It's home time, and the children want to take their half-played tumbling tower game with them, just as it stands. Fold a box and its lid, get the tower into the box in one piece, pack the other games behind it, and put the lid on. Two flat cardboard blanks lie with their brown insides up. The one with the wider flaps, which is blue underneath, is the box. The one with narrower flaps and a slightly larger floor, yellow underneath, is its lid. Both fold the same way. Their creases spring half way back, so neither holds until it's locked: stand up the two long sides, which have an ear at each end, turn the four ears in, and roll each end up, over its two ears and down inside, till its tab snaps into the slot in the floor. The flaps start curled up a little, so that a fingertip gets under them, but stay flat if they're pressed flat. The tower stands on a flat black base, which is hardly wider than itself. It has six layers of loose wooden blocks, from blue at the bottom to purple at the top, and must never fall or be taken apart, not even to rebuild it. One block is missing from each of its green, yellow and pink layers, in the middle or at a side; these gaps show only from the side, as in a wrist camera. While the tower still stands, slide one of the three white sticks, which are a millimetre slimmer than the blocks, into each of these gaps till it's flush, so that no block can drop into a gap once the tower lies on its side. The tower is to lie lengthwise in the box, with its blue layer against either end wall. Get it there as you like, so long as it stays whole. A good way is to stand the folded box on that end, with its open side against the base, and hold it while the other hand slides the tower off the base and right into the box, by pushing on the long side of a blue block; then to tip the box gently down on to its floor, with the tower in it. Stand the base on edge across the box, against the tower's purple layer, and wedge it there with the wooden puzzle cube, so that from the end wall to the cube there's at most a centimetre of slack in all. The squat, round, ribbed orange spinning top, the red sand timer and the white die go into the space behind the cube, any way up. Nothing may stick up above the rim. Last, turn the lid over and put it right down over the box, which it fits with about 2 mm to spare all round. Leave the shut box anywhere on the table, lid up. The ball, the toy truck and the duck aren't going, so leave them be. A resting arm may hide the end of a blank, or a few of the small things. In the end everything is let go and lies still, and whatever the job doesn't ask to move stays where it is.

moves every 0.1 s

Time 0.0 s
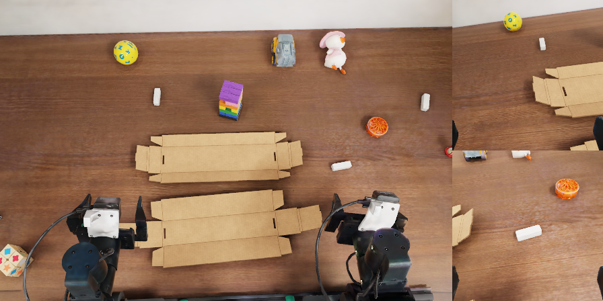C569 R571698296508546588599504488100 L442692296498533594599510499099

R504496505499500500500 L507498504
R509491510498501500500 L514496508
R517491519496501500492 L521497512500497499500
R520486527497499500492 L521498515500492499500
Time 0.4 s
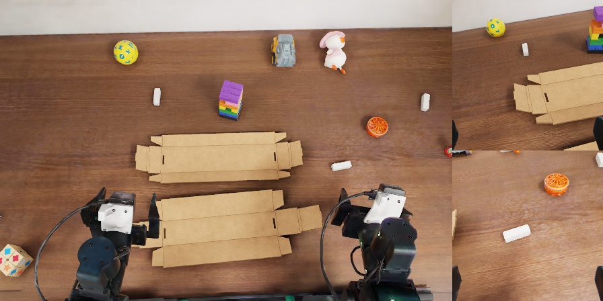C569 R576699300513551585598504482095 L451691299506532594599510490099

R523485533497497500490 L518500516501487499500
R522488536497496501493 L513502517501484499500
R525491540497496500490 L511502517502483498500
R528492543497496500493 L513501517503484498500
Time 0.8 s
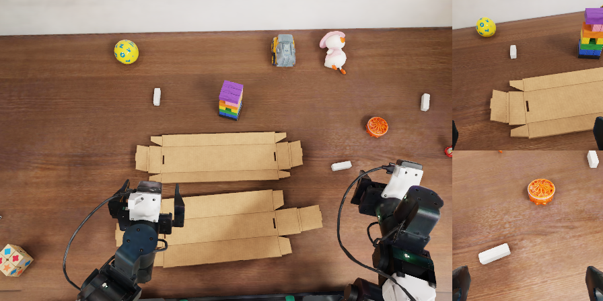C569 R586700310514558580598504480082 L461694304501533594600509496099

R534494548496497500488 L518499518505485497500
R538496552496498500491 L522495521506485497500
R544496557497499499487 L527496523506486496500
R548498560496500498490 L530497525507486495500
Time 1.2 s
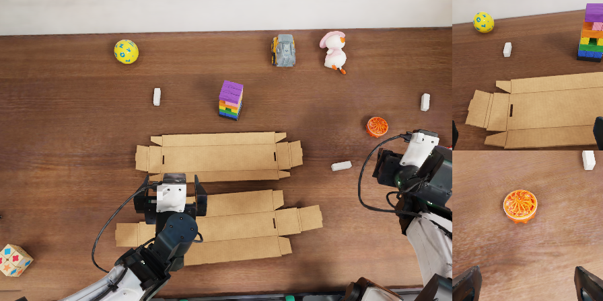C569 R599704326513567573598505479065 L471699310492533594599509505099

R550501561495501498486 L536502527508486494500
R551502561495501498490 L540507528508486494500
R552507559494502498486 L543514529508485495500
R553509558494503498490 L545518529509485494500
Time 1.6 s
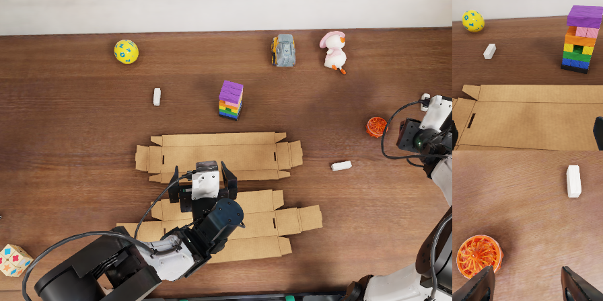C569 R614709345512574566597505477046 L486706319483529594599507515099

R551512554495503498488 L535515524508487494500
R549513550495503497493 L524511517507490495500
R537510535497502497500 L511501510506493495500
R525506523500502497500 L506497505505495497500
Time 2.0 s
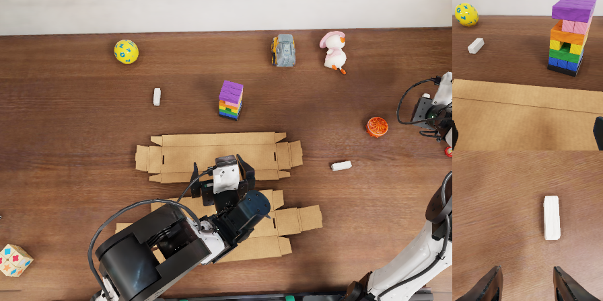C569 R627716359514579560597503474037 L493712323477527594597504522099

R515500511501501497500 L504494503504496497500
R511496508 L505494503504497498500
R510494506502501498500 L505495503503498498500
R510494506502501498500 L505496503503498499500
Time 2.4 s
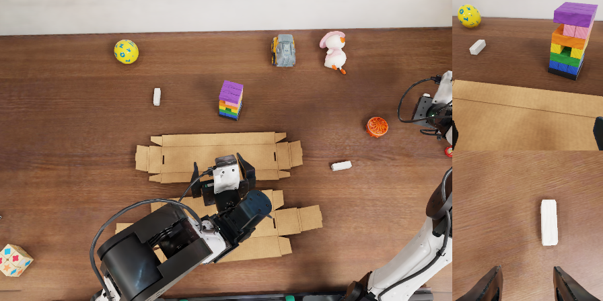C569 R628717360514579560597503474037 L493711324476525594597502524099

R510495506 L504496502502499499500
R509495506 L502498501
R507496505
R504498502
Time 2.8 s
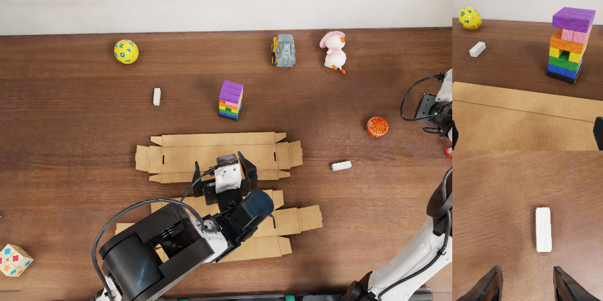C569 R629716361515578561597502474037 L494710324475524594597501525099

R502499501
hold
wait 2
R505502505
R508504508
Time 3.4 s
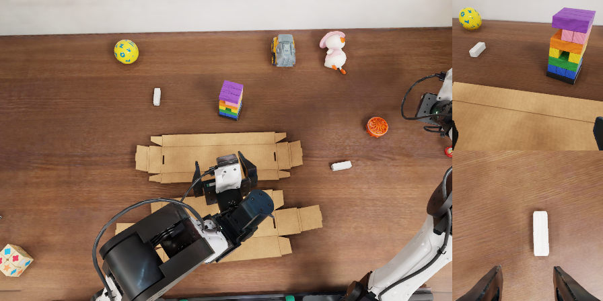C569 R631716363516577562596501474037 L494710324475524594597501525099

R512514511
R513523511
R509528508499499500500
R504529504
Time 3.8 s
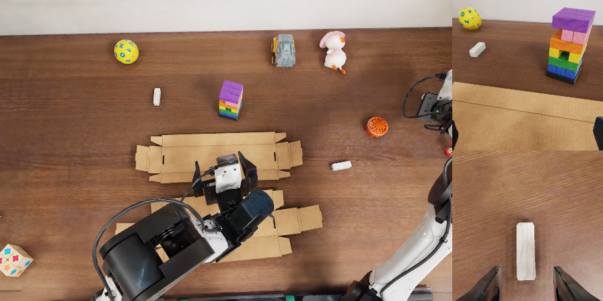C569 R635723366516577561596501473037 L494710324475524594597501525099

R500518502
R499509501
hold
hold
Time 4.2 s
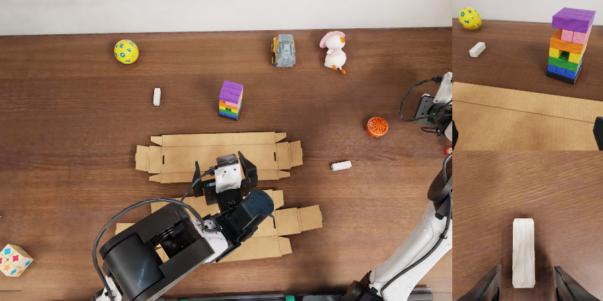C569 R635727366516578561596500474037 L494710324475524594597501525099

hold
hold
R498500500500499501495
R498500500500499501495
R498500500500499501494
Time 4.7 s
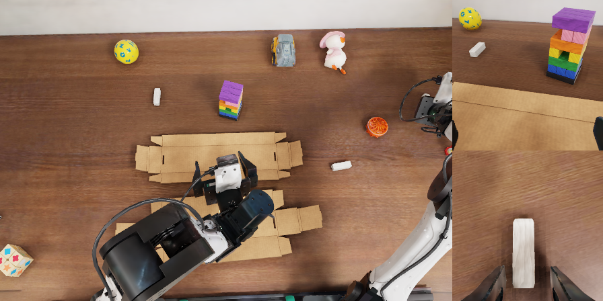C569 R635727366516578561597500474032 L494710324475524594597501525099

R498500500500499501494
R499500500500499501494
R499500500500500501494
R500500500500500500494
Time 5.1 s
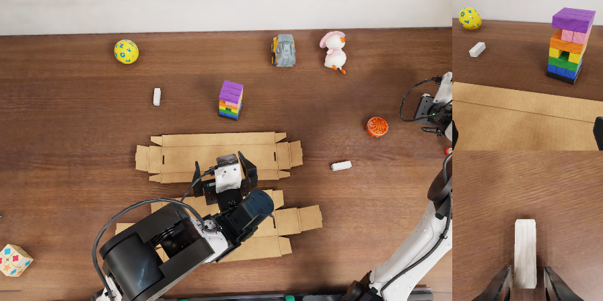C569 R635727366516577561597501475023 L494710324475524594597501525099

R500500500500500500494
R500500499500500500494
R499500500500500500494
R500500500500500500494
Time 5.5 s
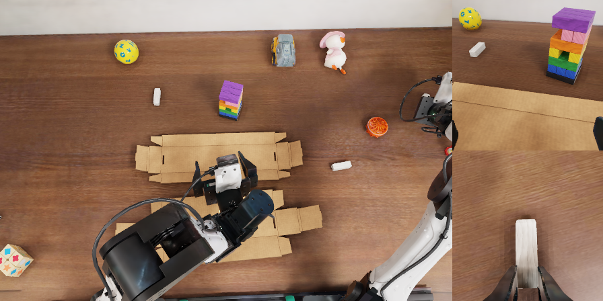C569 R635727366515577561597501475015 L494710324475524594597501525099

R500500499500500500495
R500500500500500500495
R500501500500500500495
R500500499500500500495
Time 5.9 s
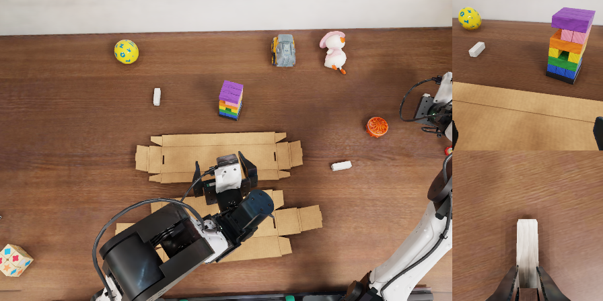C569 R635727366515577561597501475014 L494710324475524594597501525099

R497492499500500500507
R494483499
R475470498500496500500
R457456497500491500500
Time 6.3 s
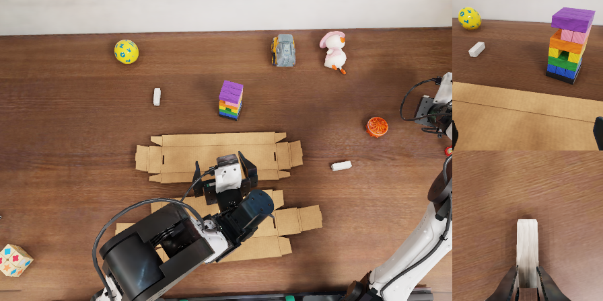C569 R633725364513580559597502475014 L494710324475524594597501525099

R438454498501480499500
R424456501502471498500
R417468498501465498500
R414479495500462499500
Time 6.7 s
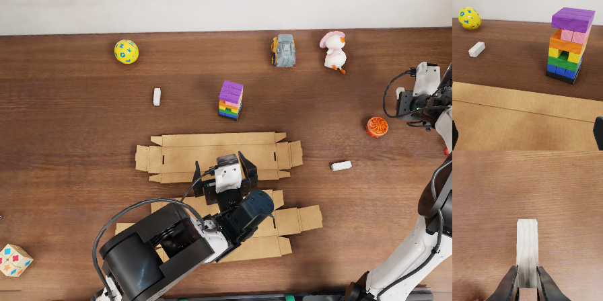C569 R611715365497581559600502502014 L494710324475524594597501525099

R414485494500461499500
R414486494500460499500
R414487493502460499500
R414486495505460500500
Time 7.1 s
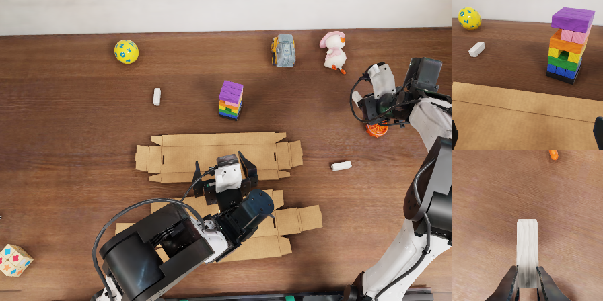C569 R584715363473583549591505541014 L494710324475524594597501525099

R415487497507460501500
R416488496507460502500
R416491498508460503500
R417497501508460504500
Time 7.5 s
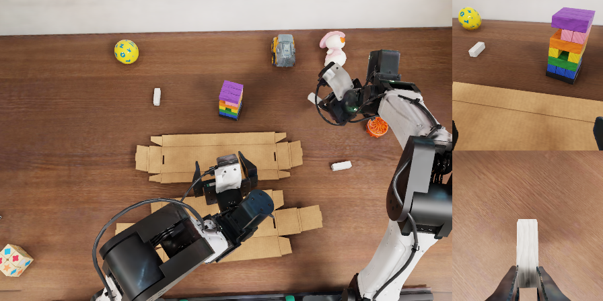C569 R558713362454581537567504574014 L494710324475524594597501525099

R418508499505461504500
R419514498504461504500
R432512501505471503500
R445510503505480503500
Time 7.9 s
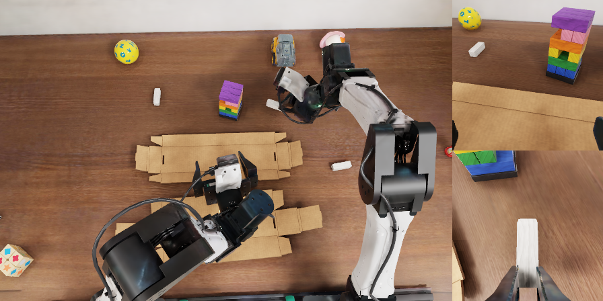C569 R534719363441579520536504593014 L494710324475524594597501525099

R463504503503489502500
R474501504502495502500
R481499503502497502500
R483499503
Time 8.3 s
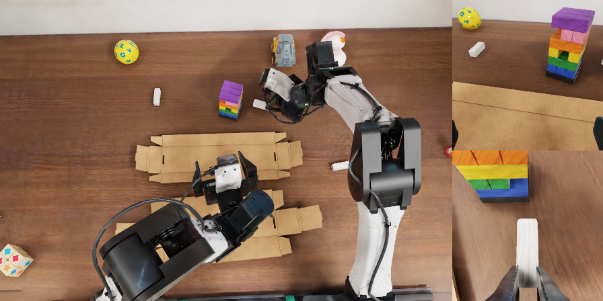C569 R527720364440578518530501595014 L494710324475524594597501525099

R486499502
R489500501
R491499500
R492499500
R492499500
R492499500
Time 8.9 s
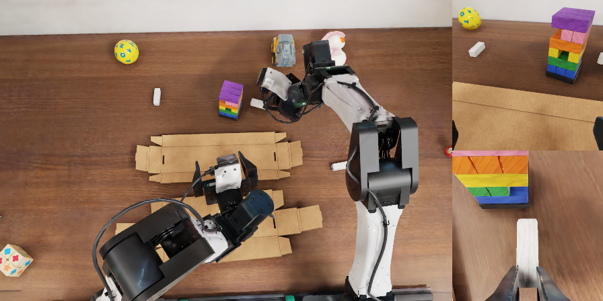C569 R526720364439577518529501596014 L494710324475524594597501525099

R493500499
R495500499
R498500499
hold
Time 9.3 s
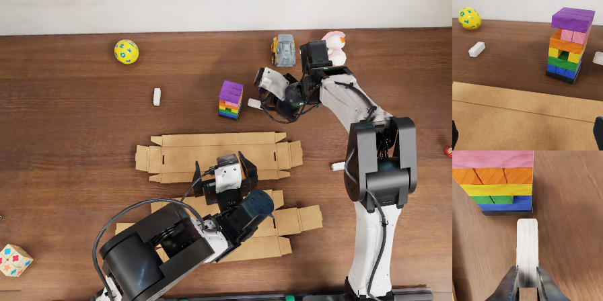C569 R524720364438577517529502596014 L494710324475524594597501525099

hold
hold
R497501500500500499509
R494501500
R492501501501500499500
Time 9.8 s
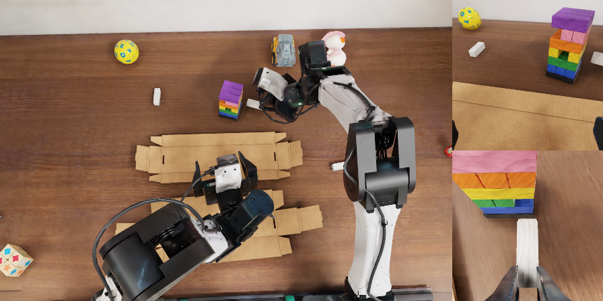C569 R523720364438577517529502596014 L494710324475524594597501525099

R493501501
R495501501
R496502501
R498502501
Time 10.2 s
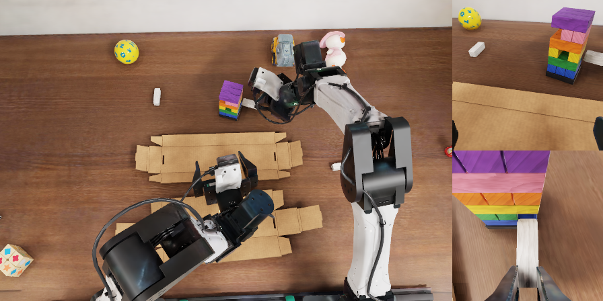C569 R520719364437576517528501596014 L494710324475524594597501525099

R500502502
R502501502
R503501503
R503501502
R503501502
R503501502
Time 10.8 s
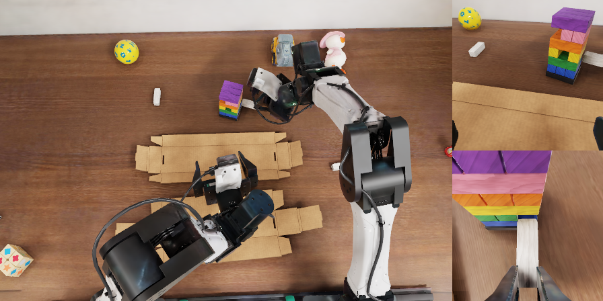C569 R520720364438577517529501596014 L494710324475524594597501525099

R502500501
hold
hold
hold
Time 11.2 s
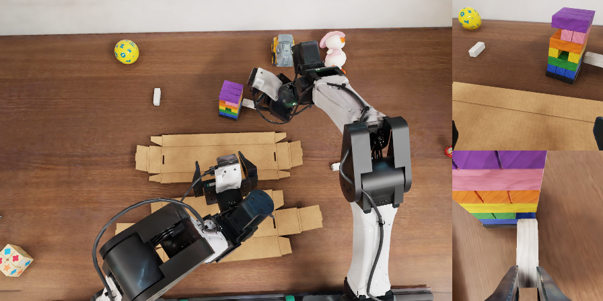C569 R521720365439577518529501596014 L494710324475524594597501525099

hold
R499499501
R498499501
R497499502
R496501501
R495501500
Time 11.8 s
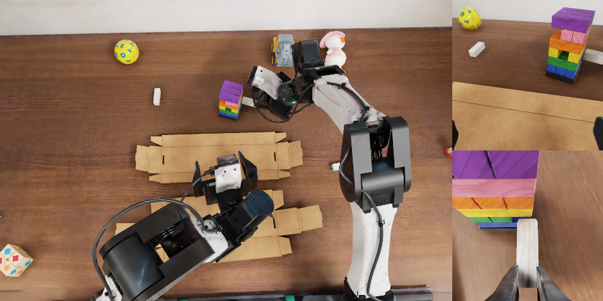C569 R520719365439577519529500596014 L494710324475524594597501525099

R495502499
R496502499
R498502499
R498502500
R498502500
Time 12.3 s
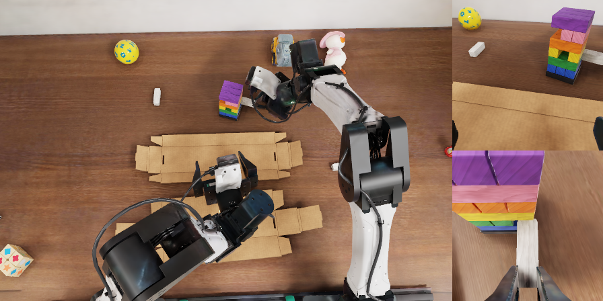C569 R519720366439577519529500596014 L494710324475524594597501525099

R498502499
R499501499
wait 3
R499501499
R498501499
R496501500
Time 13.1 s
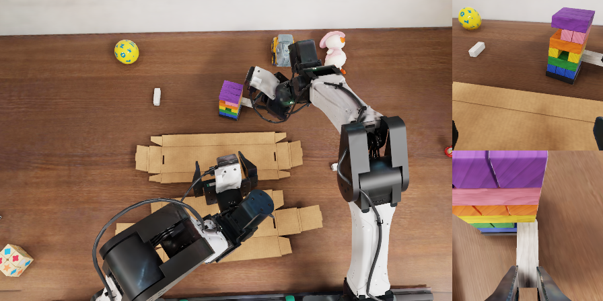C569 R519720365439577518529501596014 L494710324475524594597501525099

R496501500
R497501501
R498501501
hold
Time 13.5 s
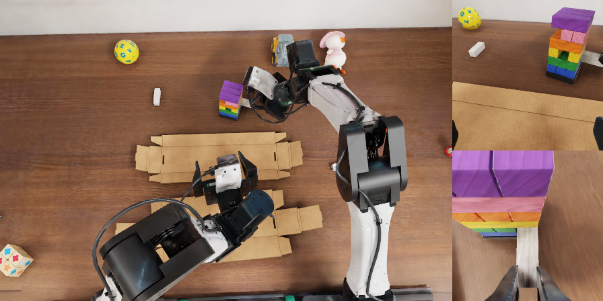C569 R518720365439577518529501596014 L494710324475524594597501525099

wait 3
R498500501
R495501502
R493500502
R492501502
R492501502
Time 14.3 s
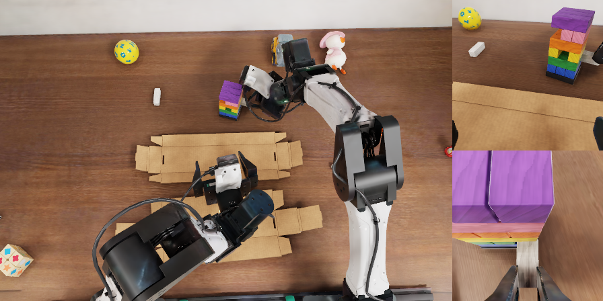C569 R515720366439577518529500596014 L494710324475524594597501525099

R492501502
R494501501
R496501501
hold
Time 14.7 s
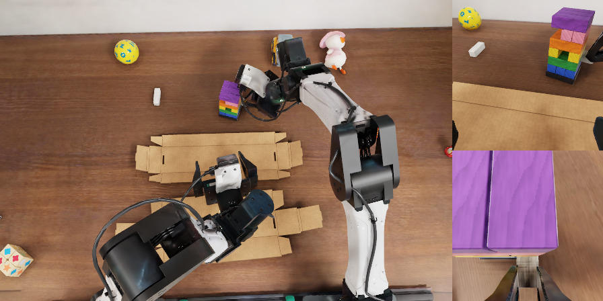C569 R513720367439577518529500596014 L494710324475524594597501525099

hold
hold
hold
R501501500500500499516
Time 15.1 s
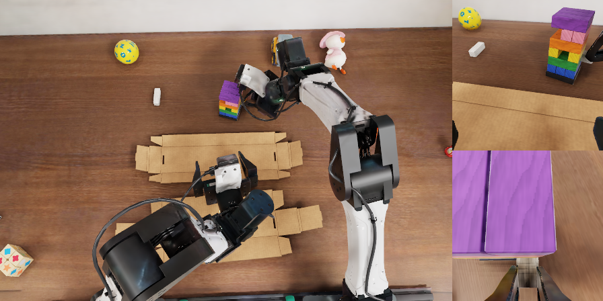C569 R513720367439577518529500596018 L494710324476524594597501525099

R501501500500500499516
R500500500500500500509
hold
R500498499
R499498500
R509500497500498500500
R517501496500496500500
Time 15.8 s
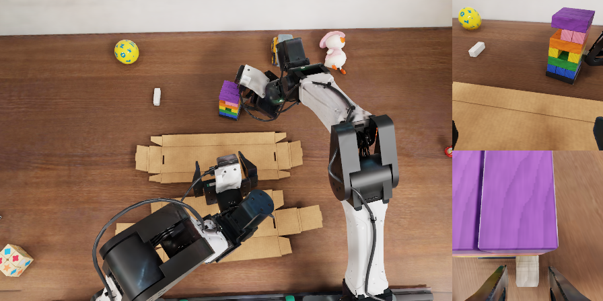C569 R513721366440578517528501596030 L494710324476524594597501525099

R521501495500495500500
R522500496501494501500
R520500497502495502500
R514500498502495502500
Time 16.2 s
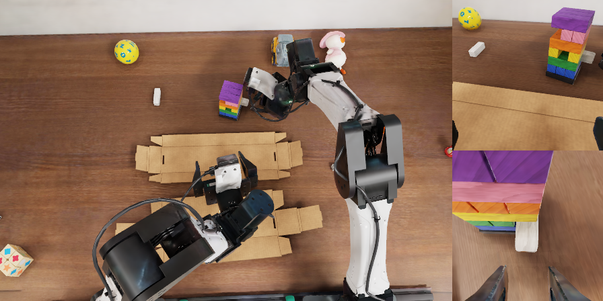C569 R519721366439578515525501597030 L494710324476524594597501525099

R508500497501496502500
R505500496500497502500
R504500497
R504500497
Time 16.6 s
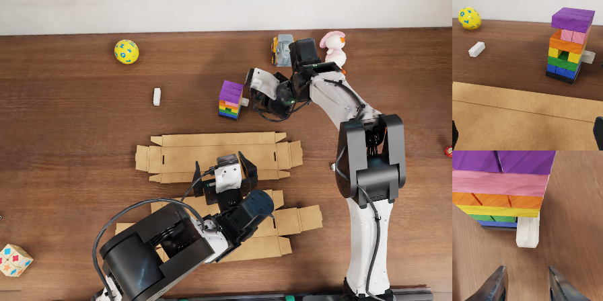C569 R519721365439578514523500597030 L494710324476524594597501525099

R504500497499499501470
R505501497499500501470
R504500499500500501491
R503501498
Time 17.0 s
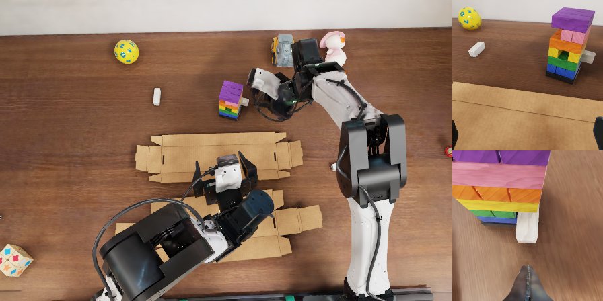C569 R520721365438577514522500597000 L494710324476524594597501525099

R501501498
R500501497
R497501499
R494500500
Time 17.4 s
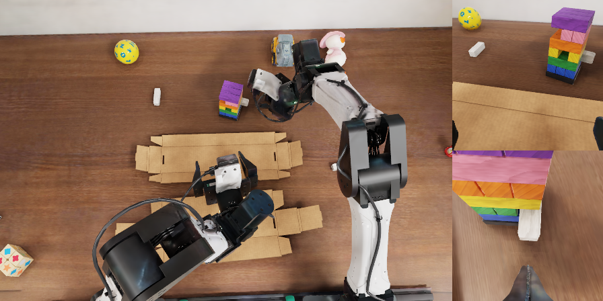C569 R521722365438577514522501598000 L494710324476524594597501525099

R491500502
R491499503
R489500504
R489499505
R490499505
R493499505
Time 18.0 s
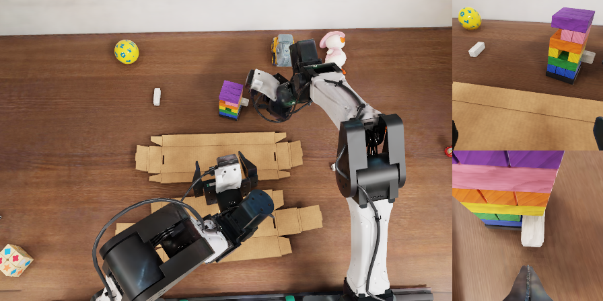C569 R519722365438577513522501598000 L494710324476524594597501525099

R494498506
R494498506
R495499504
R497500502
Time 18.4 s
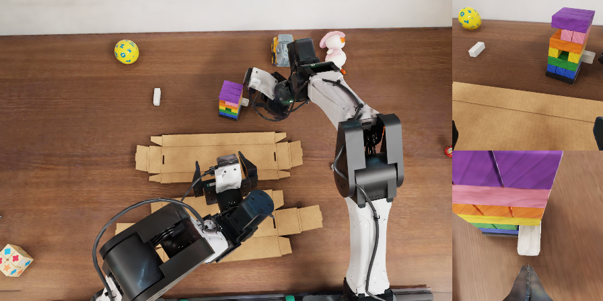C569 R518721366437577514522501597000 L494710324476524594597501525099

R499501502
R501501502
hold
hold
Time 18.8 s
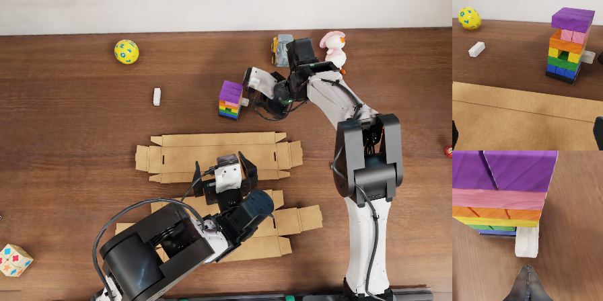C569 R518721366438577514523501597000 L494710324476524594597501525099

R498499501
R496499501
R494499502
R493499501
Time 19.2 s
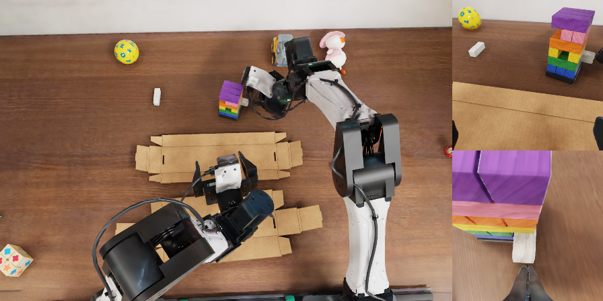C569 R517721367438577515523500597000 L494710324476524594597501525099

R493500501
R493500500
R492500500
R492500501
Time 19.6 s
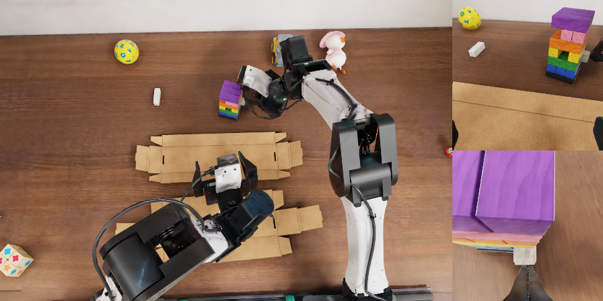C569 R514721367438577515523500597000 L494710324476524594597501525099

R492500501
R492500501
R495501500
R497501500
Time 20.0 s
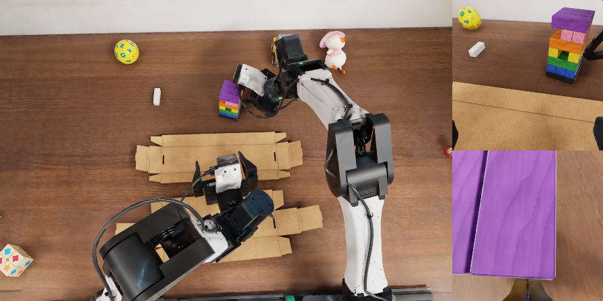C569 R512721368438577515523500597000 L494710324476524594597501525099

hold
hold
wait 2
R516498494 L496500506496505502500
R533497490 L493501511491511504500
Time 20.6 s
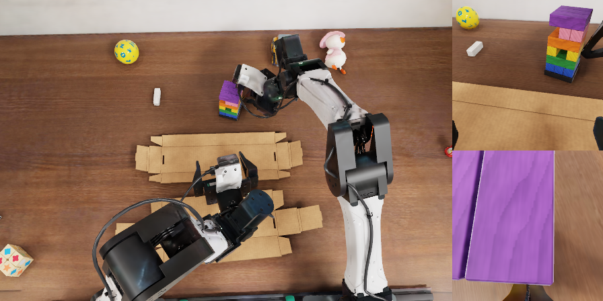C569 R513722367438577514523501597000 L494711325477526594597503523099

R532493487497504499514 L488500518485521506500
R529483490497510498506 L486496525481528507500
R523467489494524494500 L489497527477534509500
R523462485489538491500 L494500525476539509500
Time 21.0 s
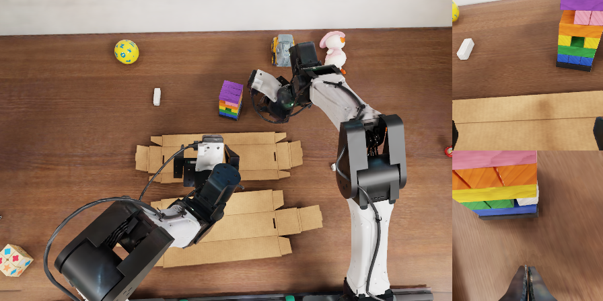C569 R522722363444582515537508593003 L484713332492546588599515502099

R528465480484550487507 L499499525475543508500
R532474476480558485507 L504491530476545505500
R537483472478563484508 L506483534480547502500
R541488471477566483505 L506479535483547500500
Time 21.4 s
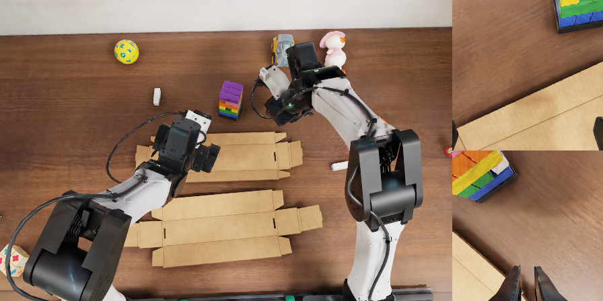C569 R530716355468593519580515558012 L477715341514575565591517462099

R544489471478567482506 L502482536494547492500
R543486474481568481500 L499490536503546483500
R541481482496566482507 L494495531509543476500
R539482486510564481505 L495493528512542471500
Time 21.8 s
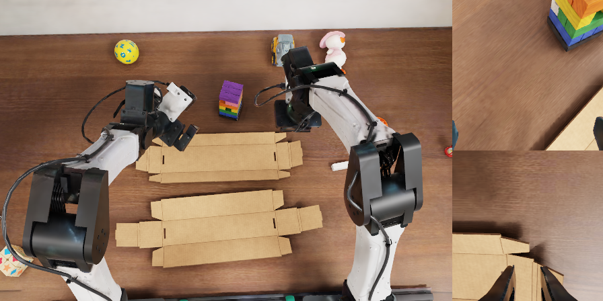C569 R541716345497600508600504496020 L471716354546572552572504431099

R541486477516562480507 L497488528516541467500
R543485472520560479505 L496482530519541464500
R544487472523560478506 L495480525519538465500
R546488471524560477500 L493478523520535466500
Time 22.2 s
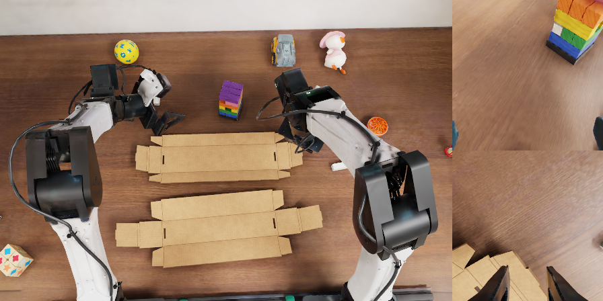C569 R550715336525595516581489442028 L466718366580548535545490411099

R547490472525560476507 L494476518519526473500
R548491472527559476505 L493475518520518480500
R544493475525551478500 L496476511516511487500
R539497477522543481500 L496480507514506491500
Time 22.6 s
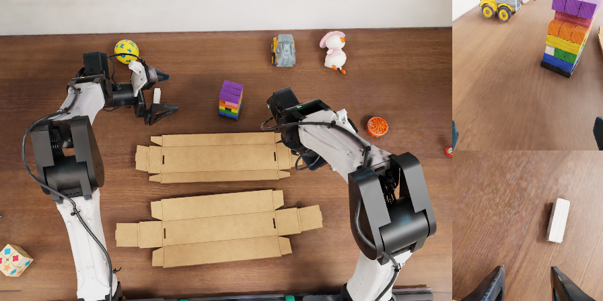C569 R560714328552584513536492407034 L465715371592531525527495404099

R529501483516528486500 L497486503509503493500
R520504487509515490500 L496491501505502494500
R514501491504507493500 L495493501503501495500
R511500493502503494500 L495494501503501496500
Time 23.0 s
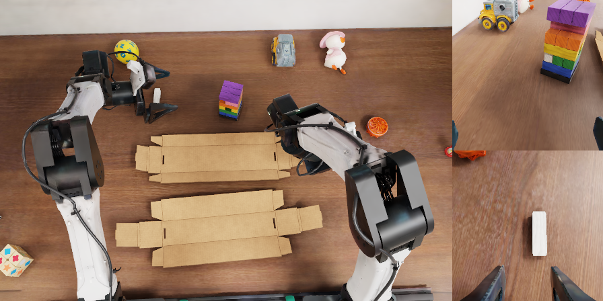C569 R564715326560579511518500402034 L465713371593527524525499403099

R510500494501501495500 L495495501502500497500
R510501493500501495500 L497497501
R510500493499500495500
R507499495500500496500
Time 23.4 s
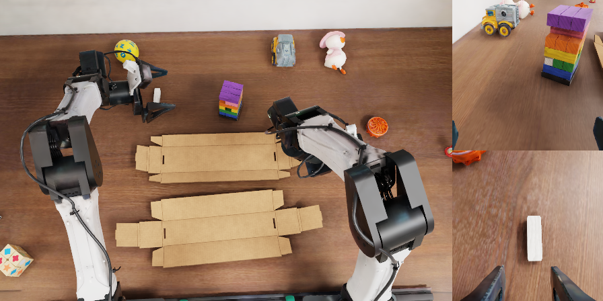C569 R565716324562578511517499402034 L464712371594524524525499403099

R505498498
R503498499
R501498500
hold
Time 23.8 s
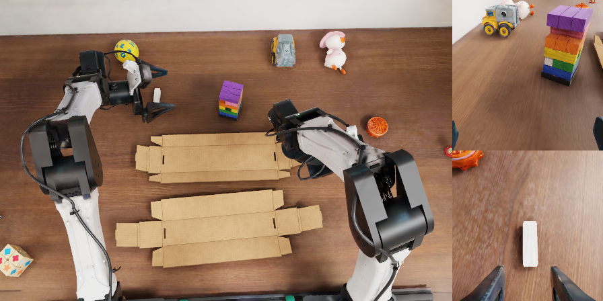C569 R566716324564576510518499402034 L464712371594524524525499403099

hold
hold
hold
hold
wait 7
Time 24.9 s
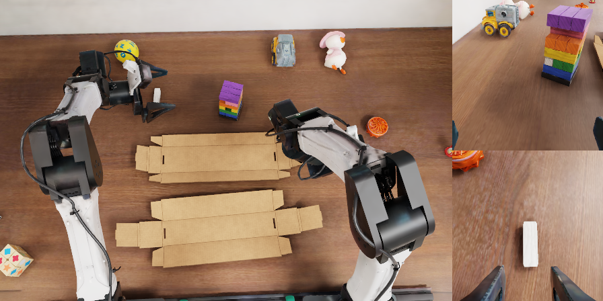C569 R566715324564576511518499402034 L464712371594524524525499403099

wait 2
R503505500
R506510500
R508520498
R509528497497498499500
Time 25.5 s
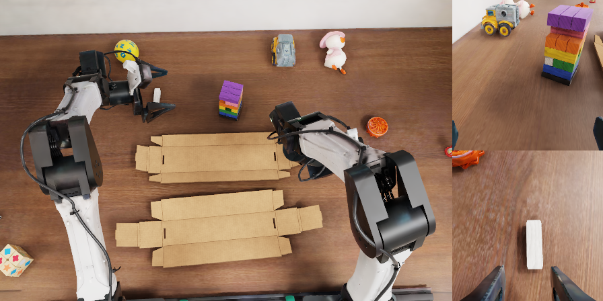C569 R567719325563577514517504402034 L464712371594524524525499403099

R507530496496498499500
R506529495494497498500
R505523494493498498500
R505517494493498498500
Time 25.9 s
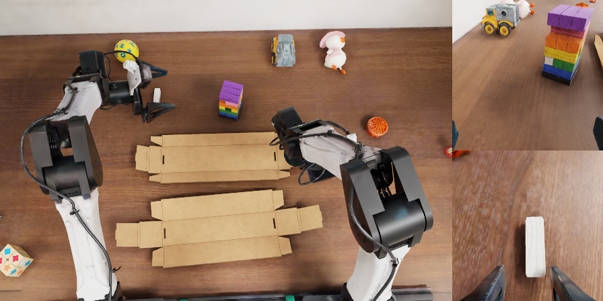C569 R568724325562577515518504402034 L464712371594524524525499403099

R504512495494499498500
R503511495494499498500
R503511495494499498500
R503511496495499498500
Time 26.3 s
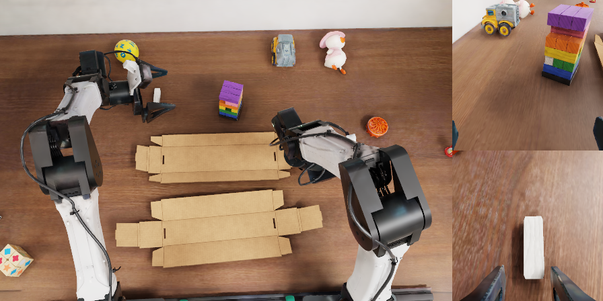C569 R568725324562577514518502402034 L464712371594524524525499403099

R502508497496499499495
R501504499498499499495
R501502500499499500494
R500501500499500500494
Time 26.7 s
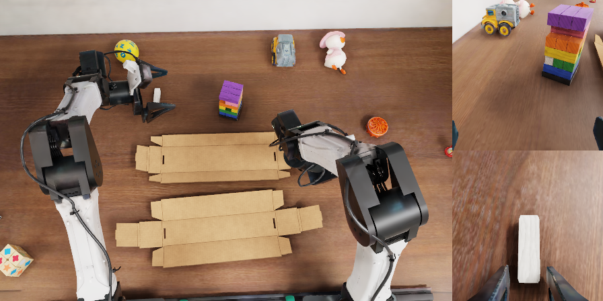C569 R568727323563577512519500402027 L464712371594524524525499403099

R500500500500500500494
R500500501500500500494
R500500501500500500494
R499500501501500500494
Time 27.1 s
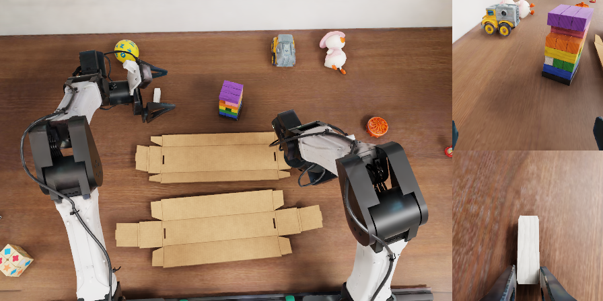C569 R569727323563577512519499402018 L464712371594524524525499403099

R499500501501500500494
R500500500500500500494
R500499500500500500495
R500500500500500500495
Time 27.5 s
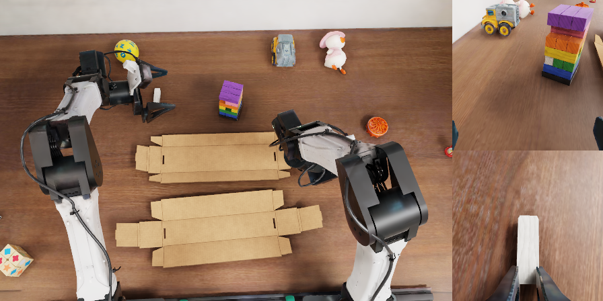C569 R569727323563577512519499402014 L464712371594524524525499403099

R500500501501500500495
R500500501500500500507
R496492500500497500500
R491484501500493500500
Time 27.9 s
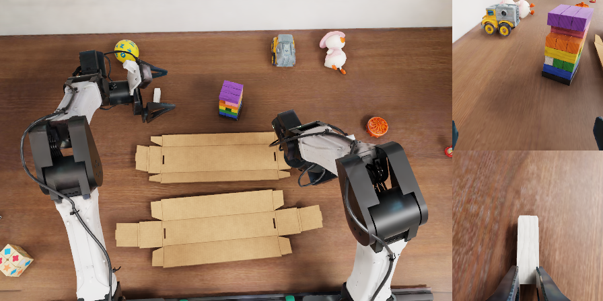C569 R569727323563577512520499402014 L464712371594524524525499403099

R470476503501484500500
R449468505501476500500
R431468507502469501500
R425472510503468501500
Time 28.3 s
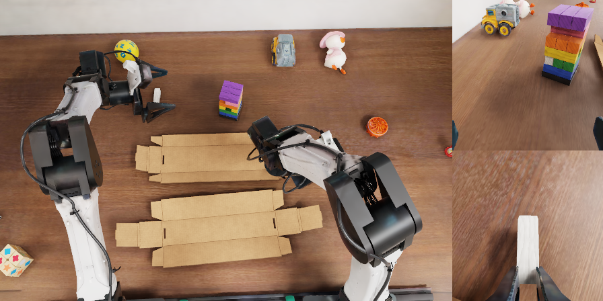C569 R553722323558577526544496410014 L464712371594524524525499403099

R423475514503468501500
R421478516503468502500
R420482517503467501500
R421488517501467500500
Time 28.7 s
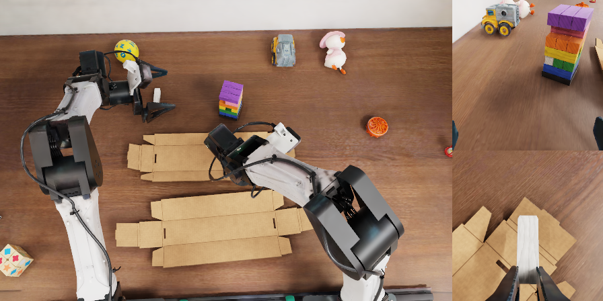C569 R527717328543577546572501431014 L464712371594524524525499403099

R422494517500466498500
R423497519499466497500
R432498525498468497500
R439498530498470497500
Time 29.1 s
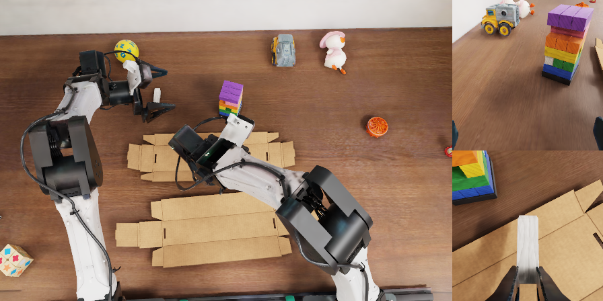C569 R504717336527576559590501457014 L464712371594524524525499403099

R462498527498479498500
R480498521498487498500
R492497517498493499500
R496496519499496500500
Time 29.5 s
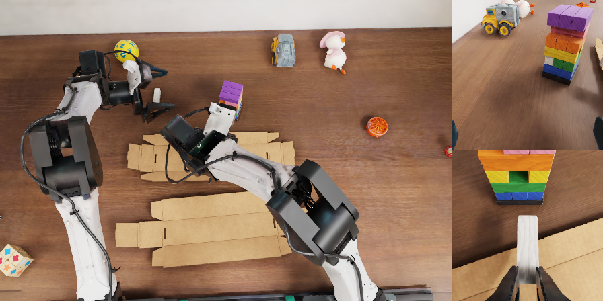C569 R498717342521577561595498470014 L464712371594524524525499403099

R497496515
R496496509
R494497504
R493496504
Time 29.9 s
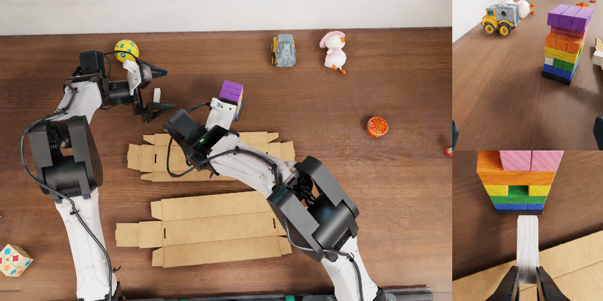C569 R499717344521577560596497471014 L464712371594524524525499403099

R493496504
R493496504
R495497503
R497498501
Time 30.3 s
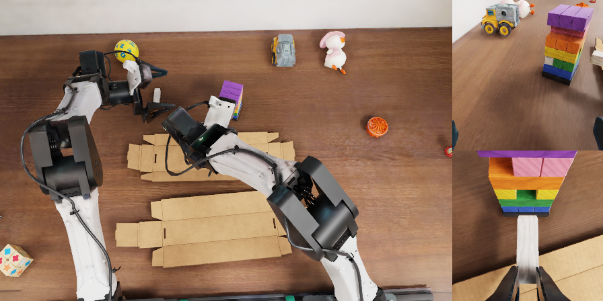C569 R498717344519577561596498472014 L464712371594524524525499403099

hold
hold
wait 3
R501499503500500500509
R502499506
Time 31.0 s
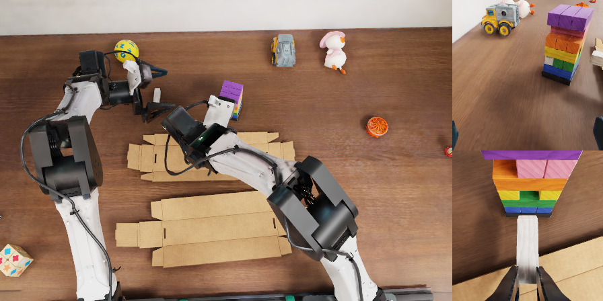C569 R497716345519577561596499472014 L464712371594524524525499403099

R503498508501500501500
R504499507
R504499506
R503500505
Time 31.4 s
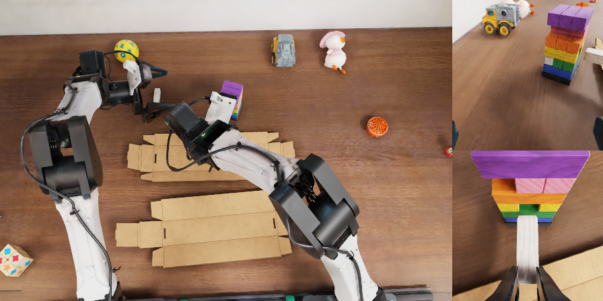C569 R498716347518577561596500472014 L464712371594524524525499403099

R502500504
R501500503
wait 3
R501500502
R501500502
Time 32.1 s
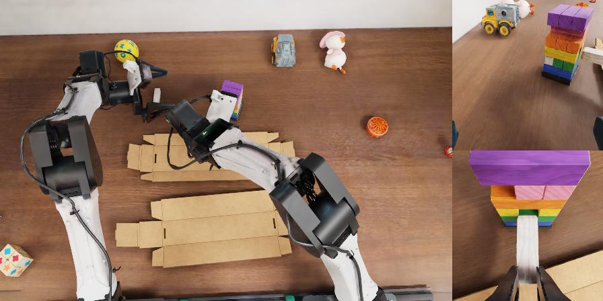C569 R498716348518577561596500472014 L464712371594524524525499403099

R501500503
R501500503
R501500503
R501500503
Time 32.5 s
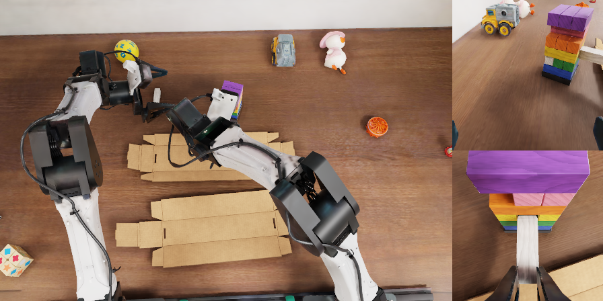C569 R499716349518577561596500472014 L464712371594524524525499403099

R501500503
R501500502
hold
hold
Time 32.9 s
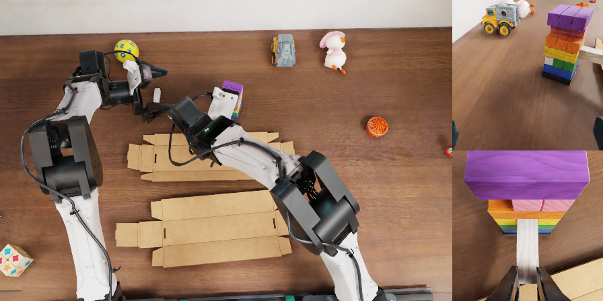C569 R499716350518577562596500472014 L464712371594524524525499403099

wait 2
R500500502
R500500503
R501500503
R501500503
R501500501
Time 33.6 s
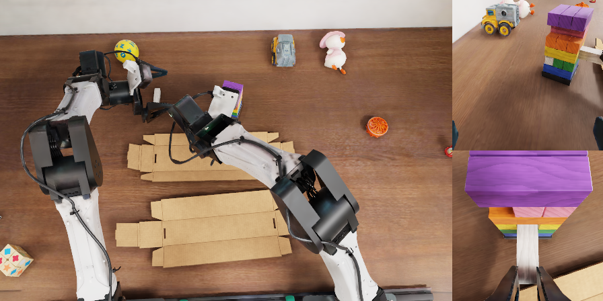C569 R499716351518577562596500472014 L464712371594524524525499403099

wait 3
R501501502
R502501505
R503500508
R503500509
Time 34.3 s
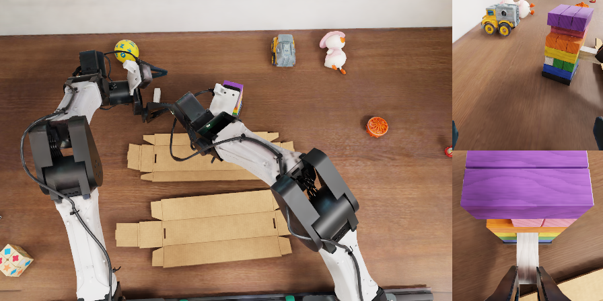C569 R500716352518577561596500472014 L464712371594524524525499403099

R502500509
R501500508
R501500506
R501500504
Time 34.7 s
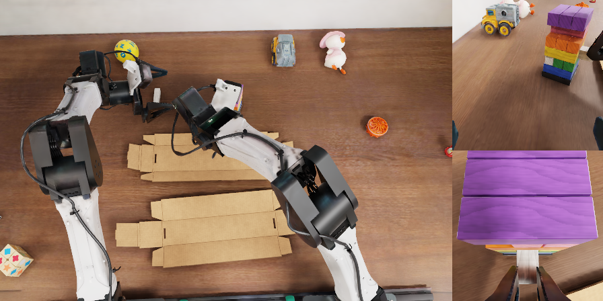C569 R501716355518577562596500472014 L464712371594524524525499403099

R500500502
hold
hold
hold
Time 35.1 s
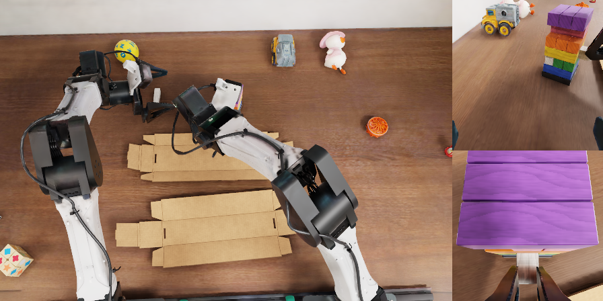C569 R501716355518577562596500472014 L464712371594524524525499403099

R500500501500500500517
R500500500500500500517
R500500500500500500508
hold
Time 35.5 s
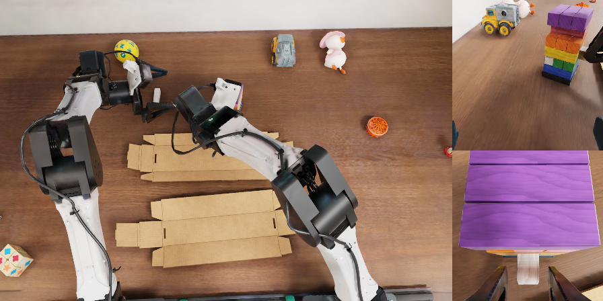C569 R501716355518577562596500472030 L464712371594524524525499403099

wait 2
R498502491
R496503483
R496505478
R497504480
R495497482
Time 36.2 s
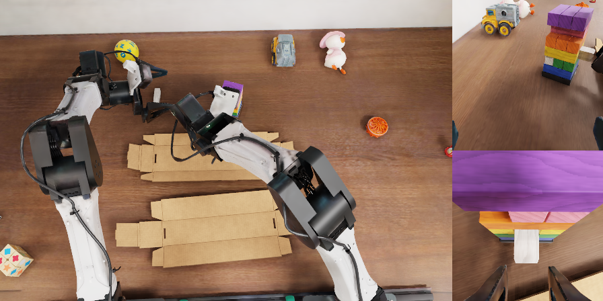C569 R500719352518578560596499473030 L464712371594524524525499403099

R497494484
R499493486
R500490490
R500487494503501501500
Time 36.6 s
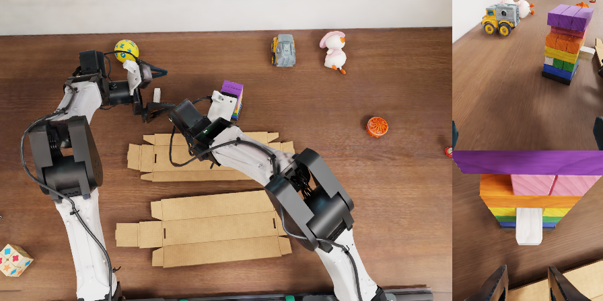C569 R499721349518578559596498473030 L464712371594524524525499403099

R501487494503501501500
R501487494503501501500
R501487494503501500470
R500487496503501501470
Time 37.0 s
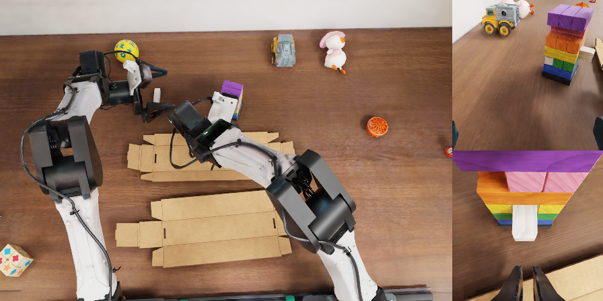C569 R499719348518578560596499472005 L464712371594524524525499403099

R500491498502501501491
R501496499
hold
R501502499
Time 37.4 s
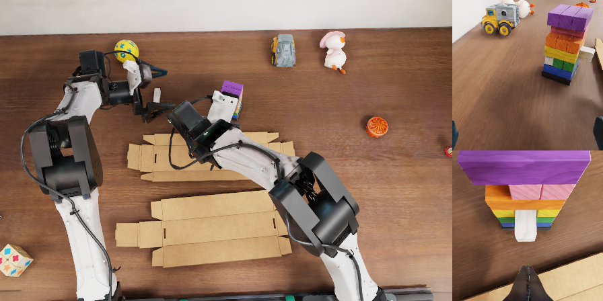C569 R499717348518577562596500471000 L464712371594524524525499403099

R502502502
R502502505
R503501508
R502501508
R501501509
R502501512
R502501512
R501501511
R499501509
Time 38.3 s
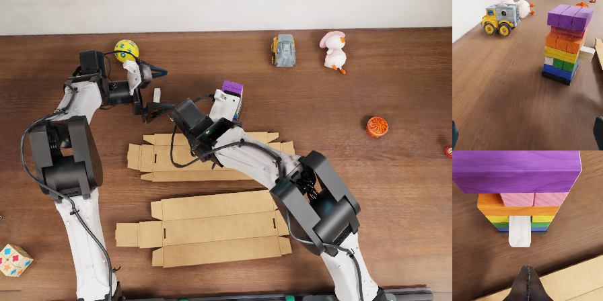C569 R500717349519576562596500471000 L464712371594524524525499403099

R498501508
R498504506
R500507503
R500509500
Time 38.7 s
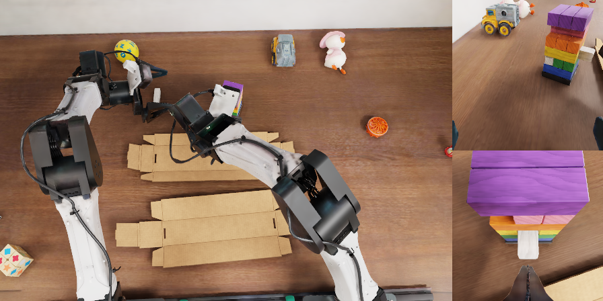C569 R499716351518576562596501472000 L464712371594524524525499403099

R500508499
R500505499
hold
hold
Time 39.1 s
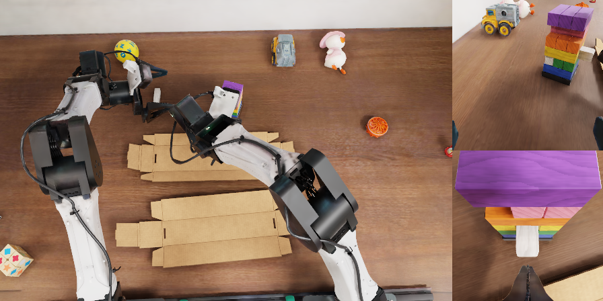C569 R499717351518577561596500472000 L464712371594524524525499403099

R501500503
R501500505
R502499507
R502499507
R502499506
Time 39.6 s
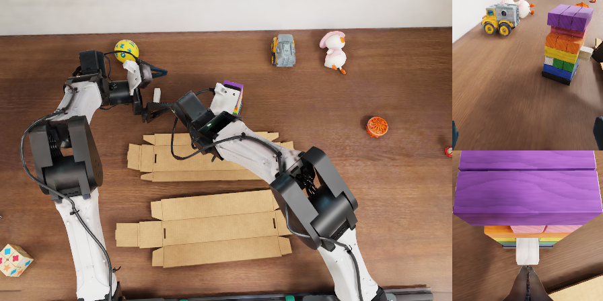C569 R500717353518577562596501472000 L464712371594524524525499403099

R501500506
R502500506
R502500507
R503500507
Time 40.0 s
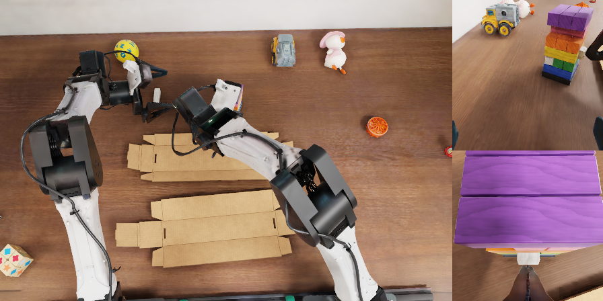C569 R500717356518577562596501472000 L464712371594524524525499403099

R503500507
R502501505
R501501503
hold
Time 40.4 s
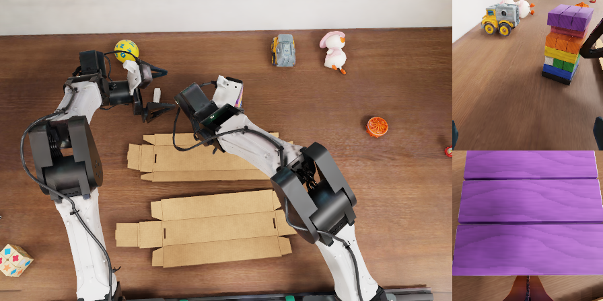C569 R501717358518577562596501472000 L464712371594524524525499403099

hold
hold
hold
R496499484 L500499500499496501500
R491497467 L500497500497492501500
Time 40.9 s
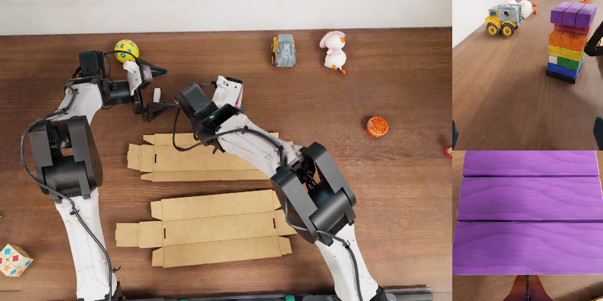C569 R501718357518577561596500472000 L464714372593524527527503404099

R496495462 L500492496491486502491
R499486462 L499480498488480504491
R508473468508495503514 L493471501485468506482
R517467470513491505511 L489472501481458507486
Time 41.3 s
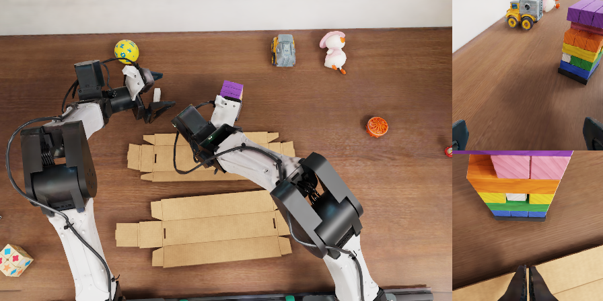C569 R501719345515577562597502475008 L462710371584529545546502411081

R523469469515484503521 L485485500477451507479
R526474468516478500514 L478498501476446508485
R530481470515475498522 L474509503478444509480
R535487472514473496515 L470513504481443511487
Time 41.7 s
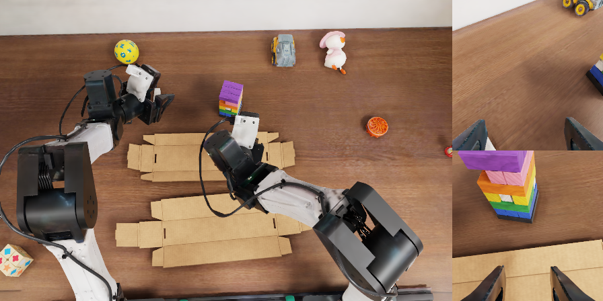C569 R508710338495561579599513496036 L460711369554549568581491442054

R538492482514471496523 L471513504485444512482
R540496489514469495517 L470511503488444513487
R535502498514467495524 L472506501492455511491
R528505503514464496516 L474501500496466509500
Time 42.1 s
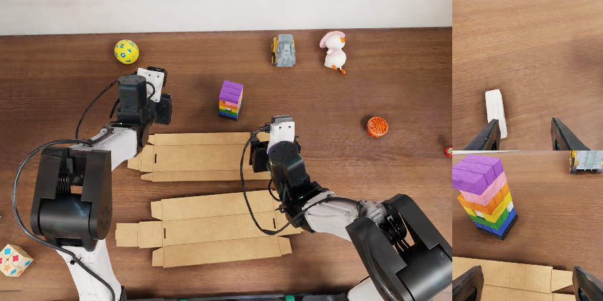C569 R525707341477543587597512520068 L457718369516565574598495483037

R517509510515462497524 L477493502500478506500
R508519511514459497517 L482490502502486504500
R499523510512461497520 L489489502503491503500
R493514515513463500512 L493488502503494502500
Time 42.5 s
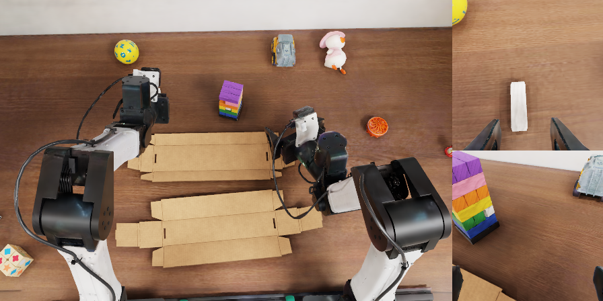C569 R535713350453532582588505548096 L453718369505566575600498495036

R486500509511472501506 L495489502503496502500
R485495499507481501500 L496489502503497502500
R486493492504488501500 L498489502502497502500
R489494493502492501500 L499489502502498501500
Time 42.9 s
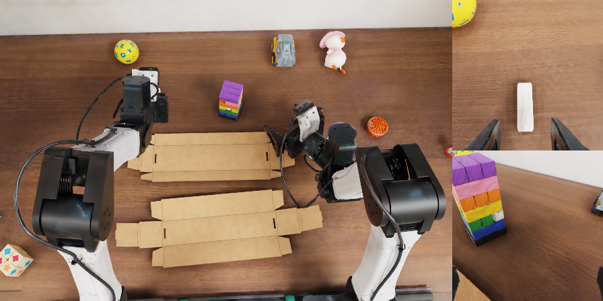C569 R534713353440527576579502562099 L452717369501566575600500498036

R492495495501495501500 L500490502
R493496495501496501500 L499494501
R494496496501497501500
R496497497
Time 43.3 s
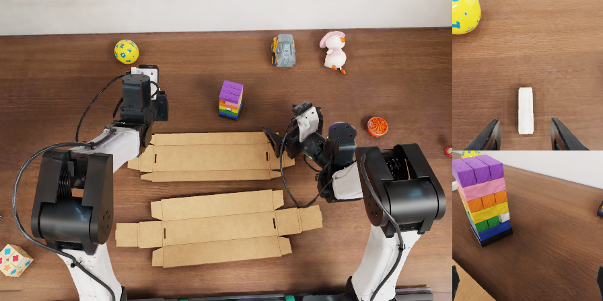C569 R533713352438526574577502564099 L452716369501565576600500499036

R497497497
R498497498
R498498498
R499499498
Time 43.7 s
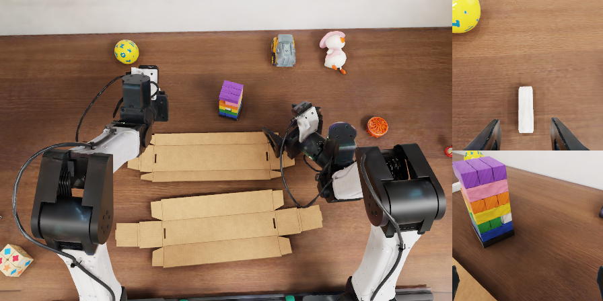C569 R533713352437525574576502564099 L452716369501565576600500499036

R499499498
R499499498
hold
hold
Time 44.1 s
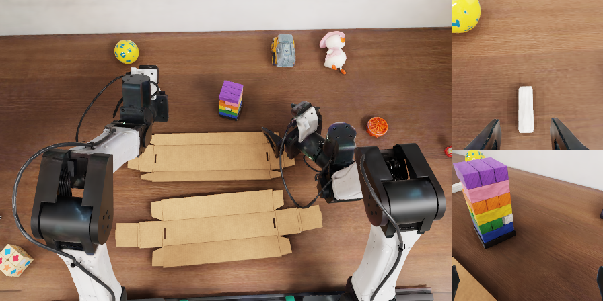C569 R532713352437525573576502565099 L452716369501565576600500499036

hold
hold
hold
hold
hold
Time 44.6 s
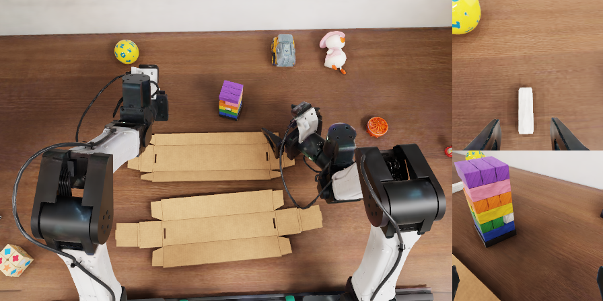C569 R532713352437525573576502565099 L452715369501565576600500499036

hold
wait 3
L500506501
L500512503
L500524503
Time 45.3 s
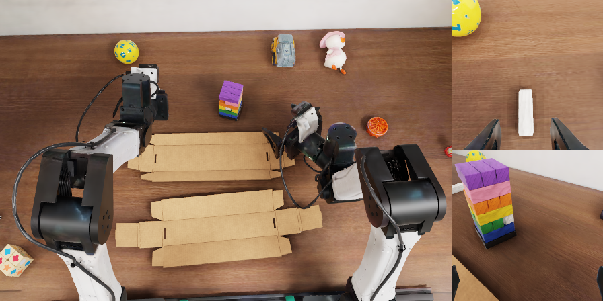C569 R532712352437525574576502565099 L452715370501563578600500499036

L499537503
L499546498496500500500
L499547494495500501500
L500534493496500500500
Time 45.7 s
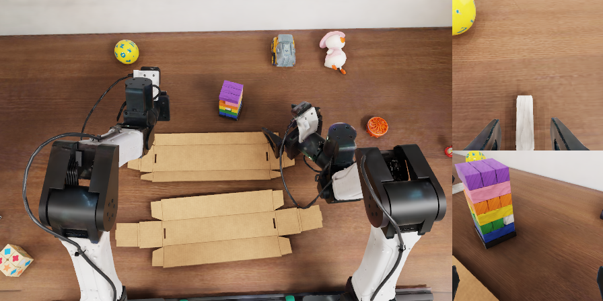C569 R532712352437525574576502565099 L452720373501561579600500499036

L500528492495500500500
L499526491495500500500
L499526491495500501500
L500526491495500501500
L499526491495500501500
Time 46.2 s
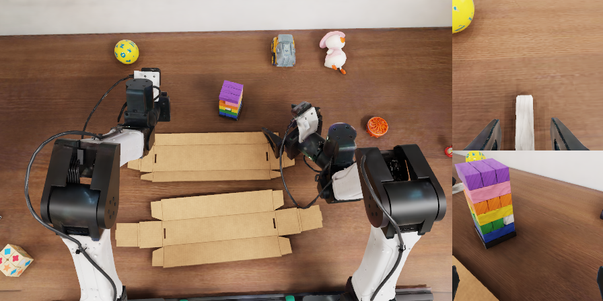C569 R532712352437525574576502565099 L452722373501562579600500499036

L499523491495500500495
L499515492496500500495
L500508495498500500494
L500503497499500500494
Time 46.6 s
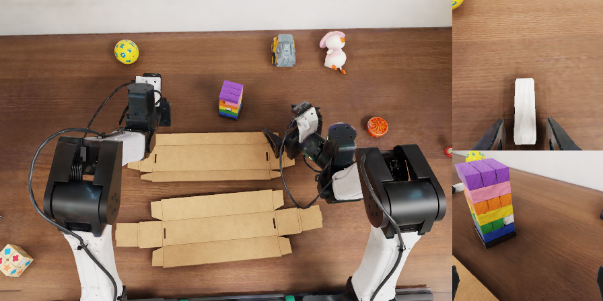C569 R532712352437525574576502565099 L452727371501564577600500499029

L500503498499500500494
L500502499499500500494
L500501499500500500494
L500500499500500500494
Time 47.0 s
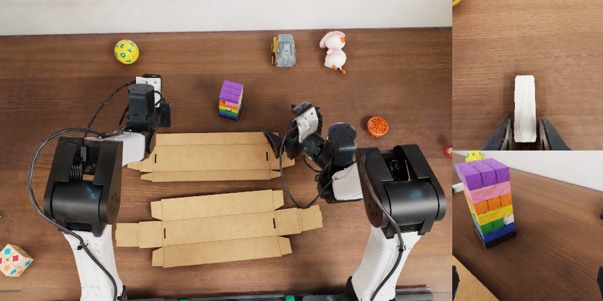C569 R532712352437525574576502565099 L452727370501564576600500499020

L500500499500500500494
L500499500500500500494
L500499501500500500494
L500499501500500500494
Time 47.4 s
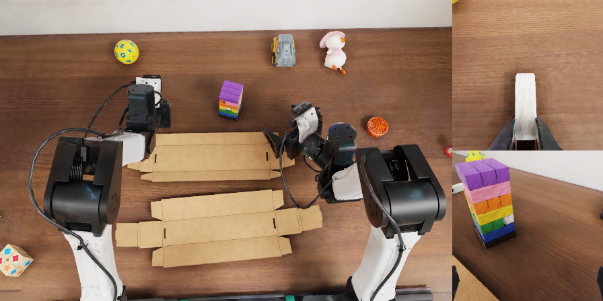C569 R532712352437525574576502565099 L452727370501565576600500499014

L500499501500500500495
L500499501500500500495
L500499501500500500495
L502491498500501500507
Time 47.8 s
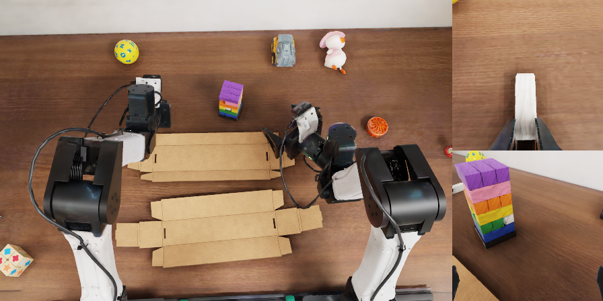C569 R532712352437525574576502565099 L452727370501565576600500499014

L504482496500503500500
L517469481500506500500
L530457469502509500500
L546451460504511500500
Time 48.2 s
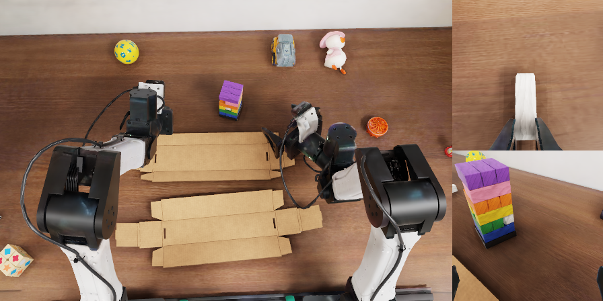C569 R532712352437525574576502565099 L457723362504568573600500495014

L554451458506512499500
L556461454504512499500
L554470453503510499500
L555474463503508500500
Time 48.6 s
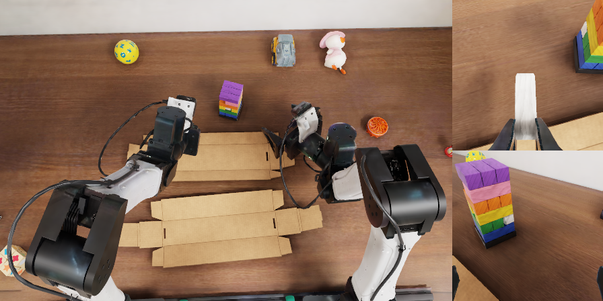C569 R532712352437525574576502565099 L477713346517567573597500477014

L555476472503506500500
L538480491503503499500
L522482508504499499500
L510480522505497498500
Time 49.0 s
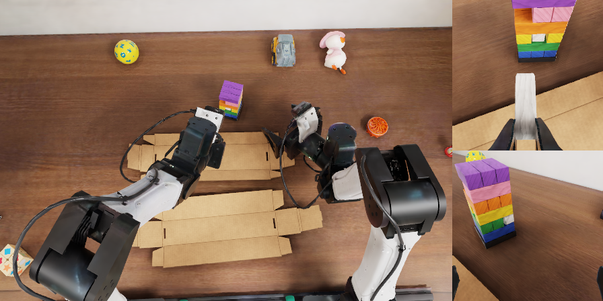C569 R532712352437525574576502565099 L490711341522567571595500470014

L507483527505496499500
L504490519503497500500
L502492514502498500500
L501491510503498499500
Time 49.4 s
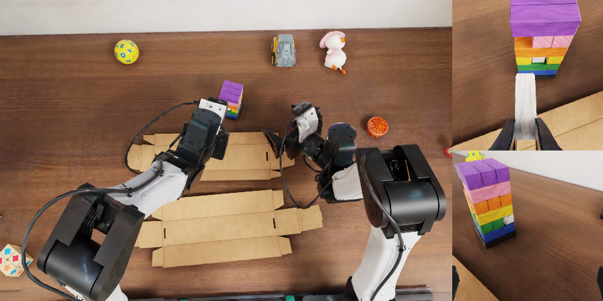C569 R532712352437525574576502565099 L492710345522566572596500471014

L501490509503498499500
L501490508503498499500
L501490508503498499500
L501490508503498499500
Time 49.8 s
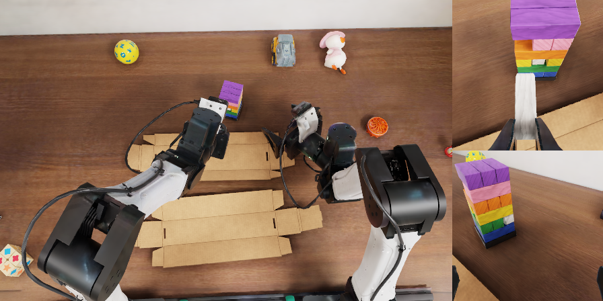C569 R532712352437525574576502565099 L492710346522566572596500471014

L500491507502498499500
L500494505
L500497502
hold
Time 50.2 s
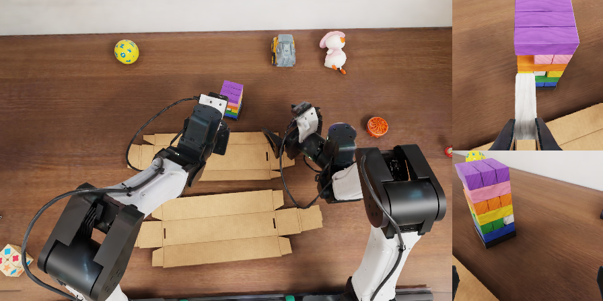C569 R532712352437525574576502565099 L492708347521564574596500473014

hold
hold
hold
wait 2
L500500503500501500509
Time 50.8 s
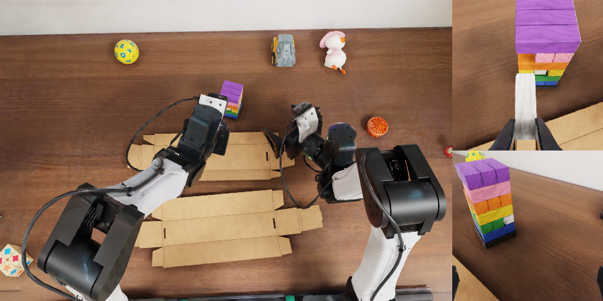C569 R532712352437525574576502565099 L492708347521565573596500473014

L501501506
L502502508
L501503506
L500503505
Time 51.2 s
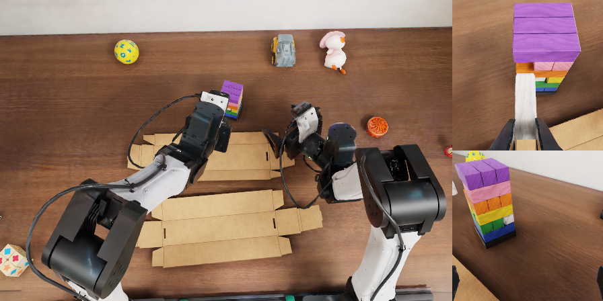C569 R532712352437525574576502565099 L493708349521564574596500473014

L500502505
L499501504
L499502502
L498502501
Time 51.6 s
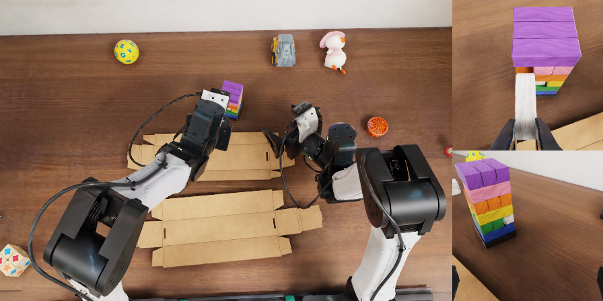C569 R532712352437525574576502565099 L494708350521564574596500473014

L498502501
L498502501
L498502501
hold
hold
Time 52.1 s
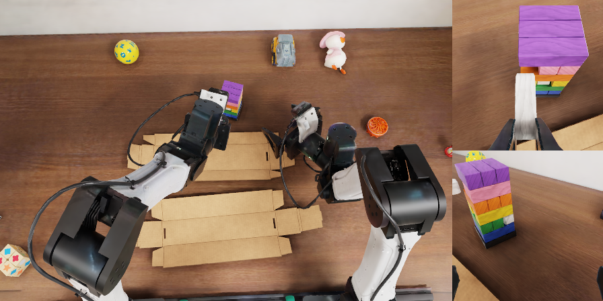C569 R532712352437525574576502565099 L493708350520565574596500473014

hold
hold
hold
hold
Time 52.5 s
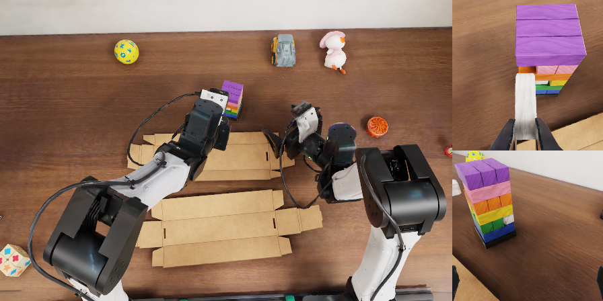C569 R532712352437525574576502565099 L493708350521565573596500472014

hold
L500500498
L500500496
L501500498
L501500501
hold
hold
hold
L501498500
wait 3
L501499501
L502499502
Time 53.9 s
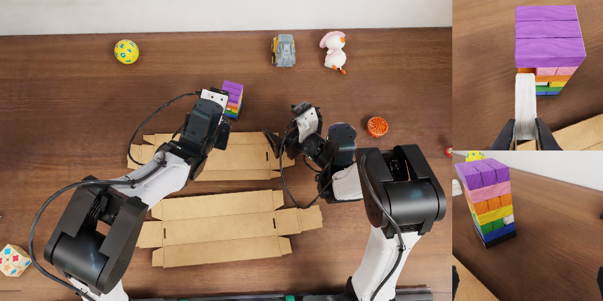C569 R532712352437525574576502565099 L493708351521564573596500472014

L502499502
L502501502
L501503502
L501503502
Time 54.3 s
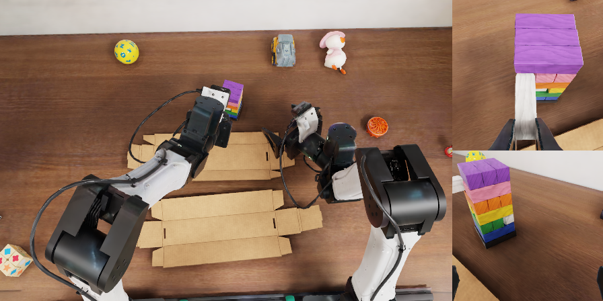C569 R532712352437525574576502565099 L494708352521564574596500472014

L501503501
L501502501
L500502501
L500502500
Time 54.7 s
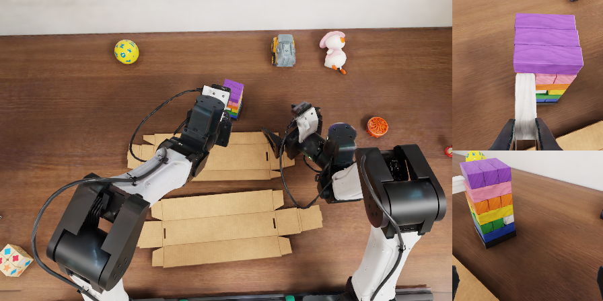C569 R532712352437525574576502565099 L494708352521564574596500472014

L500502499
L500503499
L500502500
L500502500
hold
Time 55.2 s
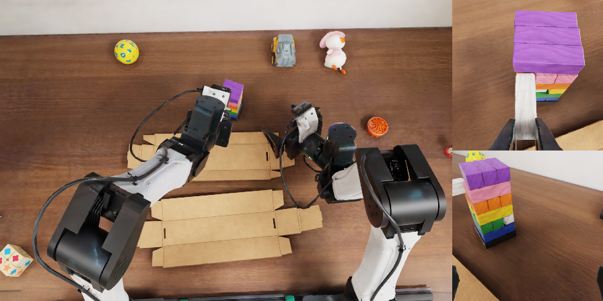C569 R532712352437525574576502565099 L494708352521565573596500472014

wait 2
L500500501
L499500502
L500500502
L500500503
L499500502
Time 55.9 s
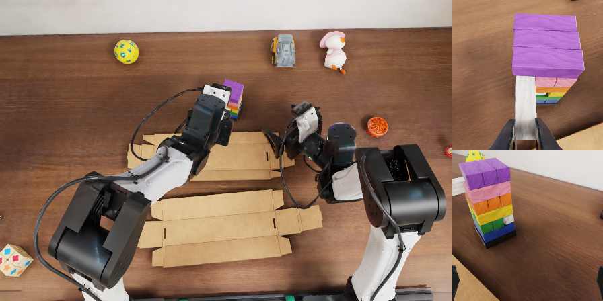C569 R532712352437525574576502565099 L494708353521565573596500472014

hold
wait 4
L499501503
L500501505
L502501508
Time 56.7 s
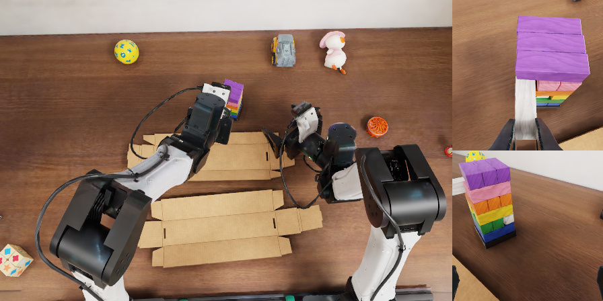C569 R532712352437525574576502565099 L494708354521565573596500473014

L502500508
L503500508
L503500508
L503500507
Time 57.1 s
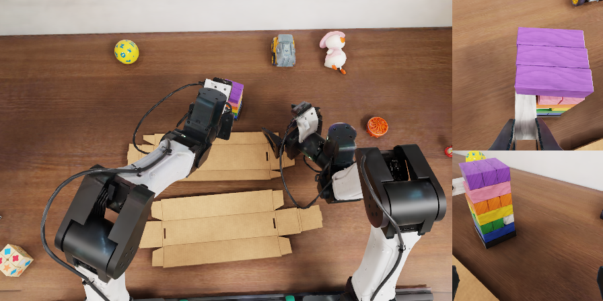C569 R532712352437525574576502565099 L495708357521565573596500473014

L502500506
L501500503
hold
hold
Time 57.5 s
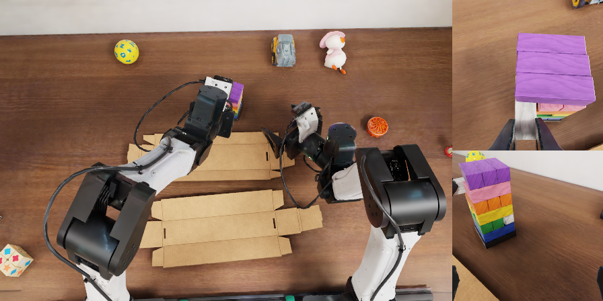C569 R532712352437525574576502565099 L495708358521565573596499473014

hold
L500500501500501501516
L500500501500501501516
L500500500500500501508
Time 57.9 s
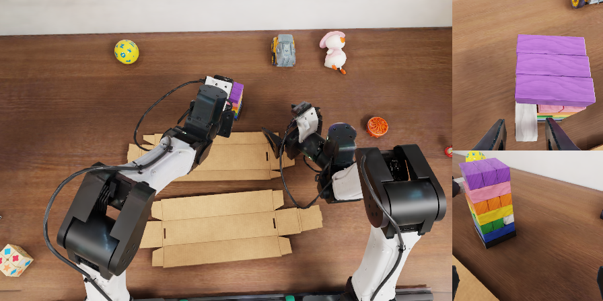C569 R532712352437525574576502565099 L495708358521565573596500472029

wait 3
L497502490500502500500
L494503483500504500500
L492504478500505500500
L491499478501505500500
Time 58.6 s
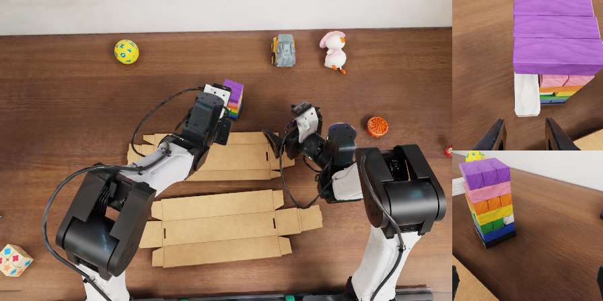C569 R532712352437525574576502565099 L493713354522567571595501470029

L494489482503505498500
L496487486503504498500
L497489490503503498500
L498491493502501498500
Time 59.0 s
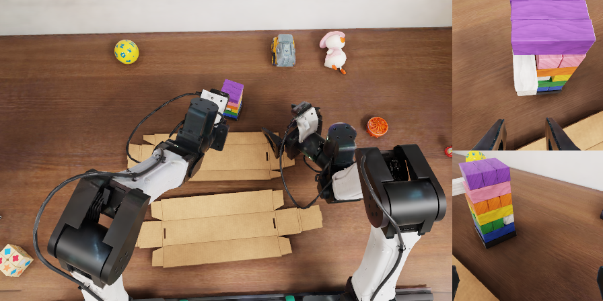C569 R532712352437525574576502565099 L493712351525566571594501466029

L498491494
L498490495
L497490495502500499471
L498490495502500499471
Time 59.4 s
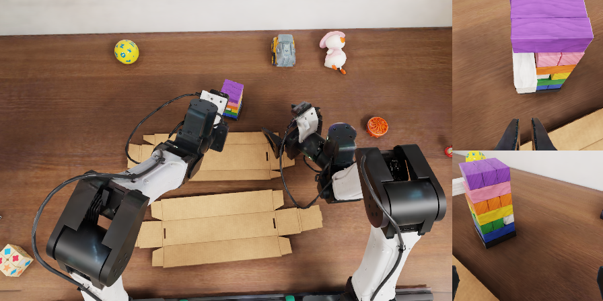C569 R532712352437525574576502565099 L492711350525566571594501466005

L498492496502500499491
L499496498
hold
hold
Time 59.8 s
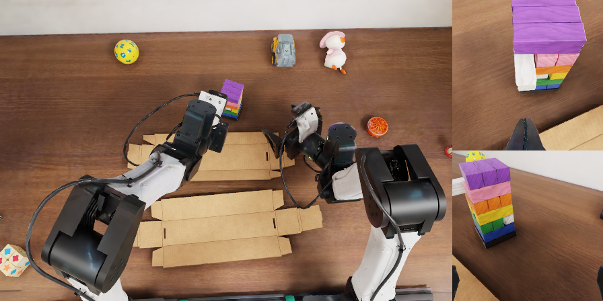C569 R532712352437525574576502565099 L492710350526565572594500466000

L501500502
L501499506
L502499508
L502499508
L504499511
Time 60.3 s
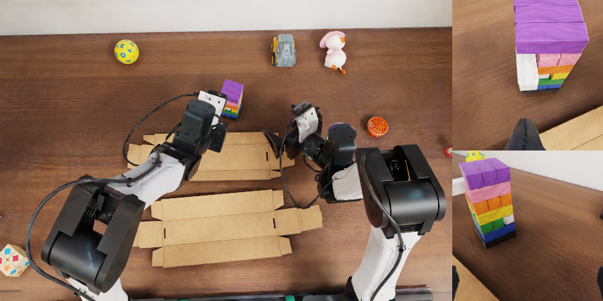C569 R532712352437525574576502565099 L492710350526565572594500466000

L505499514
L505500513
L504505509
L502510505
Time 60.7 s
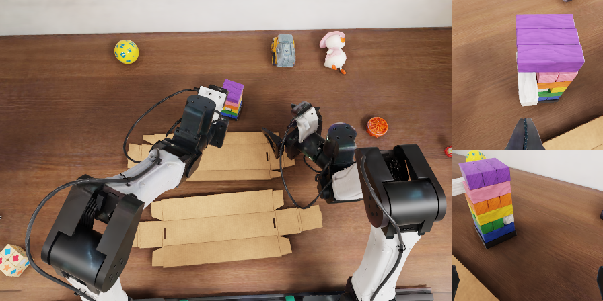C569 R532712352437525574576502565099 L492707352526563573594500466000

L502510505
L502509505
L502509505
L502507503
L501503502
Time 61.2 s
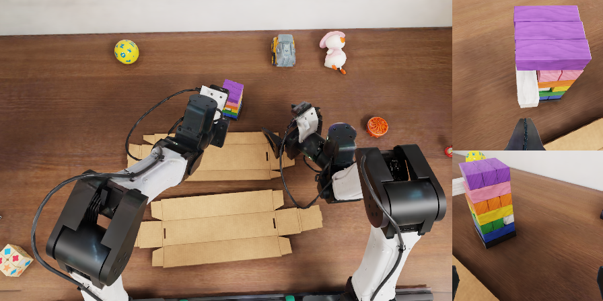C569 R532712352437525574576502565099 L493710353526565572594500466000

L501500502
hold
hold
hold
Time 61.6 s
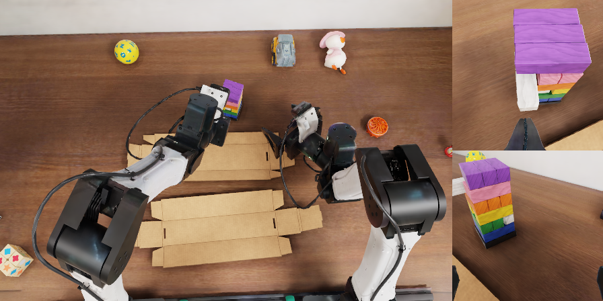C569 R532712352437525574576502565099 L493709353526565572594500466000

L501501502
L501501504
L502500506
L502500506
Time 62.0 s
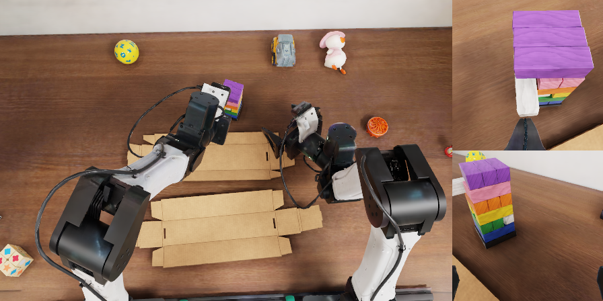C569 R532712352437525574576502565099 L494710355526565572594500466000

L502499507
L501499507
L501500507
L502499507
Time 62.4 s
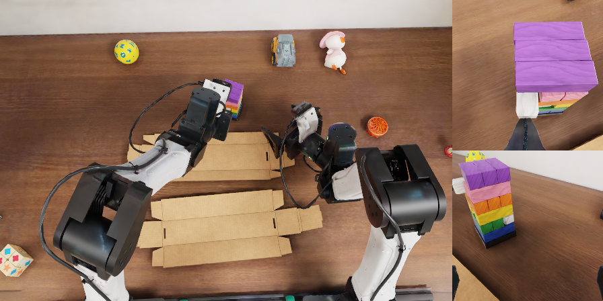C569 R532712352437525574576502565099 L494710357525565572594500466000

L503500507
L503500508
L501500506
L500500503
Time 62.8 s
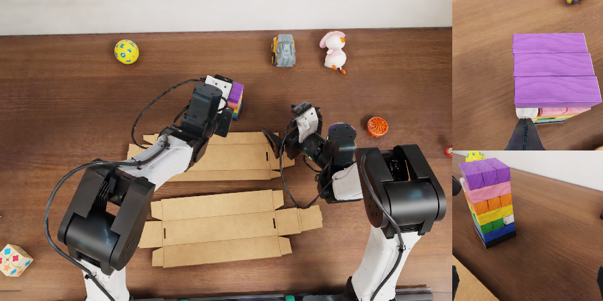C569 R532712352437525574576502565099 L495710359526565572594500466000

hold
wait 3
R498496492500498496500 L495499484
R496492485500496493500 L491497467
R491486464503491485490 L488493461499504501514
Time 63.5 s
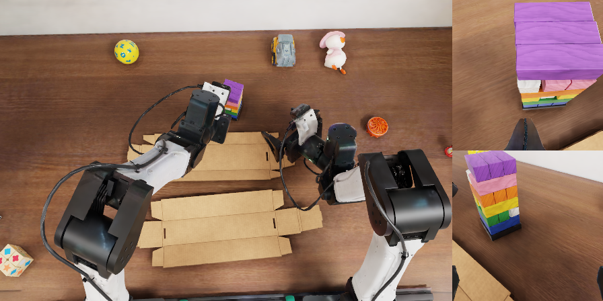C569 R532712348437531571575502566097 L493713354525567570594501466002

R486483448506487479490 L491480467500507501507
R482486436507483474487 L489476459499517504511
R482488434509482471491 L482481445495525508507
R483491433510481470487 L477488432493533511519
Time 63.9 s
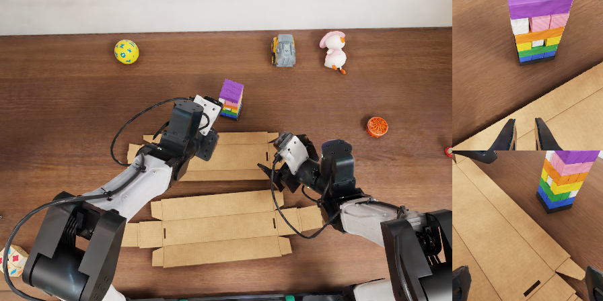C569 R525708324434548558560486579080 L486708340530574560588503452018

R485493434511481469491 L479489428494539511514
R486496436511482469488 L481493424494543511520
R487498437511483470491 L482496424495544511514
R490501441510486471488 L482500425496545510520
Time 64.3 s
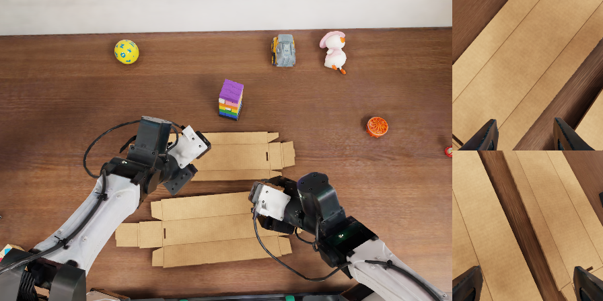C569 R517706298439566544529467590064 L476707315537586534563503422044

R492503445509488471492 L480503425496546510514
R495505451508491473490 L480507427496545510519
R494500458508493476493 L480510430496545510513
R490494467509497482492 L484513447499535507509
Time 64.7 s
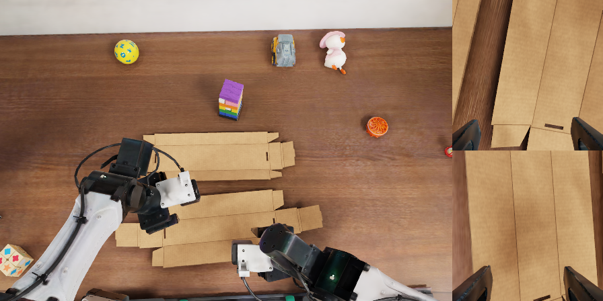C569 R515711274454582534495459591051 L469709293535593507526498403067

R486493470509499486495 L488515462502525504500
R490498483506503492500 L493512477502514501500
R493499495505507498500 L496507485501508501500
R495496504503508502500 L498504490500504500500
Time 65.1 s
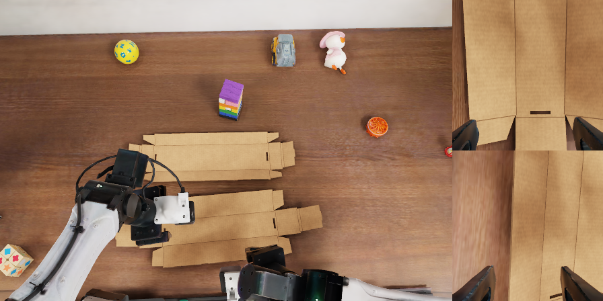C569 R513712266462585537487455589048 L467711287534594504510500401069

R496495504502506502500 L499504490
R496496504501504502500 L499504491
R495496503501503501500 L499504491
R495496503 L499503493
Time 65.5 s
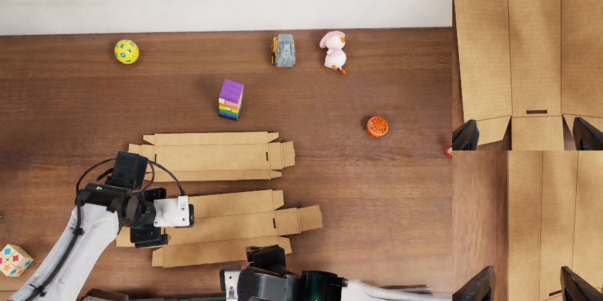C569 R513712267463584539490454588048 L466712286534594503509500400069

R495496502 L500501496
R495495502 L500501498
R495496501
R497498501
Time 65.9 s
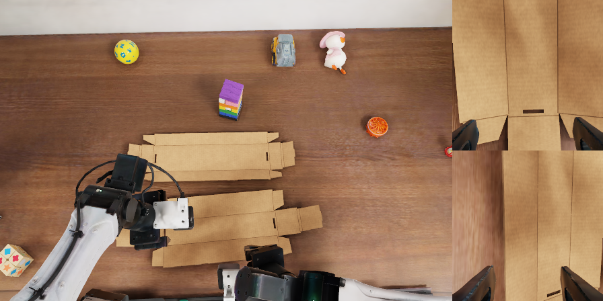C569 R512711267463584540492454588048 L466712285534594503509500400069

hold
hold
hold
R501513501 L506506498501499499486
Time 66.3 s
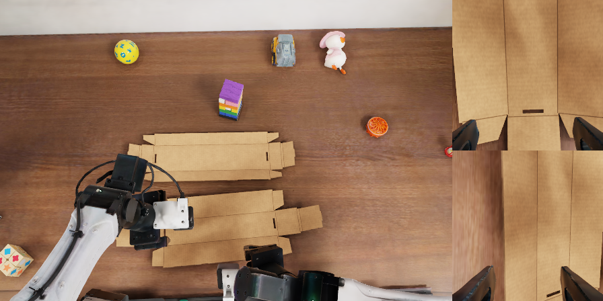C569 R511710268462583541493454588048 L466713285534594503509500400066

R502526501500498500500 L512513496501498497486
R509528499499498497500 L510511496500498498492
R517532499498498493500 L510515496499497497471
R513526501499498495500 L509519499500497496471
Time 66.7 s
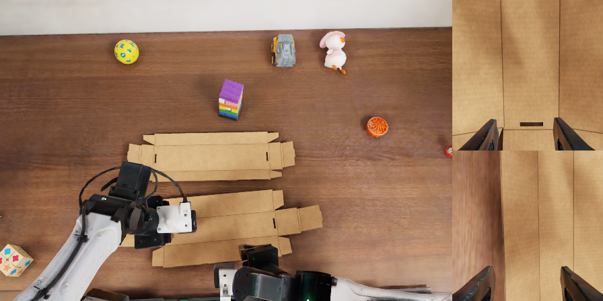C569 R509715269458581541494452588048 L468717285537593506511503401034

R512526501498498495500 L508522496498497496487
R514526500498498494500 L508520494496498497500
R513522499498498494500 L507515495497498497500
R513521498498498494500 L506513497497499498500
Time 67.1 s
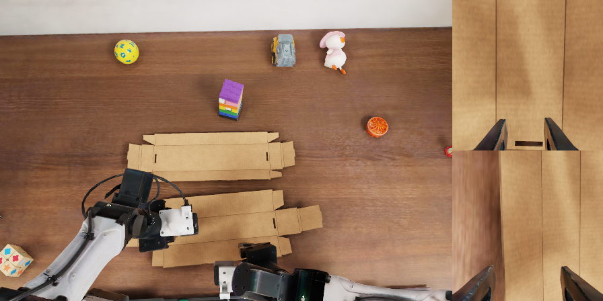C569 R509718270459581542494452588047 L469723284540592507513502401027

R512519498498498495500 L505512497497499499500
R513518498498498495500 L504510498
R514519498498498495500 L504509497
R513520499498498495500 L504510498
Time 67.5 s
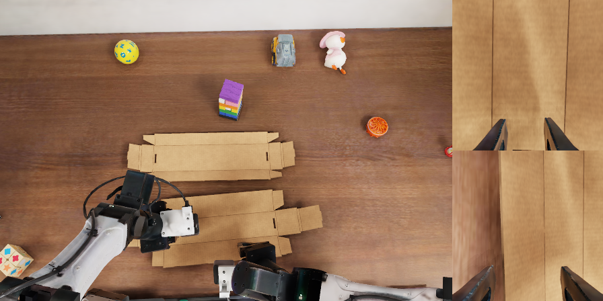C569 R508720271459581542494452587047 L470725284540591507514501401027

R514519498498498495500 L503508498
R514516496497498495500 L503508497
R513513496497498495500 L503508498
R512512496498498496500 L503507498
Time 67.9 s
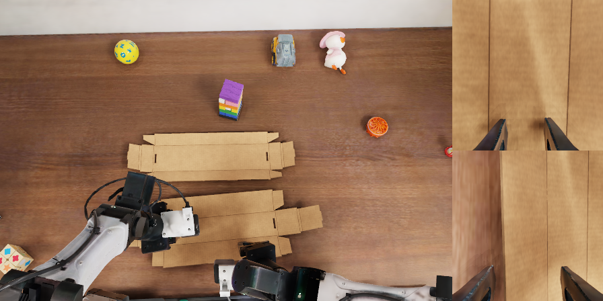C569 R509722271459581542493452588047 L470727284540591507514501401027

R512512496498498496500 L503505498
R512512496498499496500 L503504498
R510509497498499497500 L503504498
R506506498 L502504498
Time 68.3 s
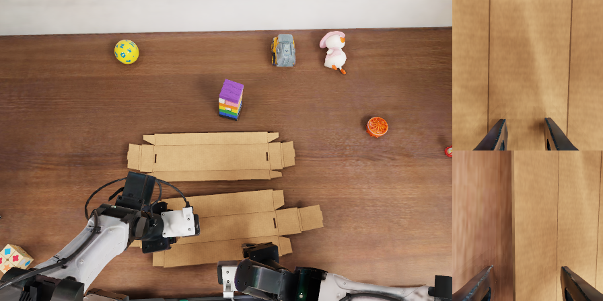C569 R511724270461583540491454588047 L470727284541591506514501401027

R503503499 L502504498
L501504498
L500504498
L500504498
R500501505 L493509491496500505500
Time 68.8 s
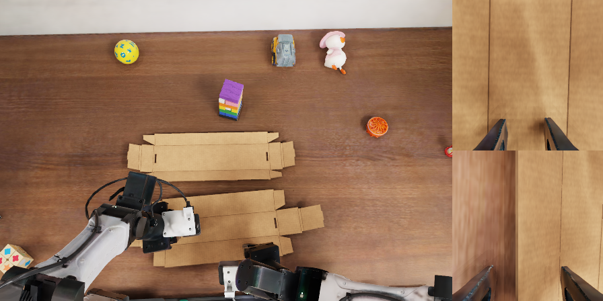C569 R512724270462583540491454588047 L471727284541591506514501401027

R500501509 L487514485494499509500
R499502512500500499495 L487514485494499509500
R499503512500499499495 L488513486494499508500
R499502507 L488513486495500508500
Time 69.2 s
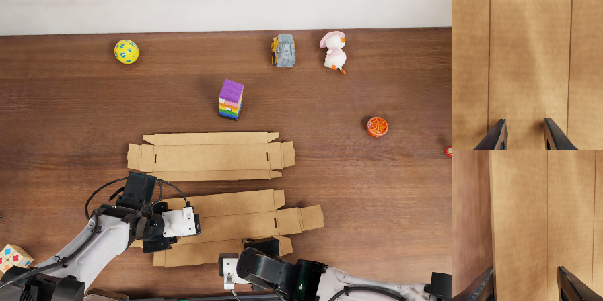C569 R511725274461583540493454589043 L471727284541591506514500401027

R500501503 L488513486495500508500
R500497504 L488513486495500508500
R499492507 L488513486495500508500
R498488510501500499494 L488513487495500508500
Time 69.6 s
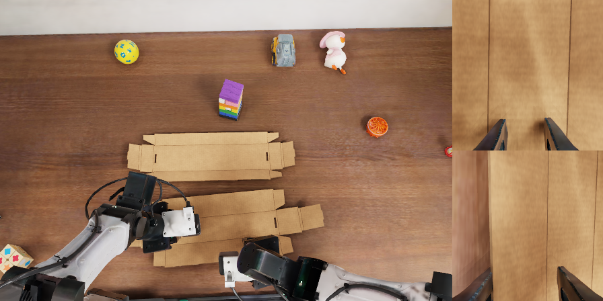C569 R512725274462584538491456589041 L471727284541591506514500401027

R496484513502500500494 L488513486495500508500
R493481514503500502489 L488513486495500508500
R489477516503500503491 L488513487495500508500
R487481512504500504488 L488513487495500509500
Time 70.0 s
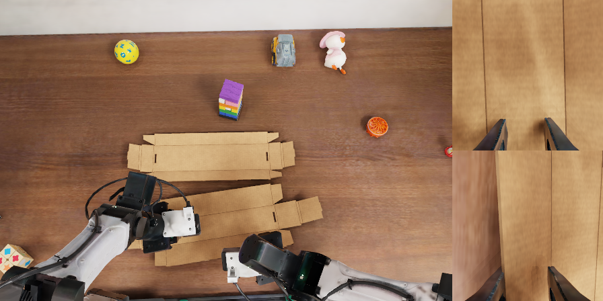C569 R514724276466587536488458590027 L471727284542591506514500401027

R486485509504500505488 L488513487495500509500
R488489503503500505488 L487513486495500509500
R491492498502500504489 L487513486495500508500
R493493497502501503491 L488513486495500508500
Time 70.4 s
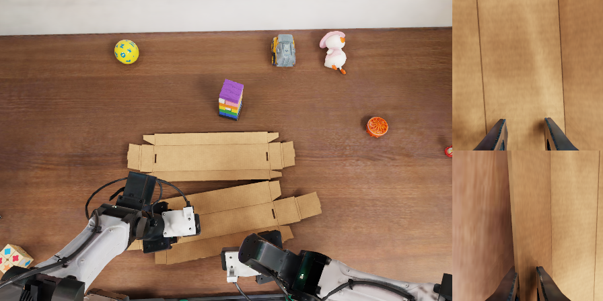C569 R514723277465586538488456589012 L471727284541591506514500401027

R495495495501501503493 L488513486495500508500
R495499495495501502494 L491509490496500506500
R496502495488501501495 L494506493497500504500
R495503496479501500495 L494492496499500502500
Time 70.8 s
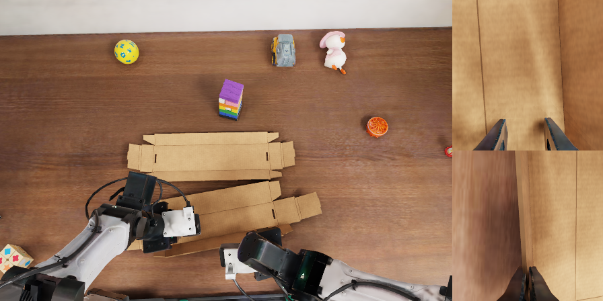C569 R513720279466585541489453588004 L471727283541591506514500401027

R494507493471500500500 L494480499500501501500
R495509492468500500500 L491467503
R496510492466501500500 L490459506502501500500
R496510491466502500500 L489465509497502500514
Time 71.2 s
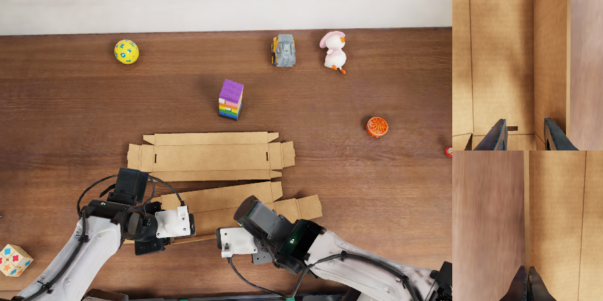C569 R512719283469593518488477596002 L467718282540592502515496401030

R497511491466502500504 L489472513492503499514
R498512491466502499500 L492480519484504499530
R498512491466503499500 L495484523479505498524
R499512490467501498500 L499486537481505498535
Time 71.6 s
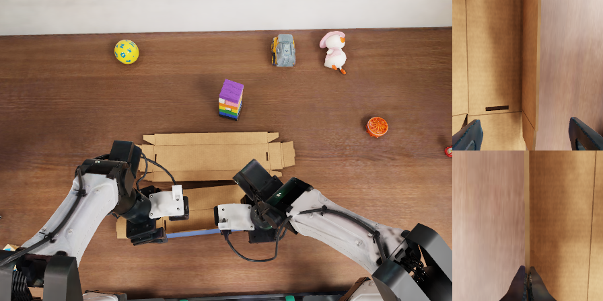C569 R512719286470595491491506599002 L465713285539590478513471405069

R500515489467500497500 L501488541481504498524
R500514489468500497500 L503494536485503498523
R501514489469500497500 L503498531489502498513
R501514487477500498500 L502498520495502498506
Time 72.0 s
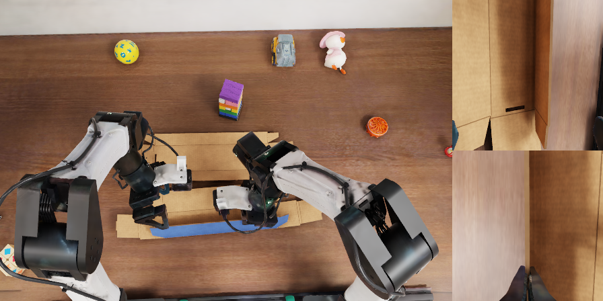C569 R511720288471589465493535594002 L465712294538582458510451413098

R502513487486499498500 L501498513
R503512486492498497500 L500496508
R503512486493498497500 L500496507
R503512487493498497500 L500496507
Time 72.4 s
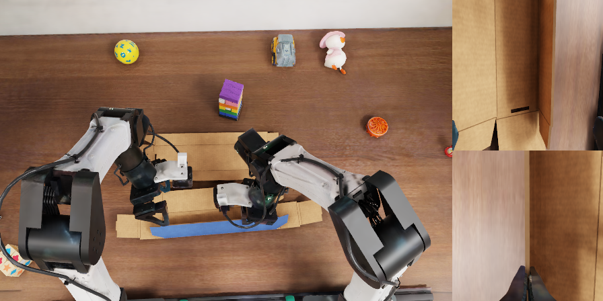C569 R511720288471587461493538592002 L466712295538582457509451414098

R503512487494498497500 L500496507
R503512487494498497500 L500497505
R504512487494498497500 L500499503
R504512487494498497500
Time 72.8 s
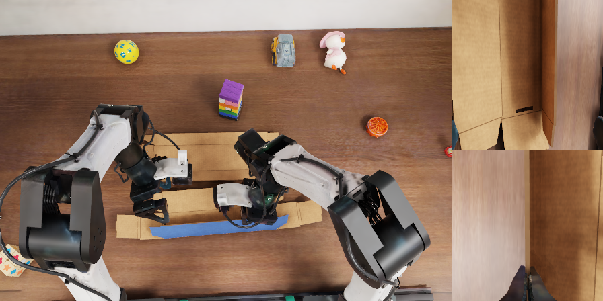C569 R511720288471587461493539592002 L466711296539582458508451413098

R504512487494498497500
R504512487494498497500
R504512487494498497500
R503512487494498497500
R504512487494498497500
R504512487494498497500 L499510508
R504512487494498497500 L499520516
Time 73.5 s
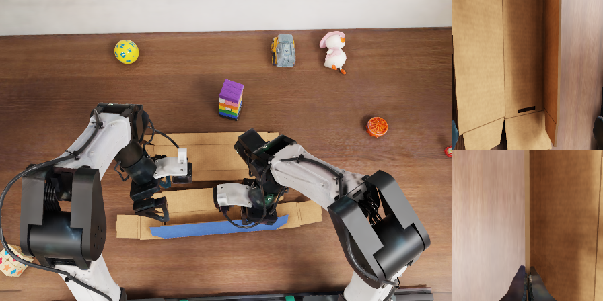C569 R511720288471587461493539592002 L466713298539582458508451413098

R504512487494498497500 L499523511
R504512487494498497500 L500520504
R504512487494498497500 L500516498
R504512487494498497500 L500517493
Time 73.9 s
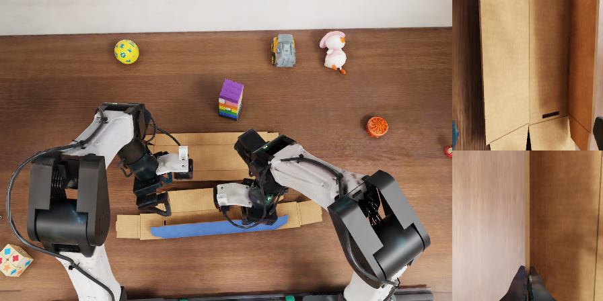C569 R511720288471587461493539592002 L466719301539583460509453412098

R504512487494498497500 L500514489
R504512487494498497500 L500510489
R504512487494498497500 L500506492
R504512487494498497500 L500505493
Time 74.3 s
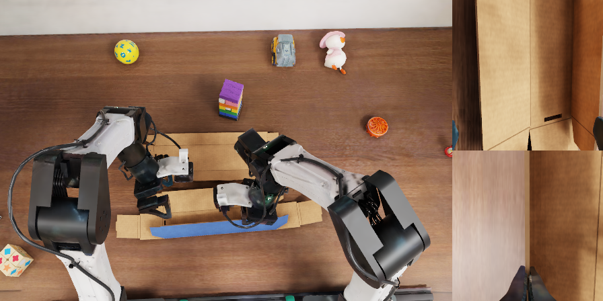C569 R511720288471587461493539592002 L466720300539582459509452412098

R504512487494498497500 L500505493
R504512487494498497500 L500505493
R504512487494498497500 L500504494
R504512487494498497500 L500502497
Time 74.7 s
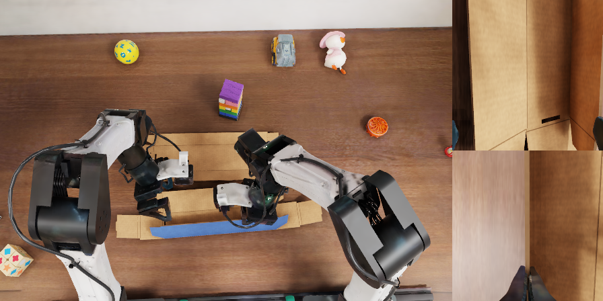C569 R511720288471587461493539592002 L466721299539582458509451413098

R504512487494498497500 L501501492
R504512487494498497500 L502500486
R504512487494498497500 L502498481
R504512487494498497500 L501498478
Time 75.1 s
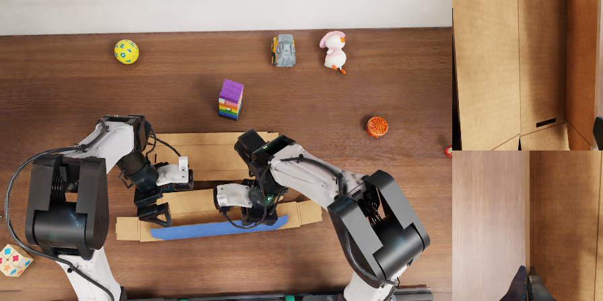C569 R511720287470587460491539591002 L466722295541581458509451413098

R504512488494499496500 L500498484
R504512491495500496500 L500499491
R504512493497500495500 L500493490
R504512493497500495500 L501487486501502502500
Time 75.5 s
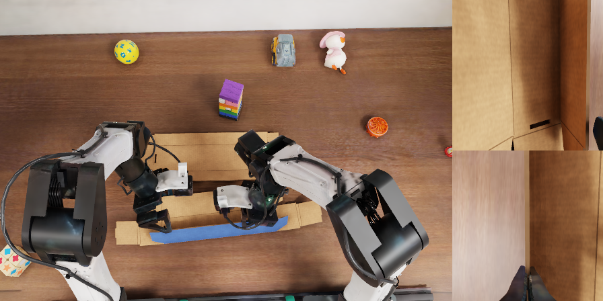C569 R511720286470586458490541591002 L466722292541581458509450414098

R504511492496500495500 L501483483501501503500
R505511493497500495500 L502479481502501502500
R505511494498500494500 L503481482
R505511495498500494500 L502484483
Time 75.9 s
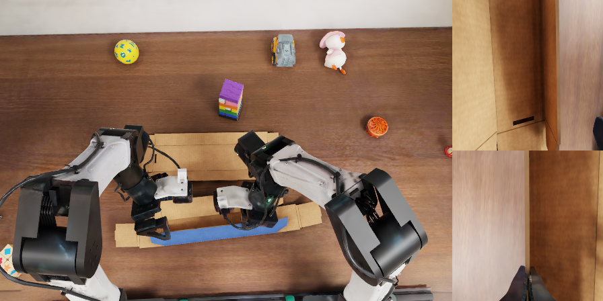C569 R511720285470585457490542590002 L466717288540582460508453412098

R505511495498501494500 L502489488
R505511495498500494500 L502492490
R505511495498500494500 L502493493
R505511495498500494500 L502493493
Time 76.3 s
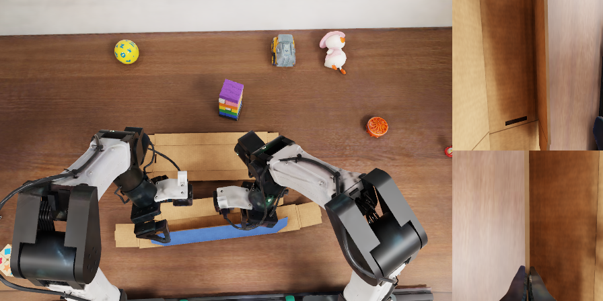C569 R511720285470585457490542590002 L466717287540582459508452412098

R505511495498501494500 L501493495
R505511495498500494500 L501493495
R505511495498500494500 L501495497
R505511495498500494500 L501497499
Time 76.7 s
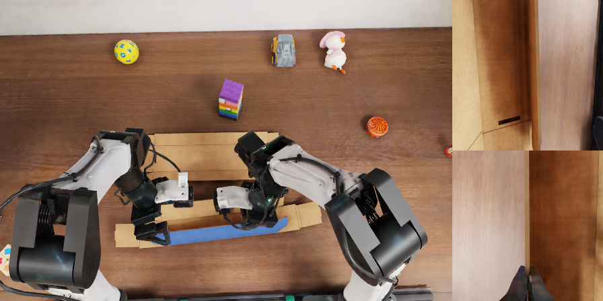C569 R511720285470585457490542590002 L467716285539582458509452413098

R505511495498500494500
R505511495498500494500
R505511496498500494500
R505511496498500494500
R505511496499500494500
R505511496499500495490 L500502500508500501500
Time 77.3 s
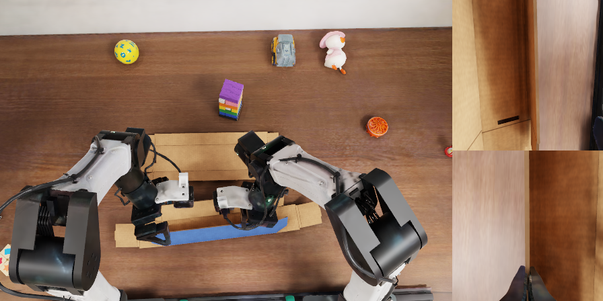C569 R511720285470585457490542590002 L467715285539583459509453412098

R505511495498501494499 L500505500516500502500
R505511495498500494499 L500507500522500503500
R505511495498500494499 L499508500522500503500
R505510493505501495499 L498510499521499504500
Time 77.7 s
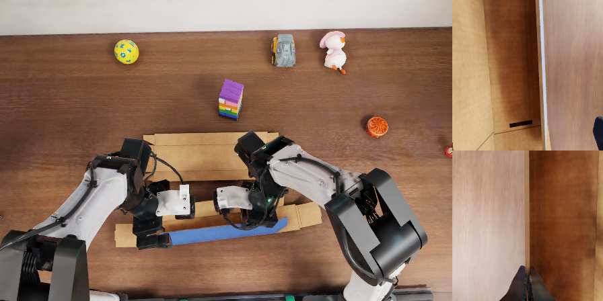C569 R511720285469585457490542590002 L467717285538591482508477403098

R505509490513501496499 L497512500521499504500
R506508487518501497499 L497511499517498504500
R506508487519501496499 L496510499513498504500
R506508488515502496499 L496507502506498503484
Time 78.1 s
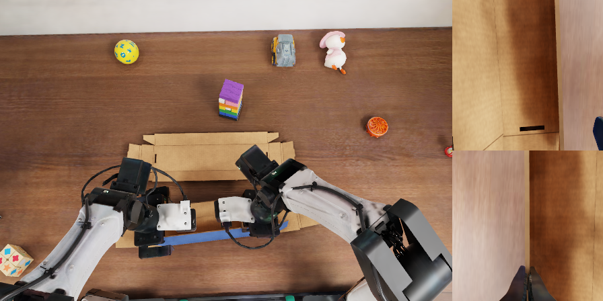C569 R511720283466591476489521597002 L467719285536593502508499400095

R506508489512502495499 L496504504502498503484
R506509492506503495499 L497503506499499502475
R507509494502503494499 L498501507499499501483
R506507496500503495514 L499501508500499501492
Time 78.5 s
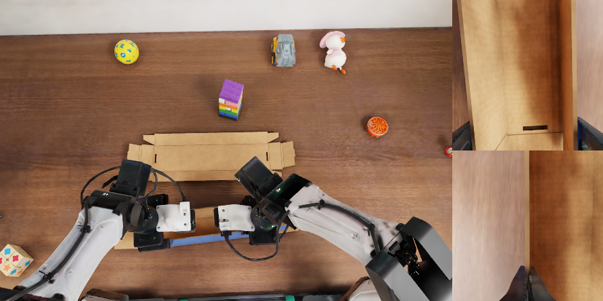C569 R510720282466592483489513598004 L467719285535594503509499400068

R504506496500502496514 L498501509
R502503497500502497525 L497510507499499502500
R494494502502501501516 L495520505498499503500
R494479503502501502512 L493528502498499504500
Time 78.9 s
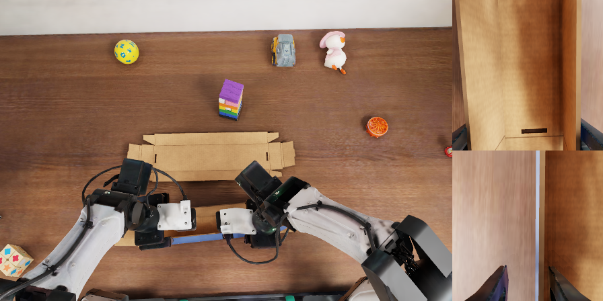C569 R513722280469593482490516598031 L467721286535594503509500400068

R494464503502501502506 L490533497497499505500
R491462507504501503500 L490526495496499505500
R489461516508501506508 L488523494496499507500
R497467514507501505508 L487521494496499508500
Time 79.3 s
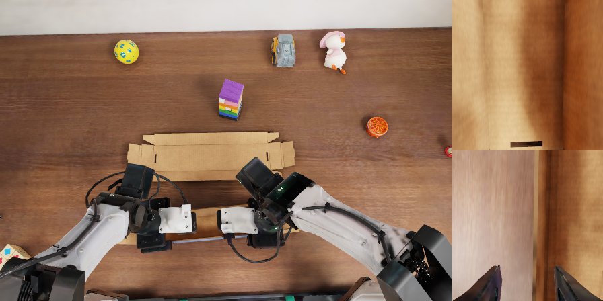C569 R514715279471594480490518598041 L466727284533594500509497400068

R512471517508501504525 L486520493496499508500
R523473523511500505522 L486517493496499508500
R526476524512499505510 L486518491495499508500
R530482521512497504523 L486518491495499508500
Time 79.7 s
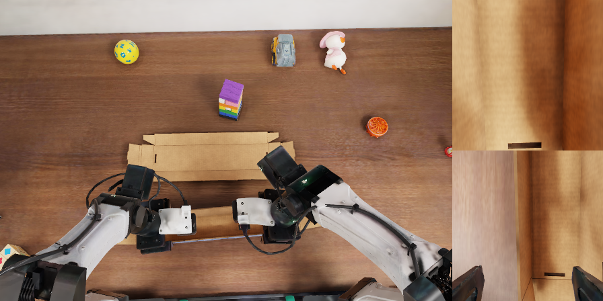C569 R521710284468594487493512599070 L466728284533595500509497400067

R533489516510497503523 L486518491495499508500
R533492514509496502511 L486518491495499508500
R525492511508496501500 L486518491495499508500
R519494509507495501508 L489515495497499506493
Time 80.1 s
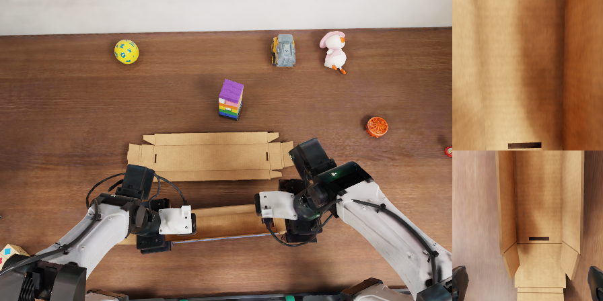C569 R532709288466594492493507600088 L466728284533595500509497400066

R516496507506496501508 L491512498498499505493
R515497506506497501500 L493510498498499504500
R509496505505497501500 L493510498497499503500
R504494504505498501500 L495508500498499502493
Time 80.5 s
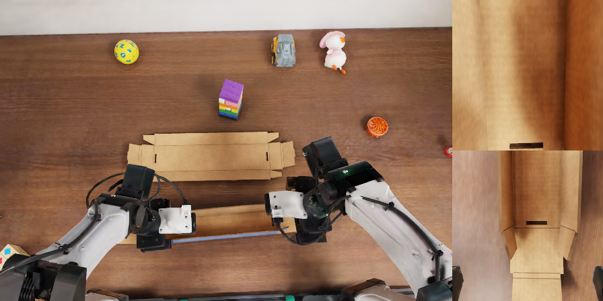C569 R536710289467594492491505599093 L466728285533595501509498400061

R501493504504498501500 L496506502499499502493
R501493503504499501500 L498505504500500501495
R500492504504500501500 L499503506500499500495
R500493503504500501500 L500502506501499499495
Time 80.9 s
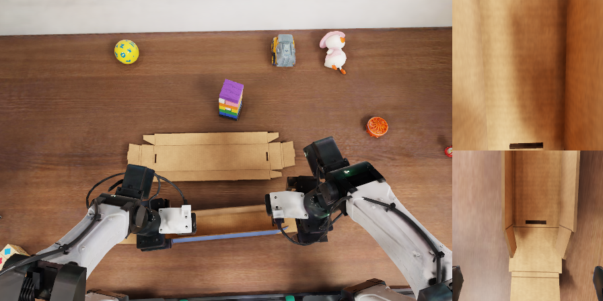C569 R536710289466594494490503599093 L466728285533595501509498400061

R500494503503500501500 L500502507501499500505
R500496502 L501502507501499501500
R500498502 L501502508501499502500
R500498501 L501501509501500503500
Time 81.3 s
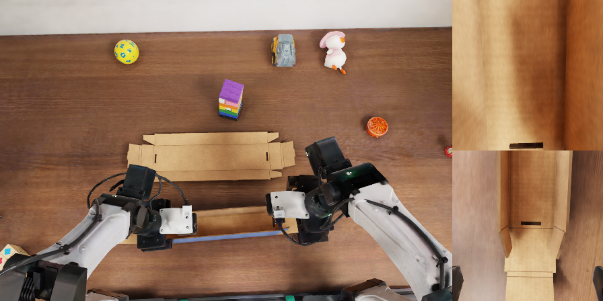C569 R536709290466594495490501599093 L467728284532595501509498400061

R500498501 L500501510501499503500
R499498501 L499501510502499503500
L498501511502498503500
L497502511502498503500
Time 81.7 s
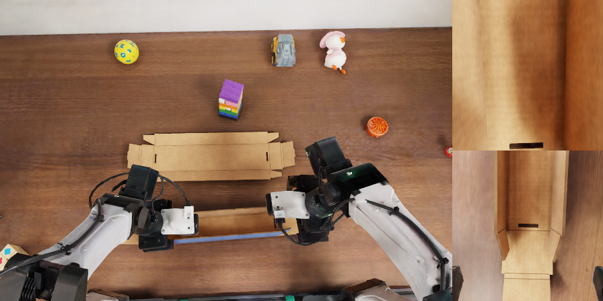C569 R536709290466594495490501599093 L467728284532595501508498400061

L497502511502498503500
L497502510501498502500
L497501507
L497501504
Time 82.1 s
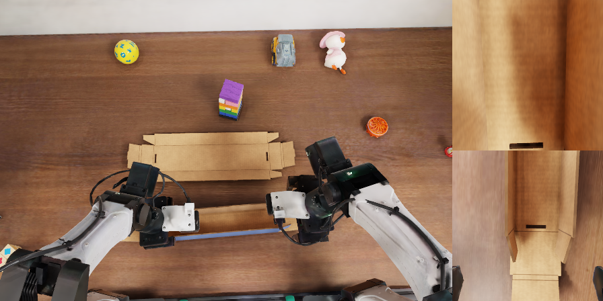C569 R536709290466594495490501599093 L467728286532595501509499400061

L497501503
L497501503
R500499502 L498501502
L498501501
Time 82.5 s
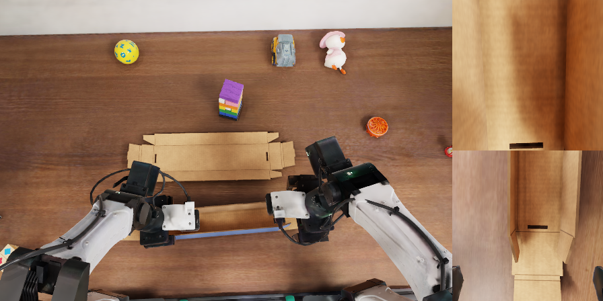C569 R536709290466594495490501599093 L467728287532595502509499400061

L498501500
L498501500
L498501500
L498501500
R498504506500501500500 L498501500
R497508512500502500500 L498501500
R498519509 L498501500
R499525505 L498501500
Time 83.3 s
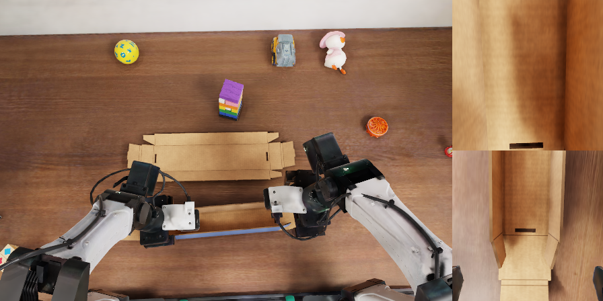C569 R535710294465594499490498599093 L467728287532595502509499400061

R502525497497502499500 L498501500
R504527490495502498500 L498501500
R504525489495502498500 L498501500
R504524490495502498500 L498501500
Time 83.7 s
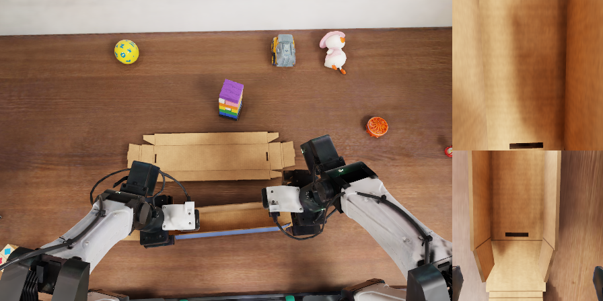C569 R534715295464593499490497599094 L467728287532595502509499400061

R504522490495501498500 L498501500
R505520490495501498500 L498501500
R505516489495501498500 L498501500
R505514489496501498500 L498501500
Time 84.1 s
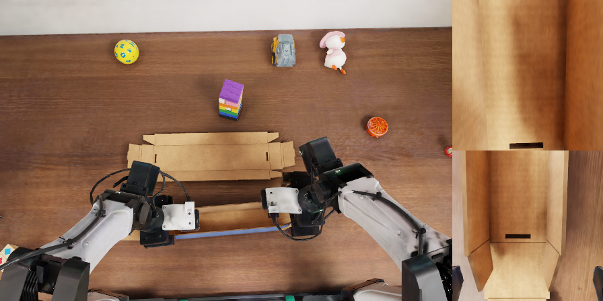C569 R534718295465594498490498600094 L467728287532595502509499400061

R504512490496501498500 L498501500
R504511490496501498500 L498501500
R504511491496501498500 L498501500
R504511491496501498500 L498501500
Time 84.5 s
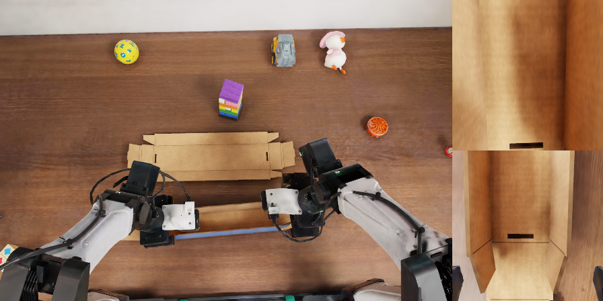C569 R535719294465594497490499600094 L467728287532595502509499400061

R504509493497501499500 L498501500
R502505496 L498501500
R501502498499501500460 L498501500
R501501499499501500460 L498501500
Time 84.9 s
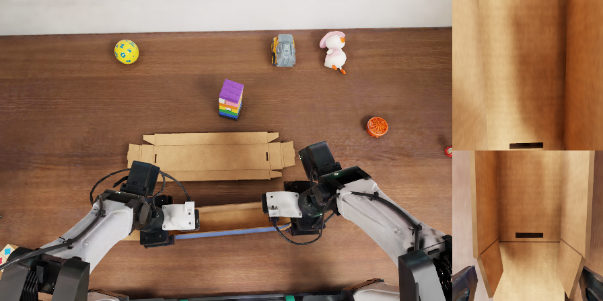C569 R535721293466594496491501600064 L467728287532595502509499400061

R501501500500501500460 L498501500
R501501499500500500470 L498501500
R500500499499500500481 L498501500
R500499500500500500495 L498501500
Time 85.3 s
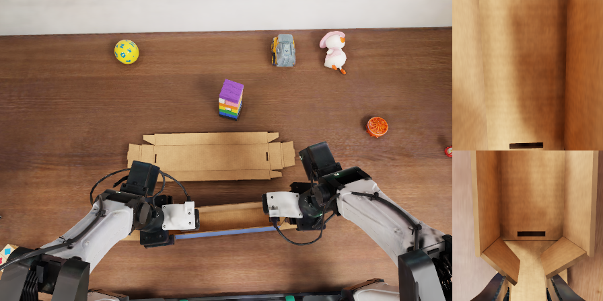C569 R536721292466594496492502600025 L467728287532595502510499400061

L498501500
L498501500
L498501500
R496499501 L498501500
R493498501 L498501500
R494498500 L498501500
R494498501 L498501499
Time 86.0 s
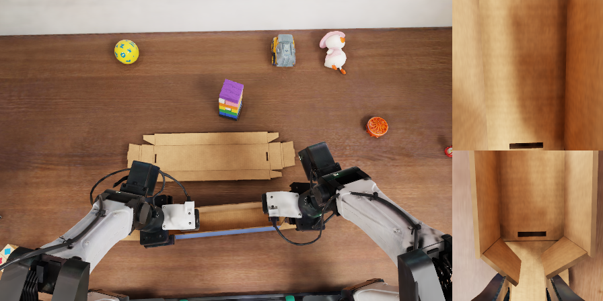C569 R536721292466594496493502600025 L467728287532595502510499400061

R492498501 L498501500
R493498501 L498501500
R493498502 L498501500
R494497502 L498501500
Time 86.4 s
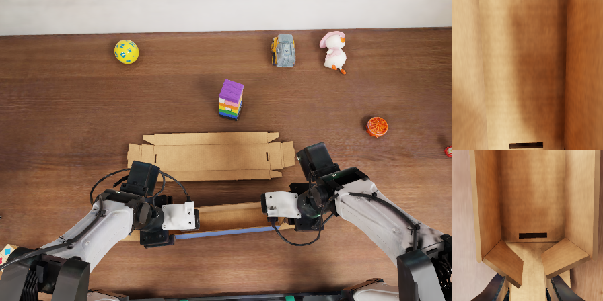C569 R535721292467594495494503600025 L467728287532595502510499400061

R494497502 L498501500
R494497502 L498501500
R494497502 L498501500
R495497502 L498501500
R496497503 L498501500
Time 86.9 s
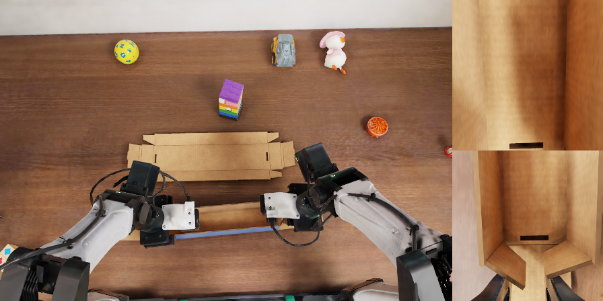C569 R535721292467594495493503600025 L467728287532595502510499400061

R496497503 L498501500
R496497503 L498501500
R497498503 L498501500
R497498503 L498501500
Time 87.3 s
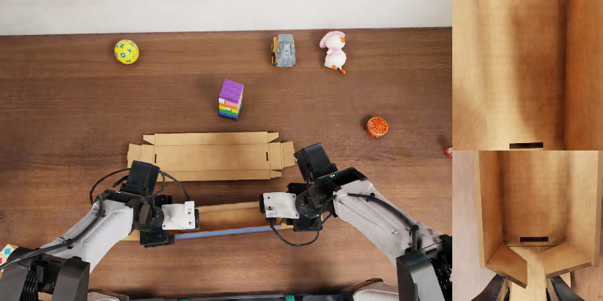C569 R534721292467594496492502600025 L467728287531595502510499401061

R498498502
R499499501
hold
hold
R504500501500500501506
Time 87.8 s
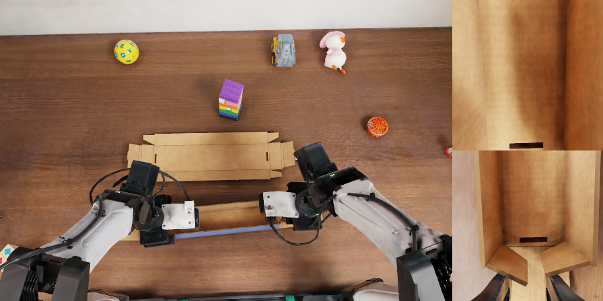C569 R534721292466594496492501600026 L467728287531595502510499401061

R509500501500500501506 L499501499
R509500501500500500519
R509501501500499499516
R507501500500499498508
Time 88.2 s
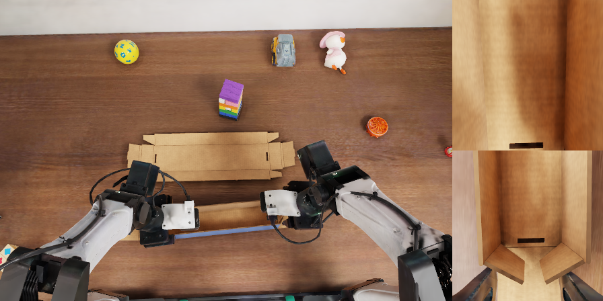C569 R534720293464593496492501600046 L467728287531595502511499401061

R507502500
R508503499500500497500
R508503498500500497500
R510488498500500497508
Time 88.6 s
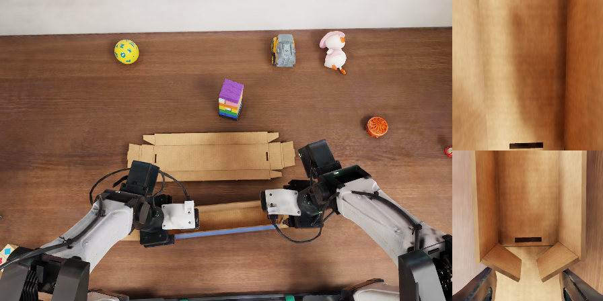C569 R534720293464593495492502600048 L467728287531595502511499401061

R511474498499500497508
R508467505503500498508
R505468510506500500505
R504481506504500499500
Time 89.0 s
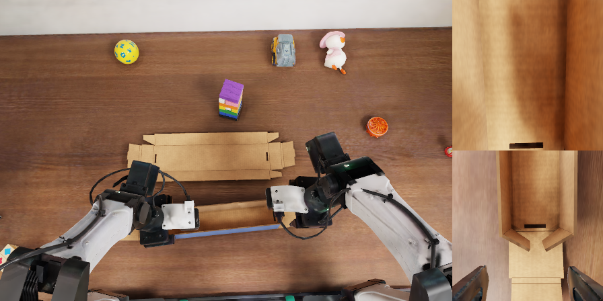C569 R536711292465593494492504600058 L467728287531595502511499401061

R504491504503500499500
R503496503
R503497501
R503497501
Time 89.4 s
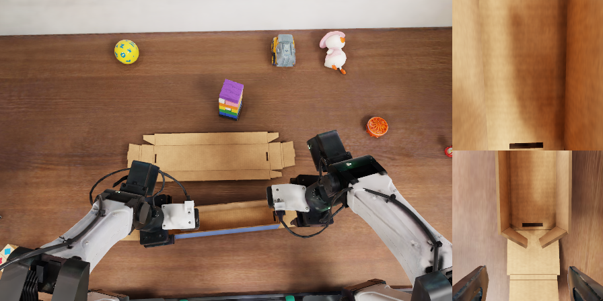C569 R537710293465593494492503600058 L467728287531595502511499401061

R503497501
R502498502
R502499501
hold
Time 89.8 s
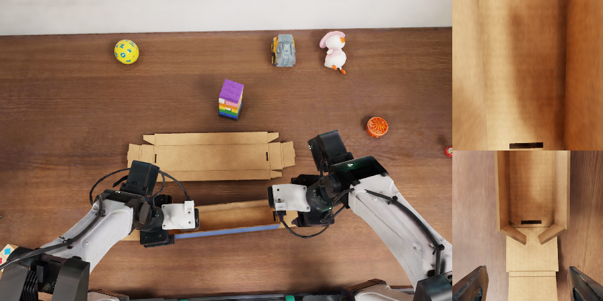C569 R537710293466594496492502600058 L467728287531595502511499401061

hold
hold
L499501499
hold
R508500501493517500488
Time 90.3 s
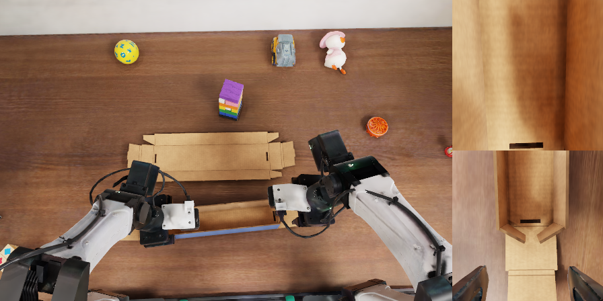C569 R538709293466594496493502600055 L467728287531595502511499401061

R515500501485535500488 L499501499
R520500502480549501482
R519500503477555502487
R517500502476558503482
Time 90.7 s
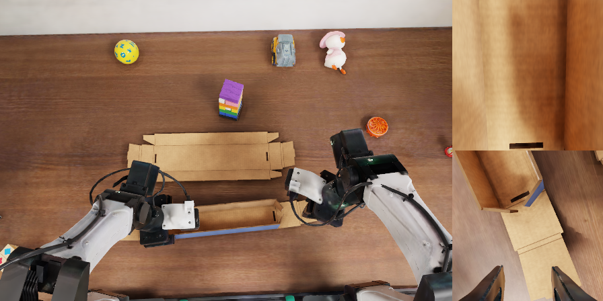C569 R546709294465594496538518591031 L467728287531595502511499401061

R516501502475559503487
R516502502474560503482
R517502502473560503488
R517506503474556506485
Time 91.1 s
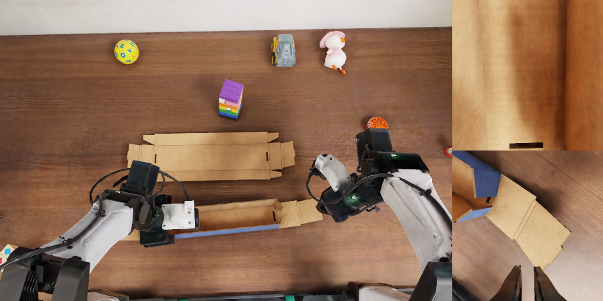C569 R554709294461592496581536547006 L467728287531595502511499401061

R518510503476551509490
R519525502480533519500
R520538502486518528500
R509538500493506525500
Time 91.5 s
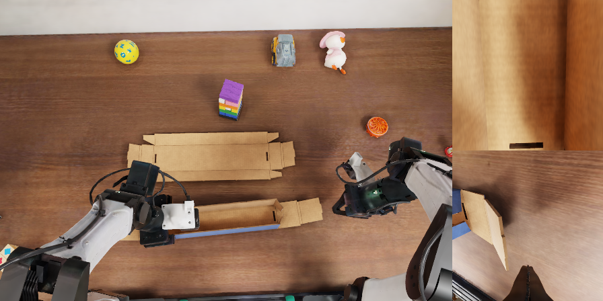C569 R564718294445583493583555503000 L467728287531595502511499401061

R497527502501499517500
R489517504505497510500 L499501499
R487518500502498507500
R477514494499499506500
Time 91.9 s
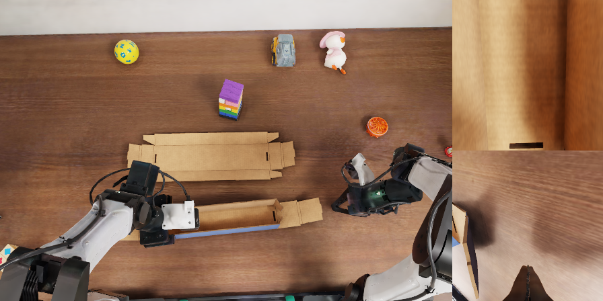C569 R564725297439579498579561507000 L467728287531595502511499401061

R466510488496499505500
R460504487496500504514
R461499489496502503506 L499501499
R469490492496504501518
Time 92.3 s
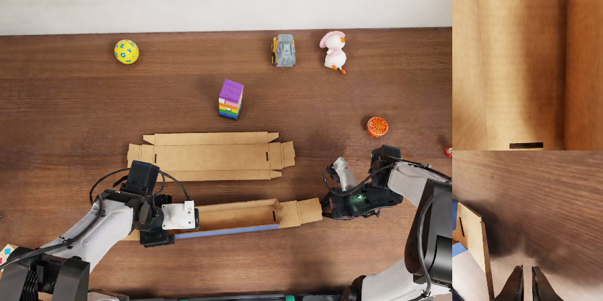C569 R554726295439579495578561510010 L467728287531595502511499401061

R475485492496504499514
R482484493496504498531
R486486491496503498523
R487491490495503499522
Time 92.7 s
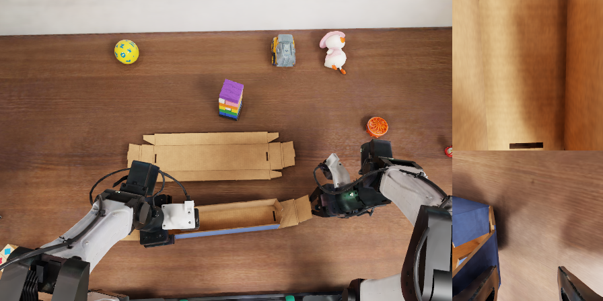C569 R549720295441581497580559509046 L467728287531595502511499401061

R487493492496502499512
R485495492496502500517
R485495492496502500512
R488498492496501501506
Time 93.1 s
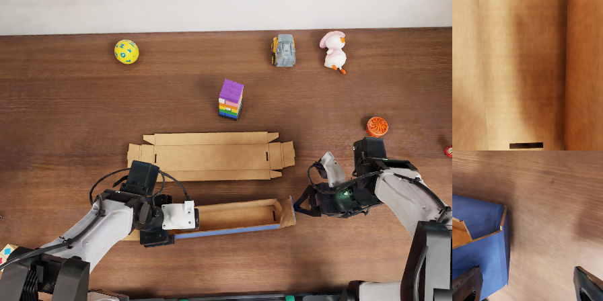C569 R546717295442581497581558509066 L467728287531595502511499401061

R492500492496501501500 L499501499
R494502493496501501500
R494502493497501501500
R495502493
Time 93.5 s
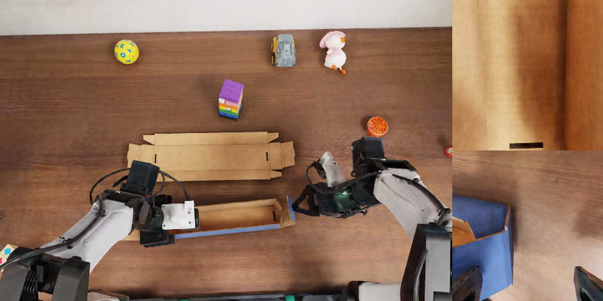C569 R545717295442581497581558507066 L467728287531595502511499401061

R495502493
R496503493
R497502495
R498501497
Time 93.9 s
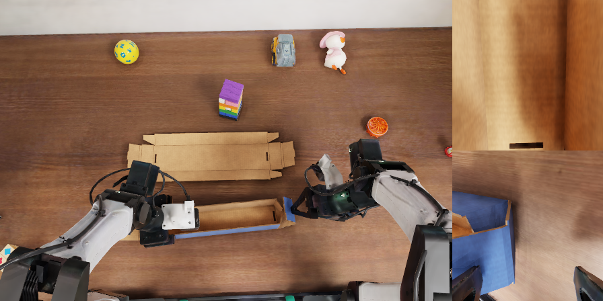C569 R544717293442581495581558505066 L467728287531595502511499401061

hold
R489500498 L499499499
R481500498 L499497499
R475500498499500502493 L499497499501501501514
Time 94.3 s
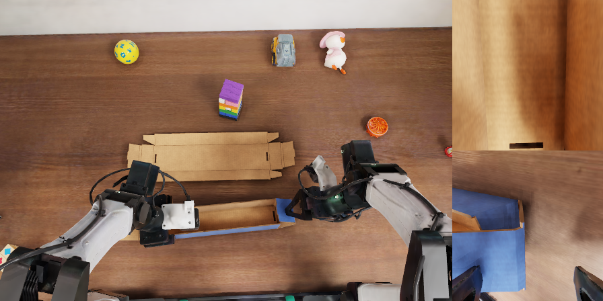C569 R540717292441581495580559508065 L467728287530595502511499401063

R475500498498502502493 L499497499
R479500498498503501491 L501496498500502499506
R483498498498503500494 L503496498
R487498499498503499492 L504496498500502498500
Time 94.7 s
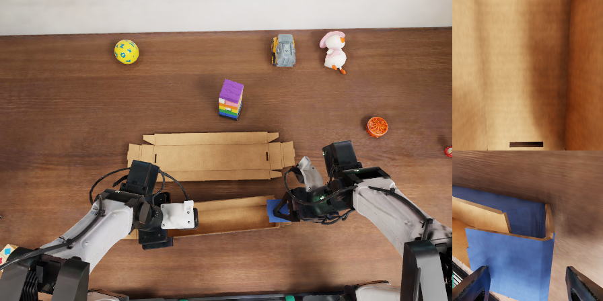C569 R533717292440580494579560508053 L466728288528596503511500401073

R489499499498503498495 L504496499500502497500
R490500500499502497493 L504496499500502497500
R491500500499502497494 L504496499501502497500
R491499501500502497492 L505496500501501497500
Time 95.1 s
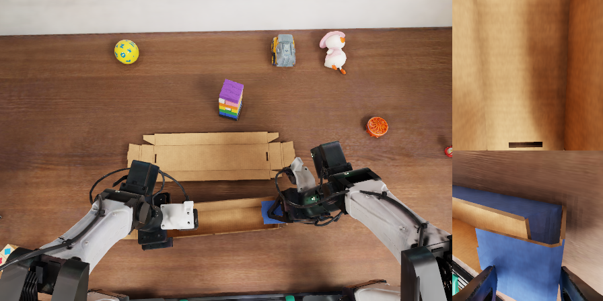C569 R529716291441581494581559507044 L465728287528596503510500400073

R490498502500502497494 L505497500501501497500
R494502502501502490500 L504498499
R498505503502502482500 L504498499
R501507507504502476500 L504499499
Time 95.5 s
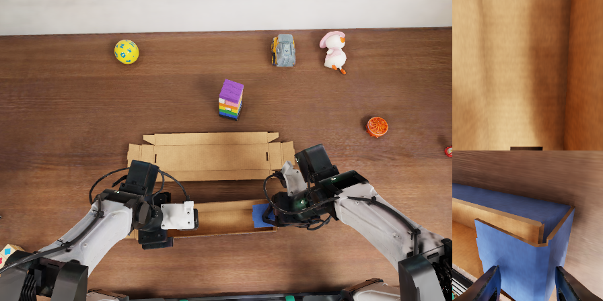C569 R526717289450586492586550508040 L466727287529596503509501400073

R504507511505503473500 L502500499
R506509513505504471500
R507512514505504470500
R508514514506504470500
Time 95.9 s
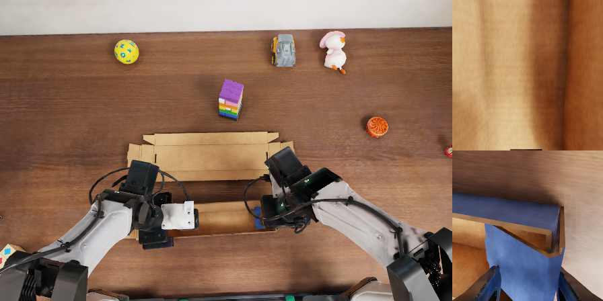C569 R525720288475597494596525510040 L467727287531595503509500400073

R509515514507504470500
R513511515506504477481
R516508516506504483481 L498501499
R515504515505503489490 L498501499
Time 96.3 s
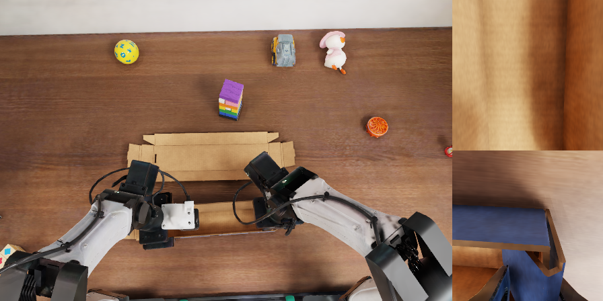C569 R526723289492600496599508509027 L467727287531595503509500400072

R512503513504502491494 L498501499500500501495
R511503513504502492494 L498501499500500501495
R511503512504501492494 L498501499
R511503512504501492504 L498501499
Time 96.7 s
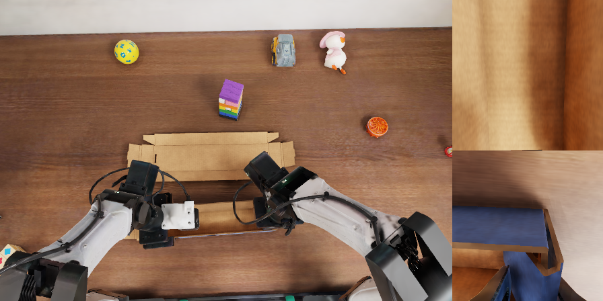C569 R527723289493600496599507509026 L467727287532595503509500400070

R510503512504501492500 L498501499
R512503511504501493490 L498501500500500502491
R513503510503501494487 L498501499500500502492
R512502507502500496481 L498502500500500502492
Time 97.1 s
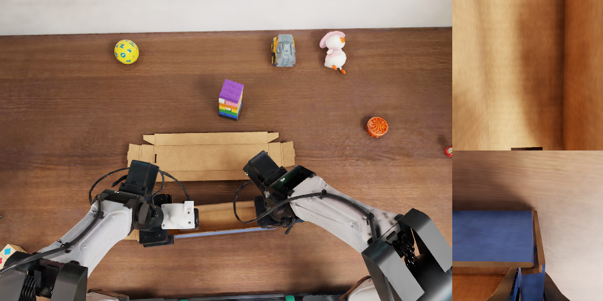C569 R529724290498600498600503509011 L467727287531595503509500400062

R512501506502500497488 L498504500500499501494
R510500505501500498493 L499505499499499501495
R510501504501500498493 L499506498499500501495
R509500505501500498493 L498506498499500501505
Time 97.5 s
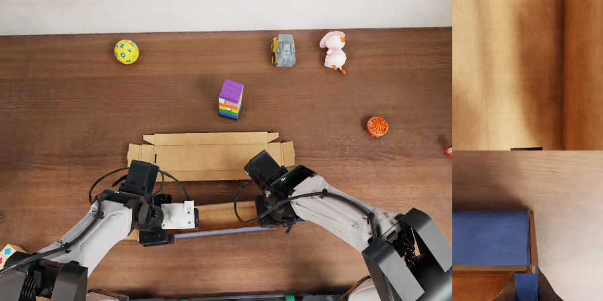C569 R529724291498600498600502509008 L467727287531595503509500400061

R509501504 L498506498
R509501504 L498506497
R509500504 L498506497
R509500504 L498506497
R508501503 L498505497
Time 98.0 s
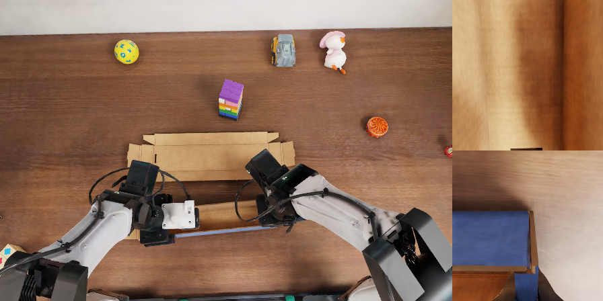C569 R529724291498600499600502509008 L468727288532595504510501400061

R507501502 L497505496
R507501502 L497505496
R507503499500501495493 L496505496498500502516
R507506496499501492493 L496505497498500502516
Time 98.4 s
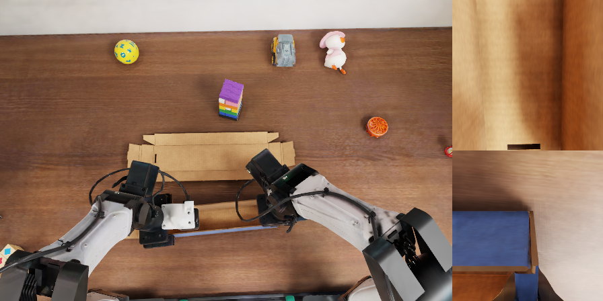C569 R530724291499600499600501509008 L467728287531595503510500400071

R506508493498501490493 L498494498499500501510
R504511491497500489493 L501482500
R505511491498500490493 L501469502
R505510492498501492493 L503457508503500498500
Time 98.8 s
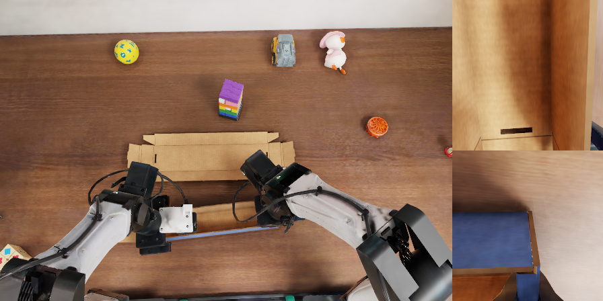C569 R530724291504600498599496511008 L465724284527596499509496401077

R507510492498503493493 L506448513505500497500
R507511493498504493493 L508447515506500496500
R507510493498504493493 L508459515506500495500
R507510493498503494493 L499469512506500494507
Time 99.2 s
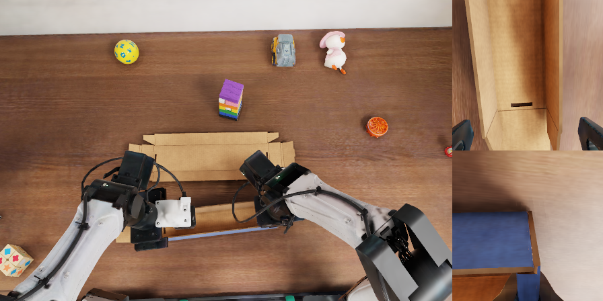C569 R530724291504600498599496511008 L464713285527596499509496401078

R507510493498503494493 L491474508505500494507
R507511493498503494493 L491475508505500494500
R507510493498503494493 L494478511507502493511
R507511493498503494493 L495482510506502492511
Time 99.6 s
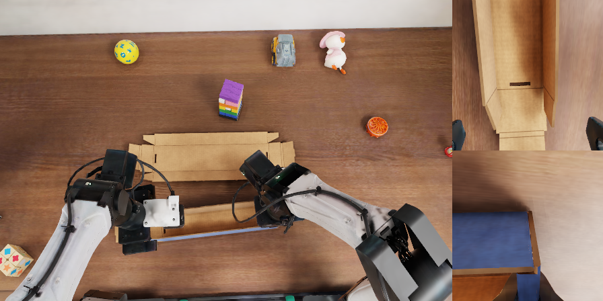C569 R530724291504600498599496511008 L459710284527596499511496401091

R507510493498503494493 L495484509506502492505
R507510493498503494493 L498484508506502493500
R507510493498503494493 L499484508506502493500
R507510493498503494493 L499485508505502493500
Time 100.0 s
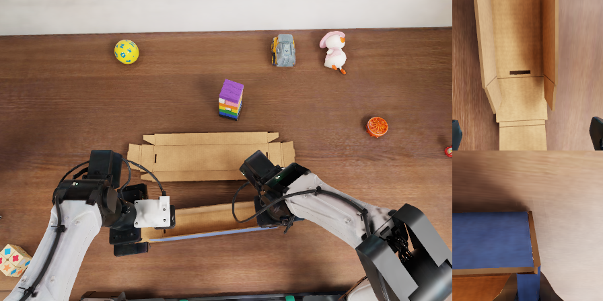C569 R530724291504600498599496511008 L455710284529596499510496401093

R507510493498503494493 L499485509506502493500
R507510493498503494493 L499485509506502494500
R507510493498503494493 L502486509505501494500
R507510493498503494493 L504486509505501494500
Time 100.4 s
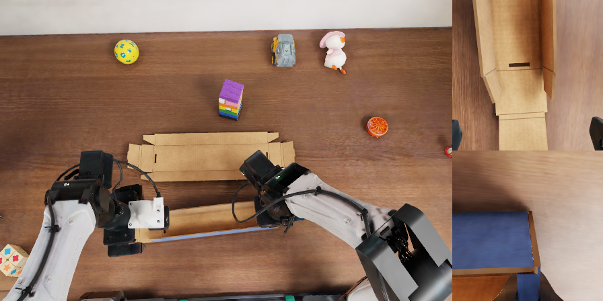C569 R530724291504600498599496511008 L453710284530595499508496400093

R507510493498503494493 L506486510505500495500
R507510493498503494493 L506486510505500495500
R507510493498503494493 L506486510505499495500
R507510493498503494493 L506486509504499495500
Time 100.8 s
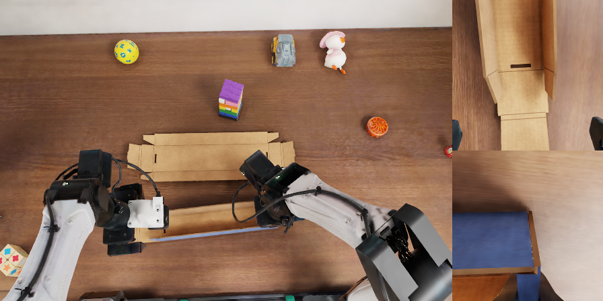C569 R530724291504600498599496511008 L454709285531595500508497400093

R507510493498503494493 L505488508504499496500
R507511493498503494493 L503492505503500497500
R507510493498503494493 L502496502
R507510493498503494493
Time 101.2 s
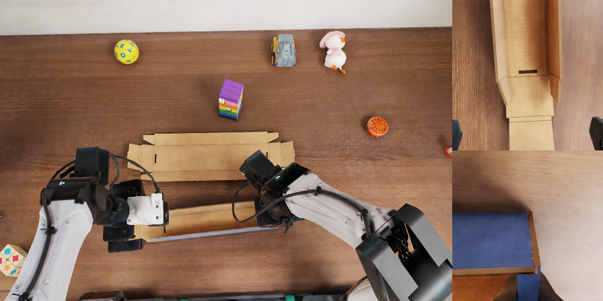C569 R530724291504600498599496510008 L455707286534594503508500400093

R507510493498503494493
R507510493498502494493
R507510493498502494493
R507510493498502494493 L502504499500499500500
R507510493498502494493 L504508498500498500500
R507510493498502494493 L506512496499497500500
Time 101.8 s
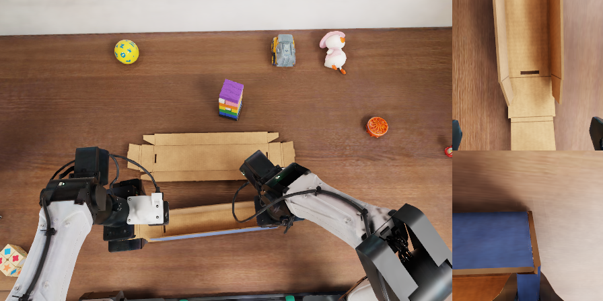C569 R530724291504600498599496510008 L455706287534594505509502400093

R507511493498502494493 L508517493498496500500
R507510493498502494493 L507526490496497500500
R507510493498502494493 L505530490496497500500
R507510493498502494493 L503528489495498500500
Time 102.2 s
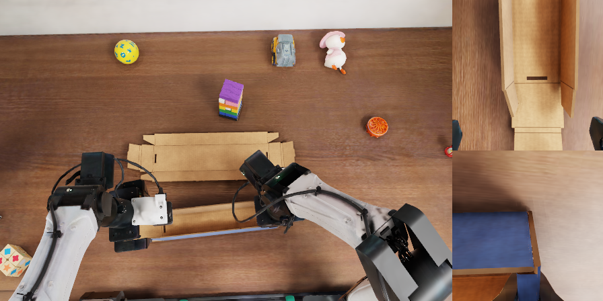C569 R530724291504600498599496510008 L456711288534594508512505401093

R507510493498502494493 L503527487494499500500
R507510493498502494493 L503525488494499500500
R507510493498502494493 L503524488494499500500
R507510493498502494493 L503522488494500500500
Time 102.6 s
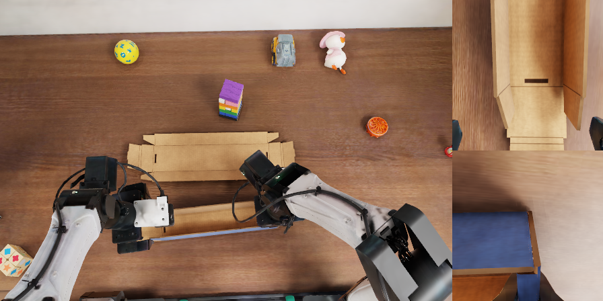C569 R530724291504600498599496510008 L456716288534594508512504401093

R507510493498502494493 L503520488495500500500
R507510493498502494493 L503516488495500500500
R507510493498502494493 L503513488495500500500
R507511493498502494493 L503512489495500500500
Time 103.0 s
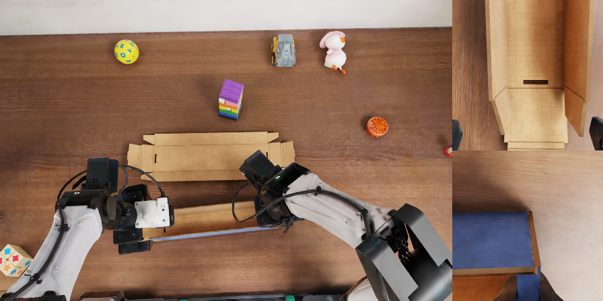C569 R530724291504600498599496510008 L456718288534594508512504401093

R507510493498502494493 L503512489495500500500
R507510493498502494493 L503512489495500500500
R507510493498502494493 L502508491496500500500
R507510493498502494493 L501504495
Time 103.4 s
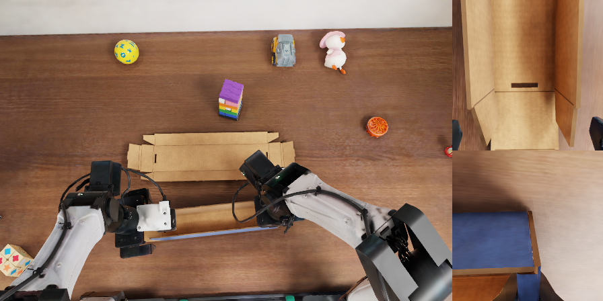C569 R530724291504600498599496510008 L457720285535594504512500401093

R507510493498502494493 L500502498
R507510493498502494493 L500502499500500501460
R507510493498502494493 L500501500500500501460
R507511493498502494493 L500500500500500501460
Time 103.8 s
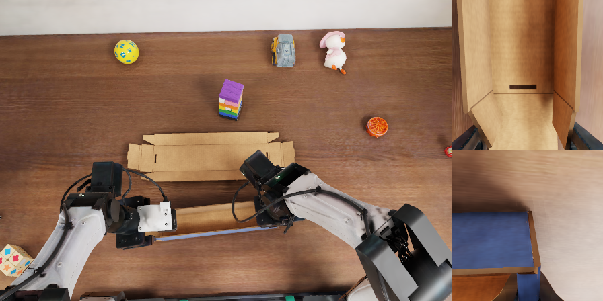C569 R530724291504600498599496510008 L457721285535594504512500401049

R507510493498502494493 L499500499499500501469
R507510493498502494493 L499500499500500501481
R507510493498502494493 L499500500500500500495
R507510493498501494493
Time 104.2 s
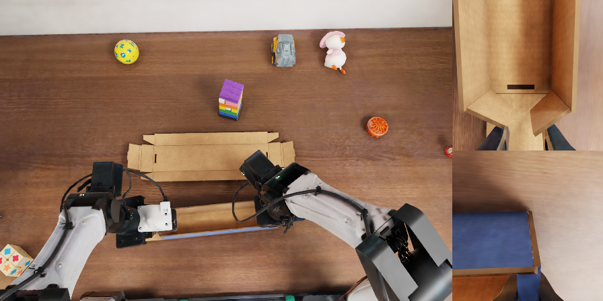C569 R530724291504600498599496510008 L457721285535594504512500401025

R507510493498502494493
R507510493498502494493
R507510493498501494493 L502499501
R507510493498501494493 L505499501
R507511493498502494493 L505499501
R507510493498502494493 L505499501
R507510493498501494493 L506498502
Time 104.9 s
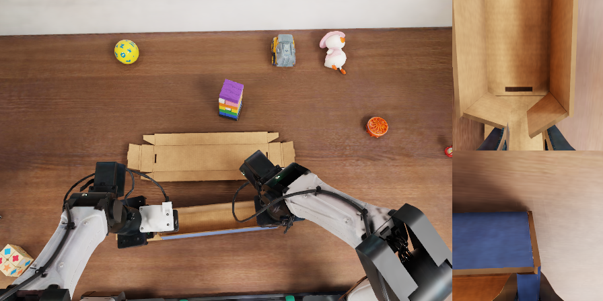C569 R530724291504600498599496509008 L458721285534594503512499401025

R507510493498501494493 L505498502
R507510493498502494493 L504498502
R507510493498501494493 L504498502
R507510493498501494493 L504498502
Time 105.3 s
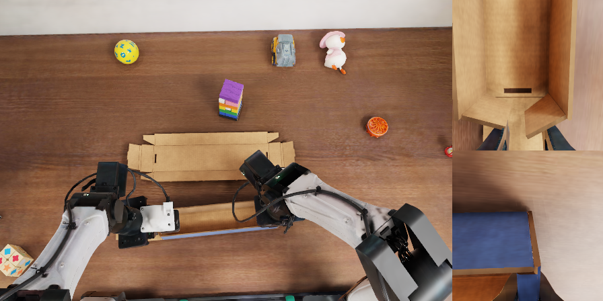C569 R530724291504600498599496509008 L458721284533594503512499401025

R507510493498501494493 L504498503
R507511493498501494493 L503498503
R507510493498501494493 L503498503
R507510493498501494493 L503498502
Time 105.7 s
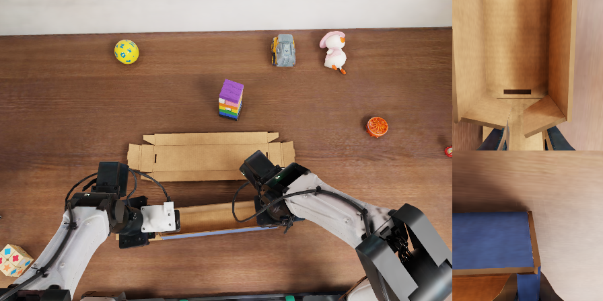C569 R530724291504600498599496509008 L458721285533594503512499401025

R507510493498501494493 L503498502
R507510493498501494493 L502498502
R506510493498501494493 L502498502
R507510493498501494493 L502498501
R507510493498501494493 L502498501
R506510493498501494493 L501498501
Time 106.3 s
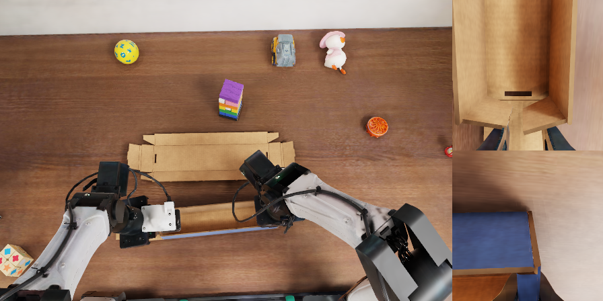C569 R530724291504600498599496509008 L459721285534594503512499401025

R506510493498501494493
R507510493498501494493
R507510493498501494493
R506510493498501494493 L495499501500500500505
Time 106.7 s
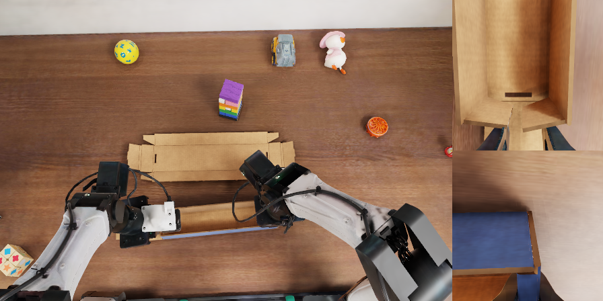C569 R530724291504600498599496509008 L459721285535594504512499401025

R506510493498501494493 L490500500500500500505
R507510493498501494493 L490500500500500501520
R506510493498501494493 L491501501500501502517
R506510493498501494493 L492501500500501503508
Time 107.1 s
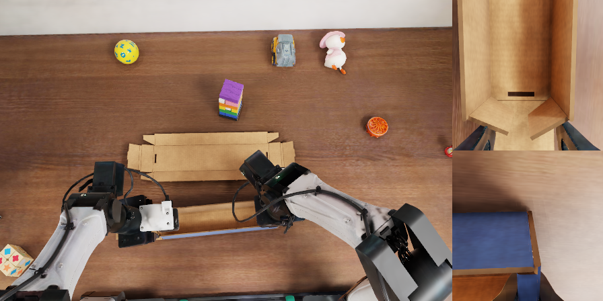C569 R530724291505600498599496509008 L459720285537593505512500401045

R507510493498501494493 L492501500500500503500
R507511493498501494493 L492501500499500503500
R506510493498501494493 L492501500499500503500
R507510493498501494493 L491487500499500503509
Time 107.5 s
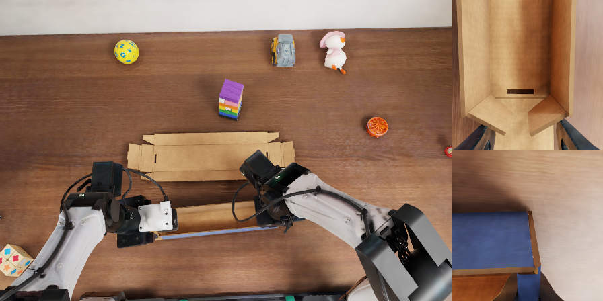C569 R530724291505600498599496509008 L458720285537593503512499401047

R506510493498501494493 L490472500500500503509
R506510493498501494493 L490468504502500503508
R507510493498501494493 L491471507504500503500
R506510493498501494493 L493485504502500503500
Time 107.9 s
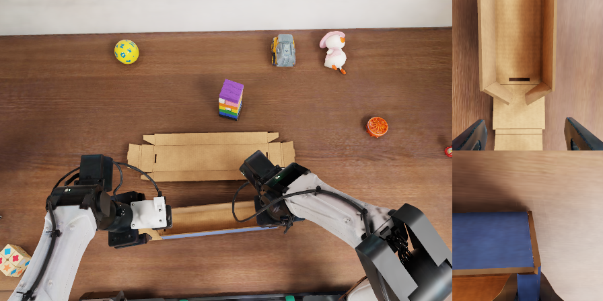C569 R530724291505600498599496509008 L456710285537593503512499401057

R506510493498501494493 L494494503502500503500
R507510493498501494493 L495499501501500503500
R507510493498501494493 L495500501500500503500
R506510493498501494493 L495500501500500503500
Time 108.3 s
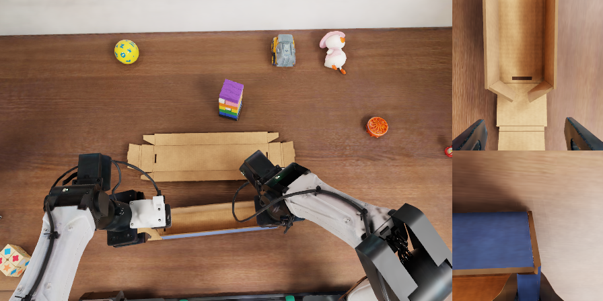C569 R530724291505600498599496509008 L456709285537593504512500401057

R506511493498501494493 L495500501500500503500
R507510493498501494493 L496500501
R507510493498501494493 L497500500
R506510493498501494493
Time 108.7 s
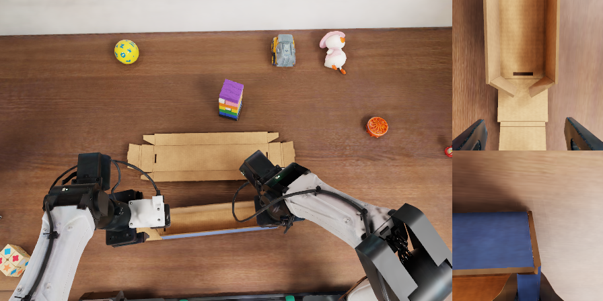C569 R530724291505600498599496509008 L455709285535594504512500401057

R507511493498501494493
R506510493498501494493
R507510493498501494493
R506510493498501494493
R506510493498501494493 L493500499493482498489
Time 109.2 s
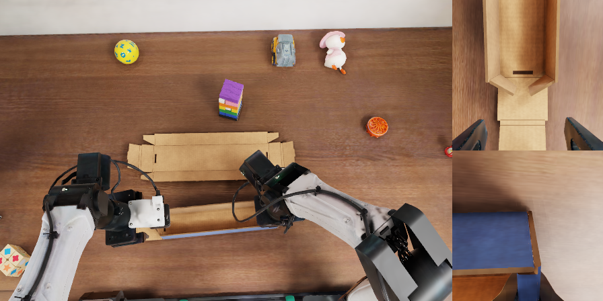C569 R530724291505600498599496509008 L454709285534594504514499401054

R507510493498501494493 L485500498486465496489
R506510493498501494493 L481500498480451495482
R506510493498501494493 L481501498477445493487
R506510493498501494493 L482502498476443492481
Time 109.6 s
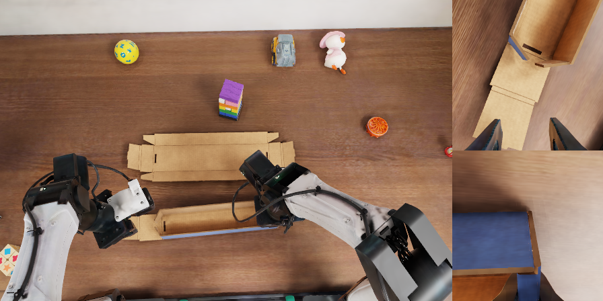C569 R530724291505600498599496509008 L446709284535594504556482419031

R507510493498501494493 L483502498476441492487
R506510493498501494493 L484501499477441492482
R506510493498501494493 L484500499476440492487
R506510493498501494493 L483505499477445489484
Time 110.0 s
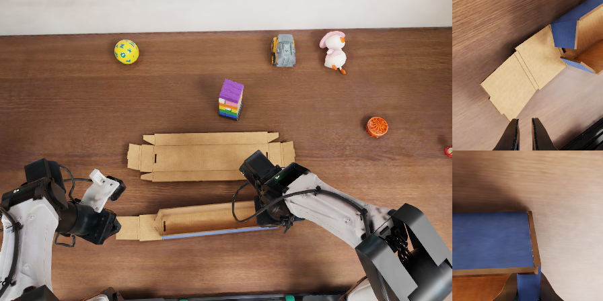C569 R530724291505600498599496509008 L439709283538593504589465471005

R507510493498501494493 L482510499479449486490
R507511493498501494493 L480525498485466477500
R506510493498501494493 L479536499493482470500
R506510493498501494493 L490536501500494475500
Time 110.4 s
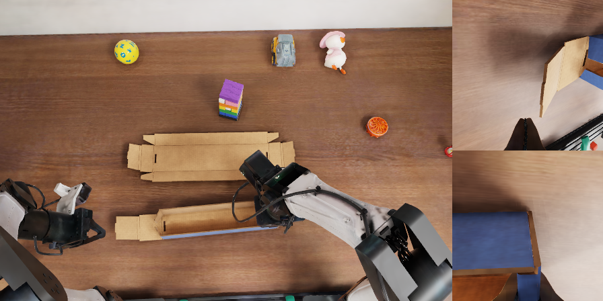C569 R530724291505600498599495509008 L430718280556583504582444514000

R506510493498501494493 L500527505506501485500
R506510493498501494493 L507518507508502494500
R507510493498501494493 L509518505505501496500
R507510493498501494493 L522513501502500495500
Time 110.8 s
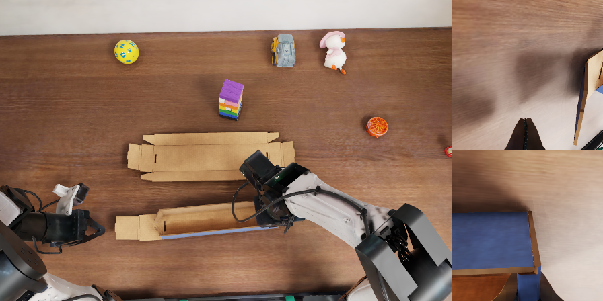C569 R530724291505600498599495509008 L428725283559580509580440509000

R506510493498501494493 L537508498499500494500
R506510493498501494493 L543502498498499494514
R507510493498501494493 L542497501499498496506
R507511493498501494493 L534490501499496499518
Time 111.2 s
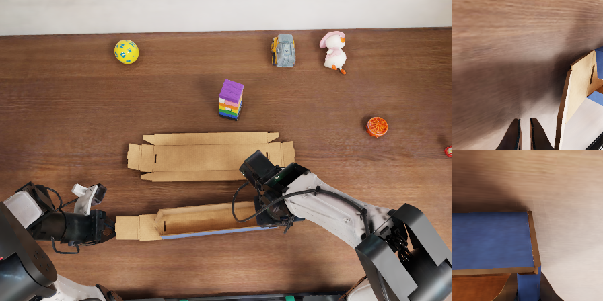C569 R530724291505600498599495509008 L438726283560580507579440506010

R506510493498501494493 L529485500498496500514
R506510493498501494493 L521483499497496500531
R507510493498501494493 L518485496496496500523
R506510493498501494493 L518489495496497499523
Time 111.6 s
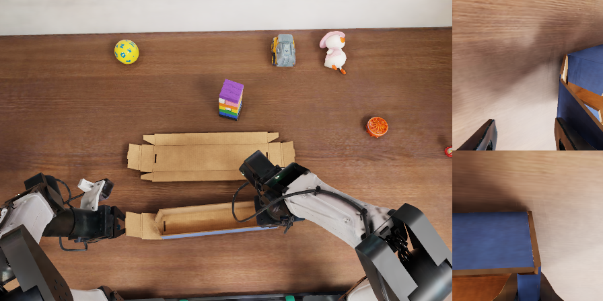C569 R530724291505600498599495509008 L442720285556582509582443507046

R506510493498501494493 L519491496497498498513
R507510493498501494493 L520494495496498497517
R506510493498501494493 L521494495496498497511
R506510493498501494493 L518497495497498496505
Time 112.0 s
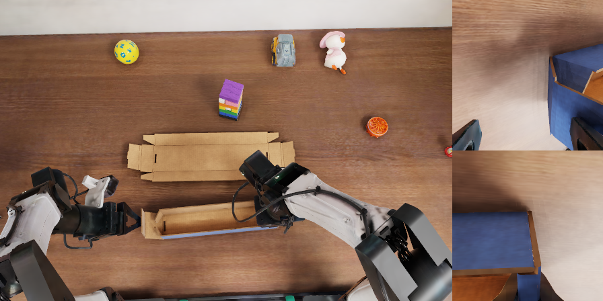C569 R530724291505600498599495509008 L445717286555583509583445507065

R507510493498501494493 L515499494497498496500
R507510493498501494493 L512501493497498496500
R506510493498501494493 L512502492497499496500
R506510493498501494493 L512502492498499496500
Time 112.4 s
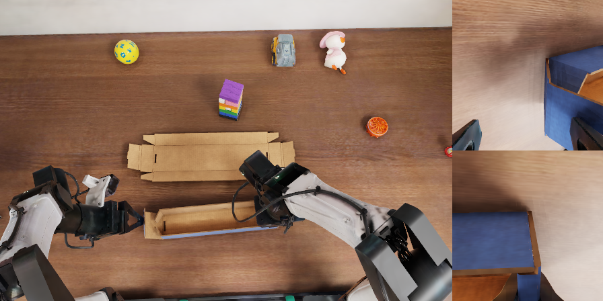C569 R530724291505600498599495509008 L446717286555583509583444509065

R506510493498501494493 L512502492498500496500
R507510493498501494493 L509501495498500497500
R506510493498501494493 L505501498
R506510493498501494493 L502501498
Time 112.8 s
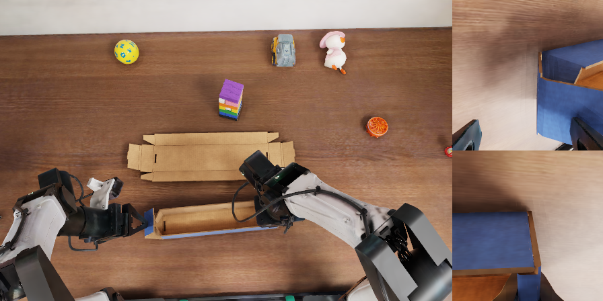C569 R530724291505600498599495509008 L448717284557582508581442510065

R506510493498501494493
R506510493498501494493
R506510493498501494493 L509501501500500499500
R506510493498501494493 L518501502
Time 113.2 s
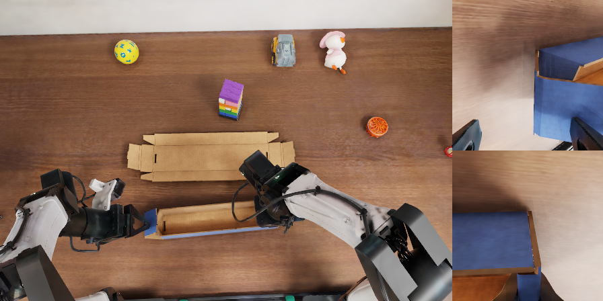C569 R530724291505600498599495509008 L451717284558581507581442509065

R506510493498501494493 L525500503500499498493
R506510493498501494493 L526499505500498498493
R506510493498501494493 L521498504499497499492
R506510493498501494493 L517497503498496500495
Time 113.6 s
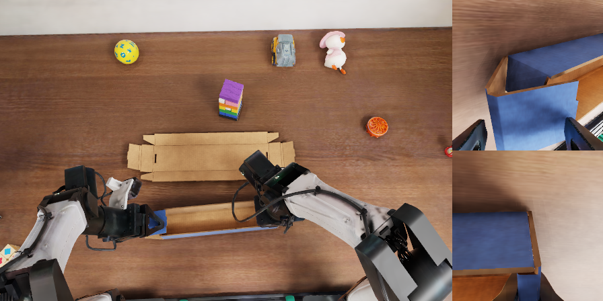C569 R530724291505600498599495509008 L459717284559580507580441507056

R506510493498501494493 L512497503499496501492
R506510493498501494493 L511497503499497501494
R506510493498501494493 L511497503499498502492
R506510493498501494493 L511497503499498502494
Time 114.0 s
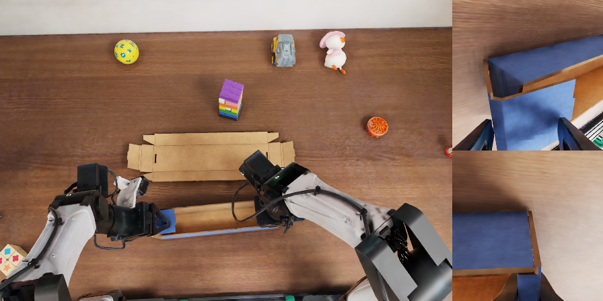C569 R530724291505600498599495509008 L463716285558581507581441508046

R506510493498501494493 L510498503499498502492
R506510493498501494493 L510498503499498502494
R506510493498501495493 L506502503498498510500
R506510493498501495493 L504504502498498517500
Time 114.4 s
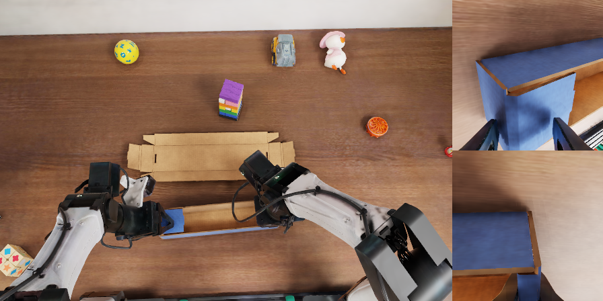C569 R530724291505600498599495509008 L465717285551586506585449509040

R506510493498501494493 L503507502497498521500
R506510493498501495493 L502508503496497523500
R506510493498501495493 L501509504496497524500
R506510493498501495493 L500510505496496524500
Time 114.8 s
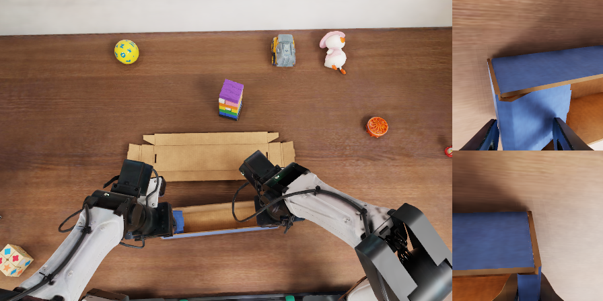C569 R530724291505600498599495509008 L466719284527596503596473509040

R506510493498501495493 L498511505496496525500
R506510493498501495493 L497512506497496526500
R506510493498501495493 L493509507499496519480
R506510492498501495493 L489505508501496513480
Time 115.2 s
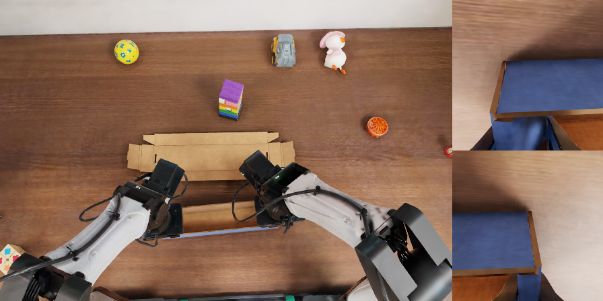C569 R530724291505600498599495509008 L464723284503600500599497511025

R504508495499501498493 L493502506501498506490
R503505497500501500493 L498501505501499503500
R503505496 L498500505501500503500
R500503497500501502493 L496500505501500503489
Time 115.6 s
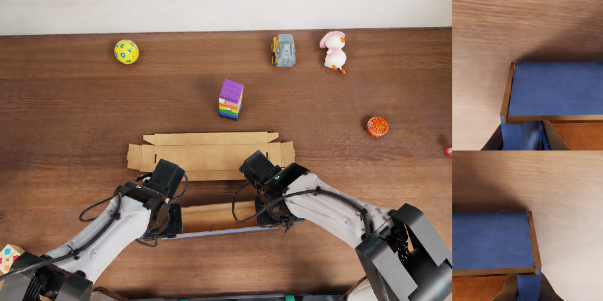C569 R530724291505600498599495509008 L463723284501600500599499512018

R499501499501501504493 L495500505501500503489
R498500500501500506493 L495500504501500502494
R497500500500500505493 L494500504500500501489
R497500499500500504493 L493500503500500501489
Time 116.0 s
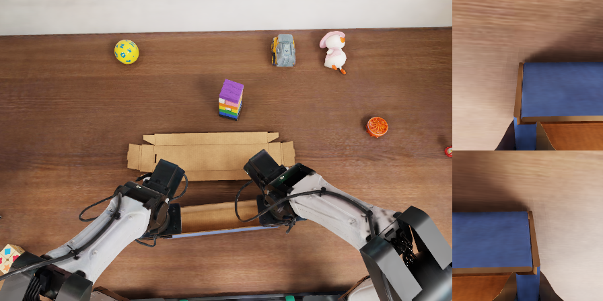C569 R531724291502600499600498510008 L463723284500600500599500511008

R496500498500501503493 L493500503500499501493
R496500498 L494500503500499501493
R496500498 L494500503501499501493
R496500498 L494500503
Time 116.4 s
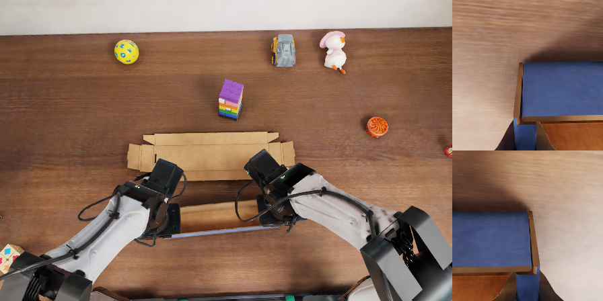C569 R531724291502600499600498509008 L463723284501600500599499510008

R496500498 L494500503
R496500498 L494501502
R497500498 L494500502
R498500499 L495501501
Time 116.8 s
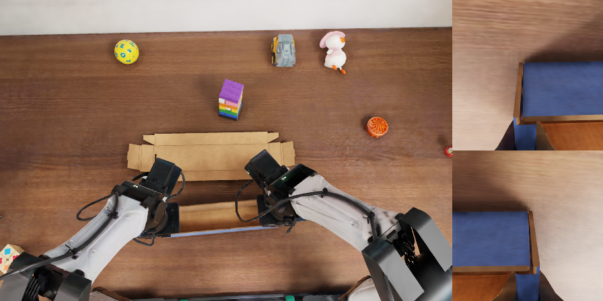C569 R530724291501600499600500508008 L462723285501600500600499510008

L496501501
L497500500
L497500500
L498500500
L498500501
L498500501
L498500501
L498500501
L498500501
L498500501
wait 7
R500500500500500500521 L499500501500498501520
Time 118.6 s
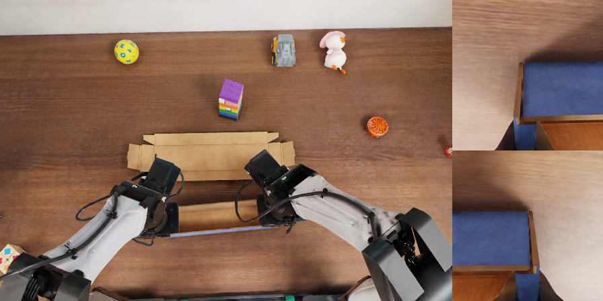C569 R530724291500600499600500508010 L461723285501600500599499511010

R500500500500500500521 L499500501500498501520
R500500500500500500514 L501500500500501500514
L507500498499508498500
L508500498499509497500
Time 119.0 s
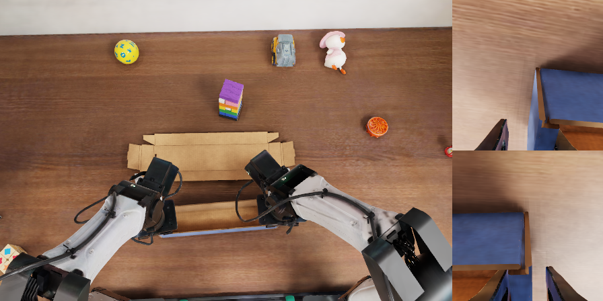C569 R530724291500600499600500506027 L459723286497600502598503519026

L507500498499509497500
R500483501 L507483498499508497500
R500466501 L506466498499506497500
R496459506502495501500 L508462506502500496500
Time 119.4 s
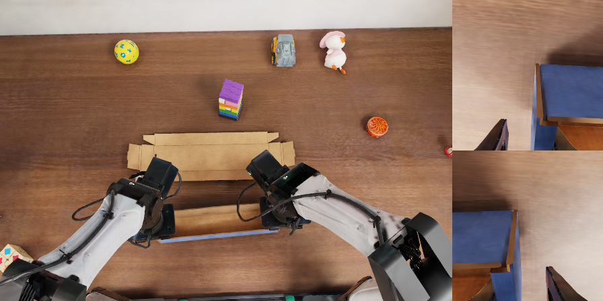C569 R532719289502600495600498507027 L459719282497600496599503515026

R492460514505491503500 L508466514506495496500
R498468527504476503516 L507477510504479494515
R503472539503461503516 L507482507502463493515
R506478554503447503524 L508481508502447491522
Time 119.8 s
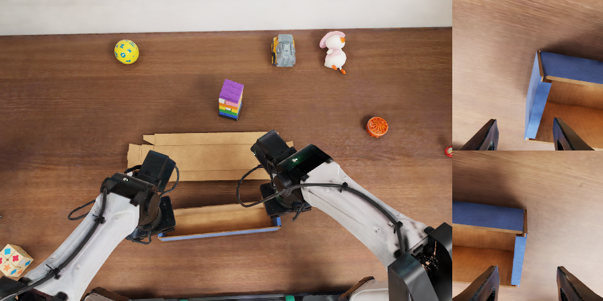C569 R532709297499600499596501528047 L460713283500600497594501534044

R509488559501437502516 L509480509501437490515
R512498561500429500523 L512482509500431489522
R512501562501425500517 L514484508498428489516
R512505561501422500524 L516488507496427489522
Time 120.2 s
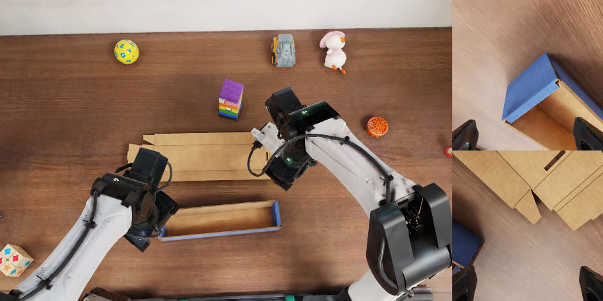C569 R536708317499600499562502579078 L462711284508600498554497584073

R513508560501422500516 L517490508495426489515
R510512546501437499511 L515492507495439490512
R508514533501453499505 L513493506496452491506
R503509518500471499500 L509495504498469493500
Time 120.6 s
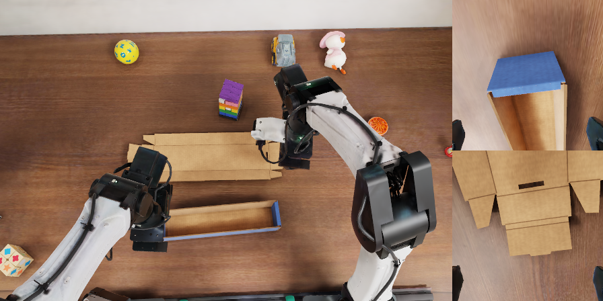C569 R539712330500600498510502599094 L466710285515599500500500600089

R501504512501483500500 L507495503499482495500
R501500509501491500500 L505496501500491496500
R501500508501495500500 L504496501501495497500
R501500508 L504496501501497497500
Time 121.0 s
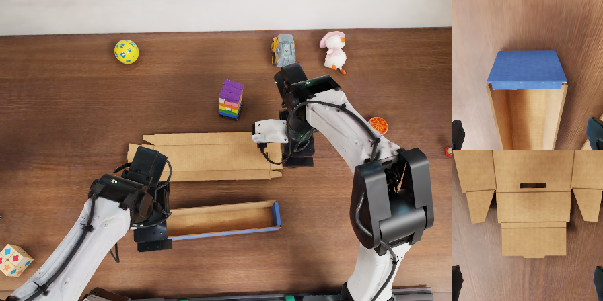C569 R539713331500600498500502600094 L466709286517599500489501599089

R500500508 L504496501501498497500
R501501506 L503497501501499497500
R501501503 L502498501
hold
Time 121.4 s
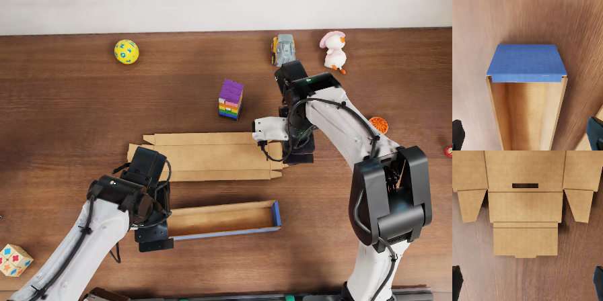C569 R539713333499600498498502600094 L467708286519598501488501599089

hold
hold
hold
hold
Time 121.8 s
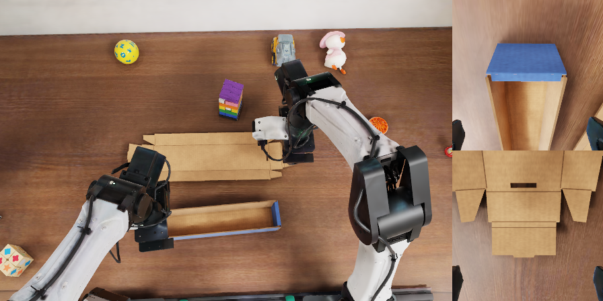C569 R539713333500600499498501600094 L467708286520598502488501599089

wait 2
R500513498 L496512499501501494500
R501526497 L493523499502502487500
R503537492 L493531494500504486500
R505543485495499498500 L499532492499506486500
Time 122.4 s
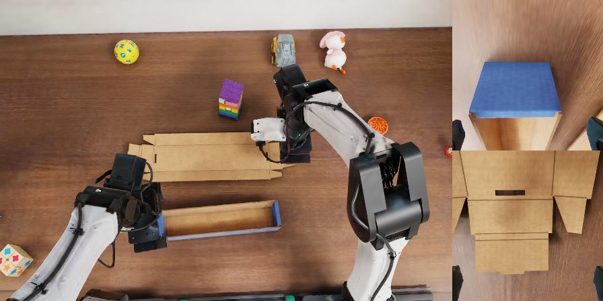C569 R539719335499600502498498600094 L464716287530595507485498599089

R505535486495499498500 L504534492499506488500
R504525488496499499500 L504536492498506489500
R503515490497499499500 L504524491497505492500
R503510490497500499500 L504513491497504495500
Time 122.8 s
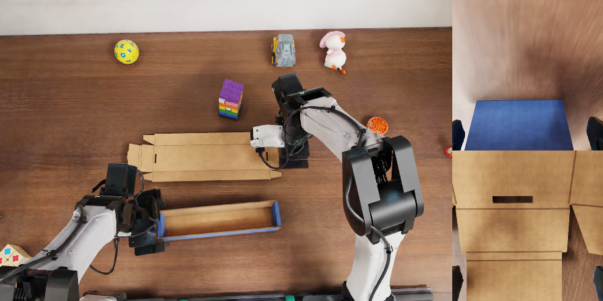C569 R539725335499600501498499600094 L464725286539592506487499599089

R503508490497500499500 L504505495498503497500
R503508490497500499500 L503503497498502498500
R503507490497500499500 L502504496
R503507490497500499500 L501503497
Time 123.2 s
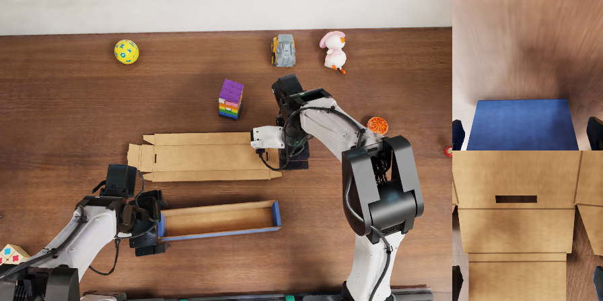C569 R539726334500600500498500600094 L465725286541591505489500599089

R502506492498500499463 L501503497498501500460
R501503495499500500463 L500502498499501500460
R500501498499500500483 L500501498499501500476
R500500499500500500493 L500501498499501500485
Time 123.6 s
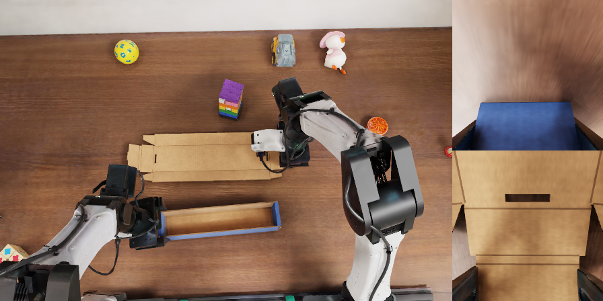C569 R540727332500600499498501600065 L465726286541591504489500599060

R500500500500500500493 L500501499499500500485
R500500499500500500493 L500501499499500500485
L500491499499500504490
L499481499499500508490
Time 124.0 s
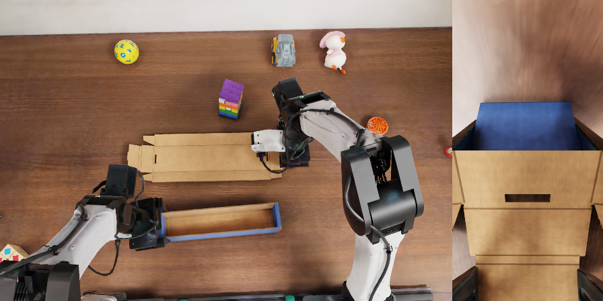C569 R540727332500600498498502600065 L465725284541591501490503599061

L495466504501501513490
L492455514504501516490
L483447519507504519490
L475445519507506521490
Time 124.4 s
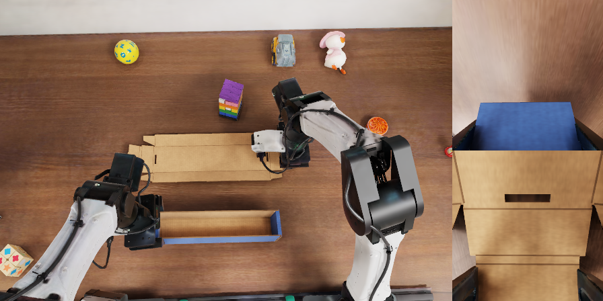C569 R540727332500600498498502600065 L463712282527596494493508599061

L468442521508510523490
L465440523509513524490
L464441528510516526490
L462445531510518528490
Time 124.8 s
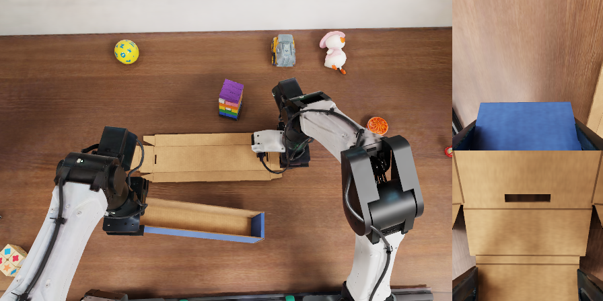C569 R540727332500600498498502600065 L454694287506600495504504600061

L463449538509519529490
L465450542509520530490
R499493499 L470451551510521530490
R499487498 L474451556510522530490
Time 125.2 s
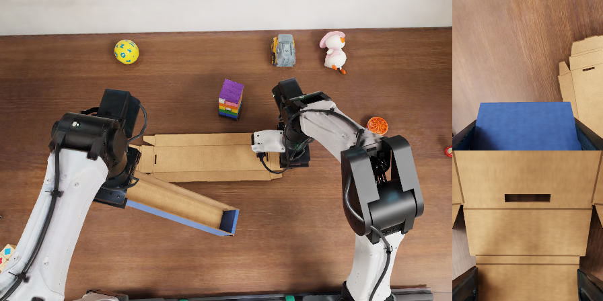C569 R540727332500600498498502600065 L446680301480598504522501598061

R499487492501502501490 L482454562511522530490
R499486486501503501490 L488456564512523530490
R499487481502505501490 L495458565513523529490
R497488481503506501490 L500459566513523528490
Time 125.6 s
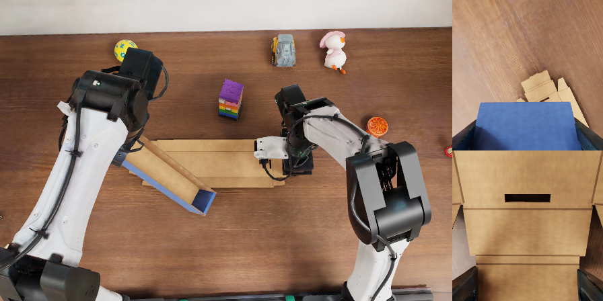C569 R542726325501600496501504600065 L445670322460589520544500590061

R495490488503504501490 L499468546510516521490
R495490496503503501490 L496477523507509515490
R495491503503502501490 L494482508505504509490
R496491503503501501490 L496483507506502506490
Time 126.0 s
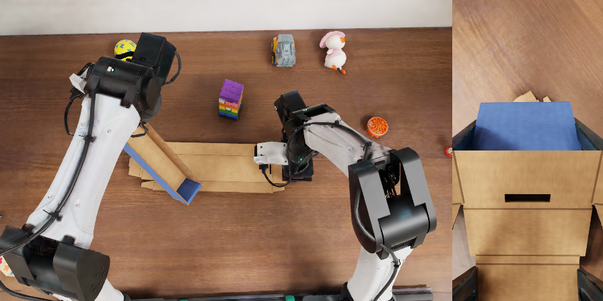C569 R541726322501600495503505600065 L445667329453584527553503585061

R496491504503501501490 L498483506506501505490
R496491504503501501490 L498484506506501504490
R496492503503500501490 L499487504505501503490
R497495503 L499491502503500502490
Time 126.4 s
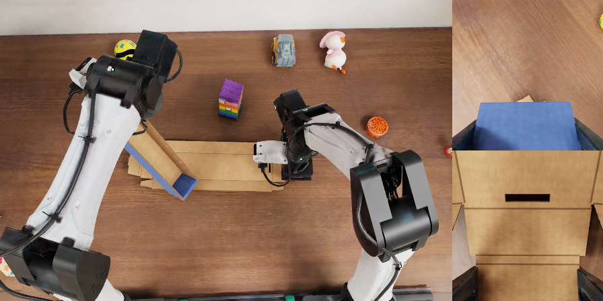C569 R541724323501600497503503600065 L444665330450581530554502584061

R498497502 L500493501
L500495500
L500499498
L500500498
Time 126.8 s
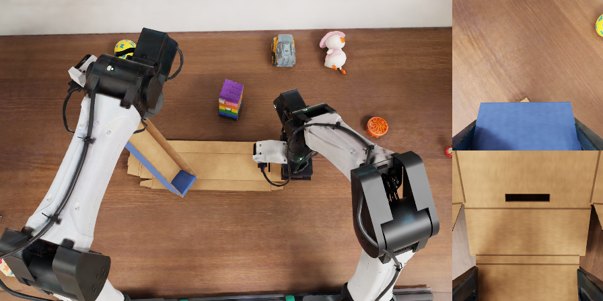C569 R540724323500600498503502600065 L444663331449580532554501584061

L500500498
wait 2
R500500493500502500490 L507494520504507505490
R500499484500503500490 L514487542508514510490
R500500477499504500490 L520485557510520514490
R501502475499505500490 L521492560507523517490
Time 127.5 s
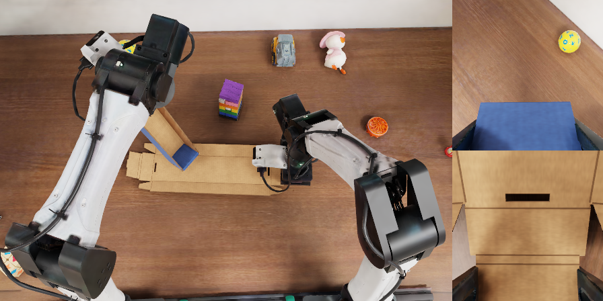C569 R540723319500600500505500600065 L450657344450571550565492576061

R501505483499504500490 L521498557504524518490
R502507488498503500490 L522499555504524518490
R502507493 L524501552503524516490
R502507494 L526505550502524515490
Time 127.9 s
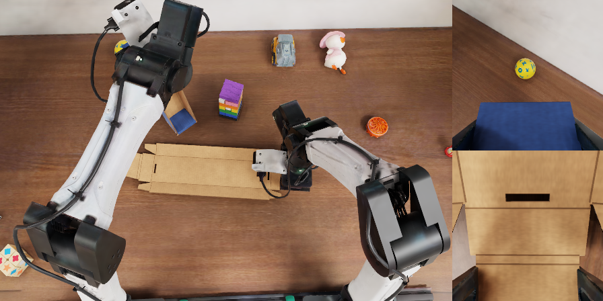C569 R540724317500600500508500600065 L458653363456556570581491558061

R502506494 L529509548501525514490
R502506494 L533511548501526512490
R502505494 L539512546500526509490
R502505494 L543512544499526508490
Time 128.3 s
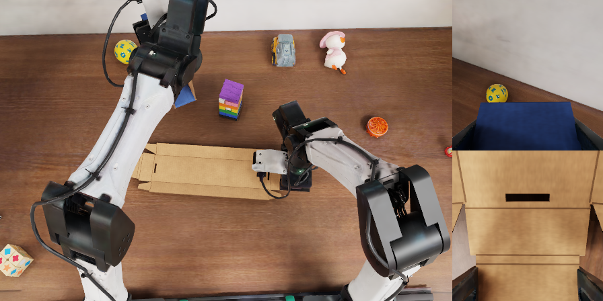C569 R540724317500600500508500600065 L466653378467547582592496539061

R502505495498500499524 L547512540500526506490
R501504496498500500524 L550512537500526504490
R501486498499500500515 L552515530500525503490
R500468498 L553518526500524502490
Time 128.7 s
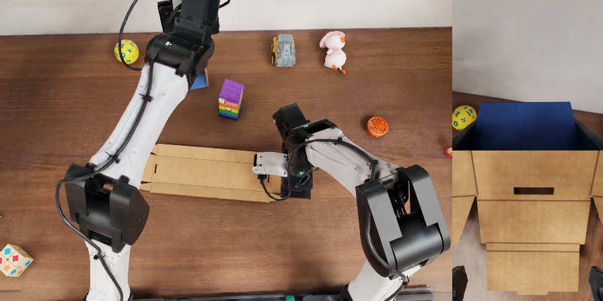C569 R541724314501600496508504600088 L479653388483543589598499519061

R498460504 L552521520500522502490
R494456516506500502500 L550522516499521501490
R489459531507502515500 L539521511499517501490
R485461542508504527500 L529518508499513500490
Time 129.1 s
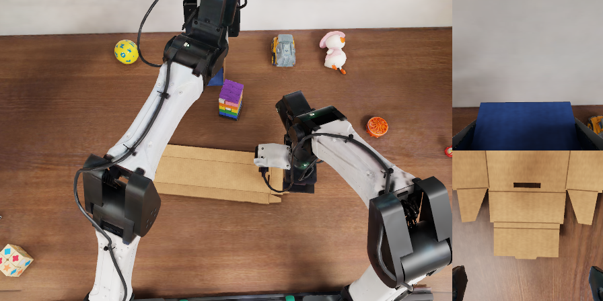C569 R540712318495600498510502599088 L492657392498542591600500503061

R479469556510506542493 L518516506499509500490
R474478562511506551493 L513517505499506500490
R469490562510504556491 L510518505498505501490
R466500557507501558495 L509520504497505501490
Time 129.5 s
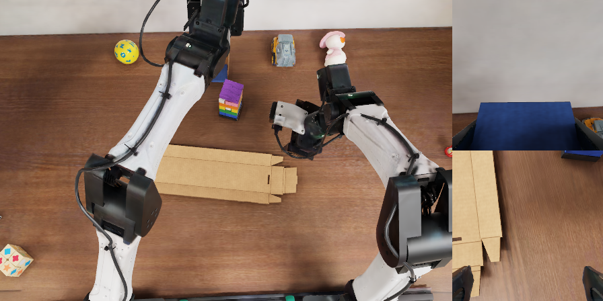C569 R535708340451585518522492597078 L493656392500540592600500500061

R468505546505500555494 L508521503497504501490
R471503538503500551500 L508521504497504501490
R476503526500500544500 L508521503497504501490
R481509515495500539500 L507522503496504501490
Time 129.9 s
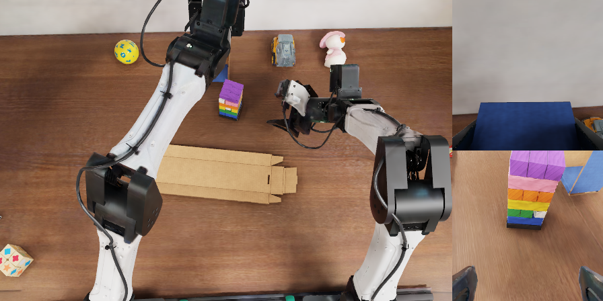C569 R528710358418549530528487595073 L494657393501541591600500498061

R487513505491499527500 L505518501497503501490
R493515499487498518500 L503510501
R497510497490499510500
R500504500494499506500 L500498500
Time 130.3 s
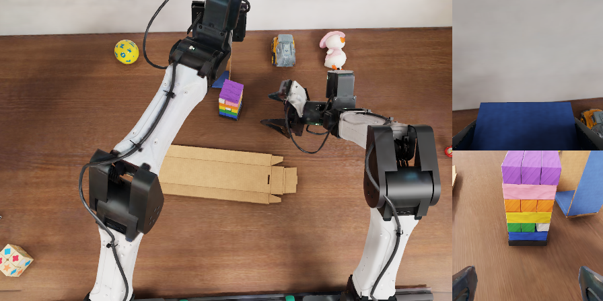C569 R525714358411536527528499596073 L495661393503543590600501496061

R501501501497500504500 L499498500
R502502502498500503500 L499498500
R502503502498500502500
R502504501 L499498499
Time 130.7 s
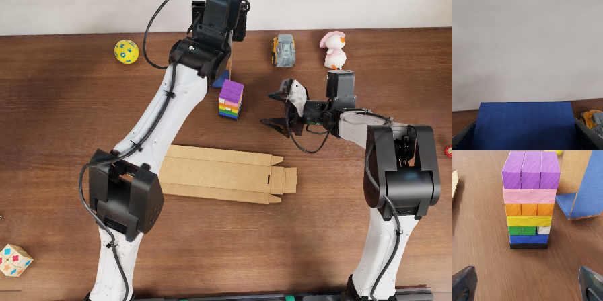C569 R525713358410535526528501596073 L495661393503543590600501496061

R503504502
R502502502
R501499503 L499497500
R500497503 L499497500
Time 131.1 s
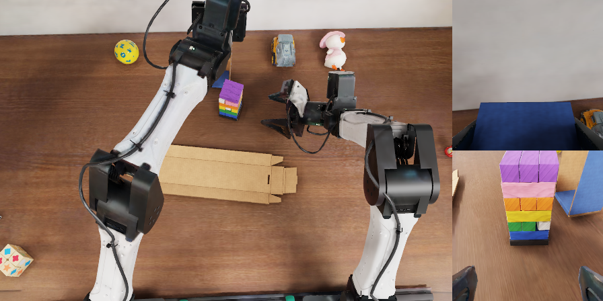C569 R525714359410535526528502596073 L495662393503543590600501496061

R500499502 L500497500
L500497500
L500498500
L499498500
L500497500
L500498500
L500497500
L500497500
L500498500
L500497500
L500498500
L500498500
L500498500
L500498500
L500498500
R489509503499500498500 L500498500
R478519507499499495500 L500498500
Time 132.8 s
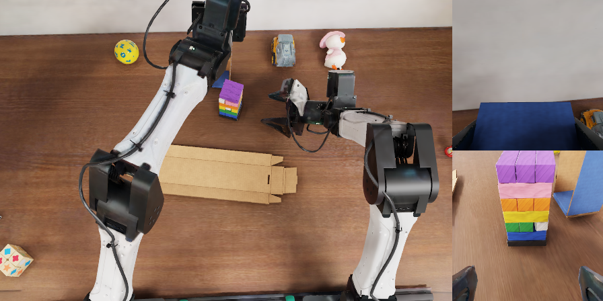C569 R525715360410535526529502596073 L495662393503543590600501496061

R482518506499500495500 L500498500
R476519505499500494500 L500498500
R477516508499501494500 L500498500
R478517509499501494500 L500498500
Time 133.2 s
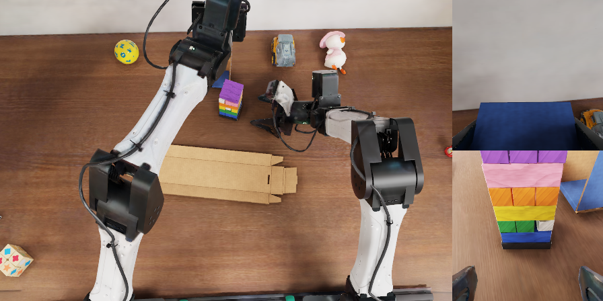C569 R518722361412540524527503596073 L495662393503543590600501496061

R479515507499501495500 L500498500
R482512506500501496500 L500498500
R484508506 L500498500
R486505505 L500498500
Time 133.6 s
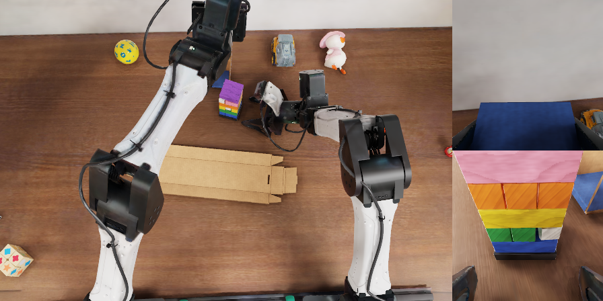C569 R513726363413543524527502596073 L495662393503543590600501496061

R487504504 L500498500
R487503504 L500498500
R487502504 L500498500
R486501503 L500498500
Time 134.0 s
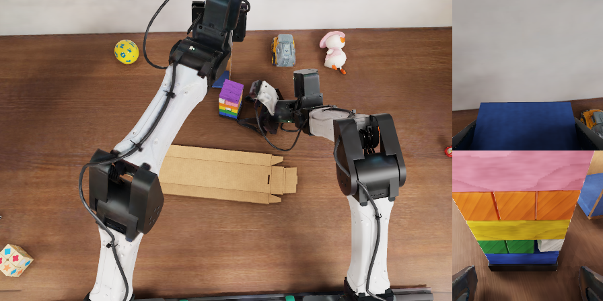C569 R511726364413543524528502596073 L495661393503543590600501496061

R488501503 L500498500
R491501502
R493501501
R494500501
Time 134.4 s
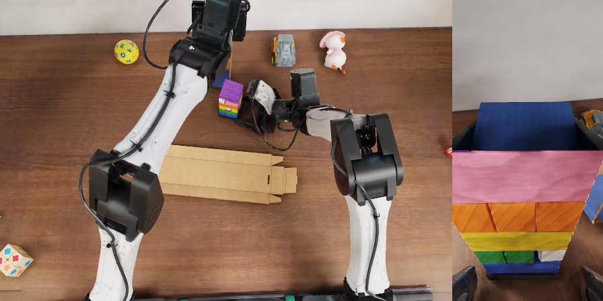C569 R509727364413544524528503596073 L495661393503543590600501496060

R495500501
R495500500
R494500500
R495500500
R497501500
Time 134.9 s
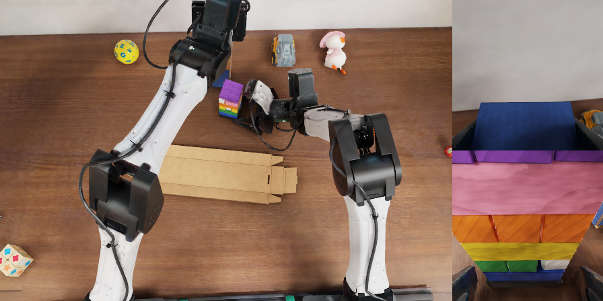C569 R508727364413544524528502596073 L495661393503543590600501496060

hold
hold
R500500501500500500484
R500499500500500500484
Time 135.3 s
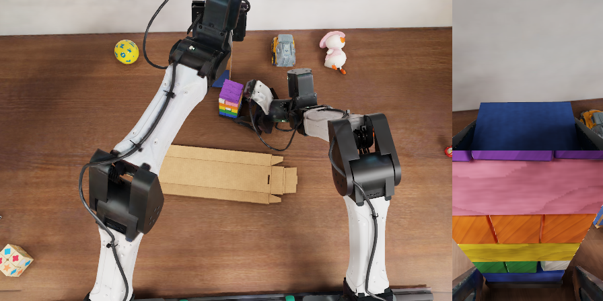C569 R508727365414544524528502596062 L495661393503543590600501496060

R500499500500500500493
hold
hold
hold
R500500500500500500488
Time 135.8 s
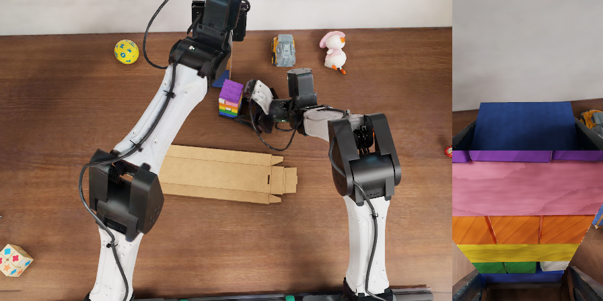C569 R508727365414544525528502596055 L495661393503543590600501496060

R500500500500500500488
R501500500500500500494
R501500500
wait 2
R500500500500501500506
R499500499500503500500
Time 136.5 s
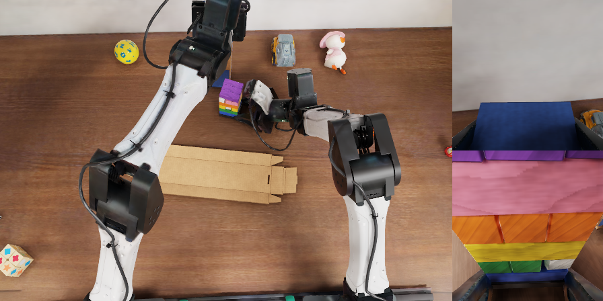C569 R508727365414544525529501596050 L495661393503543590600501496060

R498500499500507500500
R497501494498510500500
R495501491496514500500
R494501491495518499500
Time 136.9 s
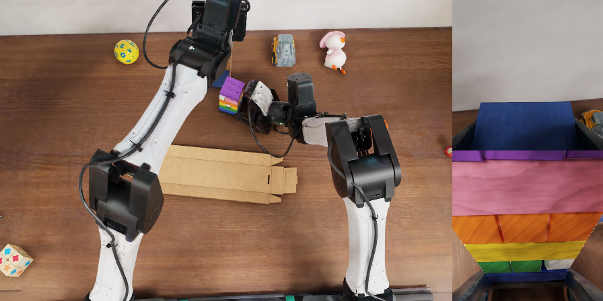C569 R508727366416541536539498592050 L495661393503543590600501496060

R491501490494521499500
R492502491494524499500
R493501492494528499500
R494501494494530499500
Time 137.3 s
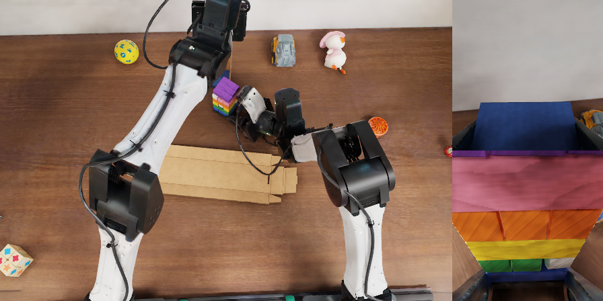C569 R504727364426542553558499581050 L495661393503543590600501496060

R495501495495532499500
R497501497496534499500
R500501498496535499500
R502501499497536499500
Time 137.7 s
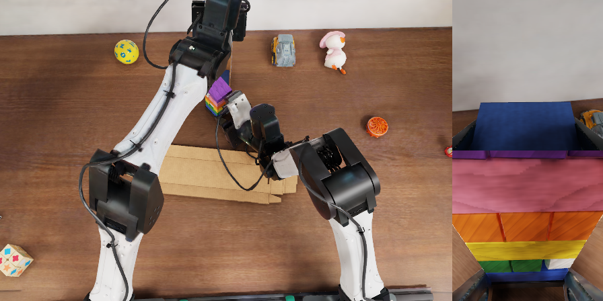C569 R498727363444543571579501562050 L495661393503543590600501496060

R504500499498536499500
R506500499499536499500
R506500500499535499500
R506500502499533499500
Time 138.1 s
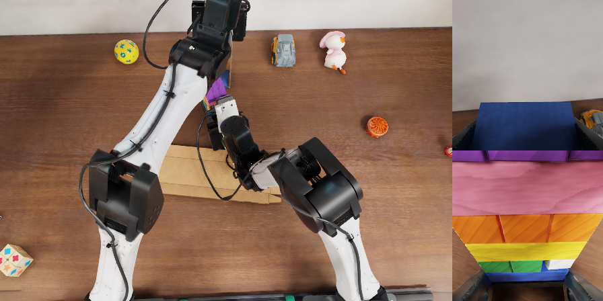C569 R494727361468545583594501535050 L495661393503543590600501496060

R507500503500531499500
R508500505501529499500
R510501505502525499500
R511501504502522500500
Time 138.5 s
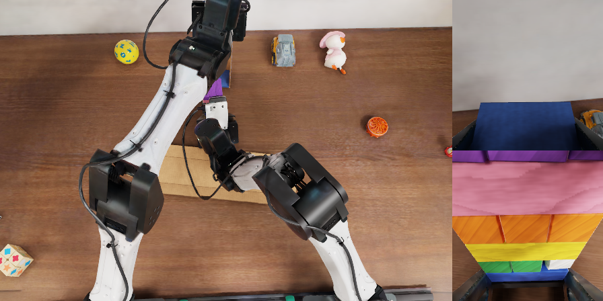C569 R492727362488546588599501513050 L495661393503543590600501496060

R512501503502517499500
R512501503502514499500
R512501502502510499500
R510501502501508498500
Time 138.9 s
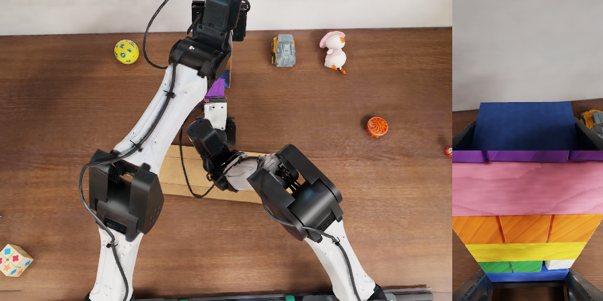C569 R493727362497546589600501503050 L495661393503543590600501496060

R508501501501506498500
R507501501501505498500
R506501501501503499500
R504500501
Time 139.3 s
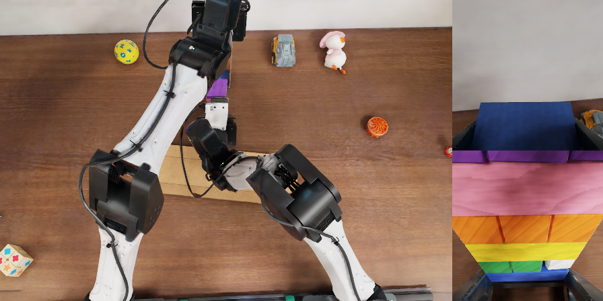C569 R494727362501545589600500499050 L495661393503543590600501496060

R503500500
hold
hold
hold
hold
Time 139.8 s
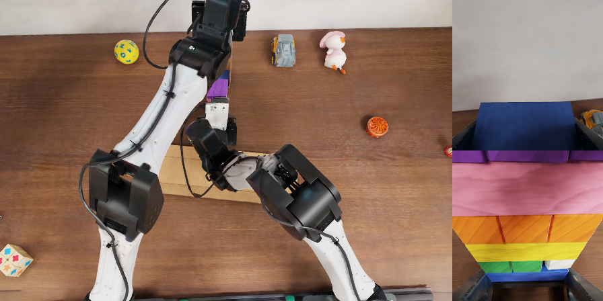C569 R495727362501545589600500499050 L495661393503543590600501496060

R500501500500500500521
R500501499500500500521
R499501499500499500511
hold
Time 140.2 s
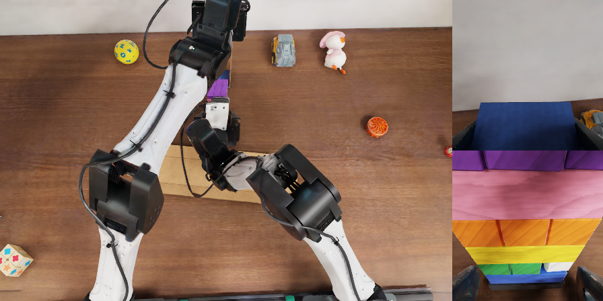C569 R495726362502544590600500498070 L495661393503543590600501496060

R500502499
R500502499
R499498486
R499494474
R498488475
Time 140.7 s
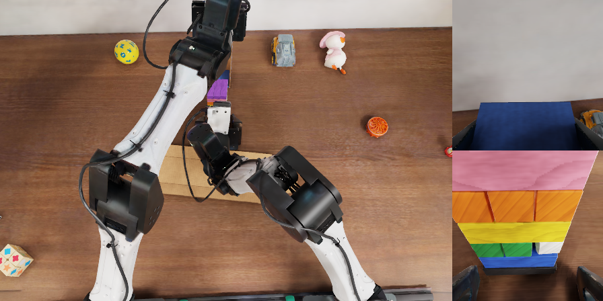C569 R496727359502545589600499498070 L495661393503543590600501496060

R496486479
R496479486501495490491
R498473489501491479491
R497466490502483463479
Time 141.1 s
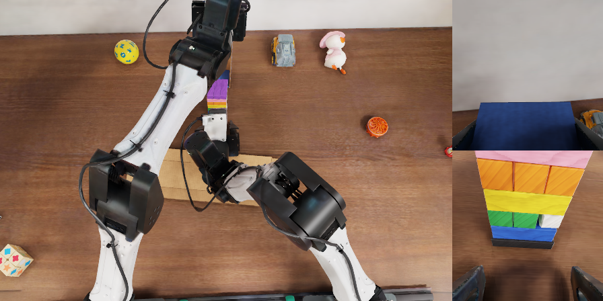C569 R496726354503546589599486504058 L495661393503543590600501496060

R497461491504477452483
R497457493505474444476
R497457493505472439483
R498457493506472435476
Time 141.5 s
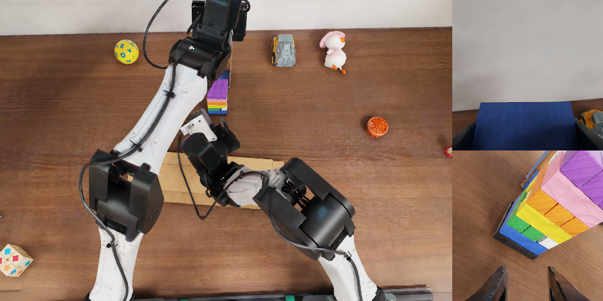C569 R495718352503543590574438527025 L495661393503543590600501496060

R499458493506471434484
R498465493506473437480
R498471493505474441487
R498479494504482459500
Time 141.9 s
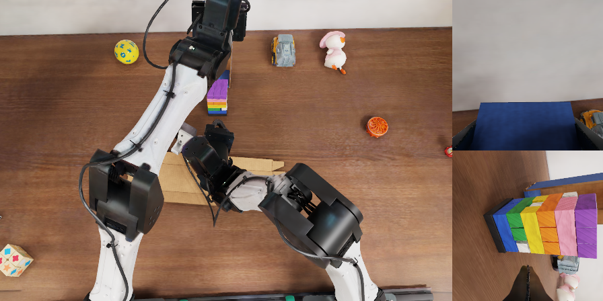C569 R495713350502539592516409538000 L495661393503543590600501496060

R498483495503489476500
R497482498503495489500
R496481498503497496500
R496481498503499499500
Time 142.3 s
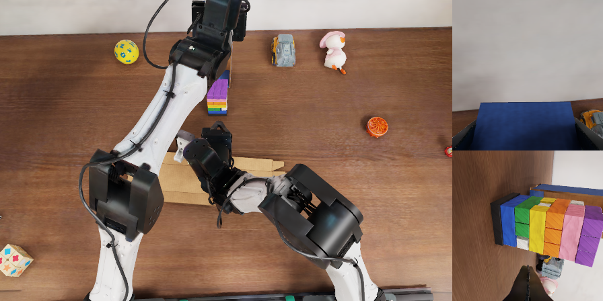C569 R496713349502539592499408539000 L495661393503543590600501496060

R496481499503499501500
R496481499503499502500
R497484499503500502500
R498490499
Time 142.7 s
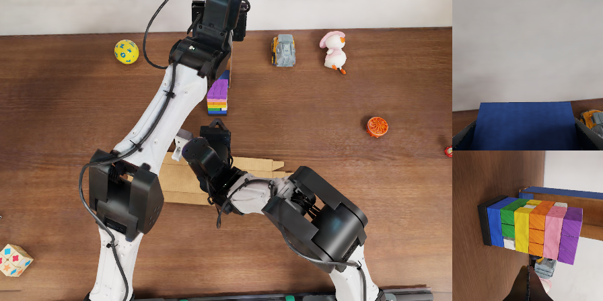C569 R495709349501536593499407536000 L495661393503543590600501496060

R500497499
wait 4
L498501495500499500490
L497501491
L496502487499498500490
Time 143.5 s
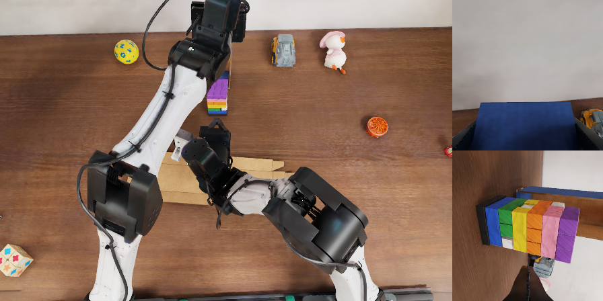C569 R494709349502536593500407536000 L495661392504543590600501496060

L497502489
L497504490
L496507490500497500490
L495509490499496501490
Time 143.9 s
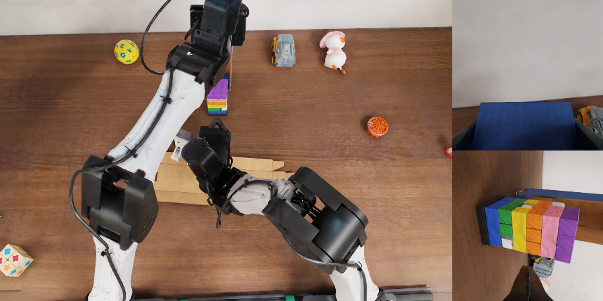C569 R494709349502536593500407536000 L495660389504542591600500496060

L494508489499496501490
L494506491500496501490
L494505494500496501490
L495505496500497501490
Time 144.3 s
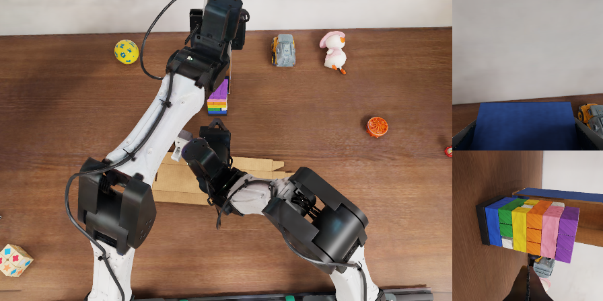C569 R494709349502536593500407536000 L495660388503542591600500497060

L496506497499497501490
L496506497499497501490
L496506497499497501490
L496506497
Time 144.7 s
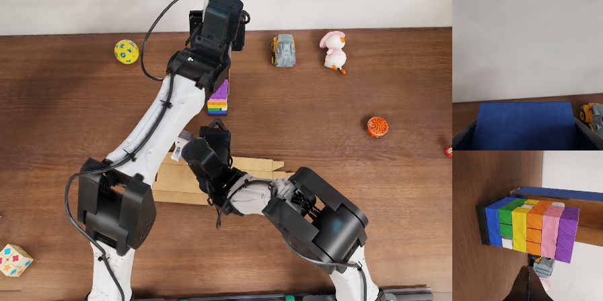C569 R494709349502536593500407536000 L494661387501543590600500498060

L497504498
hold
hold
L500498500
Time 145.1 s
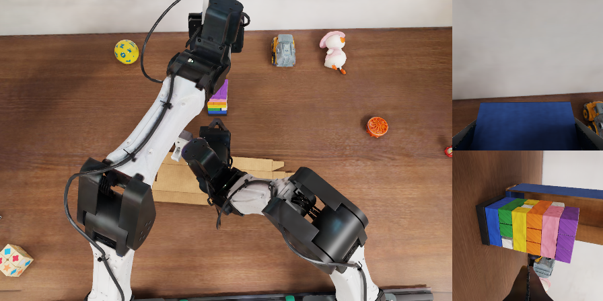C569 R494709349502536593500407536000 L493662387500543590600501500060

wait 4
L501501500
L501501499
L502502498
L502502498
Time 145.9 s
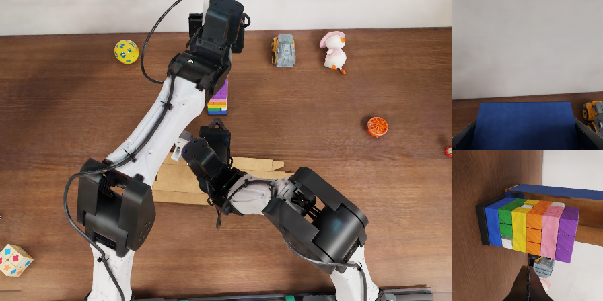C569 R494709349502536593500407536000 L494662386500543590600501500060

L501500498
hold
L499498499
hold
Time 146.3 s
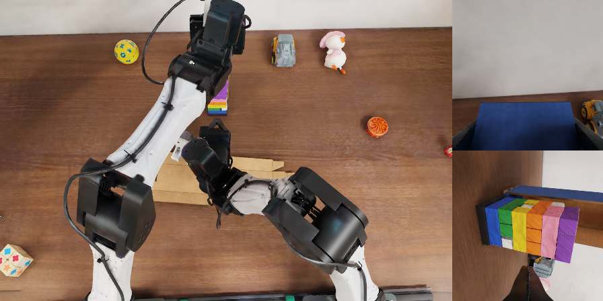C569 R494709349502536593500407536000 L494662386500543590600501499060

L499501499
L499504500
L500505500
L500505500
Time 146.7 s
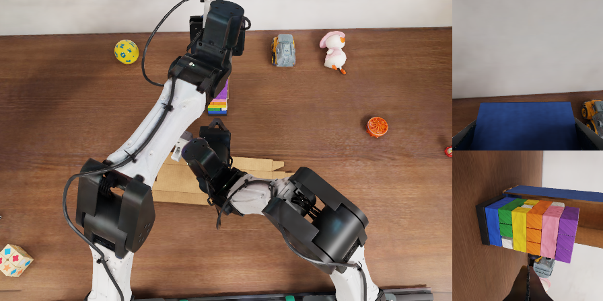C569 R494709349502536593500407536000 L494663386500543590600501499060

L500504500
L500503500
L500503500500500500514
L500503500500500500509
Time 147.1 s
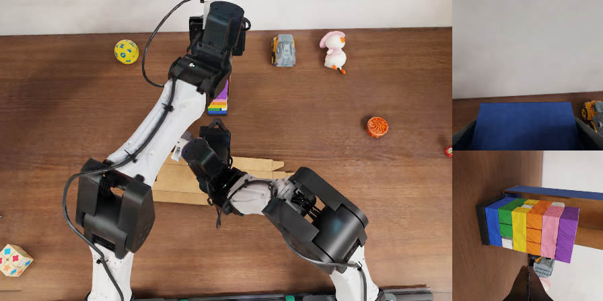C569 R494709349502536593500407536000 L494663386500542591600500500066

L500503500499500500506
hold
hold
hold
hold
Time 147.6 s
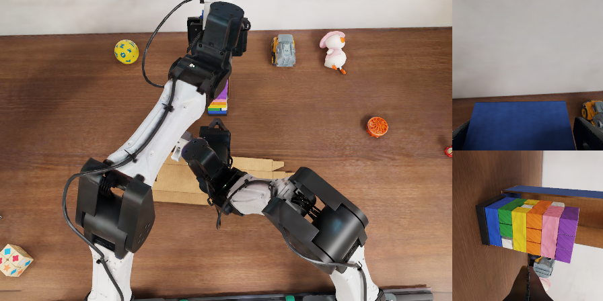C569 R494709349502536593500407536000 L494664386500542591600500500070

hold
hold
hold
hold
R499509502495499500500
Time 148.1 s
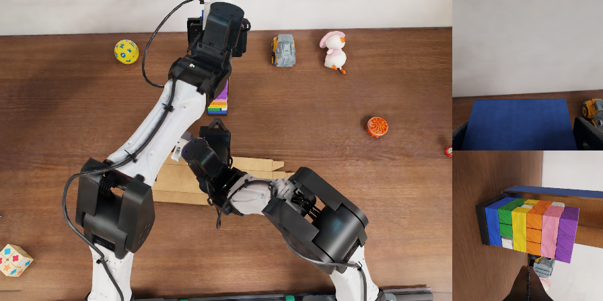C569 R495709349502536593499407536000 L494664386500543590600501500070

R499518504489499500500
R496529513481498501500
R492532526477498505500
R489530531479499507500
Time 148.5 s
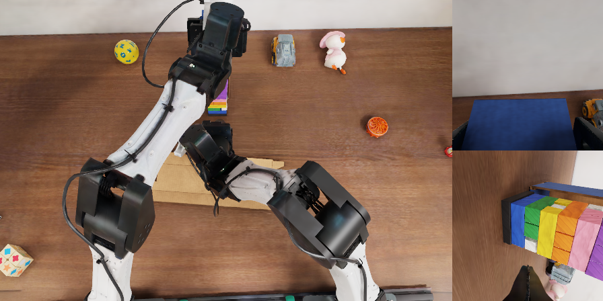C569 R496715352504554584497416554000 L494664386500543590600501500070

R489535527481498506500
R489531515487497504500
R489523507492497504500
R491518502495497502500
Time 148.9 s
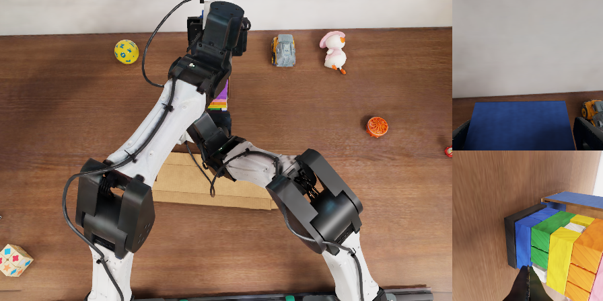C569 R495719357501563578500422563000 L494663386500543590600500500070

R494516501496498501500
R495516502496498500500
R496516502496499499500
R498514501497499499500
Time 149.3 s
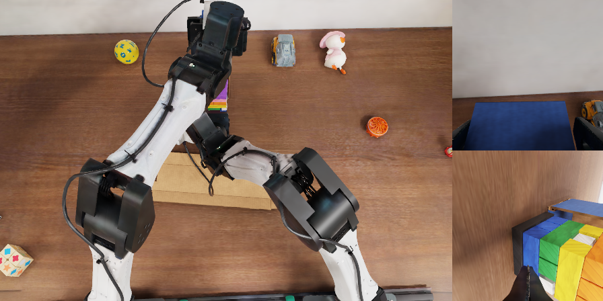C569 R494722357500565576499424565000 L494663386500543591600500500070

R500508501
R500503501
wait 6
R501500503
R502501505
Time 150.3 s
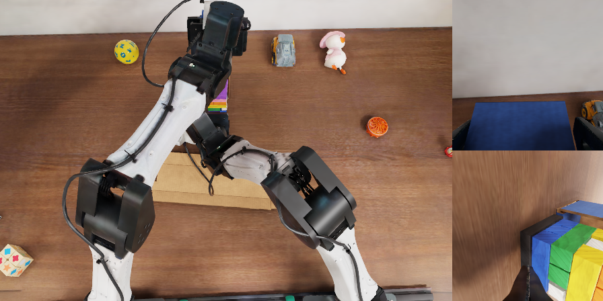C569 R494724358499566575500425566000 L494663386500542591600500500070

R502501506
R502501506
R501500505
R500500505
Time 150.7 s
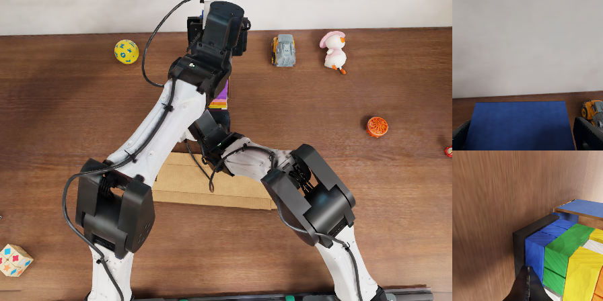C569 R494724360500565576501424565000 L494663386500543591600500500070

R500500506
R500501507
R501501507
R502502506
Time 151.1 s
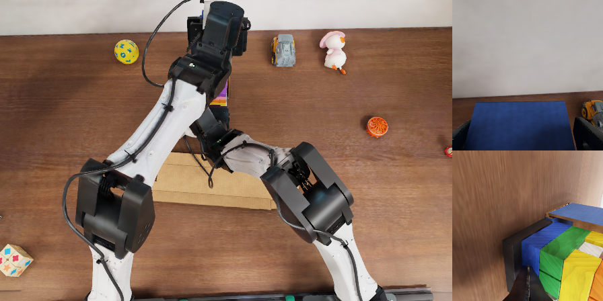C569 R493723362499565576501424565000 L494663386500543591600500500070

R502502503
R502502500
R502502499
R502502499
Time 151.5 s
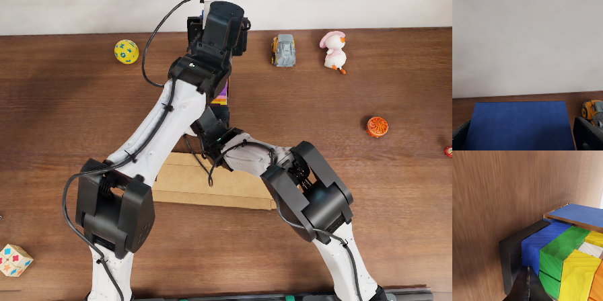C569 R494724363499565576501424565000 L494663386500543591600500500070

R502502499
R502502499
hold
hold
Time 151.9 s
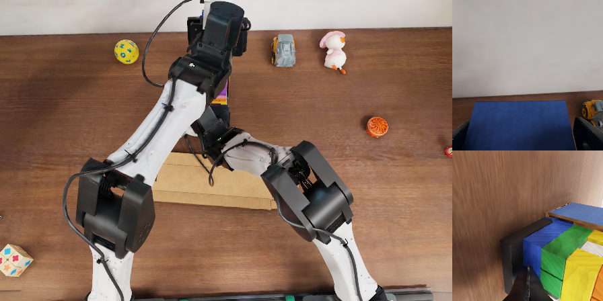C569 R494724363499565576500424565000 L494664386500543590600500500070

hold
R500501502
R500501505
R500501509
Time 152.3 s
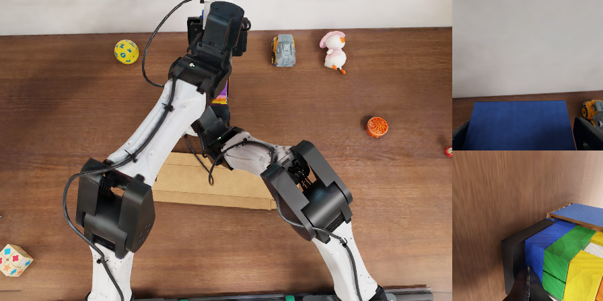C569 R494724364499566575499425566000 L494664386500543590600500500070

R500500511
R500500512 L500500500500500500485
R500500512 L500500500500500500485
R500499512 L500500500500500500483
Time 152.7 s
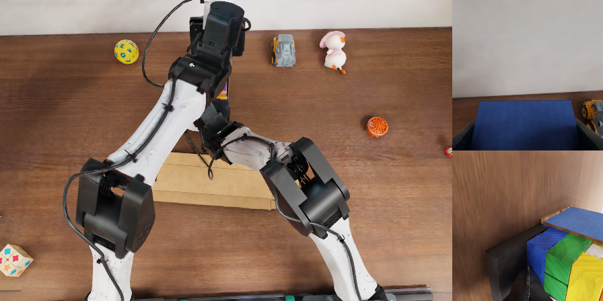C569 R494725367500566575499425566000 L494664386500543590600500500061

R500499513 L500500500500500500485
R500499513 L500501500500500500485
R500499512 L500502500500500500485
R500499508 L500502500
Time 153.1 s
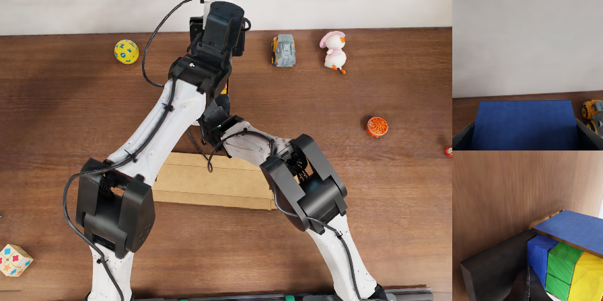C569 R494725371500566575499425566000 L494664386500543590600500500061

R500499508 L500503500
R500499508 L499503500
R500500507 L500503500
R500500507 L500503500
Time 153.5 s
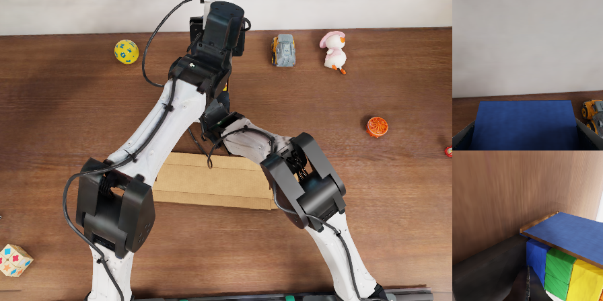C569 R494725373499566575499425566000 L494664386500543590600500500061

R500500507 L500503499
R500500506 L500503500
R500500505 L500503499
R500500503 L499503499
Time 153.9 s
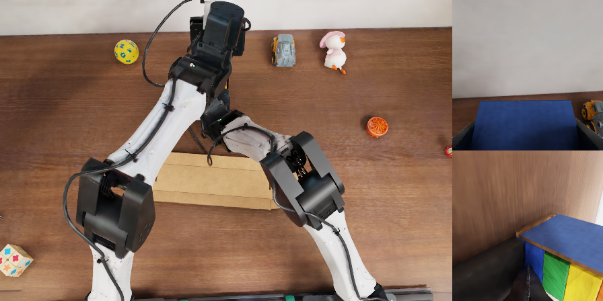C569 R494725374500566575499425566000 L494664386500542591600500500061

L499503499
L499503499
L500503498
L500503498
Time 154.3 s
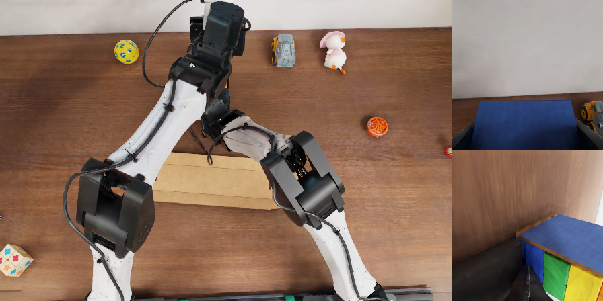C569 R494725375500566575499425566000 L494664386500542591600500500061

L499503498
L499503499
L499502498
L499502498
L499502498
L499502499
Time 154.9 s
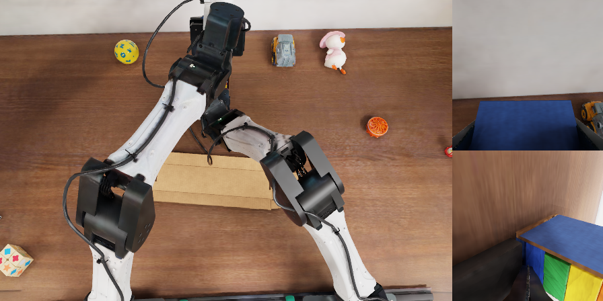C569 R494725375500566575499425566000 L494664386500542591600500500061

L499502499
L500502499
L500502499
L500502499
L499502499
R500498493
R500496485
R500494473
R503490462
R501487463
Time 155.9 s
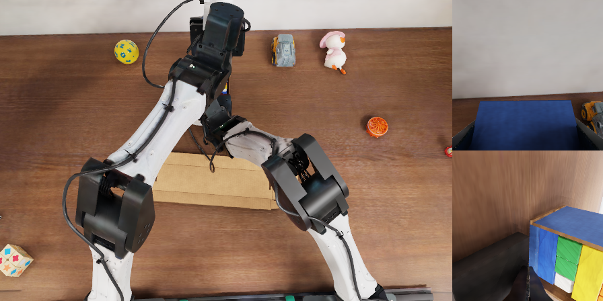C569 R495725369500566575499425566000 L494664386500542591600500500061

R499485471
R501476481
R503467485
R502457487505504506514
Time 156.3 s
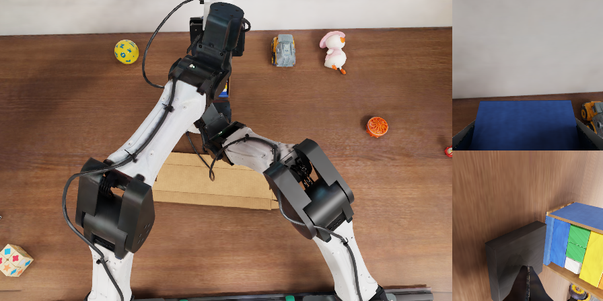C569 R495722364500568574498426568002 L494664386500542591600500500061

R500450488510506511506
R499453487517511523507
R500458487521515532500
R504464483521517539514
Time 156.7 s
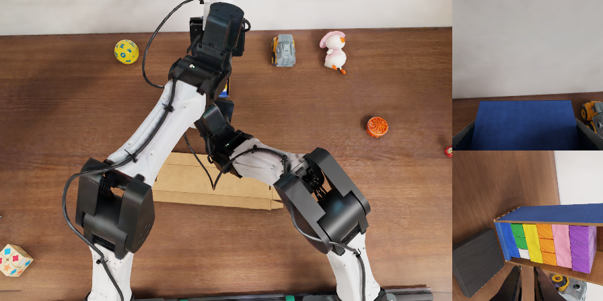C569 R493709364491549587525417549013 L494664386500542591600500500061

R507467482519518544511
R507468479516518547517
R507469478513518550512
R506487480508516549517
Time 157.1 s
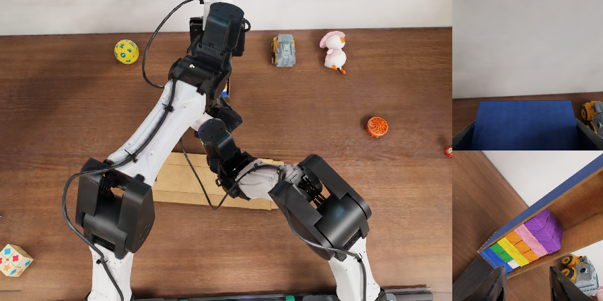C569 R493701360488524596569432526035 L494664386500542591600500500060

R506505484504515547512
R507524488496514542516
R508543489489512537511
R507545489484513533517
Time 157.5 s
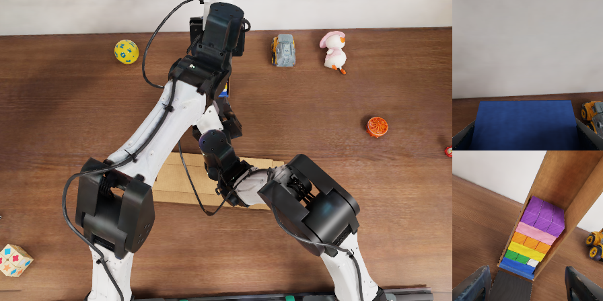C569 R494707358491522597593467516057 L494664386500542591600500500060

R506541490482514531512
R503532492483516528514
R499523496486517527509
R497513497493513520500
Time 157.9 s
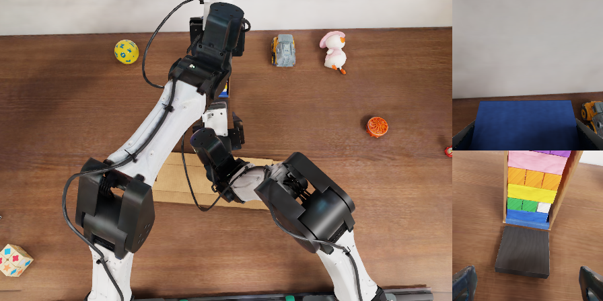C569 R496720356498541591599490507074 L494664386500542591600500500060

R497507497498509514500
R499504496500505507500
R499501496500503504500
R499499496500502502500
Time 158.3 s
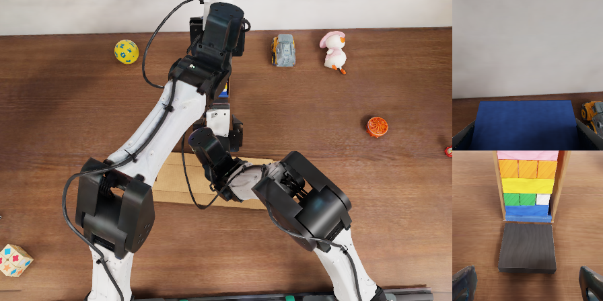C569 R495722356499542591600499502074 L494664386500542591600500500060

R499499496
R499498496
R499499496
R500498496
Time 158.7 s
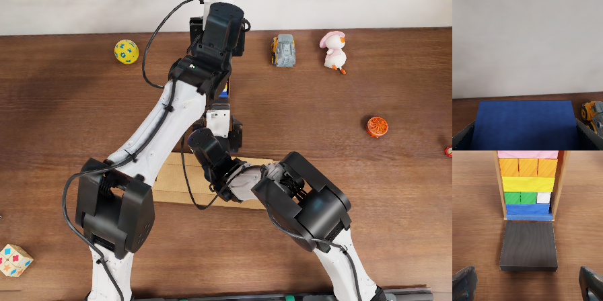C569 R495722356499542591600500502074 L494664386500542591600500500060

R500498498
R501498499
R501498499
R501498500
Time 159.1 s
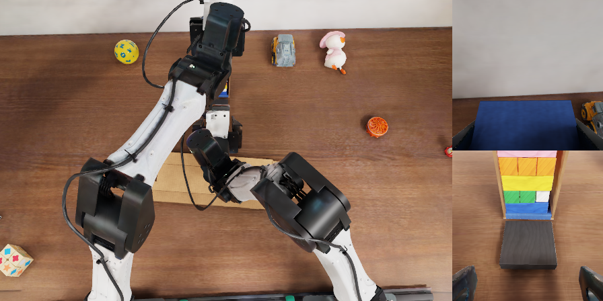C569 R495722355500542591600499501074 L494664386500542591600500500060

R500498500
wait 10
R500504501
R500509503
R500510503
R500513506500501499500
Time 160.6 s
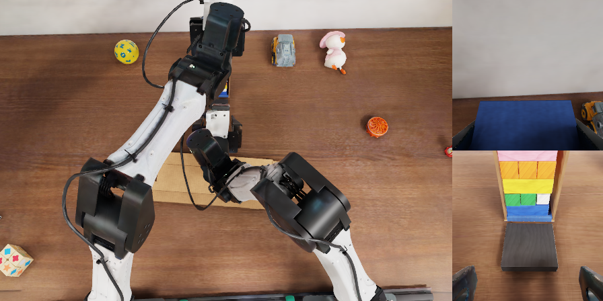C569 R495721356499541591600500501074 L494664386500542591600500500060

R501516508
R501516510
R502516511
R501514512
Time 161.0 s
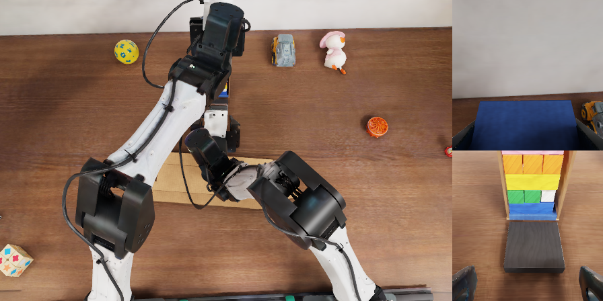C569 R494723357499541591600500501074 L494664386500542591600500500060

R501514512
R503513511
R503513509
R503512507
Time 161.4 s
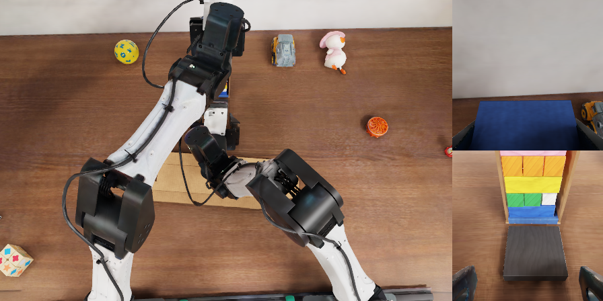C569 R494724359500541591600500500074 L494664386500542591600500500060

R502512506
R502512506
R502512506
R502512505
R503511503
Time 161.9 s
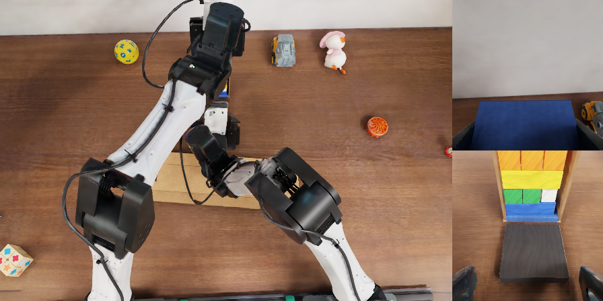C569 R494726360500542591600499500074 L494664386500542591600500500060

R501505502
R499501501
hold
hold
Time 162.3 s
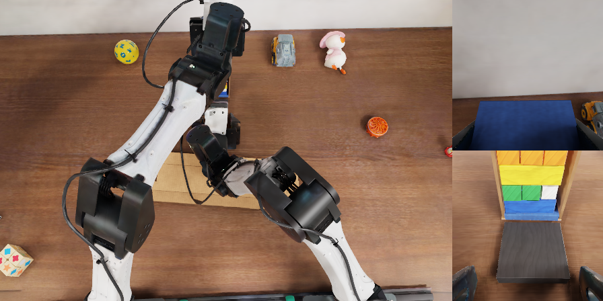C569 R494726360500542591600499500074 L494664386500542591600500500060

hold
hold
R500501500500500500467
R500501500500500501467
R500501500500500500484
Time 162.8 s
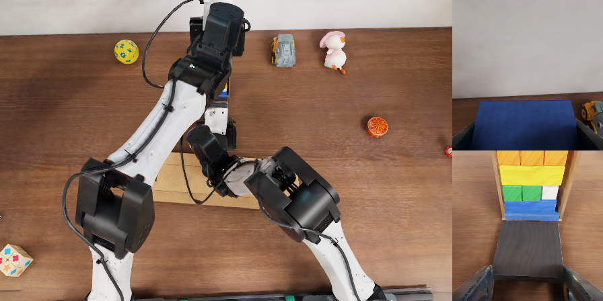C569 R494726360500542591600499500050 L494664386500542591600500500060

R500501500500500500491
R500501500500500500491
R500500500500500500491
R501493490
R501486480
R508484477499499499490
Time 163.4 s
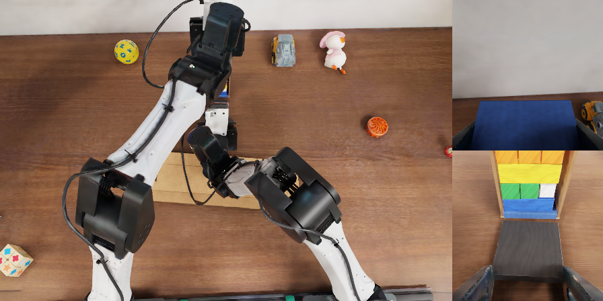C569 R495726358500542591600499501050 L494664386500542591600500500060

R513481476498498499490
R528476473495492498490
R541471468492487497490
R551465465490482497490
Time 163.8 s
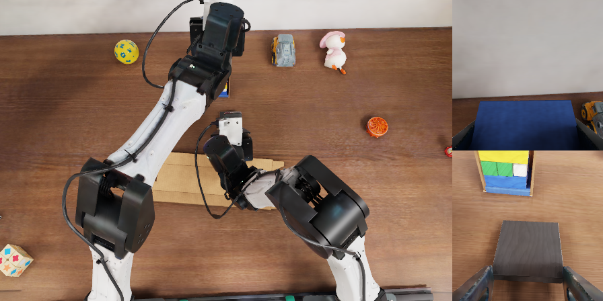C569 R506722348495550587600495508050 L494664386500542591600500500060

R556464465489479496490
R554468461489476496490 L500499501
R550471458488473496490 L500498502
R548474456488472496490 L501497502
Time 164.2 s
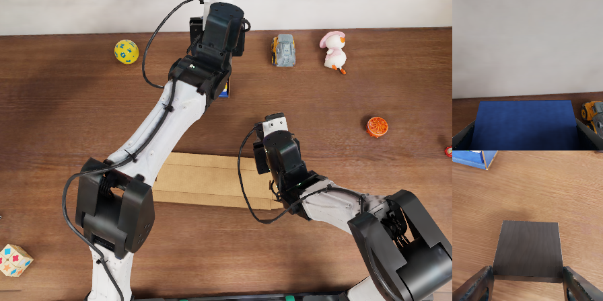C569 R529713337485564575596492526050 L494664386500542591600500500060

R546473456489471497490 L501495503
R543473457491470497490 L501493504
R541474457492469498490 L501491506
R538474459493468498490 L502487507500500500490
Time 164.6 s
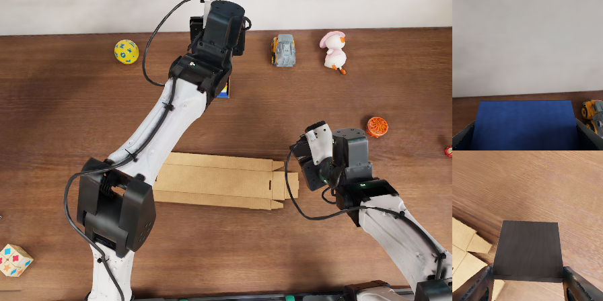C569 R551708322475580555589496545050 L494664386500544590600500500060

R536469466496468499490 L502484508499500500490
R534461474500468499490 L501480509
R536461476502469498490 L501475511501501499490
R538464477503469497490 L499471509501501498490
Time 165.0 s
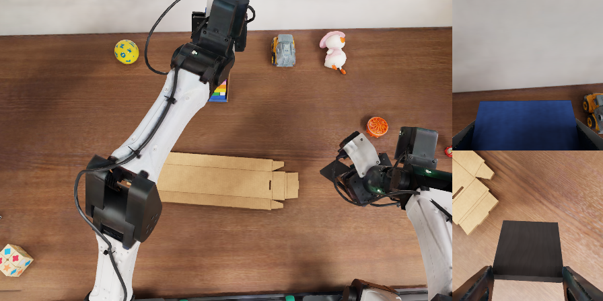C569 R567700310465587535578506562050 L495664387499550586600503499060

R541470477503470497490 L498467508501500497490
R532478484505476497490 L495465503502500497490
R522484490508481497490 L494462500504499496490
R508489495508487499490 L492462495504499495490
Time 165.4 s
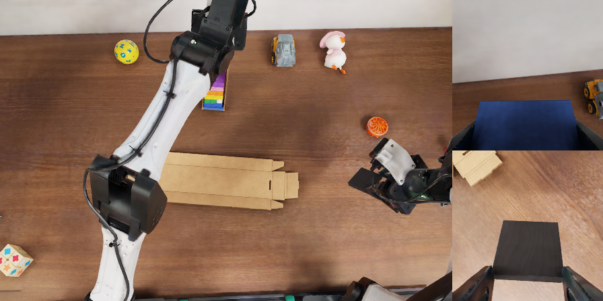C569 R580694304462588528566504575050 L494664386499558581600505497060

R500493498506491500490 L490462492504498495490
R495494500504494501490 L489463487503497494490
R495494500503497502490 L488462480501496495490
R495495500502498502490 L488462474500495495490
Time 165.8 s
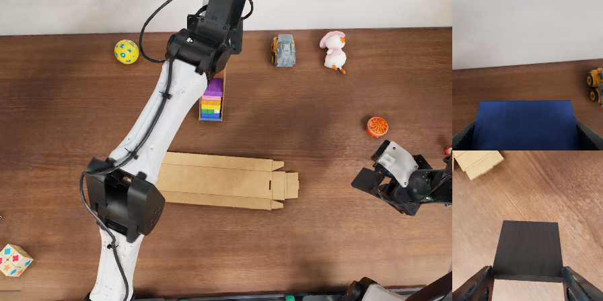C569 R580693304461588529561501579050 L492665381497564576600505500060

R495495499502499502490 L488462471500494495490
R496496500 L489463469500491494490
R497496500 L488463466500489494490
R498497499 L490463464501485494490
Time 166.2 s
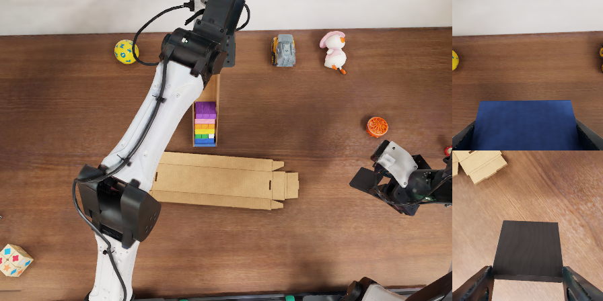C569 R579693304460587529561502579050 L487668370491575565600506506060

R499497499 L491463462501483494490
R499498499 L490463462502479493490
L488461463503476492490
L487462462504472490490
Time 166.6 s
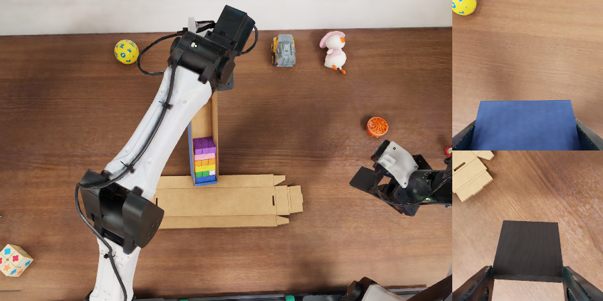C569 R579692304460586530561500579050 L484673354478586547597512522060

L488461464506469489490
L493457480511476489490
L498454496516485490490
L501453506518491491490
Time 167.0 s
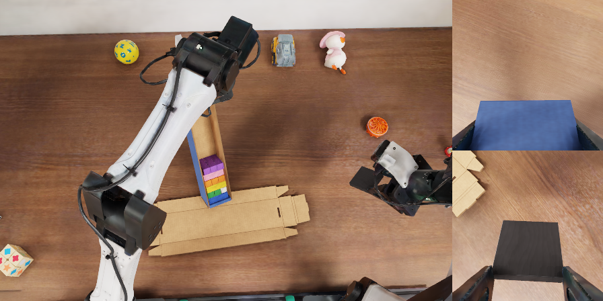C569 R579692304460586530561500579050 L481674345472589536590512541060

L500454506517495493490
L500454506516497494490
L500455506515498495490
L500459505514499496490
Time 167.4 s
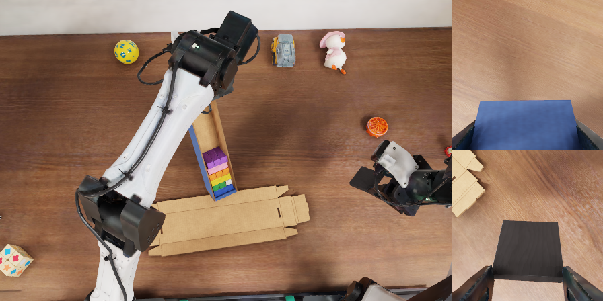C569 R579692304460586530561500579050 L482668347474587542589506544060

L500471502510499497490
L500486500505500499490
hold
L501505502
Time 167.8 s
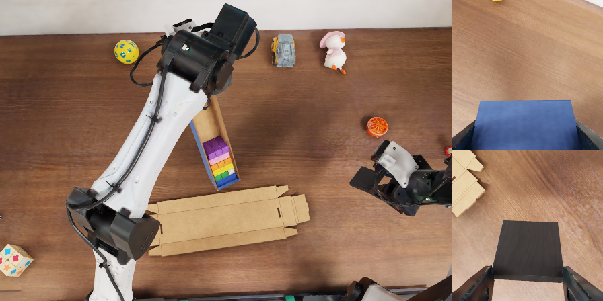C569 R579692304460586530561500579050 L481661347475584549589500545060

L501505501
L501505501
L500505501
L500505501
L500505500
L500505500
L500505500
L500505500
L500505500
L500505500
L500505500
L500505500
L500505500
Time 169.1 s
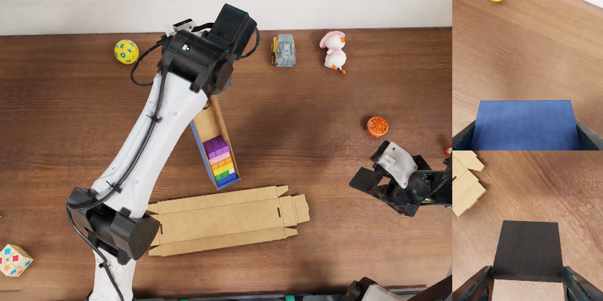C569 R579692304460587530561501579050 L481662347475584549589500545060

L500504500
L500503500
L495508483495490497490
L490515465490480494490
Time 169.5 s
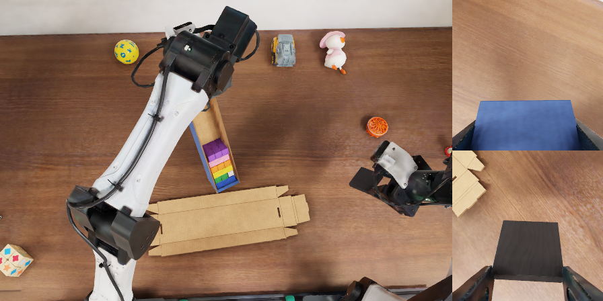C569 R579692304460587530561501579050 L480665345473586544588503548060

L487518451488473490490
L488515447490469486490
L489508444494467483490
L489502441496467482490
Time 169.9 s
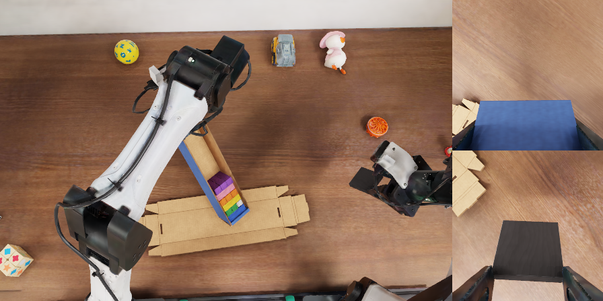C569 R579692304460587530561501579050 L475675328469593521572509569060

L491503441497468481490
L493508442497468481490
L495512445497469481490
L496514445496470481490
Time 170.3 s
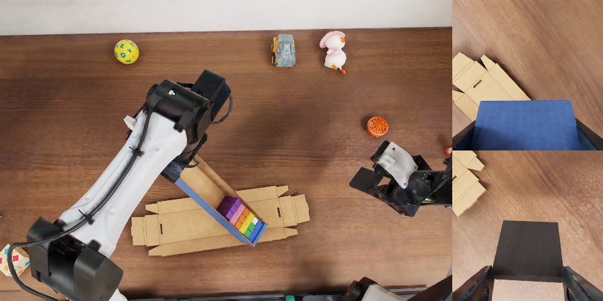C569 R579692304460587530561501579050 L471681310477597508551505586060

L499517446497471480490
L501519447497473480490
L504523449497474480490
L506526451496476480490
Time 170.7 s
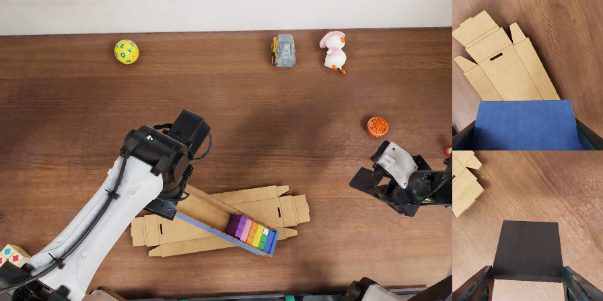C569 R579692304460587530561501579050 L469691294490599502530501595060

L508530453496477479490
L508532454496479479490
L507534466495484478490
L504538477494488479490
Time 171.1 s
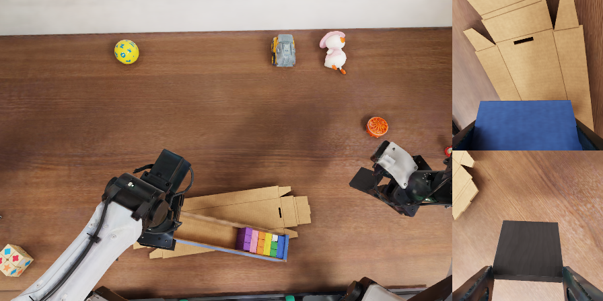C569 R579692304460587530561501579050 L470704282509600501513498599060

L502539487494493480490
L501537490495497481490
L501532493496499483490
L502528493496500484490
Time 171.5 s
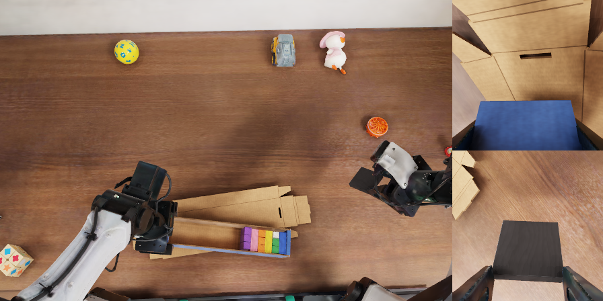C569 R579692304460587530561501579050 L469717281527596499507499600060

L503524493496501486490
L503520493497501487490
L503514494497501490490
L503509494497501492490
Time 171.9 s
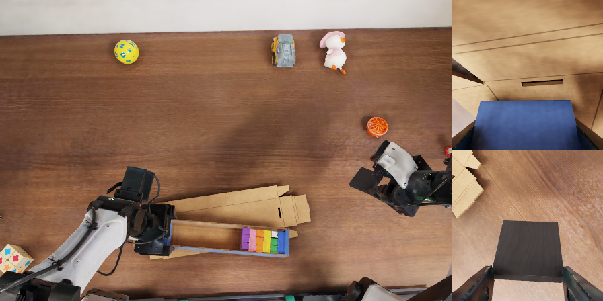C569 R579692304460587530561501579050 L469724281537593498507499600060

L503504494498501495490
L503501494498501496490
L503500495498501497490
L503499495498501497490
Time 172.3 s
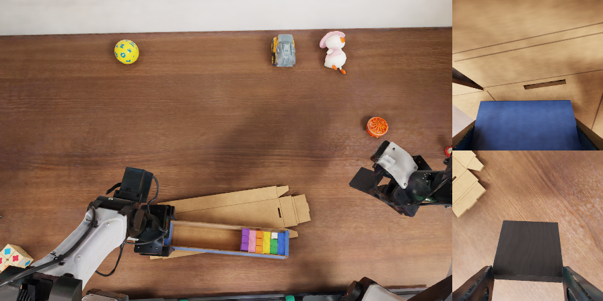C569 R579692304460587530561501579050 L469725280538592497507500600060

L503499495499501497524
L503499496499500497524
L502499497499500497516
L502498499
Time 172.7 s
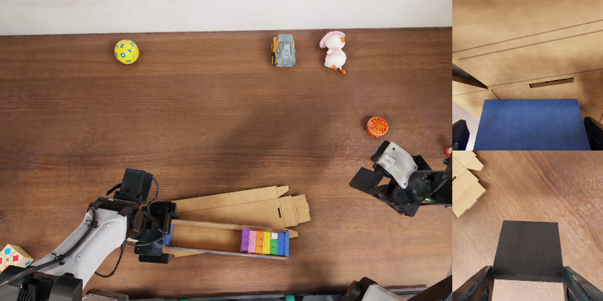C569 R579692304460587530561501579050 L470725280540592496509500600083

hold
hold
L501487501500499503500
L502474500500499506500
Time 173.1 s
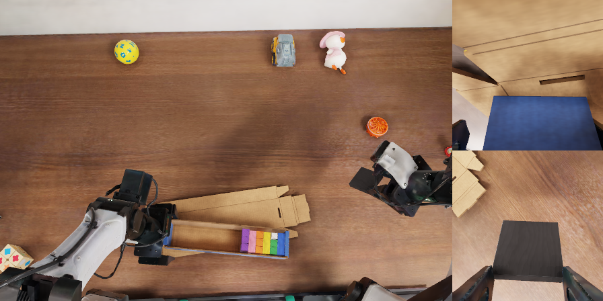C569 R579692304460587530561501579050 L470724277540591493509504600083

L505462506504501510500
L508457515508503512500
L509461515508506516500
L509466513508509519500
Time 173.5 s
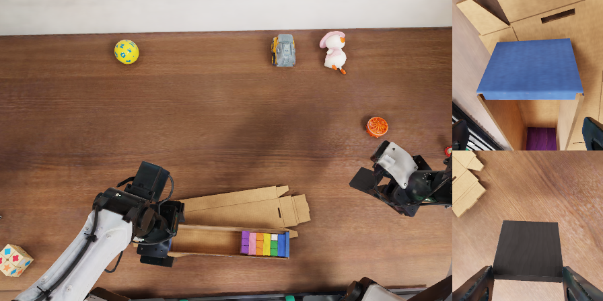C569 R579692304460587530561501579050 L474711276530595491517504598083

L504478513507506515500
L499489513506501510500
L496496509504498507500
L498497507503499505500
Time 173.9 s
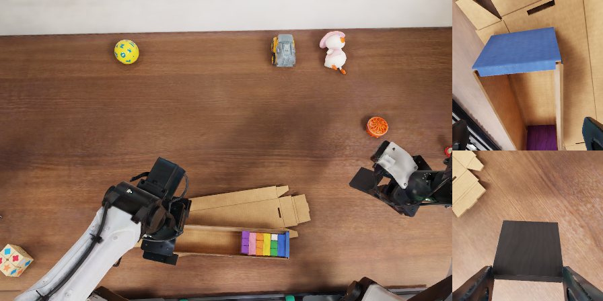C569 R579692304460587530561501579050 L475708278523597493520502598083

L499496507503499504500
L499496507503499503500
L499496506502499502500
L500497504
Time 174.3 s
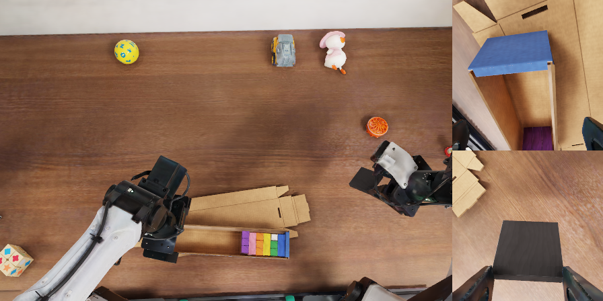C569 R579692304460587530561501579050 L474707279520598496519500598083

L500499502
hold
hold
hold
R493496498499498498490 L497492499
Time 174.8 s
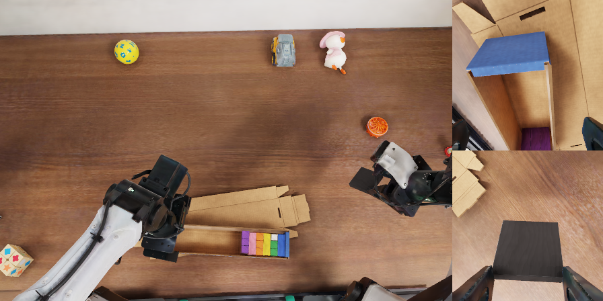C569 R579692304460587530561501579050 L474707279519598495519501598083

R485493495498496495490 L493484498
R467492488496492489490 L473476497502503500500
R454494482494490485490 L454471497504505500500
R450499478492491482490 L440475495506509501500
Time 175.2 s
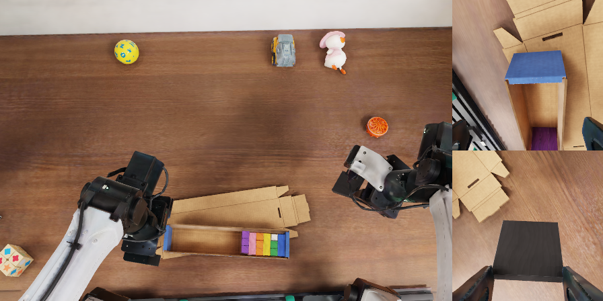C569 R565689300466591523548496587050 L463700276517598492516505599083

R454503478492494481490 L435482495508515502500
R459507479492496481490 L432490493508519503500
R462507480492498480490 L432494493507522504500
R461508481493498479490 L432498491507523505500
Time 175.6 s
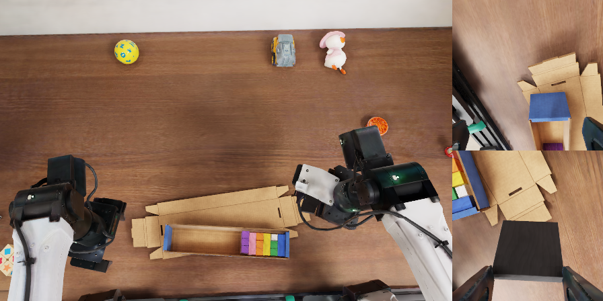C569 R547691292481598510532496595050 L440697274514599496520501598083

R458507484494498478490 L431500489506524506500
R452505488496497477490 L429503487504525506500
R445502490498495477490 L426506487503525507500
R439505489499494477490 L424509487503525507496
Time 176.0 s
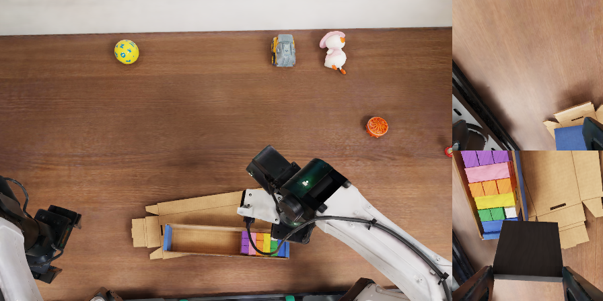C569 R528694283505600498517501599050 L416698270509600498532499595082

R435507488500493478490 L424511485503525507500
R437511489500493480490 L427516485502524507500
R440514490500493483490 L430520485502523506500
R458513496502496490490 L449523488501519504500
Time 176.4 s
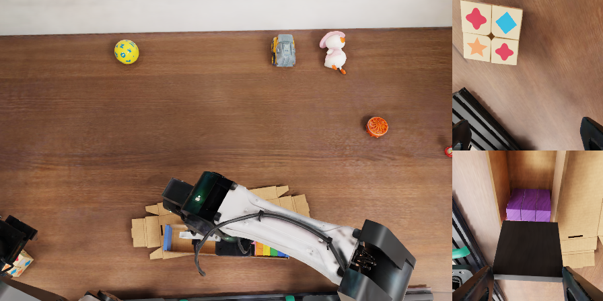C569 R508699276528596495506504600050 L392704266502600499547500589080

R474512500503499496490 L466524491501515503500
R488504504504501499490 L483515495501510502500
R491501505503500500490 L493509495500506500500
R492501505 L499505495500504499500
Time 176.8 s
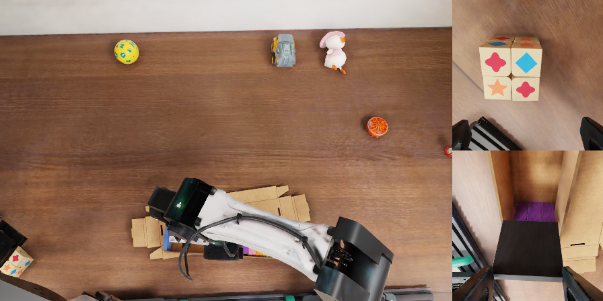C569 R506700276531595495507503600050 L386708265500600500555500584080

R492501505 L499504496
R493501504 L499503496
R493501504 L499503497
R495501503 L500503498
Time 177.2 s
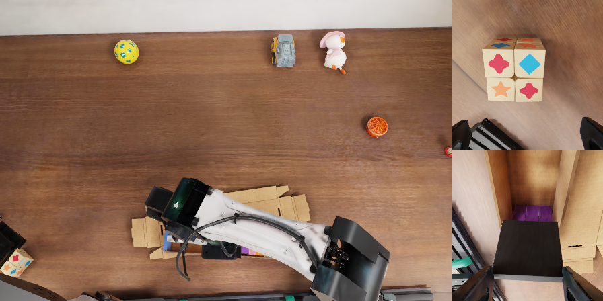C569 R504701276531595496506502600050 L385709265500600500556500583080

R497501502 L501503498
R498500502 L502503498
L503503499
L503503499
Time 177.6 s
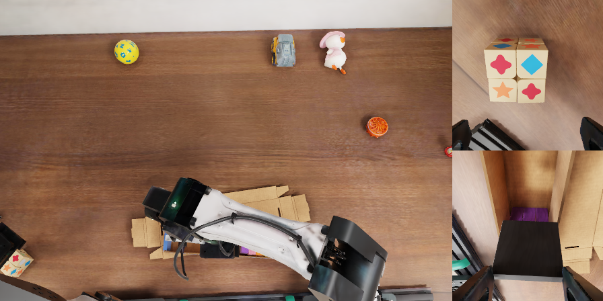C569 R504701277531595497505501600050 L385709264500600500556500583080

L502502500
hold
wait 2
R502504499 L496503501
R503508498 L491506502
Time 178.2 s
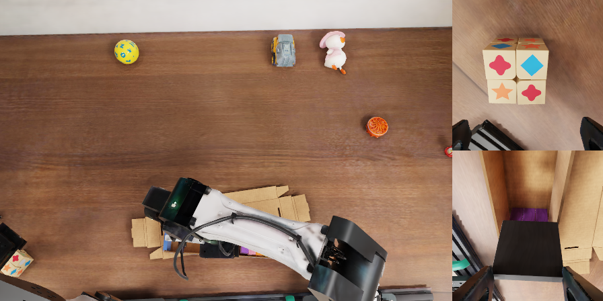C569 R503701277530595498505501600050 L385710264500600500556500583080

R505516498 L486516503500501500495
R510523496 L482522504500502501495
R512522495499500497490 L486521502
R512519496499500497490 L494517500
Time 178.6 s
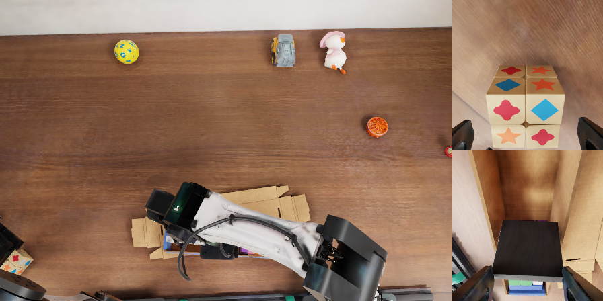C569 R503706277528596499505500600050 L380718265500600500557500582075

R511517497499500497490 L499509499
R511517497499500497490 L500503499
R511515497498500497490 L500500500
R511514497498500497490
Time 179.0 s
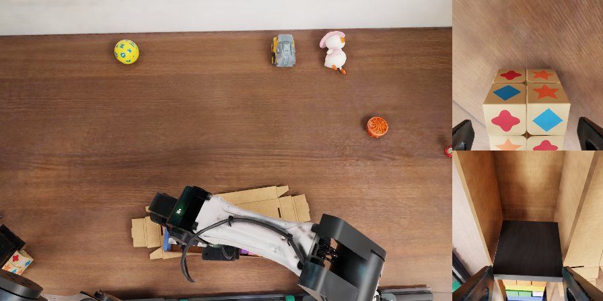C569 R504710277528596499505500600050 L380719265500600500557500582075

R511510497498500497490
R510508497498500497490
R510506498499500497490
R509506498499500497490
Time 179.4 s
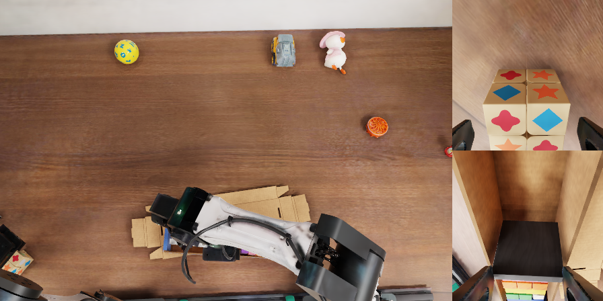C569 R504711277529596499505500600050 L380719265500600500557500582075

R509506498499500497514
R509505498498500497511
R507504499499500498506
R504502499
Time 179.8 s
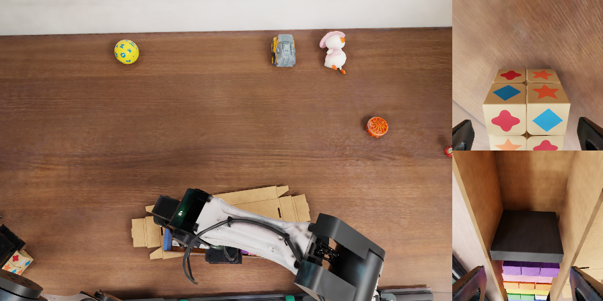C569 R506712276531595498505500600060 L380719265500600500557500582075

R503501499
hold
R500491501
R499483501
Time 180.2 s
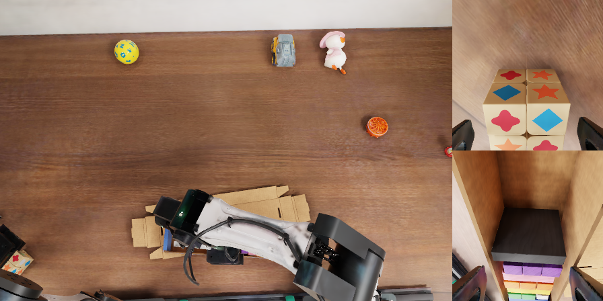C569 R507712275533594497505501600060 L380719265500600500557500582075

R498478501
R493476503501500504500
R492477504502500505500
R492478503502500505500
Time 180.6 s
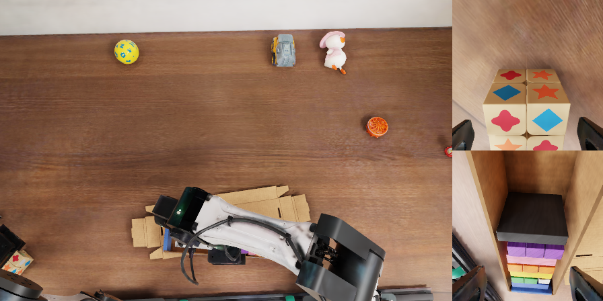C569 R508709275535594496505502600060 L380719265500600500557500582075

R492480504502500505500
R489481504502500505514
R487482503502500505514
R488484503502500505507
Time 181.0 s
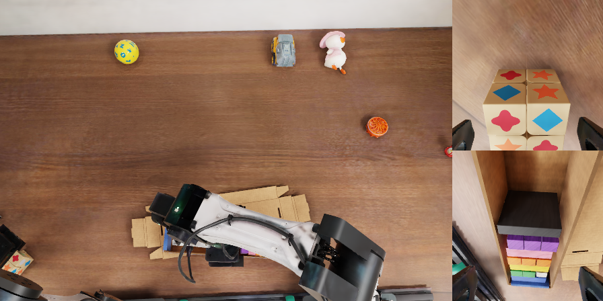C569 R507706276534594496505502600073 L380719265500600500557500582075

R489487503502500505511
R489488502501500504511
R490488502501500503506
R492490501501500503500
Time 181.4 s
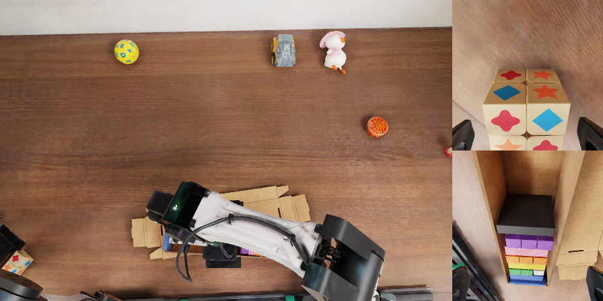C569 R505705276533594497505501600084 L380719265500600500557500582075

R494493500
R494494500
R494494500
R494494500
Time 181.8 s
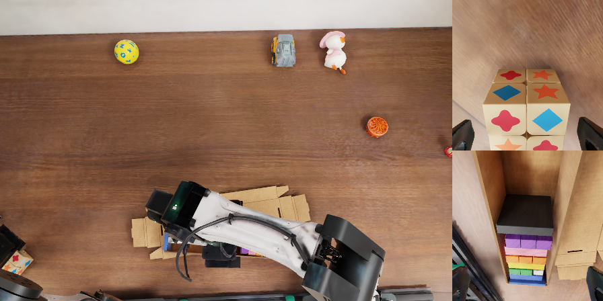C569 R505704277532595497505501600084 L380719265500600500557500582075

R495495500
R497496499
R498497499
R499498499
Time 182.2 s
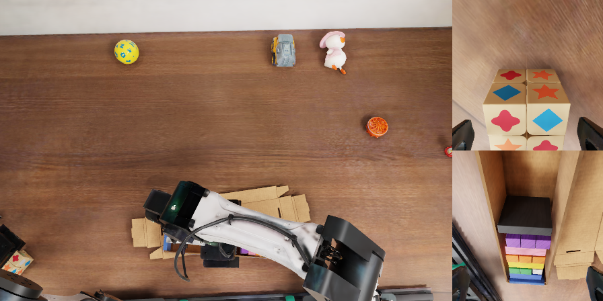C569 R504703277531595498505501600084 L380719265500600500557500582075

hold
hold
hold
R505494504501505501500 L499500500500500500464
R511489508502509502500 L499500500500500500464
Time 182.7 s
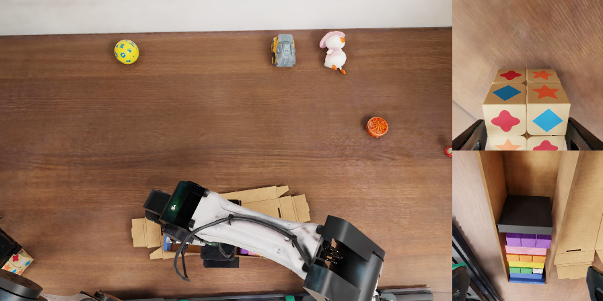C569 R504703277532595498506501600084 L380719265500600500557500582053

R528487522503519505500 L499485500500500500483
R544486535505528507500 L499470500500500500491
R559492542506535508500 L496464501501500502491
R562499542505536507500 L492464503502500505491
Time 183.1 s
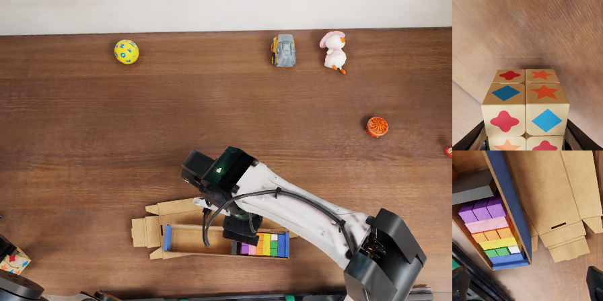C569 R518698289523597495535497593084 L381713265504600498558499582049

R564505540504536506500 L493474503502500505490
R563507539504536506500 L495484502502500505490
R562509538504535507500 L498489501502500504490
R561509538504535507500 L499490500501500503490
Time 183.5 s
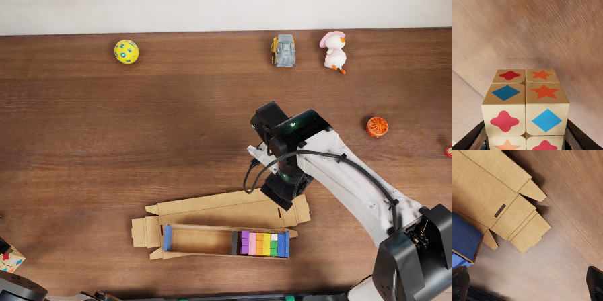C569 R539700305513599494571495570084 L380710265502600499558499582049

R561510537505534507500 L499491500501500503490
R560512536505534506500 L499491500501500503490
R559514536506533505496 L499492501
R558516538505534504500 L499495500
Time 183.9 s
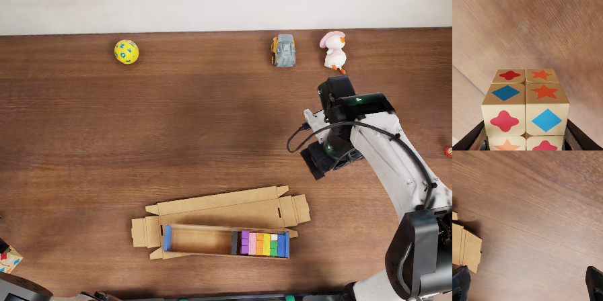C569 R560702318505600500593495538082 L379708265500600500558500582049

R558517542506534504500
R558516545507535504500
R558516545508535504500
R558517544508535504500
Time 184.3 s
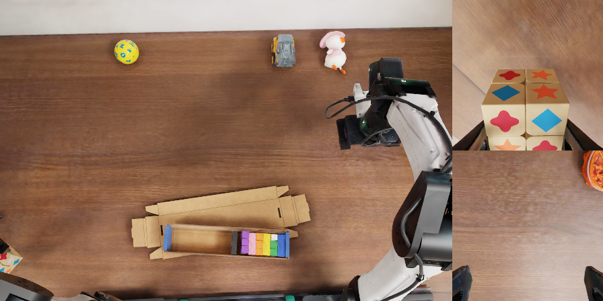C569 R580707334504600508600496501081 L380708265500600500558500582049

R553519540506531504500
R548520535505526504500
R532518524503516503500
R518514513502509503500
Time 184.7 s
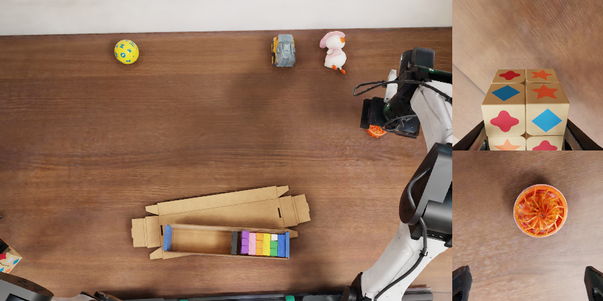C569 R594711344504599512597499476081 L379708265499600500558500582049

R508509506501504502500
R504506505501503502500
R505506503
R505507503
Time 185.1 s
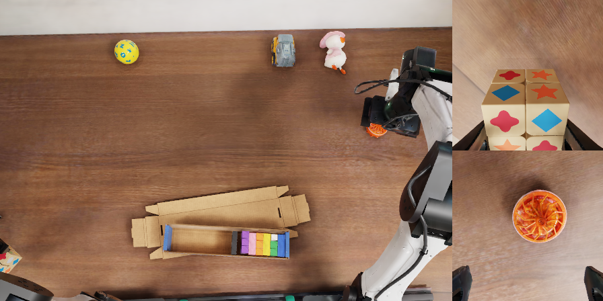C569 R595712345503599513597500475081 L379708265499600500558500582049

R505507502
R505507502
R504506501
R503503501
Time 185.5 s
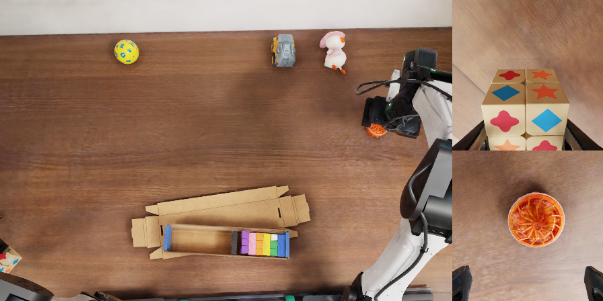C569 R596713345503599512596500473081 L379708265499600500558500582049

hold
hold
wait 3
R502503504 L508496501
R505506509 L515492502
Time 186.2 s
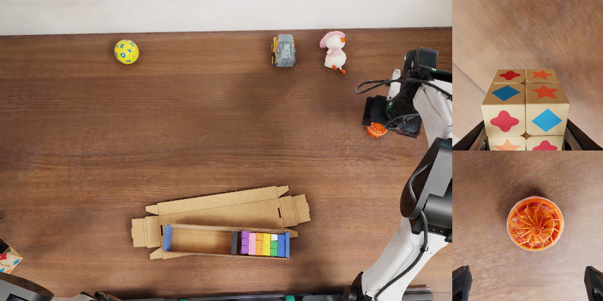C569 R596714346503599513596501473081 L380707265500600500558500582049

R507517513499499500495 L535488504
R509525515499499500495 L554488506501501500490
R507530511 L572493505500516498490
R504529506 L575496505499530498490
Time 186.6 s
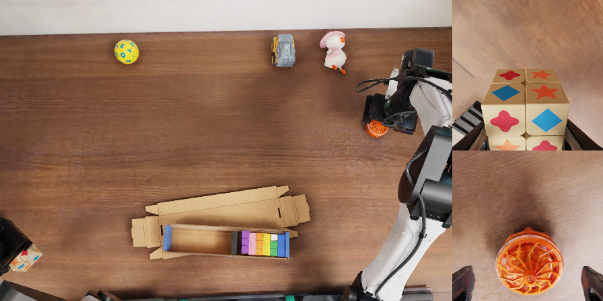C569 R599722351503599513596501472077 L397701268497600501567501574049

R501518502 L577499505499545497490
R500509499 L576501505499553498490
R499504497 L572503503499555498490
R499503497 L568504502498554497490
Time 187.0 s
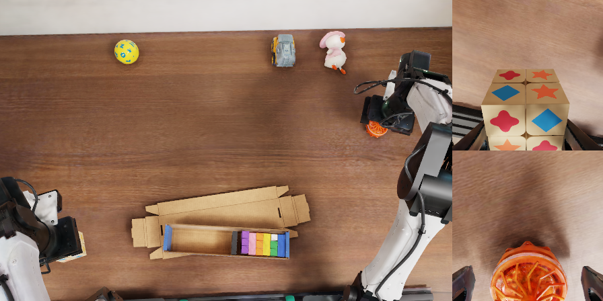C569 R599725352503599513596501472077 L421698271497600503597502526049

R499503496 L562505501497550497490
R499503496 L559506500496546498490
R499503496 L557506498496543498490
R499503496 L555507497496541499490
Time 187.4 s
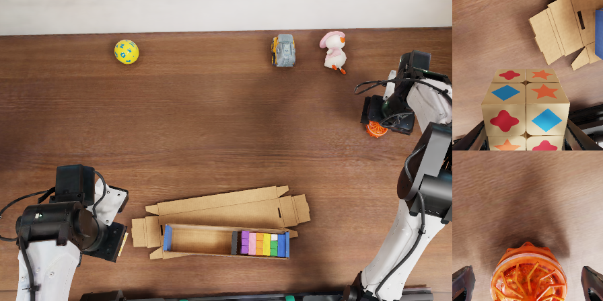C569 R599725352503599513596501473077 L441697274499600504595502469049

R499503496499499500465 L556506497496541499490
R499503496499500500465 L557505499496543500490
R499488496499500500484 L562504502497547500490
R499472496499500500492 L568501507499551500490
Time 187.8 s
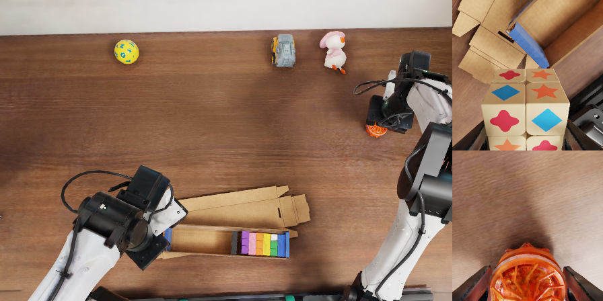C569 R599725351502599511596501473051 L462697273500600500565500424049

R499465498499500500492 L571502508500554500490
R502459506504500499492 L572504507499556500490
R504463513507500498490 L565507506499549500490
R503469511507500498490 L560510505500543500490
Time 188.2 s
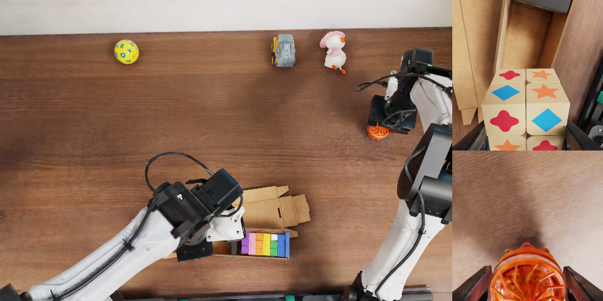C569 R599722349501600507596501474051 L485698276501600500514500401049

R503472511507500498490 L540511502500527500490
R503473510507500498490 L523511501499515501490
R503473510507501498490 L509508500499506501490
R503473510507501498490 L507506500499504500490
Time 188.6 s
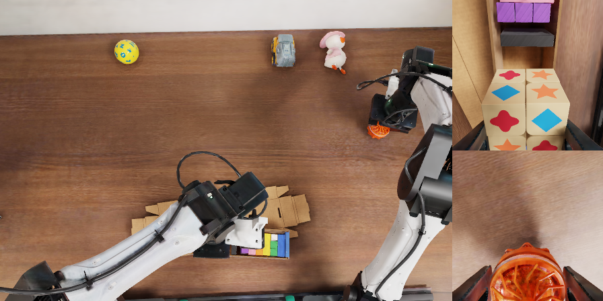C569 R599720350502600508597501474051 L492700277500600500498500400049

R502476509506501498490 L506505500
R501485506504500499490 L505505500
R500495502 L505505499
R499502499 L505505499
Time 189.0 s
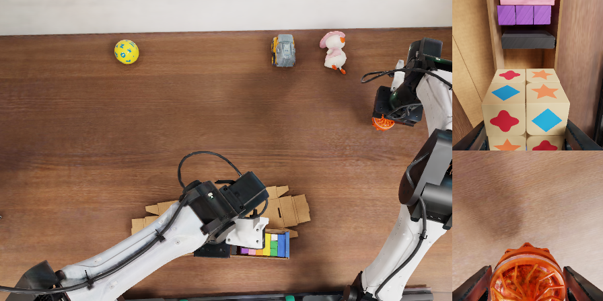C569 R599714352503599513597501474051 L493700277500600500496500400049

R500503499 L504504498
R500503499 L502503499
R500503499
R500503499
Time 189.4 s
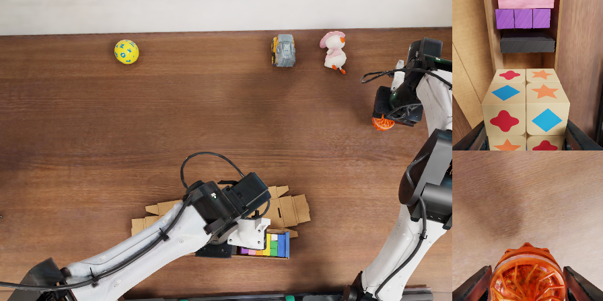C569 R599714352503599513597501474051 L493701277500600500495500400049

R500503499
R499503499
R500503499
R500502499
R500502499
R500502499
R500502499
R500502499
R500502499
R500502499
R500502499
R500502499
R499502499
R499502499
R499502499
R499502499 L501506499
R499502499 L503513499
R499502499 L501521498
R499502499 L496527494498499503490
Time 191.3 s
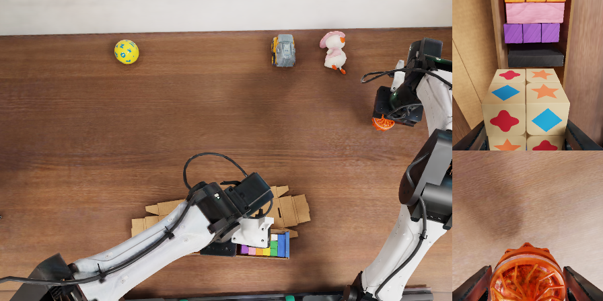C569 R599714352503599513597501474051 L496704279503600502495502400049

R499502499 L493529494498499503490
R499502499 L493529494498499503490
R499502499 L494530493498499505490
R499502499 L490530493498499510490
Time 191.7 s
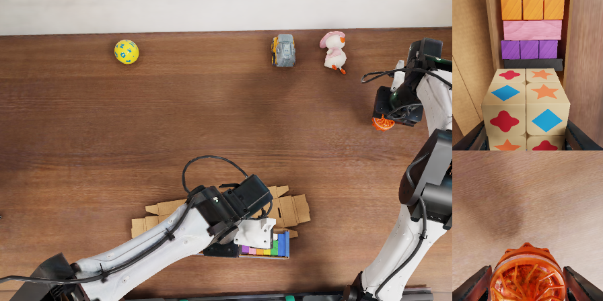C569 R599714352503599513597501474051 L499706278509600502494502400049

L494530493498499510490
L499528494498499509490
L501528494498499509490
L502528495497499508490
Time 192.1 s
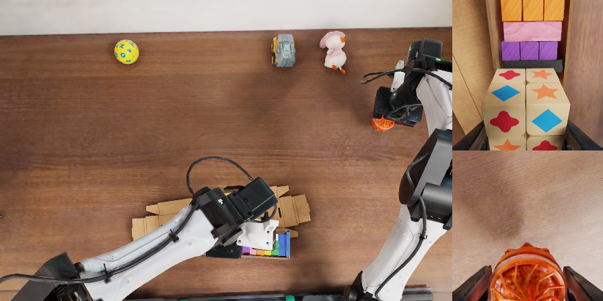C569 R599714352503599513597501474051 L500705278507600503494503400049

L500500500500500500490
L500500500
L499501500
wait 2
L499498500
L499495500
L499495500
L500494500
L498494500
L497494501
L493495500499499500490
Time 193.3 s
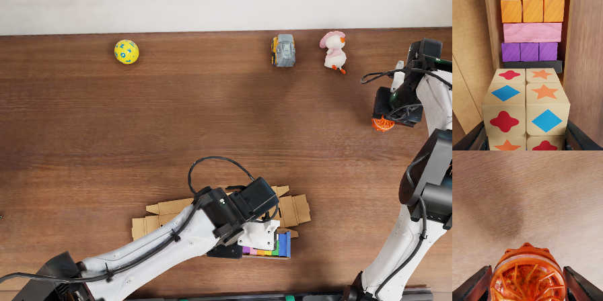C569 R599714352503599513597501474051 L500705278507600503494503400049

L490495500
L488495499498499501490
L487495499
L487495499
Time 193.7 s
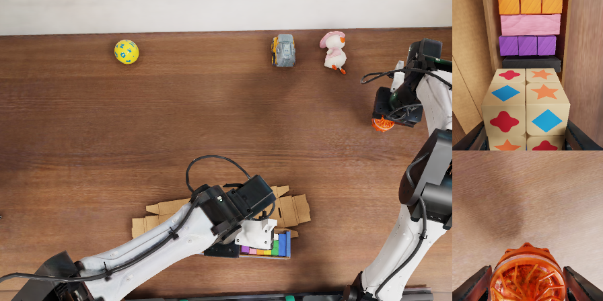C569 R599714352503599513597501474051 L498705278506600501493502400049

L486495498498499500490
L486496498
L488497497
L489498497
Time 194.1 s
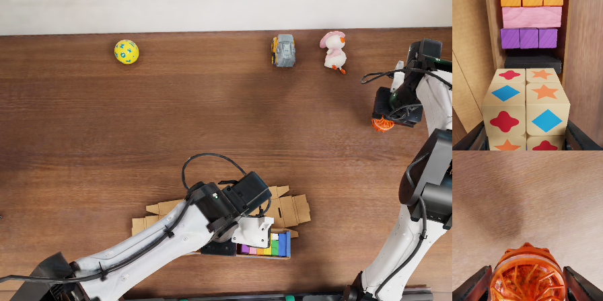C569 R599714352503599513597501474051 L497705279506600500493501400049

L490498496
L490498497
L490498496
L490498496
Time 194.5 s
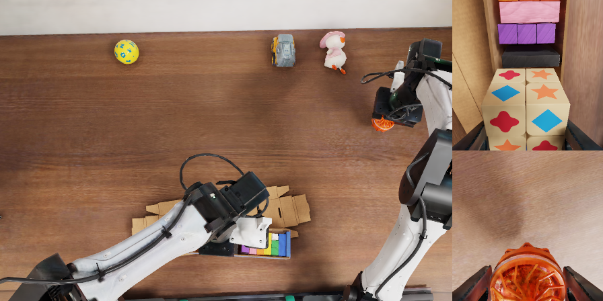C569 R599714352503599513597501474051 L496704278506600500494500400049

L494498498
L497500499
L498501499
hold
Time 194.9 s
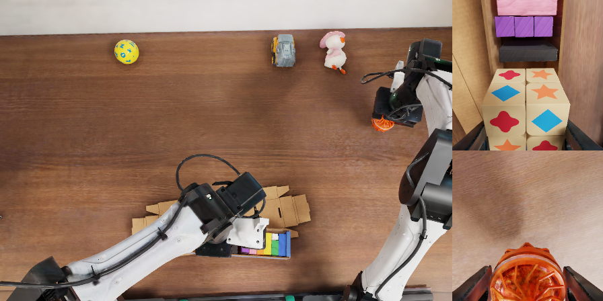C569 R599714352503599513597501474051 L494704278506600500494500400049

hold
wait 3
L499503500500500504490
L498507499500499507490
L499512500501499508490
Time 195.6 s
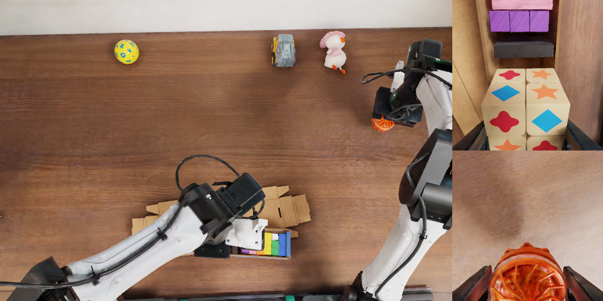C569 R599714352503599513597501474051 L493705277504600498495499400049

L500517502502499507490
L501515503502500506490
L500515502502500505490
L501515503502500504490
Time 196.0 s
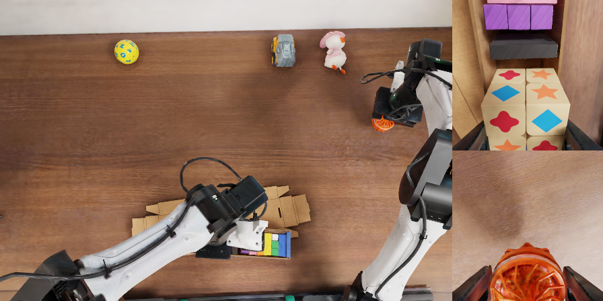C569 R599714352503599513597501474051 L493708277500600498495498400049

L501516502502500503490
L500516502501500503490
L500513501501500503490
L500513501501500503490
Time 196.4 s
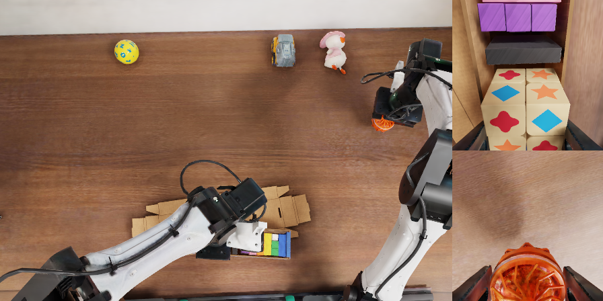C569 R599714352503599513597501474051 L493710277500600498495498400049

L501514502501500503490
L500512502501500503490
L500510501501500503490
L500508501501500503490
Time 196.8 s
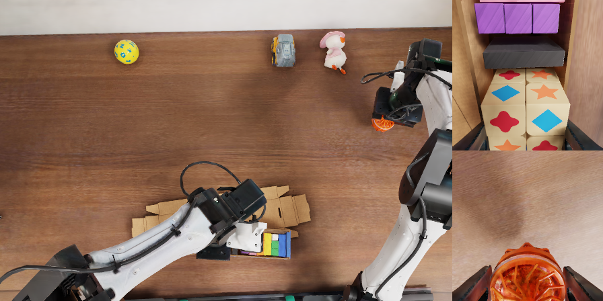C569 R599714352503599513597501474051 L493712277500600498495498400049

L500507502501500503490
L501507502501500503490
L501507502501500503490
L501505502
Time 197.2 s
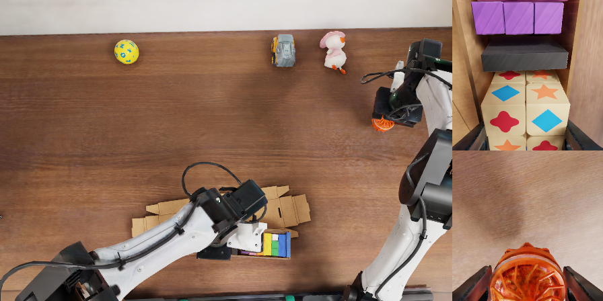C569 R599714352503599513597501474051 L493713277498600498495498400049

L501502501
hold
hold
hold
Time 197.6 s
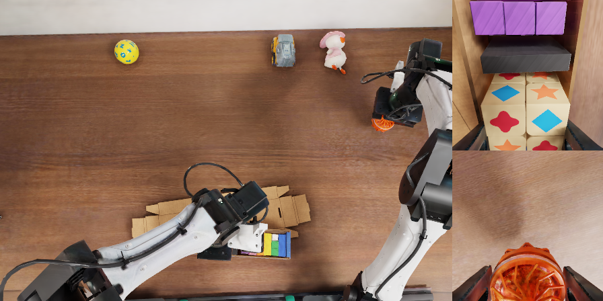C569 R599714352503599513597501474051 L493714277497600499495499400049

hold
hold
L505499500
L509499500
L512499501
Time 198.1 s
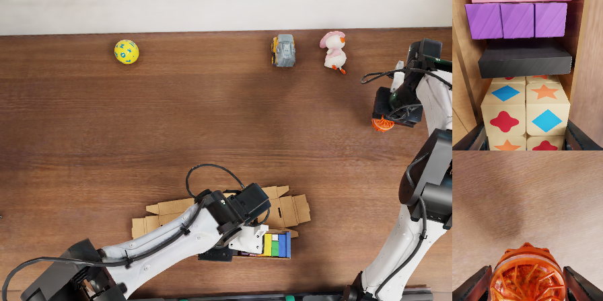C569 R599714352503599513597501474051 L493715276496600499495498400049

L514497503
L514495504
L514494504
L514494503
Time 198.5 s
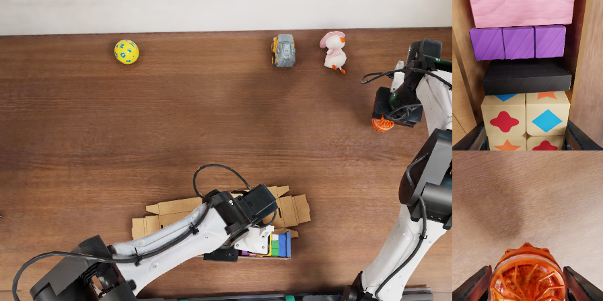C569 R599714352503599513597501474051 L496715276496600499495499400049

L513494503
L511495503
L510495503
L508495503
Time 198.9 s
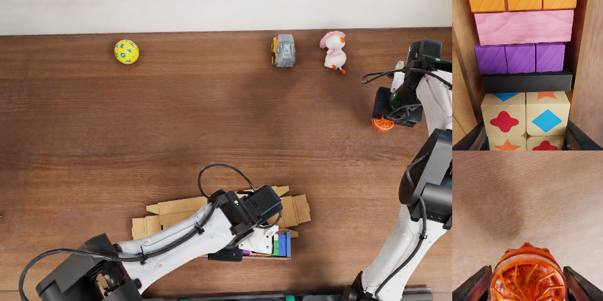C569 R599714352503599513597501474051 L498715276496600499495499400049

L507495502
L506494502
L506494502
L506494503
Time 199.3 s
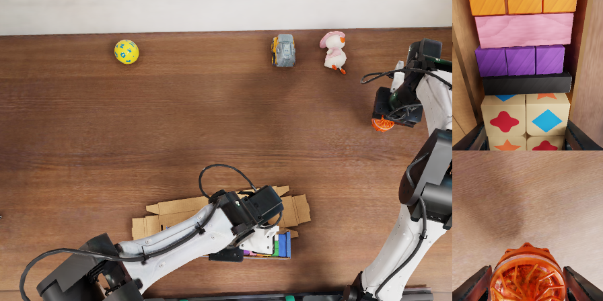C569 R599714352503599513597501474051 L499715276496600499495499400049

L506494503
L504496502
L503497501
L502498501
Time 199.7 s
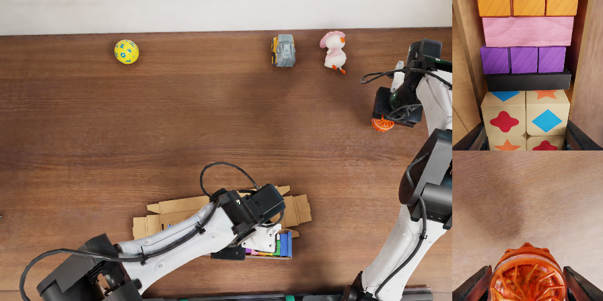C569 R599714352503599513597501474051 L500714277497600500495500400049

hold
hold
hold
hold
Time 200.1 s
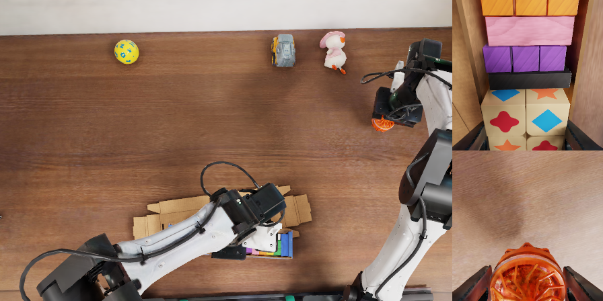C569 R599714352503599513597501474051 L500714278498600500495500400049

L499500500500500500514
L499500500500500500511
L499500499500500500506
hold
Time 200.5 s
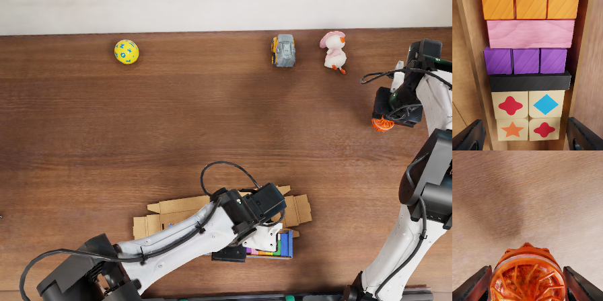C569 R599714352503599513597501474051 L500713278498600500495500400060

hold
hold
L499488499
L499475499
L502473501
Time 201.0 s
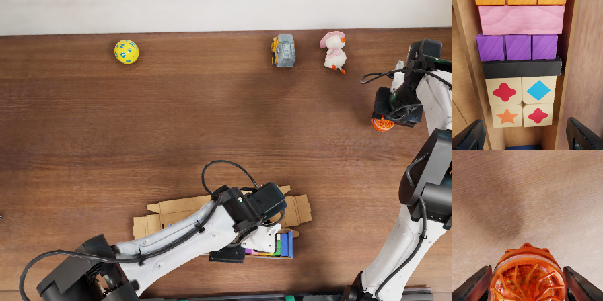C569 R599714352503599513597501474051 L499710277495600498495498400059

L506476504502500496500
L504483502502500497514
L502488501501500498514
L501490501501500498518
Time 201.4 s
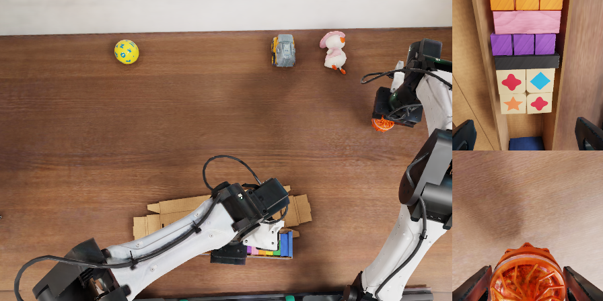C569 R599714352503599513597501474051 L500707277496600499495499400075

L502490501502500498511
L502491501502500498505
L502492501
L502493501
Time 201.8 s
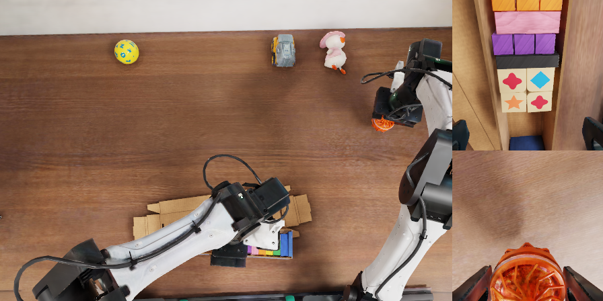C569 R599714352503599513597501474051 L500706277496600499495499400083

L501493500
L501493500
L501494501
L501497501
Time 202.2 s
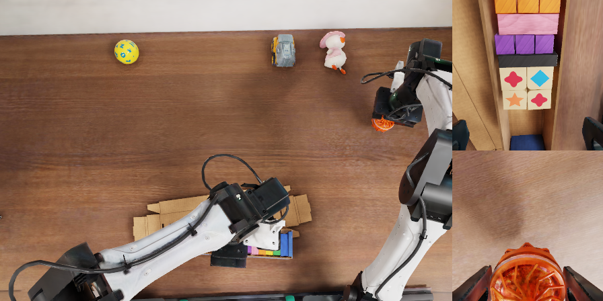C569 R599714352503599513597501474051 L500704277497600500495500400083

hold
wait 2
R493496496 L492496501500494500500
R487492492 L484492502500489499500
R469487480501499501490 L462492504501475498500
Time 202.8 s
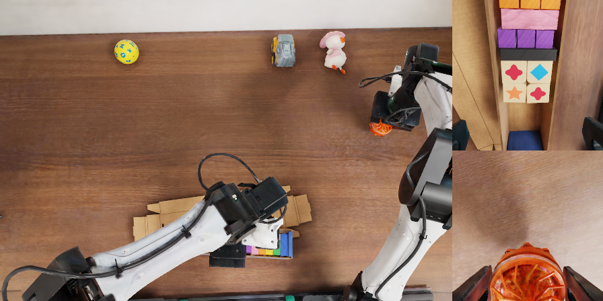C569 R597717348501600508597501474051 L498702278499600501501502400083

R452477474503498501490 L441496506501464499500
R440468472506497501490 L425504504500456501492
R436467473508498502490 L422508503500452501492
R436473470507499503490 L421512502499451501492
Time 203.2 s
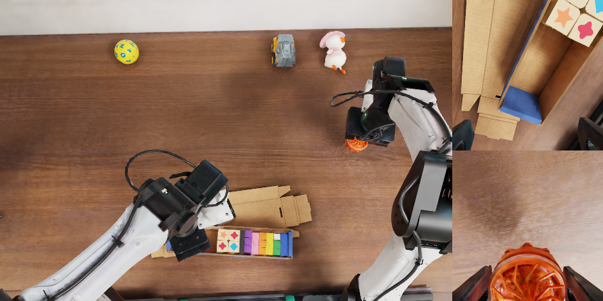C569 R578713336499600508598502480051 L475699281502600505546504412075

R436479468506500503490 L421513502499451500500
R436481467506501503490 L424514500498453500494
R436482467506501504490 L427515499498456500500
R436483467506502504490 L430515498498458499494
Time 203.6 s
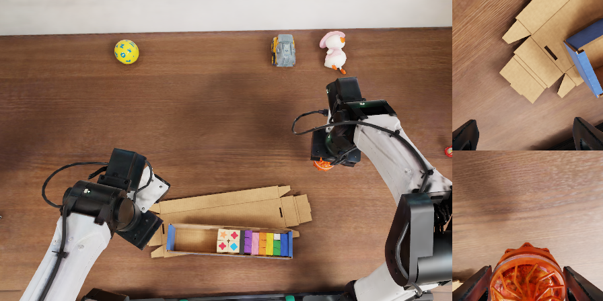C569 R556710323497600509599504486051 L449700284499600508587505450068

R436484467505502505490 L432516497497459499500
R436485466505502505490 L431516499499459499494
R437486465505503505490 L430518500500458498500
R436487465505503505490 L430520499499457497494
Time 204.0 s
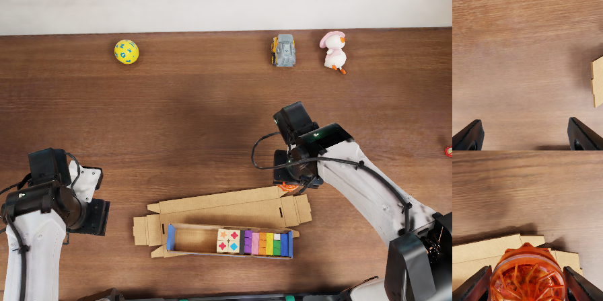C569 R533708309493599510599508492051 L423703285494599509600506499060

R436488465504504505490 L431519500500456497500
R438489466504505505490 L430516505502455497494
R439490467505505505490 L427513508503454498500
R438490468505505505490 L427515507503452498494
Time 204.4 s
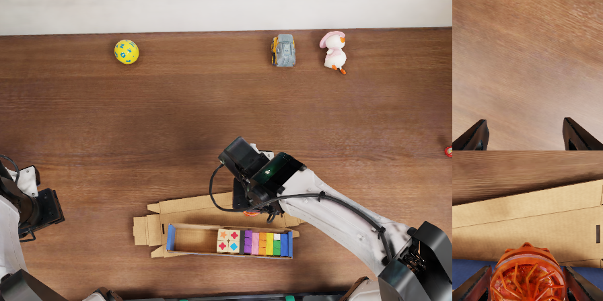C569 R512707295490599509599511496051 L399707287490599508588505547053

R436491469505505505490 L427516506504451498495
R433492472505505505490 L428518505504450498494
R431493472505505506490 L428519505504450498500
R439495477504505506490 L443520503502464498500
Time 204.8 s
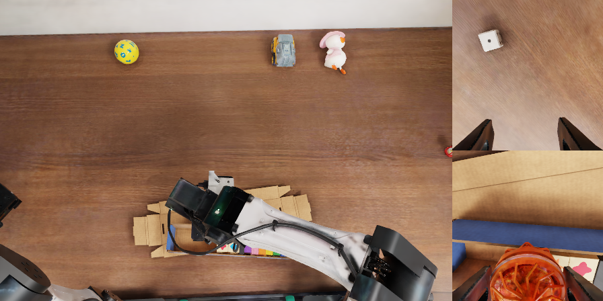C569 R491708281488599510599512499051 L375711290487599507555502583047

R447498481504505505490 L457521501501478499500
R465497493504506504490 L476517498500490499500
R478495501504505504490 L487513497499495499500
R487492506504505504490 L493510496499497499500
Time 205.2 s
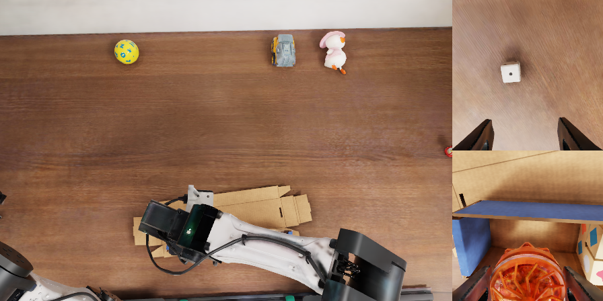C569 R483710276488599510599512496051 L368713291486599507545500589047

R488490507505503505490 L495510496
R488490507505502504490 L495511495
R489490506504501504490 L496511495
R490490505504501503490 L497509496
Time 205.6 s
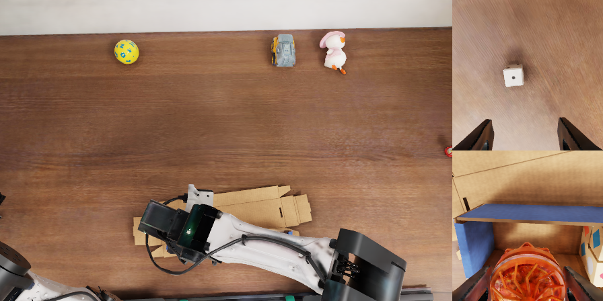C569 R482710277487599511599514495051 L367714291487599506544500590047

R490490505504501503490 L498505497
R492492504503501503490 L499503498
R496496503 L499501499
R498497502
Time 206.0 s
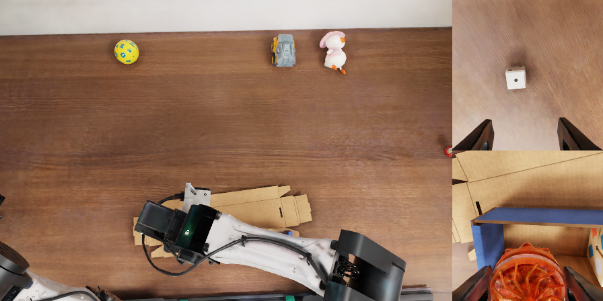C569 R480709278485598514599516495051 L367715290487599506543500590047

R498498501
R499498501
hold
hold
R499500501 L495504499500499500500
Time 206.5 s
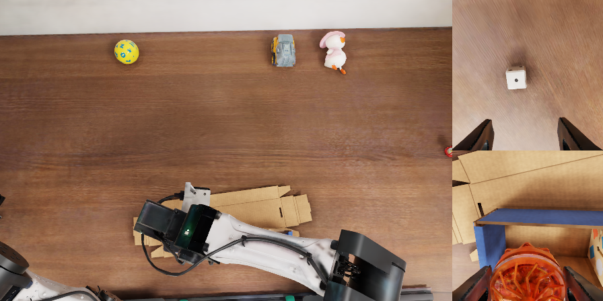C569 R480708278485598514599516495051 L367715290487599506543501590047

R499500503 L491508499500498500500
R499500503 L485518500500496500500
R499501503 L483524501500496500500
R500502503 L487525501500496500495
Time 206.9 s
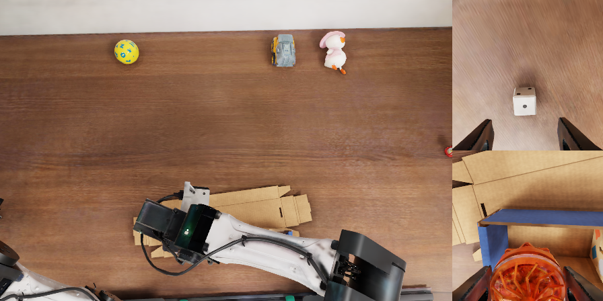C569 R479708278484598514598517495051 L362722290487599505540501592046

R501502503 L492522500500496500495
R501502502 L496511500
R501502502 L500505499
R501502501 L501502499
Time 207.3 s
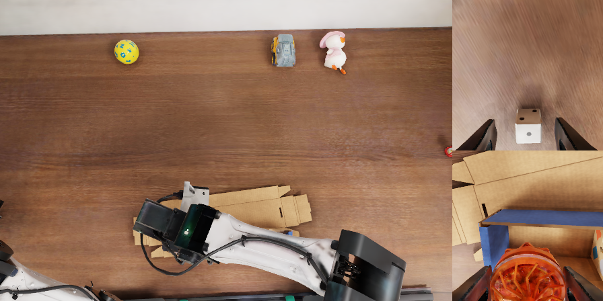C569 R479708278484598514598517495051 L361726290487599505537501593043

R501502501 L502502499
R501502500 L502502499
L502502499
L502502498
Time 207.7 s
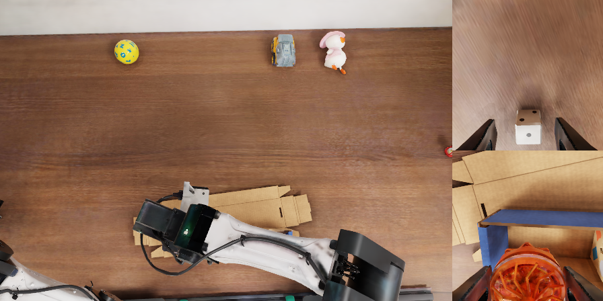C569 R479708278484598514598517495051 L360726290486599505537501593043

L502502498
L502502498500500499466
L502502498500500499466
L503502499500500499484
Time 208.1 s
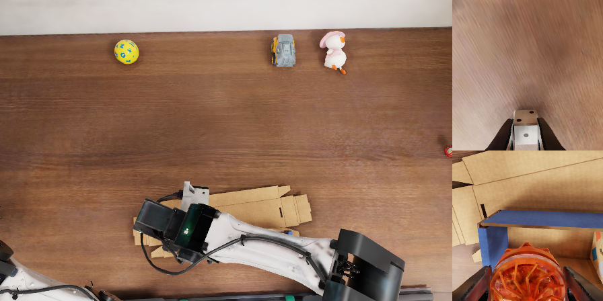C569 R479708278484598514598517495051 L360726290486599505537501593017

L503502499500500499493
L503502499500500499493
L503502499500500499493
L503493499
L503486499
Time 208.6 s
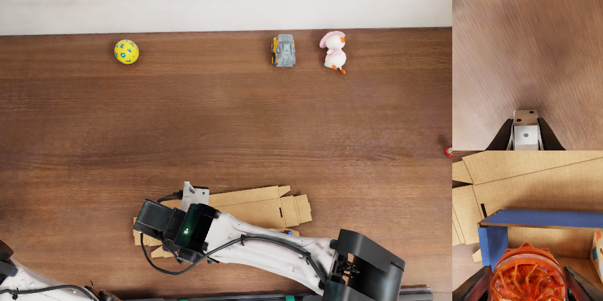C569 R479708278484598514598517495051 L360726290486599505537501593017

L502480499
L500476501
L495473505502500503490
L491470508503500505490
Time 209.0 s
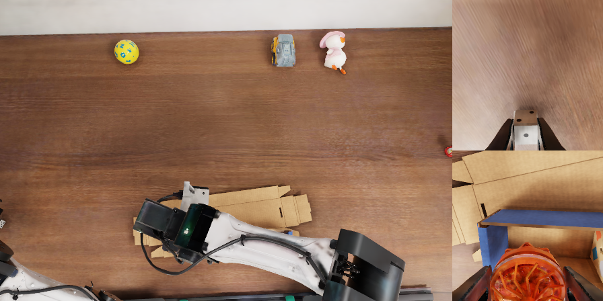C569 R479708278484598514598517495051 L364726288492600501537502593017

L488467509504500506490
L487466510504501506490
L488466510504501506490
L488467509504501506490
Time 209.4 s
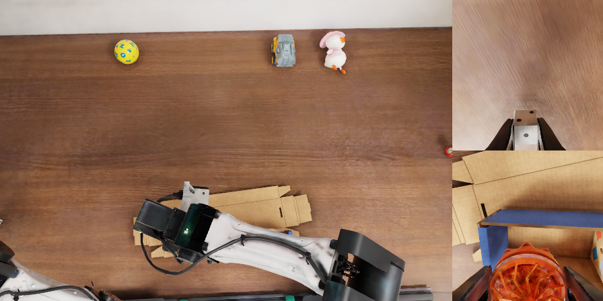C569 R479708278484598514598517495051 L363723288492600501536502593017

L489470509504501506490
L489472509505501507490
L490475508504501506490
L491476508504501506490
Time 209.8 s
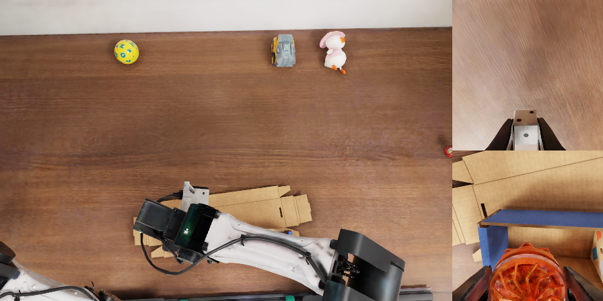C569 R479708278484598514598517495051 L363721288491600501536502593017

L491477507504501506490
L491477507504501505490
L492480507503501505490
L495488505502500503490
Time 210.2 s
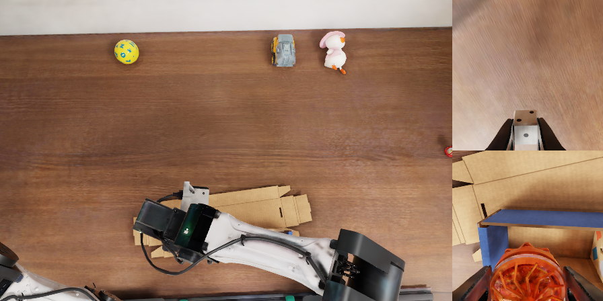C569 R479708278484598514598517495051 L361716290487599505536501593017

L499496502
hold
hold
R502499501
R503499502
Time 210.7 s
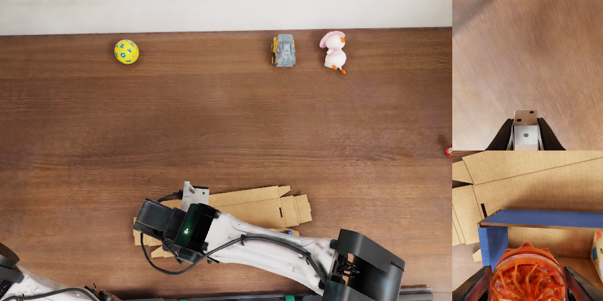C569 R479708279484598514598517495051 L360715290486599505536501593017

R504498503
R504497502
R504498501
R503497499
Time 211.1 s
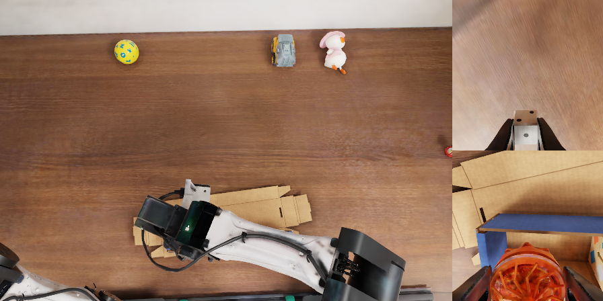C569 R480708279484598514598517494051 L360715290486599505536501593017

R503497499
R502497499
R502497499
R502497499
R502497499
R501496499
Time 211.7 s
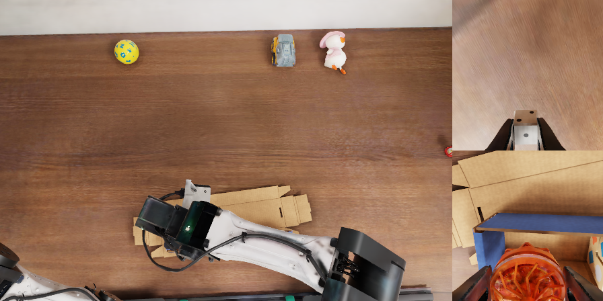C569 R480709279485598514599516495051 L360715290486599505536501593017

R500496500
R500496500
R500496500
R500497500
hold
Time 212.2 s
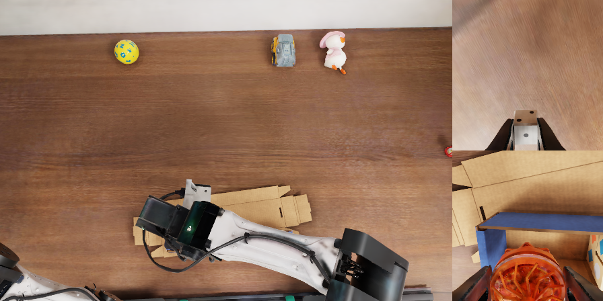C569 R480708279484598514598517495051 L360715290486599505536501593017

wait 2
R500504500
R500507500
R500515500
R497521500
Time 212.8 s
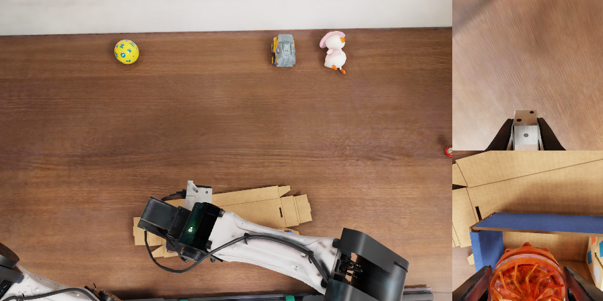C569 R481710279483598514598518495051 L360715290486599505536501593016

R497525500
R499529500
R500530499499500497490
R501529499499500496490
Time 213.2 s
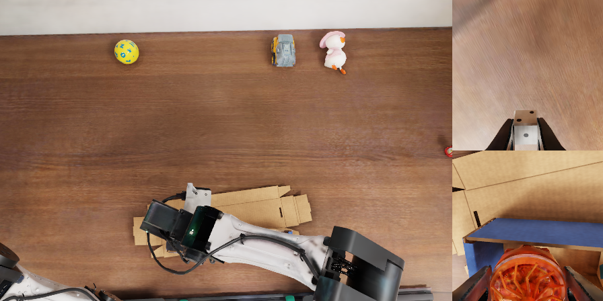C569 R480715279482597515598519495051 L360715290486599505536501593016

R501524499499500497490
R501520499499500497490
R501516499499500497490
R501515499499500497490
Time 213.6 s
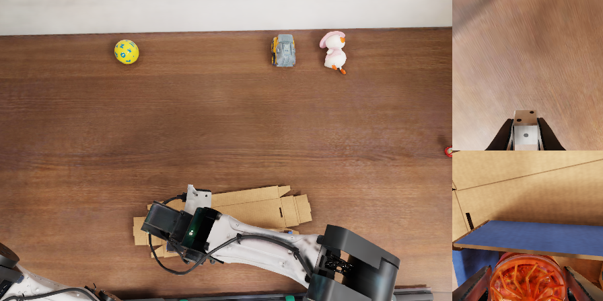C569 R480717279482597515598519495051 L360715290486599505536501593016

R501514499 L508497499499503499490
R501514499 L516493498499506498490
R501514499499500497514 L537488496498512497490
R500513499499500497510 L557484496497518496490
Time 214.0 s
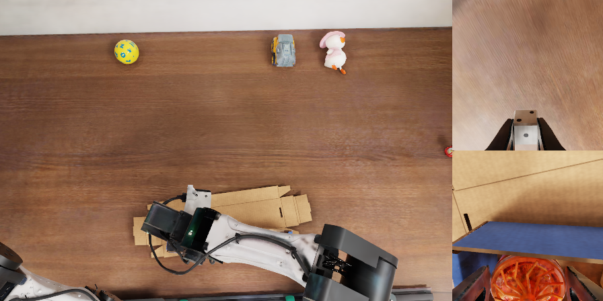C569 R480718279483597515598518495057 L367714289490599503541502591016

R502498498499500498505 L574484494497523495490
R501479498 L577487493497525495490
R500464499 L579492490496526494490
R492450502502500505500 L579494489496526493490
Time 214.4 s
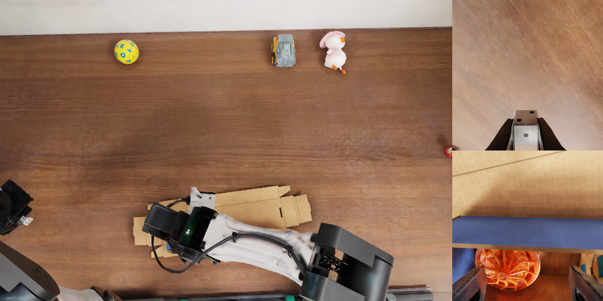C569 R484717278491599511599510495060 L392708287496600499563503578016

R491449506503501507500 L579496489496525493490
R496455507504502507500 L579497489496524493490
R518465513504504505500 L579498488496524492490
R538469520504507503500 L579499487496522492490
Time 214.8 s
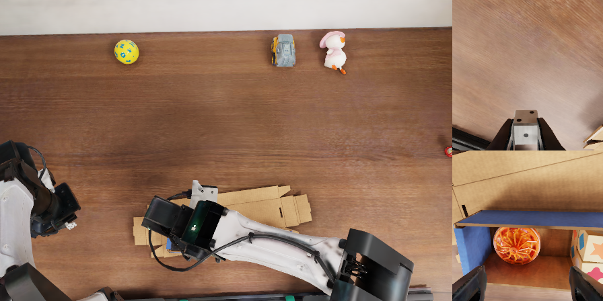C569 R486707280488598513599513493060 L417706285501600494583502555016

R559475525505509501500 L579501487495521492490
R568483525505508499500 L579501486495519492490
R547489517504504498500 L553503488496511493490
R522492509503500499500 L526504490498502495490
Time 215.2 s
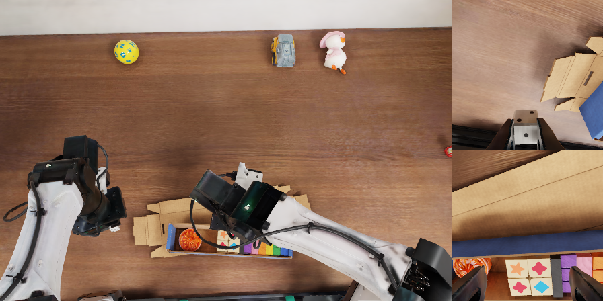C569 R505703287490598516598513482060 L439705283506599490594498535016

R505494503503498499500 L509505491498498497490
R503495500 L505505490498498498490
R503495500 L505505490
R503495501 L505504491
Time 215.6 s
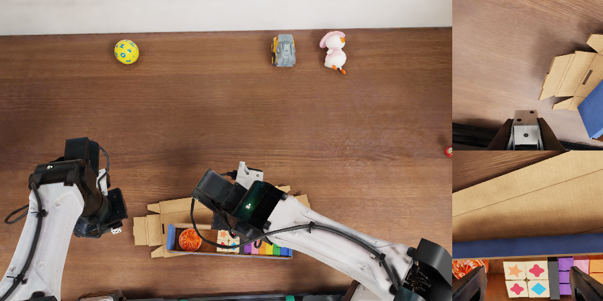C569 R505703287490598517598512484060 L439705282507599489593498537016

R502495501 L504503494
R501495500 L503502497
R501497500 L502501498
hold
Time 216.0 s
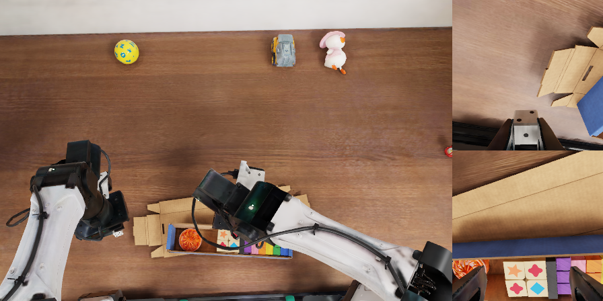C569 R506701288490598519598513484060 L440706281508599488593497537017

hold
hold
R524500507500503499500 L525499497498508498490
R549499515501506498500 L551499494496515496490
R567499523502508497500 L569499492495519494490
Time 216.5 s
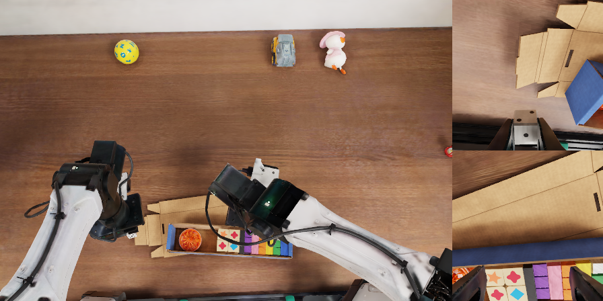C569 R516701290492598520597512479060 L451706280508599486597496523017

R570499525503507497500 L573499492494517493490
R570502524502506496500 L574500493494516493490
R571503523502505496500 L576499498495515493490
R571504523501504495500 L568501501497511494490
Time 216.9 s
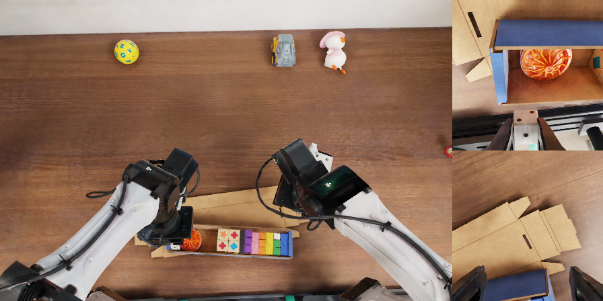C569 R541701299499597524594509466060 L475707275508597476600491498017

R570504522501503496500 L561505503498506495490
R568505522501502496500 L539504504499501497490
R566505523502501497500 L523503506
R565506523501501498500 L512500508500497498490
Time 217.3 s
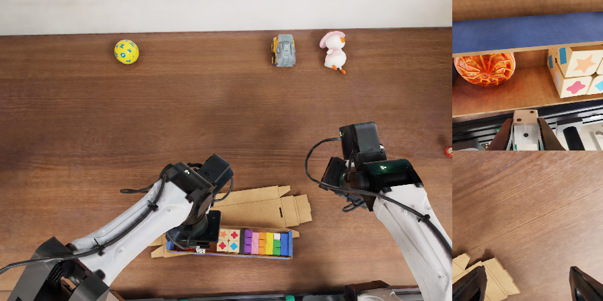C569 R566701306507596526589505456060 L486709273509596473599489494017

R565508523500501498500 L509500509
R565509525500501498500 L508499509
R566504530503501499500 L508499509
R567500533504502498500 L507499509
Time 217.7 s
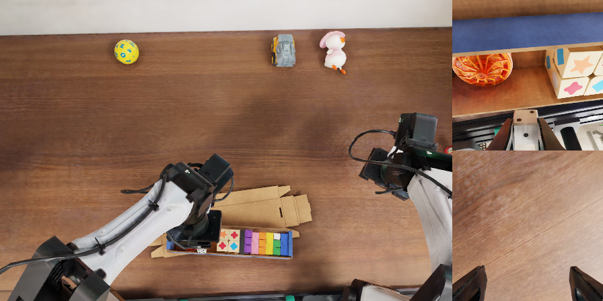C569 R590705312514596525585501448060 L486709273510596473599488495017

R568501533504502498500 L507499509
R568503533504503498500 L505499507
R570504533504504499500 L503499505
R571505533504504499500 L501500503
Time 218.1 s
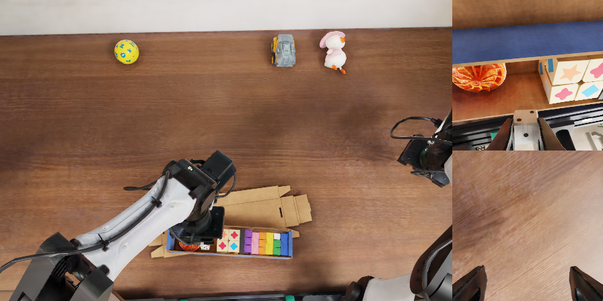C569 R614707320519595525581499441060 L488708275511596473599487495017

R572507533505505498500
R566508531505504498500
R561510528504503499500
R543509522504501501500
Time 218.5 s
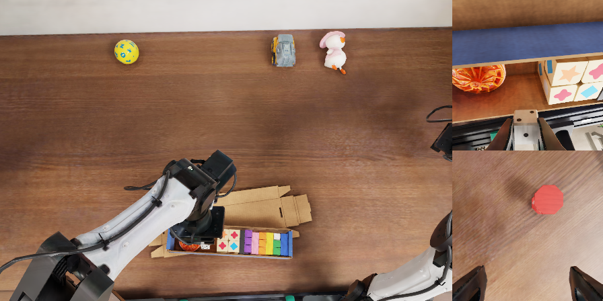C569 R635709327524594525577497436060 L488708275511596473599487495017

R528508516503499501500
R513505512503498502500
R508502511504499501500
R507502509504499502500
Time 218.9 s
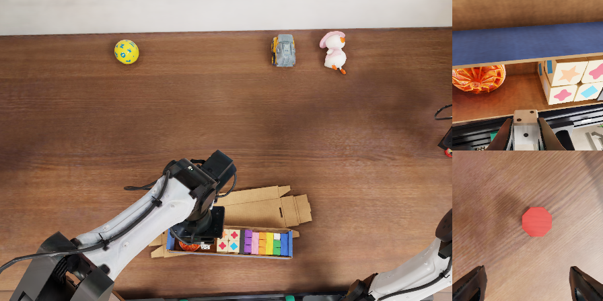C569 R638710329524594526578498437060 L488708275511596473599487495017

R506502508503500502500
R506503508503500502500
R506503508503500502500
R505503506
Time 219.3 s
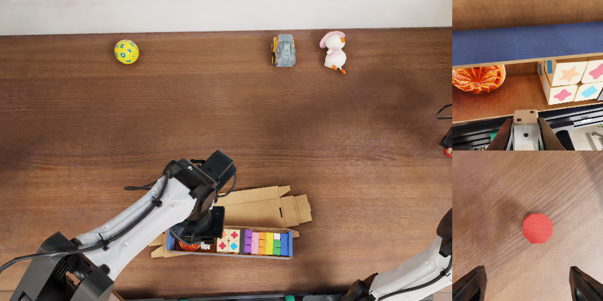C569 R639711330523593527578499437060 L488708275511596473599487495017

R503501504
R502500503
R501499502
hold
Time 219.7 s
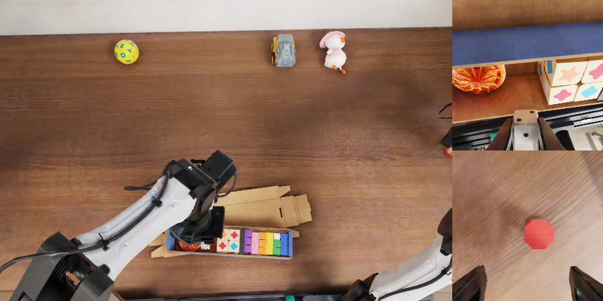C569 R640711331522593529578501437060 L488708275511596473599487495017

hold
hold
R505502503 L499502501
R510504506 L499504502
R515512510499500500493 L498508501
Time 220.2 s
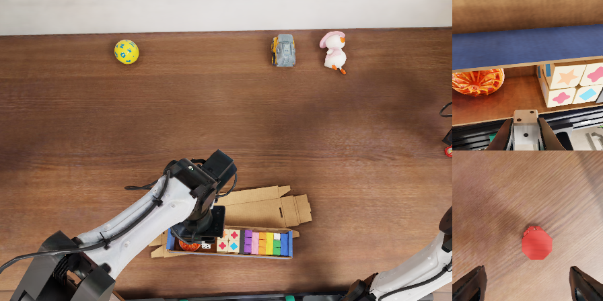C569 R642712333522593529578501437058 L488709276512596474599486495017

R517519511499500500493 L497512500
R511520507 L496519497
R505516503 L494526493498500502490
R501507501 L492527489497500503490
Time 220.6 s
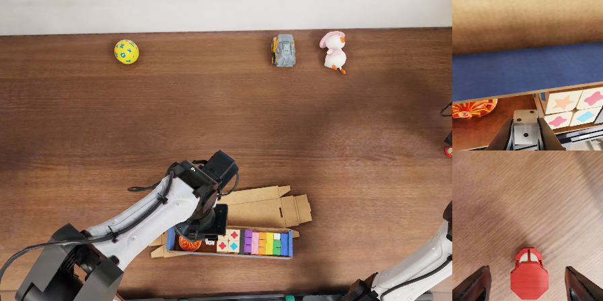C569 R646718335522593528578500437054 L490714278514596477599484495017

R500502500 L492525489496500504490
L493521489497500503490
L493520489497500503490
L493518488497499503490
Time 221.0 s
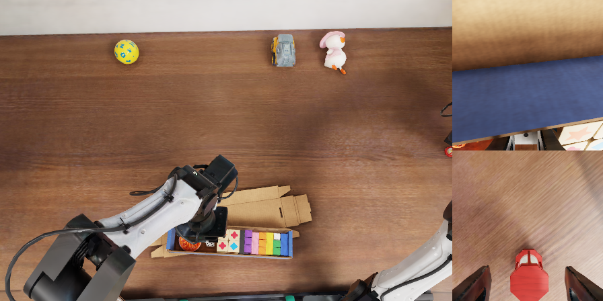C569 R646718336522593528578500437054 L490720278514596477599484495017

L493517488497499503490
R499501499500500500461 L493513488496500503490
R499501499500500500461 L493509489497500503490
R498502499500500501482 L493507490497500503490
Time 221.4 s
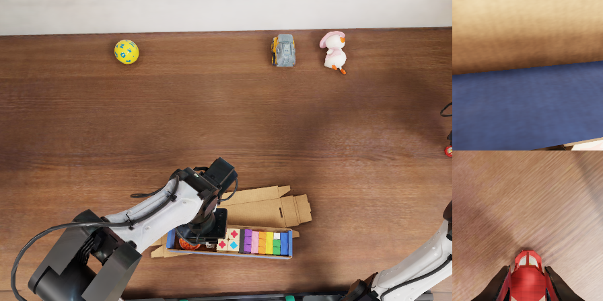C569 R646718336523593529578500437025 L490722277514596476599485496017

R498502498499500501491 L493506490498500503490
R498502498499500501491 L494506491498500503490
R499501498499500500491 L493506491498500503490
R494494497 L495504493
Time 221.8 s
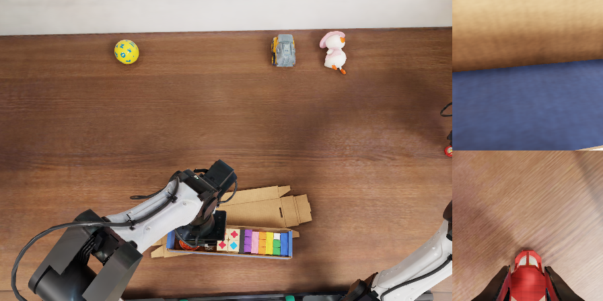C569 R646718336523593529578501437025 L489723276513596475599486496017

R489487495499498500490 L496503495
R469478488500496500490 L498501498500500501514
R450469481500493500490 L498501499500500501509
R435464480501491499490 L498487501500500501505
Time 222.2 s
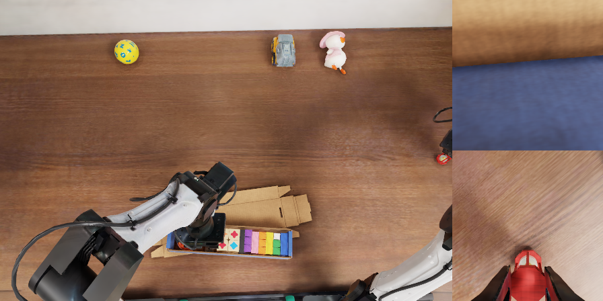C569 R637715330519594527580501440025 L488723275512596473599487497026

R430463483503490497490 L498474502
R428470480503491498490 L501462507
R429476477502492498490 L506454516506500496500
R429480476502493499490 L505457517508500495500
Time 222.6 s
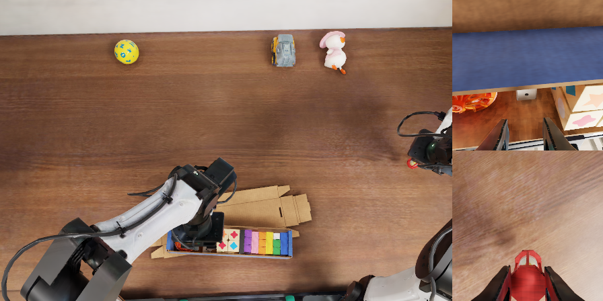C569 R612707323516594531588501452025 L487714273509595470599490497025

R429482475502494499490 L501463514508501496500
R431484474502495498490 L481464516511500498514
R432486474501496498490 L463462520515500499514
R433488473501497498490 L444463525520500500521
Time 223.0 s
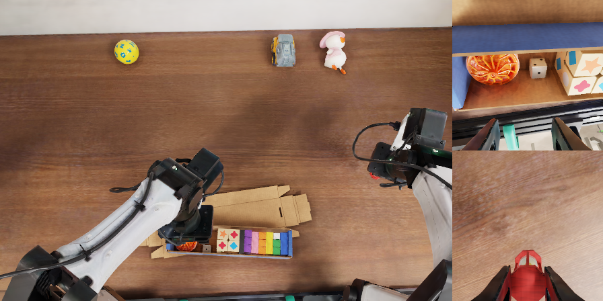C569 R586703316511594533593501464025 L480704277511597479599489499042

R435490473502498498490 L433469524521502502514
R436491472502499498490 L424478519520504505520
R437491473502499498490 L422483515518506507514
R438492473503500499490 L421485514517507507520
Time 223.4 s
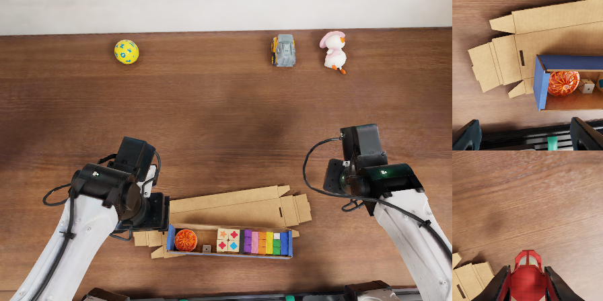C569 R561700307507594533597501476025 L457697284509600501600491504068

R439493474503501499490 L422486513517508507514
R440494474504502499490 L423486511517509507520
R439493476504502499490 L425486512517510507514
R438492480505503499490 L436486511514511507514
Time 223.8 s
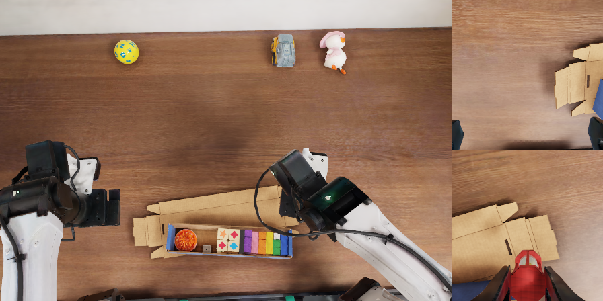C569 R538701296506595531599498487025 L430694288502599517600497507093

R435489484506503501490 L447486510512512506508
R434489484507502502490 L468486510509512503500
R433490483506501502490 L482486511507510501500
R432492482506501502490 L493487510506508501500
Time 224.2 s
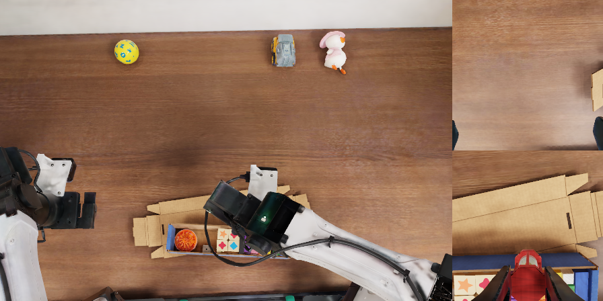C569 R514700288504595532600498494025 L419693288500598520600500500098

R431493482506500502490 L495487509506505501500
R436495483506501502490 L496488509506503501500
R442498485505501502490 L496487508506502500500
R461499492505503502490 L496488508506502500500
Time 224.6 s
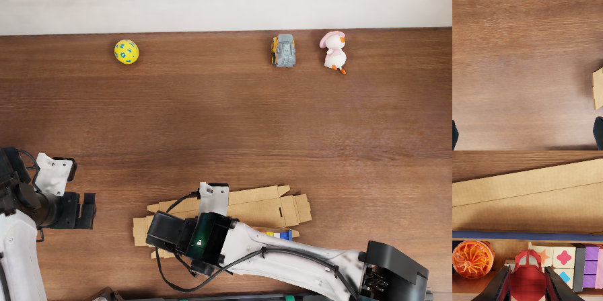C569 R493702281503594533600498498025 L419693289501598521600500497098

R477499497505503502490 L496488508505501500500
R490495502505504502490 L498490506504501500500
R494492503505503502490 L499494504
R495492503505502502490 L500497501
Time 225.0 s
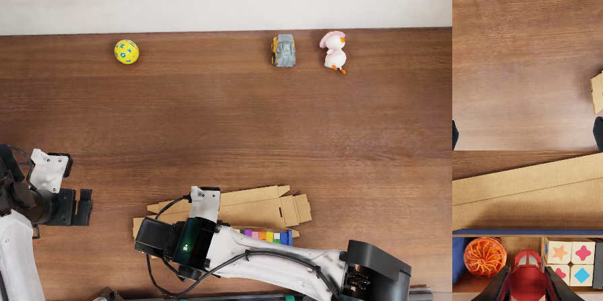C569 R490703280503594534600498496025 L418690291501597525600500496098

R495492503504501502490
R496492503504501501490
R496492502504501501490
R497494502504500501490
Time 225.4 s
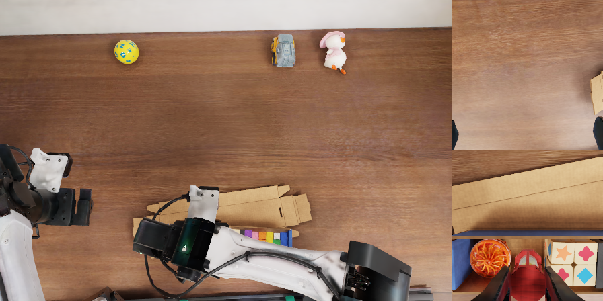C569 R489702281502593535600500496025 L418690291501597526600500496098

R499497501
R500498502
hold
hold
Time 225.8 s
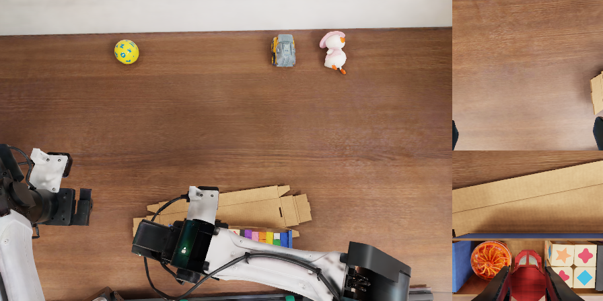C569 R489702281502593537600499496025 L418690291501597526600500496098

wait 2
R499503499
R499506498
R500512498
R500518498
R504527498
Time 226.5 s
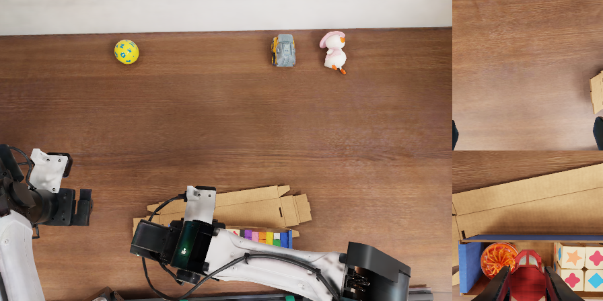C569 R486702281499592538600503496025 L418690291501597525600500496098

R508534497498500496490
R510535497498500495490
R510533498498500495490
R510529498498500496490
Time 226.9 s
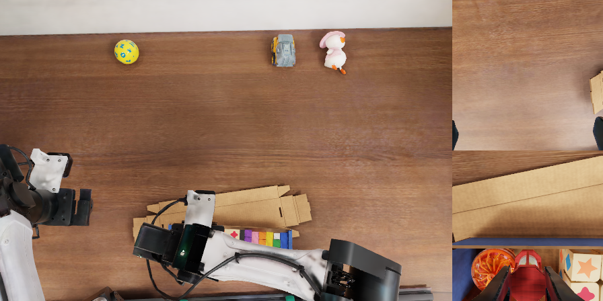C569 R486710281499592538600503496025 L418690291501597526600500496098

R510526498498500496490
R511524498498500496490
R511524499498500496490
R511519499498500496490
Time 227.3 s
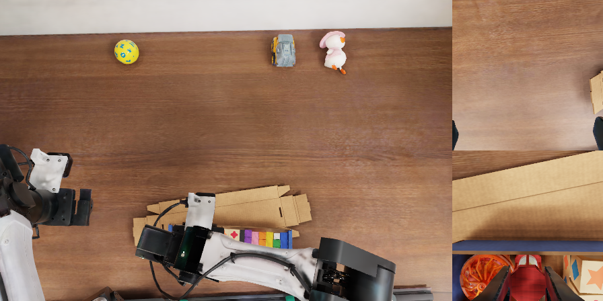C569 R486714281499592538600503496025 L418690291501597526600500496098

R511515498498500496490
R510512498498499496490
R510512498498499496490
R510512499498500496514
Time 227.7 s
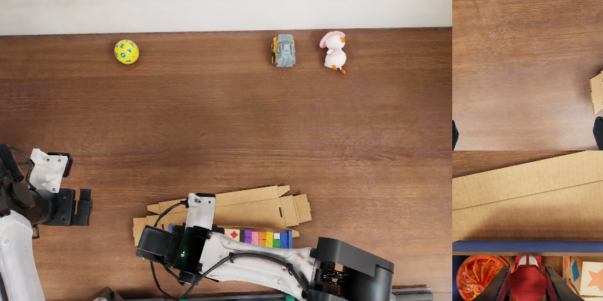C569 R487715281500592538600502496026 L418690291501597526600500496098

R510512499498500497509
R508509498499499497500
R505506499
R502503499
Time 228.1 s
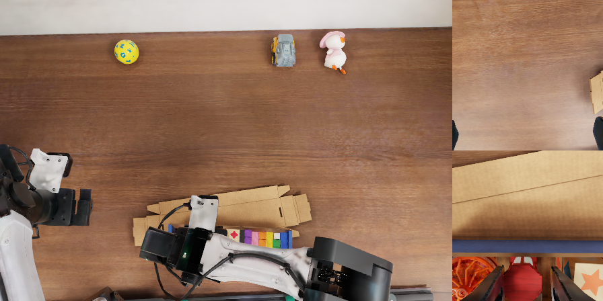C569 R489717281502593538600500496034 L418690291501597526600500496098

R501502500
hold
R500488498
R500474497
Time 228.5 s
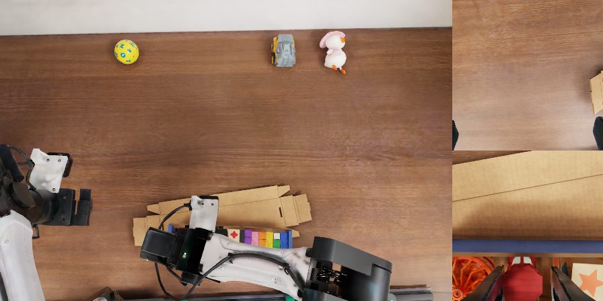C569 R490718280504593537600497497033 L418690291501597526600500496098

R497470497
R491467499501501505500
R489472501501501507500
R489476501502501507500
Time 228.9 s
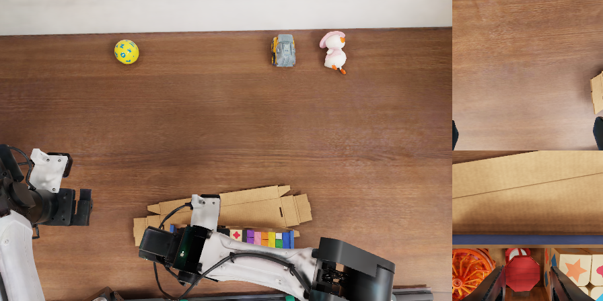C569 R491714280507593536600494497033 L418690291501597526600500496098

R489479501502501507500
R490480501502501507500
R489480501502501507500
R490480501502501507500
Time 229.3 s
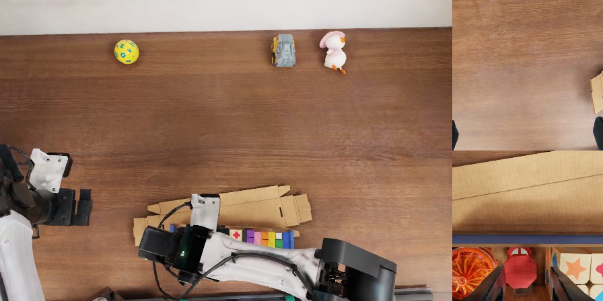C569 R490712280505593536600496497033 L418690291501597526600500496098

R491484500501501506500
R495491499501501503500
R498497499
hold
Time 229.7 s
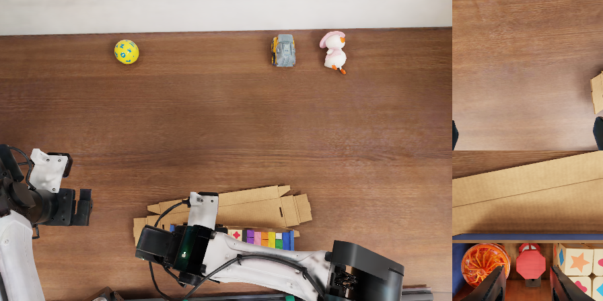C569 R489709280502593537600500496033 L418690291501597525600500496098

hold
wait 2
R505495501498493497500 L509503498498494498500
R510489503496486495500 L517506496497487495500
R528486509491471491514 L537511491493473489500
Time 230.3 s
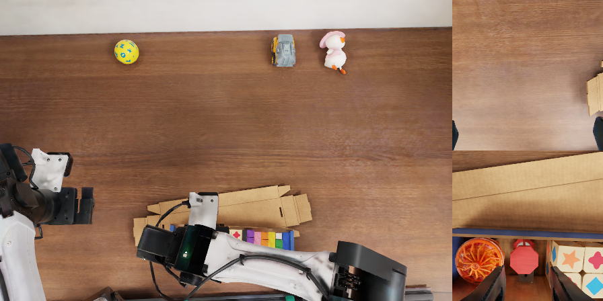C569 R490707280502594535600496503037 L421689291501597525600498503098

R543486515487458487514 L553518486490461483500
R559495517484448482518 L562524481486452479500
R565506513482440478511 L562525479485446477500
R563513509482436480515 L560524480483444481495
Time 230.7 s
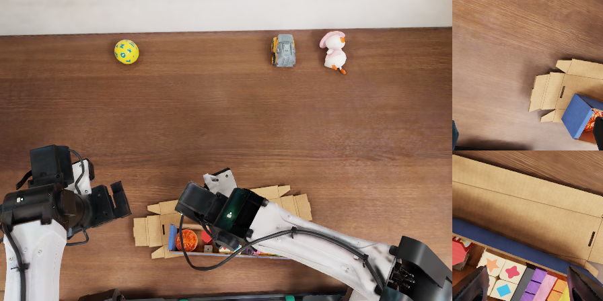C569 R508702288504597524588485544060 L439694287510598518590484540098

R560515508483435484511 L560523480482444484495
R557515507484435490515 L558524480480443488495
R555516506485435494510 L555525480478442490500
R553518505485435497514 L553528480476442492500
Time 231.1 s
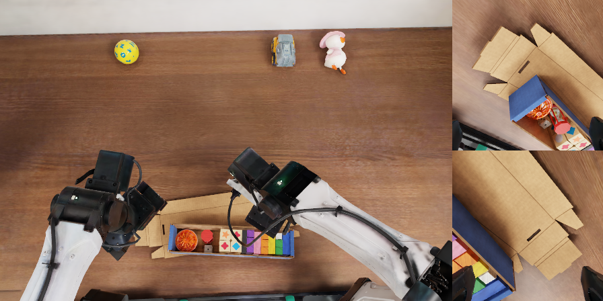C569 R528704294505599513550486585079 L459698283515598509559484579093

R549519505486435499510 L552532479475442493500
R543522503487440501511 L539531481479455495500
R538525501488445502507 L525528482484467498500
R523522497491460502500 L512521485488480499500
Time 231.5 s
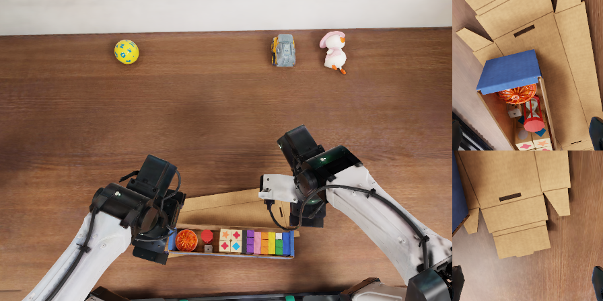C569 R543708299502600505503495600092 L471705281519598501523494597093

R511519493492474502500 L506515487491489500500
R503517491493485501500 L502512489493494500500
R502516490493492501500 L502512489494498500500
R502515490494495501500 L502512489495499500500
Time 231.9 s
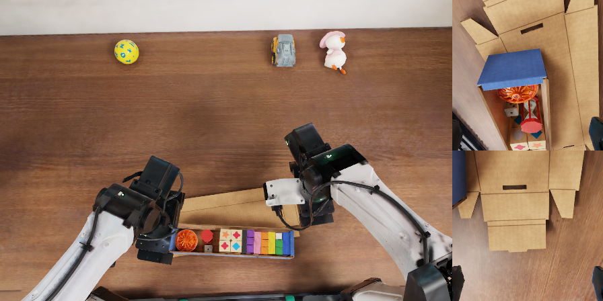C569 R544709300501600504487496599092 L471706280519598500516497599093

R502514490494497501500 L502512489495500500500
R502514490494498501500 L502509491496500500500
R502513490494499501500 L502505495
R501510492495499501500 L501502497
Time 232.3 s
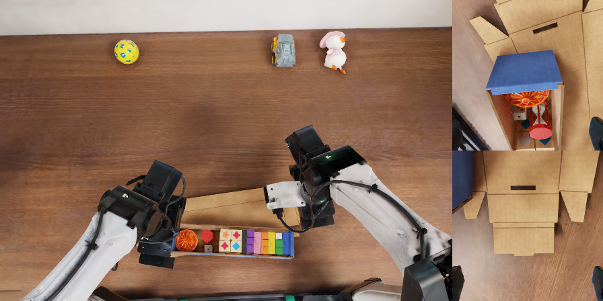C569 R545711298501600500486500599092 L472708278519598497515500599093

R500506495497499501500
R500503498
hold
hold
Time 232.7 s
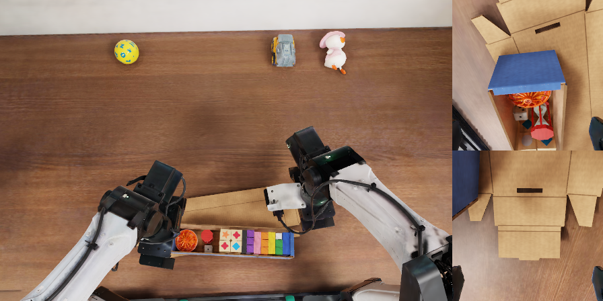C569 R545712297500600499485501599092 L472708277519598496515501599093

hold
hold
R502509501499501508500 L499511501499494496493
R504518502498501516500 L498521501499487492493
R503514498497499514500 L497517498498488494500
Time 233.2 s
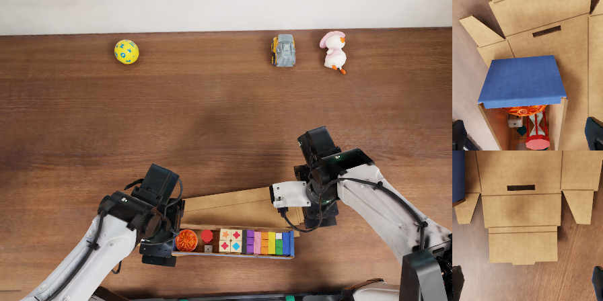C569 R547716298492600499489500599092 L472713278523597498510500600086

R498513496496496514500 L497515497497492495500
R496513498497496514500 L499514502500495496500
R498514498497497514500 L498516501499497497500
R497509497498497511500 L497512498498498498500
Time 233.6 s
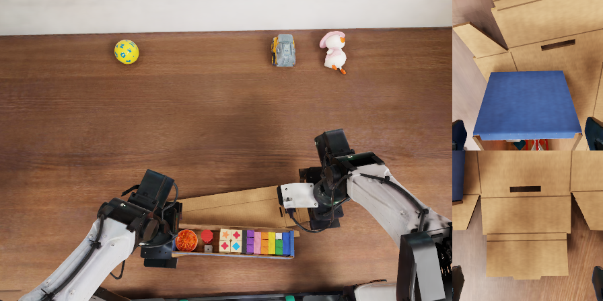C569 R548721298479598495487502599092 L472718277527596499505500600086

R495507498499497507500 L497509499
R495507499500498504500 L498507501
R496508499 L498507501
R498508498 L497506501
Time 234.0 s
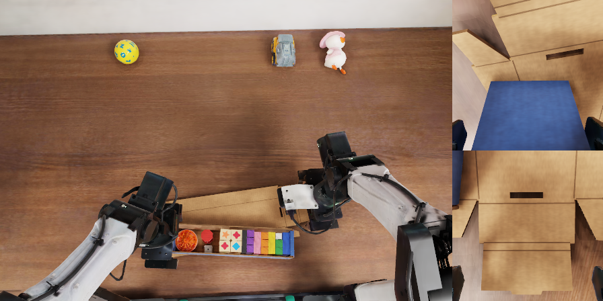C569 R547724298475597495486501599092 L472721277528596498504501600086

R498508499 L497506501499499499500
R499508498 L497506501
R499506499 L497505500
R499503499 L498503500
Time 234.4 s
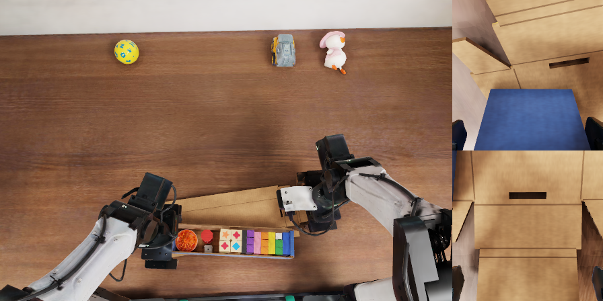C569 R547727298475597495485501599092 L472722277528596498504501600086

L498501501
L498500502
L498500502
L498500502
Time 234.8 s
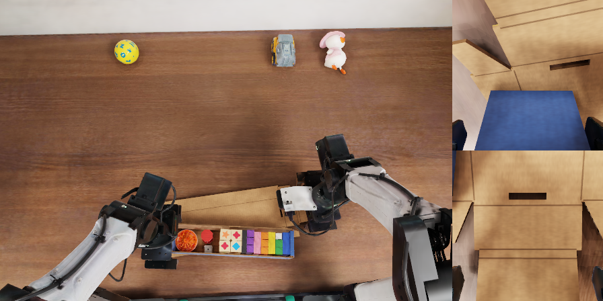C569 R547727298474597495485501599092 L471723277528596498504502600086

L498500502
hold
hold
hold
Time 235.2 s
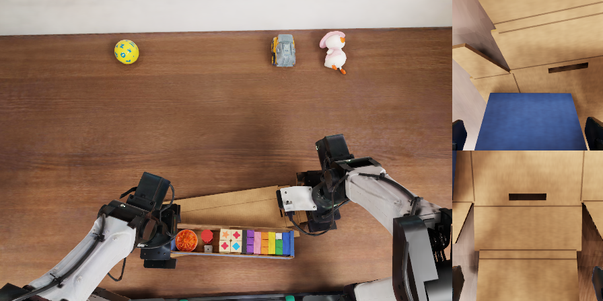C569 R547727298474596495485501599092 L471723277529596497504502600086

hold
R500500500500500500465 L501499501501500499461
R500500500500500500465 L501499501501500499461
R500500500500500500483 L500500500500500499481
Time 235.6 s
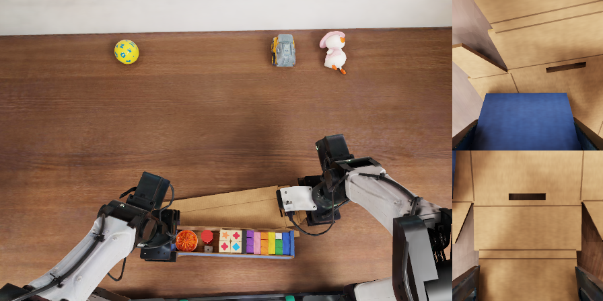C569 R547727298474596495485501599065 L471723277529596498504501600060

R500500500500500500493 L500500500500500500487
R500500500500500500493 L500500500500500500487
R500500500500500500493 L501500500500500500487
L501496500
L501492500
L501491501
L501491502
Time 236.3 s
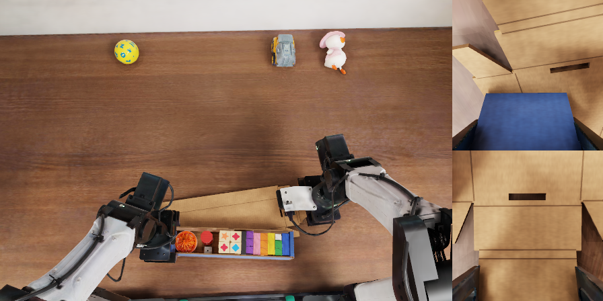C569 R547727298474596495485501599065 L471723277529596497504502600061

R500500503 L502492504
R500499505 L502492505
R499498510500502500490 L502492505
R499497515501503500490 L502492505
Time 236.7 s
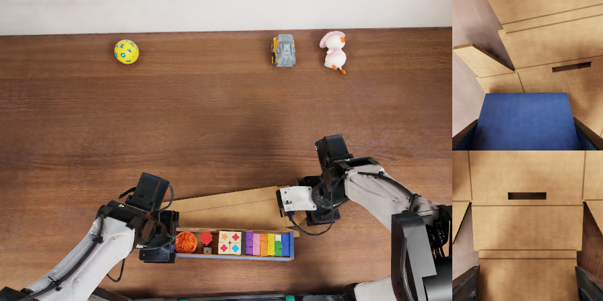C569 R547728298474596494485503599065 L471722276528596497504503600061

R498495520502505498490 L502493506
R497493523503506495490 L503495506
R497490525503508489504 L503496504
R496489526503509484500 L503497502
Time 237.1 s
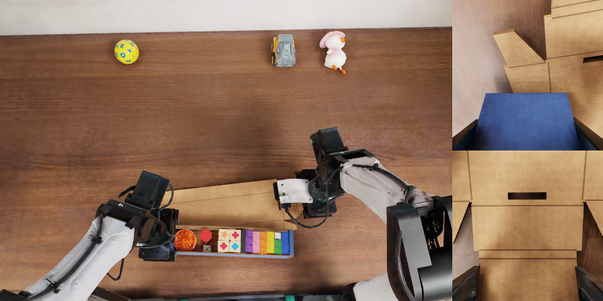C569 R545727302479598495489503599065 L470721278528596498504501600061

R496488526504510482490 L503497501
R497489525504512480490 L503498501
R497489523504512480490 L503498501
R497490523504511482490 L503499500
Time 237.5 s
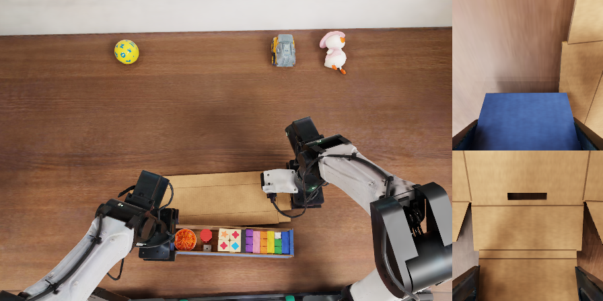C569 R543725307496600495496505600065 L470721278528596498504501600061

R498491521505510485504 L503499500
R499491519505509488500 L503499500
R498491516504507489490 L502499500
R497491516504506490490
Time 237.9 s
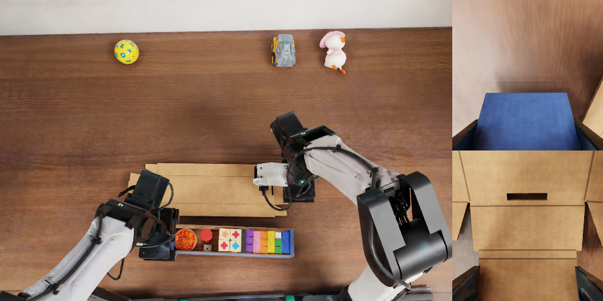C569 R541724310506600495503505600065 L471721278528596498504501600061

R496492515504505491490
R496492515504505492504
R496492514504505493500
R497493513505504495490
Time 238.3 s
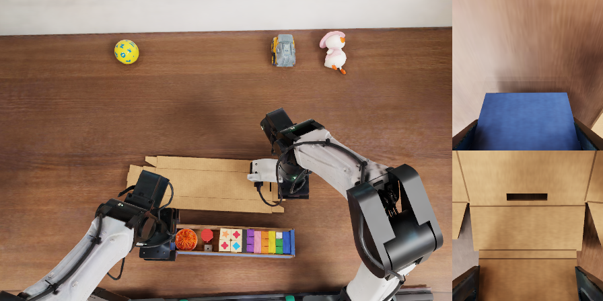C569 R540723311512599494506505600065 L471720278529596498504501600061

R499493511504503496490
R499494509504502497490
R499494509504501497490
R499494509504501498504
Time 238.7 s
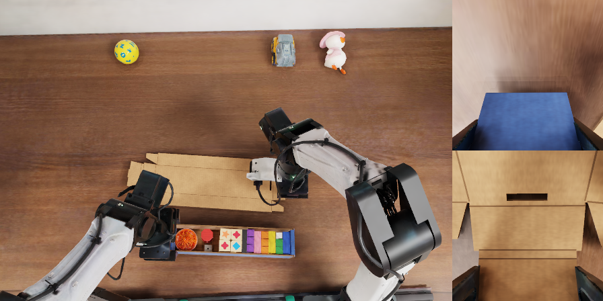C569 R540723312513599495508504600065 L471720278529596498504501600061

R499494509504501498500
R499495507503501498490
R499496504
R500498502
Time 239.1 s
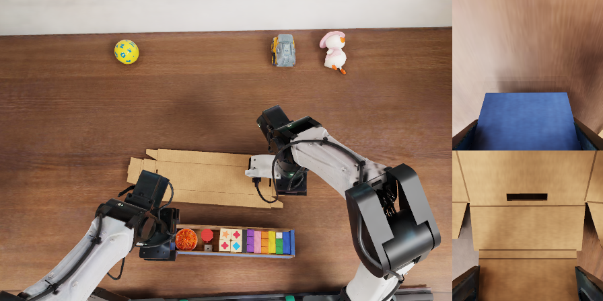C569 R540722314515599498508501600065 L471720278529596498504501600061

hold
hold
R500500500500500500504
R500500500500500500490
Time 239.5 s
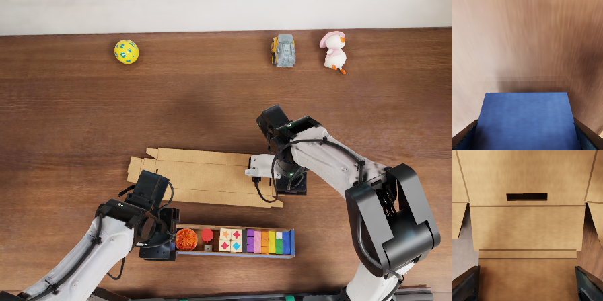C569 R540722314515599498509501600065 L471720278529596498504501600061

R500501499500500500493 L500504500
R500502499500500500493 L500507500
R500502499500499500493 L499510498
R500503499 L499513497
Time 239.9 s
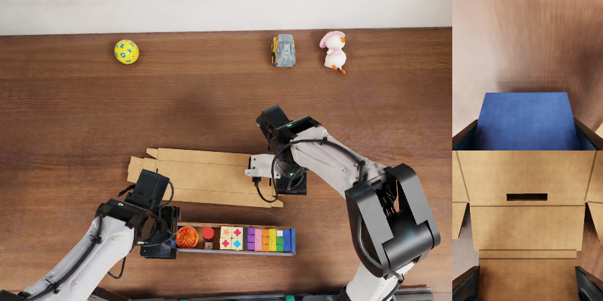C569 R540722314515599498509501600065 L472721279530595501504498600061

R500503499 L498513493
R500503499 L497512490496500501490
R500503499 L496511489496500501490
R500502499 L496510489496500501490
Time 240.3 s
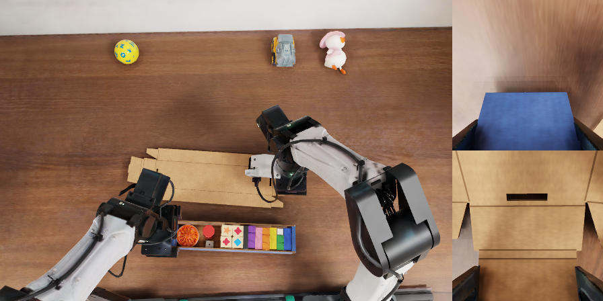C569 R540722314515599498509501600065 L472721280530595501504498600061

R500502498499500500524 L497510489496500501522
R500502498499500500524 L497511489496500501522
R500502499499500500514 L495510490497500503515
L491510492497500505500
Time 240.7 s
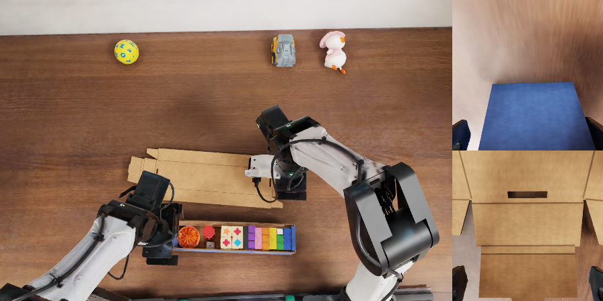C569 R540722314516599497509502600088 L473722278533594498504500600081

L492506497499499505500
L493504499500499504500
R500485499 L495488500501500505500
R500470499 L496472500501500506500
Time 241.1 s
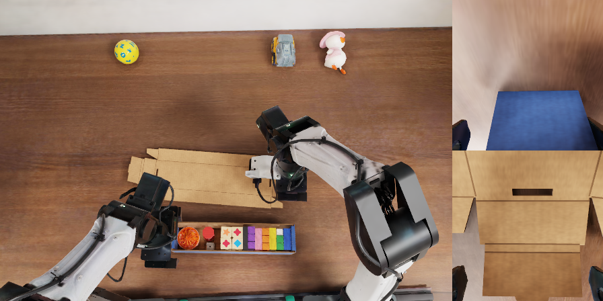C569 R541722312517598494509504600088 L471722275530595494504505600081

R494464506500500504500 L499463506503501504500
R487463515503501509500 L504461516508502502500
R469467525499503517483 L503470518510513500500
R454470531493504523483 L500476519513524499500
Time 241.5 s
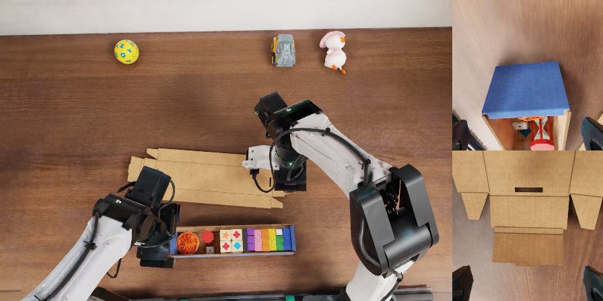C569 R536712316511599492509507599076 L471713276527596495510502599081

R438480539488505529475 L497481526517540498500
R434491538483506532483 L495483530519552498500
R433498535482506533478 L494486533521560497500
R434499534483506534486 L494488533521565497500
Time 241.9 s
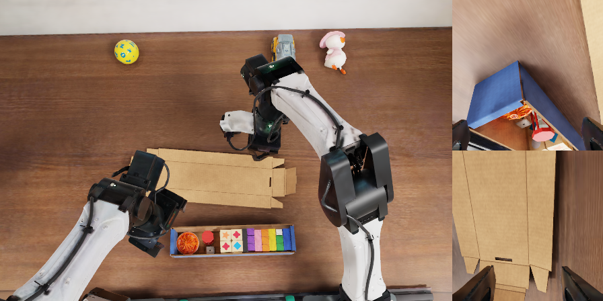C569 R516711330484596476510526596045 L469710284527596497554487583081

R449501524487505527491 L494490534522567496496
R465503515492504520500 L494490534522568496500
R482498507496503512500 L494491533523569495500
R491493504498502508500 L495491533523569495500
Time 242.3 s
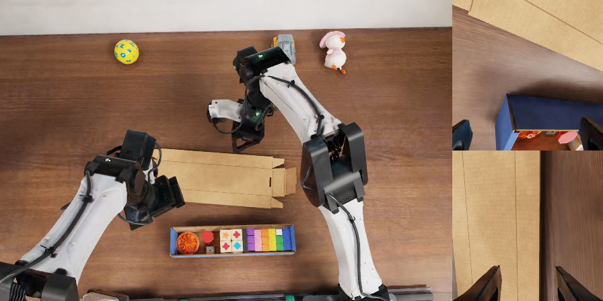C569 R506714334468589468508536593039 L466710293527596496592475531078

R495492504499501506500 L495492533523569494500
R497494503499501505500 L496492534524568494500
R499496502499501504500 L496493534524568494495
R499497502499501503500 L496493534525568494495
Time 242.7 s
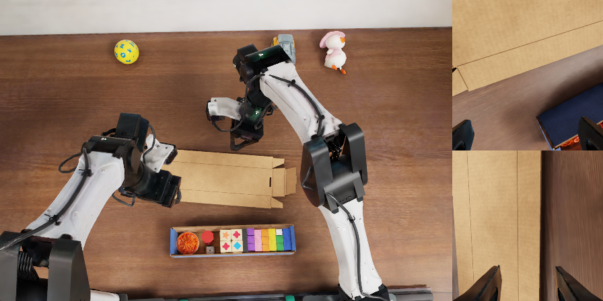C569 R505713335465588468507536593039 L464710302529596496589472464075

R500498502 L495494534525568494500
R500498502 L495495533524567494500
L495497533524567494500
L496498533524567493500
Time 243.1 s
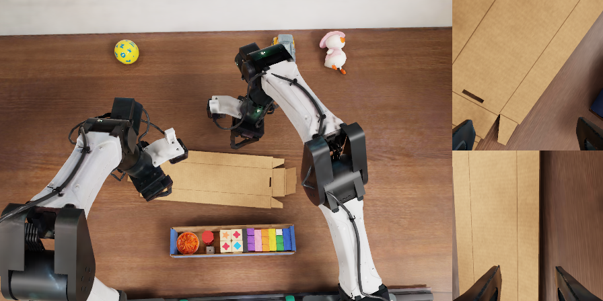C569 R505712335464587468507537593039 L461712311530595496546482413074

L496500531522561493500
L497501528520554494500
L499500520514537495500
L501499515510522495500
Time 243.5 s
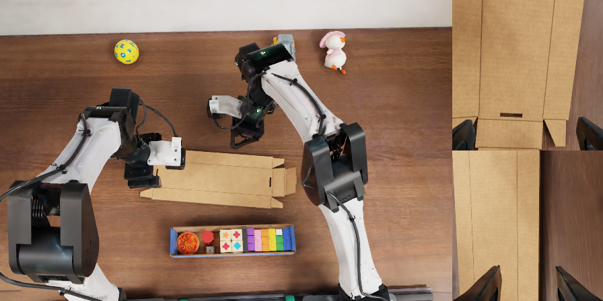C569 R505712335463587468507537593039 L460715317531595494500494400074

L502496512507511496500
L502494511505505496500
L502494510504502496500
L502494510503501496500
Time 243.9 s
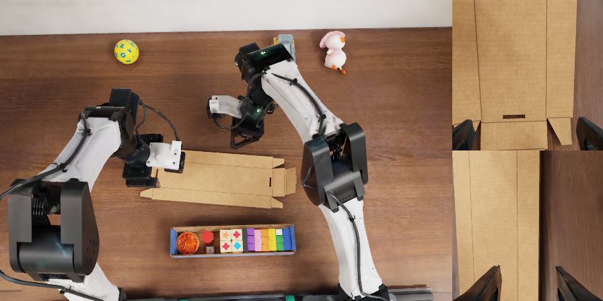C569 R505712335463587468507537593039 L460715317531595494493496400074

L502494510503501497500
L502494510503500497500
L502495508502500497500
L502496505
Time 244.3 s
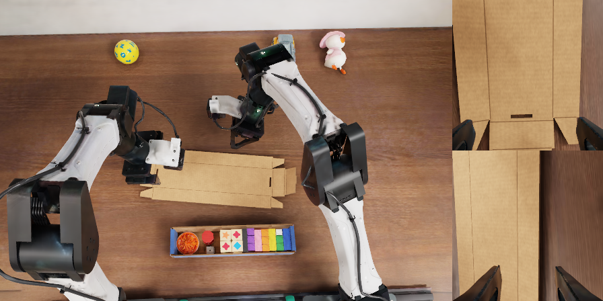C569 R505712335463587468507537593039 L460714319533594496492498400074

L501498503
hold
hold
hold
hold
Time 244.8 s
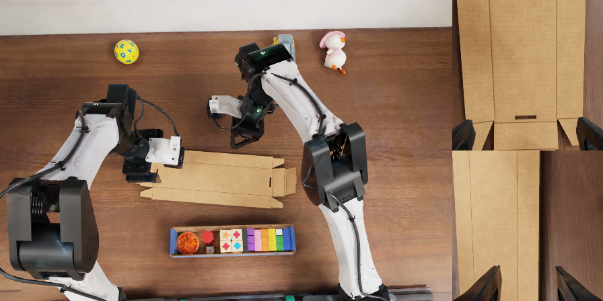C569 R505712335463587468507537593039 L460713320535594496492499400074

R500514498 L508502500500502497488
R499527497 L517505500499504493488
R500534492 L529518498497509484475
R501533488497500499500 L538530498497512477480
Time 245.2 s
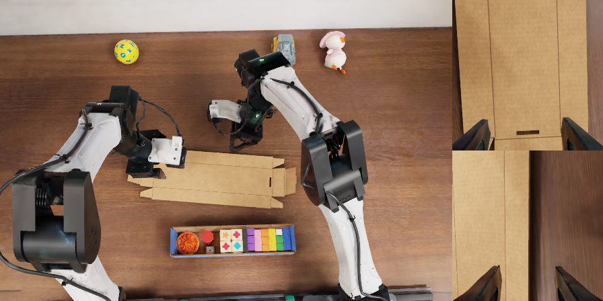C569 R505719336463588470507535593039 L464718320543590493489498401048

R502525488497500499500 L533530496497512478484
R502518489497500499500 L524524494498511482493
R501513490 L516513495500507489500
R500512491 L511509497502505493500
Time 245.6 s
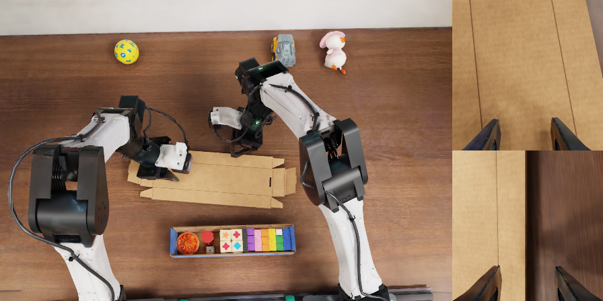C569 R505724334463588469507536593039 L470726320556582487480498402037

R500509492 L508507497501503496500
R500505493 L506509494
R500504495 L504509493
R500504494 L504507493
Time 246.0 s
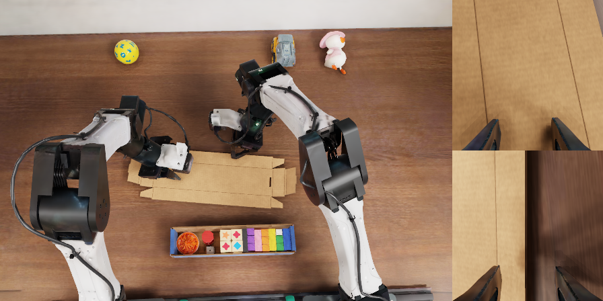C569 R505725334463587468507536593039 L471727321558581487479500402037

R500504495 L504506492
R500503494 L503506492
R500502496 L503506492
R499500497 L503506492
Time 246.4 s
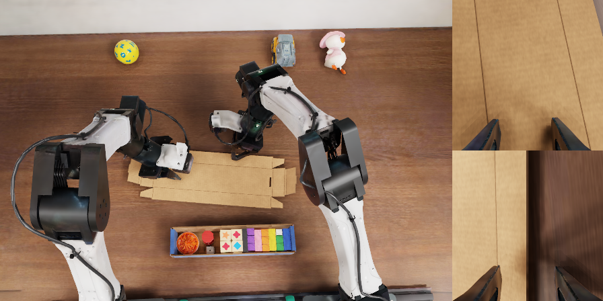C569 R506726333464587468507537593039 L471727321558581488479500402037

R499500497 L502506492
R499500497 L501506492
R499500497 L501506492
R499500497 L500506492
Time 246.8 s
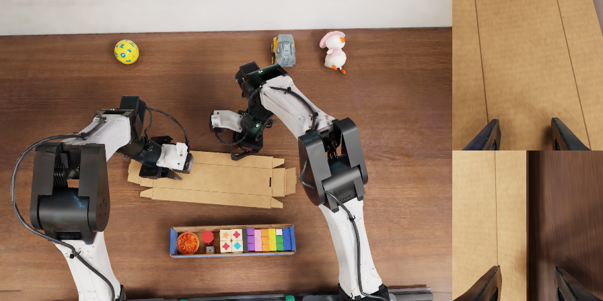C569 R506726333463587468507537593039 L471727321559580488479501402037

R499500493 L493516486495502507500
R499500488 L486525480493502512500
R499501484 L486525481493502512500
R498501481 L487524481493502512500
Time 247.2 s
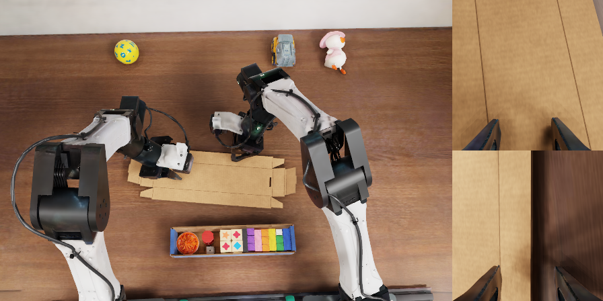C569 R506726332461587470507536593039 L471727321559580488479501402037

R498501484 L487524481493502511500
R498501488498499498500 L487524481493502511500
R498497490499499498494 L487524481493502511500
R499494488499499498494 L487524481493502511500
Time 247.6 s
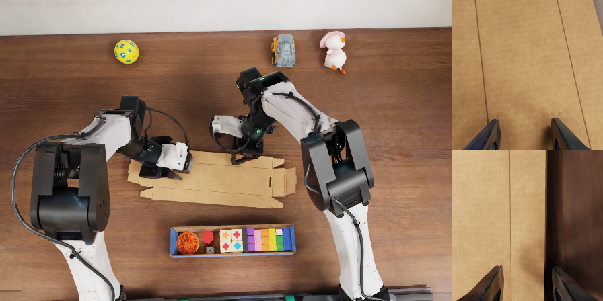C569 R505726329462587468507537593035 L471727321559580488479501402037

R498492487499499498490 L487524481493502511500
R498489489500500498492 L487524481493502511500
R497487488500500499491 L487524481493502512500
R496485487500499499494 L486524482493502512500
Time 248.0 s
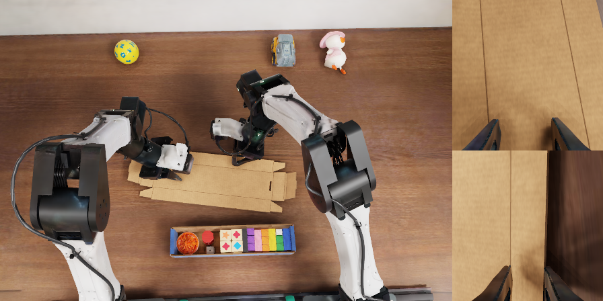C569 R506727328463587469509537592023 L472727320559580487479500402037

R495488489500498500491 L486524483493502512500
R494493491500498500493 L486524483494502512500
R496495495500498500490 L486524484494502512500
R497497497500498499492 L486524484494502512500
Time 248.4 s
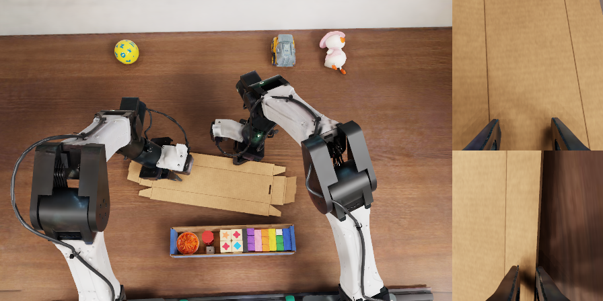C569 R507727328464588469510537593013 L472727320559579487478500402037

R497497498499498499493 L486524484494502512500
R498499500500497499495 L486524484494502512500
R498501499504496499494 L489518487495501510500
R498503498509496499495 L493511490496501507500
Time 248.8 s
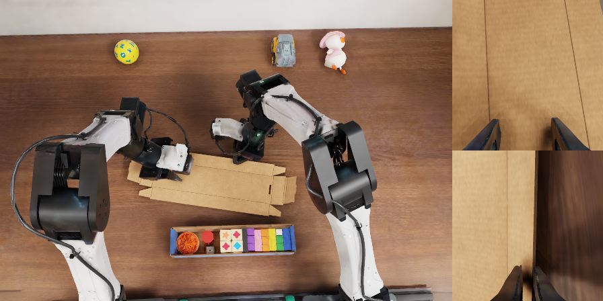C569 R507726327464588469512537592010 L472727320559579487478500402037

R500504494516496497495 L492496494497500505500
R500505492522495496495 L491481497499500502500
R501507490524495494504 L488475499501500503500
R502510489524495492500 L486470506506499503500
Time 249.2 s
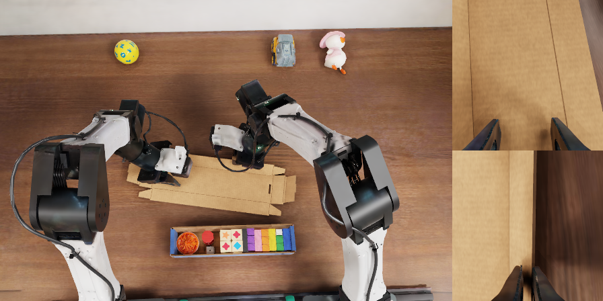C569 R506724326463592492511513598009 L471726316559579482478494403037

R504512489524496491500 L482467510516496506517
R505514488523497491500 L481465509523494508517
R506516488519497491500 L480469498524491510524
R508518488514498490500 L480474489522489511516
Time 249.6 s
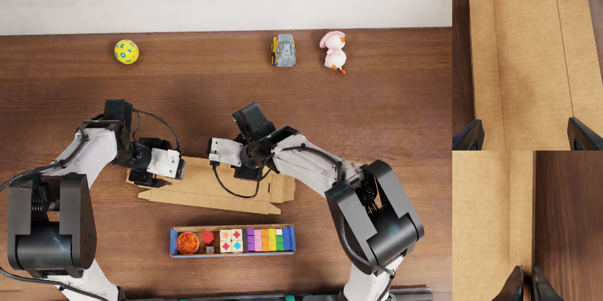C569 R505723325464592517510485598009 L467717318555583505481518403065

R508518489507499491500 L480479483521487511524
R508519490502499491500 L480481481521486512517
R507519490499499492500 L481485480520485511522
R507519490499498492500 L482489481518485510514
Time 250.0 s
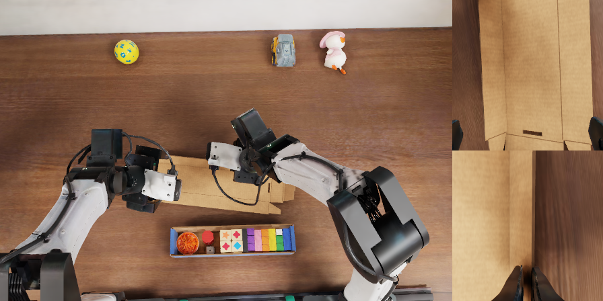C569 R505723325465591522510480597009 L462712312545583533489542410095

R507519490499498492500 L486495486511489507507
R507519490498498493500 L490499492504492505500
R507519490498498493500 L493499498501494503500
R507519490498498493500 L494497499501495503500
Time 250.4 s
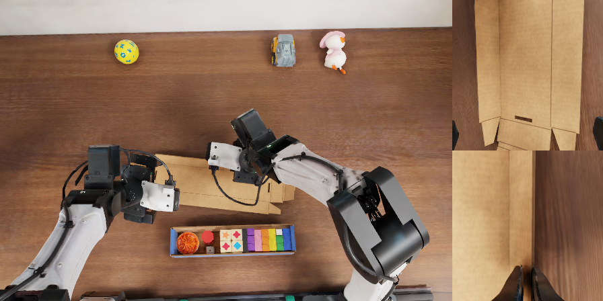C569 R505723325465591523510480597009 L460713309540583539492546411098

R507519490498498493500 L495496500502496502500
R507519490498498493500 L496495501502496502500
R507519490498498493500 L496495501502497502500
R507519490498498493500 L497496501502497501500
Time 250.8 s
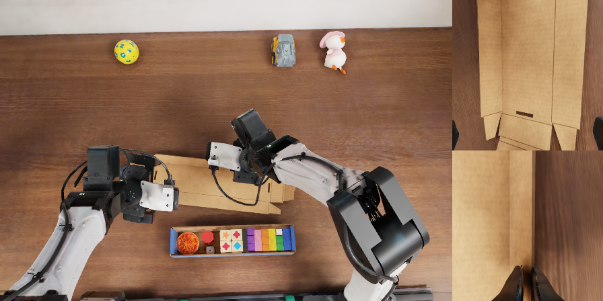C569 R505723325465591523510480597009 L459712309538583541494547412098

R507519490498498493500 L499498500
R507519490498498493500
R507519490498498493500
R507519490498498493500
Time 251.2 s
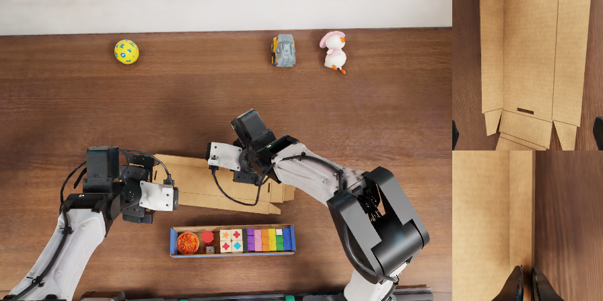C569 R505723325465591523510480597009 L459712309537583542495547412098

R507519490498498493500
R505516491497498494514
R503513491496498495500
R501507493496498497505
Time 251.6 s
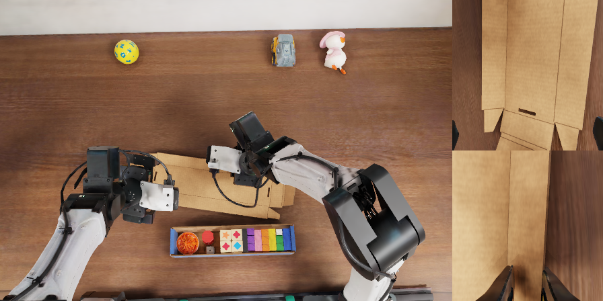C569 R506725324468592520509482598021 L459711309537583542495547412098

R496496498497498500500
R496495501490498501500
R496496504483498502500
R493496508480499504500
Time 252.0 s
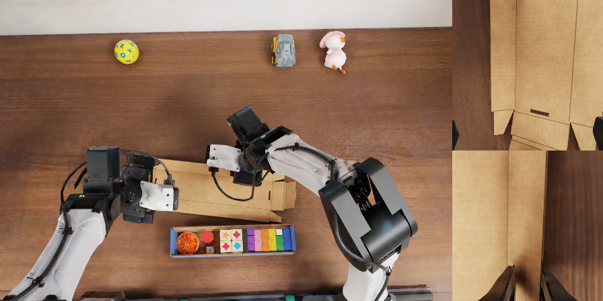C569 R506726321470595505508498600019 L459711309537583542495547412098

R493495511480499505500
R493494511488499505500
R492493511497499506500
R493492509501498504500
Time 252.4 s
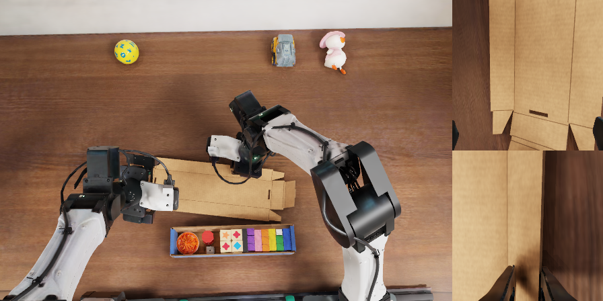C569 R505726322467594491509513599019 L459711309537583542495547412098

R495493507501498503500
R496494508502499502494
R496495508502499502494
R498496506502500501491
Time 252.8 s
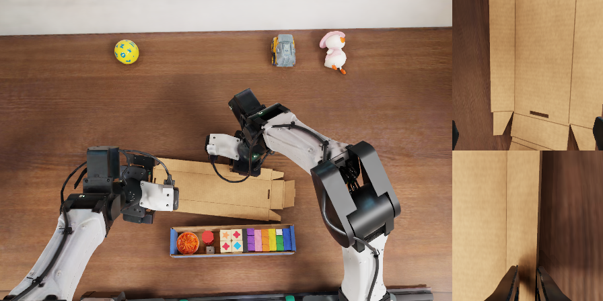C569 R504725323466593491508512599013 L459711309537583542495547412098

R499497505501500501492
R501499502500500500494
R501500502501500499494
R501501502501500499495
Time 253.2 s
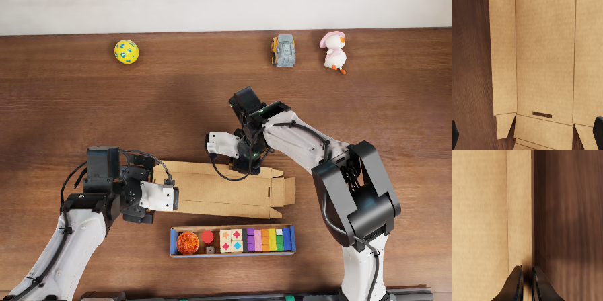C569 R504724323465593490507513599009 L459711309537583542495547412098

R502502502501500499495
R502502502501500499495
R503505500508500497504
R505507499514500496500
R507509497515500495500
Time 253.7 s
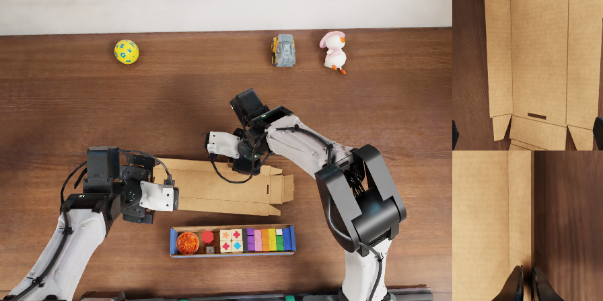C569 R503724325462592498507505600009 L459711309537583542495547412098

R511513493515501492500
R513516493516501491500
R514518492515501489500
R515520491511502489500
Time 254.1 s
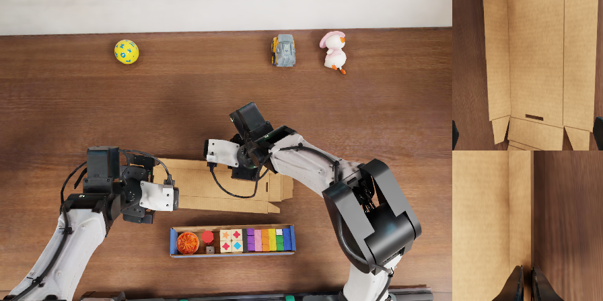C569 R503723325461591515506486599008 L459711309537583542495547412098

R517521491507503489500
R517521490503503489500
R517521490501503489500
R517521491500503489500
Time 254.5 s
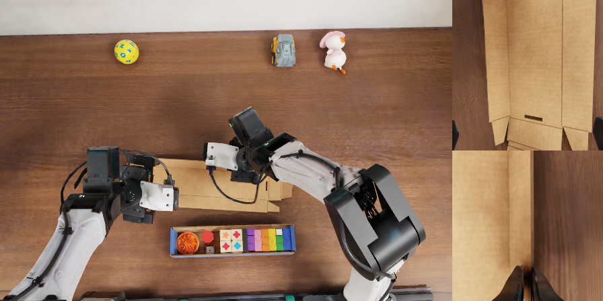C569 R502723325462590520506481598008 L459711309537583542495547412098

R517522490499503489500
R517521490499503490500
R517521490499503490500
R517522490499503490500
R517522490499503490500
R514516492499503491506
R511511494499503492500
R507505496499503493514
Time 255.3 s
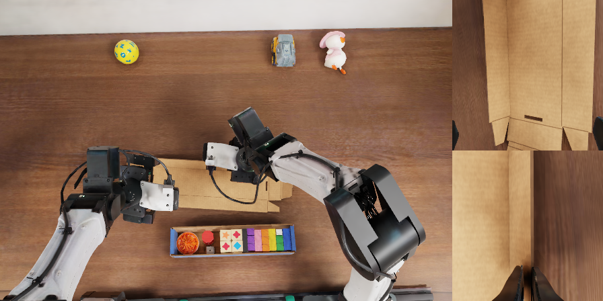C569 R503723325463591520506481598011 L459711309537583542495547412098

R503500498499503494500
R501498500492502497500
R496495502485501500493
R494496502480501503500
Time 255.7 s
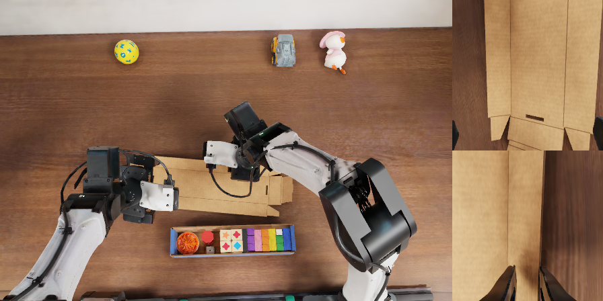C569 R504723324470595509506492600017 L459711309537583542495547412098

R494497502478501505504
R493498501477501506508
R492497500477500507505
R491498500477500507500
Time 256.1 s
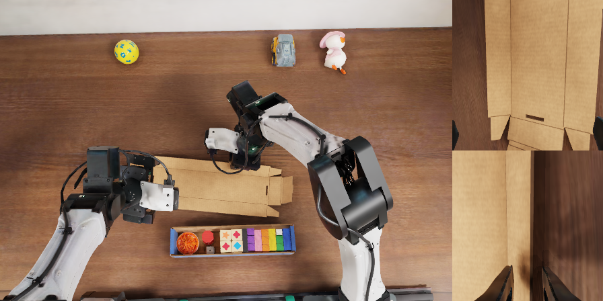C569 R505724325469594483509520598022 L459711309537583542495547412098

R491499500477500507500
R491499501477500507500
R491500501477500507500
R491499501482500507500
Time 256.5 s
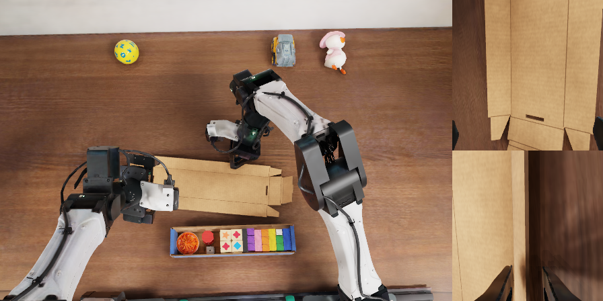C569 R505725325467585458509547588022 L459711309537583542495547412098

R491499501488501507500
R492497500494500506500
R494496499497500504500
R496496498498500503500
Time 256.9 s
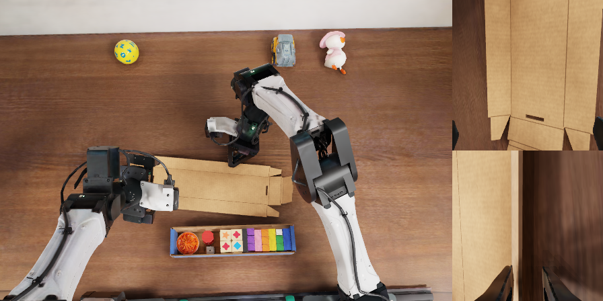C569 R503725326464581453507552585022 L459711309537583542495547412098

R497498498498501502500
R497499497
R498499498
R499500498
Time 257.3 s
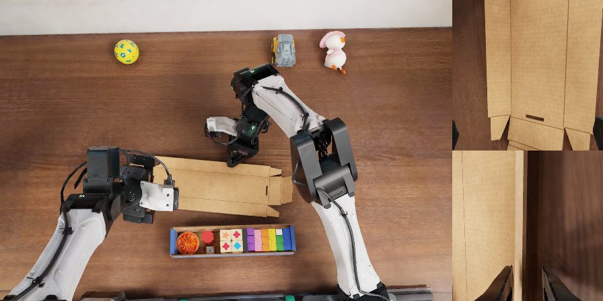C569 R503725326462580452506553584022 L459711309537583542495547412098

hold
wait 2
R500501496
R500502494499500500500
R500502492
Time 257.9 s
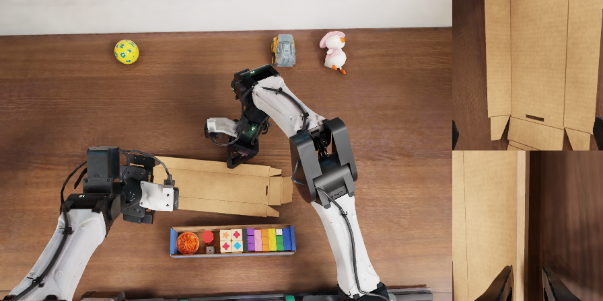C569 R503725325462579451506554584022 L459711309537583542495547412098

R500502491499500500500
R499500491
R499498493500500500500
R501498494
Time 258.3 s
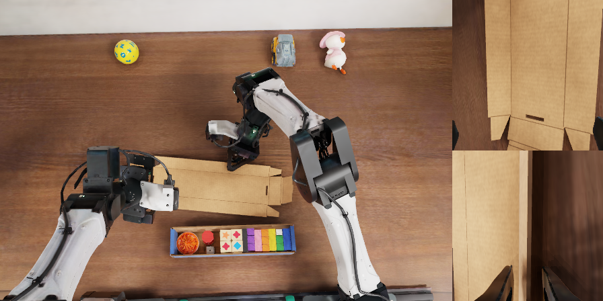C569 R503726324460577451506556583022 L459711309537583542495547412098

R501498495
R501498495
R502498496
R502498496501499498478
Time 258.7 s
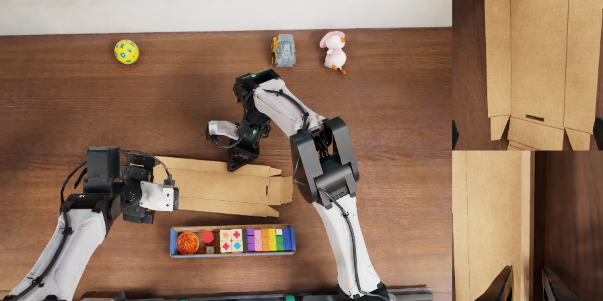C569 R503727323460577450507557582014 L459711309537583542495547412098

R501498497501499498478
R500496500502499499495
R500497502503498499500
R500497502503498499500
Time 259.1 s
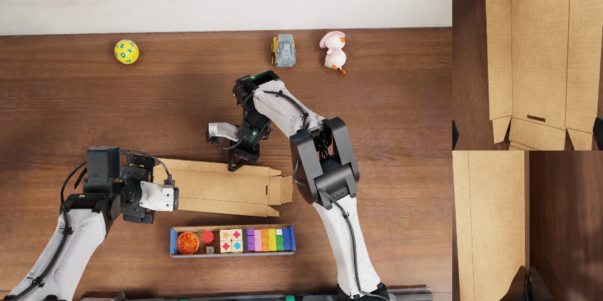C569 R503726322461577449507557582002 L459711309537583542495547412098

R500498502
R500498502
R500498501
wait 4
R501500502508500499499
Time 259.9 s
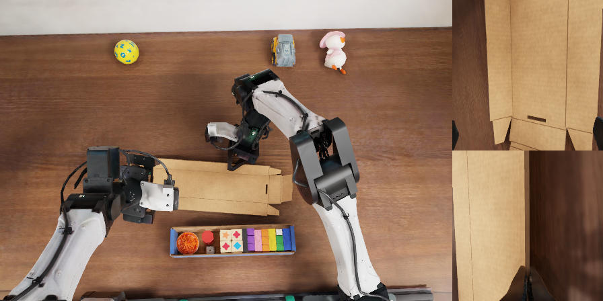C569 R503726322462578451506555583002 L459711309537583542495547412098

R502500503516500498499
R504500501521500496499
R506502499521501495499
R506503496519502496499
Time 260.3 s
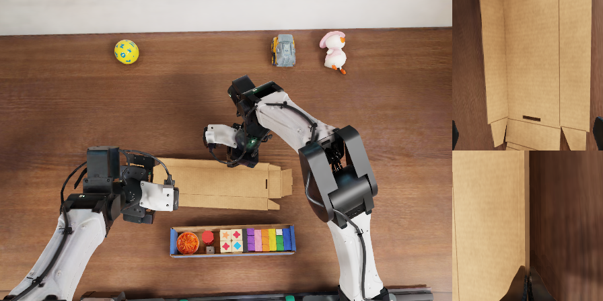C569 R503725325464590474505529595002 L459711309537583542495547412098

R506503496519503496499
R507504496519503496499
R507505496519503495499
R508508494518503495499
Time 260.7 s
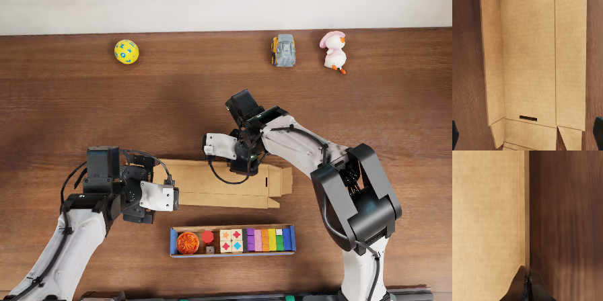C569 R502725325465594500505502600002 L459711309537583542495547412098

R510512493517503494499
R511512493512503494499
R511513493509503494499
R511514494508502494499
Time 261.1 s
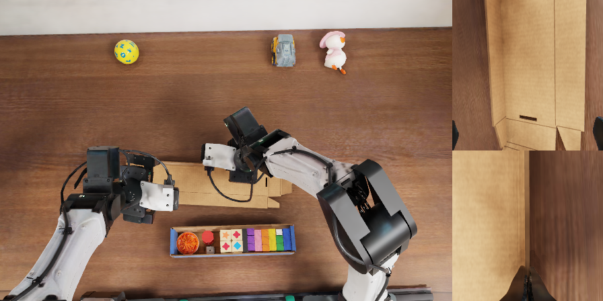C569 R502725324466593517505483598002 L459711309537582542495547412098

R511514494504502495499
R512513494501503495499
R511513494499503496499
R511513495498502496499
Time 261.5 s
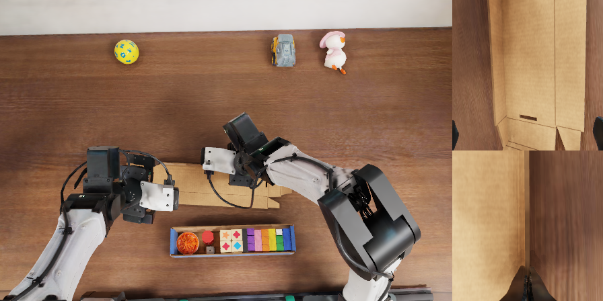C569 R503725324467592522506479598002 L459711309537582542495547412098

R511512495497502496499
R511513495497502496499
R511512495497502496499
R510512495497502496499
R508511496498501496499
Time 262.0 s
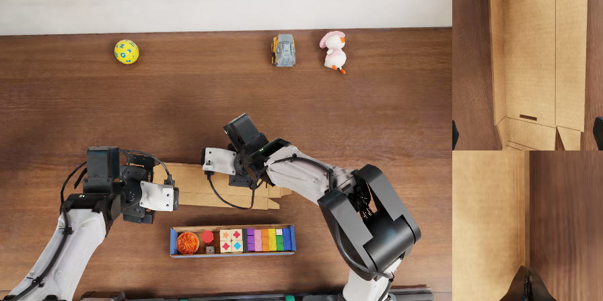C569 R503725324467592522506479598002 L459711309537582542495547412098

R507510496498501496499
R507509496498501496499
R507509497498501496499 L499502498494500501494
R507509497498501496499 L498504497487500501494
R507509497498501496499 L497504499483500501488
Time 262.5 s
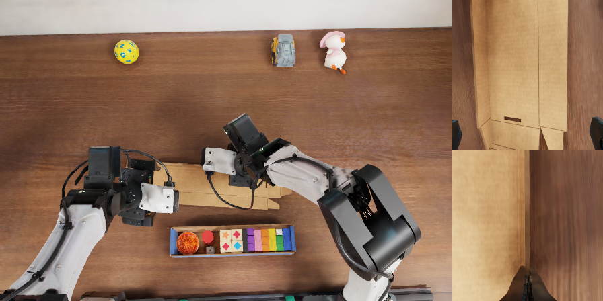C569 R503725324467592522506479598002 L459713306537587533495537407091

R507509497498501496499 L496501505484500502488
R507509497498501496499 L495501505484500502488
R507509497498501496499 L494502505484500503488
R507509497498501497499 L494503505484500503488
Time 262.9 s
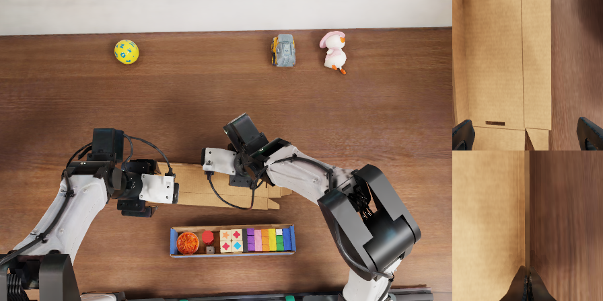C569 R503725324467592522506479598002 L459714305537592513494517402072

R507509497498501497499 L493504505484499503488
R507509496498501496499 L493509505487499504488
R507509496498501496499 L493514504489499504488
R507509496498501496499 L493522503493499503488
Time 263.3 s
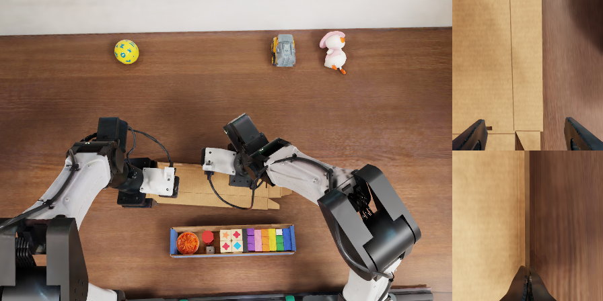C569 R503725324467592522506479598002 L458718305536593500494502400054

R507509497498501496499 L494528504496500503488
R507509497498501496499 L494529502497500503488
R507509497498501497499 L493531494495500504488
R507509497498501496499 L490529486493500506488
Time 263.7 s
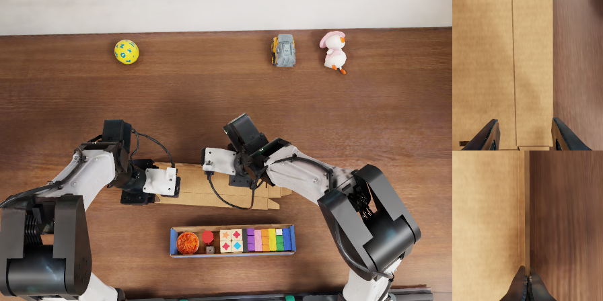C569 R503725324467592522506479598002 L458725306535594498494500400036

R507509496498501496499 L488525484492500507488
R507509496498501496499 L488520485493500507488
R507509497498501496499 L488519487493500507488
R506507497499501497499 L489519487493500507488
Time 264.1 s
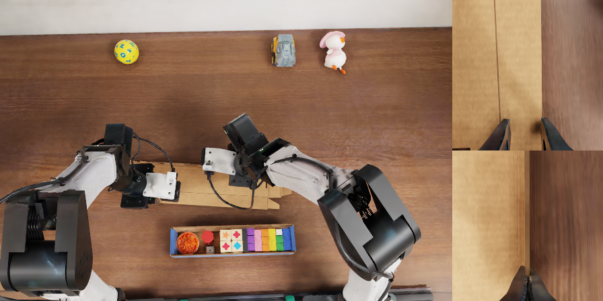C569 R503725324467592522507479598002 L457727305534594496494498400020

R505504497 L489518489494500506488
R504497496500500498499 L489518487493500507491
R503490497 L489518485492500507493
R503490498 L489518484492500507495
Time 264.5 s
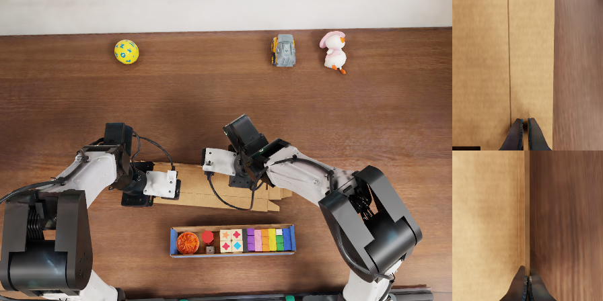C569 R503725323468592521508480598002 L458727306535594499494501400002

R500486501502499500499 L488518484492499507495
R497483503503498501499 L488518483491499507500
R496480503504498502499 L488518483491499507500
R496481503504497502499 L488518483491500507500
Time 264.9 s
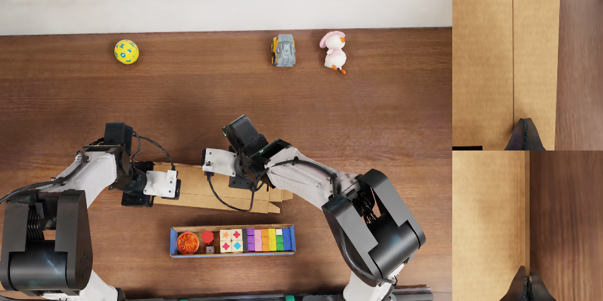C569 R504723322469593522509480598002 L458727306535594499494501400000

R496482502503497502499 L488518483491500507504
R496482501503497502499 L488518483491500507500
R495480500503497502499 L488518483491499507500
R496480500503497502499 L488518483491499507500
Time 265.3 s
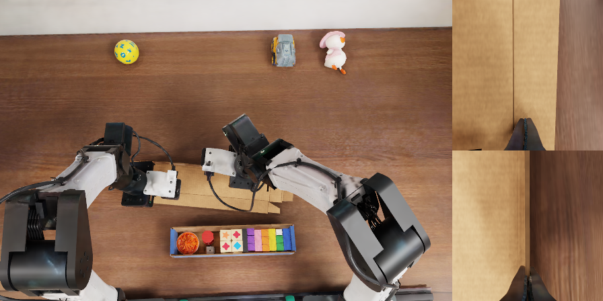C569 R503721321469592523509479597002 L458727306535594499494501400000

R496481500503497502499 L488518483491499507500
R496484501502497502499 L488518483491500507500
R496486502502497502499 L488518483491500507500
R496488503502497502499 L488518483491500507500
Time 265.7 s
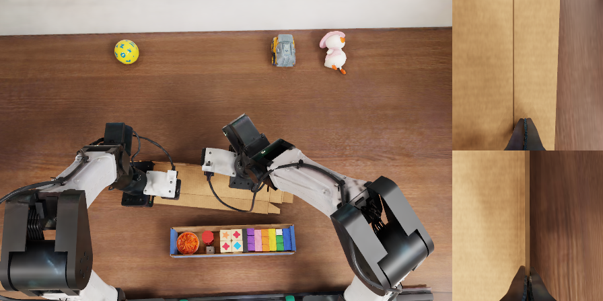C569 R504720321469592523509479597002 L458727306535594499494501400000

R496488503502497502499 L488518483491500507500
R496488503502497502499 L488518483491499507500
R495488503502497502499 L487518483491499507500
R495489502502497502499 L488518483491500508500
R495491503502497502499 L488518483491500508500
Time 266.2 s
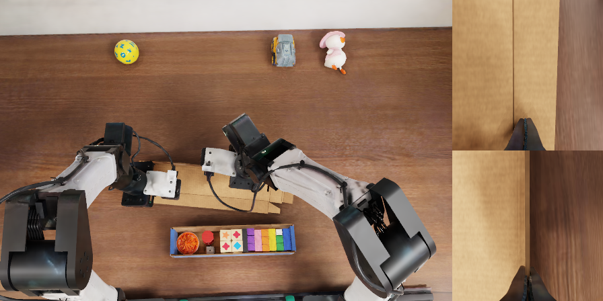C569 R503718321469592523509479597002 L458727306535594499494501400000

R495493503502497502499 L487518483491499508500
R496494503502498502499 L487518483491499508500
R496496502 L487518483491500508500
R497497502 L487518483491500508500
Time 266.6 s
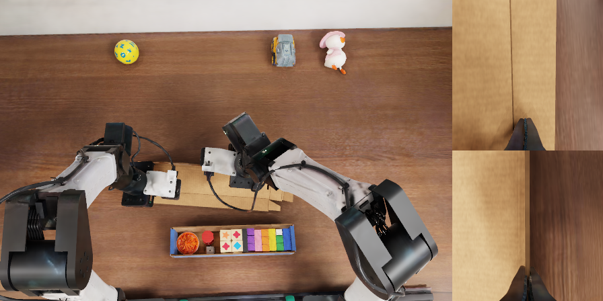C569 R503717321468592524507477597002 L458727306535594499494501400000

R497498501 L487518483492500508500
R497498501 L487518483491500508500
R498499500 L487518483491500508500
R498499500 L487518483491499508500
R498499500 L487518483491499508500
L487518483491500508500
L487518483492500508500
L487518483492500508500
L487518483491499508500
R499493497 L487518483491499508500
R498487493 L487518483491500508500
R498484489 L487518483492500508500
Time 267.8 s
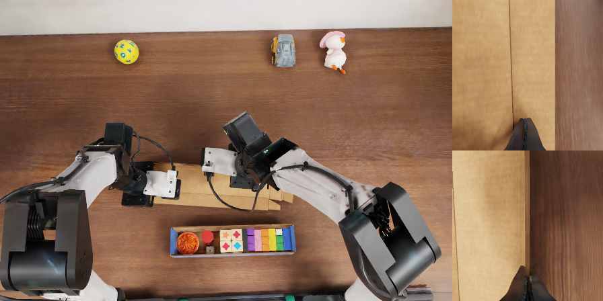C569 R503715320467592523506478597002 L458727306535594499494501400000

R499483487 L487518483492500508500
R499488489 L487518483491500508500
R500492491 L487518483491499508500
R500494493 L487518483492499508500
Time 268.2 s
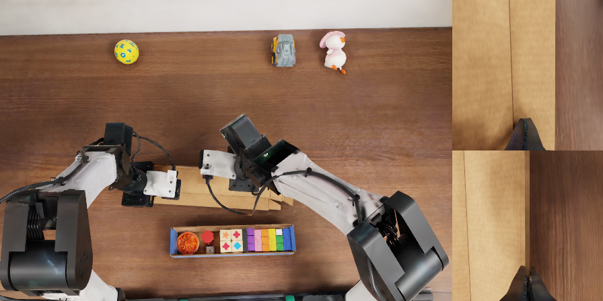C569 R503712318469592524506477597002 L458727306535594499494501400000

R500495494 L487519483492500508500
R500499498 L487519483491500508500
R500503502 L487519482491500508500
R501509507 L487518483491499508500
R500514511 L487518483492499508500
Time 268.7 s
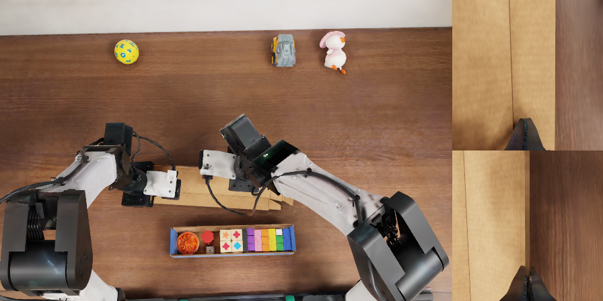C569 R503712318468592525505476597002 L458727306535594499494501400000

R500515511 L489505485493499506500
R500515508497502501499 L491491487494500505500
R501515506497504500499 L494477489497500503500
R502516504497504499499 L498465503503499500500
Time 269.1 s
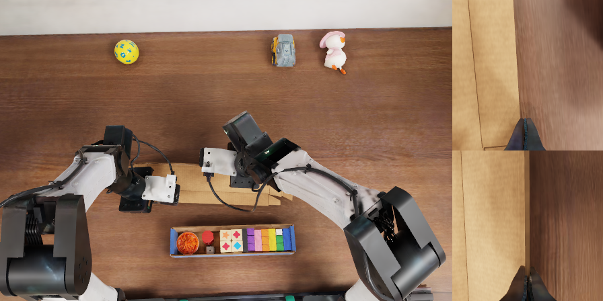C569 R503713321467591525504475597002 L457724301533594492493494400000

R501516503496503499499 L499465512507499499500
R502522502496503498499 L500474515512499499521
R503528501495503498499 L500482512515499498521
R505533500495503498499 L500487508517499498534
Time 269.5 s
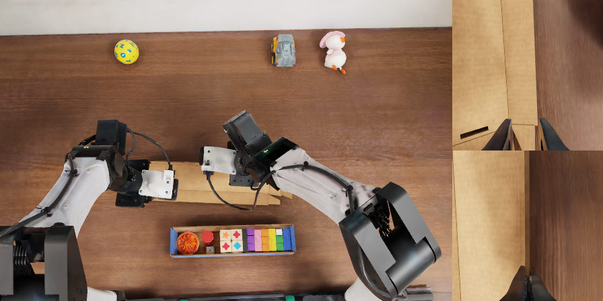C569 R502715322467591526504474596002 L457716305534594506493509401026

R506536497494503497499 L500492502516500498523
R507533494493503497499 L499496500510500499511
R508533491492503496499 L499496499508499499523
R509533490492503497499 L498497501508499499522
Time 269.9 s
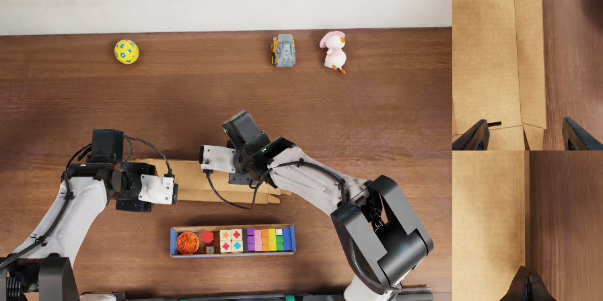C569 R502719324467590527505473596002 L458714306535592519493523403058

R509534489492503496499 L498497500508499498510
R510535488492503496499 L498497501508499498500
R510532487491503496499 L497498500505499499500
R510532487491503496499 L497497501508499499523
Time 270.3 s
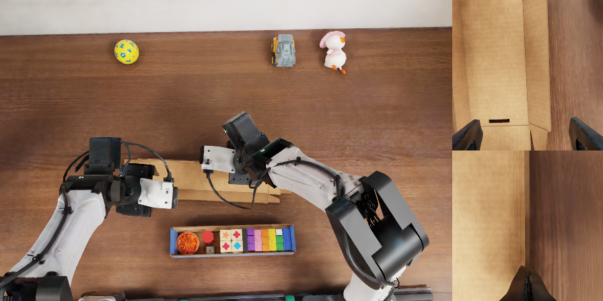C569 R502721325467591527505473596002 L458713306536589528493532406069

R511532487491503496499 L497496503513499499523
R510531487492503496499 L497495501513499498524
R510529486492502496499 L497496500511499498514
R510528486492502496499 L497498500506499499507
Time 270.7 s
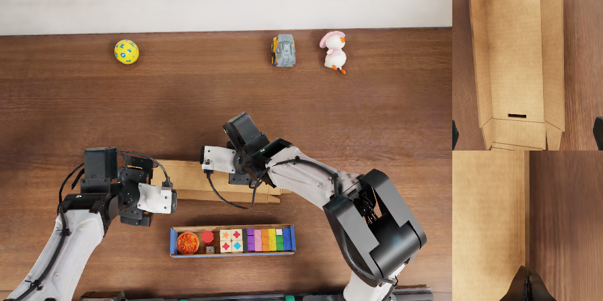C569 R502722325467591526505474596002 L458711307537583541494546412098

R510527486492503496499 L498500499
R510527486492503496499 L497501499
R510527486492503496499 L497501499
R509523488493502496499 L497501500
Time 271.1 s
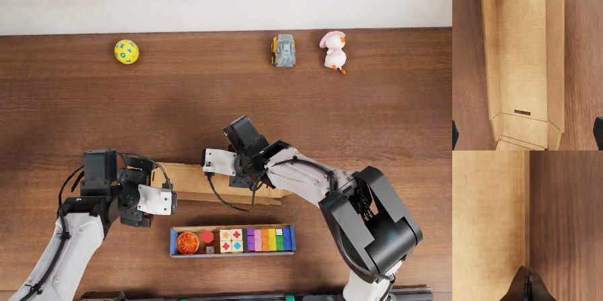C569 R503725323468592524507477597002 L458711307537583542494547412098

R507514493496501497499 L497501500
R506513493497500497499 L498500500
R506513493496500497499
R507513493496500496499
R507513493497501496499
R506512494497501497499
R506512494497501497499
R506513493497500497499 L500509505
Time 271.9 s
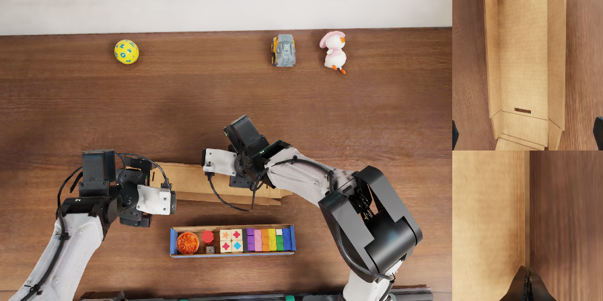C569 R503725323468592523507478597002 L458711308537582543495548412098

R506513493497500496499 L500518509
R507513493496500496499 L500526508
R506513493497500497499 L501529503496500500500
R506512494497500497499 L501520500497500500500
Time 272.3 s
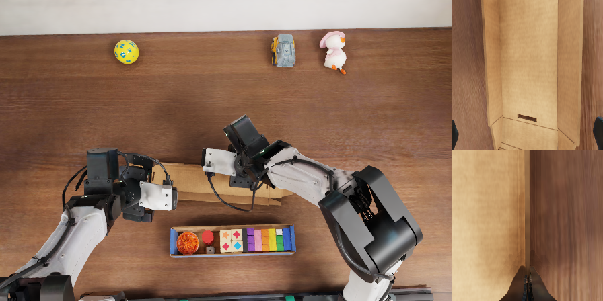C569 R503725323468592523507478597002 L457717311537582544495550413098

R507513493496500496499 L501512498497500500500
R507513493497501496499 L501506498
R506512494497501497499 L501505499
R506512493497500497499 L501505499
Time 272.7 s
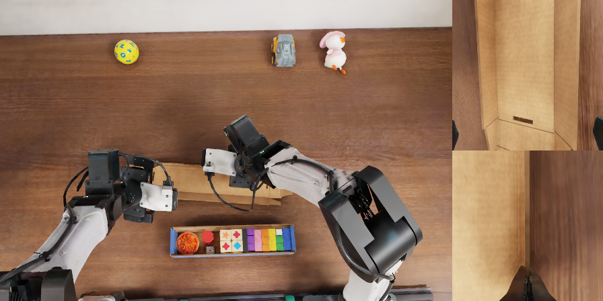C569 R503725323468592523507478597002 L457718311537582544495549413098

R506513493497500497499 L501505499
R506513493496500496499 L501504499
R507513493497500496499
R506512494497500497499 L501500507
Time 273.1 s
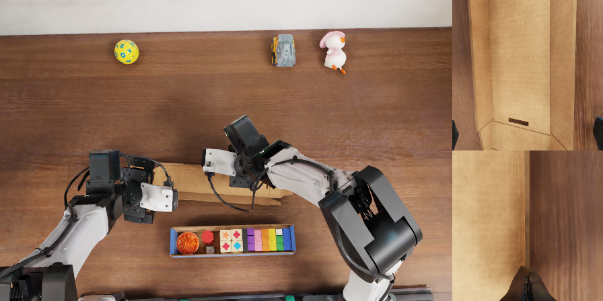C569 R503725323468592523507478597002 L457720311537583542495547412098

R506512493497500497499 L501500513
R506513493497500497499 L501498520
R507513493497501496499 L501492525
R507513493497501496499 L501491523503500500500
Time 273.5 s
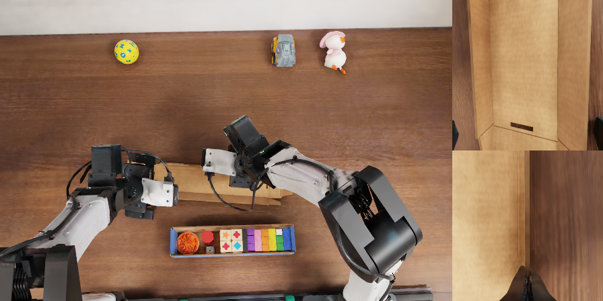C569 R503725323468592523507478597002 L457721314537584540495545411098

R506513493496500497499 L501492517
R506513493496500497499 L501493512
R506512493497500497499 L502491513
R506512494497501496499 L502491515
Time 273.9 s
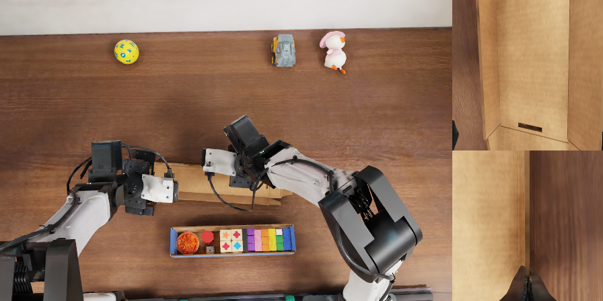C569 R503725323468592523507478597002 L457721316537583541495546411099

R507513493497501496499 L502490517
R506512494497500497499 L502491515
R506512493497500497499 L502489517
R506513493497500497499 L502487519503500500500
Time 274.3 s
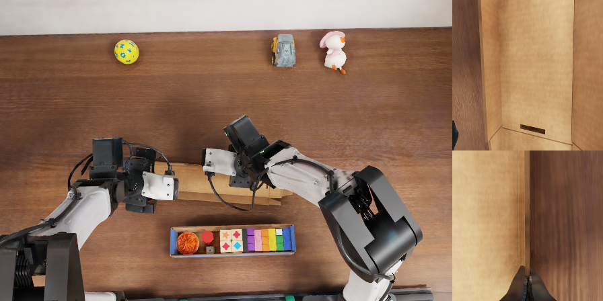C569 R503725324468592524507478597002 L458722316537584539494544410099

R506513493497500496499 L502487518504500500500
R507513492497500496499 L502487517505500500500
R506513492496500496499 L502487516505500500500
R506512493497500497499 L501487516505500500500
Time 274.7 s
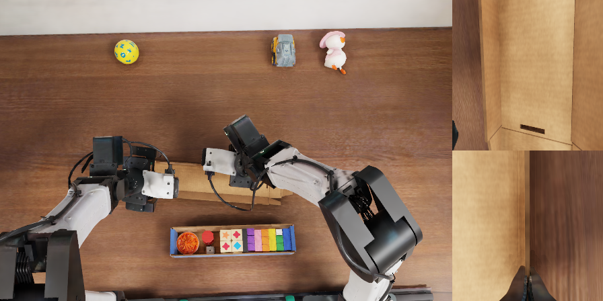C569 R503725324468592524508477597002 L458722317537584539494544410099

R505512493497499497499 L502487516505500500500
R505512492497499497499 L502487516505500500500
R505512492497499497499 L501488514504499500500
R505512492497499497499 L501492510
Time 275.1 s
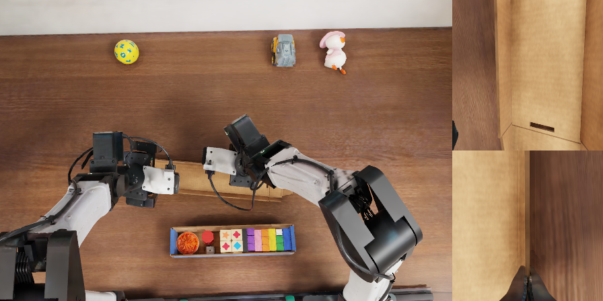C569 R504725324468592525509477597002 L458719320538583541494546412099

R505512491496498497499 L500495505
R505512491496498497499 L500498502
R504512491496498497499 L500498502
R504512491496498497499 L500498502
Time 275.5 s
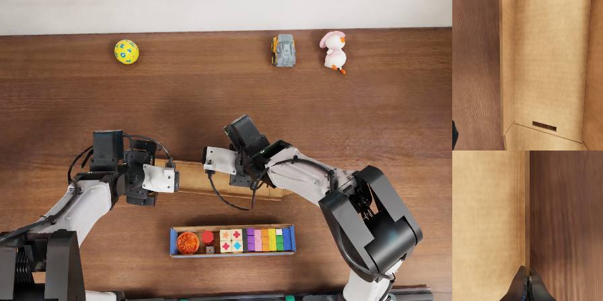C569 R504725324468592525509477597002 L458719320537583542495547412099

R504512491496498497499 L500498502
R504512491496498497499 L500498502
R504512491496498497499 L500498502
R504512491496498497499 L500498501
R504512491496498497499 L500498501
R504512491496498497499
R504512491496498497499
R504512491496498497499
R504512491496498497499
R504512491496498497499 L500502501492501501500
R504512491496498497499 L500505501484501501500
R504512491496498497499 L500510501478500502500
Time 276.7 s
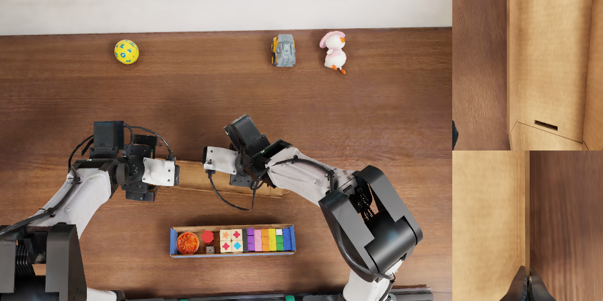C569 R504725325469592525510477597002 L458718322537587533495537407099

R504512491496498497499 L499516499476500502500
R503510493490498498499 L499518497475500502500
R502508495484498499499 L499519495474500502500
R501508494486497499499 L499519494478500502500
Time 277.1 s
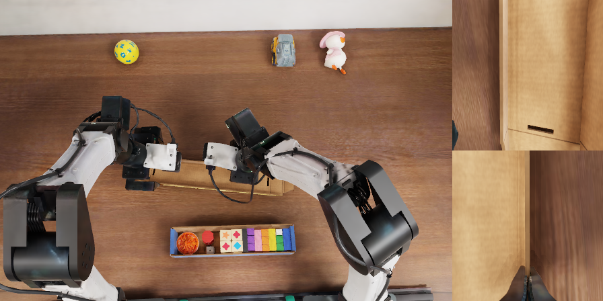C569 R504725325468593517510486598002 L458720323536593510494513401099

R501508494492497499499 L498519493481500502500
R502508494496497498499 L498515488487500502490
R502508494497497498499 L498512484491500502490
R501508493497497498499 L497510482494500502483
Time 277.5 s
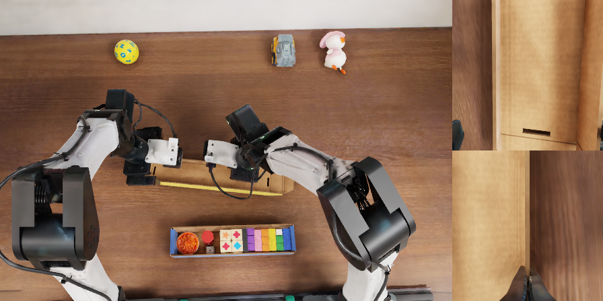C569 R504725325468593515511488599002 L459721323535594501494503400087

R502508493497497498499 L497509479494500501488
R500506494498497499514 L497509480495500501494
R498503495498496499514 L496509481495500501500
R496500497499497500525 L494518477493500502500
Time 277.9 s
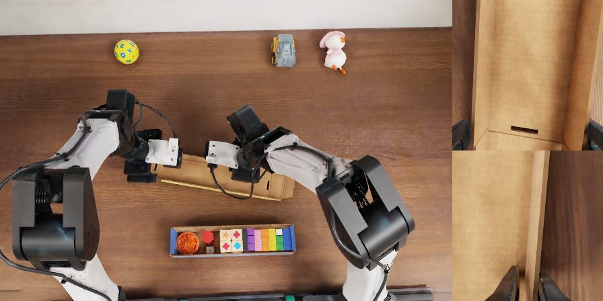C569 R505727325469594514509488599018 L459722323535594502494505400079

R493494500500498502516 L493527472491500504500
R493479499499498502512 L491534468489500505500
R493465498499499503506 L489538465486500506500
R490462504502499504500 L489536464485500506500
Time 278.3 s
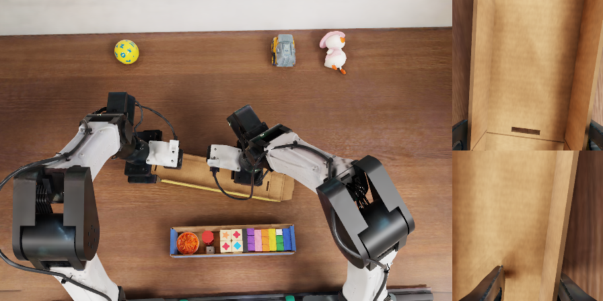C569 R507727321473596507508495600035 L458724324534594504494507400079

R489456511506499506508 L488539459483500507500
R492451513507500507507 L486539456482500508500
R505452508506500506524 L487536456482500507500
R516455505505500505521 L488535456482500507500
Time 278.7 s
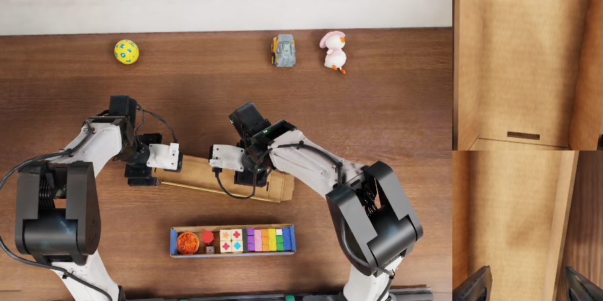C569 R510721319475597504507497600057 L457727323532595502494505400079

R521460504504500504510 L489531457483500506500
R526468499502500503524 L489531458483500506500
R529475494501499502523 L489530458483500506500
R530477493501499501511 L489530458484500506500
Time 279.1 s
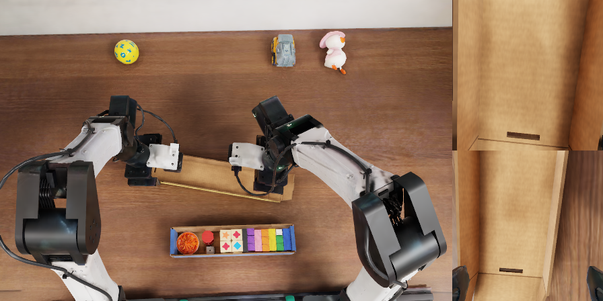C569 R522716316478598500509502600085 L457727323532595502494504400079

R517478498503498502500 L489530458484500506500
R513480500504498503514 L491526461485500504494
R514483499503499503514 L493522464486500503494
R516484499503500502507 L496519469488501502500
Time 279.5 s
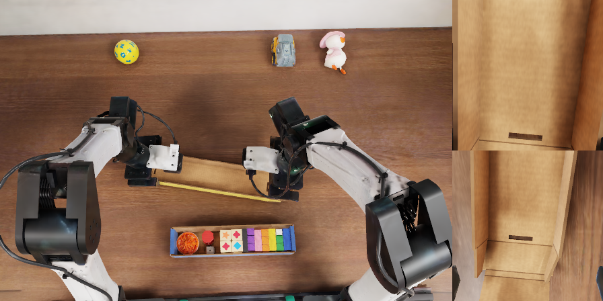C569 R530716314480598497508505600099 L457728322531595502494504400075

R512484501504499503500 L497517471489501501500
R505483503505499503500 L497517472489501501500
R501484504505499503500 L498514474490500500492
R497484506505500504500 L499511476491501500492
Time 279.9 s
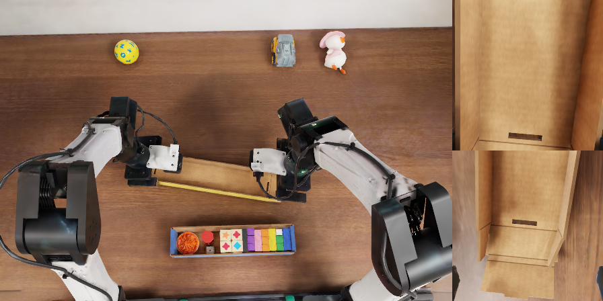C569 R533716313480598496507505600099 L457728322531595502494504400074

R497484506505500504500 L500509478492501499494
R497484506505501504500 L501507480493500498494
R496485505505501504500 L502505482494500498494
R496487504504501503500 L503505482494500499504
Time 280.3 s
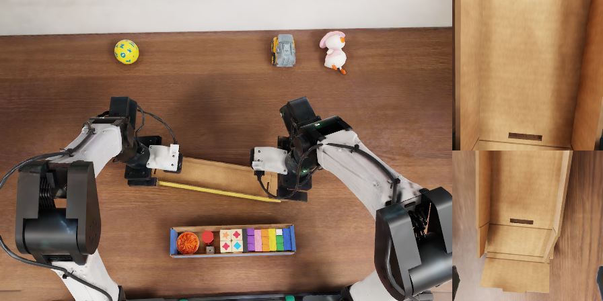C569 R532713313479598499507502600099 L457728322531595502494504400074

R497492503502501502500 L503504483495500499500
R498497502 L503504484495500500500
R499498502 L503503484495500501500
R499498502 L503503484495500501500
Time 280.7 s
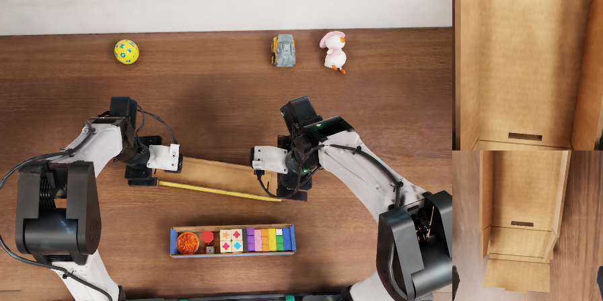C569 R532712313478597500507502600099 L457728322531595502495503400074

R499498502 L502503485496501501500
R500498502 L502503485496501501500
R500498502 L502503484496501501500
R500498502 L502503484496501501500
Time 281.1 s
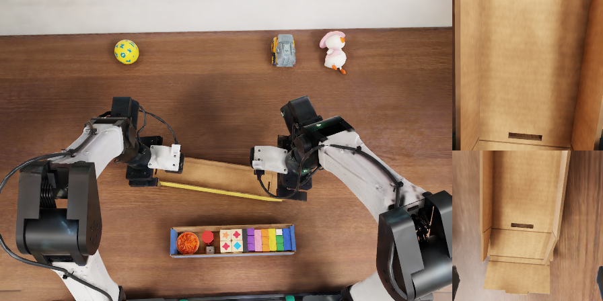C569 R532712313478597500507502600099 L458728322530595501495503400074

R500498502 L501503486496501500500
R500498502 L500503489496501500500
R499498502 L499503490497500500500
R499498502 L499503490497501500500
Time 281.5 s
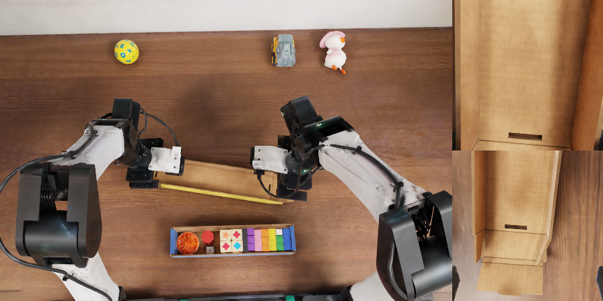C569 R532712314478597500508502600099 L458728320530595500494502400074

R499499502 L499503492
L499503495
L500503496
L500503496
L500504496
R501500496500501500500 L500503496
R501500492500503500500 L500503496
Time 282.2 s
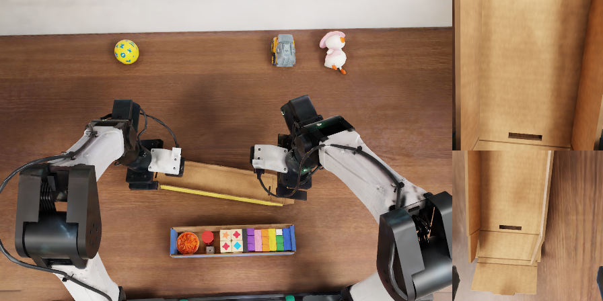C569 R532711314477597501508501600099 L458728320530595500494502400074

R502501489500504500500 L500503496
R503505485498504499500 L500503496
R504509483497504499500 L500503496
R504510483497504499500 L500503496
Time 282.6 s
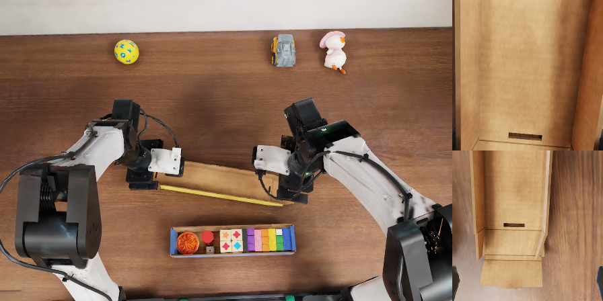C569 R533710312476597503513500599099 L458728320530595500494502400074

R503509484498503499500 L500503496
R502508487498502499500 L500503496
R502509490 L500503496
R501509491 L500503496
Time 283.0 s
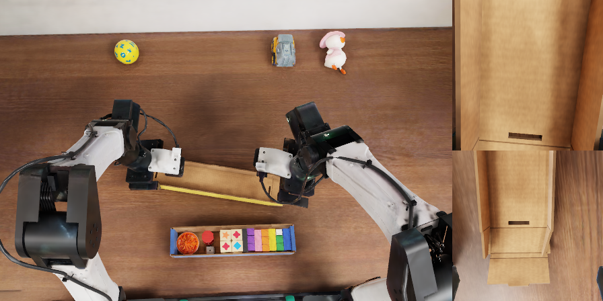C569 R533710311476597504516500599099 L458728320530595500494502400074

R501510491498499498500 L500503496
R501509491498499498500 L500503496
R501509491498499498500 L500503496
R501507493 L500503496
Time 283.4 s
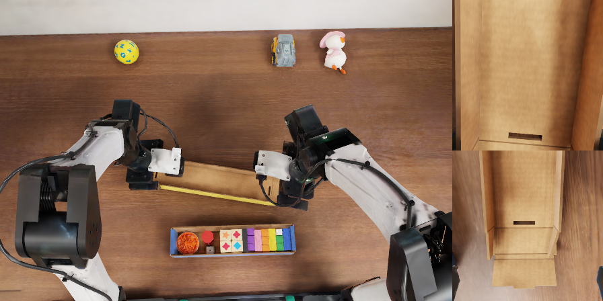C569 R533711309477597502516501599099 L458728320530595500494502400074

R501504496 L500503496
R501502499 L500503496
L500503496
L500503496
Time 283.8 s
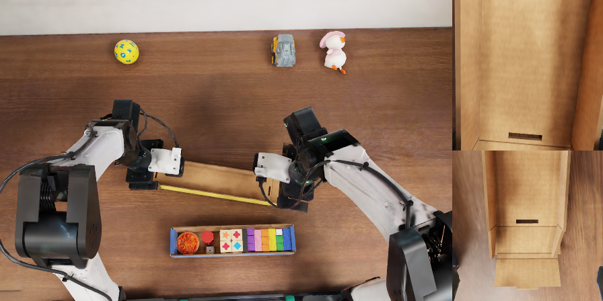C569 R533712308478597502515501599099 L458728320530595500494502400074

L500503496
R497505499 L500503496
R493509498 L500503496
R495518497 L500503496
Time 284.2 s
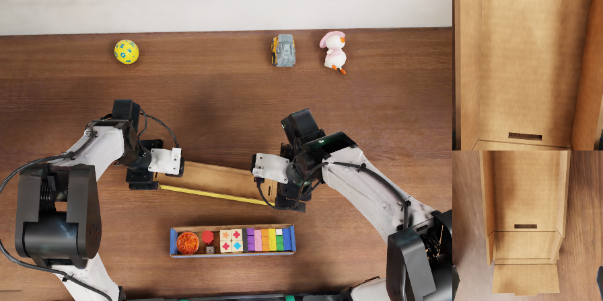C569 R532713309477597504515499599099 L458728320530595500494502400074

R498524497 L500503496
R501524496496501499500 L500503496
R502524495495500498500 L500503496
R502522496496500499500 L500503496
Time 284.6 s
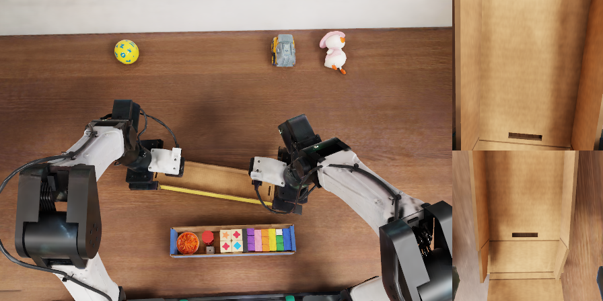C569 R531718309477597505515499599099 L458728320530595500494501400074

R501520497497500499500 L500503496
R502519496496500499500 L500503496
R502516496496500499500 L500503496
R502513496497500499500 L500503496
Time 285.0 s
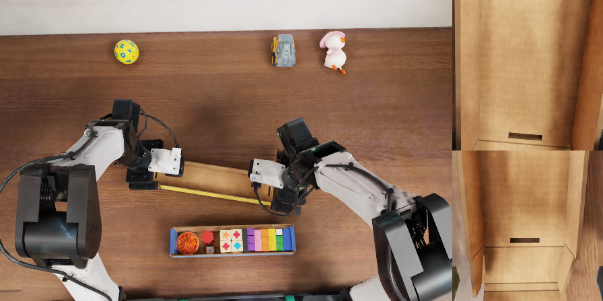C569 R531722309477597505515499599099 L458728320530595500494501400074

R502510496497500499500 L500503496
R502508497497500499500 L500503496
R501507497497500499500 L500503496
R501507497497500499500 L500503496
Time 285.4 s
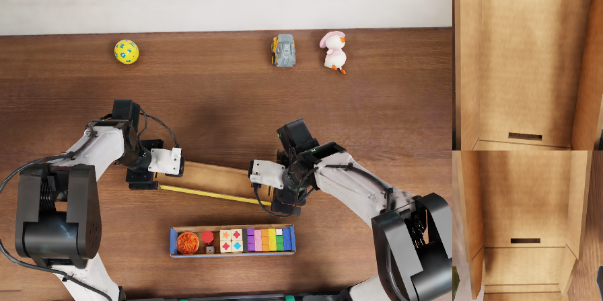C569 R531723309477597504515499599099 L458728320530595500494501400074

R501507497497500499500 L500503496
R501506498 L500503496
R501503499 L500503496
R500501499499500500460 L500503496
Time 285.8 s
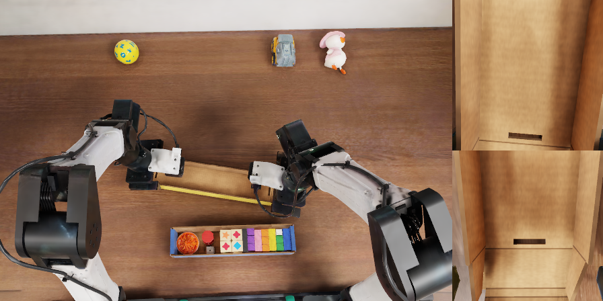C569 R532724308478597502515501599089 L458728320530595500494501400074

R500500500500500500460 L500503496
R500500500500500500460 L500503496
R500500500500500500471 L500503497
R499500500499500501483 L500503497
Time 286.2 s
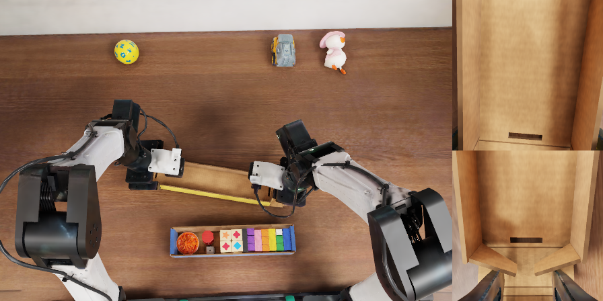C569 R532724308478598502515501599034 L458728320530595499493502400074

L500503497
L500503497
R499498501 L500503497
R499498501 L500503497
R495498502 L500503497
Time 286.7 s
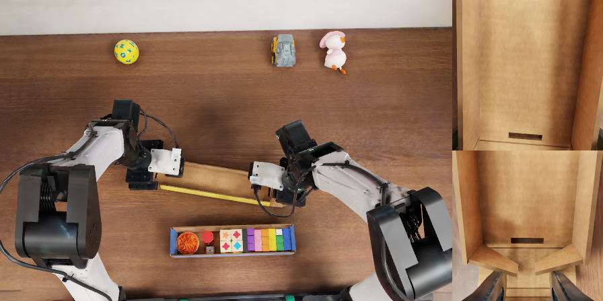C569 R532725308478598502515502599032 L458728319530595499493502400074

R492498502 L500503497
R493498503 L500503497
R493497503 L500503497
R492496504 L500503497
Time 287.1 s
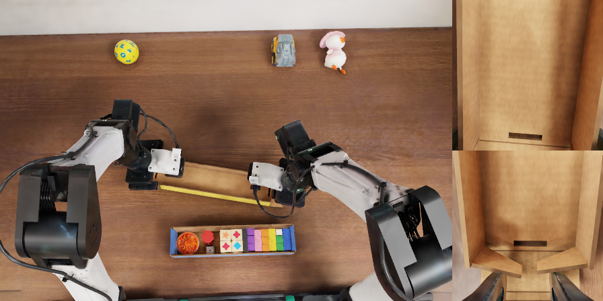C569 R531725307478598501515503599032 L458728319530595499493502400074

R492496504 L500503497
R493496505 L500503497
R494496505 L500503497
R494496505 L500503497
R495496505 L500503497
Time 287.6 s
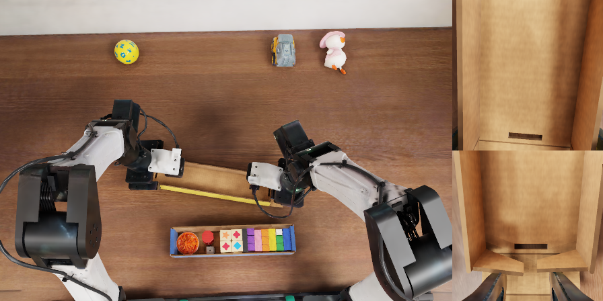C569 R531725307478598501515503599032 L458728319530595499493502400074

R495496505 L500503497
R496496504 L500503497
R497497503 L500503497
R498498502 L500503497
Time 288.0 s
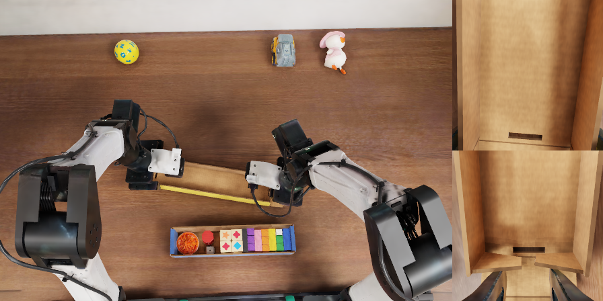C569 R530724308478597501515502599032 L458728319530595499493502400074

R498498502 L500503497
L500503497
L500503497
L500503497
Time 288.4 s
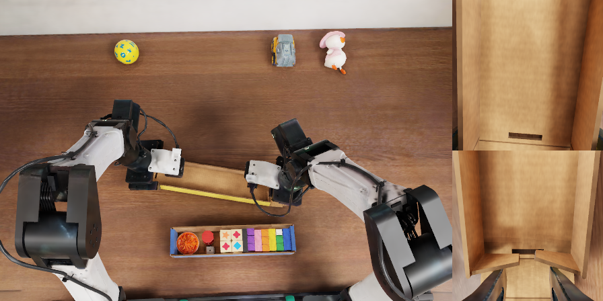C569 R530724308478597501515502599032 L458728319530595499493502400074

R505500500501500500506 L500503497
R510500500501500500506 L500503497
R510500499501500500519 L500503497
R508500498501499500516 L500503497
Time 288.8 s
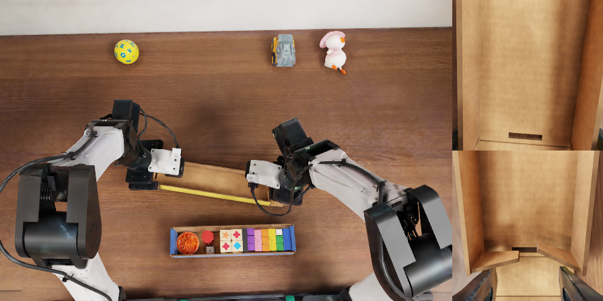C569 R530724308478597501516502599049 L458728319530595499493501400074

R507500498501499500508 L500503497
R506500497 L500503497
R505500497 L500503497
R505500497 L500503497
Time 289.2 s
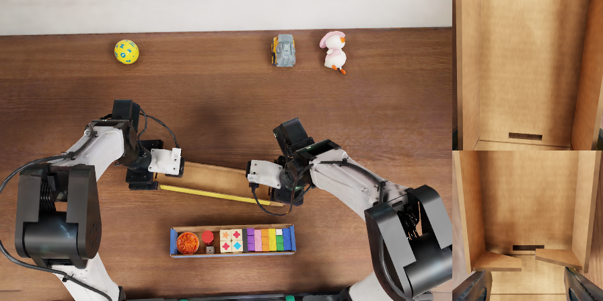C569 R530724309478597502515502599053 L458728319530595499494501400074

R508485497500500500512 L500503497
R511471496500500499512 L500503497
R508473499501500500506 L500503497
R502480508504500501500 L500503497
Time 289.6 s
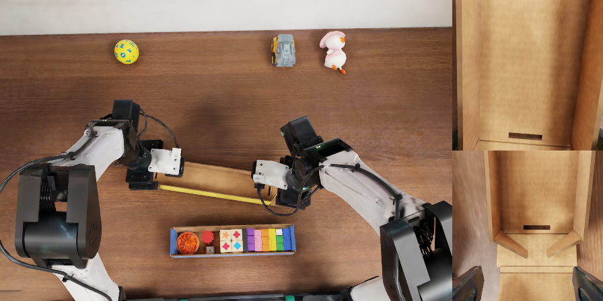C569 R533718307477597501515502599064 L458728319530595499494501400074

R501490507 L500503497
R502495504 L500503497
R501495505 L500503497
R501495505 L500503497
R501495505 L500503497
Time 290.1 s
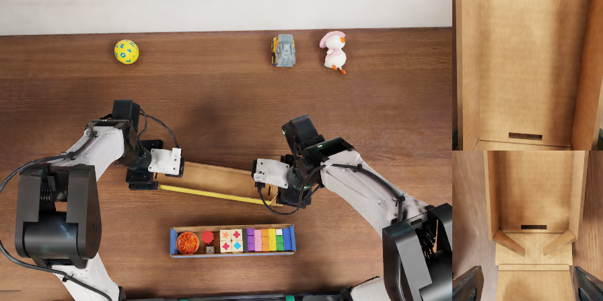C569 R533717307477597502515502599064 L458728319530595499494501400074

R501495504 L500503497
R501497504 L500503497
R501498502 L500503497
R502499501 L500503497
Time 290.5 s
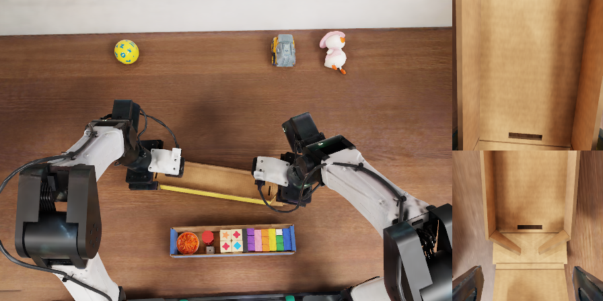C569 R533716308477597502515501599064 L458728319530595499494501400074

L500503497
L500503497
L500503497
L500503497
R505499500494518502487 L500503497
R509498499488535505487 L500503497
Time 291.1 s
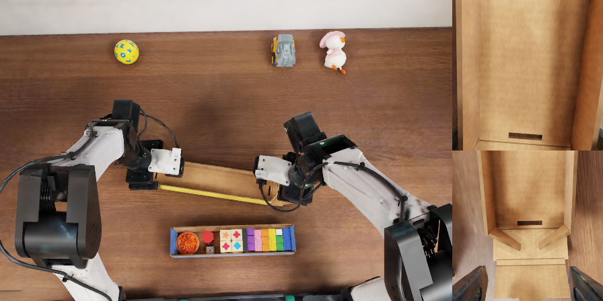C569 R535716308477597501522504597055 L458728319530595499494501400074

R510497499484550508480 L500503497
R507496498482557510486 L500503497
R506496496480560511480 L500503497
R506498493479562512486 L500503497
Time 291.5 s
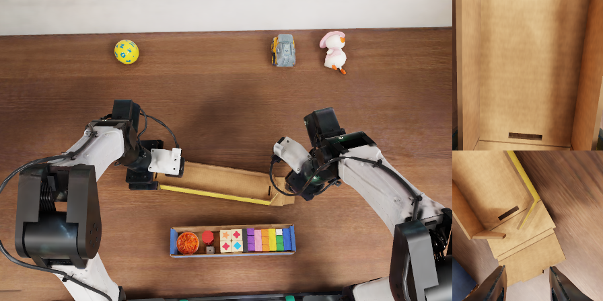C569 R540714309470595502568520570029 L458728319530595499494501400074

R506500491477562512479 L500503497
R507502487476563513485 L500503497
R508507488476558516483 L500503497
R510510489478554519489 L500503497
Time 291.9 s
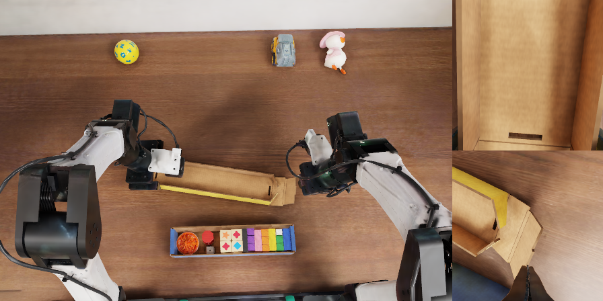C569 R544714308461592506591538514000 L458728319530595499494501400074

R513523488483536526500 L500503497
R515533486490519533500 L500503497
R502534485493506527500 L500503497
R487531485495499518500 L500503497
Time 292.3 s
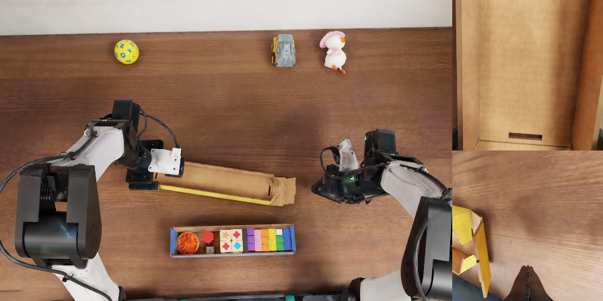C569 R552723308443581512580558486000 L458728319530595499494501400074

R470516490498496511500 L500503497
R463510491497497507500 L500503497
R463506489494499505514 L500503497
R468503488492501503509 L500503497
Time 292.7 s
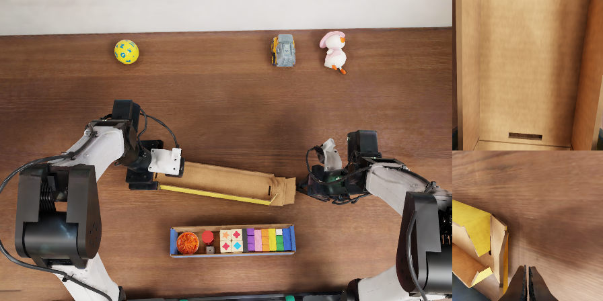C569 R543724309439578512578562492007 L458728319530595499494501400074

R477497489493503503521 L500503497
R482492491494502502515 L500503497
R485492493496502504517 L500503497
R484493494497501505510 L500503497
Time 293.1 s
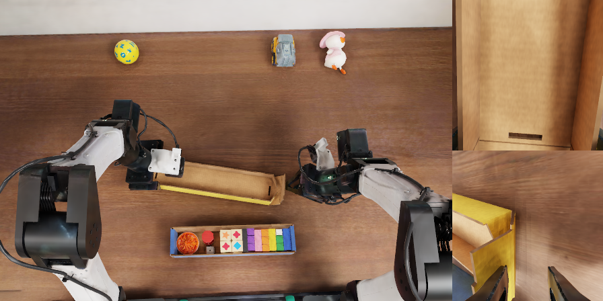C569 R538722308438578511577563489032 L458728319530595499494501400074

R487496494497501504505 L500502497
R488497494497500504500 L500501497
R483499495498500505500 L500500497498499500514
R476500497498499505500 L500499497
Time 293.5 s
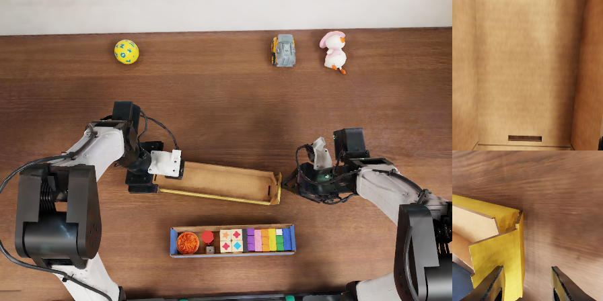C569 R536720309437577512576564489034 L458728317530595496494498400082

R479501495497499505500 L500498503501500500495
R487502492496500504500 L500498507502500500487
R492503493496501503500 L500498507502499500492
R493503493497500503500 L500498508
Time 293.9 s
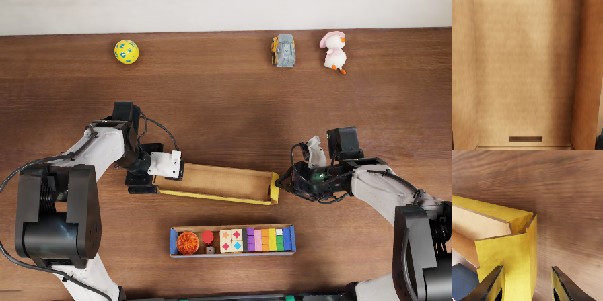C569 R533720309436576512575565489034 L458728317530595495494497400075

R493504492497500503500 L500498508
R493504492497499503500 L500498508
R495505491496499502500 L500498507
R497504492497499501500 L500498507
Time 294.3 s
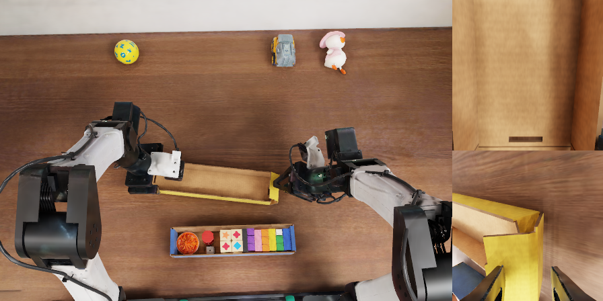C569 R532720309434575511574567489034 L458728317530595495494497400075

R498504494 L500498507
R499504496 L500498506
R500503498 L500498505
R501503499 L500498505
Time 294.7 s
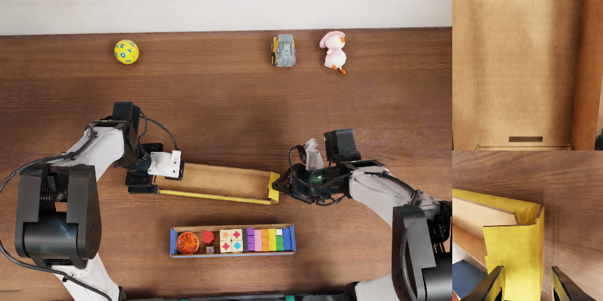C569 R531720308434574510573567488034 L458728317530595496494497400075

R501503499 L500498505
R501502499 L501498504
L500499503
hold
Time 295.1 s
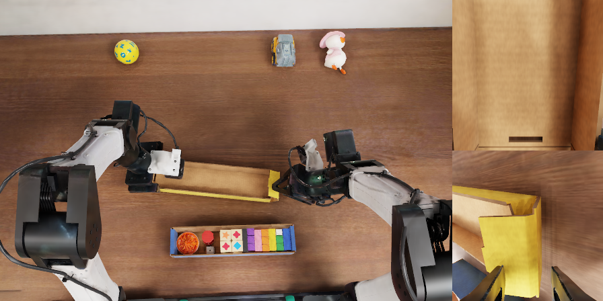C569 R531721307434575509573567488034 L458727318530595496494498400075

R495500501 L500500501501501499508
R489500502500500499500 L500500501501501499508
R485500503499501497500 L500500500501501499505
R487500503499502495500
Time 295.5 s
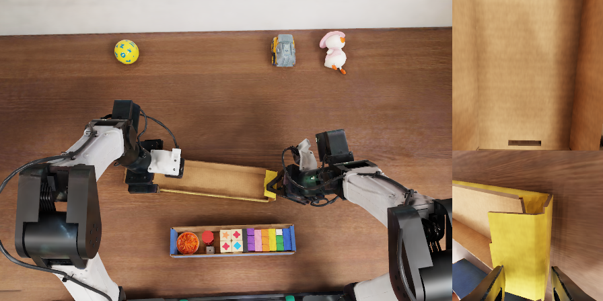C569 R527721307434575508574566489034 L458727318530595497495499400082

R488500506499502494495
R489498508500503493495
R494499510500502487500 L502500498
R498500510499502481500 L502500498
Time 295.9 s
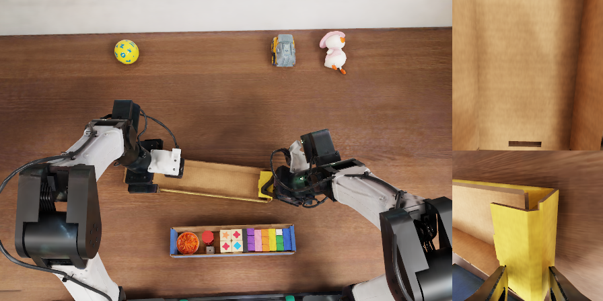C569 R525722306442582505581558487030 L458727318530596497494499400083

R501501511499502477500 L501500498
R503503512500502474500 L501500498
R505504512501502473500 L502500498
R507505512501502472500 L502500497
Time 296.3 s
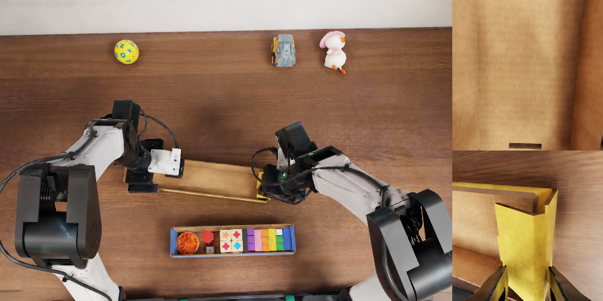C569 R523723306464593500592536487030 L458727319530595498494500400083

R509506512501503471494 L501500497
R509506512501503470494 L500500497
R511505512502503474488 L499501498
R512505512503503478490 L499500498
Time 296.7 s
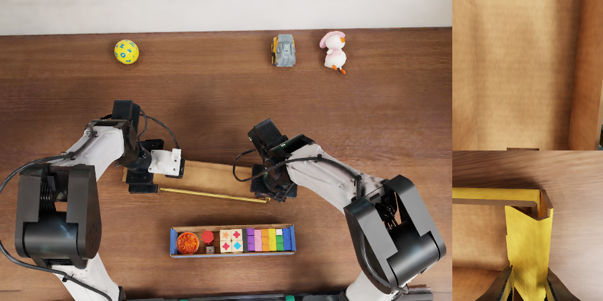C569 R524725306489599496599511487020 L458727318531595497494499400083

R511503511504503485494
R509501511504503490500
R509499511504503493500
R508498511504502494500
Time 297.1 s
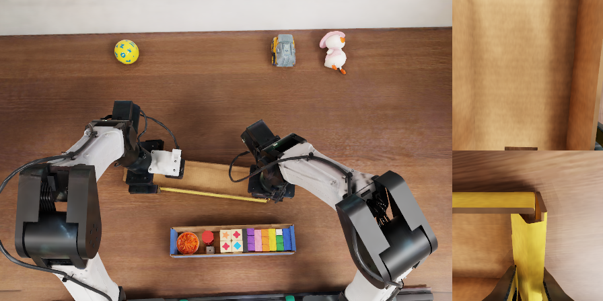C569 R525726306495600496599505487016 L458727318531595497494499400083

R507498511504502494500
R509498510503502495493 L499500500500500501489
R508497508503502496493 L499500500500500501489
R507497506503501498488 L499501500500500501491
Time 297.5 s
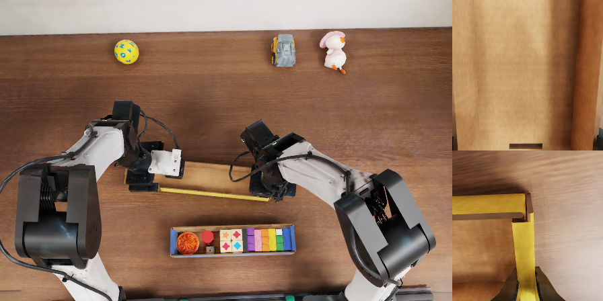C569 R526726306499600497599500487009 L458727318531595497493499400074

R506497505502501500491 L499502500500500501494
R506497505502502500493 L498503500500499501495
R506497505502503500493 L498504500
R506497505502504500493 L499504500499499501506
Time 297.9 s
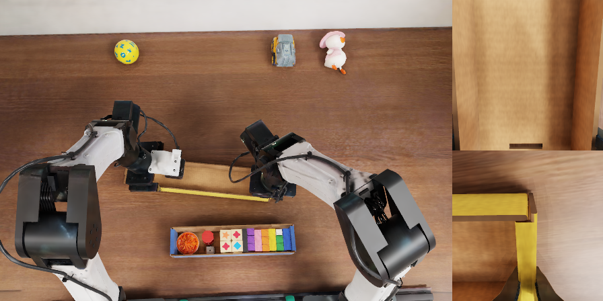C569 R526726306499600497599500489008 L458727318531595497493499400073

R506497505502504499493 L499504500
R506497505502504499493 L499504500
R506497505502504500493 L499504500
R506497504502504500493 L498504500
R505497504502504499493 L498504499
R505497503501504499493 L498504499
R504497503501504499493 L498504498
R504497503502504500493 L498504499
R503497503502503500493 L498504498
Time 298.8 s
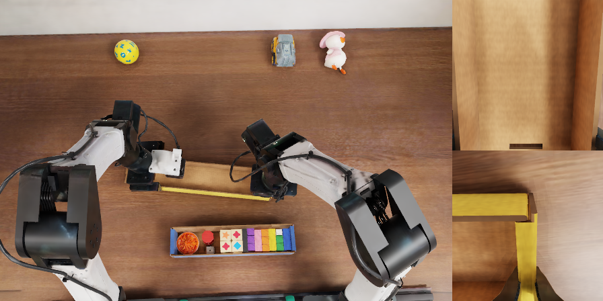C569 R527726307499600498599500489008 L459727319532595498493500400073

R503498502501503499493 L498504498
R502499502501503500493 L497504497
R501499502 L497504497
R501499502 L497504498
R503502499499503497493 L497504498499500502527
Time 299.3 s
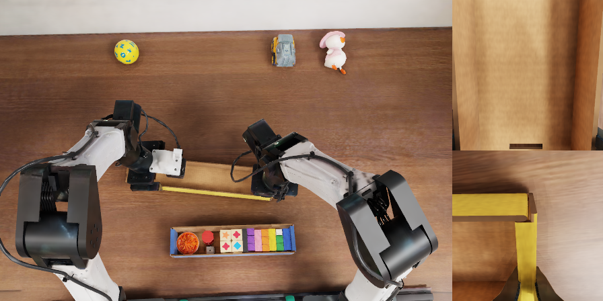C569 R528726307500600498599500487008 L459728319532595499493501400079

R505506496498502493493 L497504498499499502527
R504509493497500491493 L489495498498500506514
R501512493496497491493 L483489498498501509500
R499513494496496492493 L481487499499502510500
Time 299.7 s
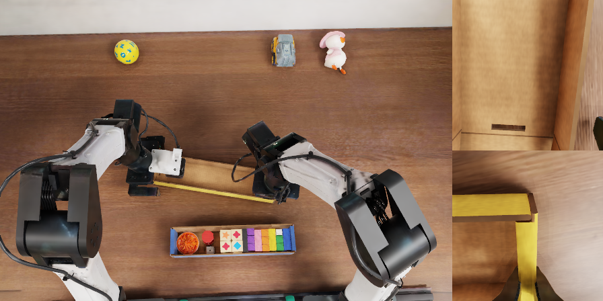C569 R529726305504600496598495483008 L458727318529596496493498400099

R499511498497496494493 L478489504502501508500
R500511498497497495493 L477490505503501505500
R501511498497497495493 L475491505502500504500
R501511497497497495493 L475491505502499504500
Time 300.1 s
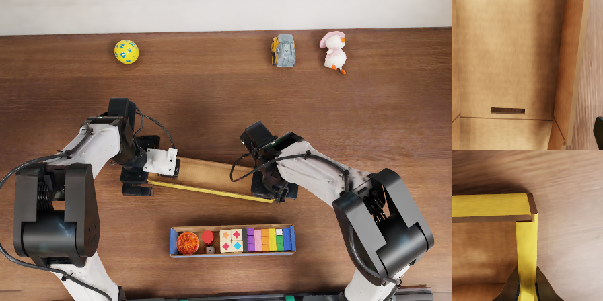C569 R529726306505600496598494483008 L453727318525597496492498400099

R501511497497496495493 L478492505502500504500
R501511496498496496493 L488491506503502502500
R501511496498494496493 L493491507503502501500
R501511496497494496493 L495491508503501500500
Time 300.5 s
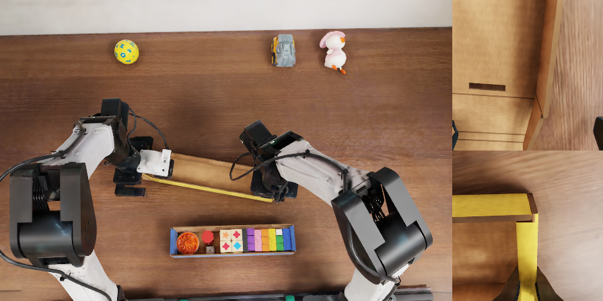C569 R529726306506600496598494481008 L450727318523597495492497400099

R502511495497494495493 L495491508503501500500
R501511496497494496493 L496491508503501500500
R501511496497494496493 L496491508504500500500
R501510496497493496493 L498492509504500500500
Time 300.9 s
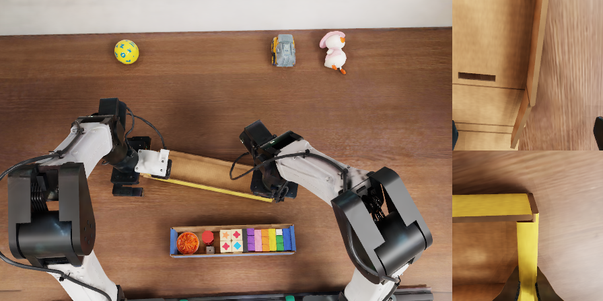C569 R529726306506600496598493480008 L448727318522597495493496400099

R501511496497493496493 L501493508504501499500
R501511496497492496493 L502493507503501499500
R501511495497492496493 L503494505503501498460
R501510495497492496493 L503495504502500498460
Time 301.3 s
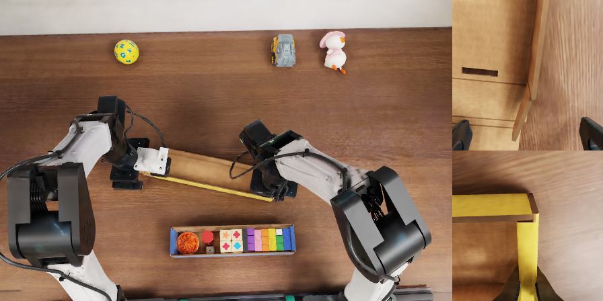C569 R529726306506600496597493479008 L448726319521598496492498400069

R501510494497492496493 L503496502502500498460
R501510495497492496493 L503496502502500498471
R501510494497492496493 L503496502501500498482
R501510494497492497493 L502498501
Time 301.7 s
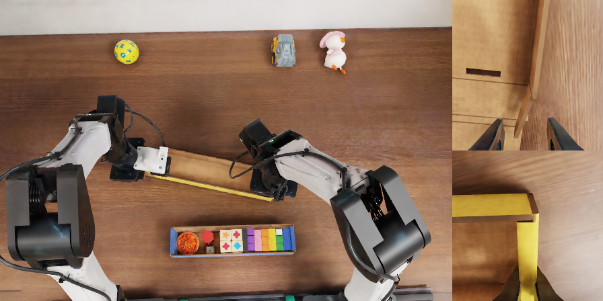C569 R529726306506600496597493479008 L448725320522597497492499400031

R501510494497492497493
R501510494497492496493
R502510494497492496493
R501510494497492497493 L503500499
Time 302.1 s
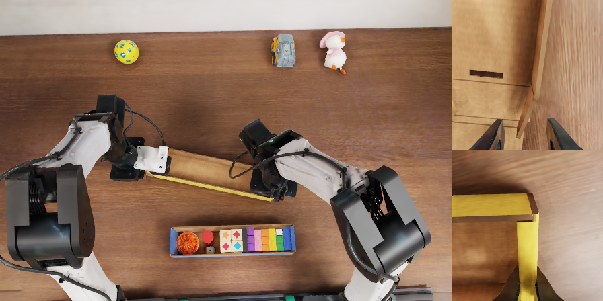C569 R529726306506600496597493479008 L449725320523597498492500400031

R501510494497492497493 L506500499
R501510494497492497493 L506500499
R502510494497492496493 L506500498
R502510494497492496493 L507500498
R501510494497492497493 L507500498
R501510494497492497493 L506500498
R501510494497492497493 L506500498
R502510494497492496493 L505500498
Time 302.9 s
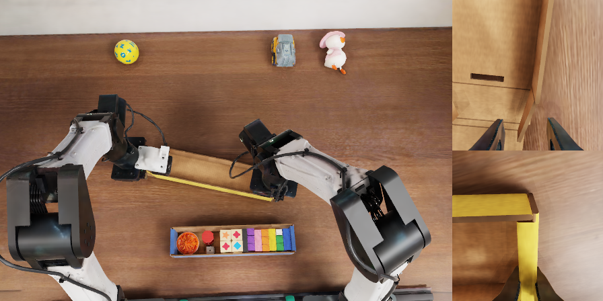C569 R529726306506600496597493479008 L449725320523597498492500400031

R502510494497492496493 L504500498
R501510494497492497493 L502501498
R501510494497492497493 L501501498
R501510494497492496493 L500501498
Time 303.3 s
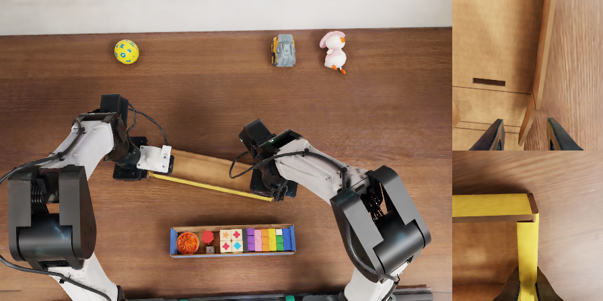C569 R529726306506600496597493479008 L450724320523597498492500400031

R502510494497492496493 L500501498
R501510494497492497493 L500501498
R501510494497492497493 L500501498
R501510494497492497493 L500502498
R502510494497492496493 L500502498
R502510494497492496493 L500501498
R501510494497492497493 L500501498
R501510494497492497493
R502510494497492496493
R502510494497492496493 L495501500500500501506
R501510494497492497493 L490501501500500501506
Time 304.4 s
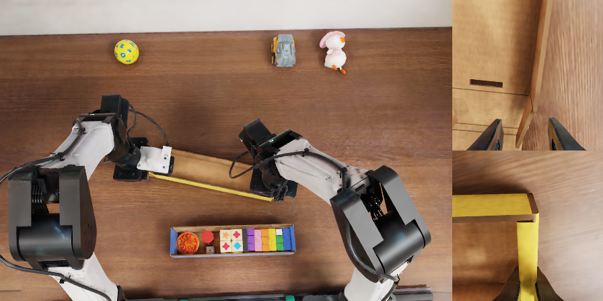C569 R529726306506600496597493479008 L450725319523597497492499400035

R501510494497492497493 L490500501500500501519
R501510494497492497493 L492500501500500501517
R502510494497492496493 L492500501500500501508
R502510494497492496493 L492500501
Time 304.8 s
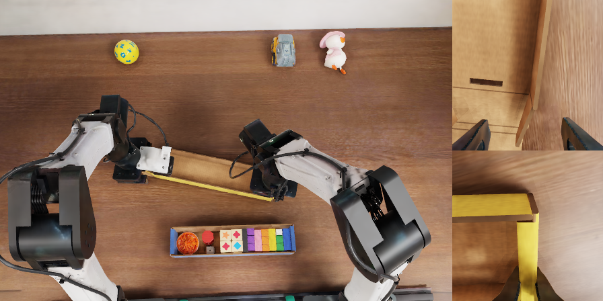C569 R529726306506600496597493479008 L450725319523597497492499400052

R501510494497492497493 L492500501
R501510494497492497493 L493500501
R501510494497492496493 L491486501500500501511
R502510494497492496493 L490471502500500501511
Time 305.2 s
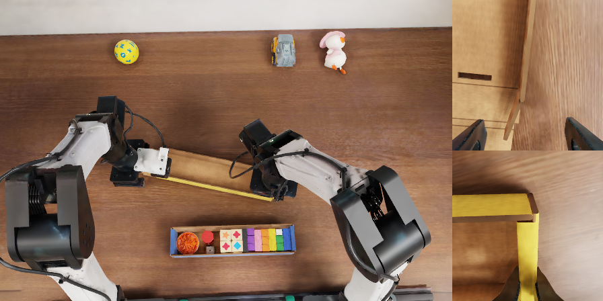C569 R529726306506600496597493479008 L448724317523597493492495400060

R501510494497492497493 L491471509503501501507
R501510494497492497493 L494477515507501501500
R501510494497492497493 L497489510505501501500
R502510494497492496493 L498495506
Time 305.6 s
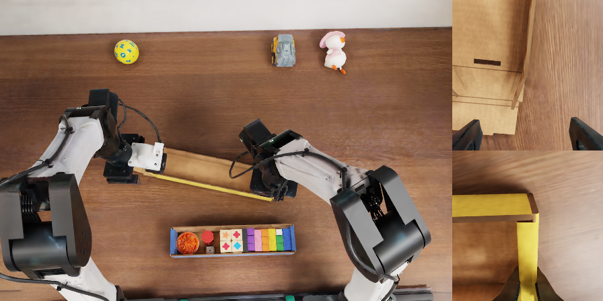C569 R529726306506600496597493479008 L447718318523597496492498400064

R502510493497492496493 L498496506
R501510494497492497493 L498496506
R501510494497492497493 L498496506
R502510494497492497493 L498496505
R502510493497492496493 L498496506
R502510493497492496493 L498496505
R502510494497492496493 L499497503
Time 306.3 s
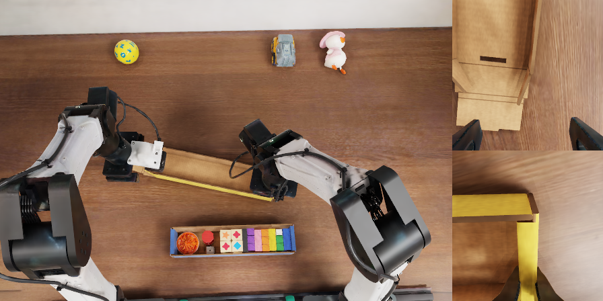C569 R529726306506600496597493479008 L447717320522597498492499400064

R501510494497492497493
R501510494497492497493
R502510494497492496493
R502510494497492496493
R502510493497493497493 L504495506499502500523
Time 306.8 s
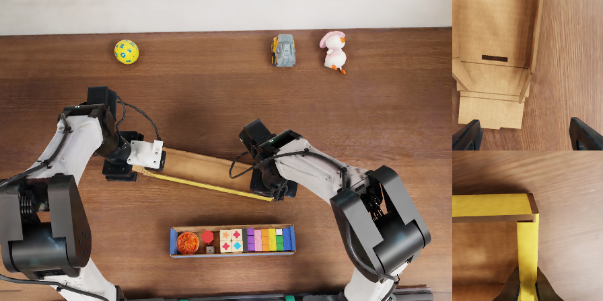C569 R529726306506600496597493479008 L446716320522597498492499400070

R503511493497493497493 L507491511500505500523
R503510492497494496493 L510492515500506499511
R504510491497494496493 L511498510498506499500
R504510491497495496493 L512505505496506499500
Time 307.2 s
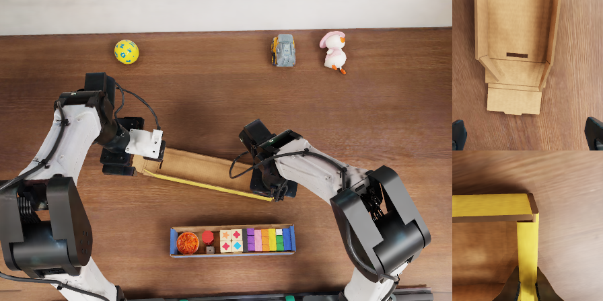C569 R529726306506600496597493479008 L447710325522598500488503401086

R505511490497495496493 L511508503496505499512
R505511490497496496493 L511509502496505499512
R506511489497496496493 L511508503496505499506
R506511489496496496493 L511508503496505499500
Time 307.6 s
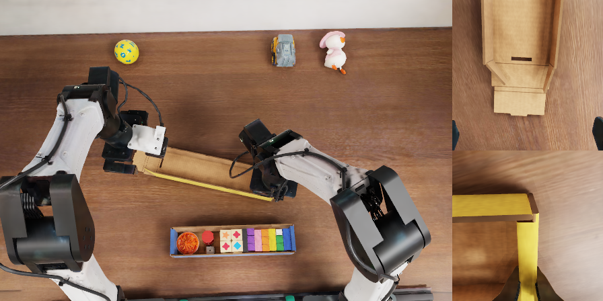C569 R529726306506600496597493478008 L449708327522598500485503401098

R507511488496496496493 L511508503496505499500
R507510488497496496493 L509509501496504499500
R507511488496496496493 L508511500496503500500
R507511488496496496493 L507513498495502499500
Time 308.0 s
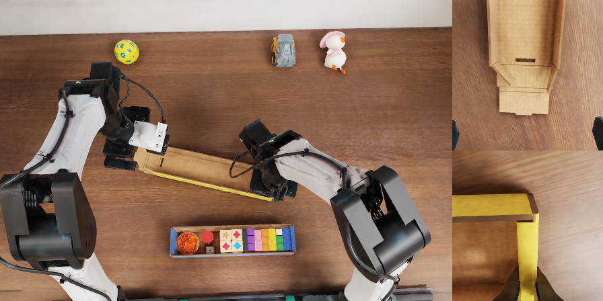C569 R529726306506600496597493477008 L450707328522598500483503402098

R507511488496496496493 L507513497495502499500
R507511488496495496493 L506514497495502499500
R507511488496495496493 L506513497496502500500
R507511488496495496493 L506511497496502500500
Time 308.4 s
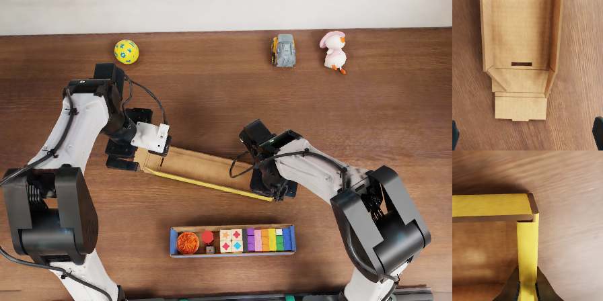C569 R529726306506600496597493477008 L451710328522597496481501402098

R507511488496495496493 L504506498
R507511488496495496493 L501503499
R507511488496495496493
R507511488496495496493
R507511488496495496493
R507511488496495496493 L502503502
R507511488496495496493 L504507503500501500500
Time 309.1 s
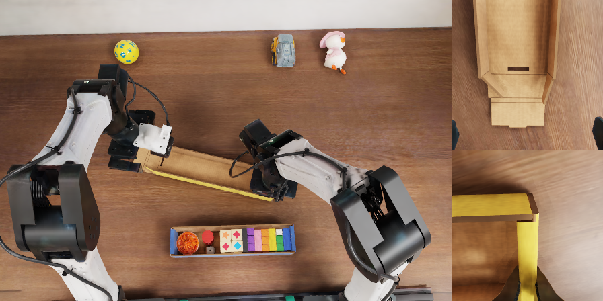C569 R529726306506600496597493476008 L451711327522597494480499402098

R507511488496495496493 L506511503500502500500
R507511488496495496493 L507512504501503500500
R507511488496495496493 L504518504
R507511488496494496493 L502523501
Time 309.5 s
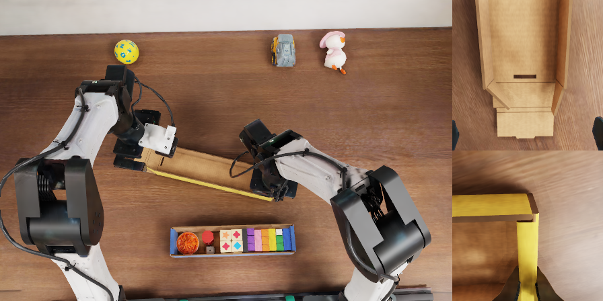C569 R529726306506600496597493476008 L453714330522597496478501402098

R507511488496494496493 L500524496
R507511488496494496493 L500524491497500500500
R506511488496494496493 L500522492
R506511488496494496493 L500520492
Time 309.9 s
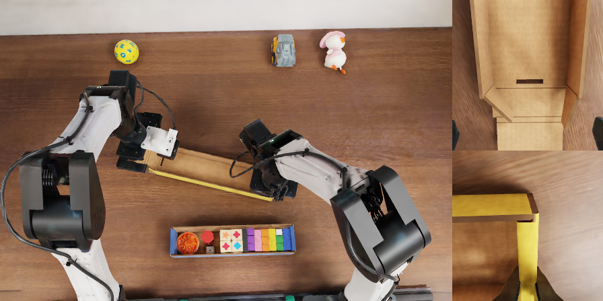C569 R529726306506600496597493476008 L453720330522597496478501403098

R506510488496494496493 L500518491
R506511488496494496493 L500516491
R506511489496494496493 L500512492
R506511488496494496493 L500510492
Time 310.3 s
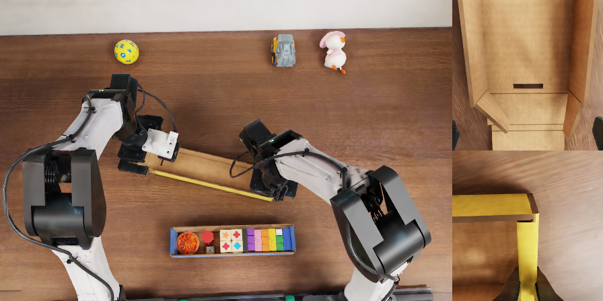C569 R529726306506600496597493476008 L453723330522597496478501403098

R506511488496494496493 L500508492
R506511488496494496493 L500508492
R506511488496494496493 L500508492
R506511488496494496493 L500508493
R506511488496494496493 L500505494
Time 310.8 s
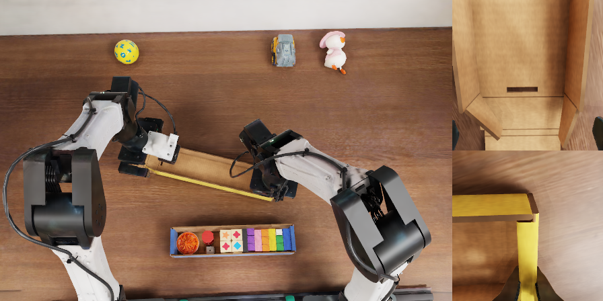C569 R529726306506600496597493476008 L453724329522597494478499403098

R506511488496494496493 L500503497
R506511488496494496493 L500501498499500500460
R507511488496494496493 L500500500500500500460
R506511488496494496493 L500500500500500500460
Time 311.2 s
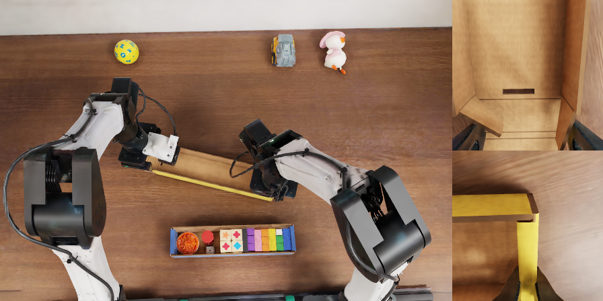C569 R529726306506600496597493475008 L453725328522597494478499403053

R506511488496494496493 L500500500500500500472
R506511488496494496493 L500500500500500500483
R506511488496493496493
R506511488496493496493
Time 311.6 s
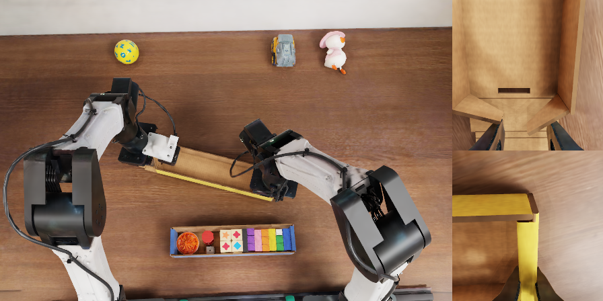C569 R529726306506600496596493475008 L453725328522597494478499403031

R506511488496493496493
R506511488496493496493
R506511488496493496493 L504500499
R506511488496493496493 L506499498
R506511488496493496493 L506499498
R506510488496493496493 L506499499
R506511488496493496493 L506498500
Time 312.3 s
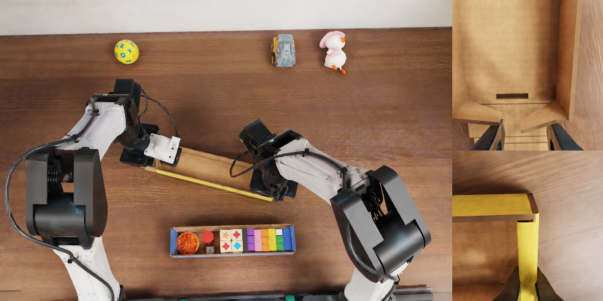C569 R529726306506600496596493475008 L454725328521598493476499403031

R506511488496493496493 L505498500
R506511488496493496493 L505498500
R506511488496493496493 L504497500
R506511488496493496493 L504497500
R506511488496493496493 L504497500
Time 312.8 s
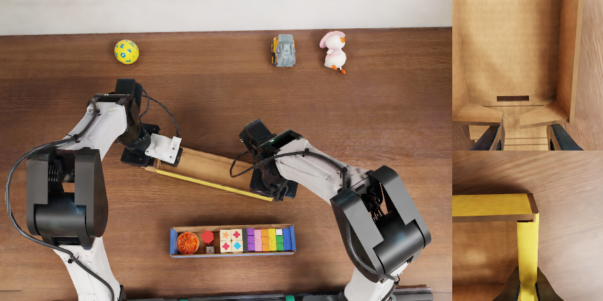C569 R529726306506600496596493475008 L455725328521598493476499403031

R506511488496493496493 L504497500
R506511488496493496493 L503497500
R506511488496493496493 L502497500
R506511488496493496493 L502497500
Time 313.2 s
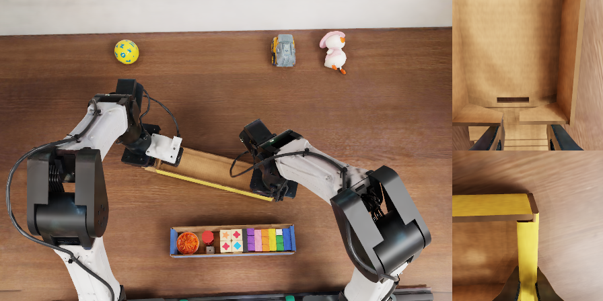C569 R529726306506600496596493475008 L455725328521598493477498403031

R506511488496493496493 L503497500
R506511488496493496493 L502497500
R506511488496493496493 L502497500
R506511488496493496493 L502497500
R506511488496493496493 L502497500
R506511488496493496493 L502497501
R506511488496493496493 L502497501
R506510488496493496493 L502498501
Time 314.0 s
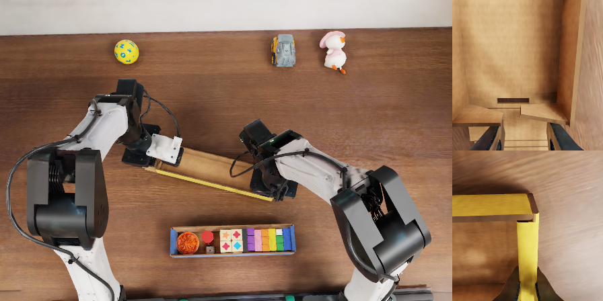C569 R529726306506600496596493475008 L455725328521598494477499403031

R506510488496493496493 L502498501
R506511488496493496493 L501498501
R506511489496493497493
R506511488496493496493
R506511488496493496493 L495500503500500499506
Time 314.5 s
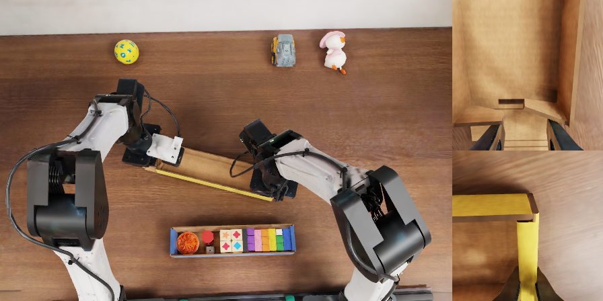C569 R529726306506600496596493475008 L455725328521598494477499403032

R506511488496493496493 L490500504500500499506
R506511488496493496493 L490500504500500499519
R506510488496493496493 L491500504500500500517
R506510488496493496493 L491501502499500501508
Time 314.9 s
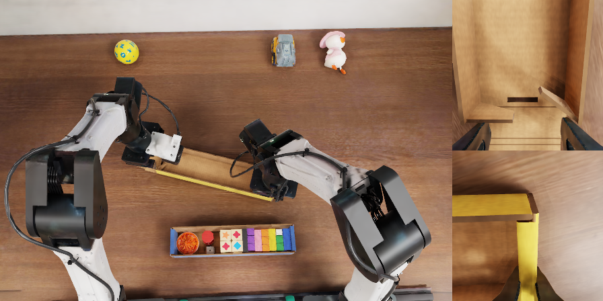C569 R529726306506600496597493475008 L456724329523597496477501403051

R506511488496493496493 L492502500
R506511489496493497493 L492502500
R506511488496493496493 L492502500
R506511488496493496493 L489488501498500502512
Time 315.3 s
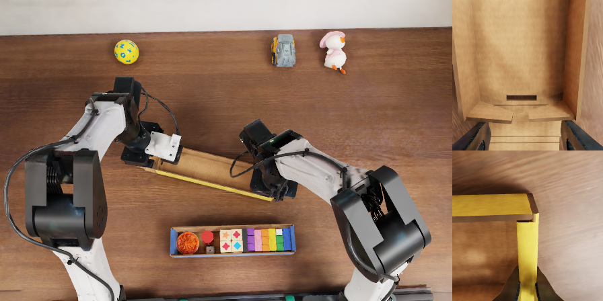C569 R529726306506600496597493475008 L455723328523597494477499403055

R506510488496493496493 L487474502499500502512
R506511488496493496493 L489476509503500502507
R506511488496493496493 L491483512505500502500
R506511488496493496493 L493489510505500502500
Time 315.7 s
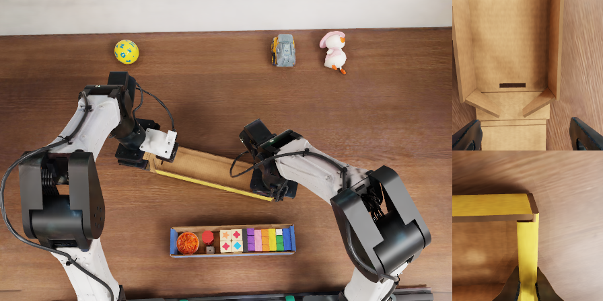C569 R529726306506600496597493475008 L454719327524597491477496403064

R506511488496493496493 L493492508504500502500
R506511488496493496493 L493492508504499502500
R506511488496493496493 L493492508504499502500
R506510488496493496493 L494492508504499502500
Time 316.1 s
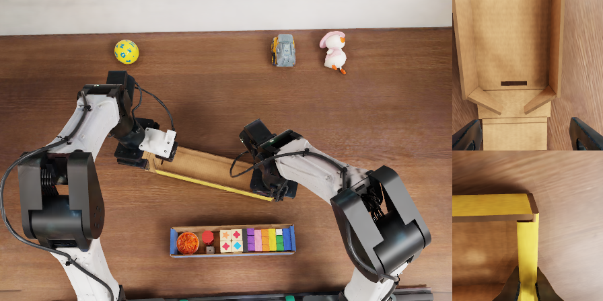C569 R529726306506600496597493475008 L453718328524597491477497403064

R506510488496493496493 L495493506503499502500
R506511488496493496493 L496496504502500502500
R506511489496493497493 L496499502
R506511488496493496493 L496501501
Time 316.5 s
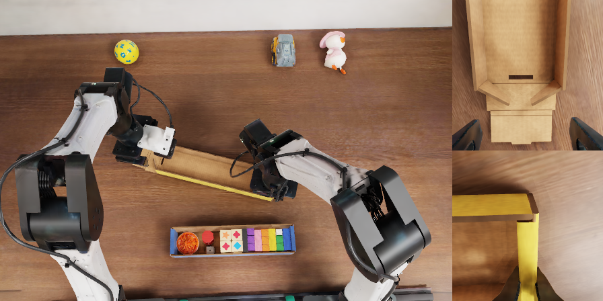C569 R529726306506600496597493475008 L452716329523597494477499403064

R506510488496493496493 L497501500
R506510488496493496493
R506511488496493496493
R506511489496493497493
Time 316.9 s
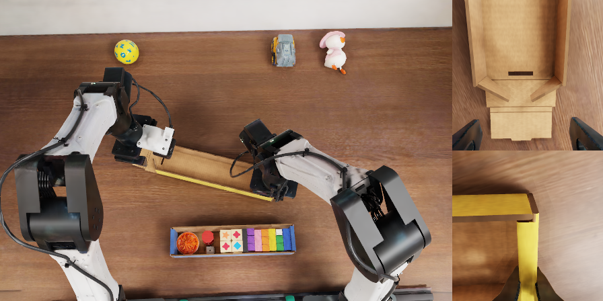C569 R529726306506600496597493475008 L452716329522597494477499403064

R506511488496493496493
R506511488496493496493
R506509489497493498493 L496500501494482499487
R505508490498494500493 L492499502487464499487
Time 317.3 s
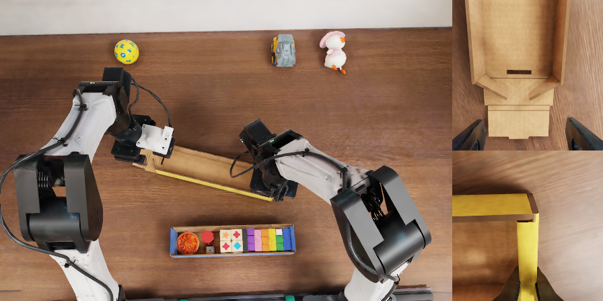C569 R529726306506600496596493475008 L451715329522597493484497401055

R504505491499493503493 L489499505482449499479
R503502493500493506493 L491505506479442497485
R500500495501491509493 L493510503476438496480
R496497494502489511493 L494510502476437495486
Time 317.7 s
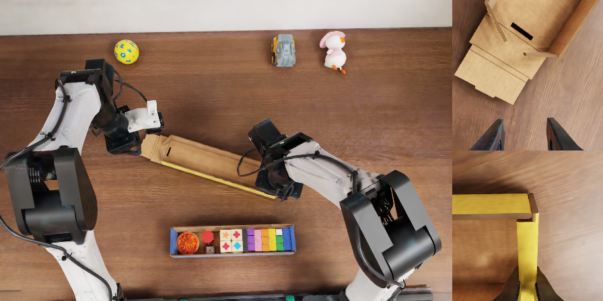C569 R532726308502600500595498469008 L445713331527596490537481409028

R492496493501487511493 L495508504476436495479
R488495492500486511493 L496507505476436495485
R485495491499485510493 L494512505474440492483
R483495490499485510493 L492516504474445488489
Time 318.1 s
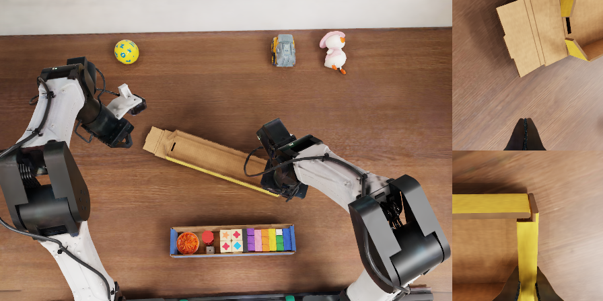C569 R534726309500600503594501467008 L440712332536593490580464451000

R482495489498485510493 L488530505476462479500
R482495489498485509493 L486540505480478471500
R481495489498485509493 L497541504488490475500
R481495489498485509493 L509537502496496484500
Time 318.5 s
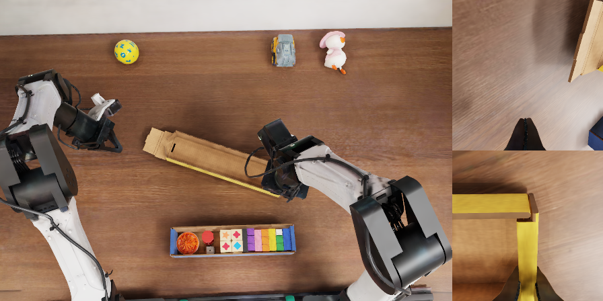C569 R534726308499600503595502469008 L433723333557581485579441483000

R482496491498486509493 L526519500500499491500
R485497494498488508493 L537511496500500493500
R488498494498490506493 L537507490497500494500
R491499496499493503493 L528500494498499496500
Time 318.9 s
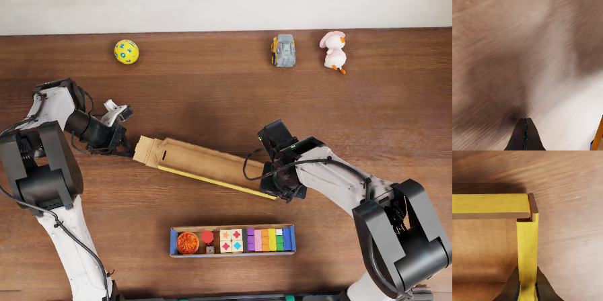C569 R531725307493600501597507477008 L440728332560578484576438481000

R495499497500496502493 L517495498500498497500
L511496499500498497500
L510498498499498497500
L510500498499499497500
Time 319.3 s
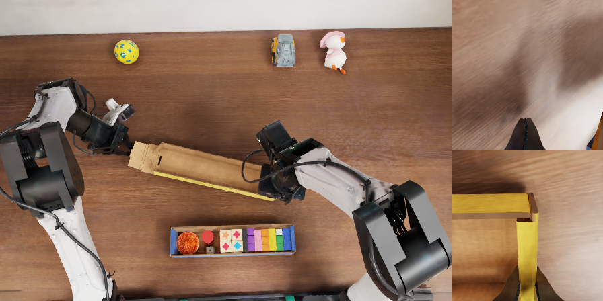C569 R530725306491600501598509480008 L441727332560579485576438481000

L510500498499499497500
L510500498499499497500
L509500498
L506499499
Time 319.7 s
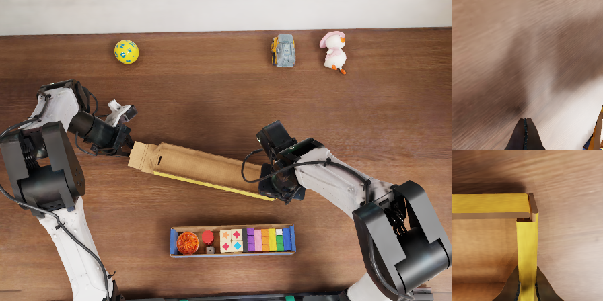C569 R530725306491600501598509480008 L443727331562577485575436483000

L503499500
hold
hold
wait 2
L498500495500498500500
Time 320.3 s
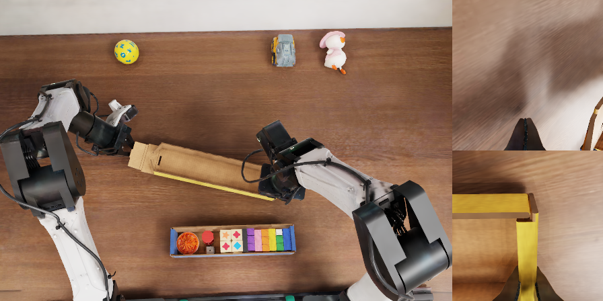C569 R530725306491600501598509480008 L444727331562577485575436483000

L497500490500497500500
R500501500499500498493 L496499489499496500500
R500501500499500496493 L496499491499496500500
R500502501499500495493 L495500496500497500500
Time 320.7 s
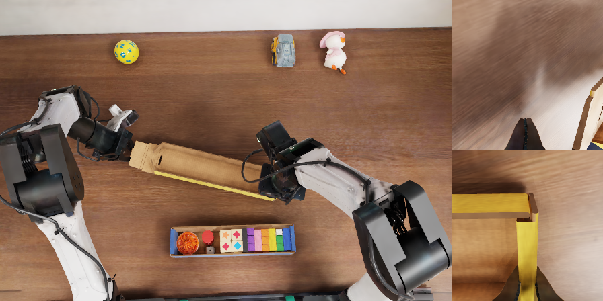C569 R530725306492600501597508479008 L445726328563577486575436484000

R499502502499500494493 L494500498
R498502504499500494493 L494501500
R498503505499499493493 L494500500
R498504504499499494493 L494500500
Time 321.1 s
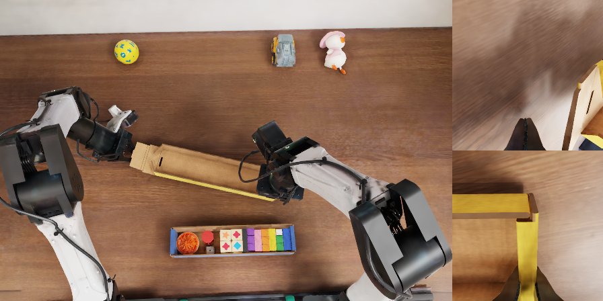C569 R530724306496600500598504479008 L445726328563577486575436484000

R499504504499499496493 L494500500
R500506501498500494493 L495500500
R501508500497500493493 L498500500
R501510499496499492493
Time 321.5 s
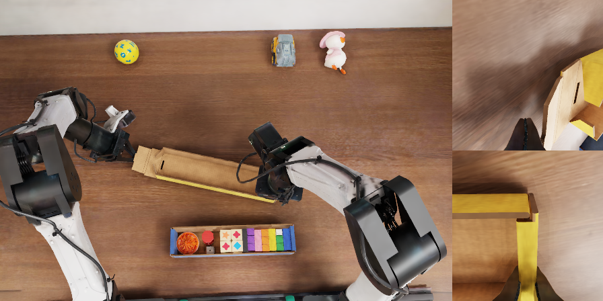C569 R530726305501600498598499479008 L443726328563577487575436485000

R501509499496499492493
R501509499496499492493
R502511498496499492493
R503511498496499493493
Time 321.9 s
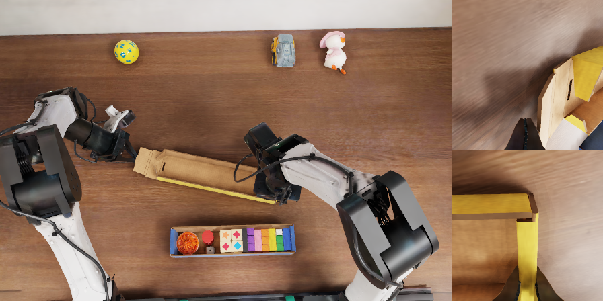C569 R530726305505600496598495479008 L443726328563577487575436485000

R503511497497499494493
R503511497497499494493
R503511497497499494493
R503511497497499494493
R504511497497499495493
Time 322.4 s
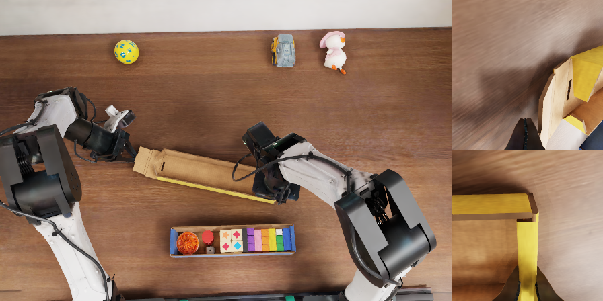C569 R530726305506600496598494479008 L443726328563577488575436485000

R504510496497499495493
R504510496497499495493
R504510496497499496493
R504510496497499496493 L506498498500500501514
R504510496497499495493 L512495496500500502509
R504510496497499495493 L514490496500500501521
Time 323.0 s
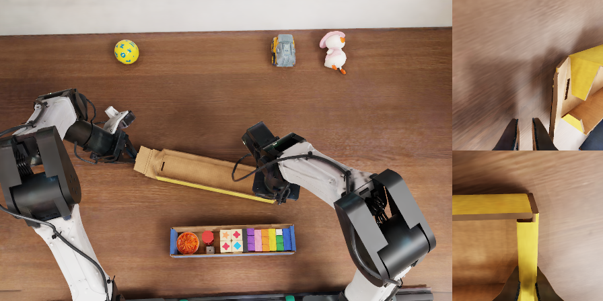C569 R530726305506600496598493479008 L444725327562577489576437486013

R504510496497499496493 L515486497499501500515
R504510496497499496493 L515488498499501498517
R504510496497499496493 L517490496498501497510
R504510496497499496493 L514494496498501497505
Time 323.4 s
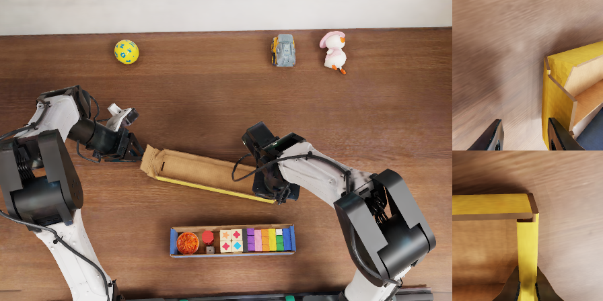C569 R530726305506600496598493479008 L447722327562577490576437485033

R504510496497499496493 L511496496498501497500
R504510496497499496493 L516498495498501497500
R504510496497499496493 L523499494497501497500
R504510496497499496493 L527499494498501498500
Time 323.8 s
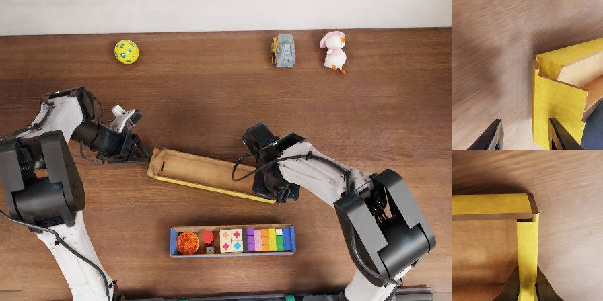C569 R530726305506600496598493479008 L450722326564576489575435486033

R504510496497499496493 L527499496
R504510496497499496493 L524498496499500500500
R504510496497499496493 L522499496499500502500
R504510496497499496493 L521499496499500504496
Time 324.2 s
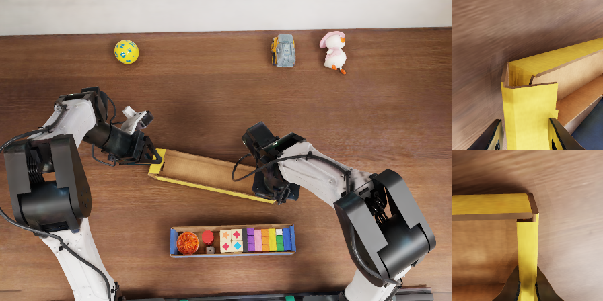C569 R530726305506600496598493479008 L456721325563577489576436485033

R504510496497499496493 L519500495499501505500
R504510496497499496493 L513503496500501511500
R504510496497499496493 L507507497501501518500
R504510496497499496493 L503509497501500523500
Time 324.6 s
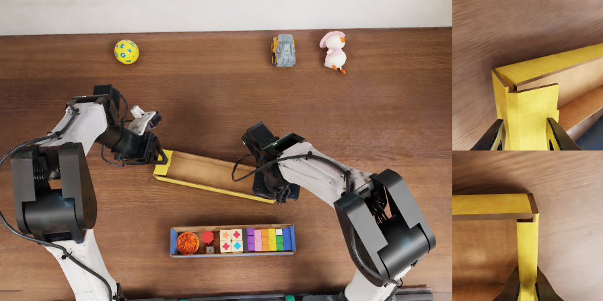C569 R530726305506600496598493479008 L460721325553584492583446483030

R504510496497499496493 L500511497501500527500
R504510496497499496493 L497512498502500529495
R504510496497499496493 L495514498502499530495
R504510496497499496493 L494514498502499530495
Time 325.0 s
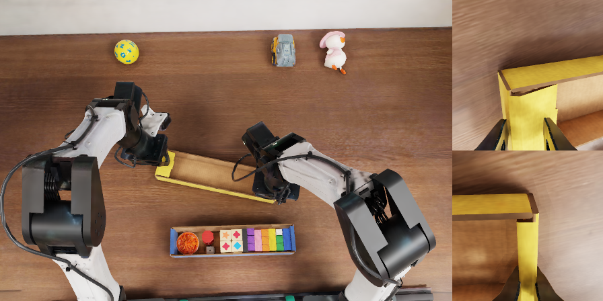C569 R530726305506600496598493479008 L460722325530595497593470480026

R504510496497499496493 L494514497502499530500
R504510496497499496493 L492513497502498527490
R504510496497499496493 L490512497501498523491
R503507499499499498493 L492510497500499516495
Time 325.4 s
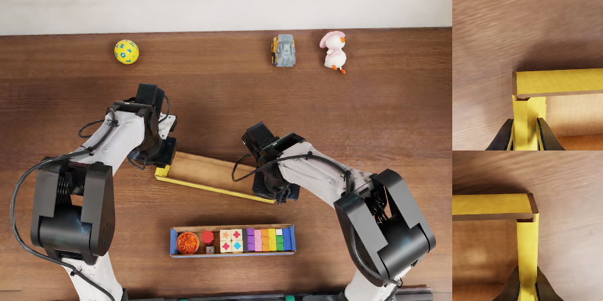C569 R530726305506600496598493479008 L459723325507600501598493481016

R501504501500499501493 L494509496499499510500
R502504500 L495508496498500507500
R501501502501499503493 L494507496498500506493
R499499503502499505493 L494507497498501506493
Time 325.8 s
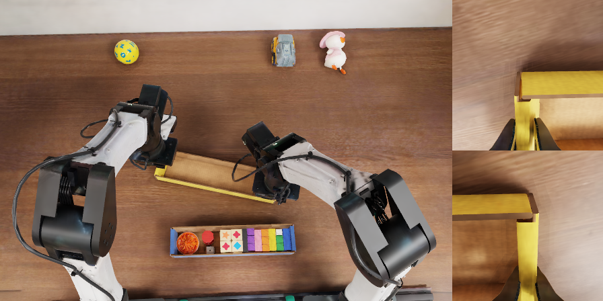C569 R530726305505600496598494479008 L458724325504600502598497482012

R497497504503499506493 L494507497498501505500
R497497504502499505493 L495507497498501504500
R497497504502499504493 L494507497498501504490
R497497504502499504493 L493507497498501504490
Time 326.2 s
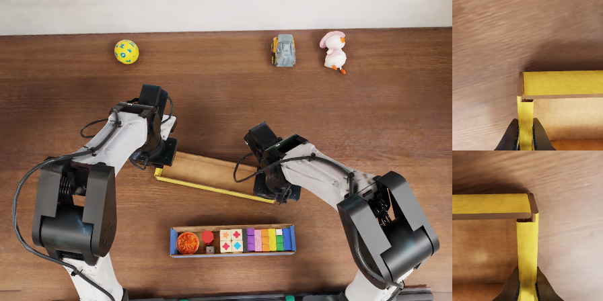C569 R530726305504600497598496479008 L458724325503600502598498480008

R497497504502499504493 L494507497498500504492
R497497504502499504493 L494507497498500504492
R497497504502499503493 L494507497498500504492
R497497503502499503493 L494507497497500504492
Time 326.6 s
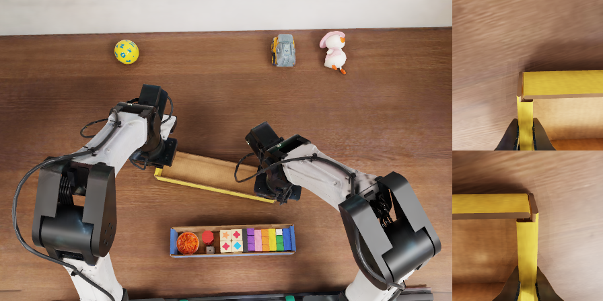C569 R530726305502600497598497479008 L458724325503600502598498480008

R497497503 L494507497497500503492
R498497503 L495507497498500503492
R498498503 L495507498498500503492
R498498502 L496507497497500503492
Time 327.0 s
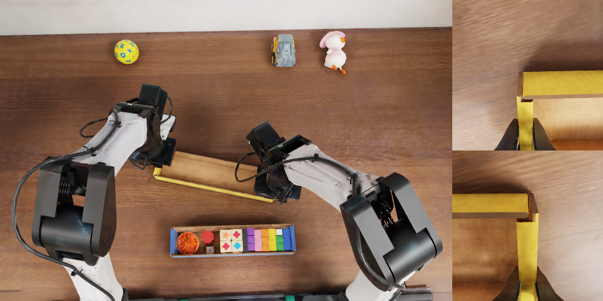C569 R529726306500600498598500479008 L457724326501600502598499480008

R500498501 L497507496497500502492
R501498501 L499506498
R501498501 L499506498
R501498501 L499506498
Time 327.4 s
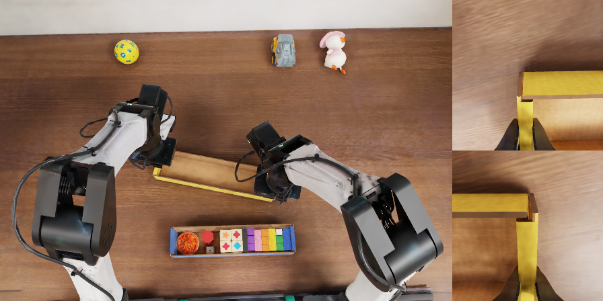C569 R529726306499600499598500480008 L457724326501600502598499481008

L499506498
L499506498
R501499501500500499520 L499506498
R501499501500500499520 L499506498
R501500501500500499514 L499506498
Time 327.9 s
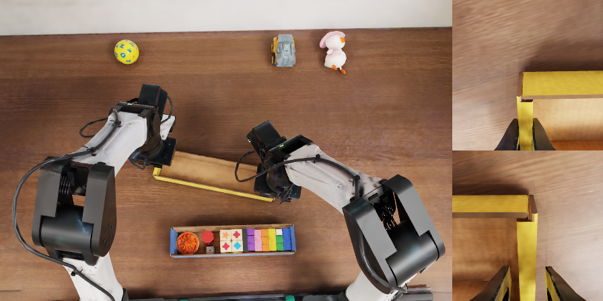C569 R529725306499600500598501480026 L457724326501600502598499481008

L499506498
R500502499 L499506498
L499506498
R500485499 L499506498
R500468499 L499506498
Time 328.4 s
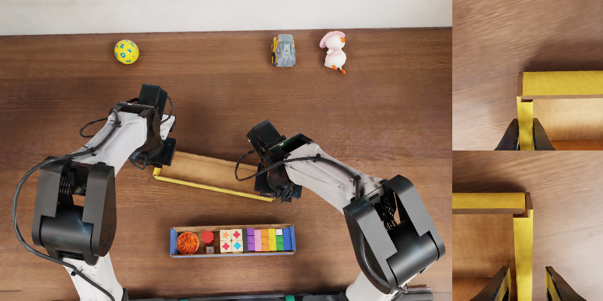C569 R530723306501600498598499480026 L457724326501600502598499481008

R503466501501501503500 L499505498
R505472504503503507500 L499505498
R522482498501507515510 L500499499503500496492
R535486493499510522510 L500493499507499491492
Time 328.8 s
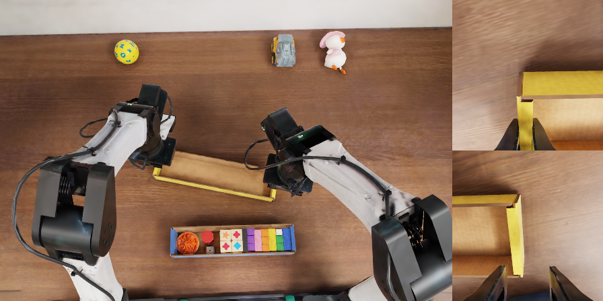C569 R535713308493600503596508474034 L457724326502600503598499481008

R544485489498511528513 L503482499514499483492
R540483489499510533509 L506471501519499476492
R528473498500509537514 L512462505523500472492
R517463506501508541510 L519453509527501469492
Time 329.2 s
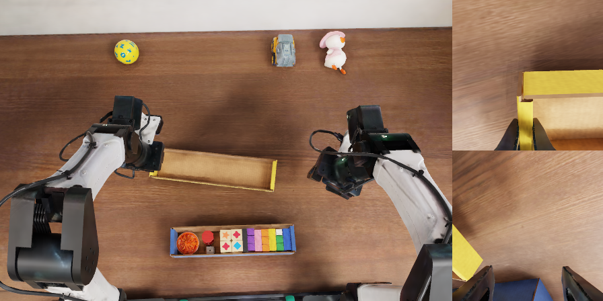C569 R553706308466594508582534455051 L455720326520595522597483485008

R489454521503508544515 L526448512529503467492
R469446537507510545511 L529448510528503466492
R448450535503504544515 L530449508527508468492
R439453529499500543510 L531450506526511470492
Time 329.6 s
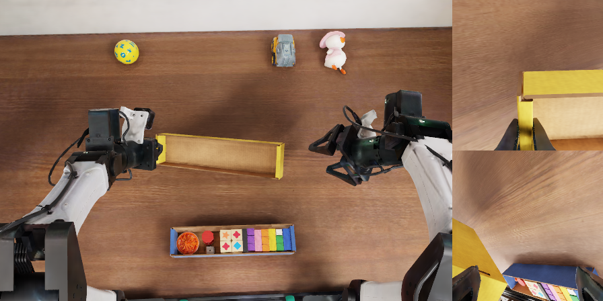C569 R548691318434573518560565453071 L460710331544575549590463475008

R433457524497496541515 L531449506526515473492
R428459517496494540511 L531449505526517475492
R432464508494494537512 L531448504527518476492
R439469499490495534507 L531449503527519477492
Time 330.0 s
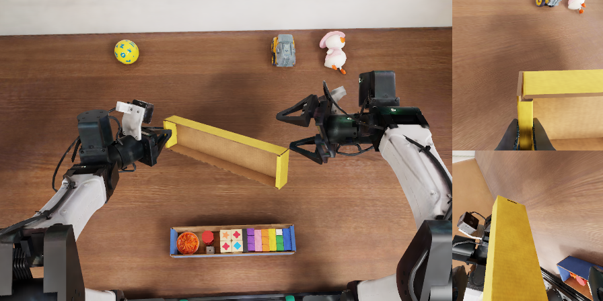C569 R527678328413546519537586465089 L467697337564546561576458451008

R450480489486495529508 L529455499523519478492
R459490479481494524505 L526464496519519479492
R467493475482495520506 L521475492509515484492
R471492475484495517500 L517480490502512489492
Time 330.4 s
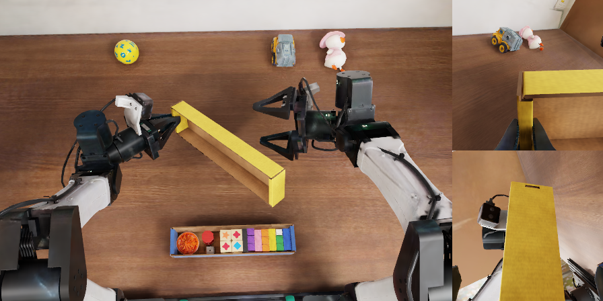C569 R514674328404525515519593467097 L473688340577521560562459434008

R473494472483495512500 L513483491501509493492
R475498472483495509500 L510484493502507496492
R483502477485496505500 L508487494502506497492
R491504482487497503500 L507487495503505498492
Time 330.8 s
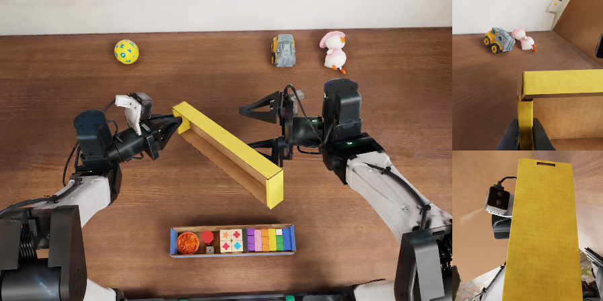C569 R507671324402518511512591461098 L474687339579519558559456433008

R496505487490498502500 L507487495503505498492
R497506488493498501500 L507487495503505498492
R497506489495497501500 L506488496503504499492
R498506489496497501500 L505489498504503499492
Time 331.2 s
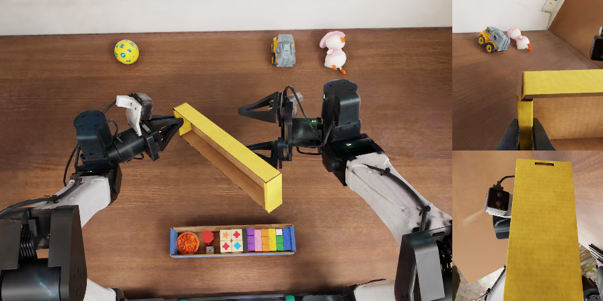C569 R507671323402518511511590457098 L475687338581518556557455431008

R498506490496497501500 L503489499504502500492
R498504491497498501500 L502490500503501500492
R498501494498498501500 L501493501
R499500496 L500495502
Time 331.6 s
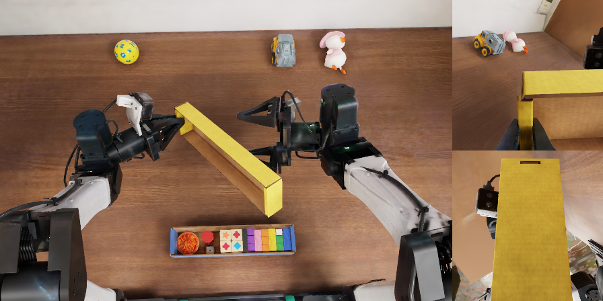C569 R506672321402517509512588454098 L475685337582516555556456429008

R500499498 L500497502
L499498502
L499498502
hold
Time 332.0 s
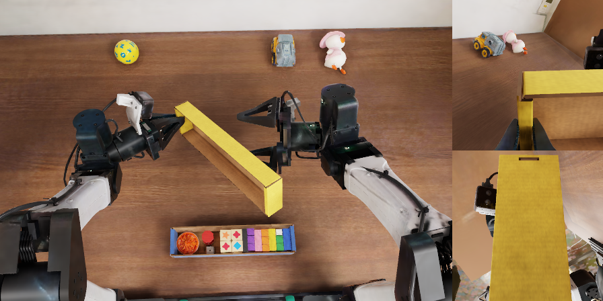C569 R506672321402517508511588454098 L475684338582516555556456429008

hold
hold
hold
R491501497500499501500
R483502495500498502500
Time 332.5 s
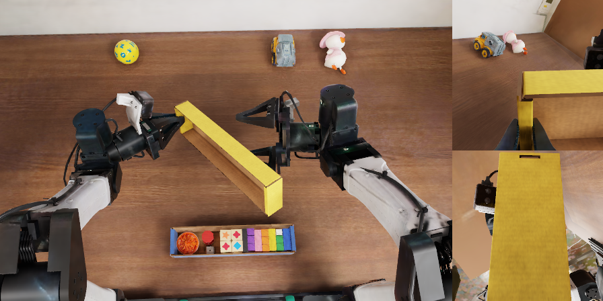C569 R505671320401516507511590457098 L475684338582516555556456429008

R482502495
R484505497496501500500
R487506500496503499500
R488506501496503499500
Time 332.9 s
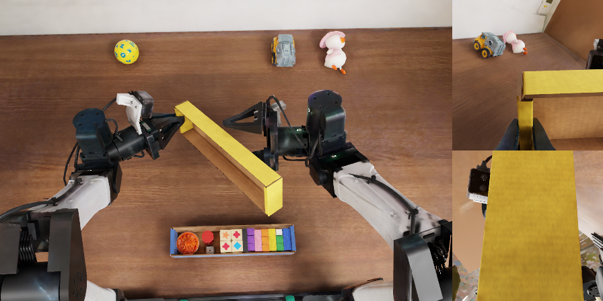C569 R499671317401514504511590457098 L475684338582516555556456429008

R490506502497503499500
R494505503497503499500
R494506503498503498500
R493505503498503499500
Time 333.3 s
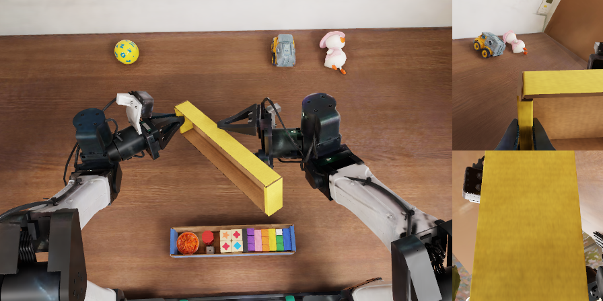C569 R497671316401514504511589456098 L475684338582516555556456429008

R492504503499503499500
R492505503499503499500
R495505504499503498500
R498505505499503499500
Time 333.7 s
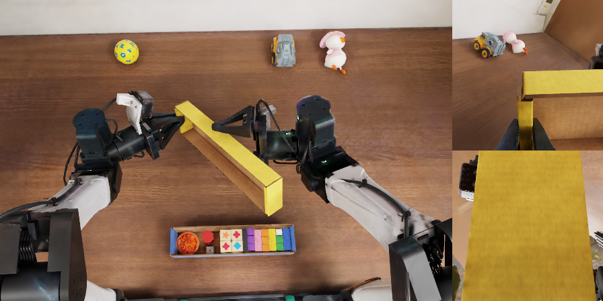C569 R495671315401514504511589455098 L475684338582516555556456429008

R499505506499503499500
R500505506499503499500
R500505505500503499500
R499505505
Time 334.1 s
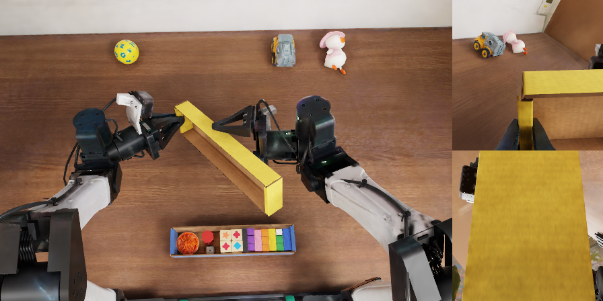C569 R495671315401514505510589455098 L475684338582516555556456429008

R499504504
R499504503
R500503502
R500503502
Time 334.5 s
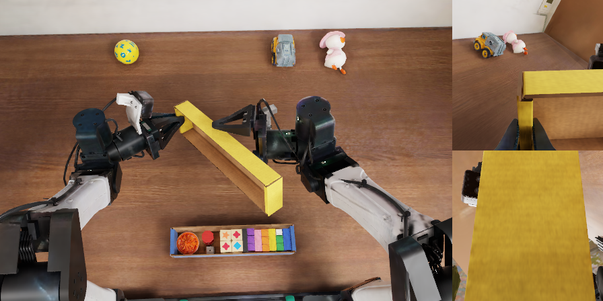C569 R495671316401514507510589455098 L475684338582516555556456429008

R500503501
R500502501
hold
hold
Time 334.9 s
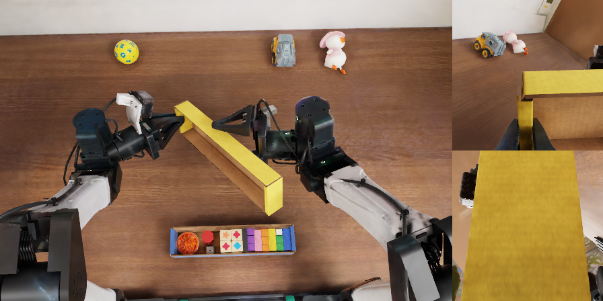C569 R495672316401515507510589455098 L475684338582516555556456429008

R500500500500500500469
R500500500500500500469
R500500500500500500486
R500500500499500500495
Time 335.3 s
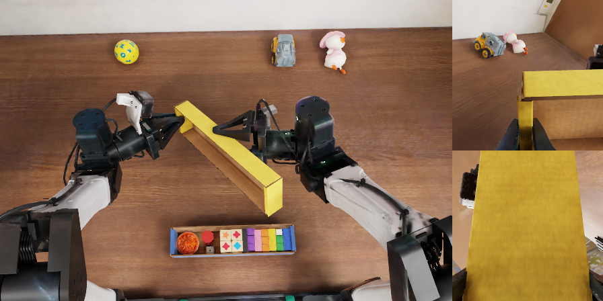C569 R495672316401515507510589455073 L475684338582516555556457429008

R500500500500500500495
R500500500500500500495
R500500500500500500505
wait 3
L500500499500500500522
L500500499500500500522
L500500499500500500516
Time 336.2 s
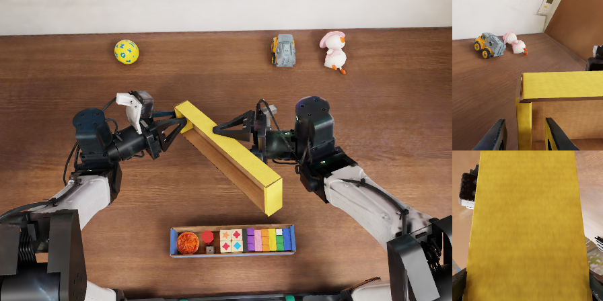C569 R495672316401515507510589455073 L475684338582516555556457429028

L500502500
L500502500
L500502500
L488499491
L476497483
L473493480500500501500
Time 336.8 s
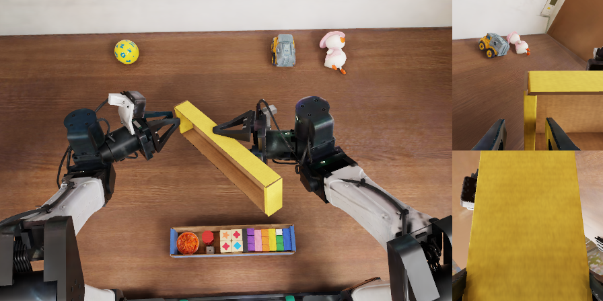C569 R495672316401515507510589455073 L470682337581517557558455432029

L479494478499501502500
R500502499504499498500 L486495478497501505507
R500505497508497496500 L487493480496499508507
R499507495519495494500 L483490482497498512510
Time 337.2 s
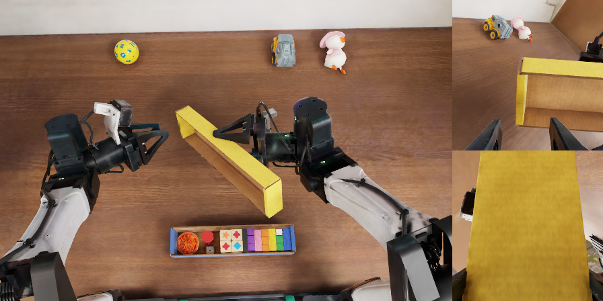C569 R495675315402519505514588454073 L465681328579527555560448440037

R498506494530493492500 L477488487499496515507
R497504494538491491500 L469493486498494519511
R497500495544490491500 L465499483496492522508
R497496497548489492500 L457505478492491526516
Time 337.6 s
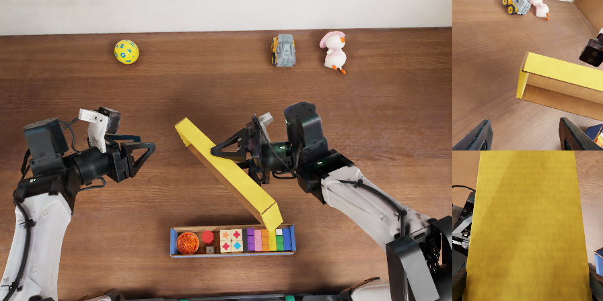C569 R495683311405530502529593477073 L457680320569547555572449453052

R497495497548489491500 L451509474488489530513
R497495497548489491500 L442514468484488535521
R498496497548489491500 L436518463480487538515
R499499497546489490500 L431521459477486540522
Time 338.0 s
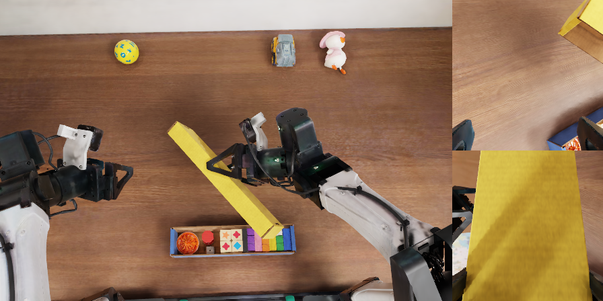C569 R494686309408539505539590518073 L442683307543576548590465475079

R500505494543489489500 L428523457474485540516
R501510492540484488500 L433521459475486535516
R502512491539478486500 L439518461478488530509
R501510493539474487500 L457511473485493521500
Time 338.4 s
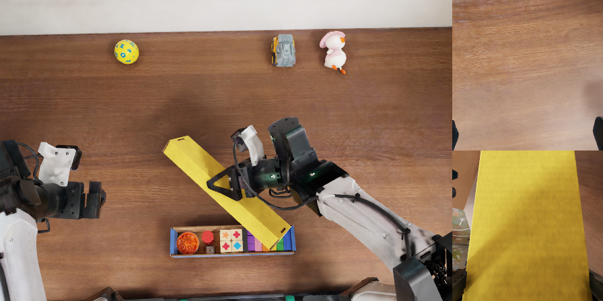C569 R495692304414551503545573551073 L424689294509595531599492494098

R497505498542471489500 L472506482491497513500
R495504501542469489500 L485503490496499507500
R496507500541469488500 L492502494497500503500
R496508502541469488500 L496502496
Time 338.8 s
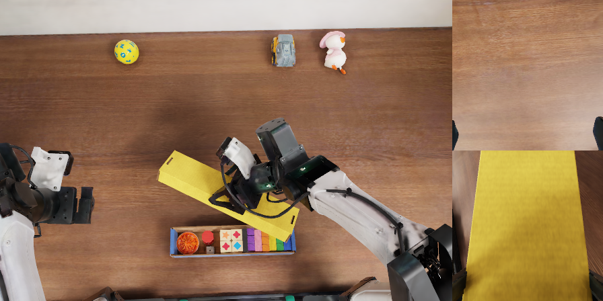C569 R495697301422563497533544583073 L419689292501596527600500496098

R497508503540469488500 L497502497
R497510505538469488500 L497502497
R498510506537469487500 L497502497
R498509507530476490500 L498502498
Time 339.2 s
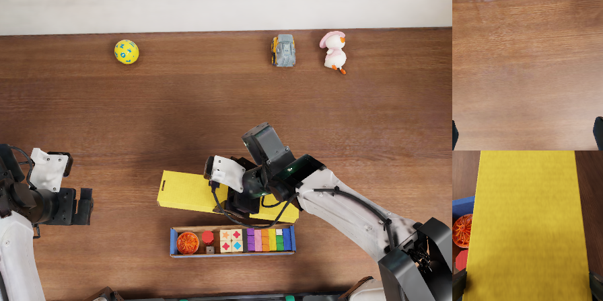C569 R495703300433574497509511599073 L419690291501596526600500496098

R498506507523482494500 L499502500
R498502508515489497500
R497499506509493499500
R496497504506496500500
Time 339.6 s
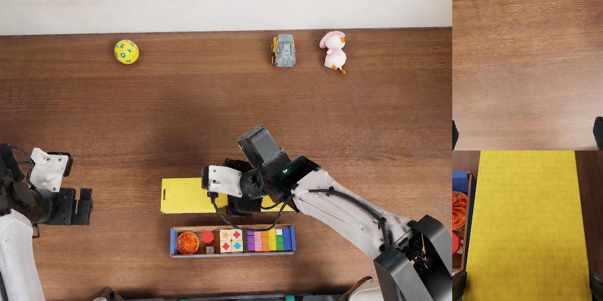C569 R496705301437578500498498600073 L418690291501597525600500496098

R496495504504497501500
R496495503503498502500
R496495503502498502500
R496495503
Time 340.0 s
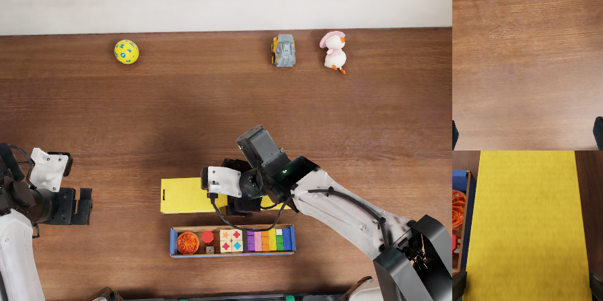C569 R495705301437578501497496600073 L418690291501597525600500496098

R497495502
R497495502
R498496501
R498497500
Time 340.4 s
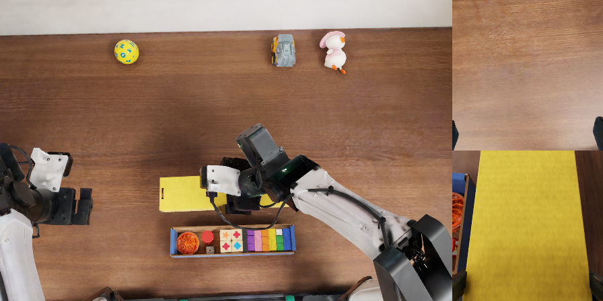C569 R495704302436577502496495600073 L418690291501597525600500496098

hold
hold
hold
hold
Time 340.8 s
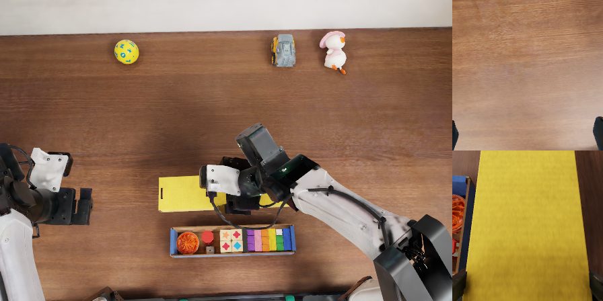C569 R494704302436577501496495600073 L418690291501597525600500496098

hold
R501500490496500499500
R501500481492500498500
R500496464485500498500
R499490452480501498500
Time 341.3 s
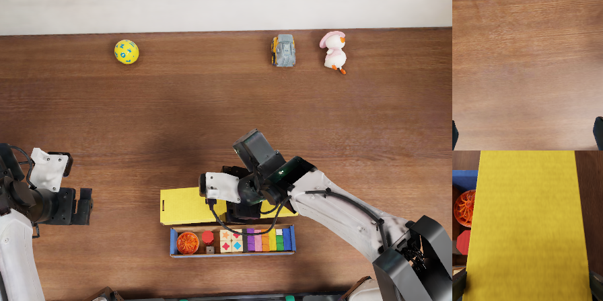C569 R495706294440579491494507600073 L418690291501597525600500496098

R498487452480502499500
R498487457482502500500
R500497473488503501500
R501505485493503501500
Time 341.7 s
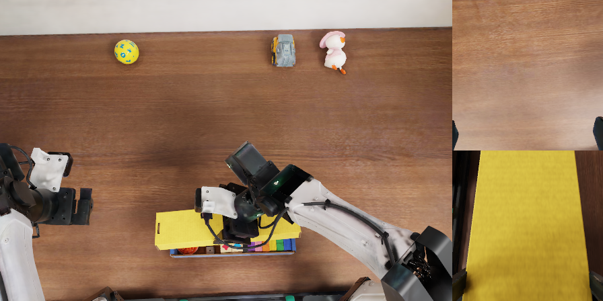C569 R494703283440577478494523597073 L418690291501597525600500496098

R503512491496502500500
R504516492
R505519492
R506523491497501498500
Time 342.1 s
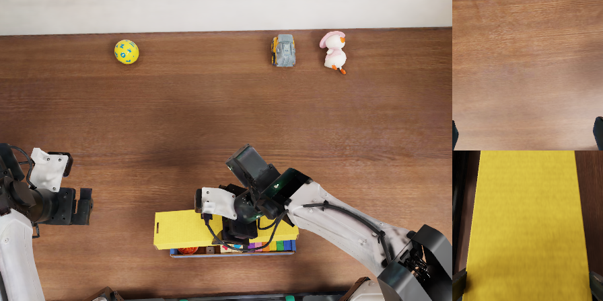C569 R493705283438576479495522597073 L418690291501597525600500496098

R506519491497501498500
R506514491496501497500
R506510492497501498500
R505510493497501498500
R509510493497500498500
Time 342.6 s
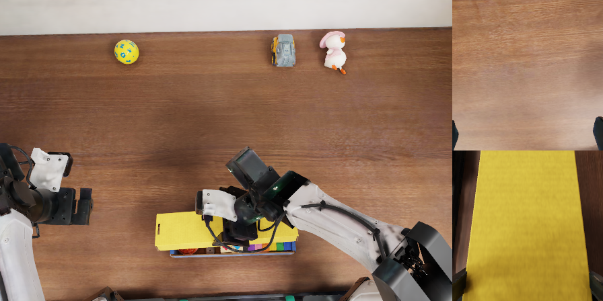C569 R494708282439576479495523597073 L418690291501597525600500496098

R513510493497500498500
R515508495
R516506496
R513504497
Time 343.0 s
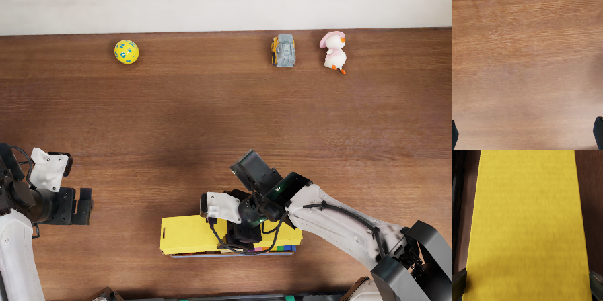C569 R496710281440576477495526596073 L418690291501597525600500496098

R509502497
R507500497
R506500498
R507502497500501502500
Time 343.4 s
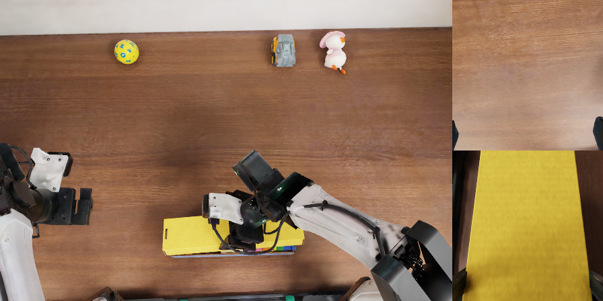C569 R497710281440576476495526596073 L418690291501597525600500496098

R505503497500501504500
R503503498501502505500
R503504498500502506500
R503502498500502504500
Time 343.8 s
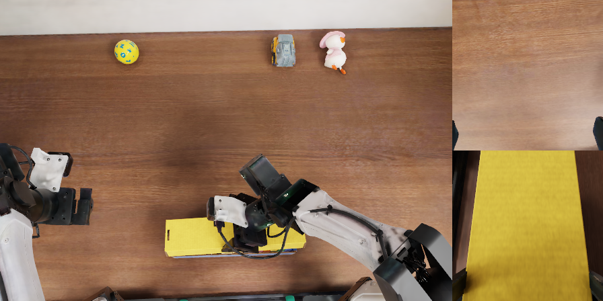C569 R498712280436573477495525597073 L418690291501597525600500496099

R502500499
hold
hold
hold
hold
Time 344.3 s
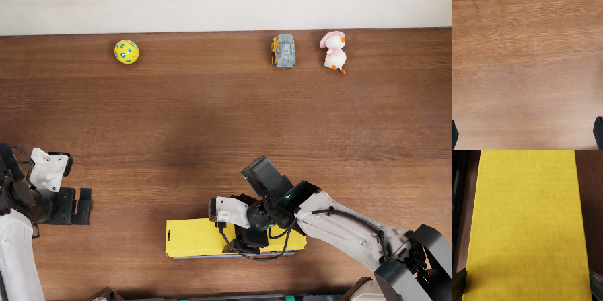C569 R499712279435573477495526597073 L418690291501597525600500496099

hold
hold
hold
R500500498
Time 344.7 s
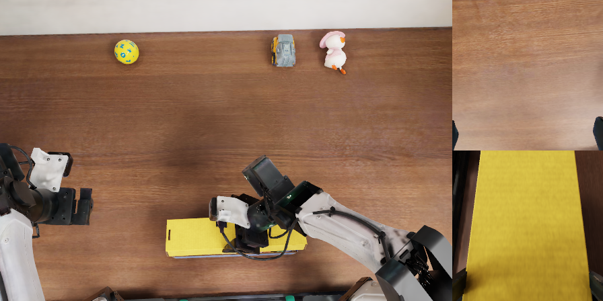C569 R499712280434572478495525597073 L418690291501597525600500496099

R500500495
R499500493
R499501492
R499501493
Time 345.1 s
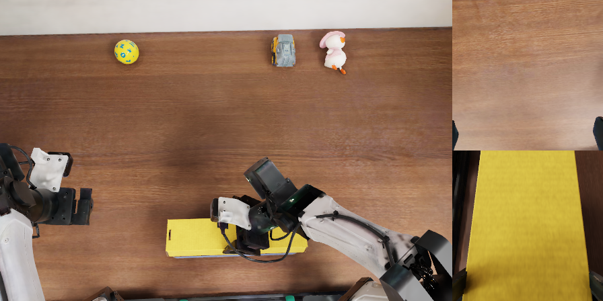C569 R499711279433572479497525597073 L418690291501597525600500496099

R499501494
R499503495505499499500
R499505495510498499500
R500506495513499499500
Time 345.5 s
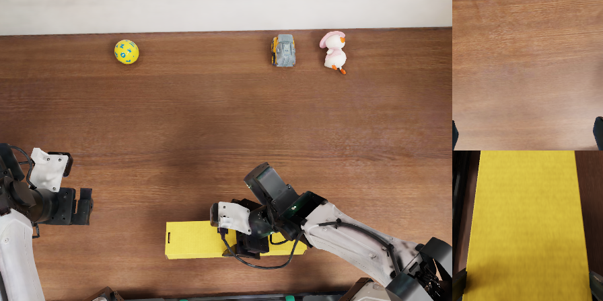C569 R499711278432572483496519598073 L418690291501597525600500496099

R501507496514500498500
R502508496514500497500
R502509496514500497500
R502508498509500497500
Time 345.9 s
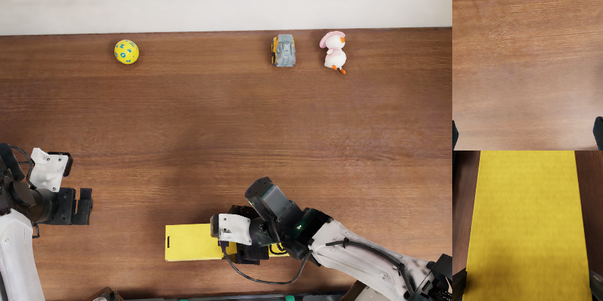C569 R498712276431572493495504600073 L418690291501597525600500496099

R502507499505501496500
R501509500502500497500
R500511500502500497500
R499513500
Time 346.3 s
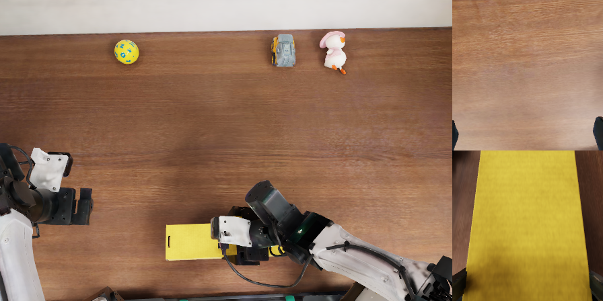C569 R498713277431573496495501600073 L418690291501597525600500496099

R500516499500500496500
R501516498500500496500
R501516498500500496500
R501516498500500496500
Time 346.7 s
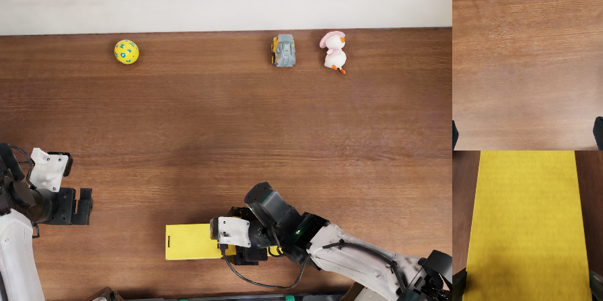C569 R498716277431573497496501600073 L418690291501597525600500496099

R501515498499500496500
R501512498499500496500
R501510498499500497500
R501508499500500497500
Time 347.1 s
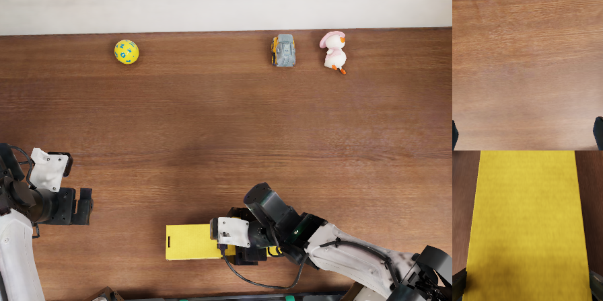C569 R498717277432573496496501600073 L418690291501597525600500496099

R501508498500500497500
R501508498500500497500
R500507498
R501505499
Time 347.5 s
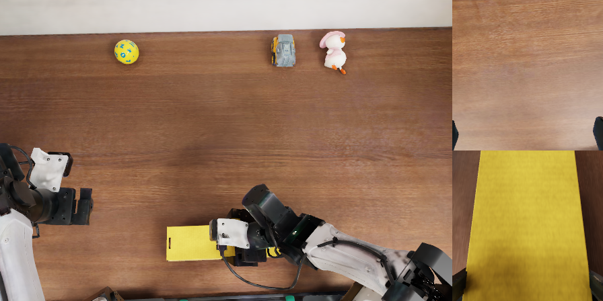C569 R498718277433574496496501600073 L418690291501597525600500496099

R501502500
hold
hold
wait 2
R501501500500500499520
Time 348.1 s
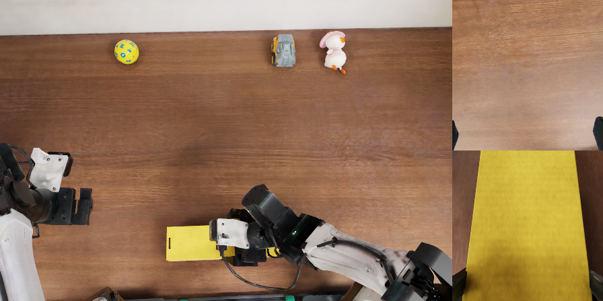C569 R498719277433574496496501600077 L418690291501597525600500496099

R501501500500500499520
R500501500500499499512
hold
R499498499
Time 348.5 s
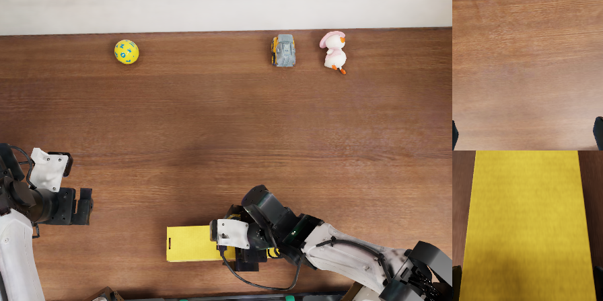C569 R499720277435576496496502600092 L418690291501597525600500496099

R498497500
R500481501
R502466501
R498449507503500505500
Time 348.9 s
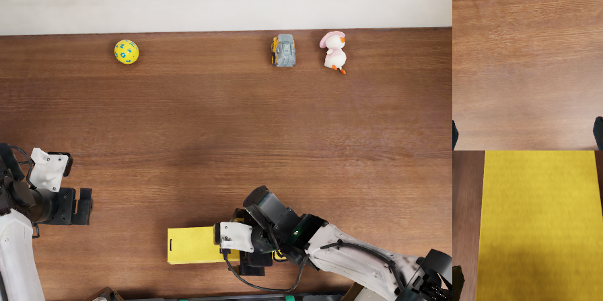C569 R502717274439579493496506600092 L418690291501597525600500496099

R494441512505500508500
R494454510504500507500
R495467509504500506500
R496480507503500505500
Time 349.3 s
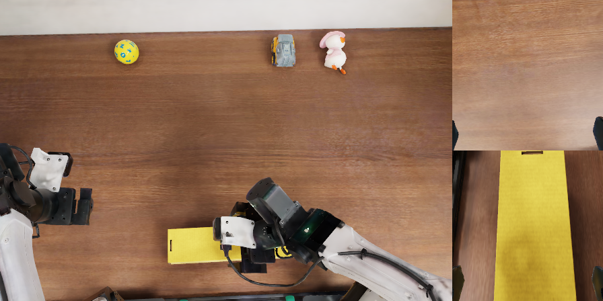C569 R502706275437577494495504600092 L418690291501597525600500496099

R496485507502500505500
R495486507502500505500
R495486507502500504500
R495487506502500504500
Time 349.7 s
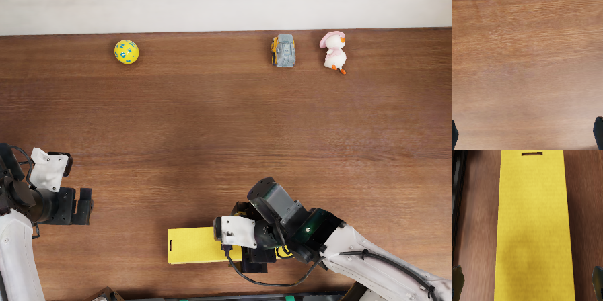C569 R502706275436577494495504600092 L418690291501597525600500496099

R495487507502500504500
R496489505502500504500
R497492503502500503500
R499496501
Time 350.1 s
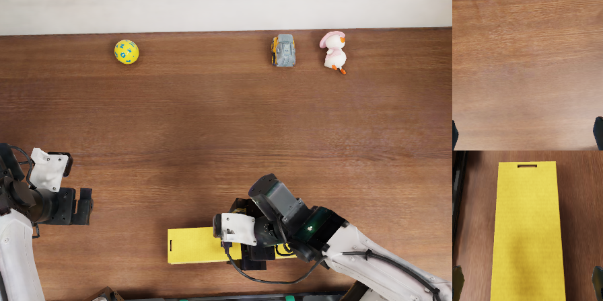C569 R501703276434575495495502600092 L418690291501597525600500496099

R499498501
hold
hold
hold
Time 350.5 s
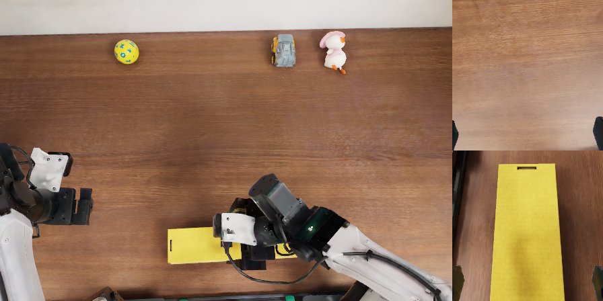C569 R501703276434575495495502600092 L418690291501597525600500496099

hold
hold
hold
hold
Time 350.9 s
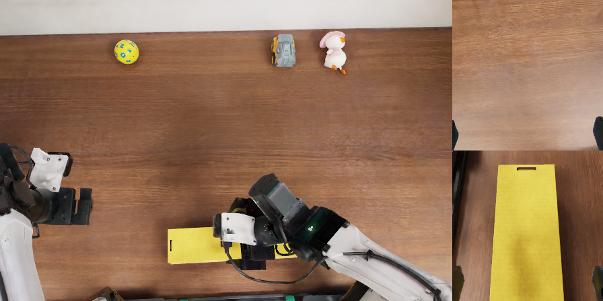C569 R501703276433575496495501600092 L418690291501597525600500496099

hold
hold
hold
hold
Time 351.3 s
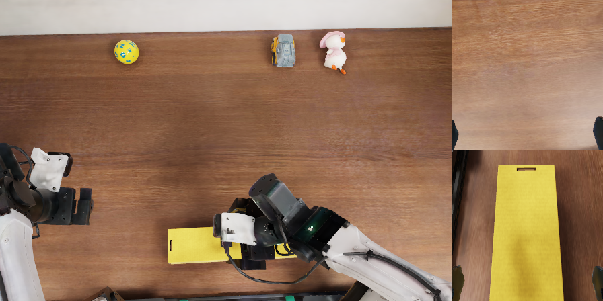C569 R501703276433574496495501600092 L418690291501597525600500496099

hold
hold
hold
hold
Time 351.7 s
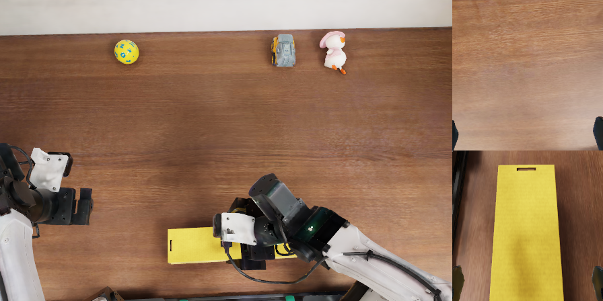C569 R501703276433574496495501600092 L418690291501597525600500496099

done
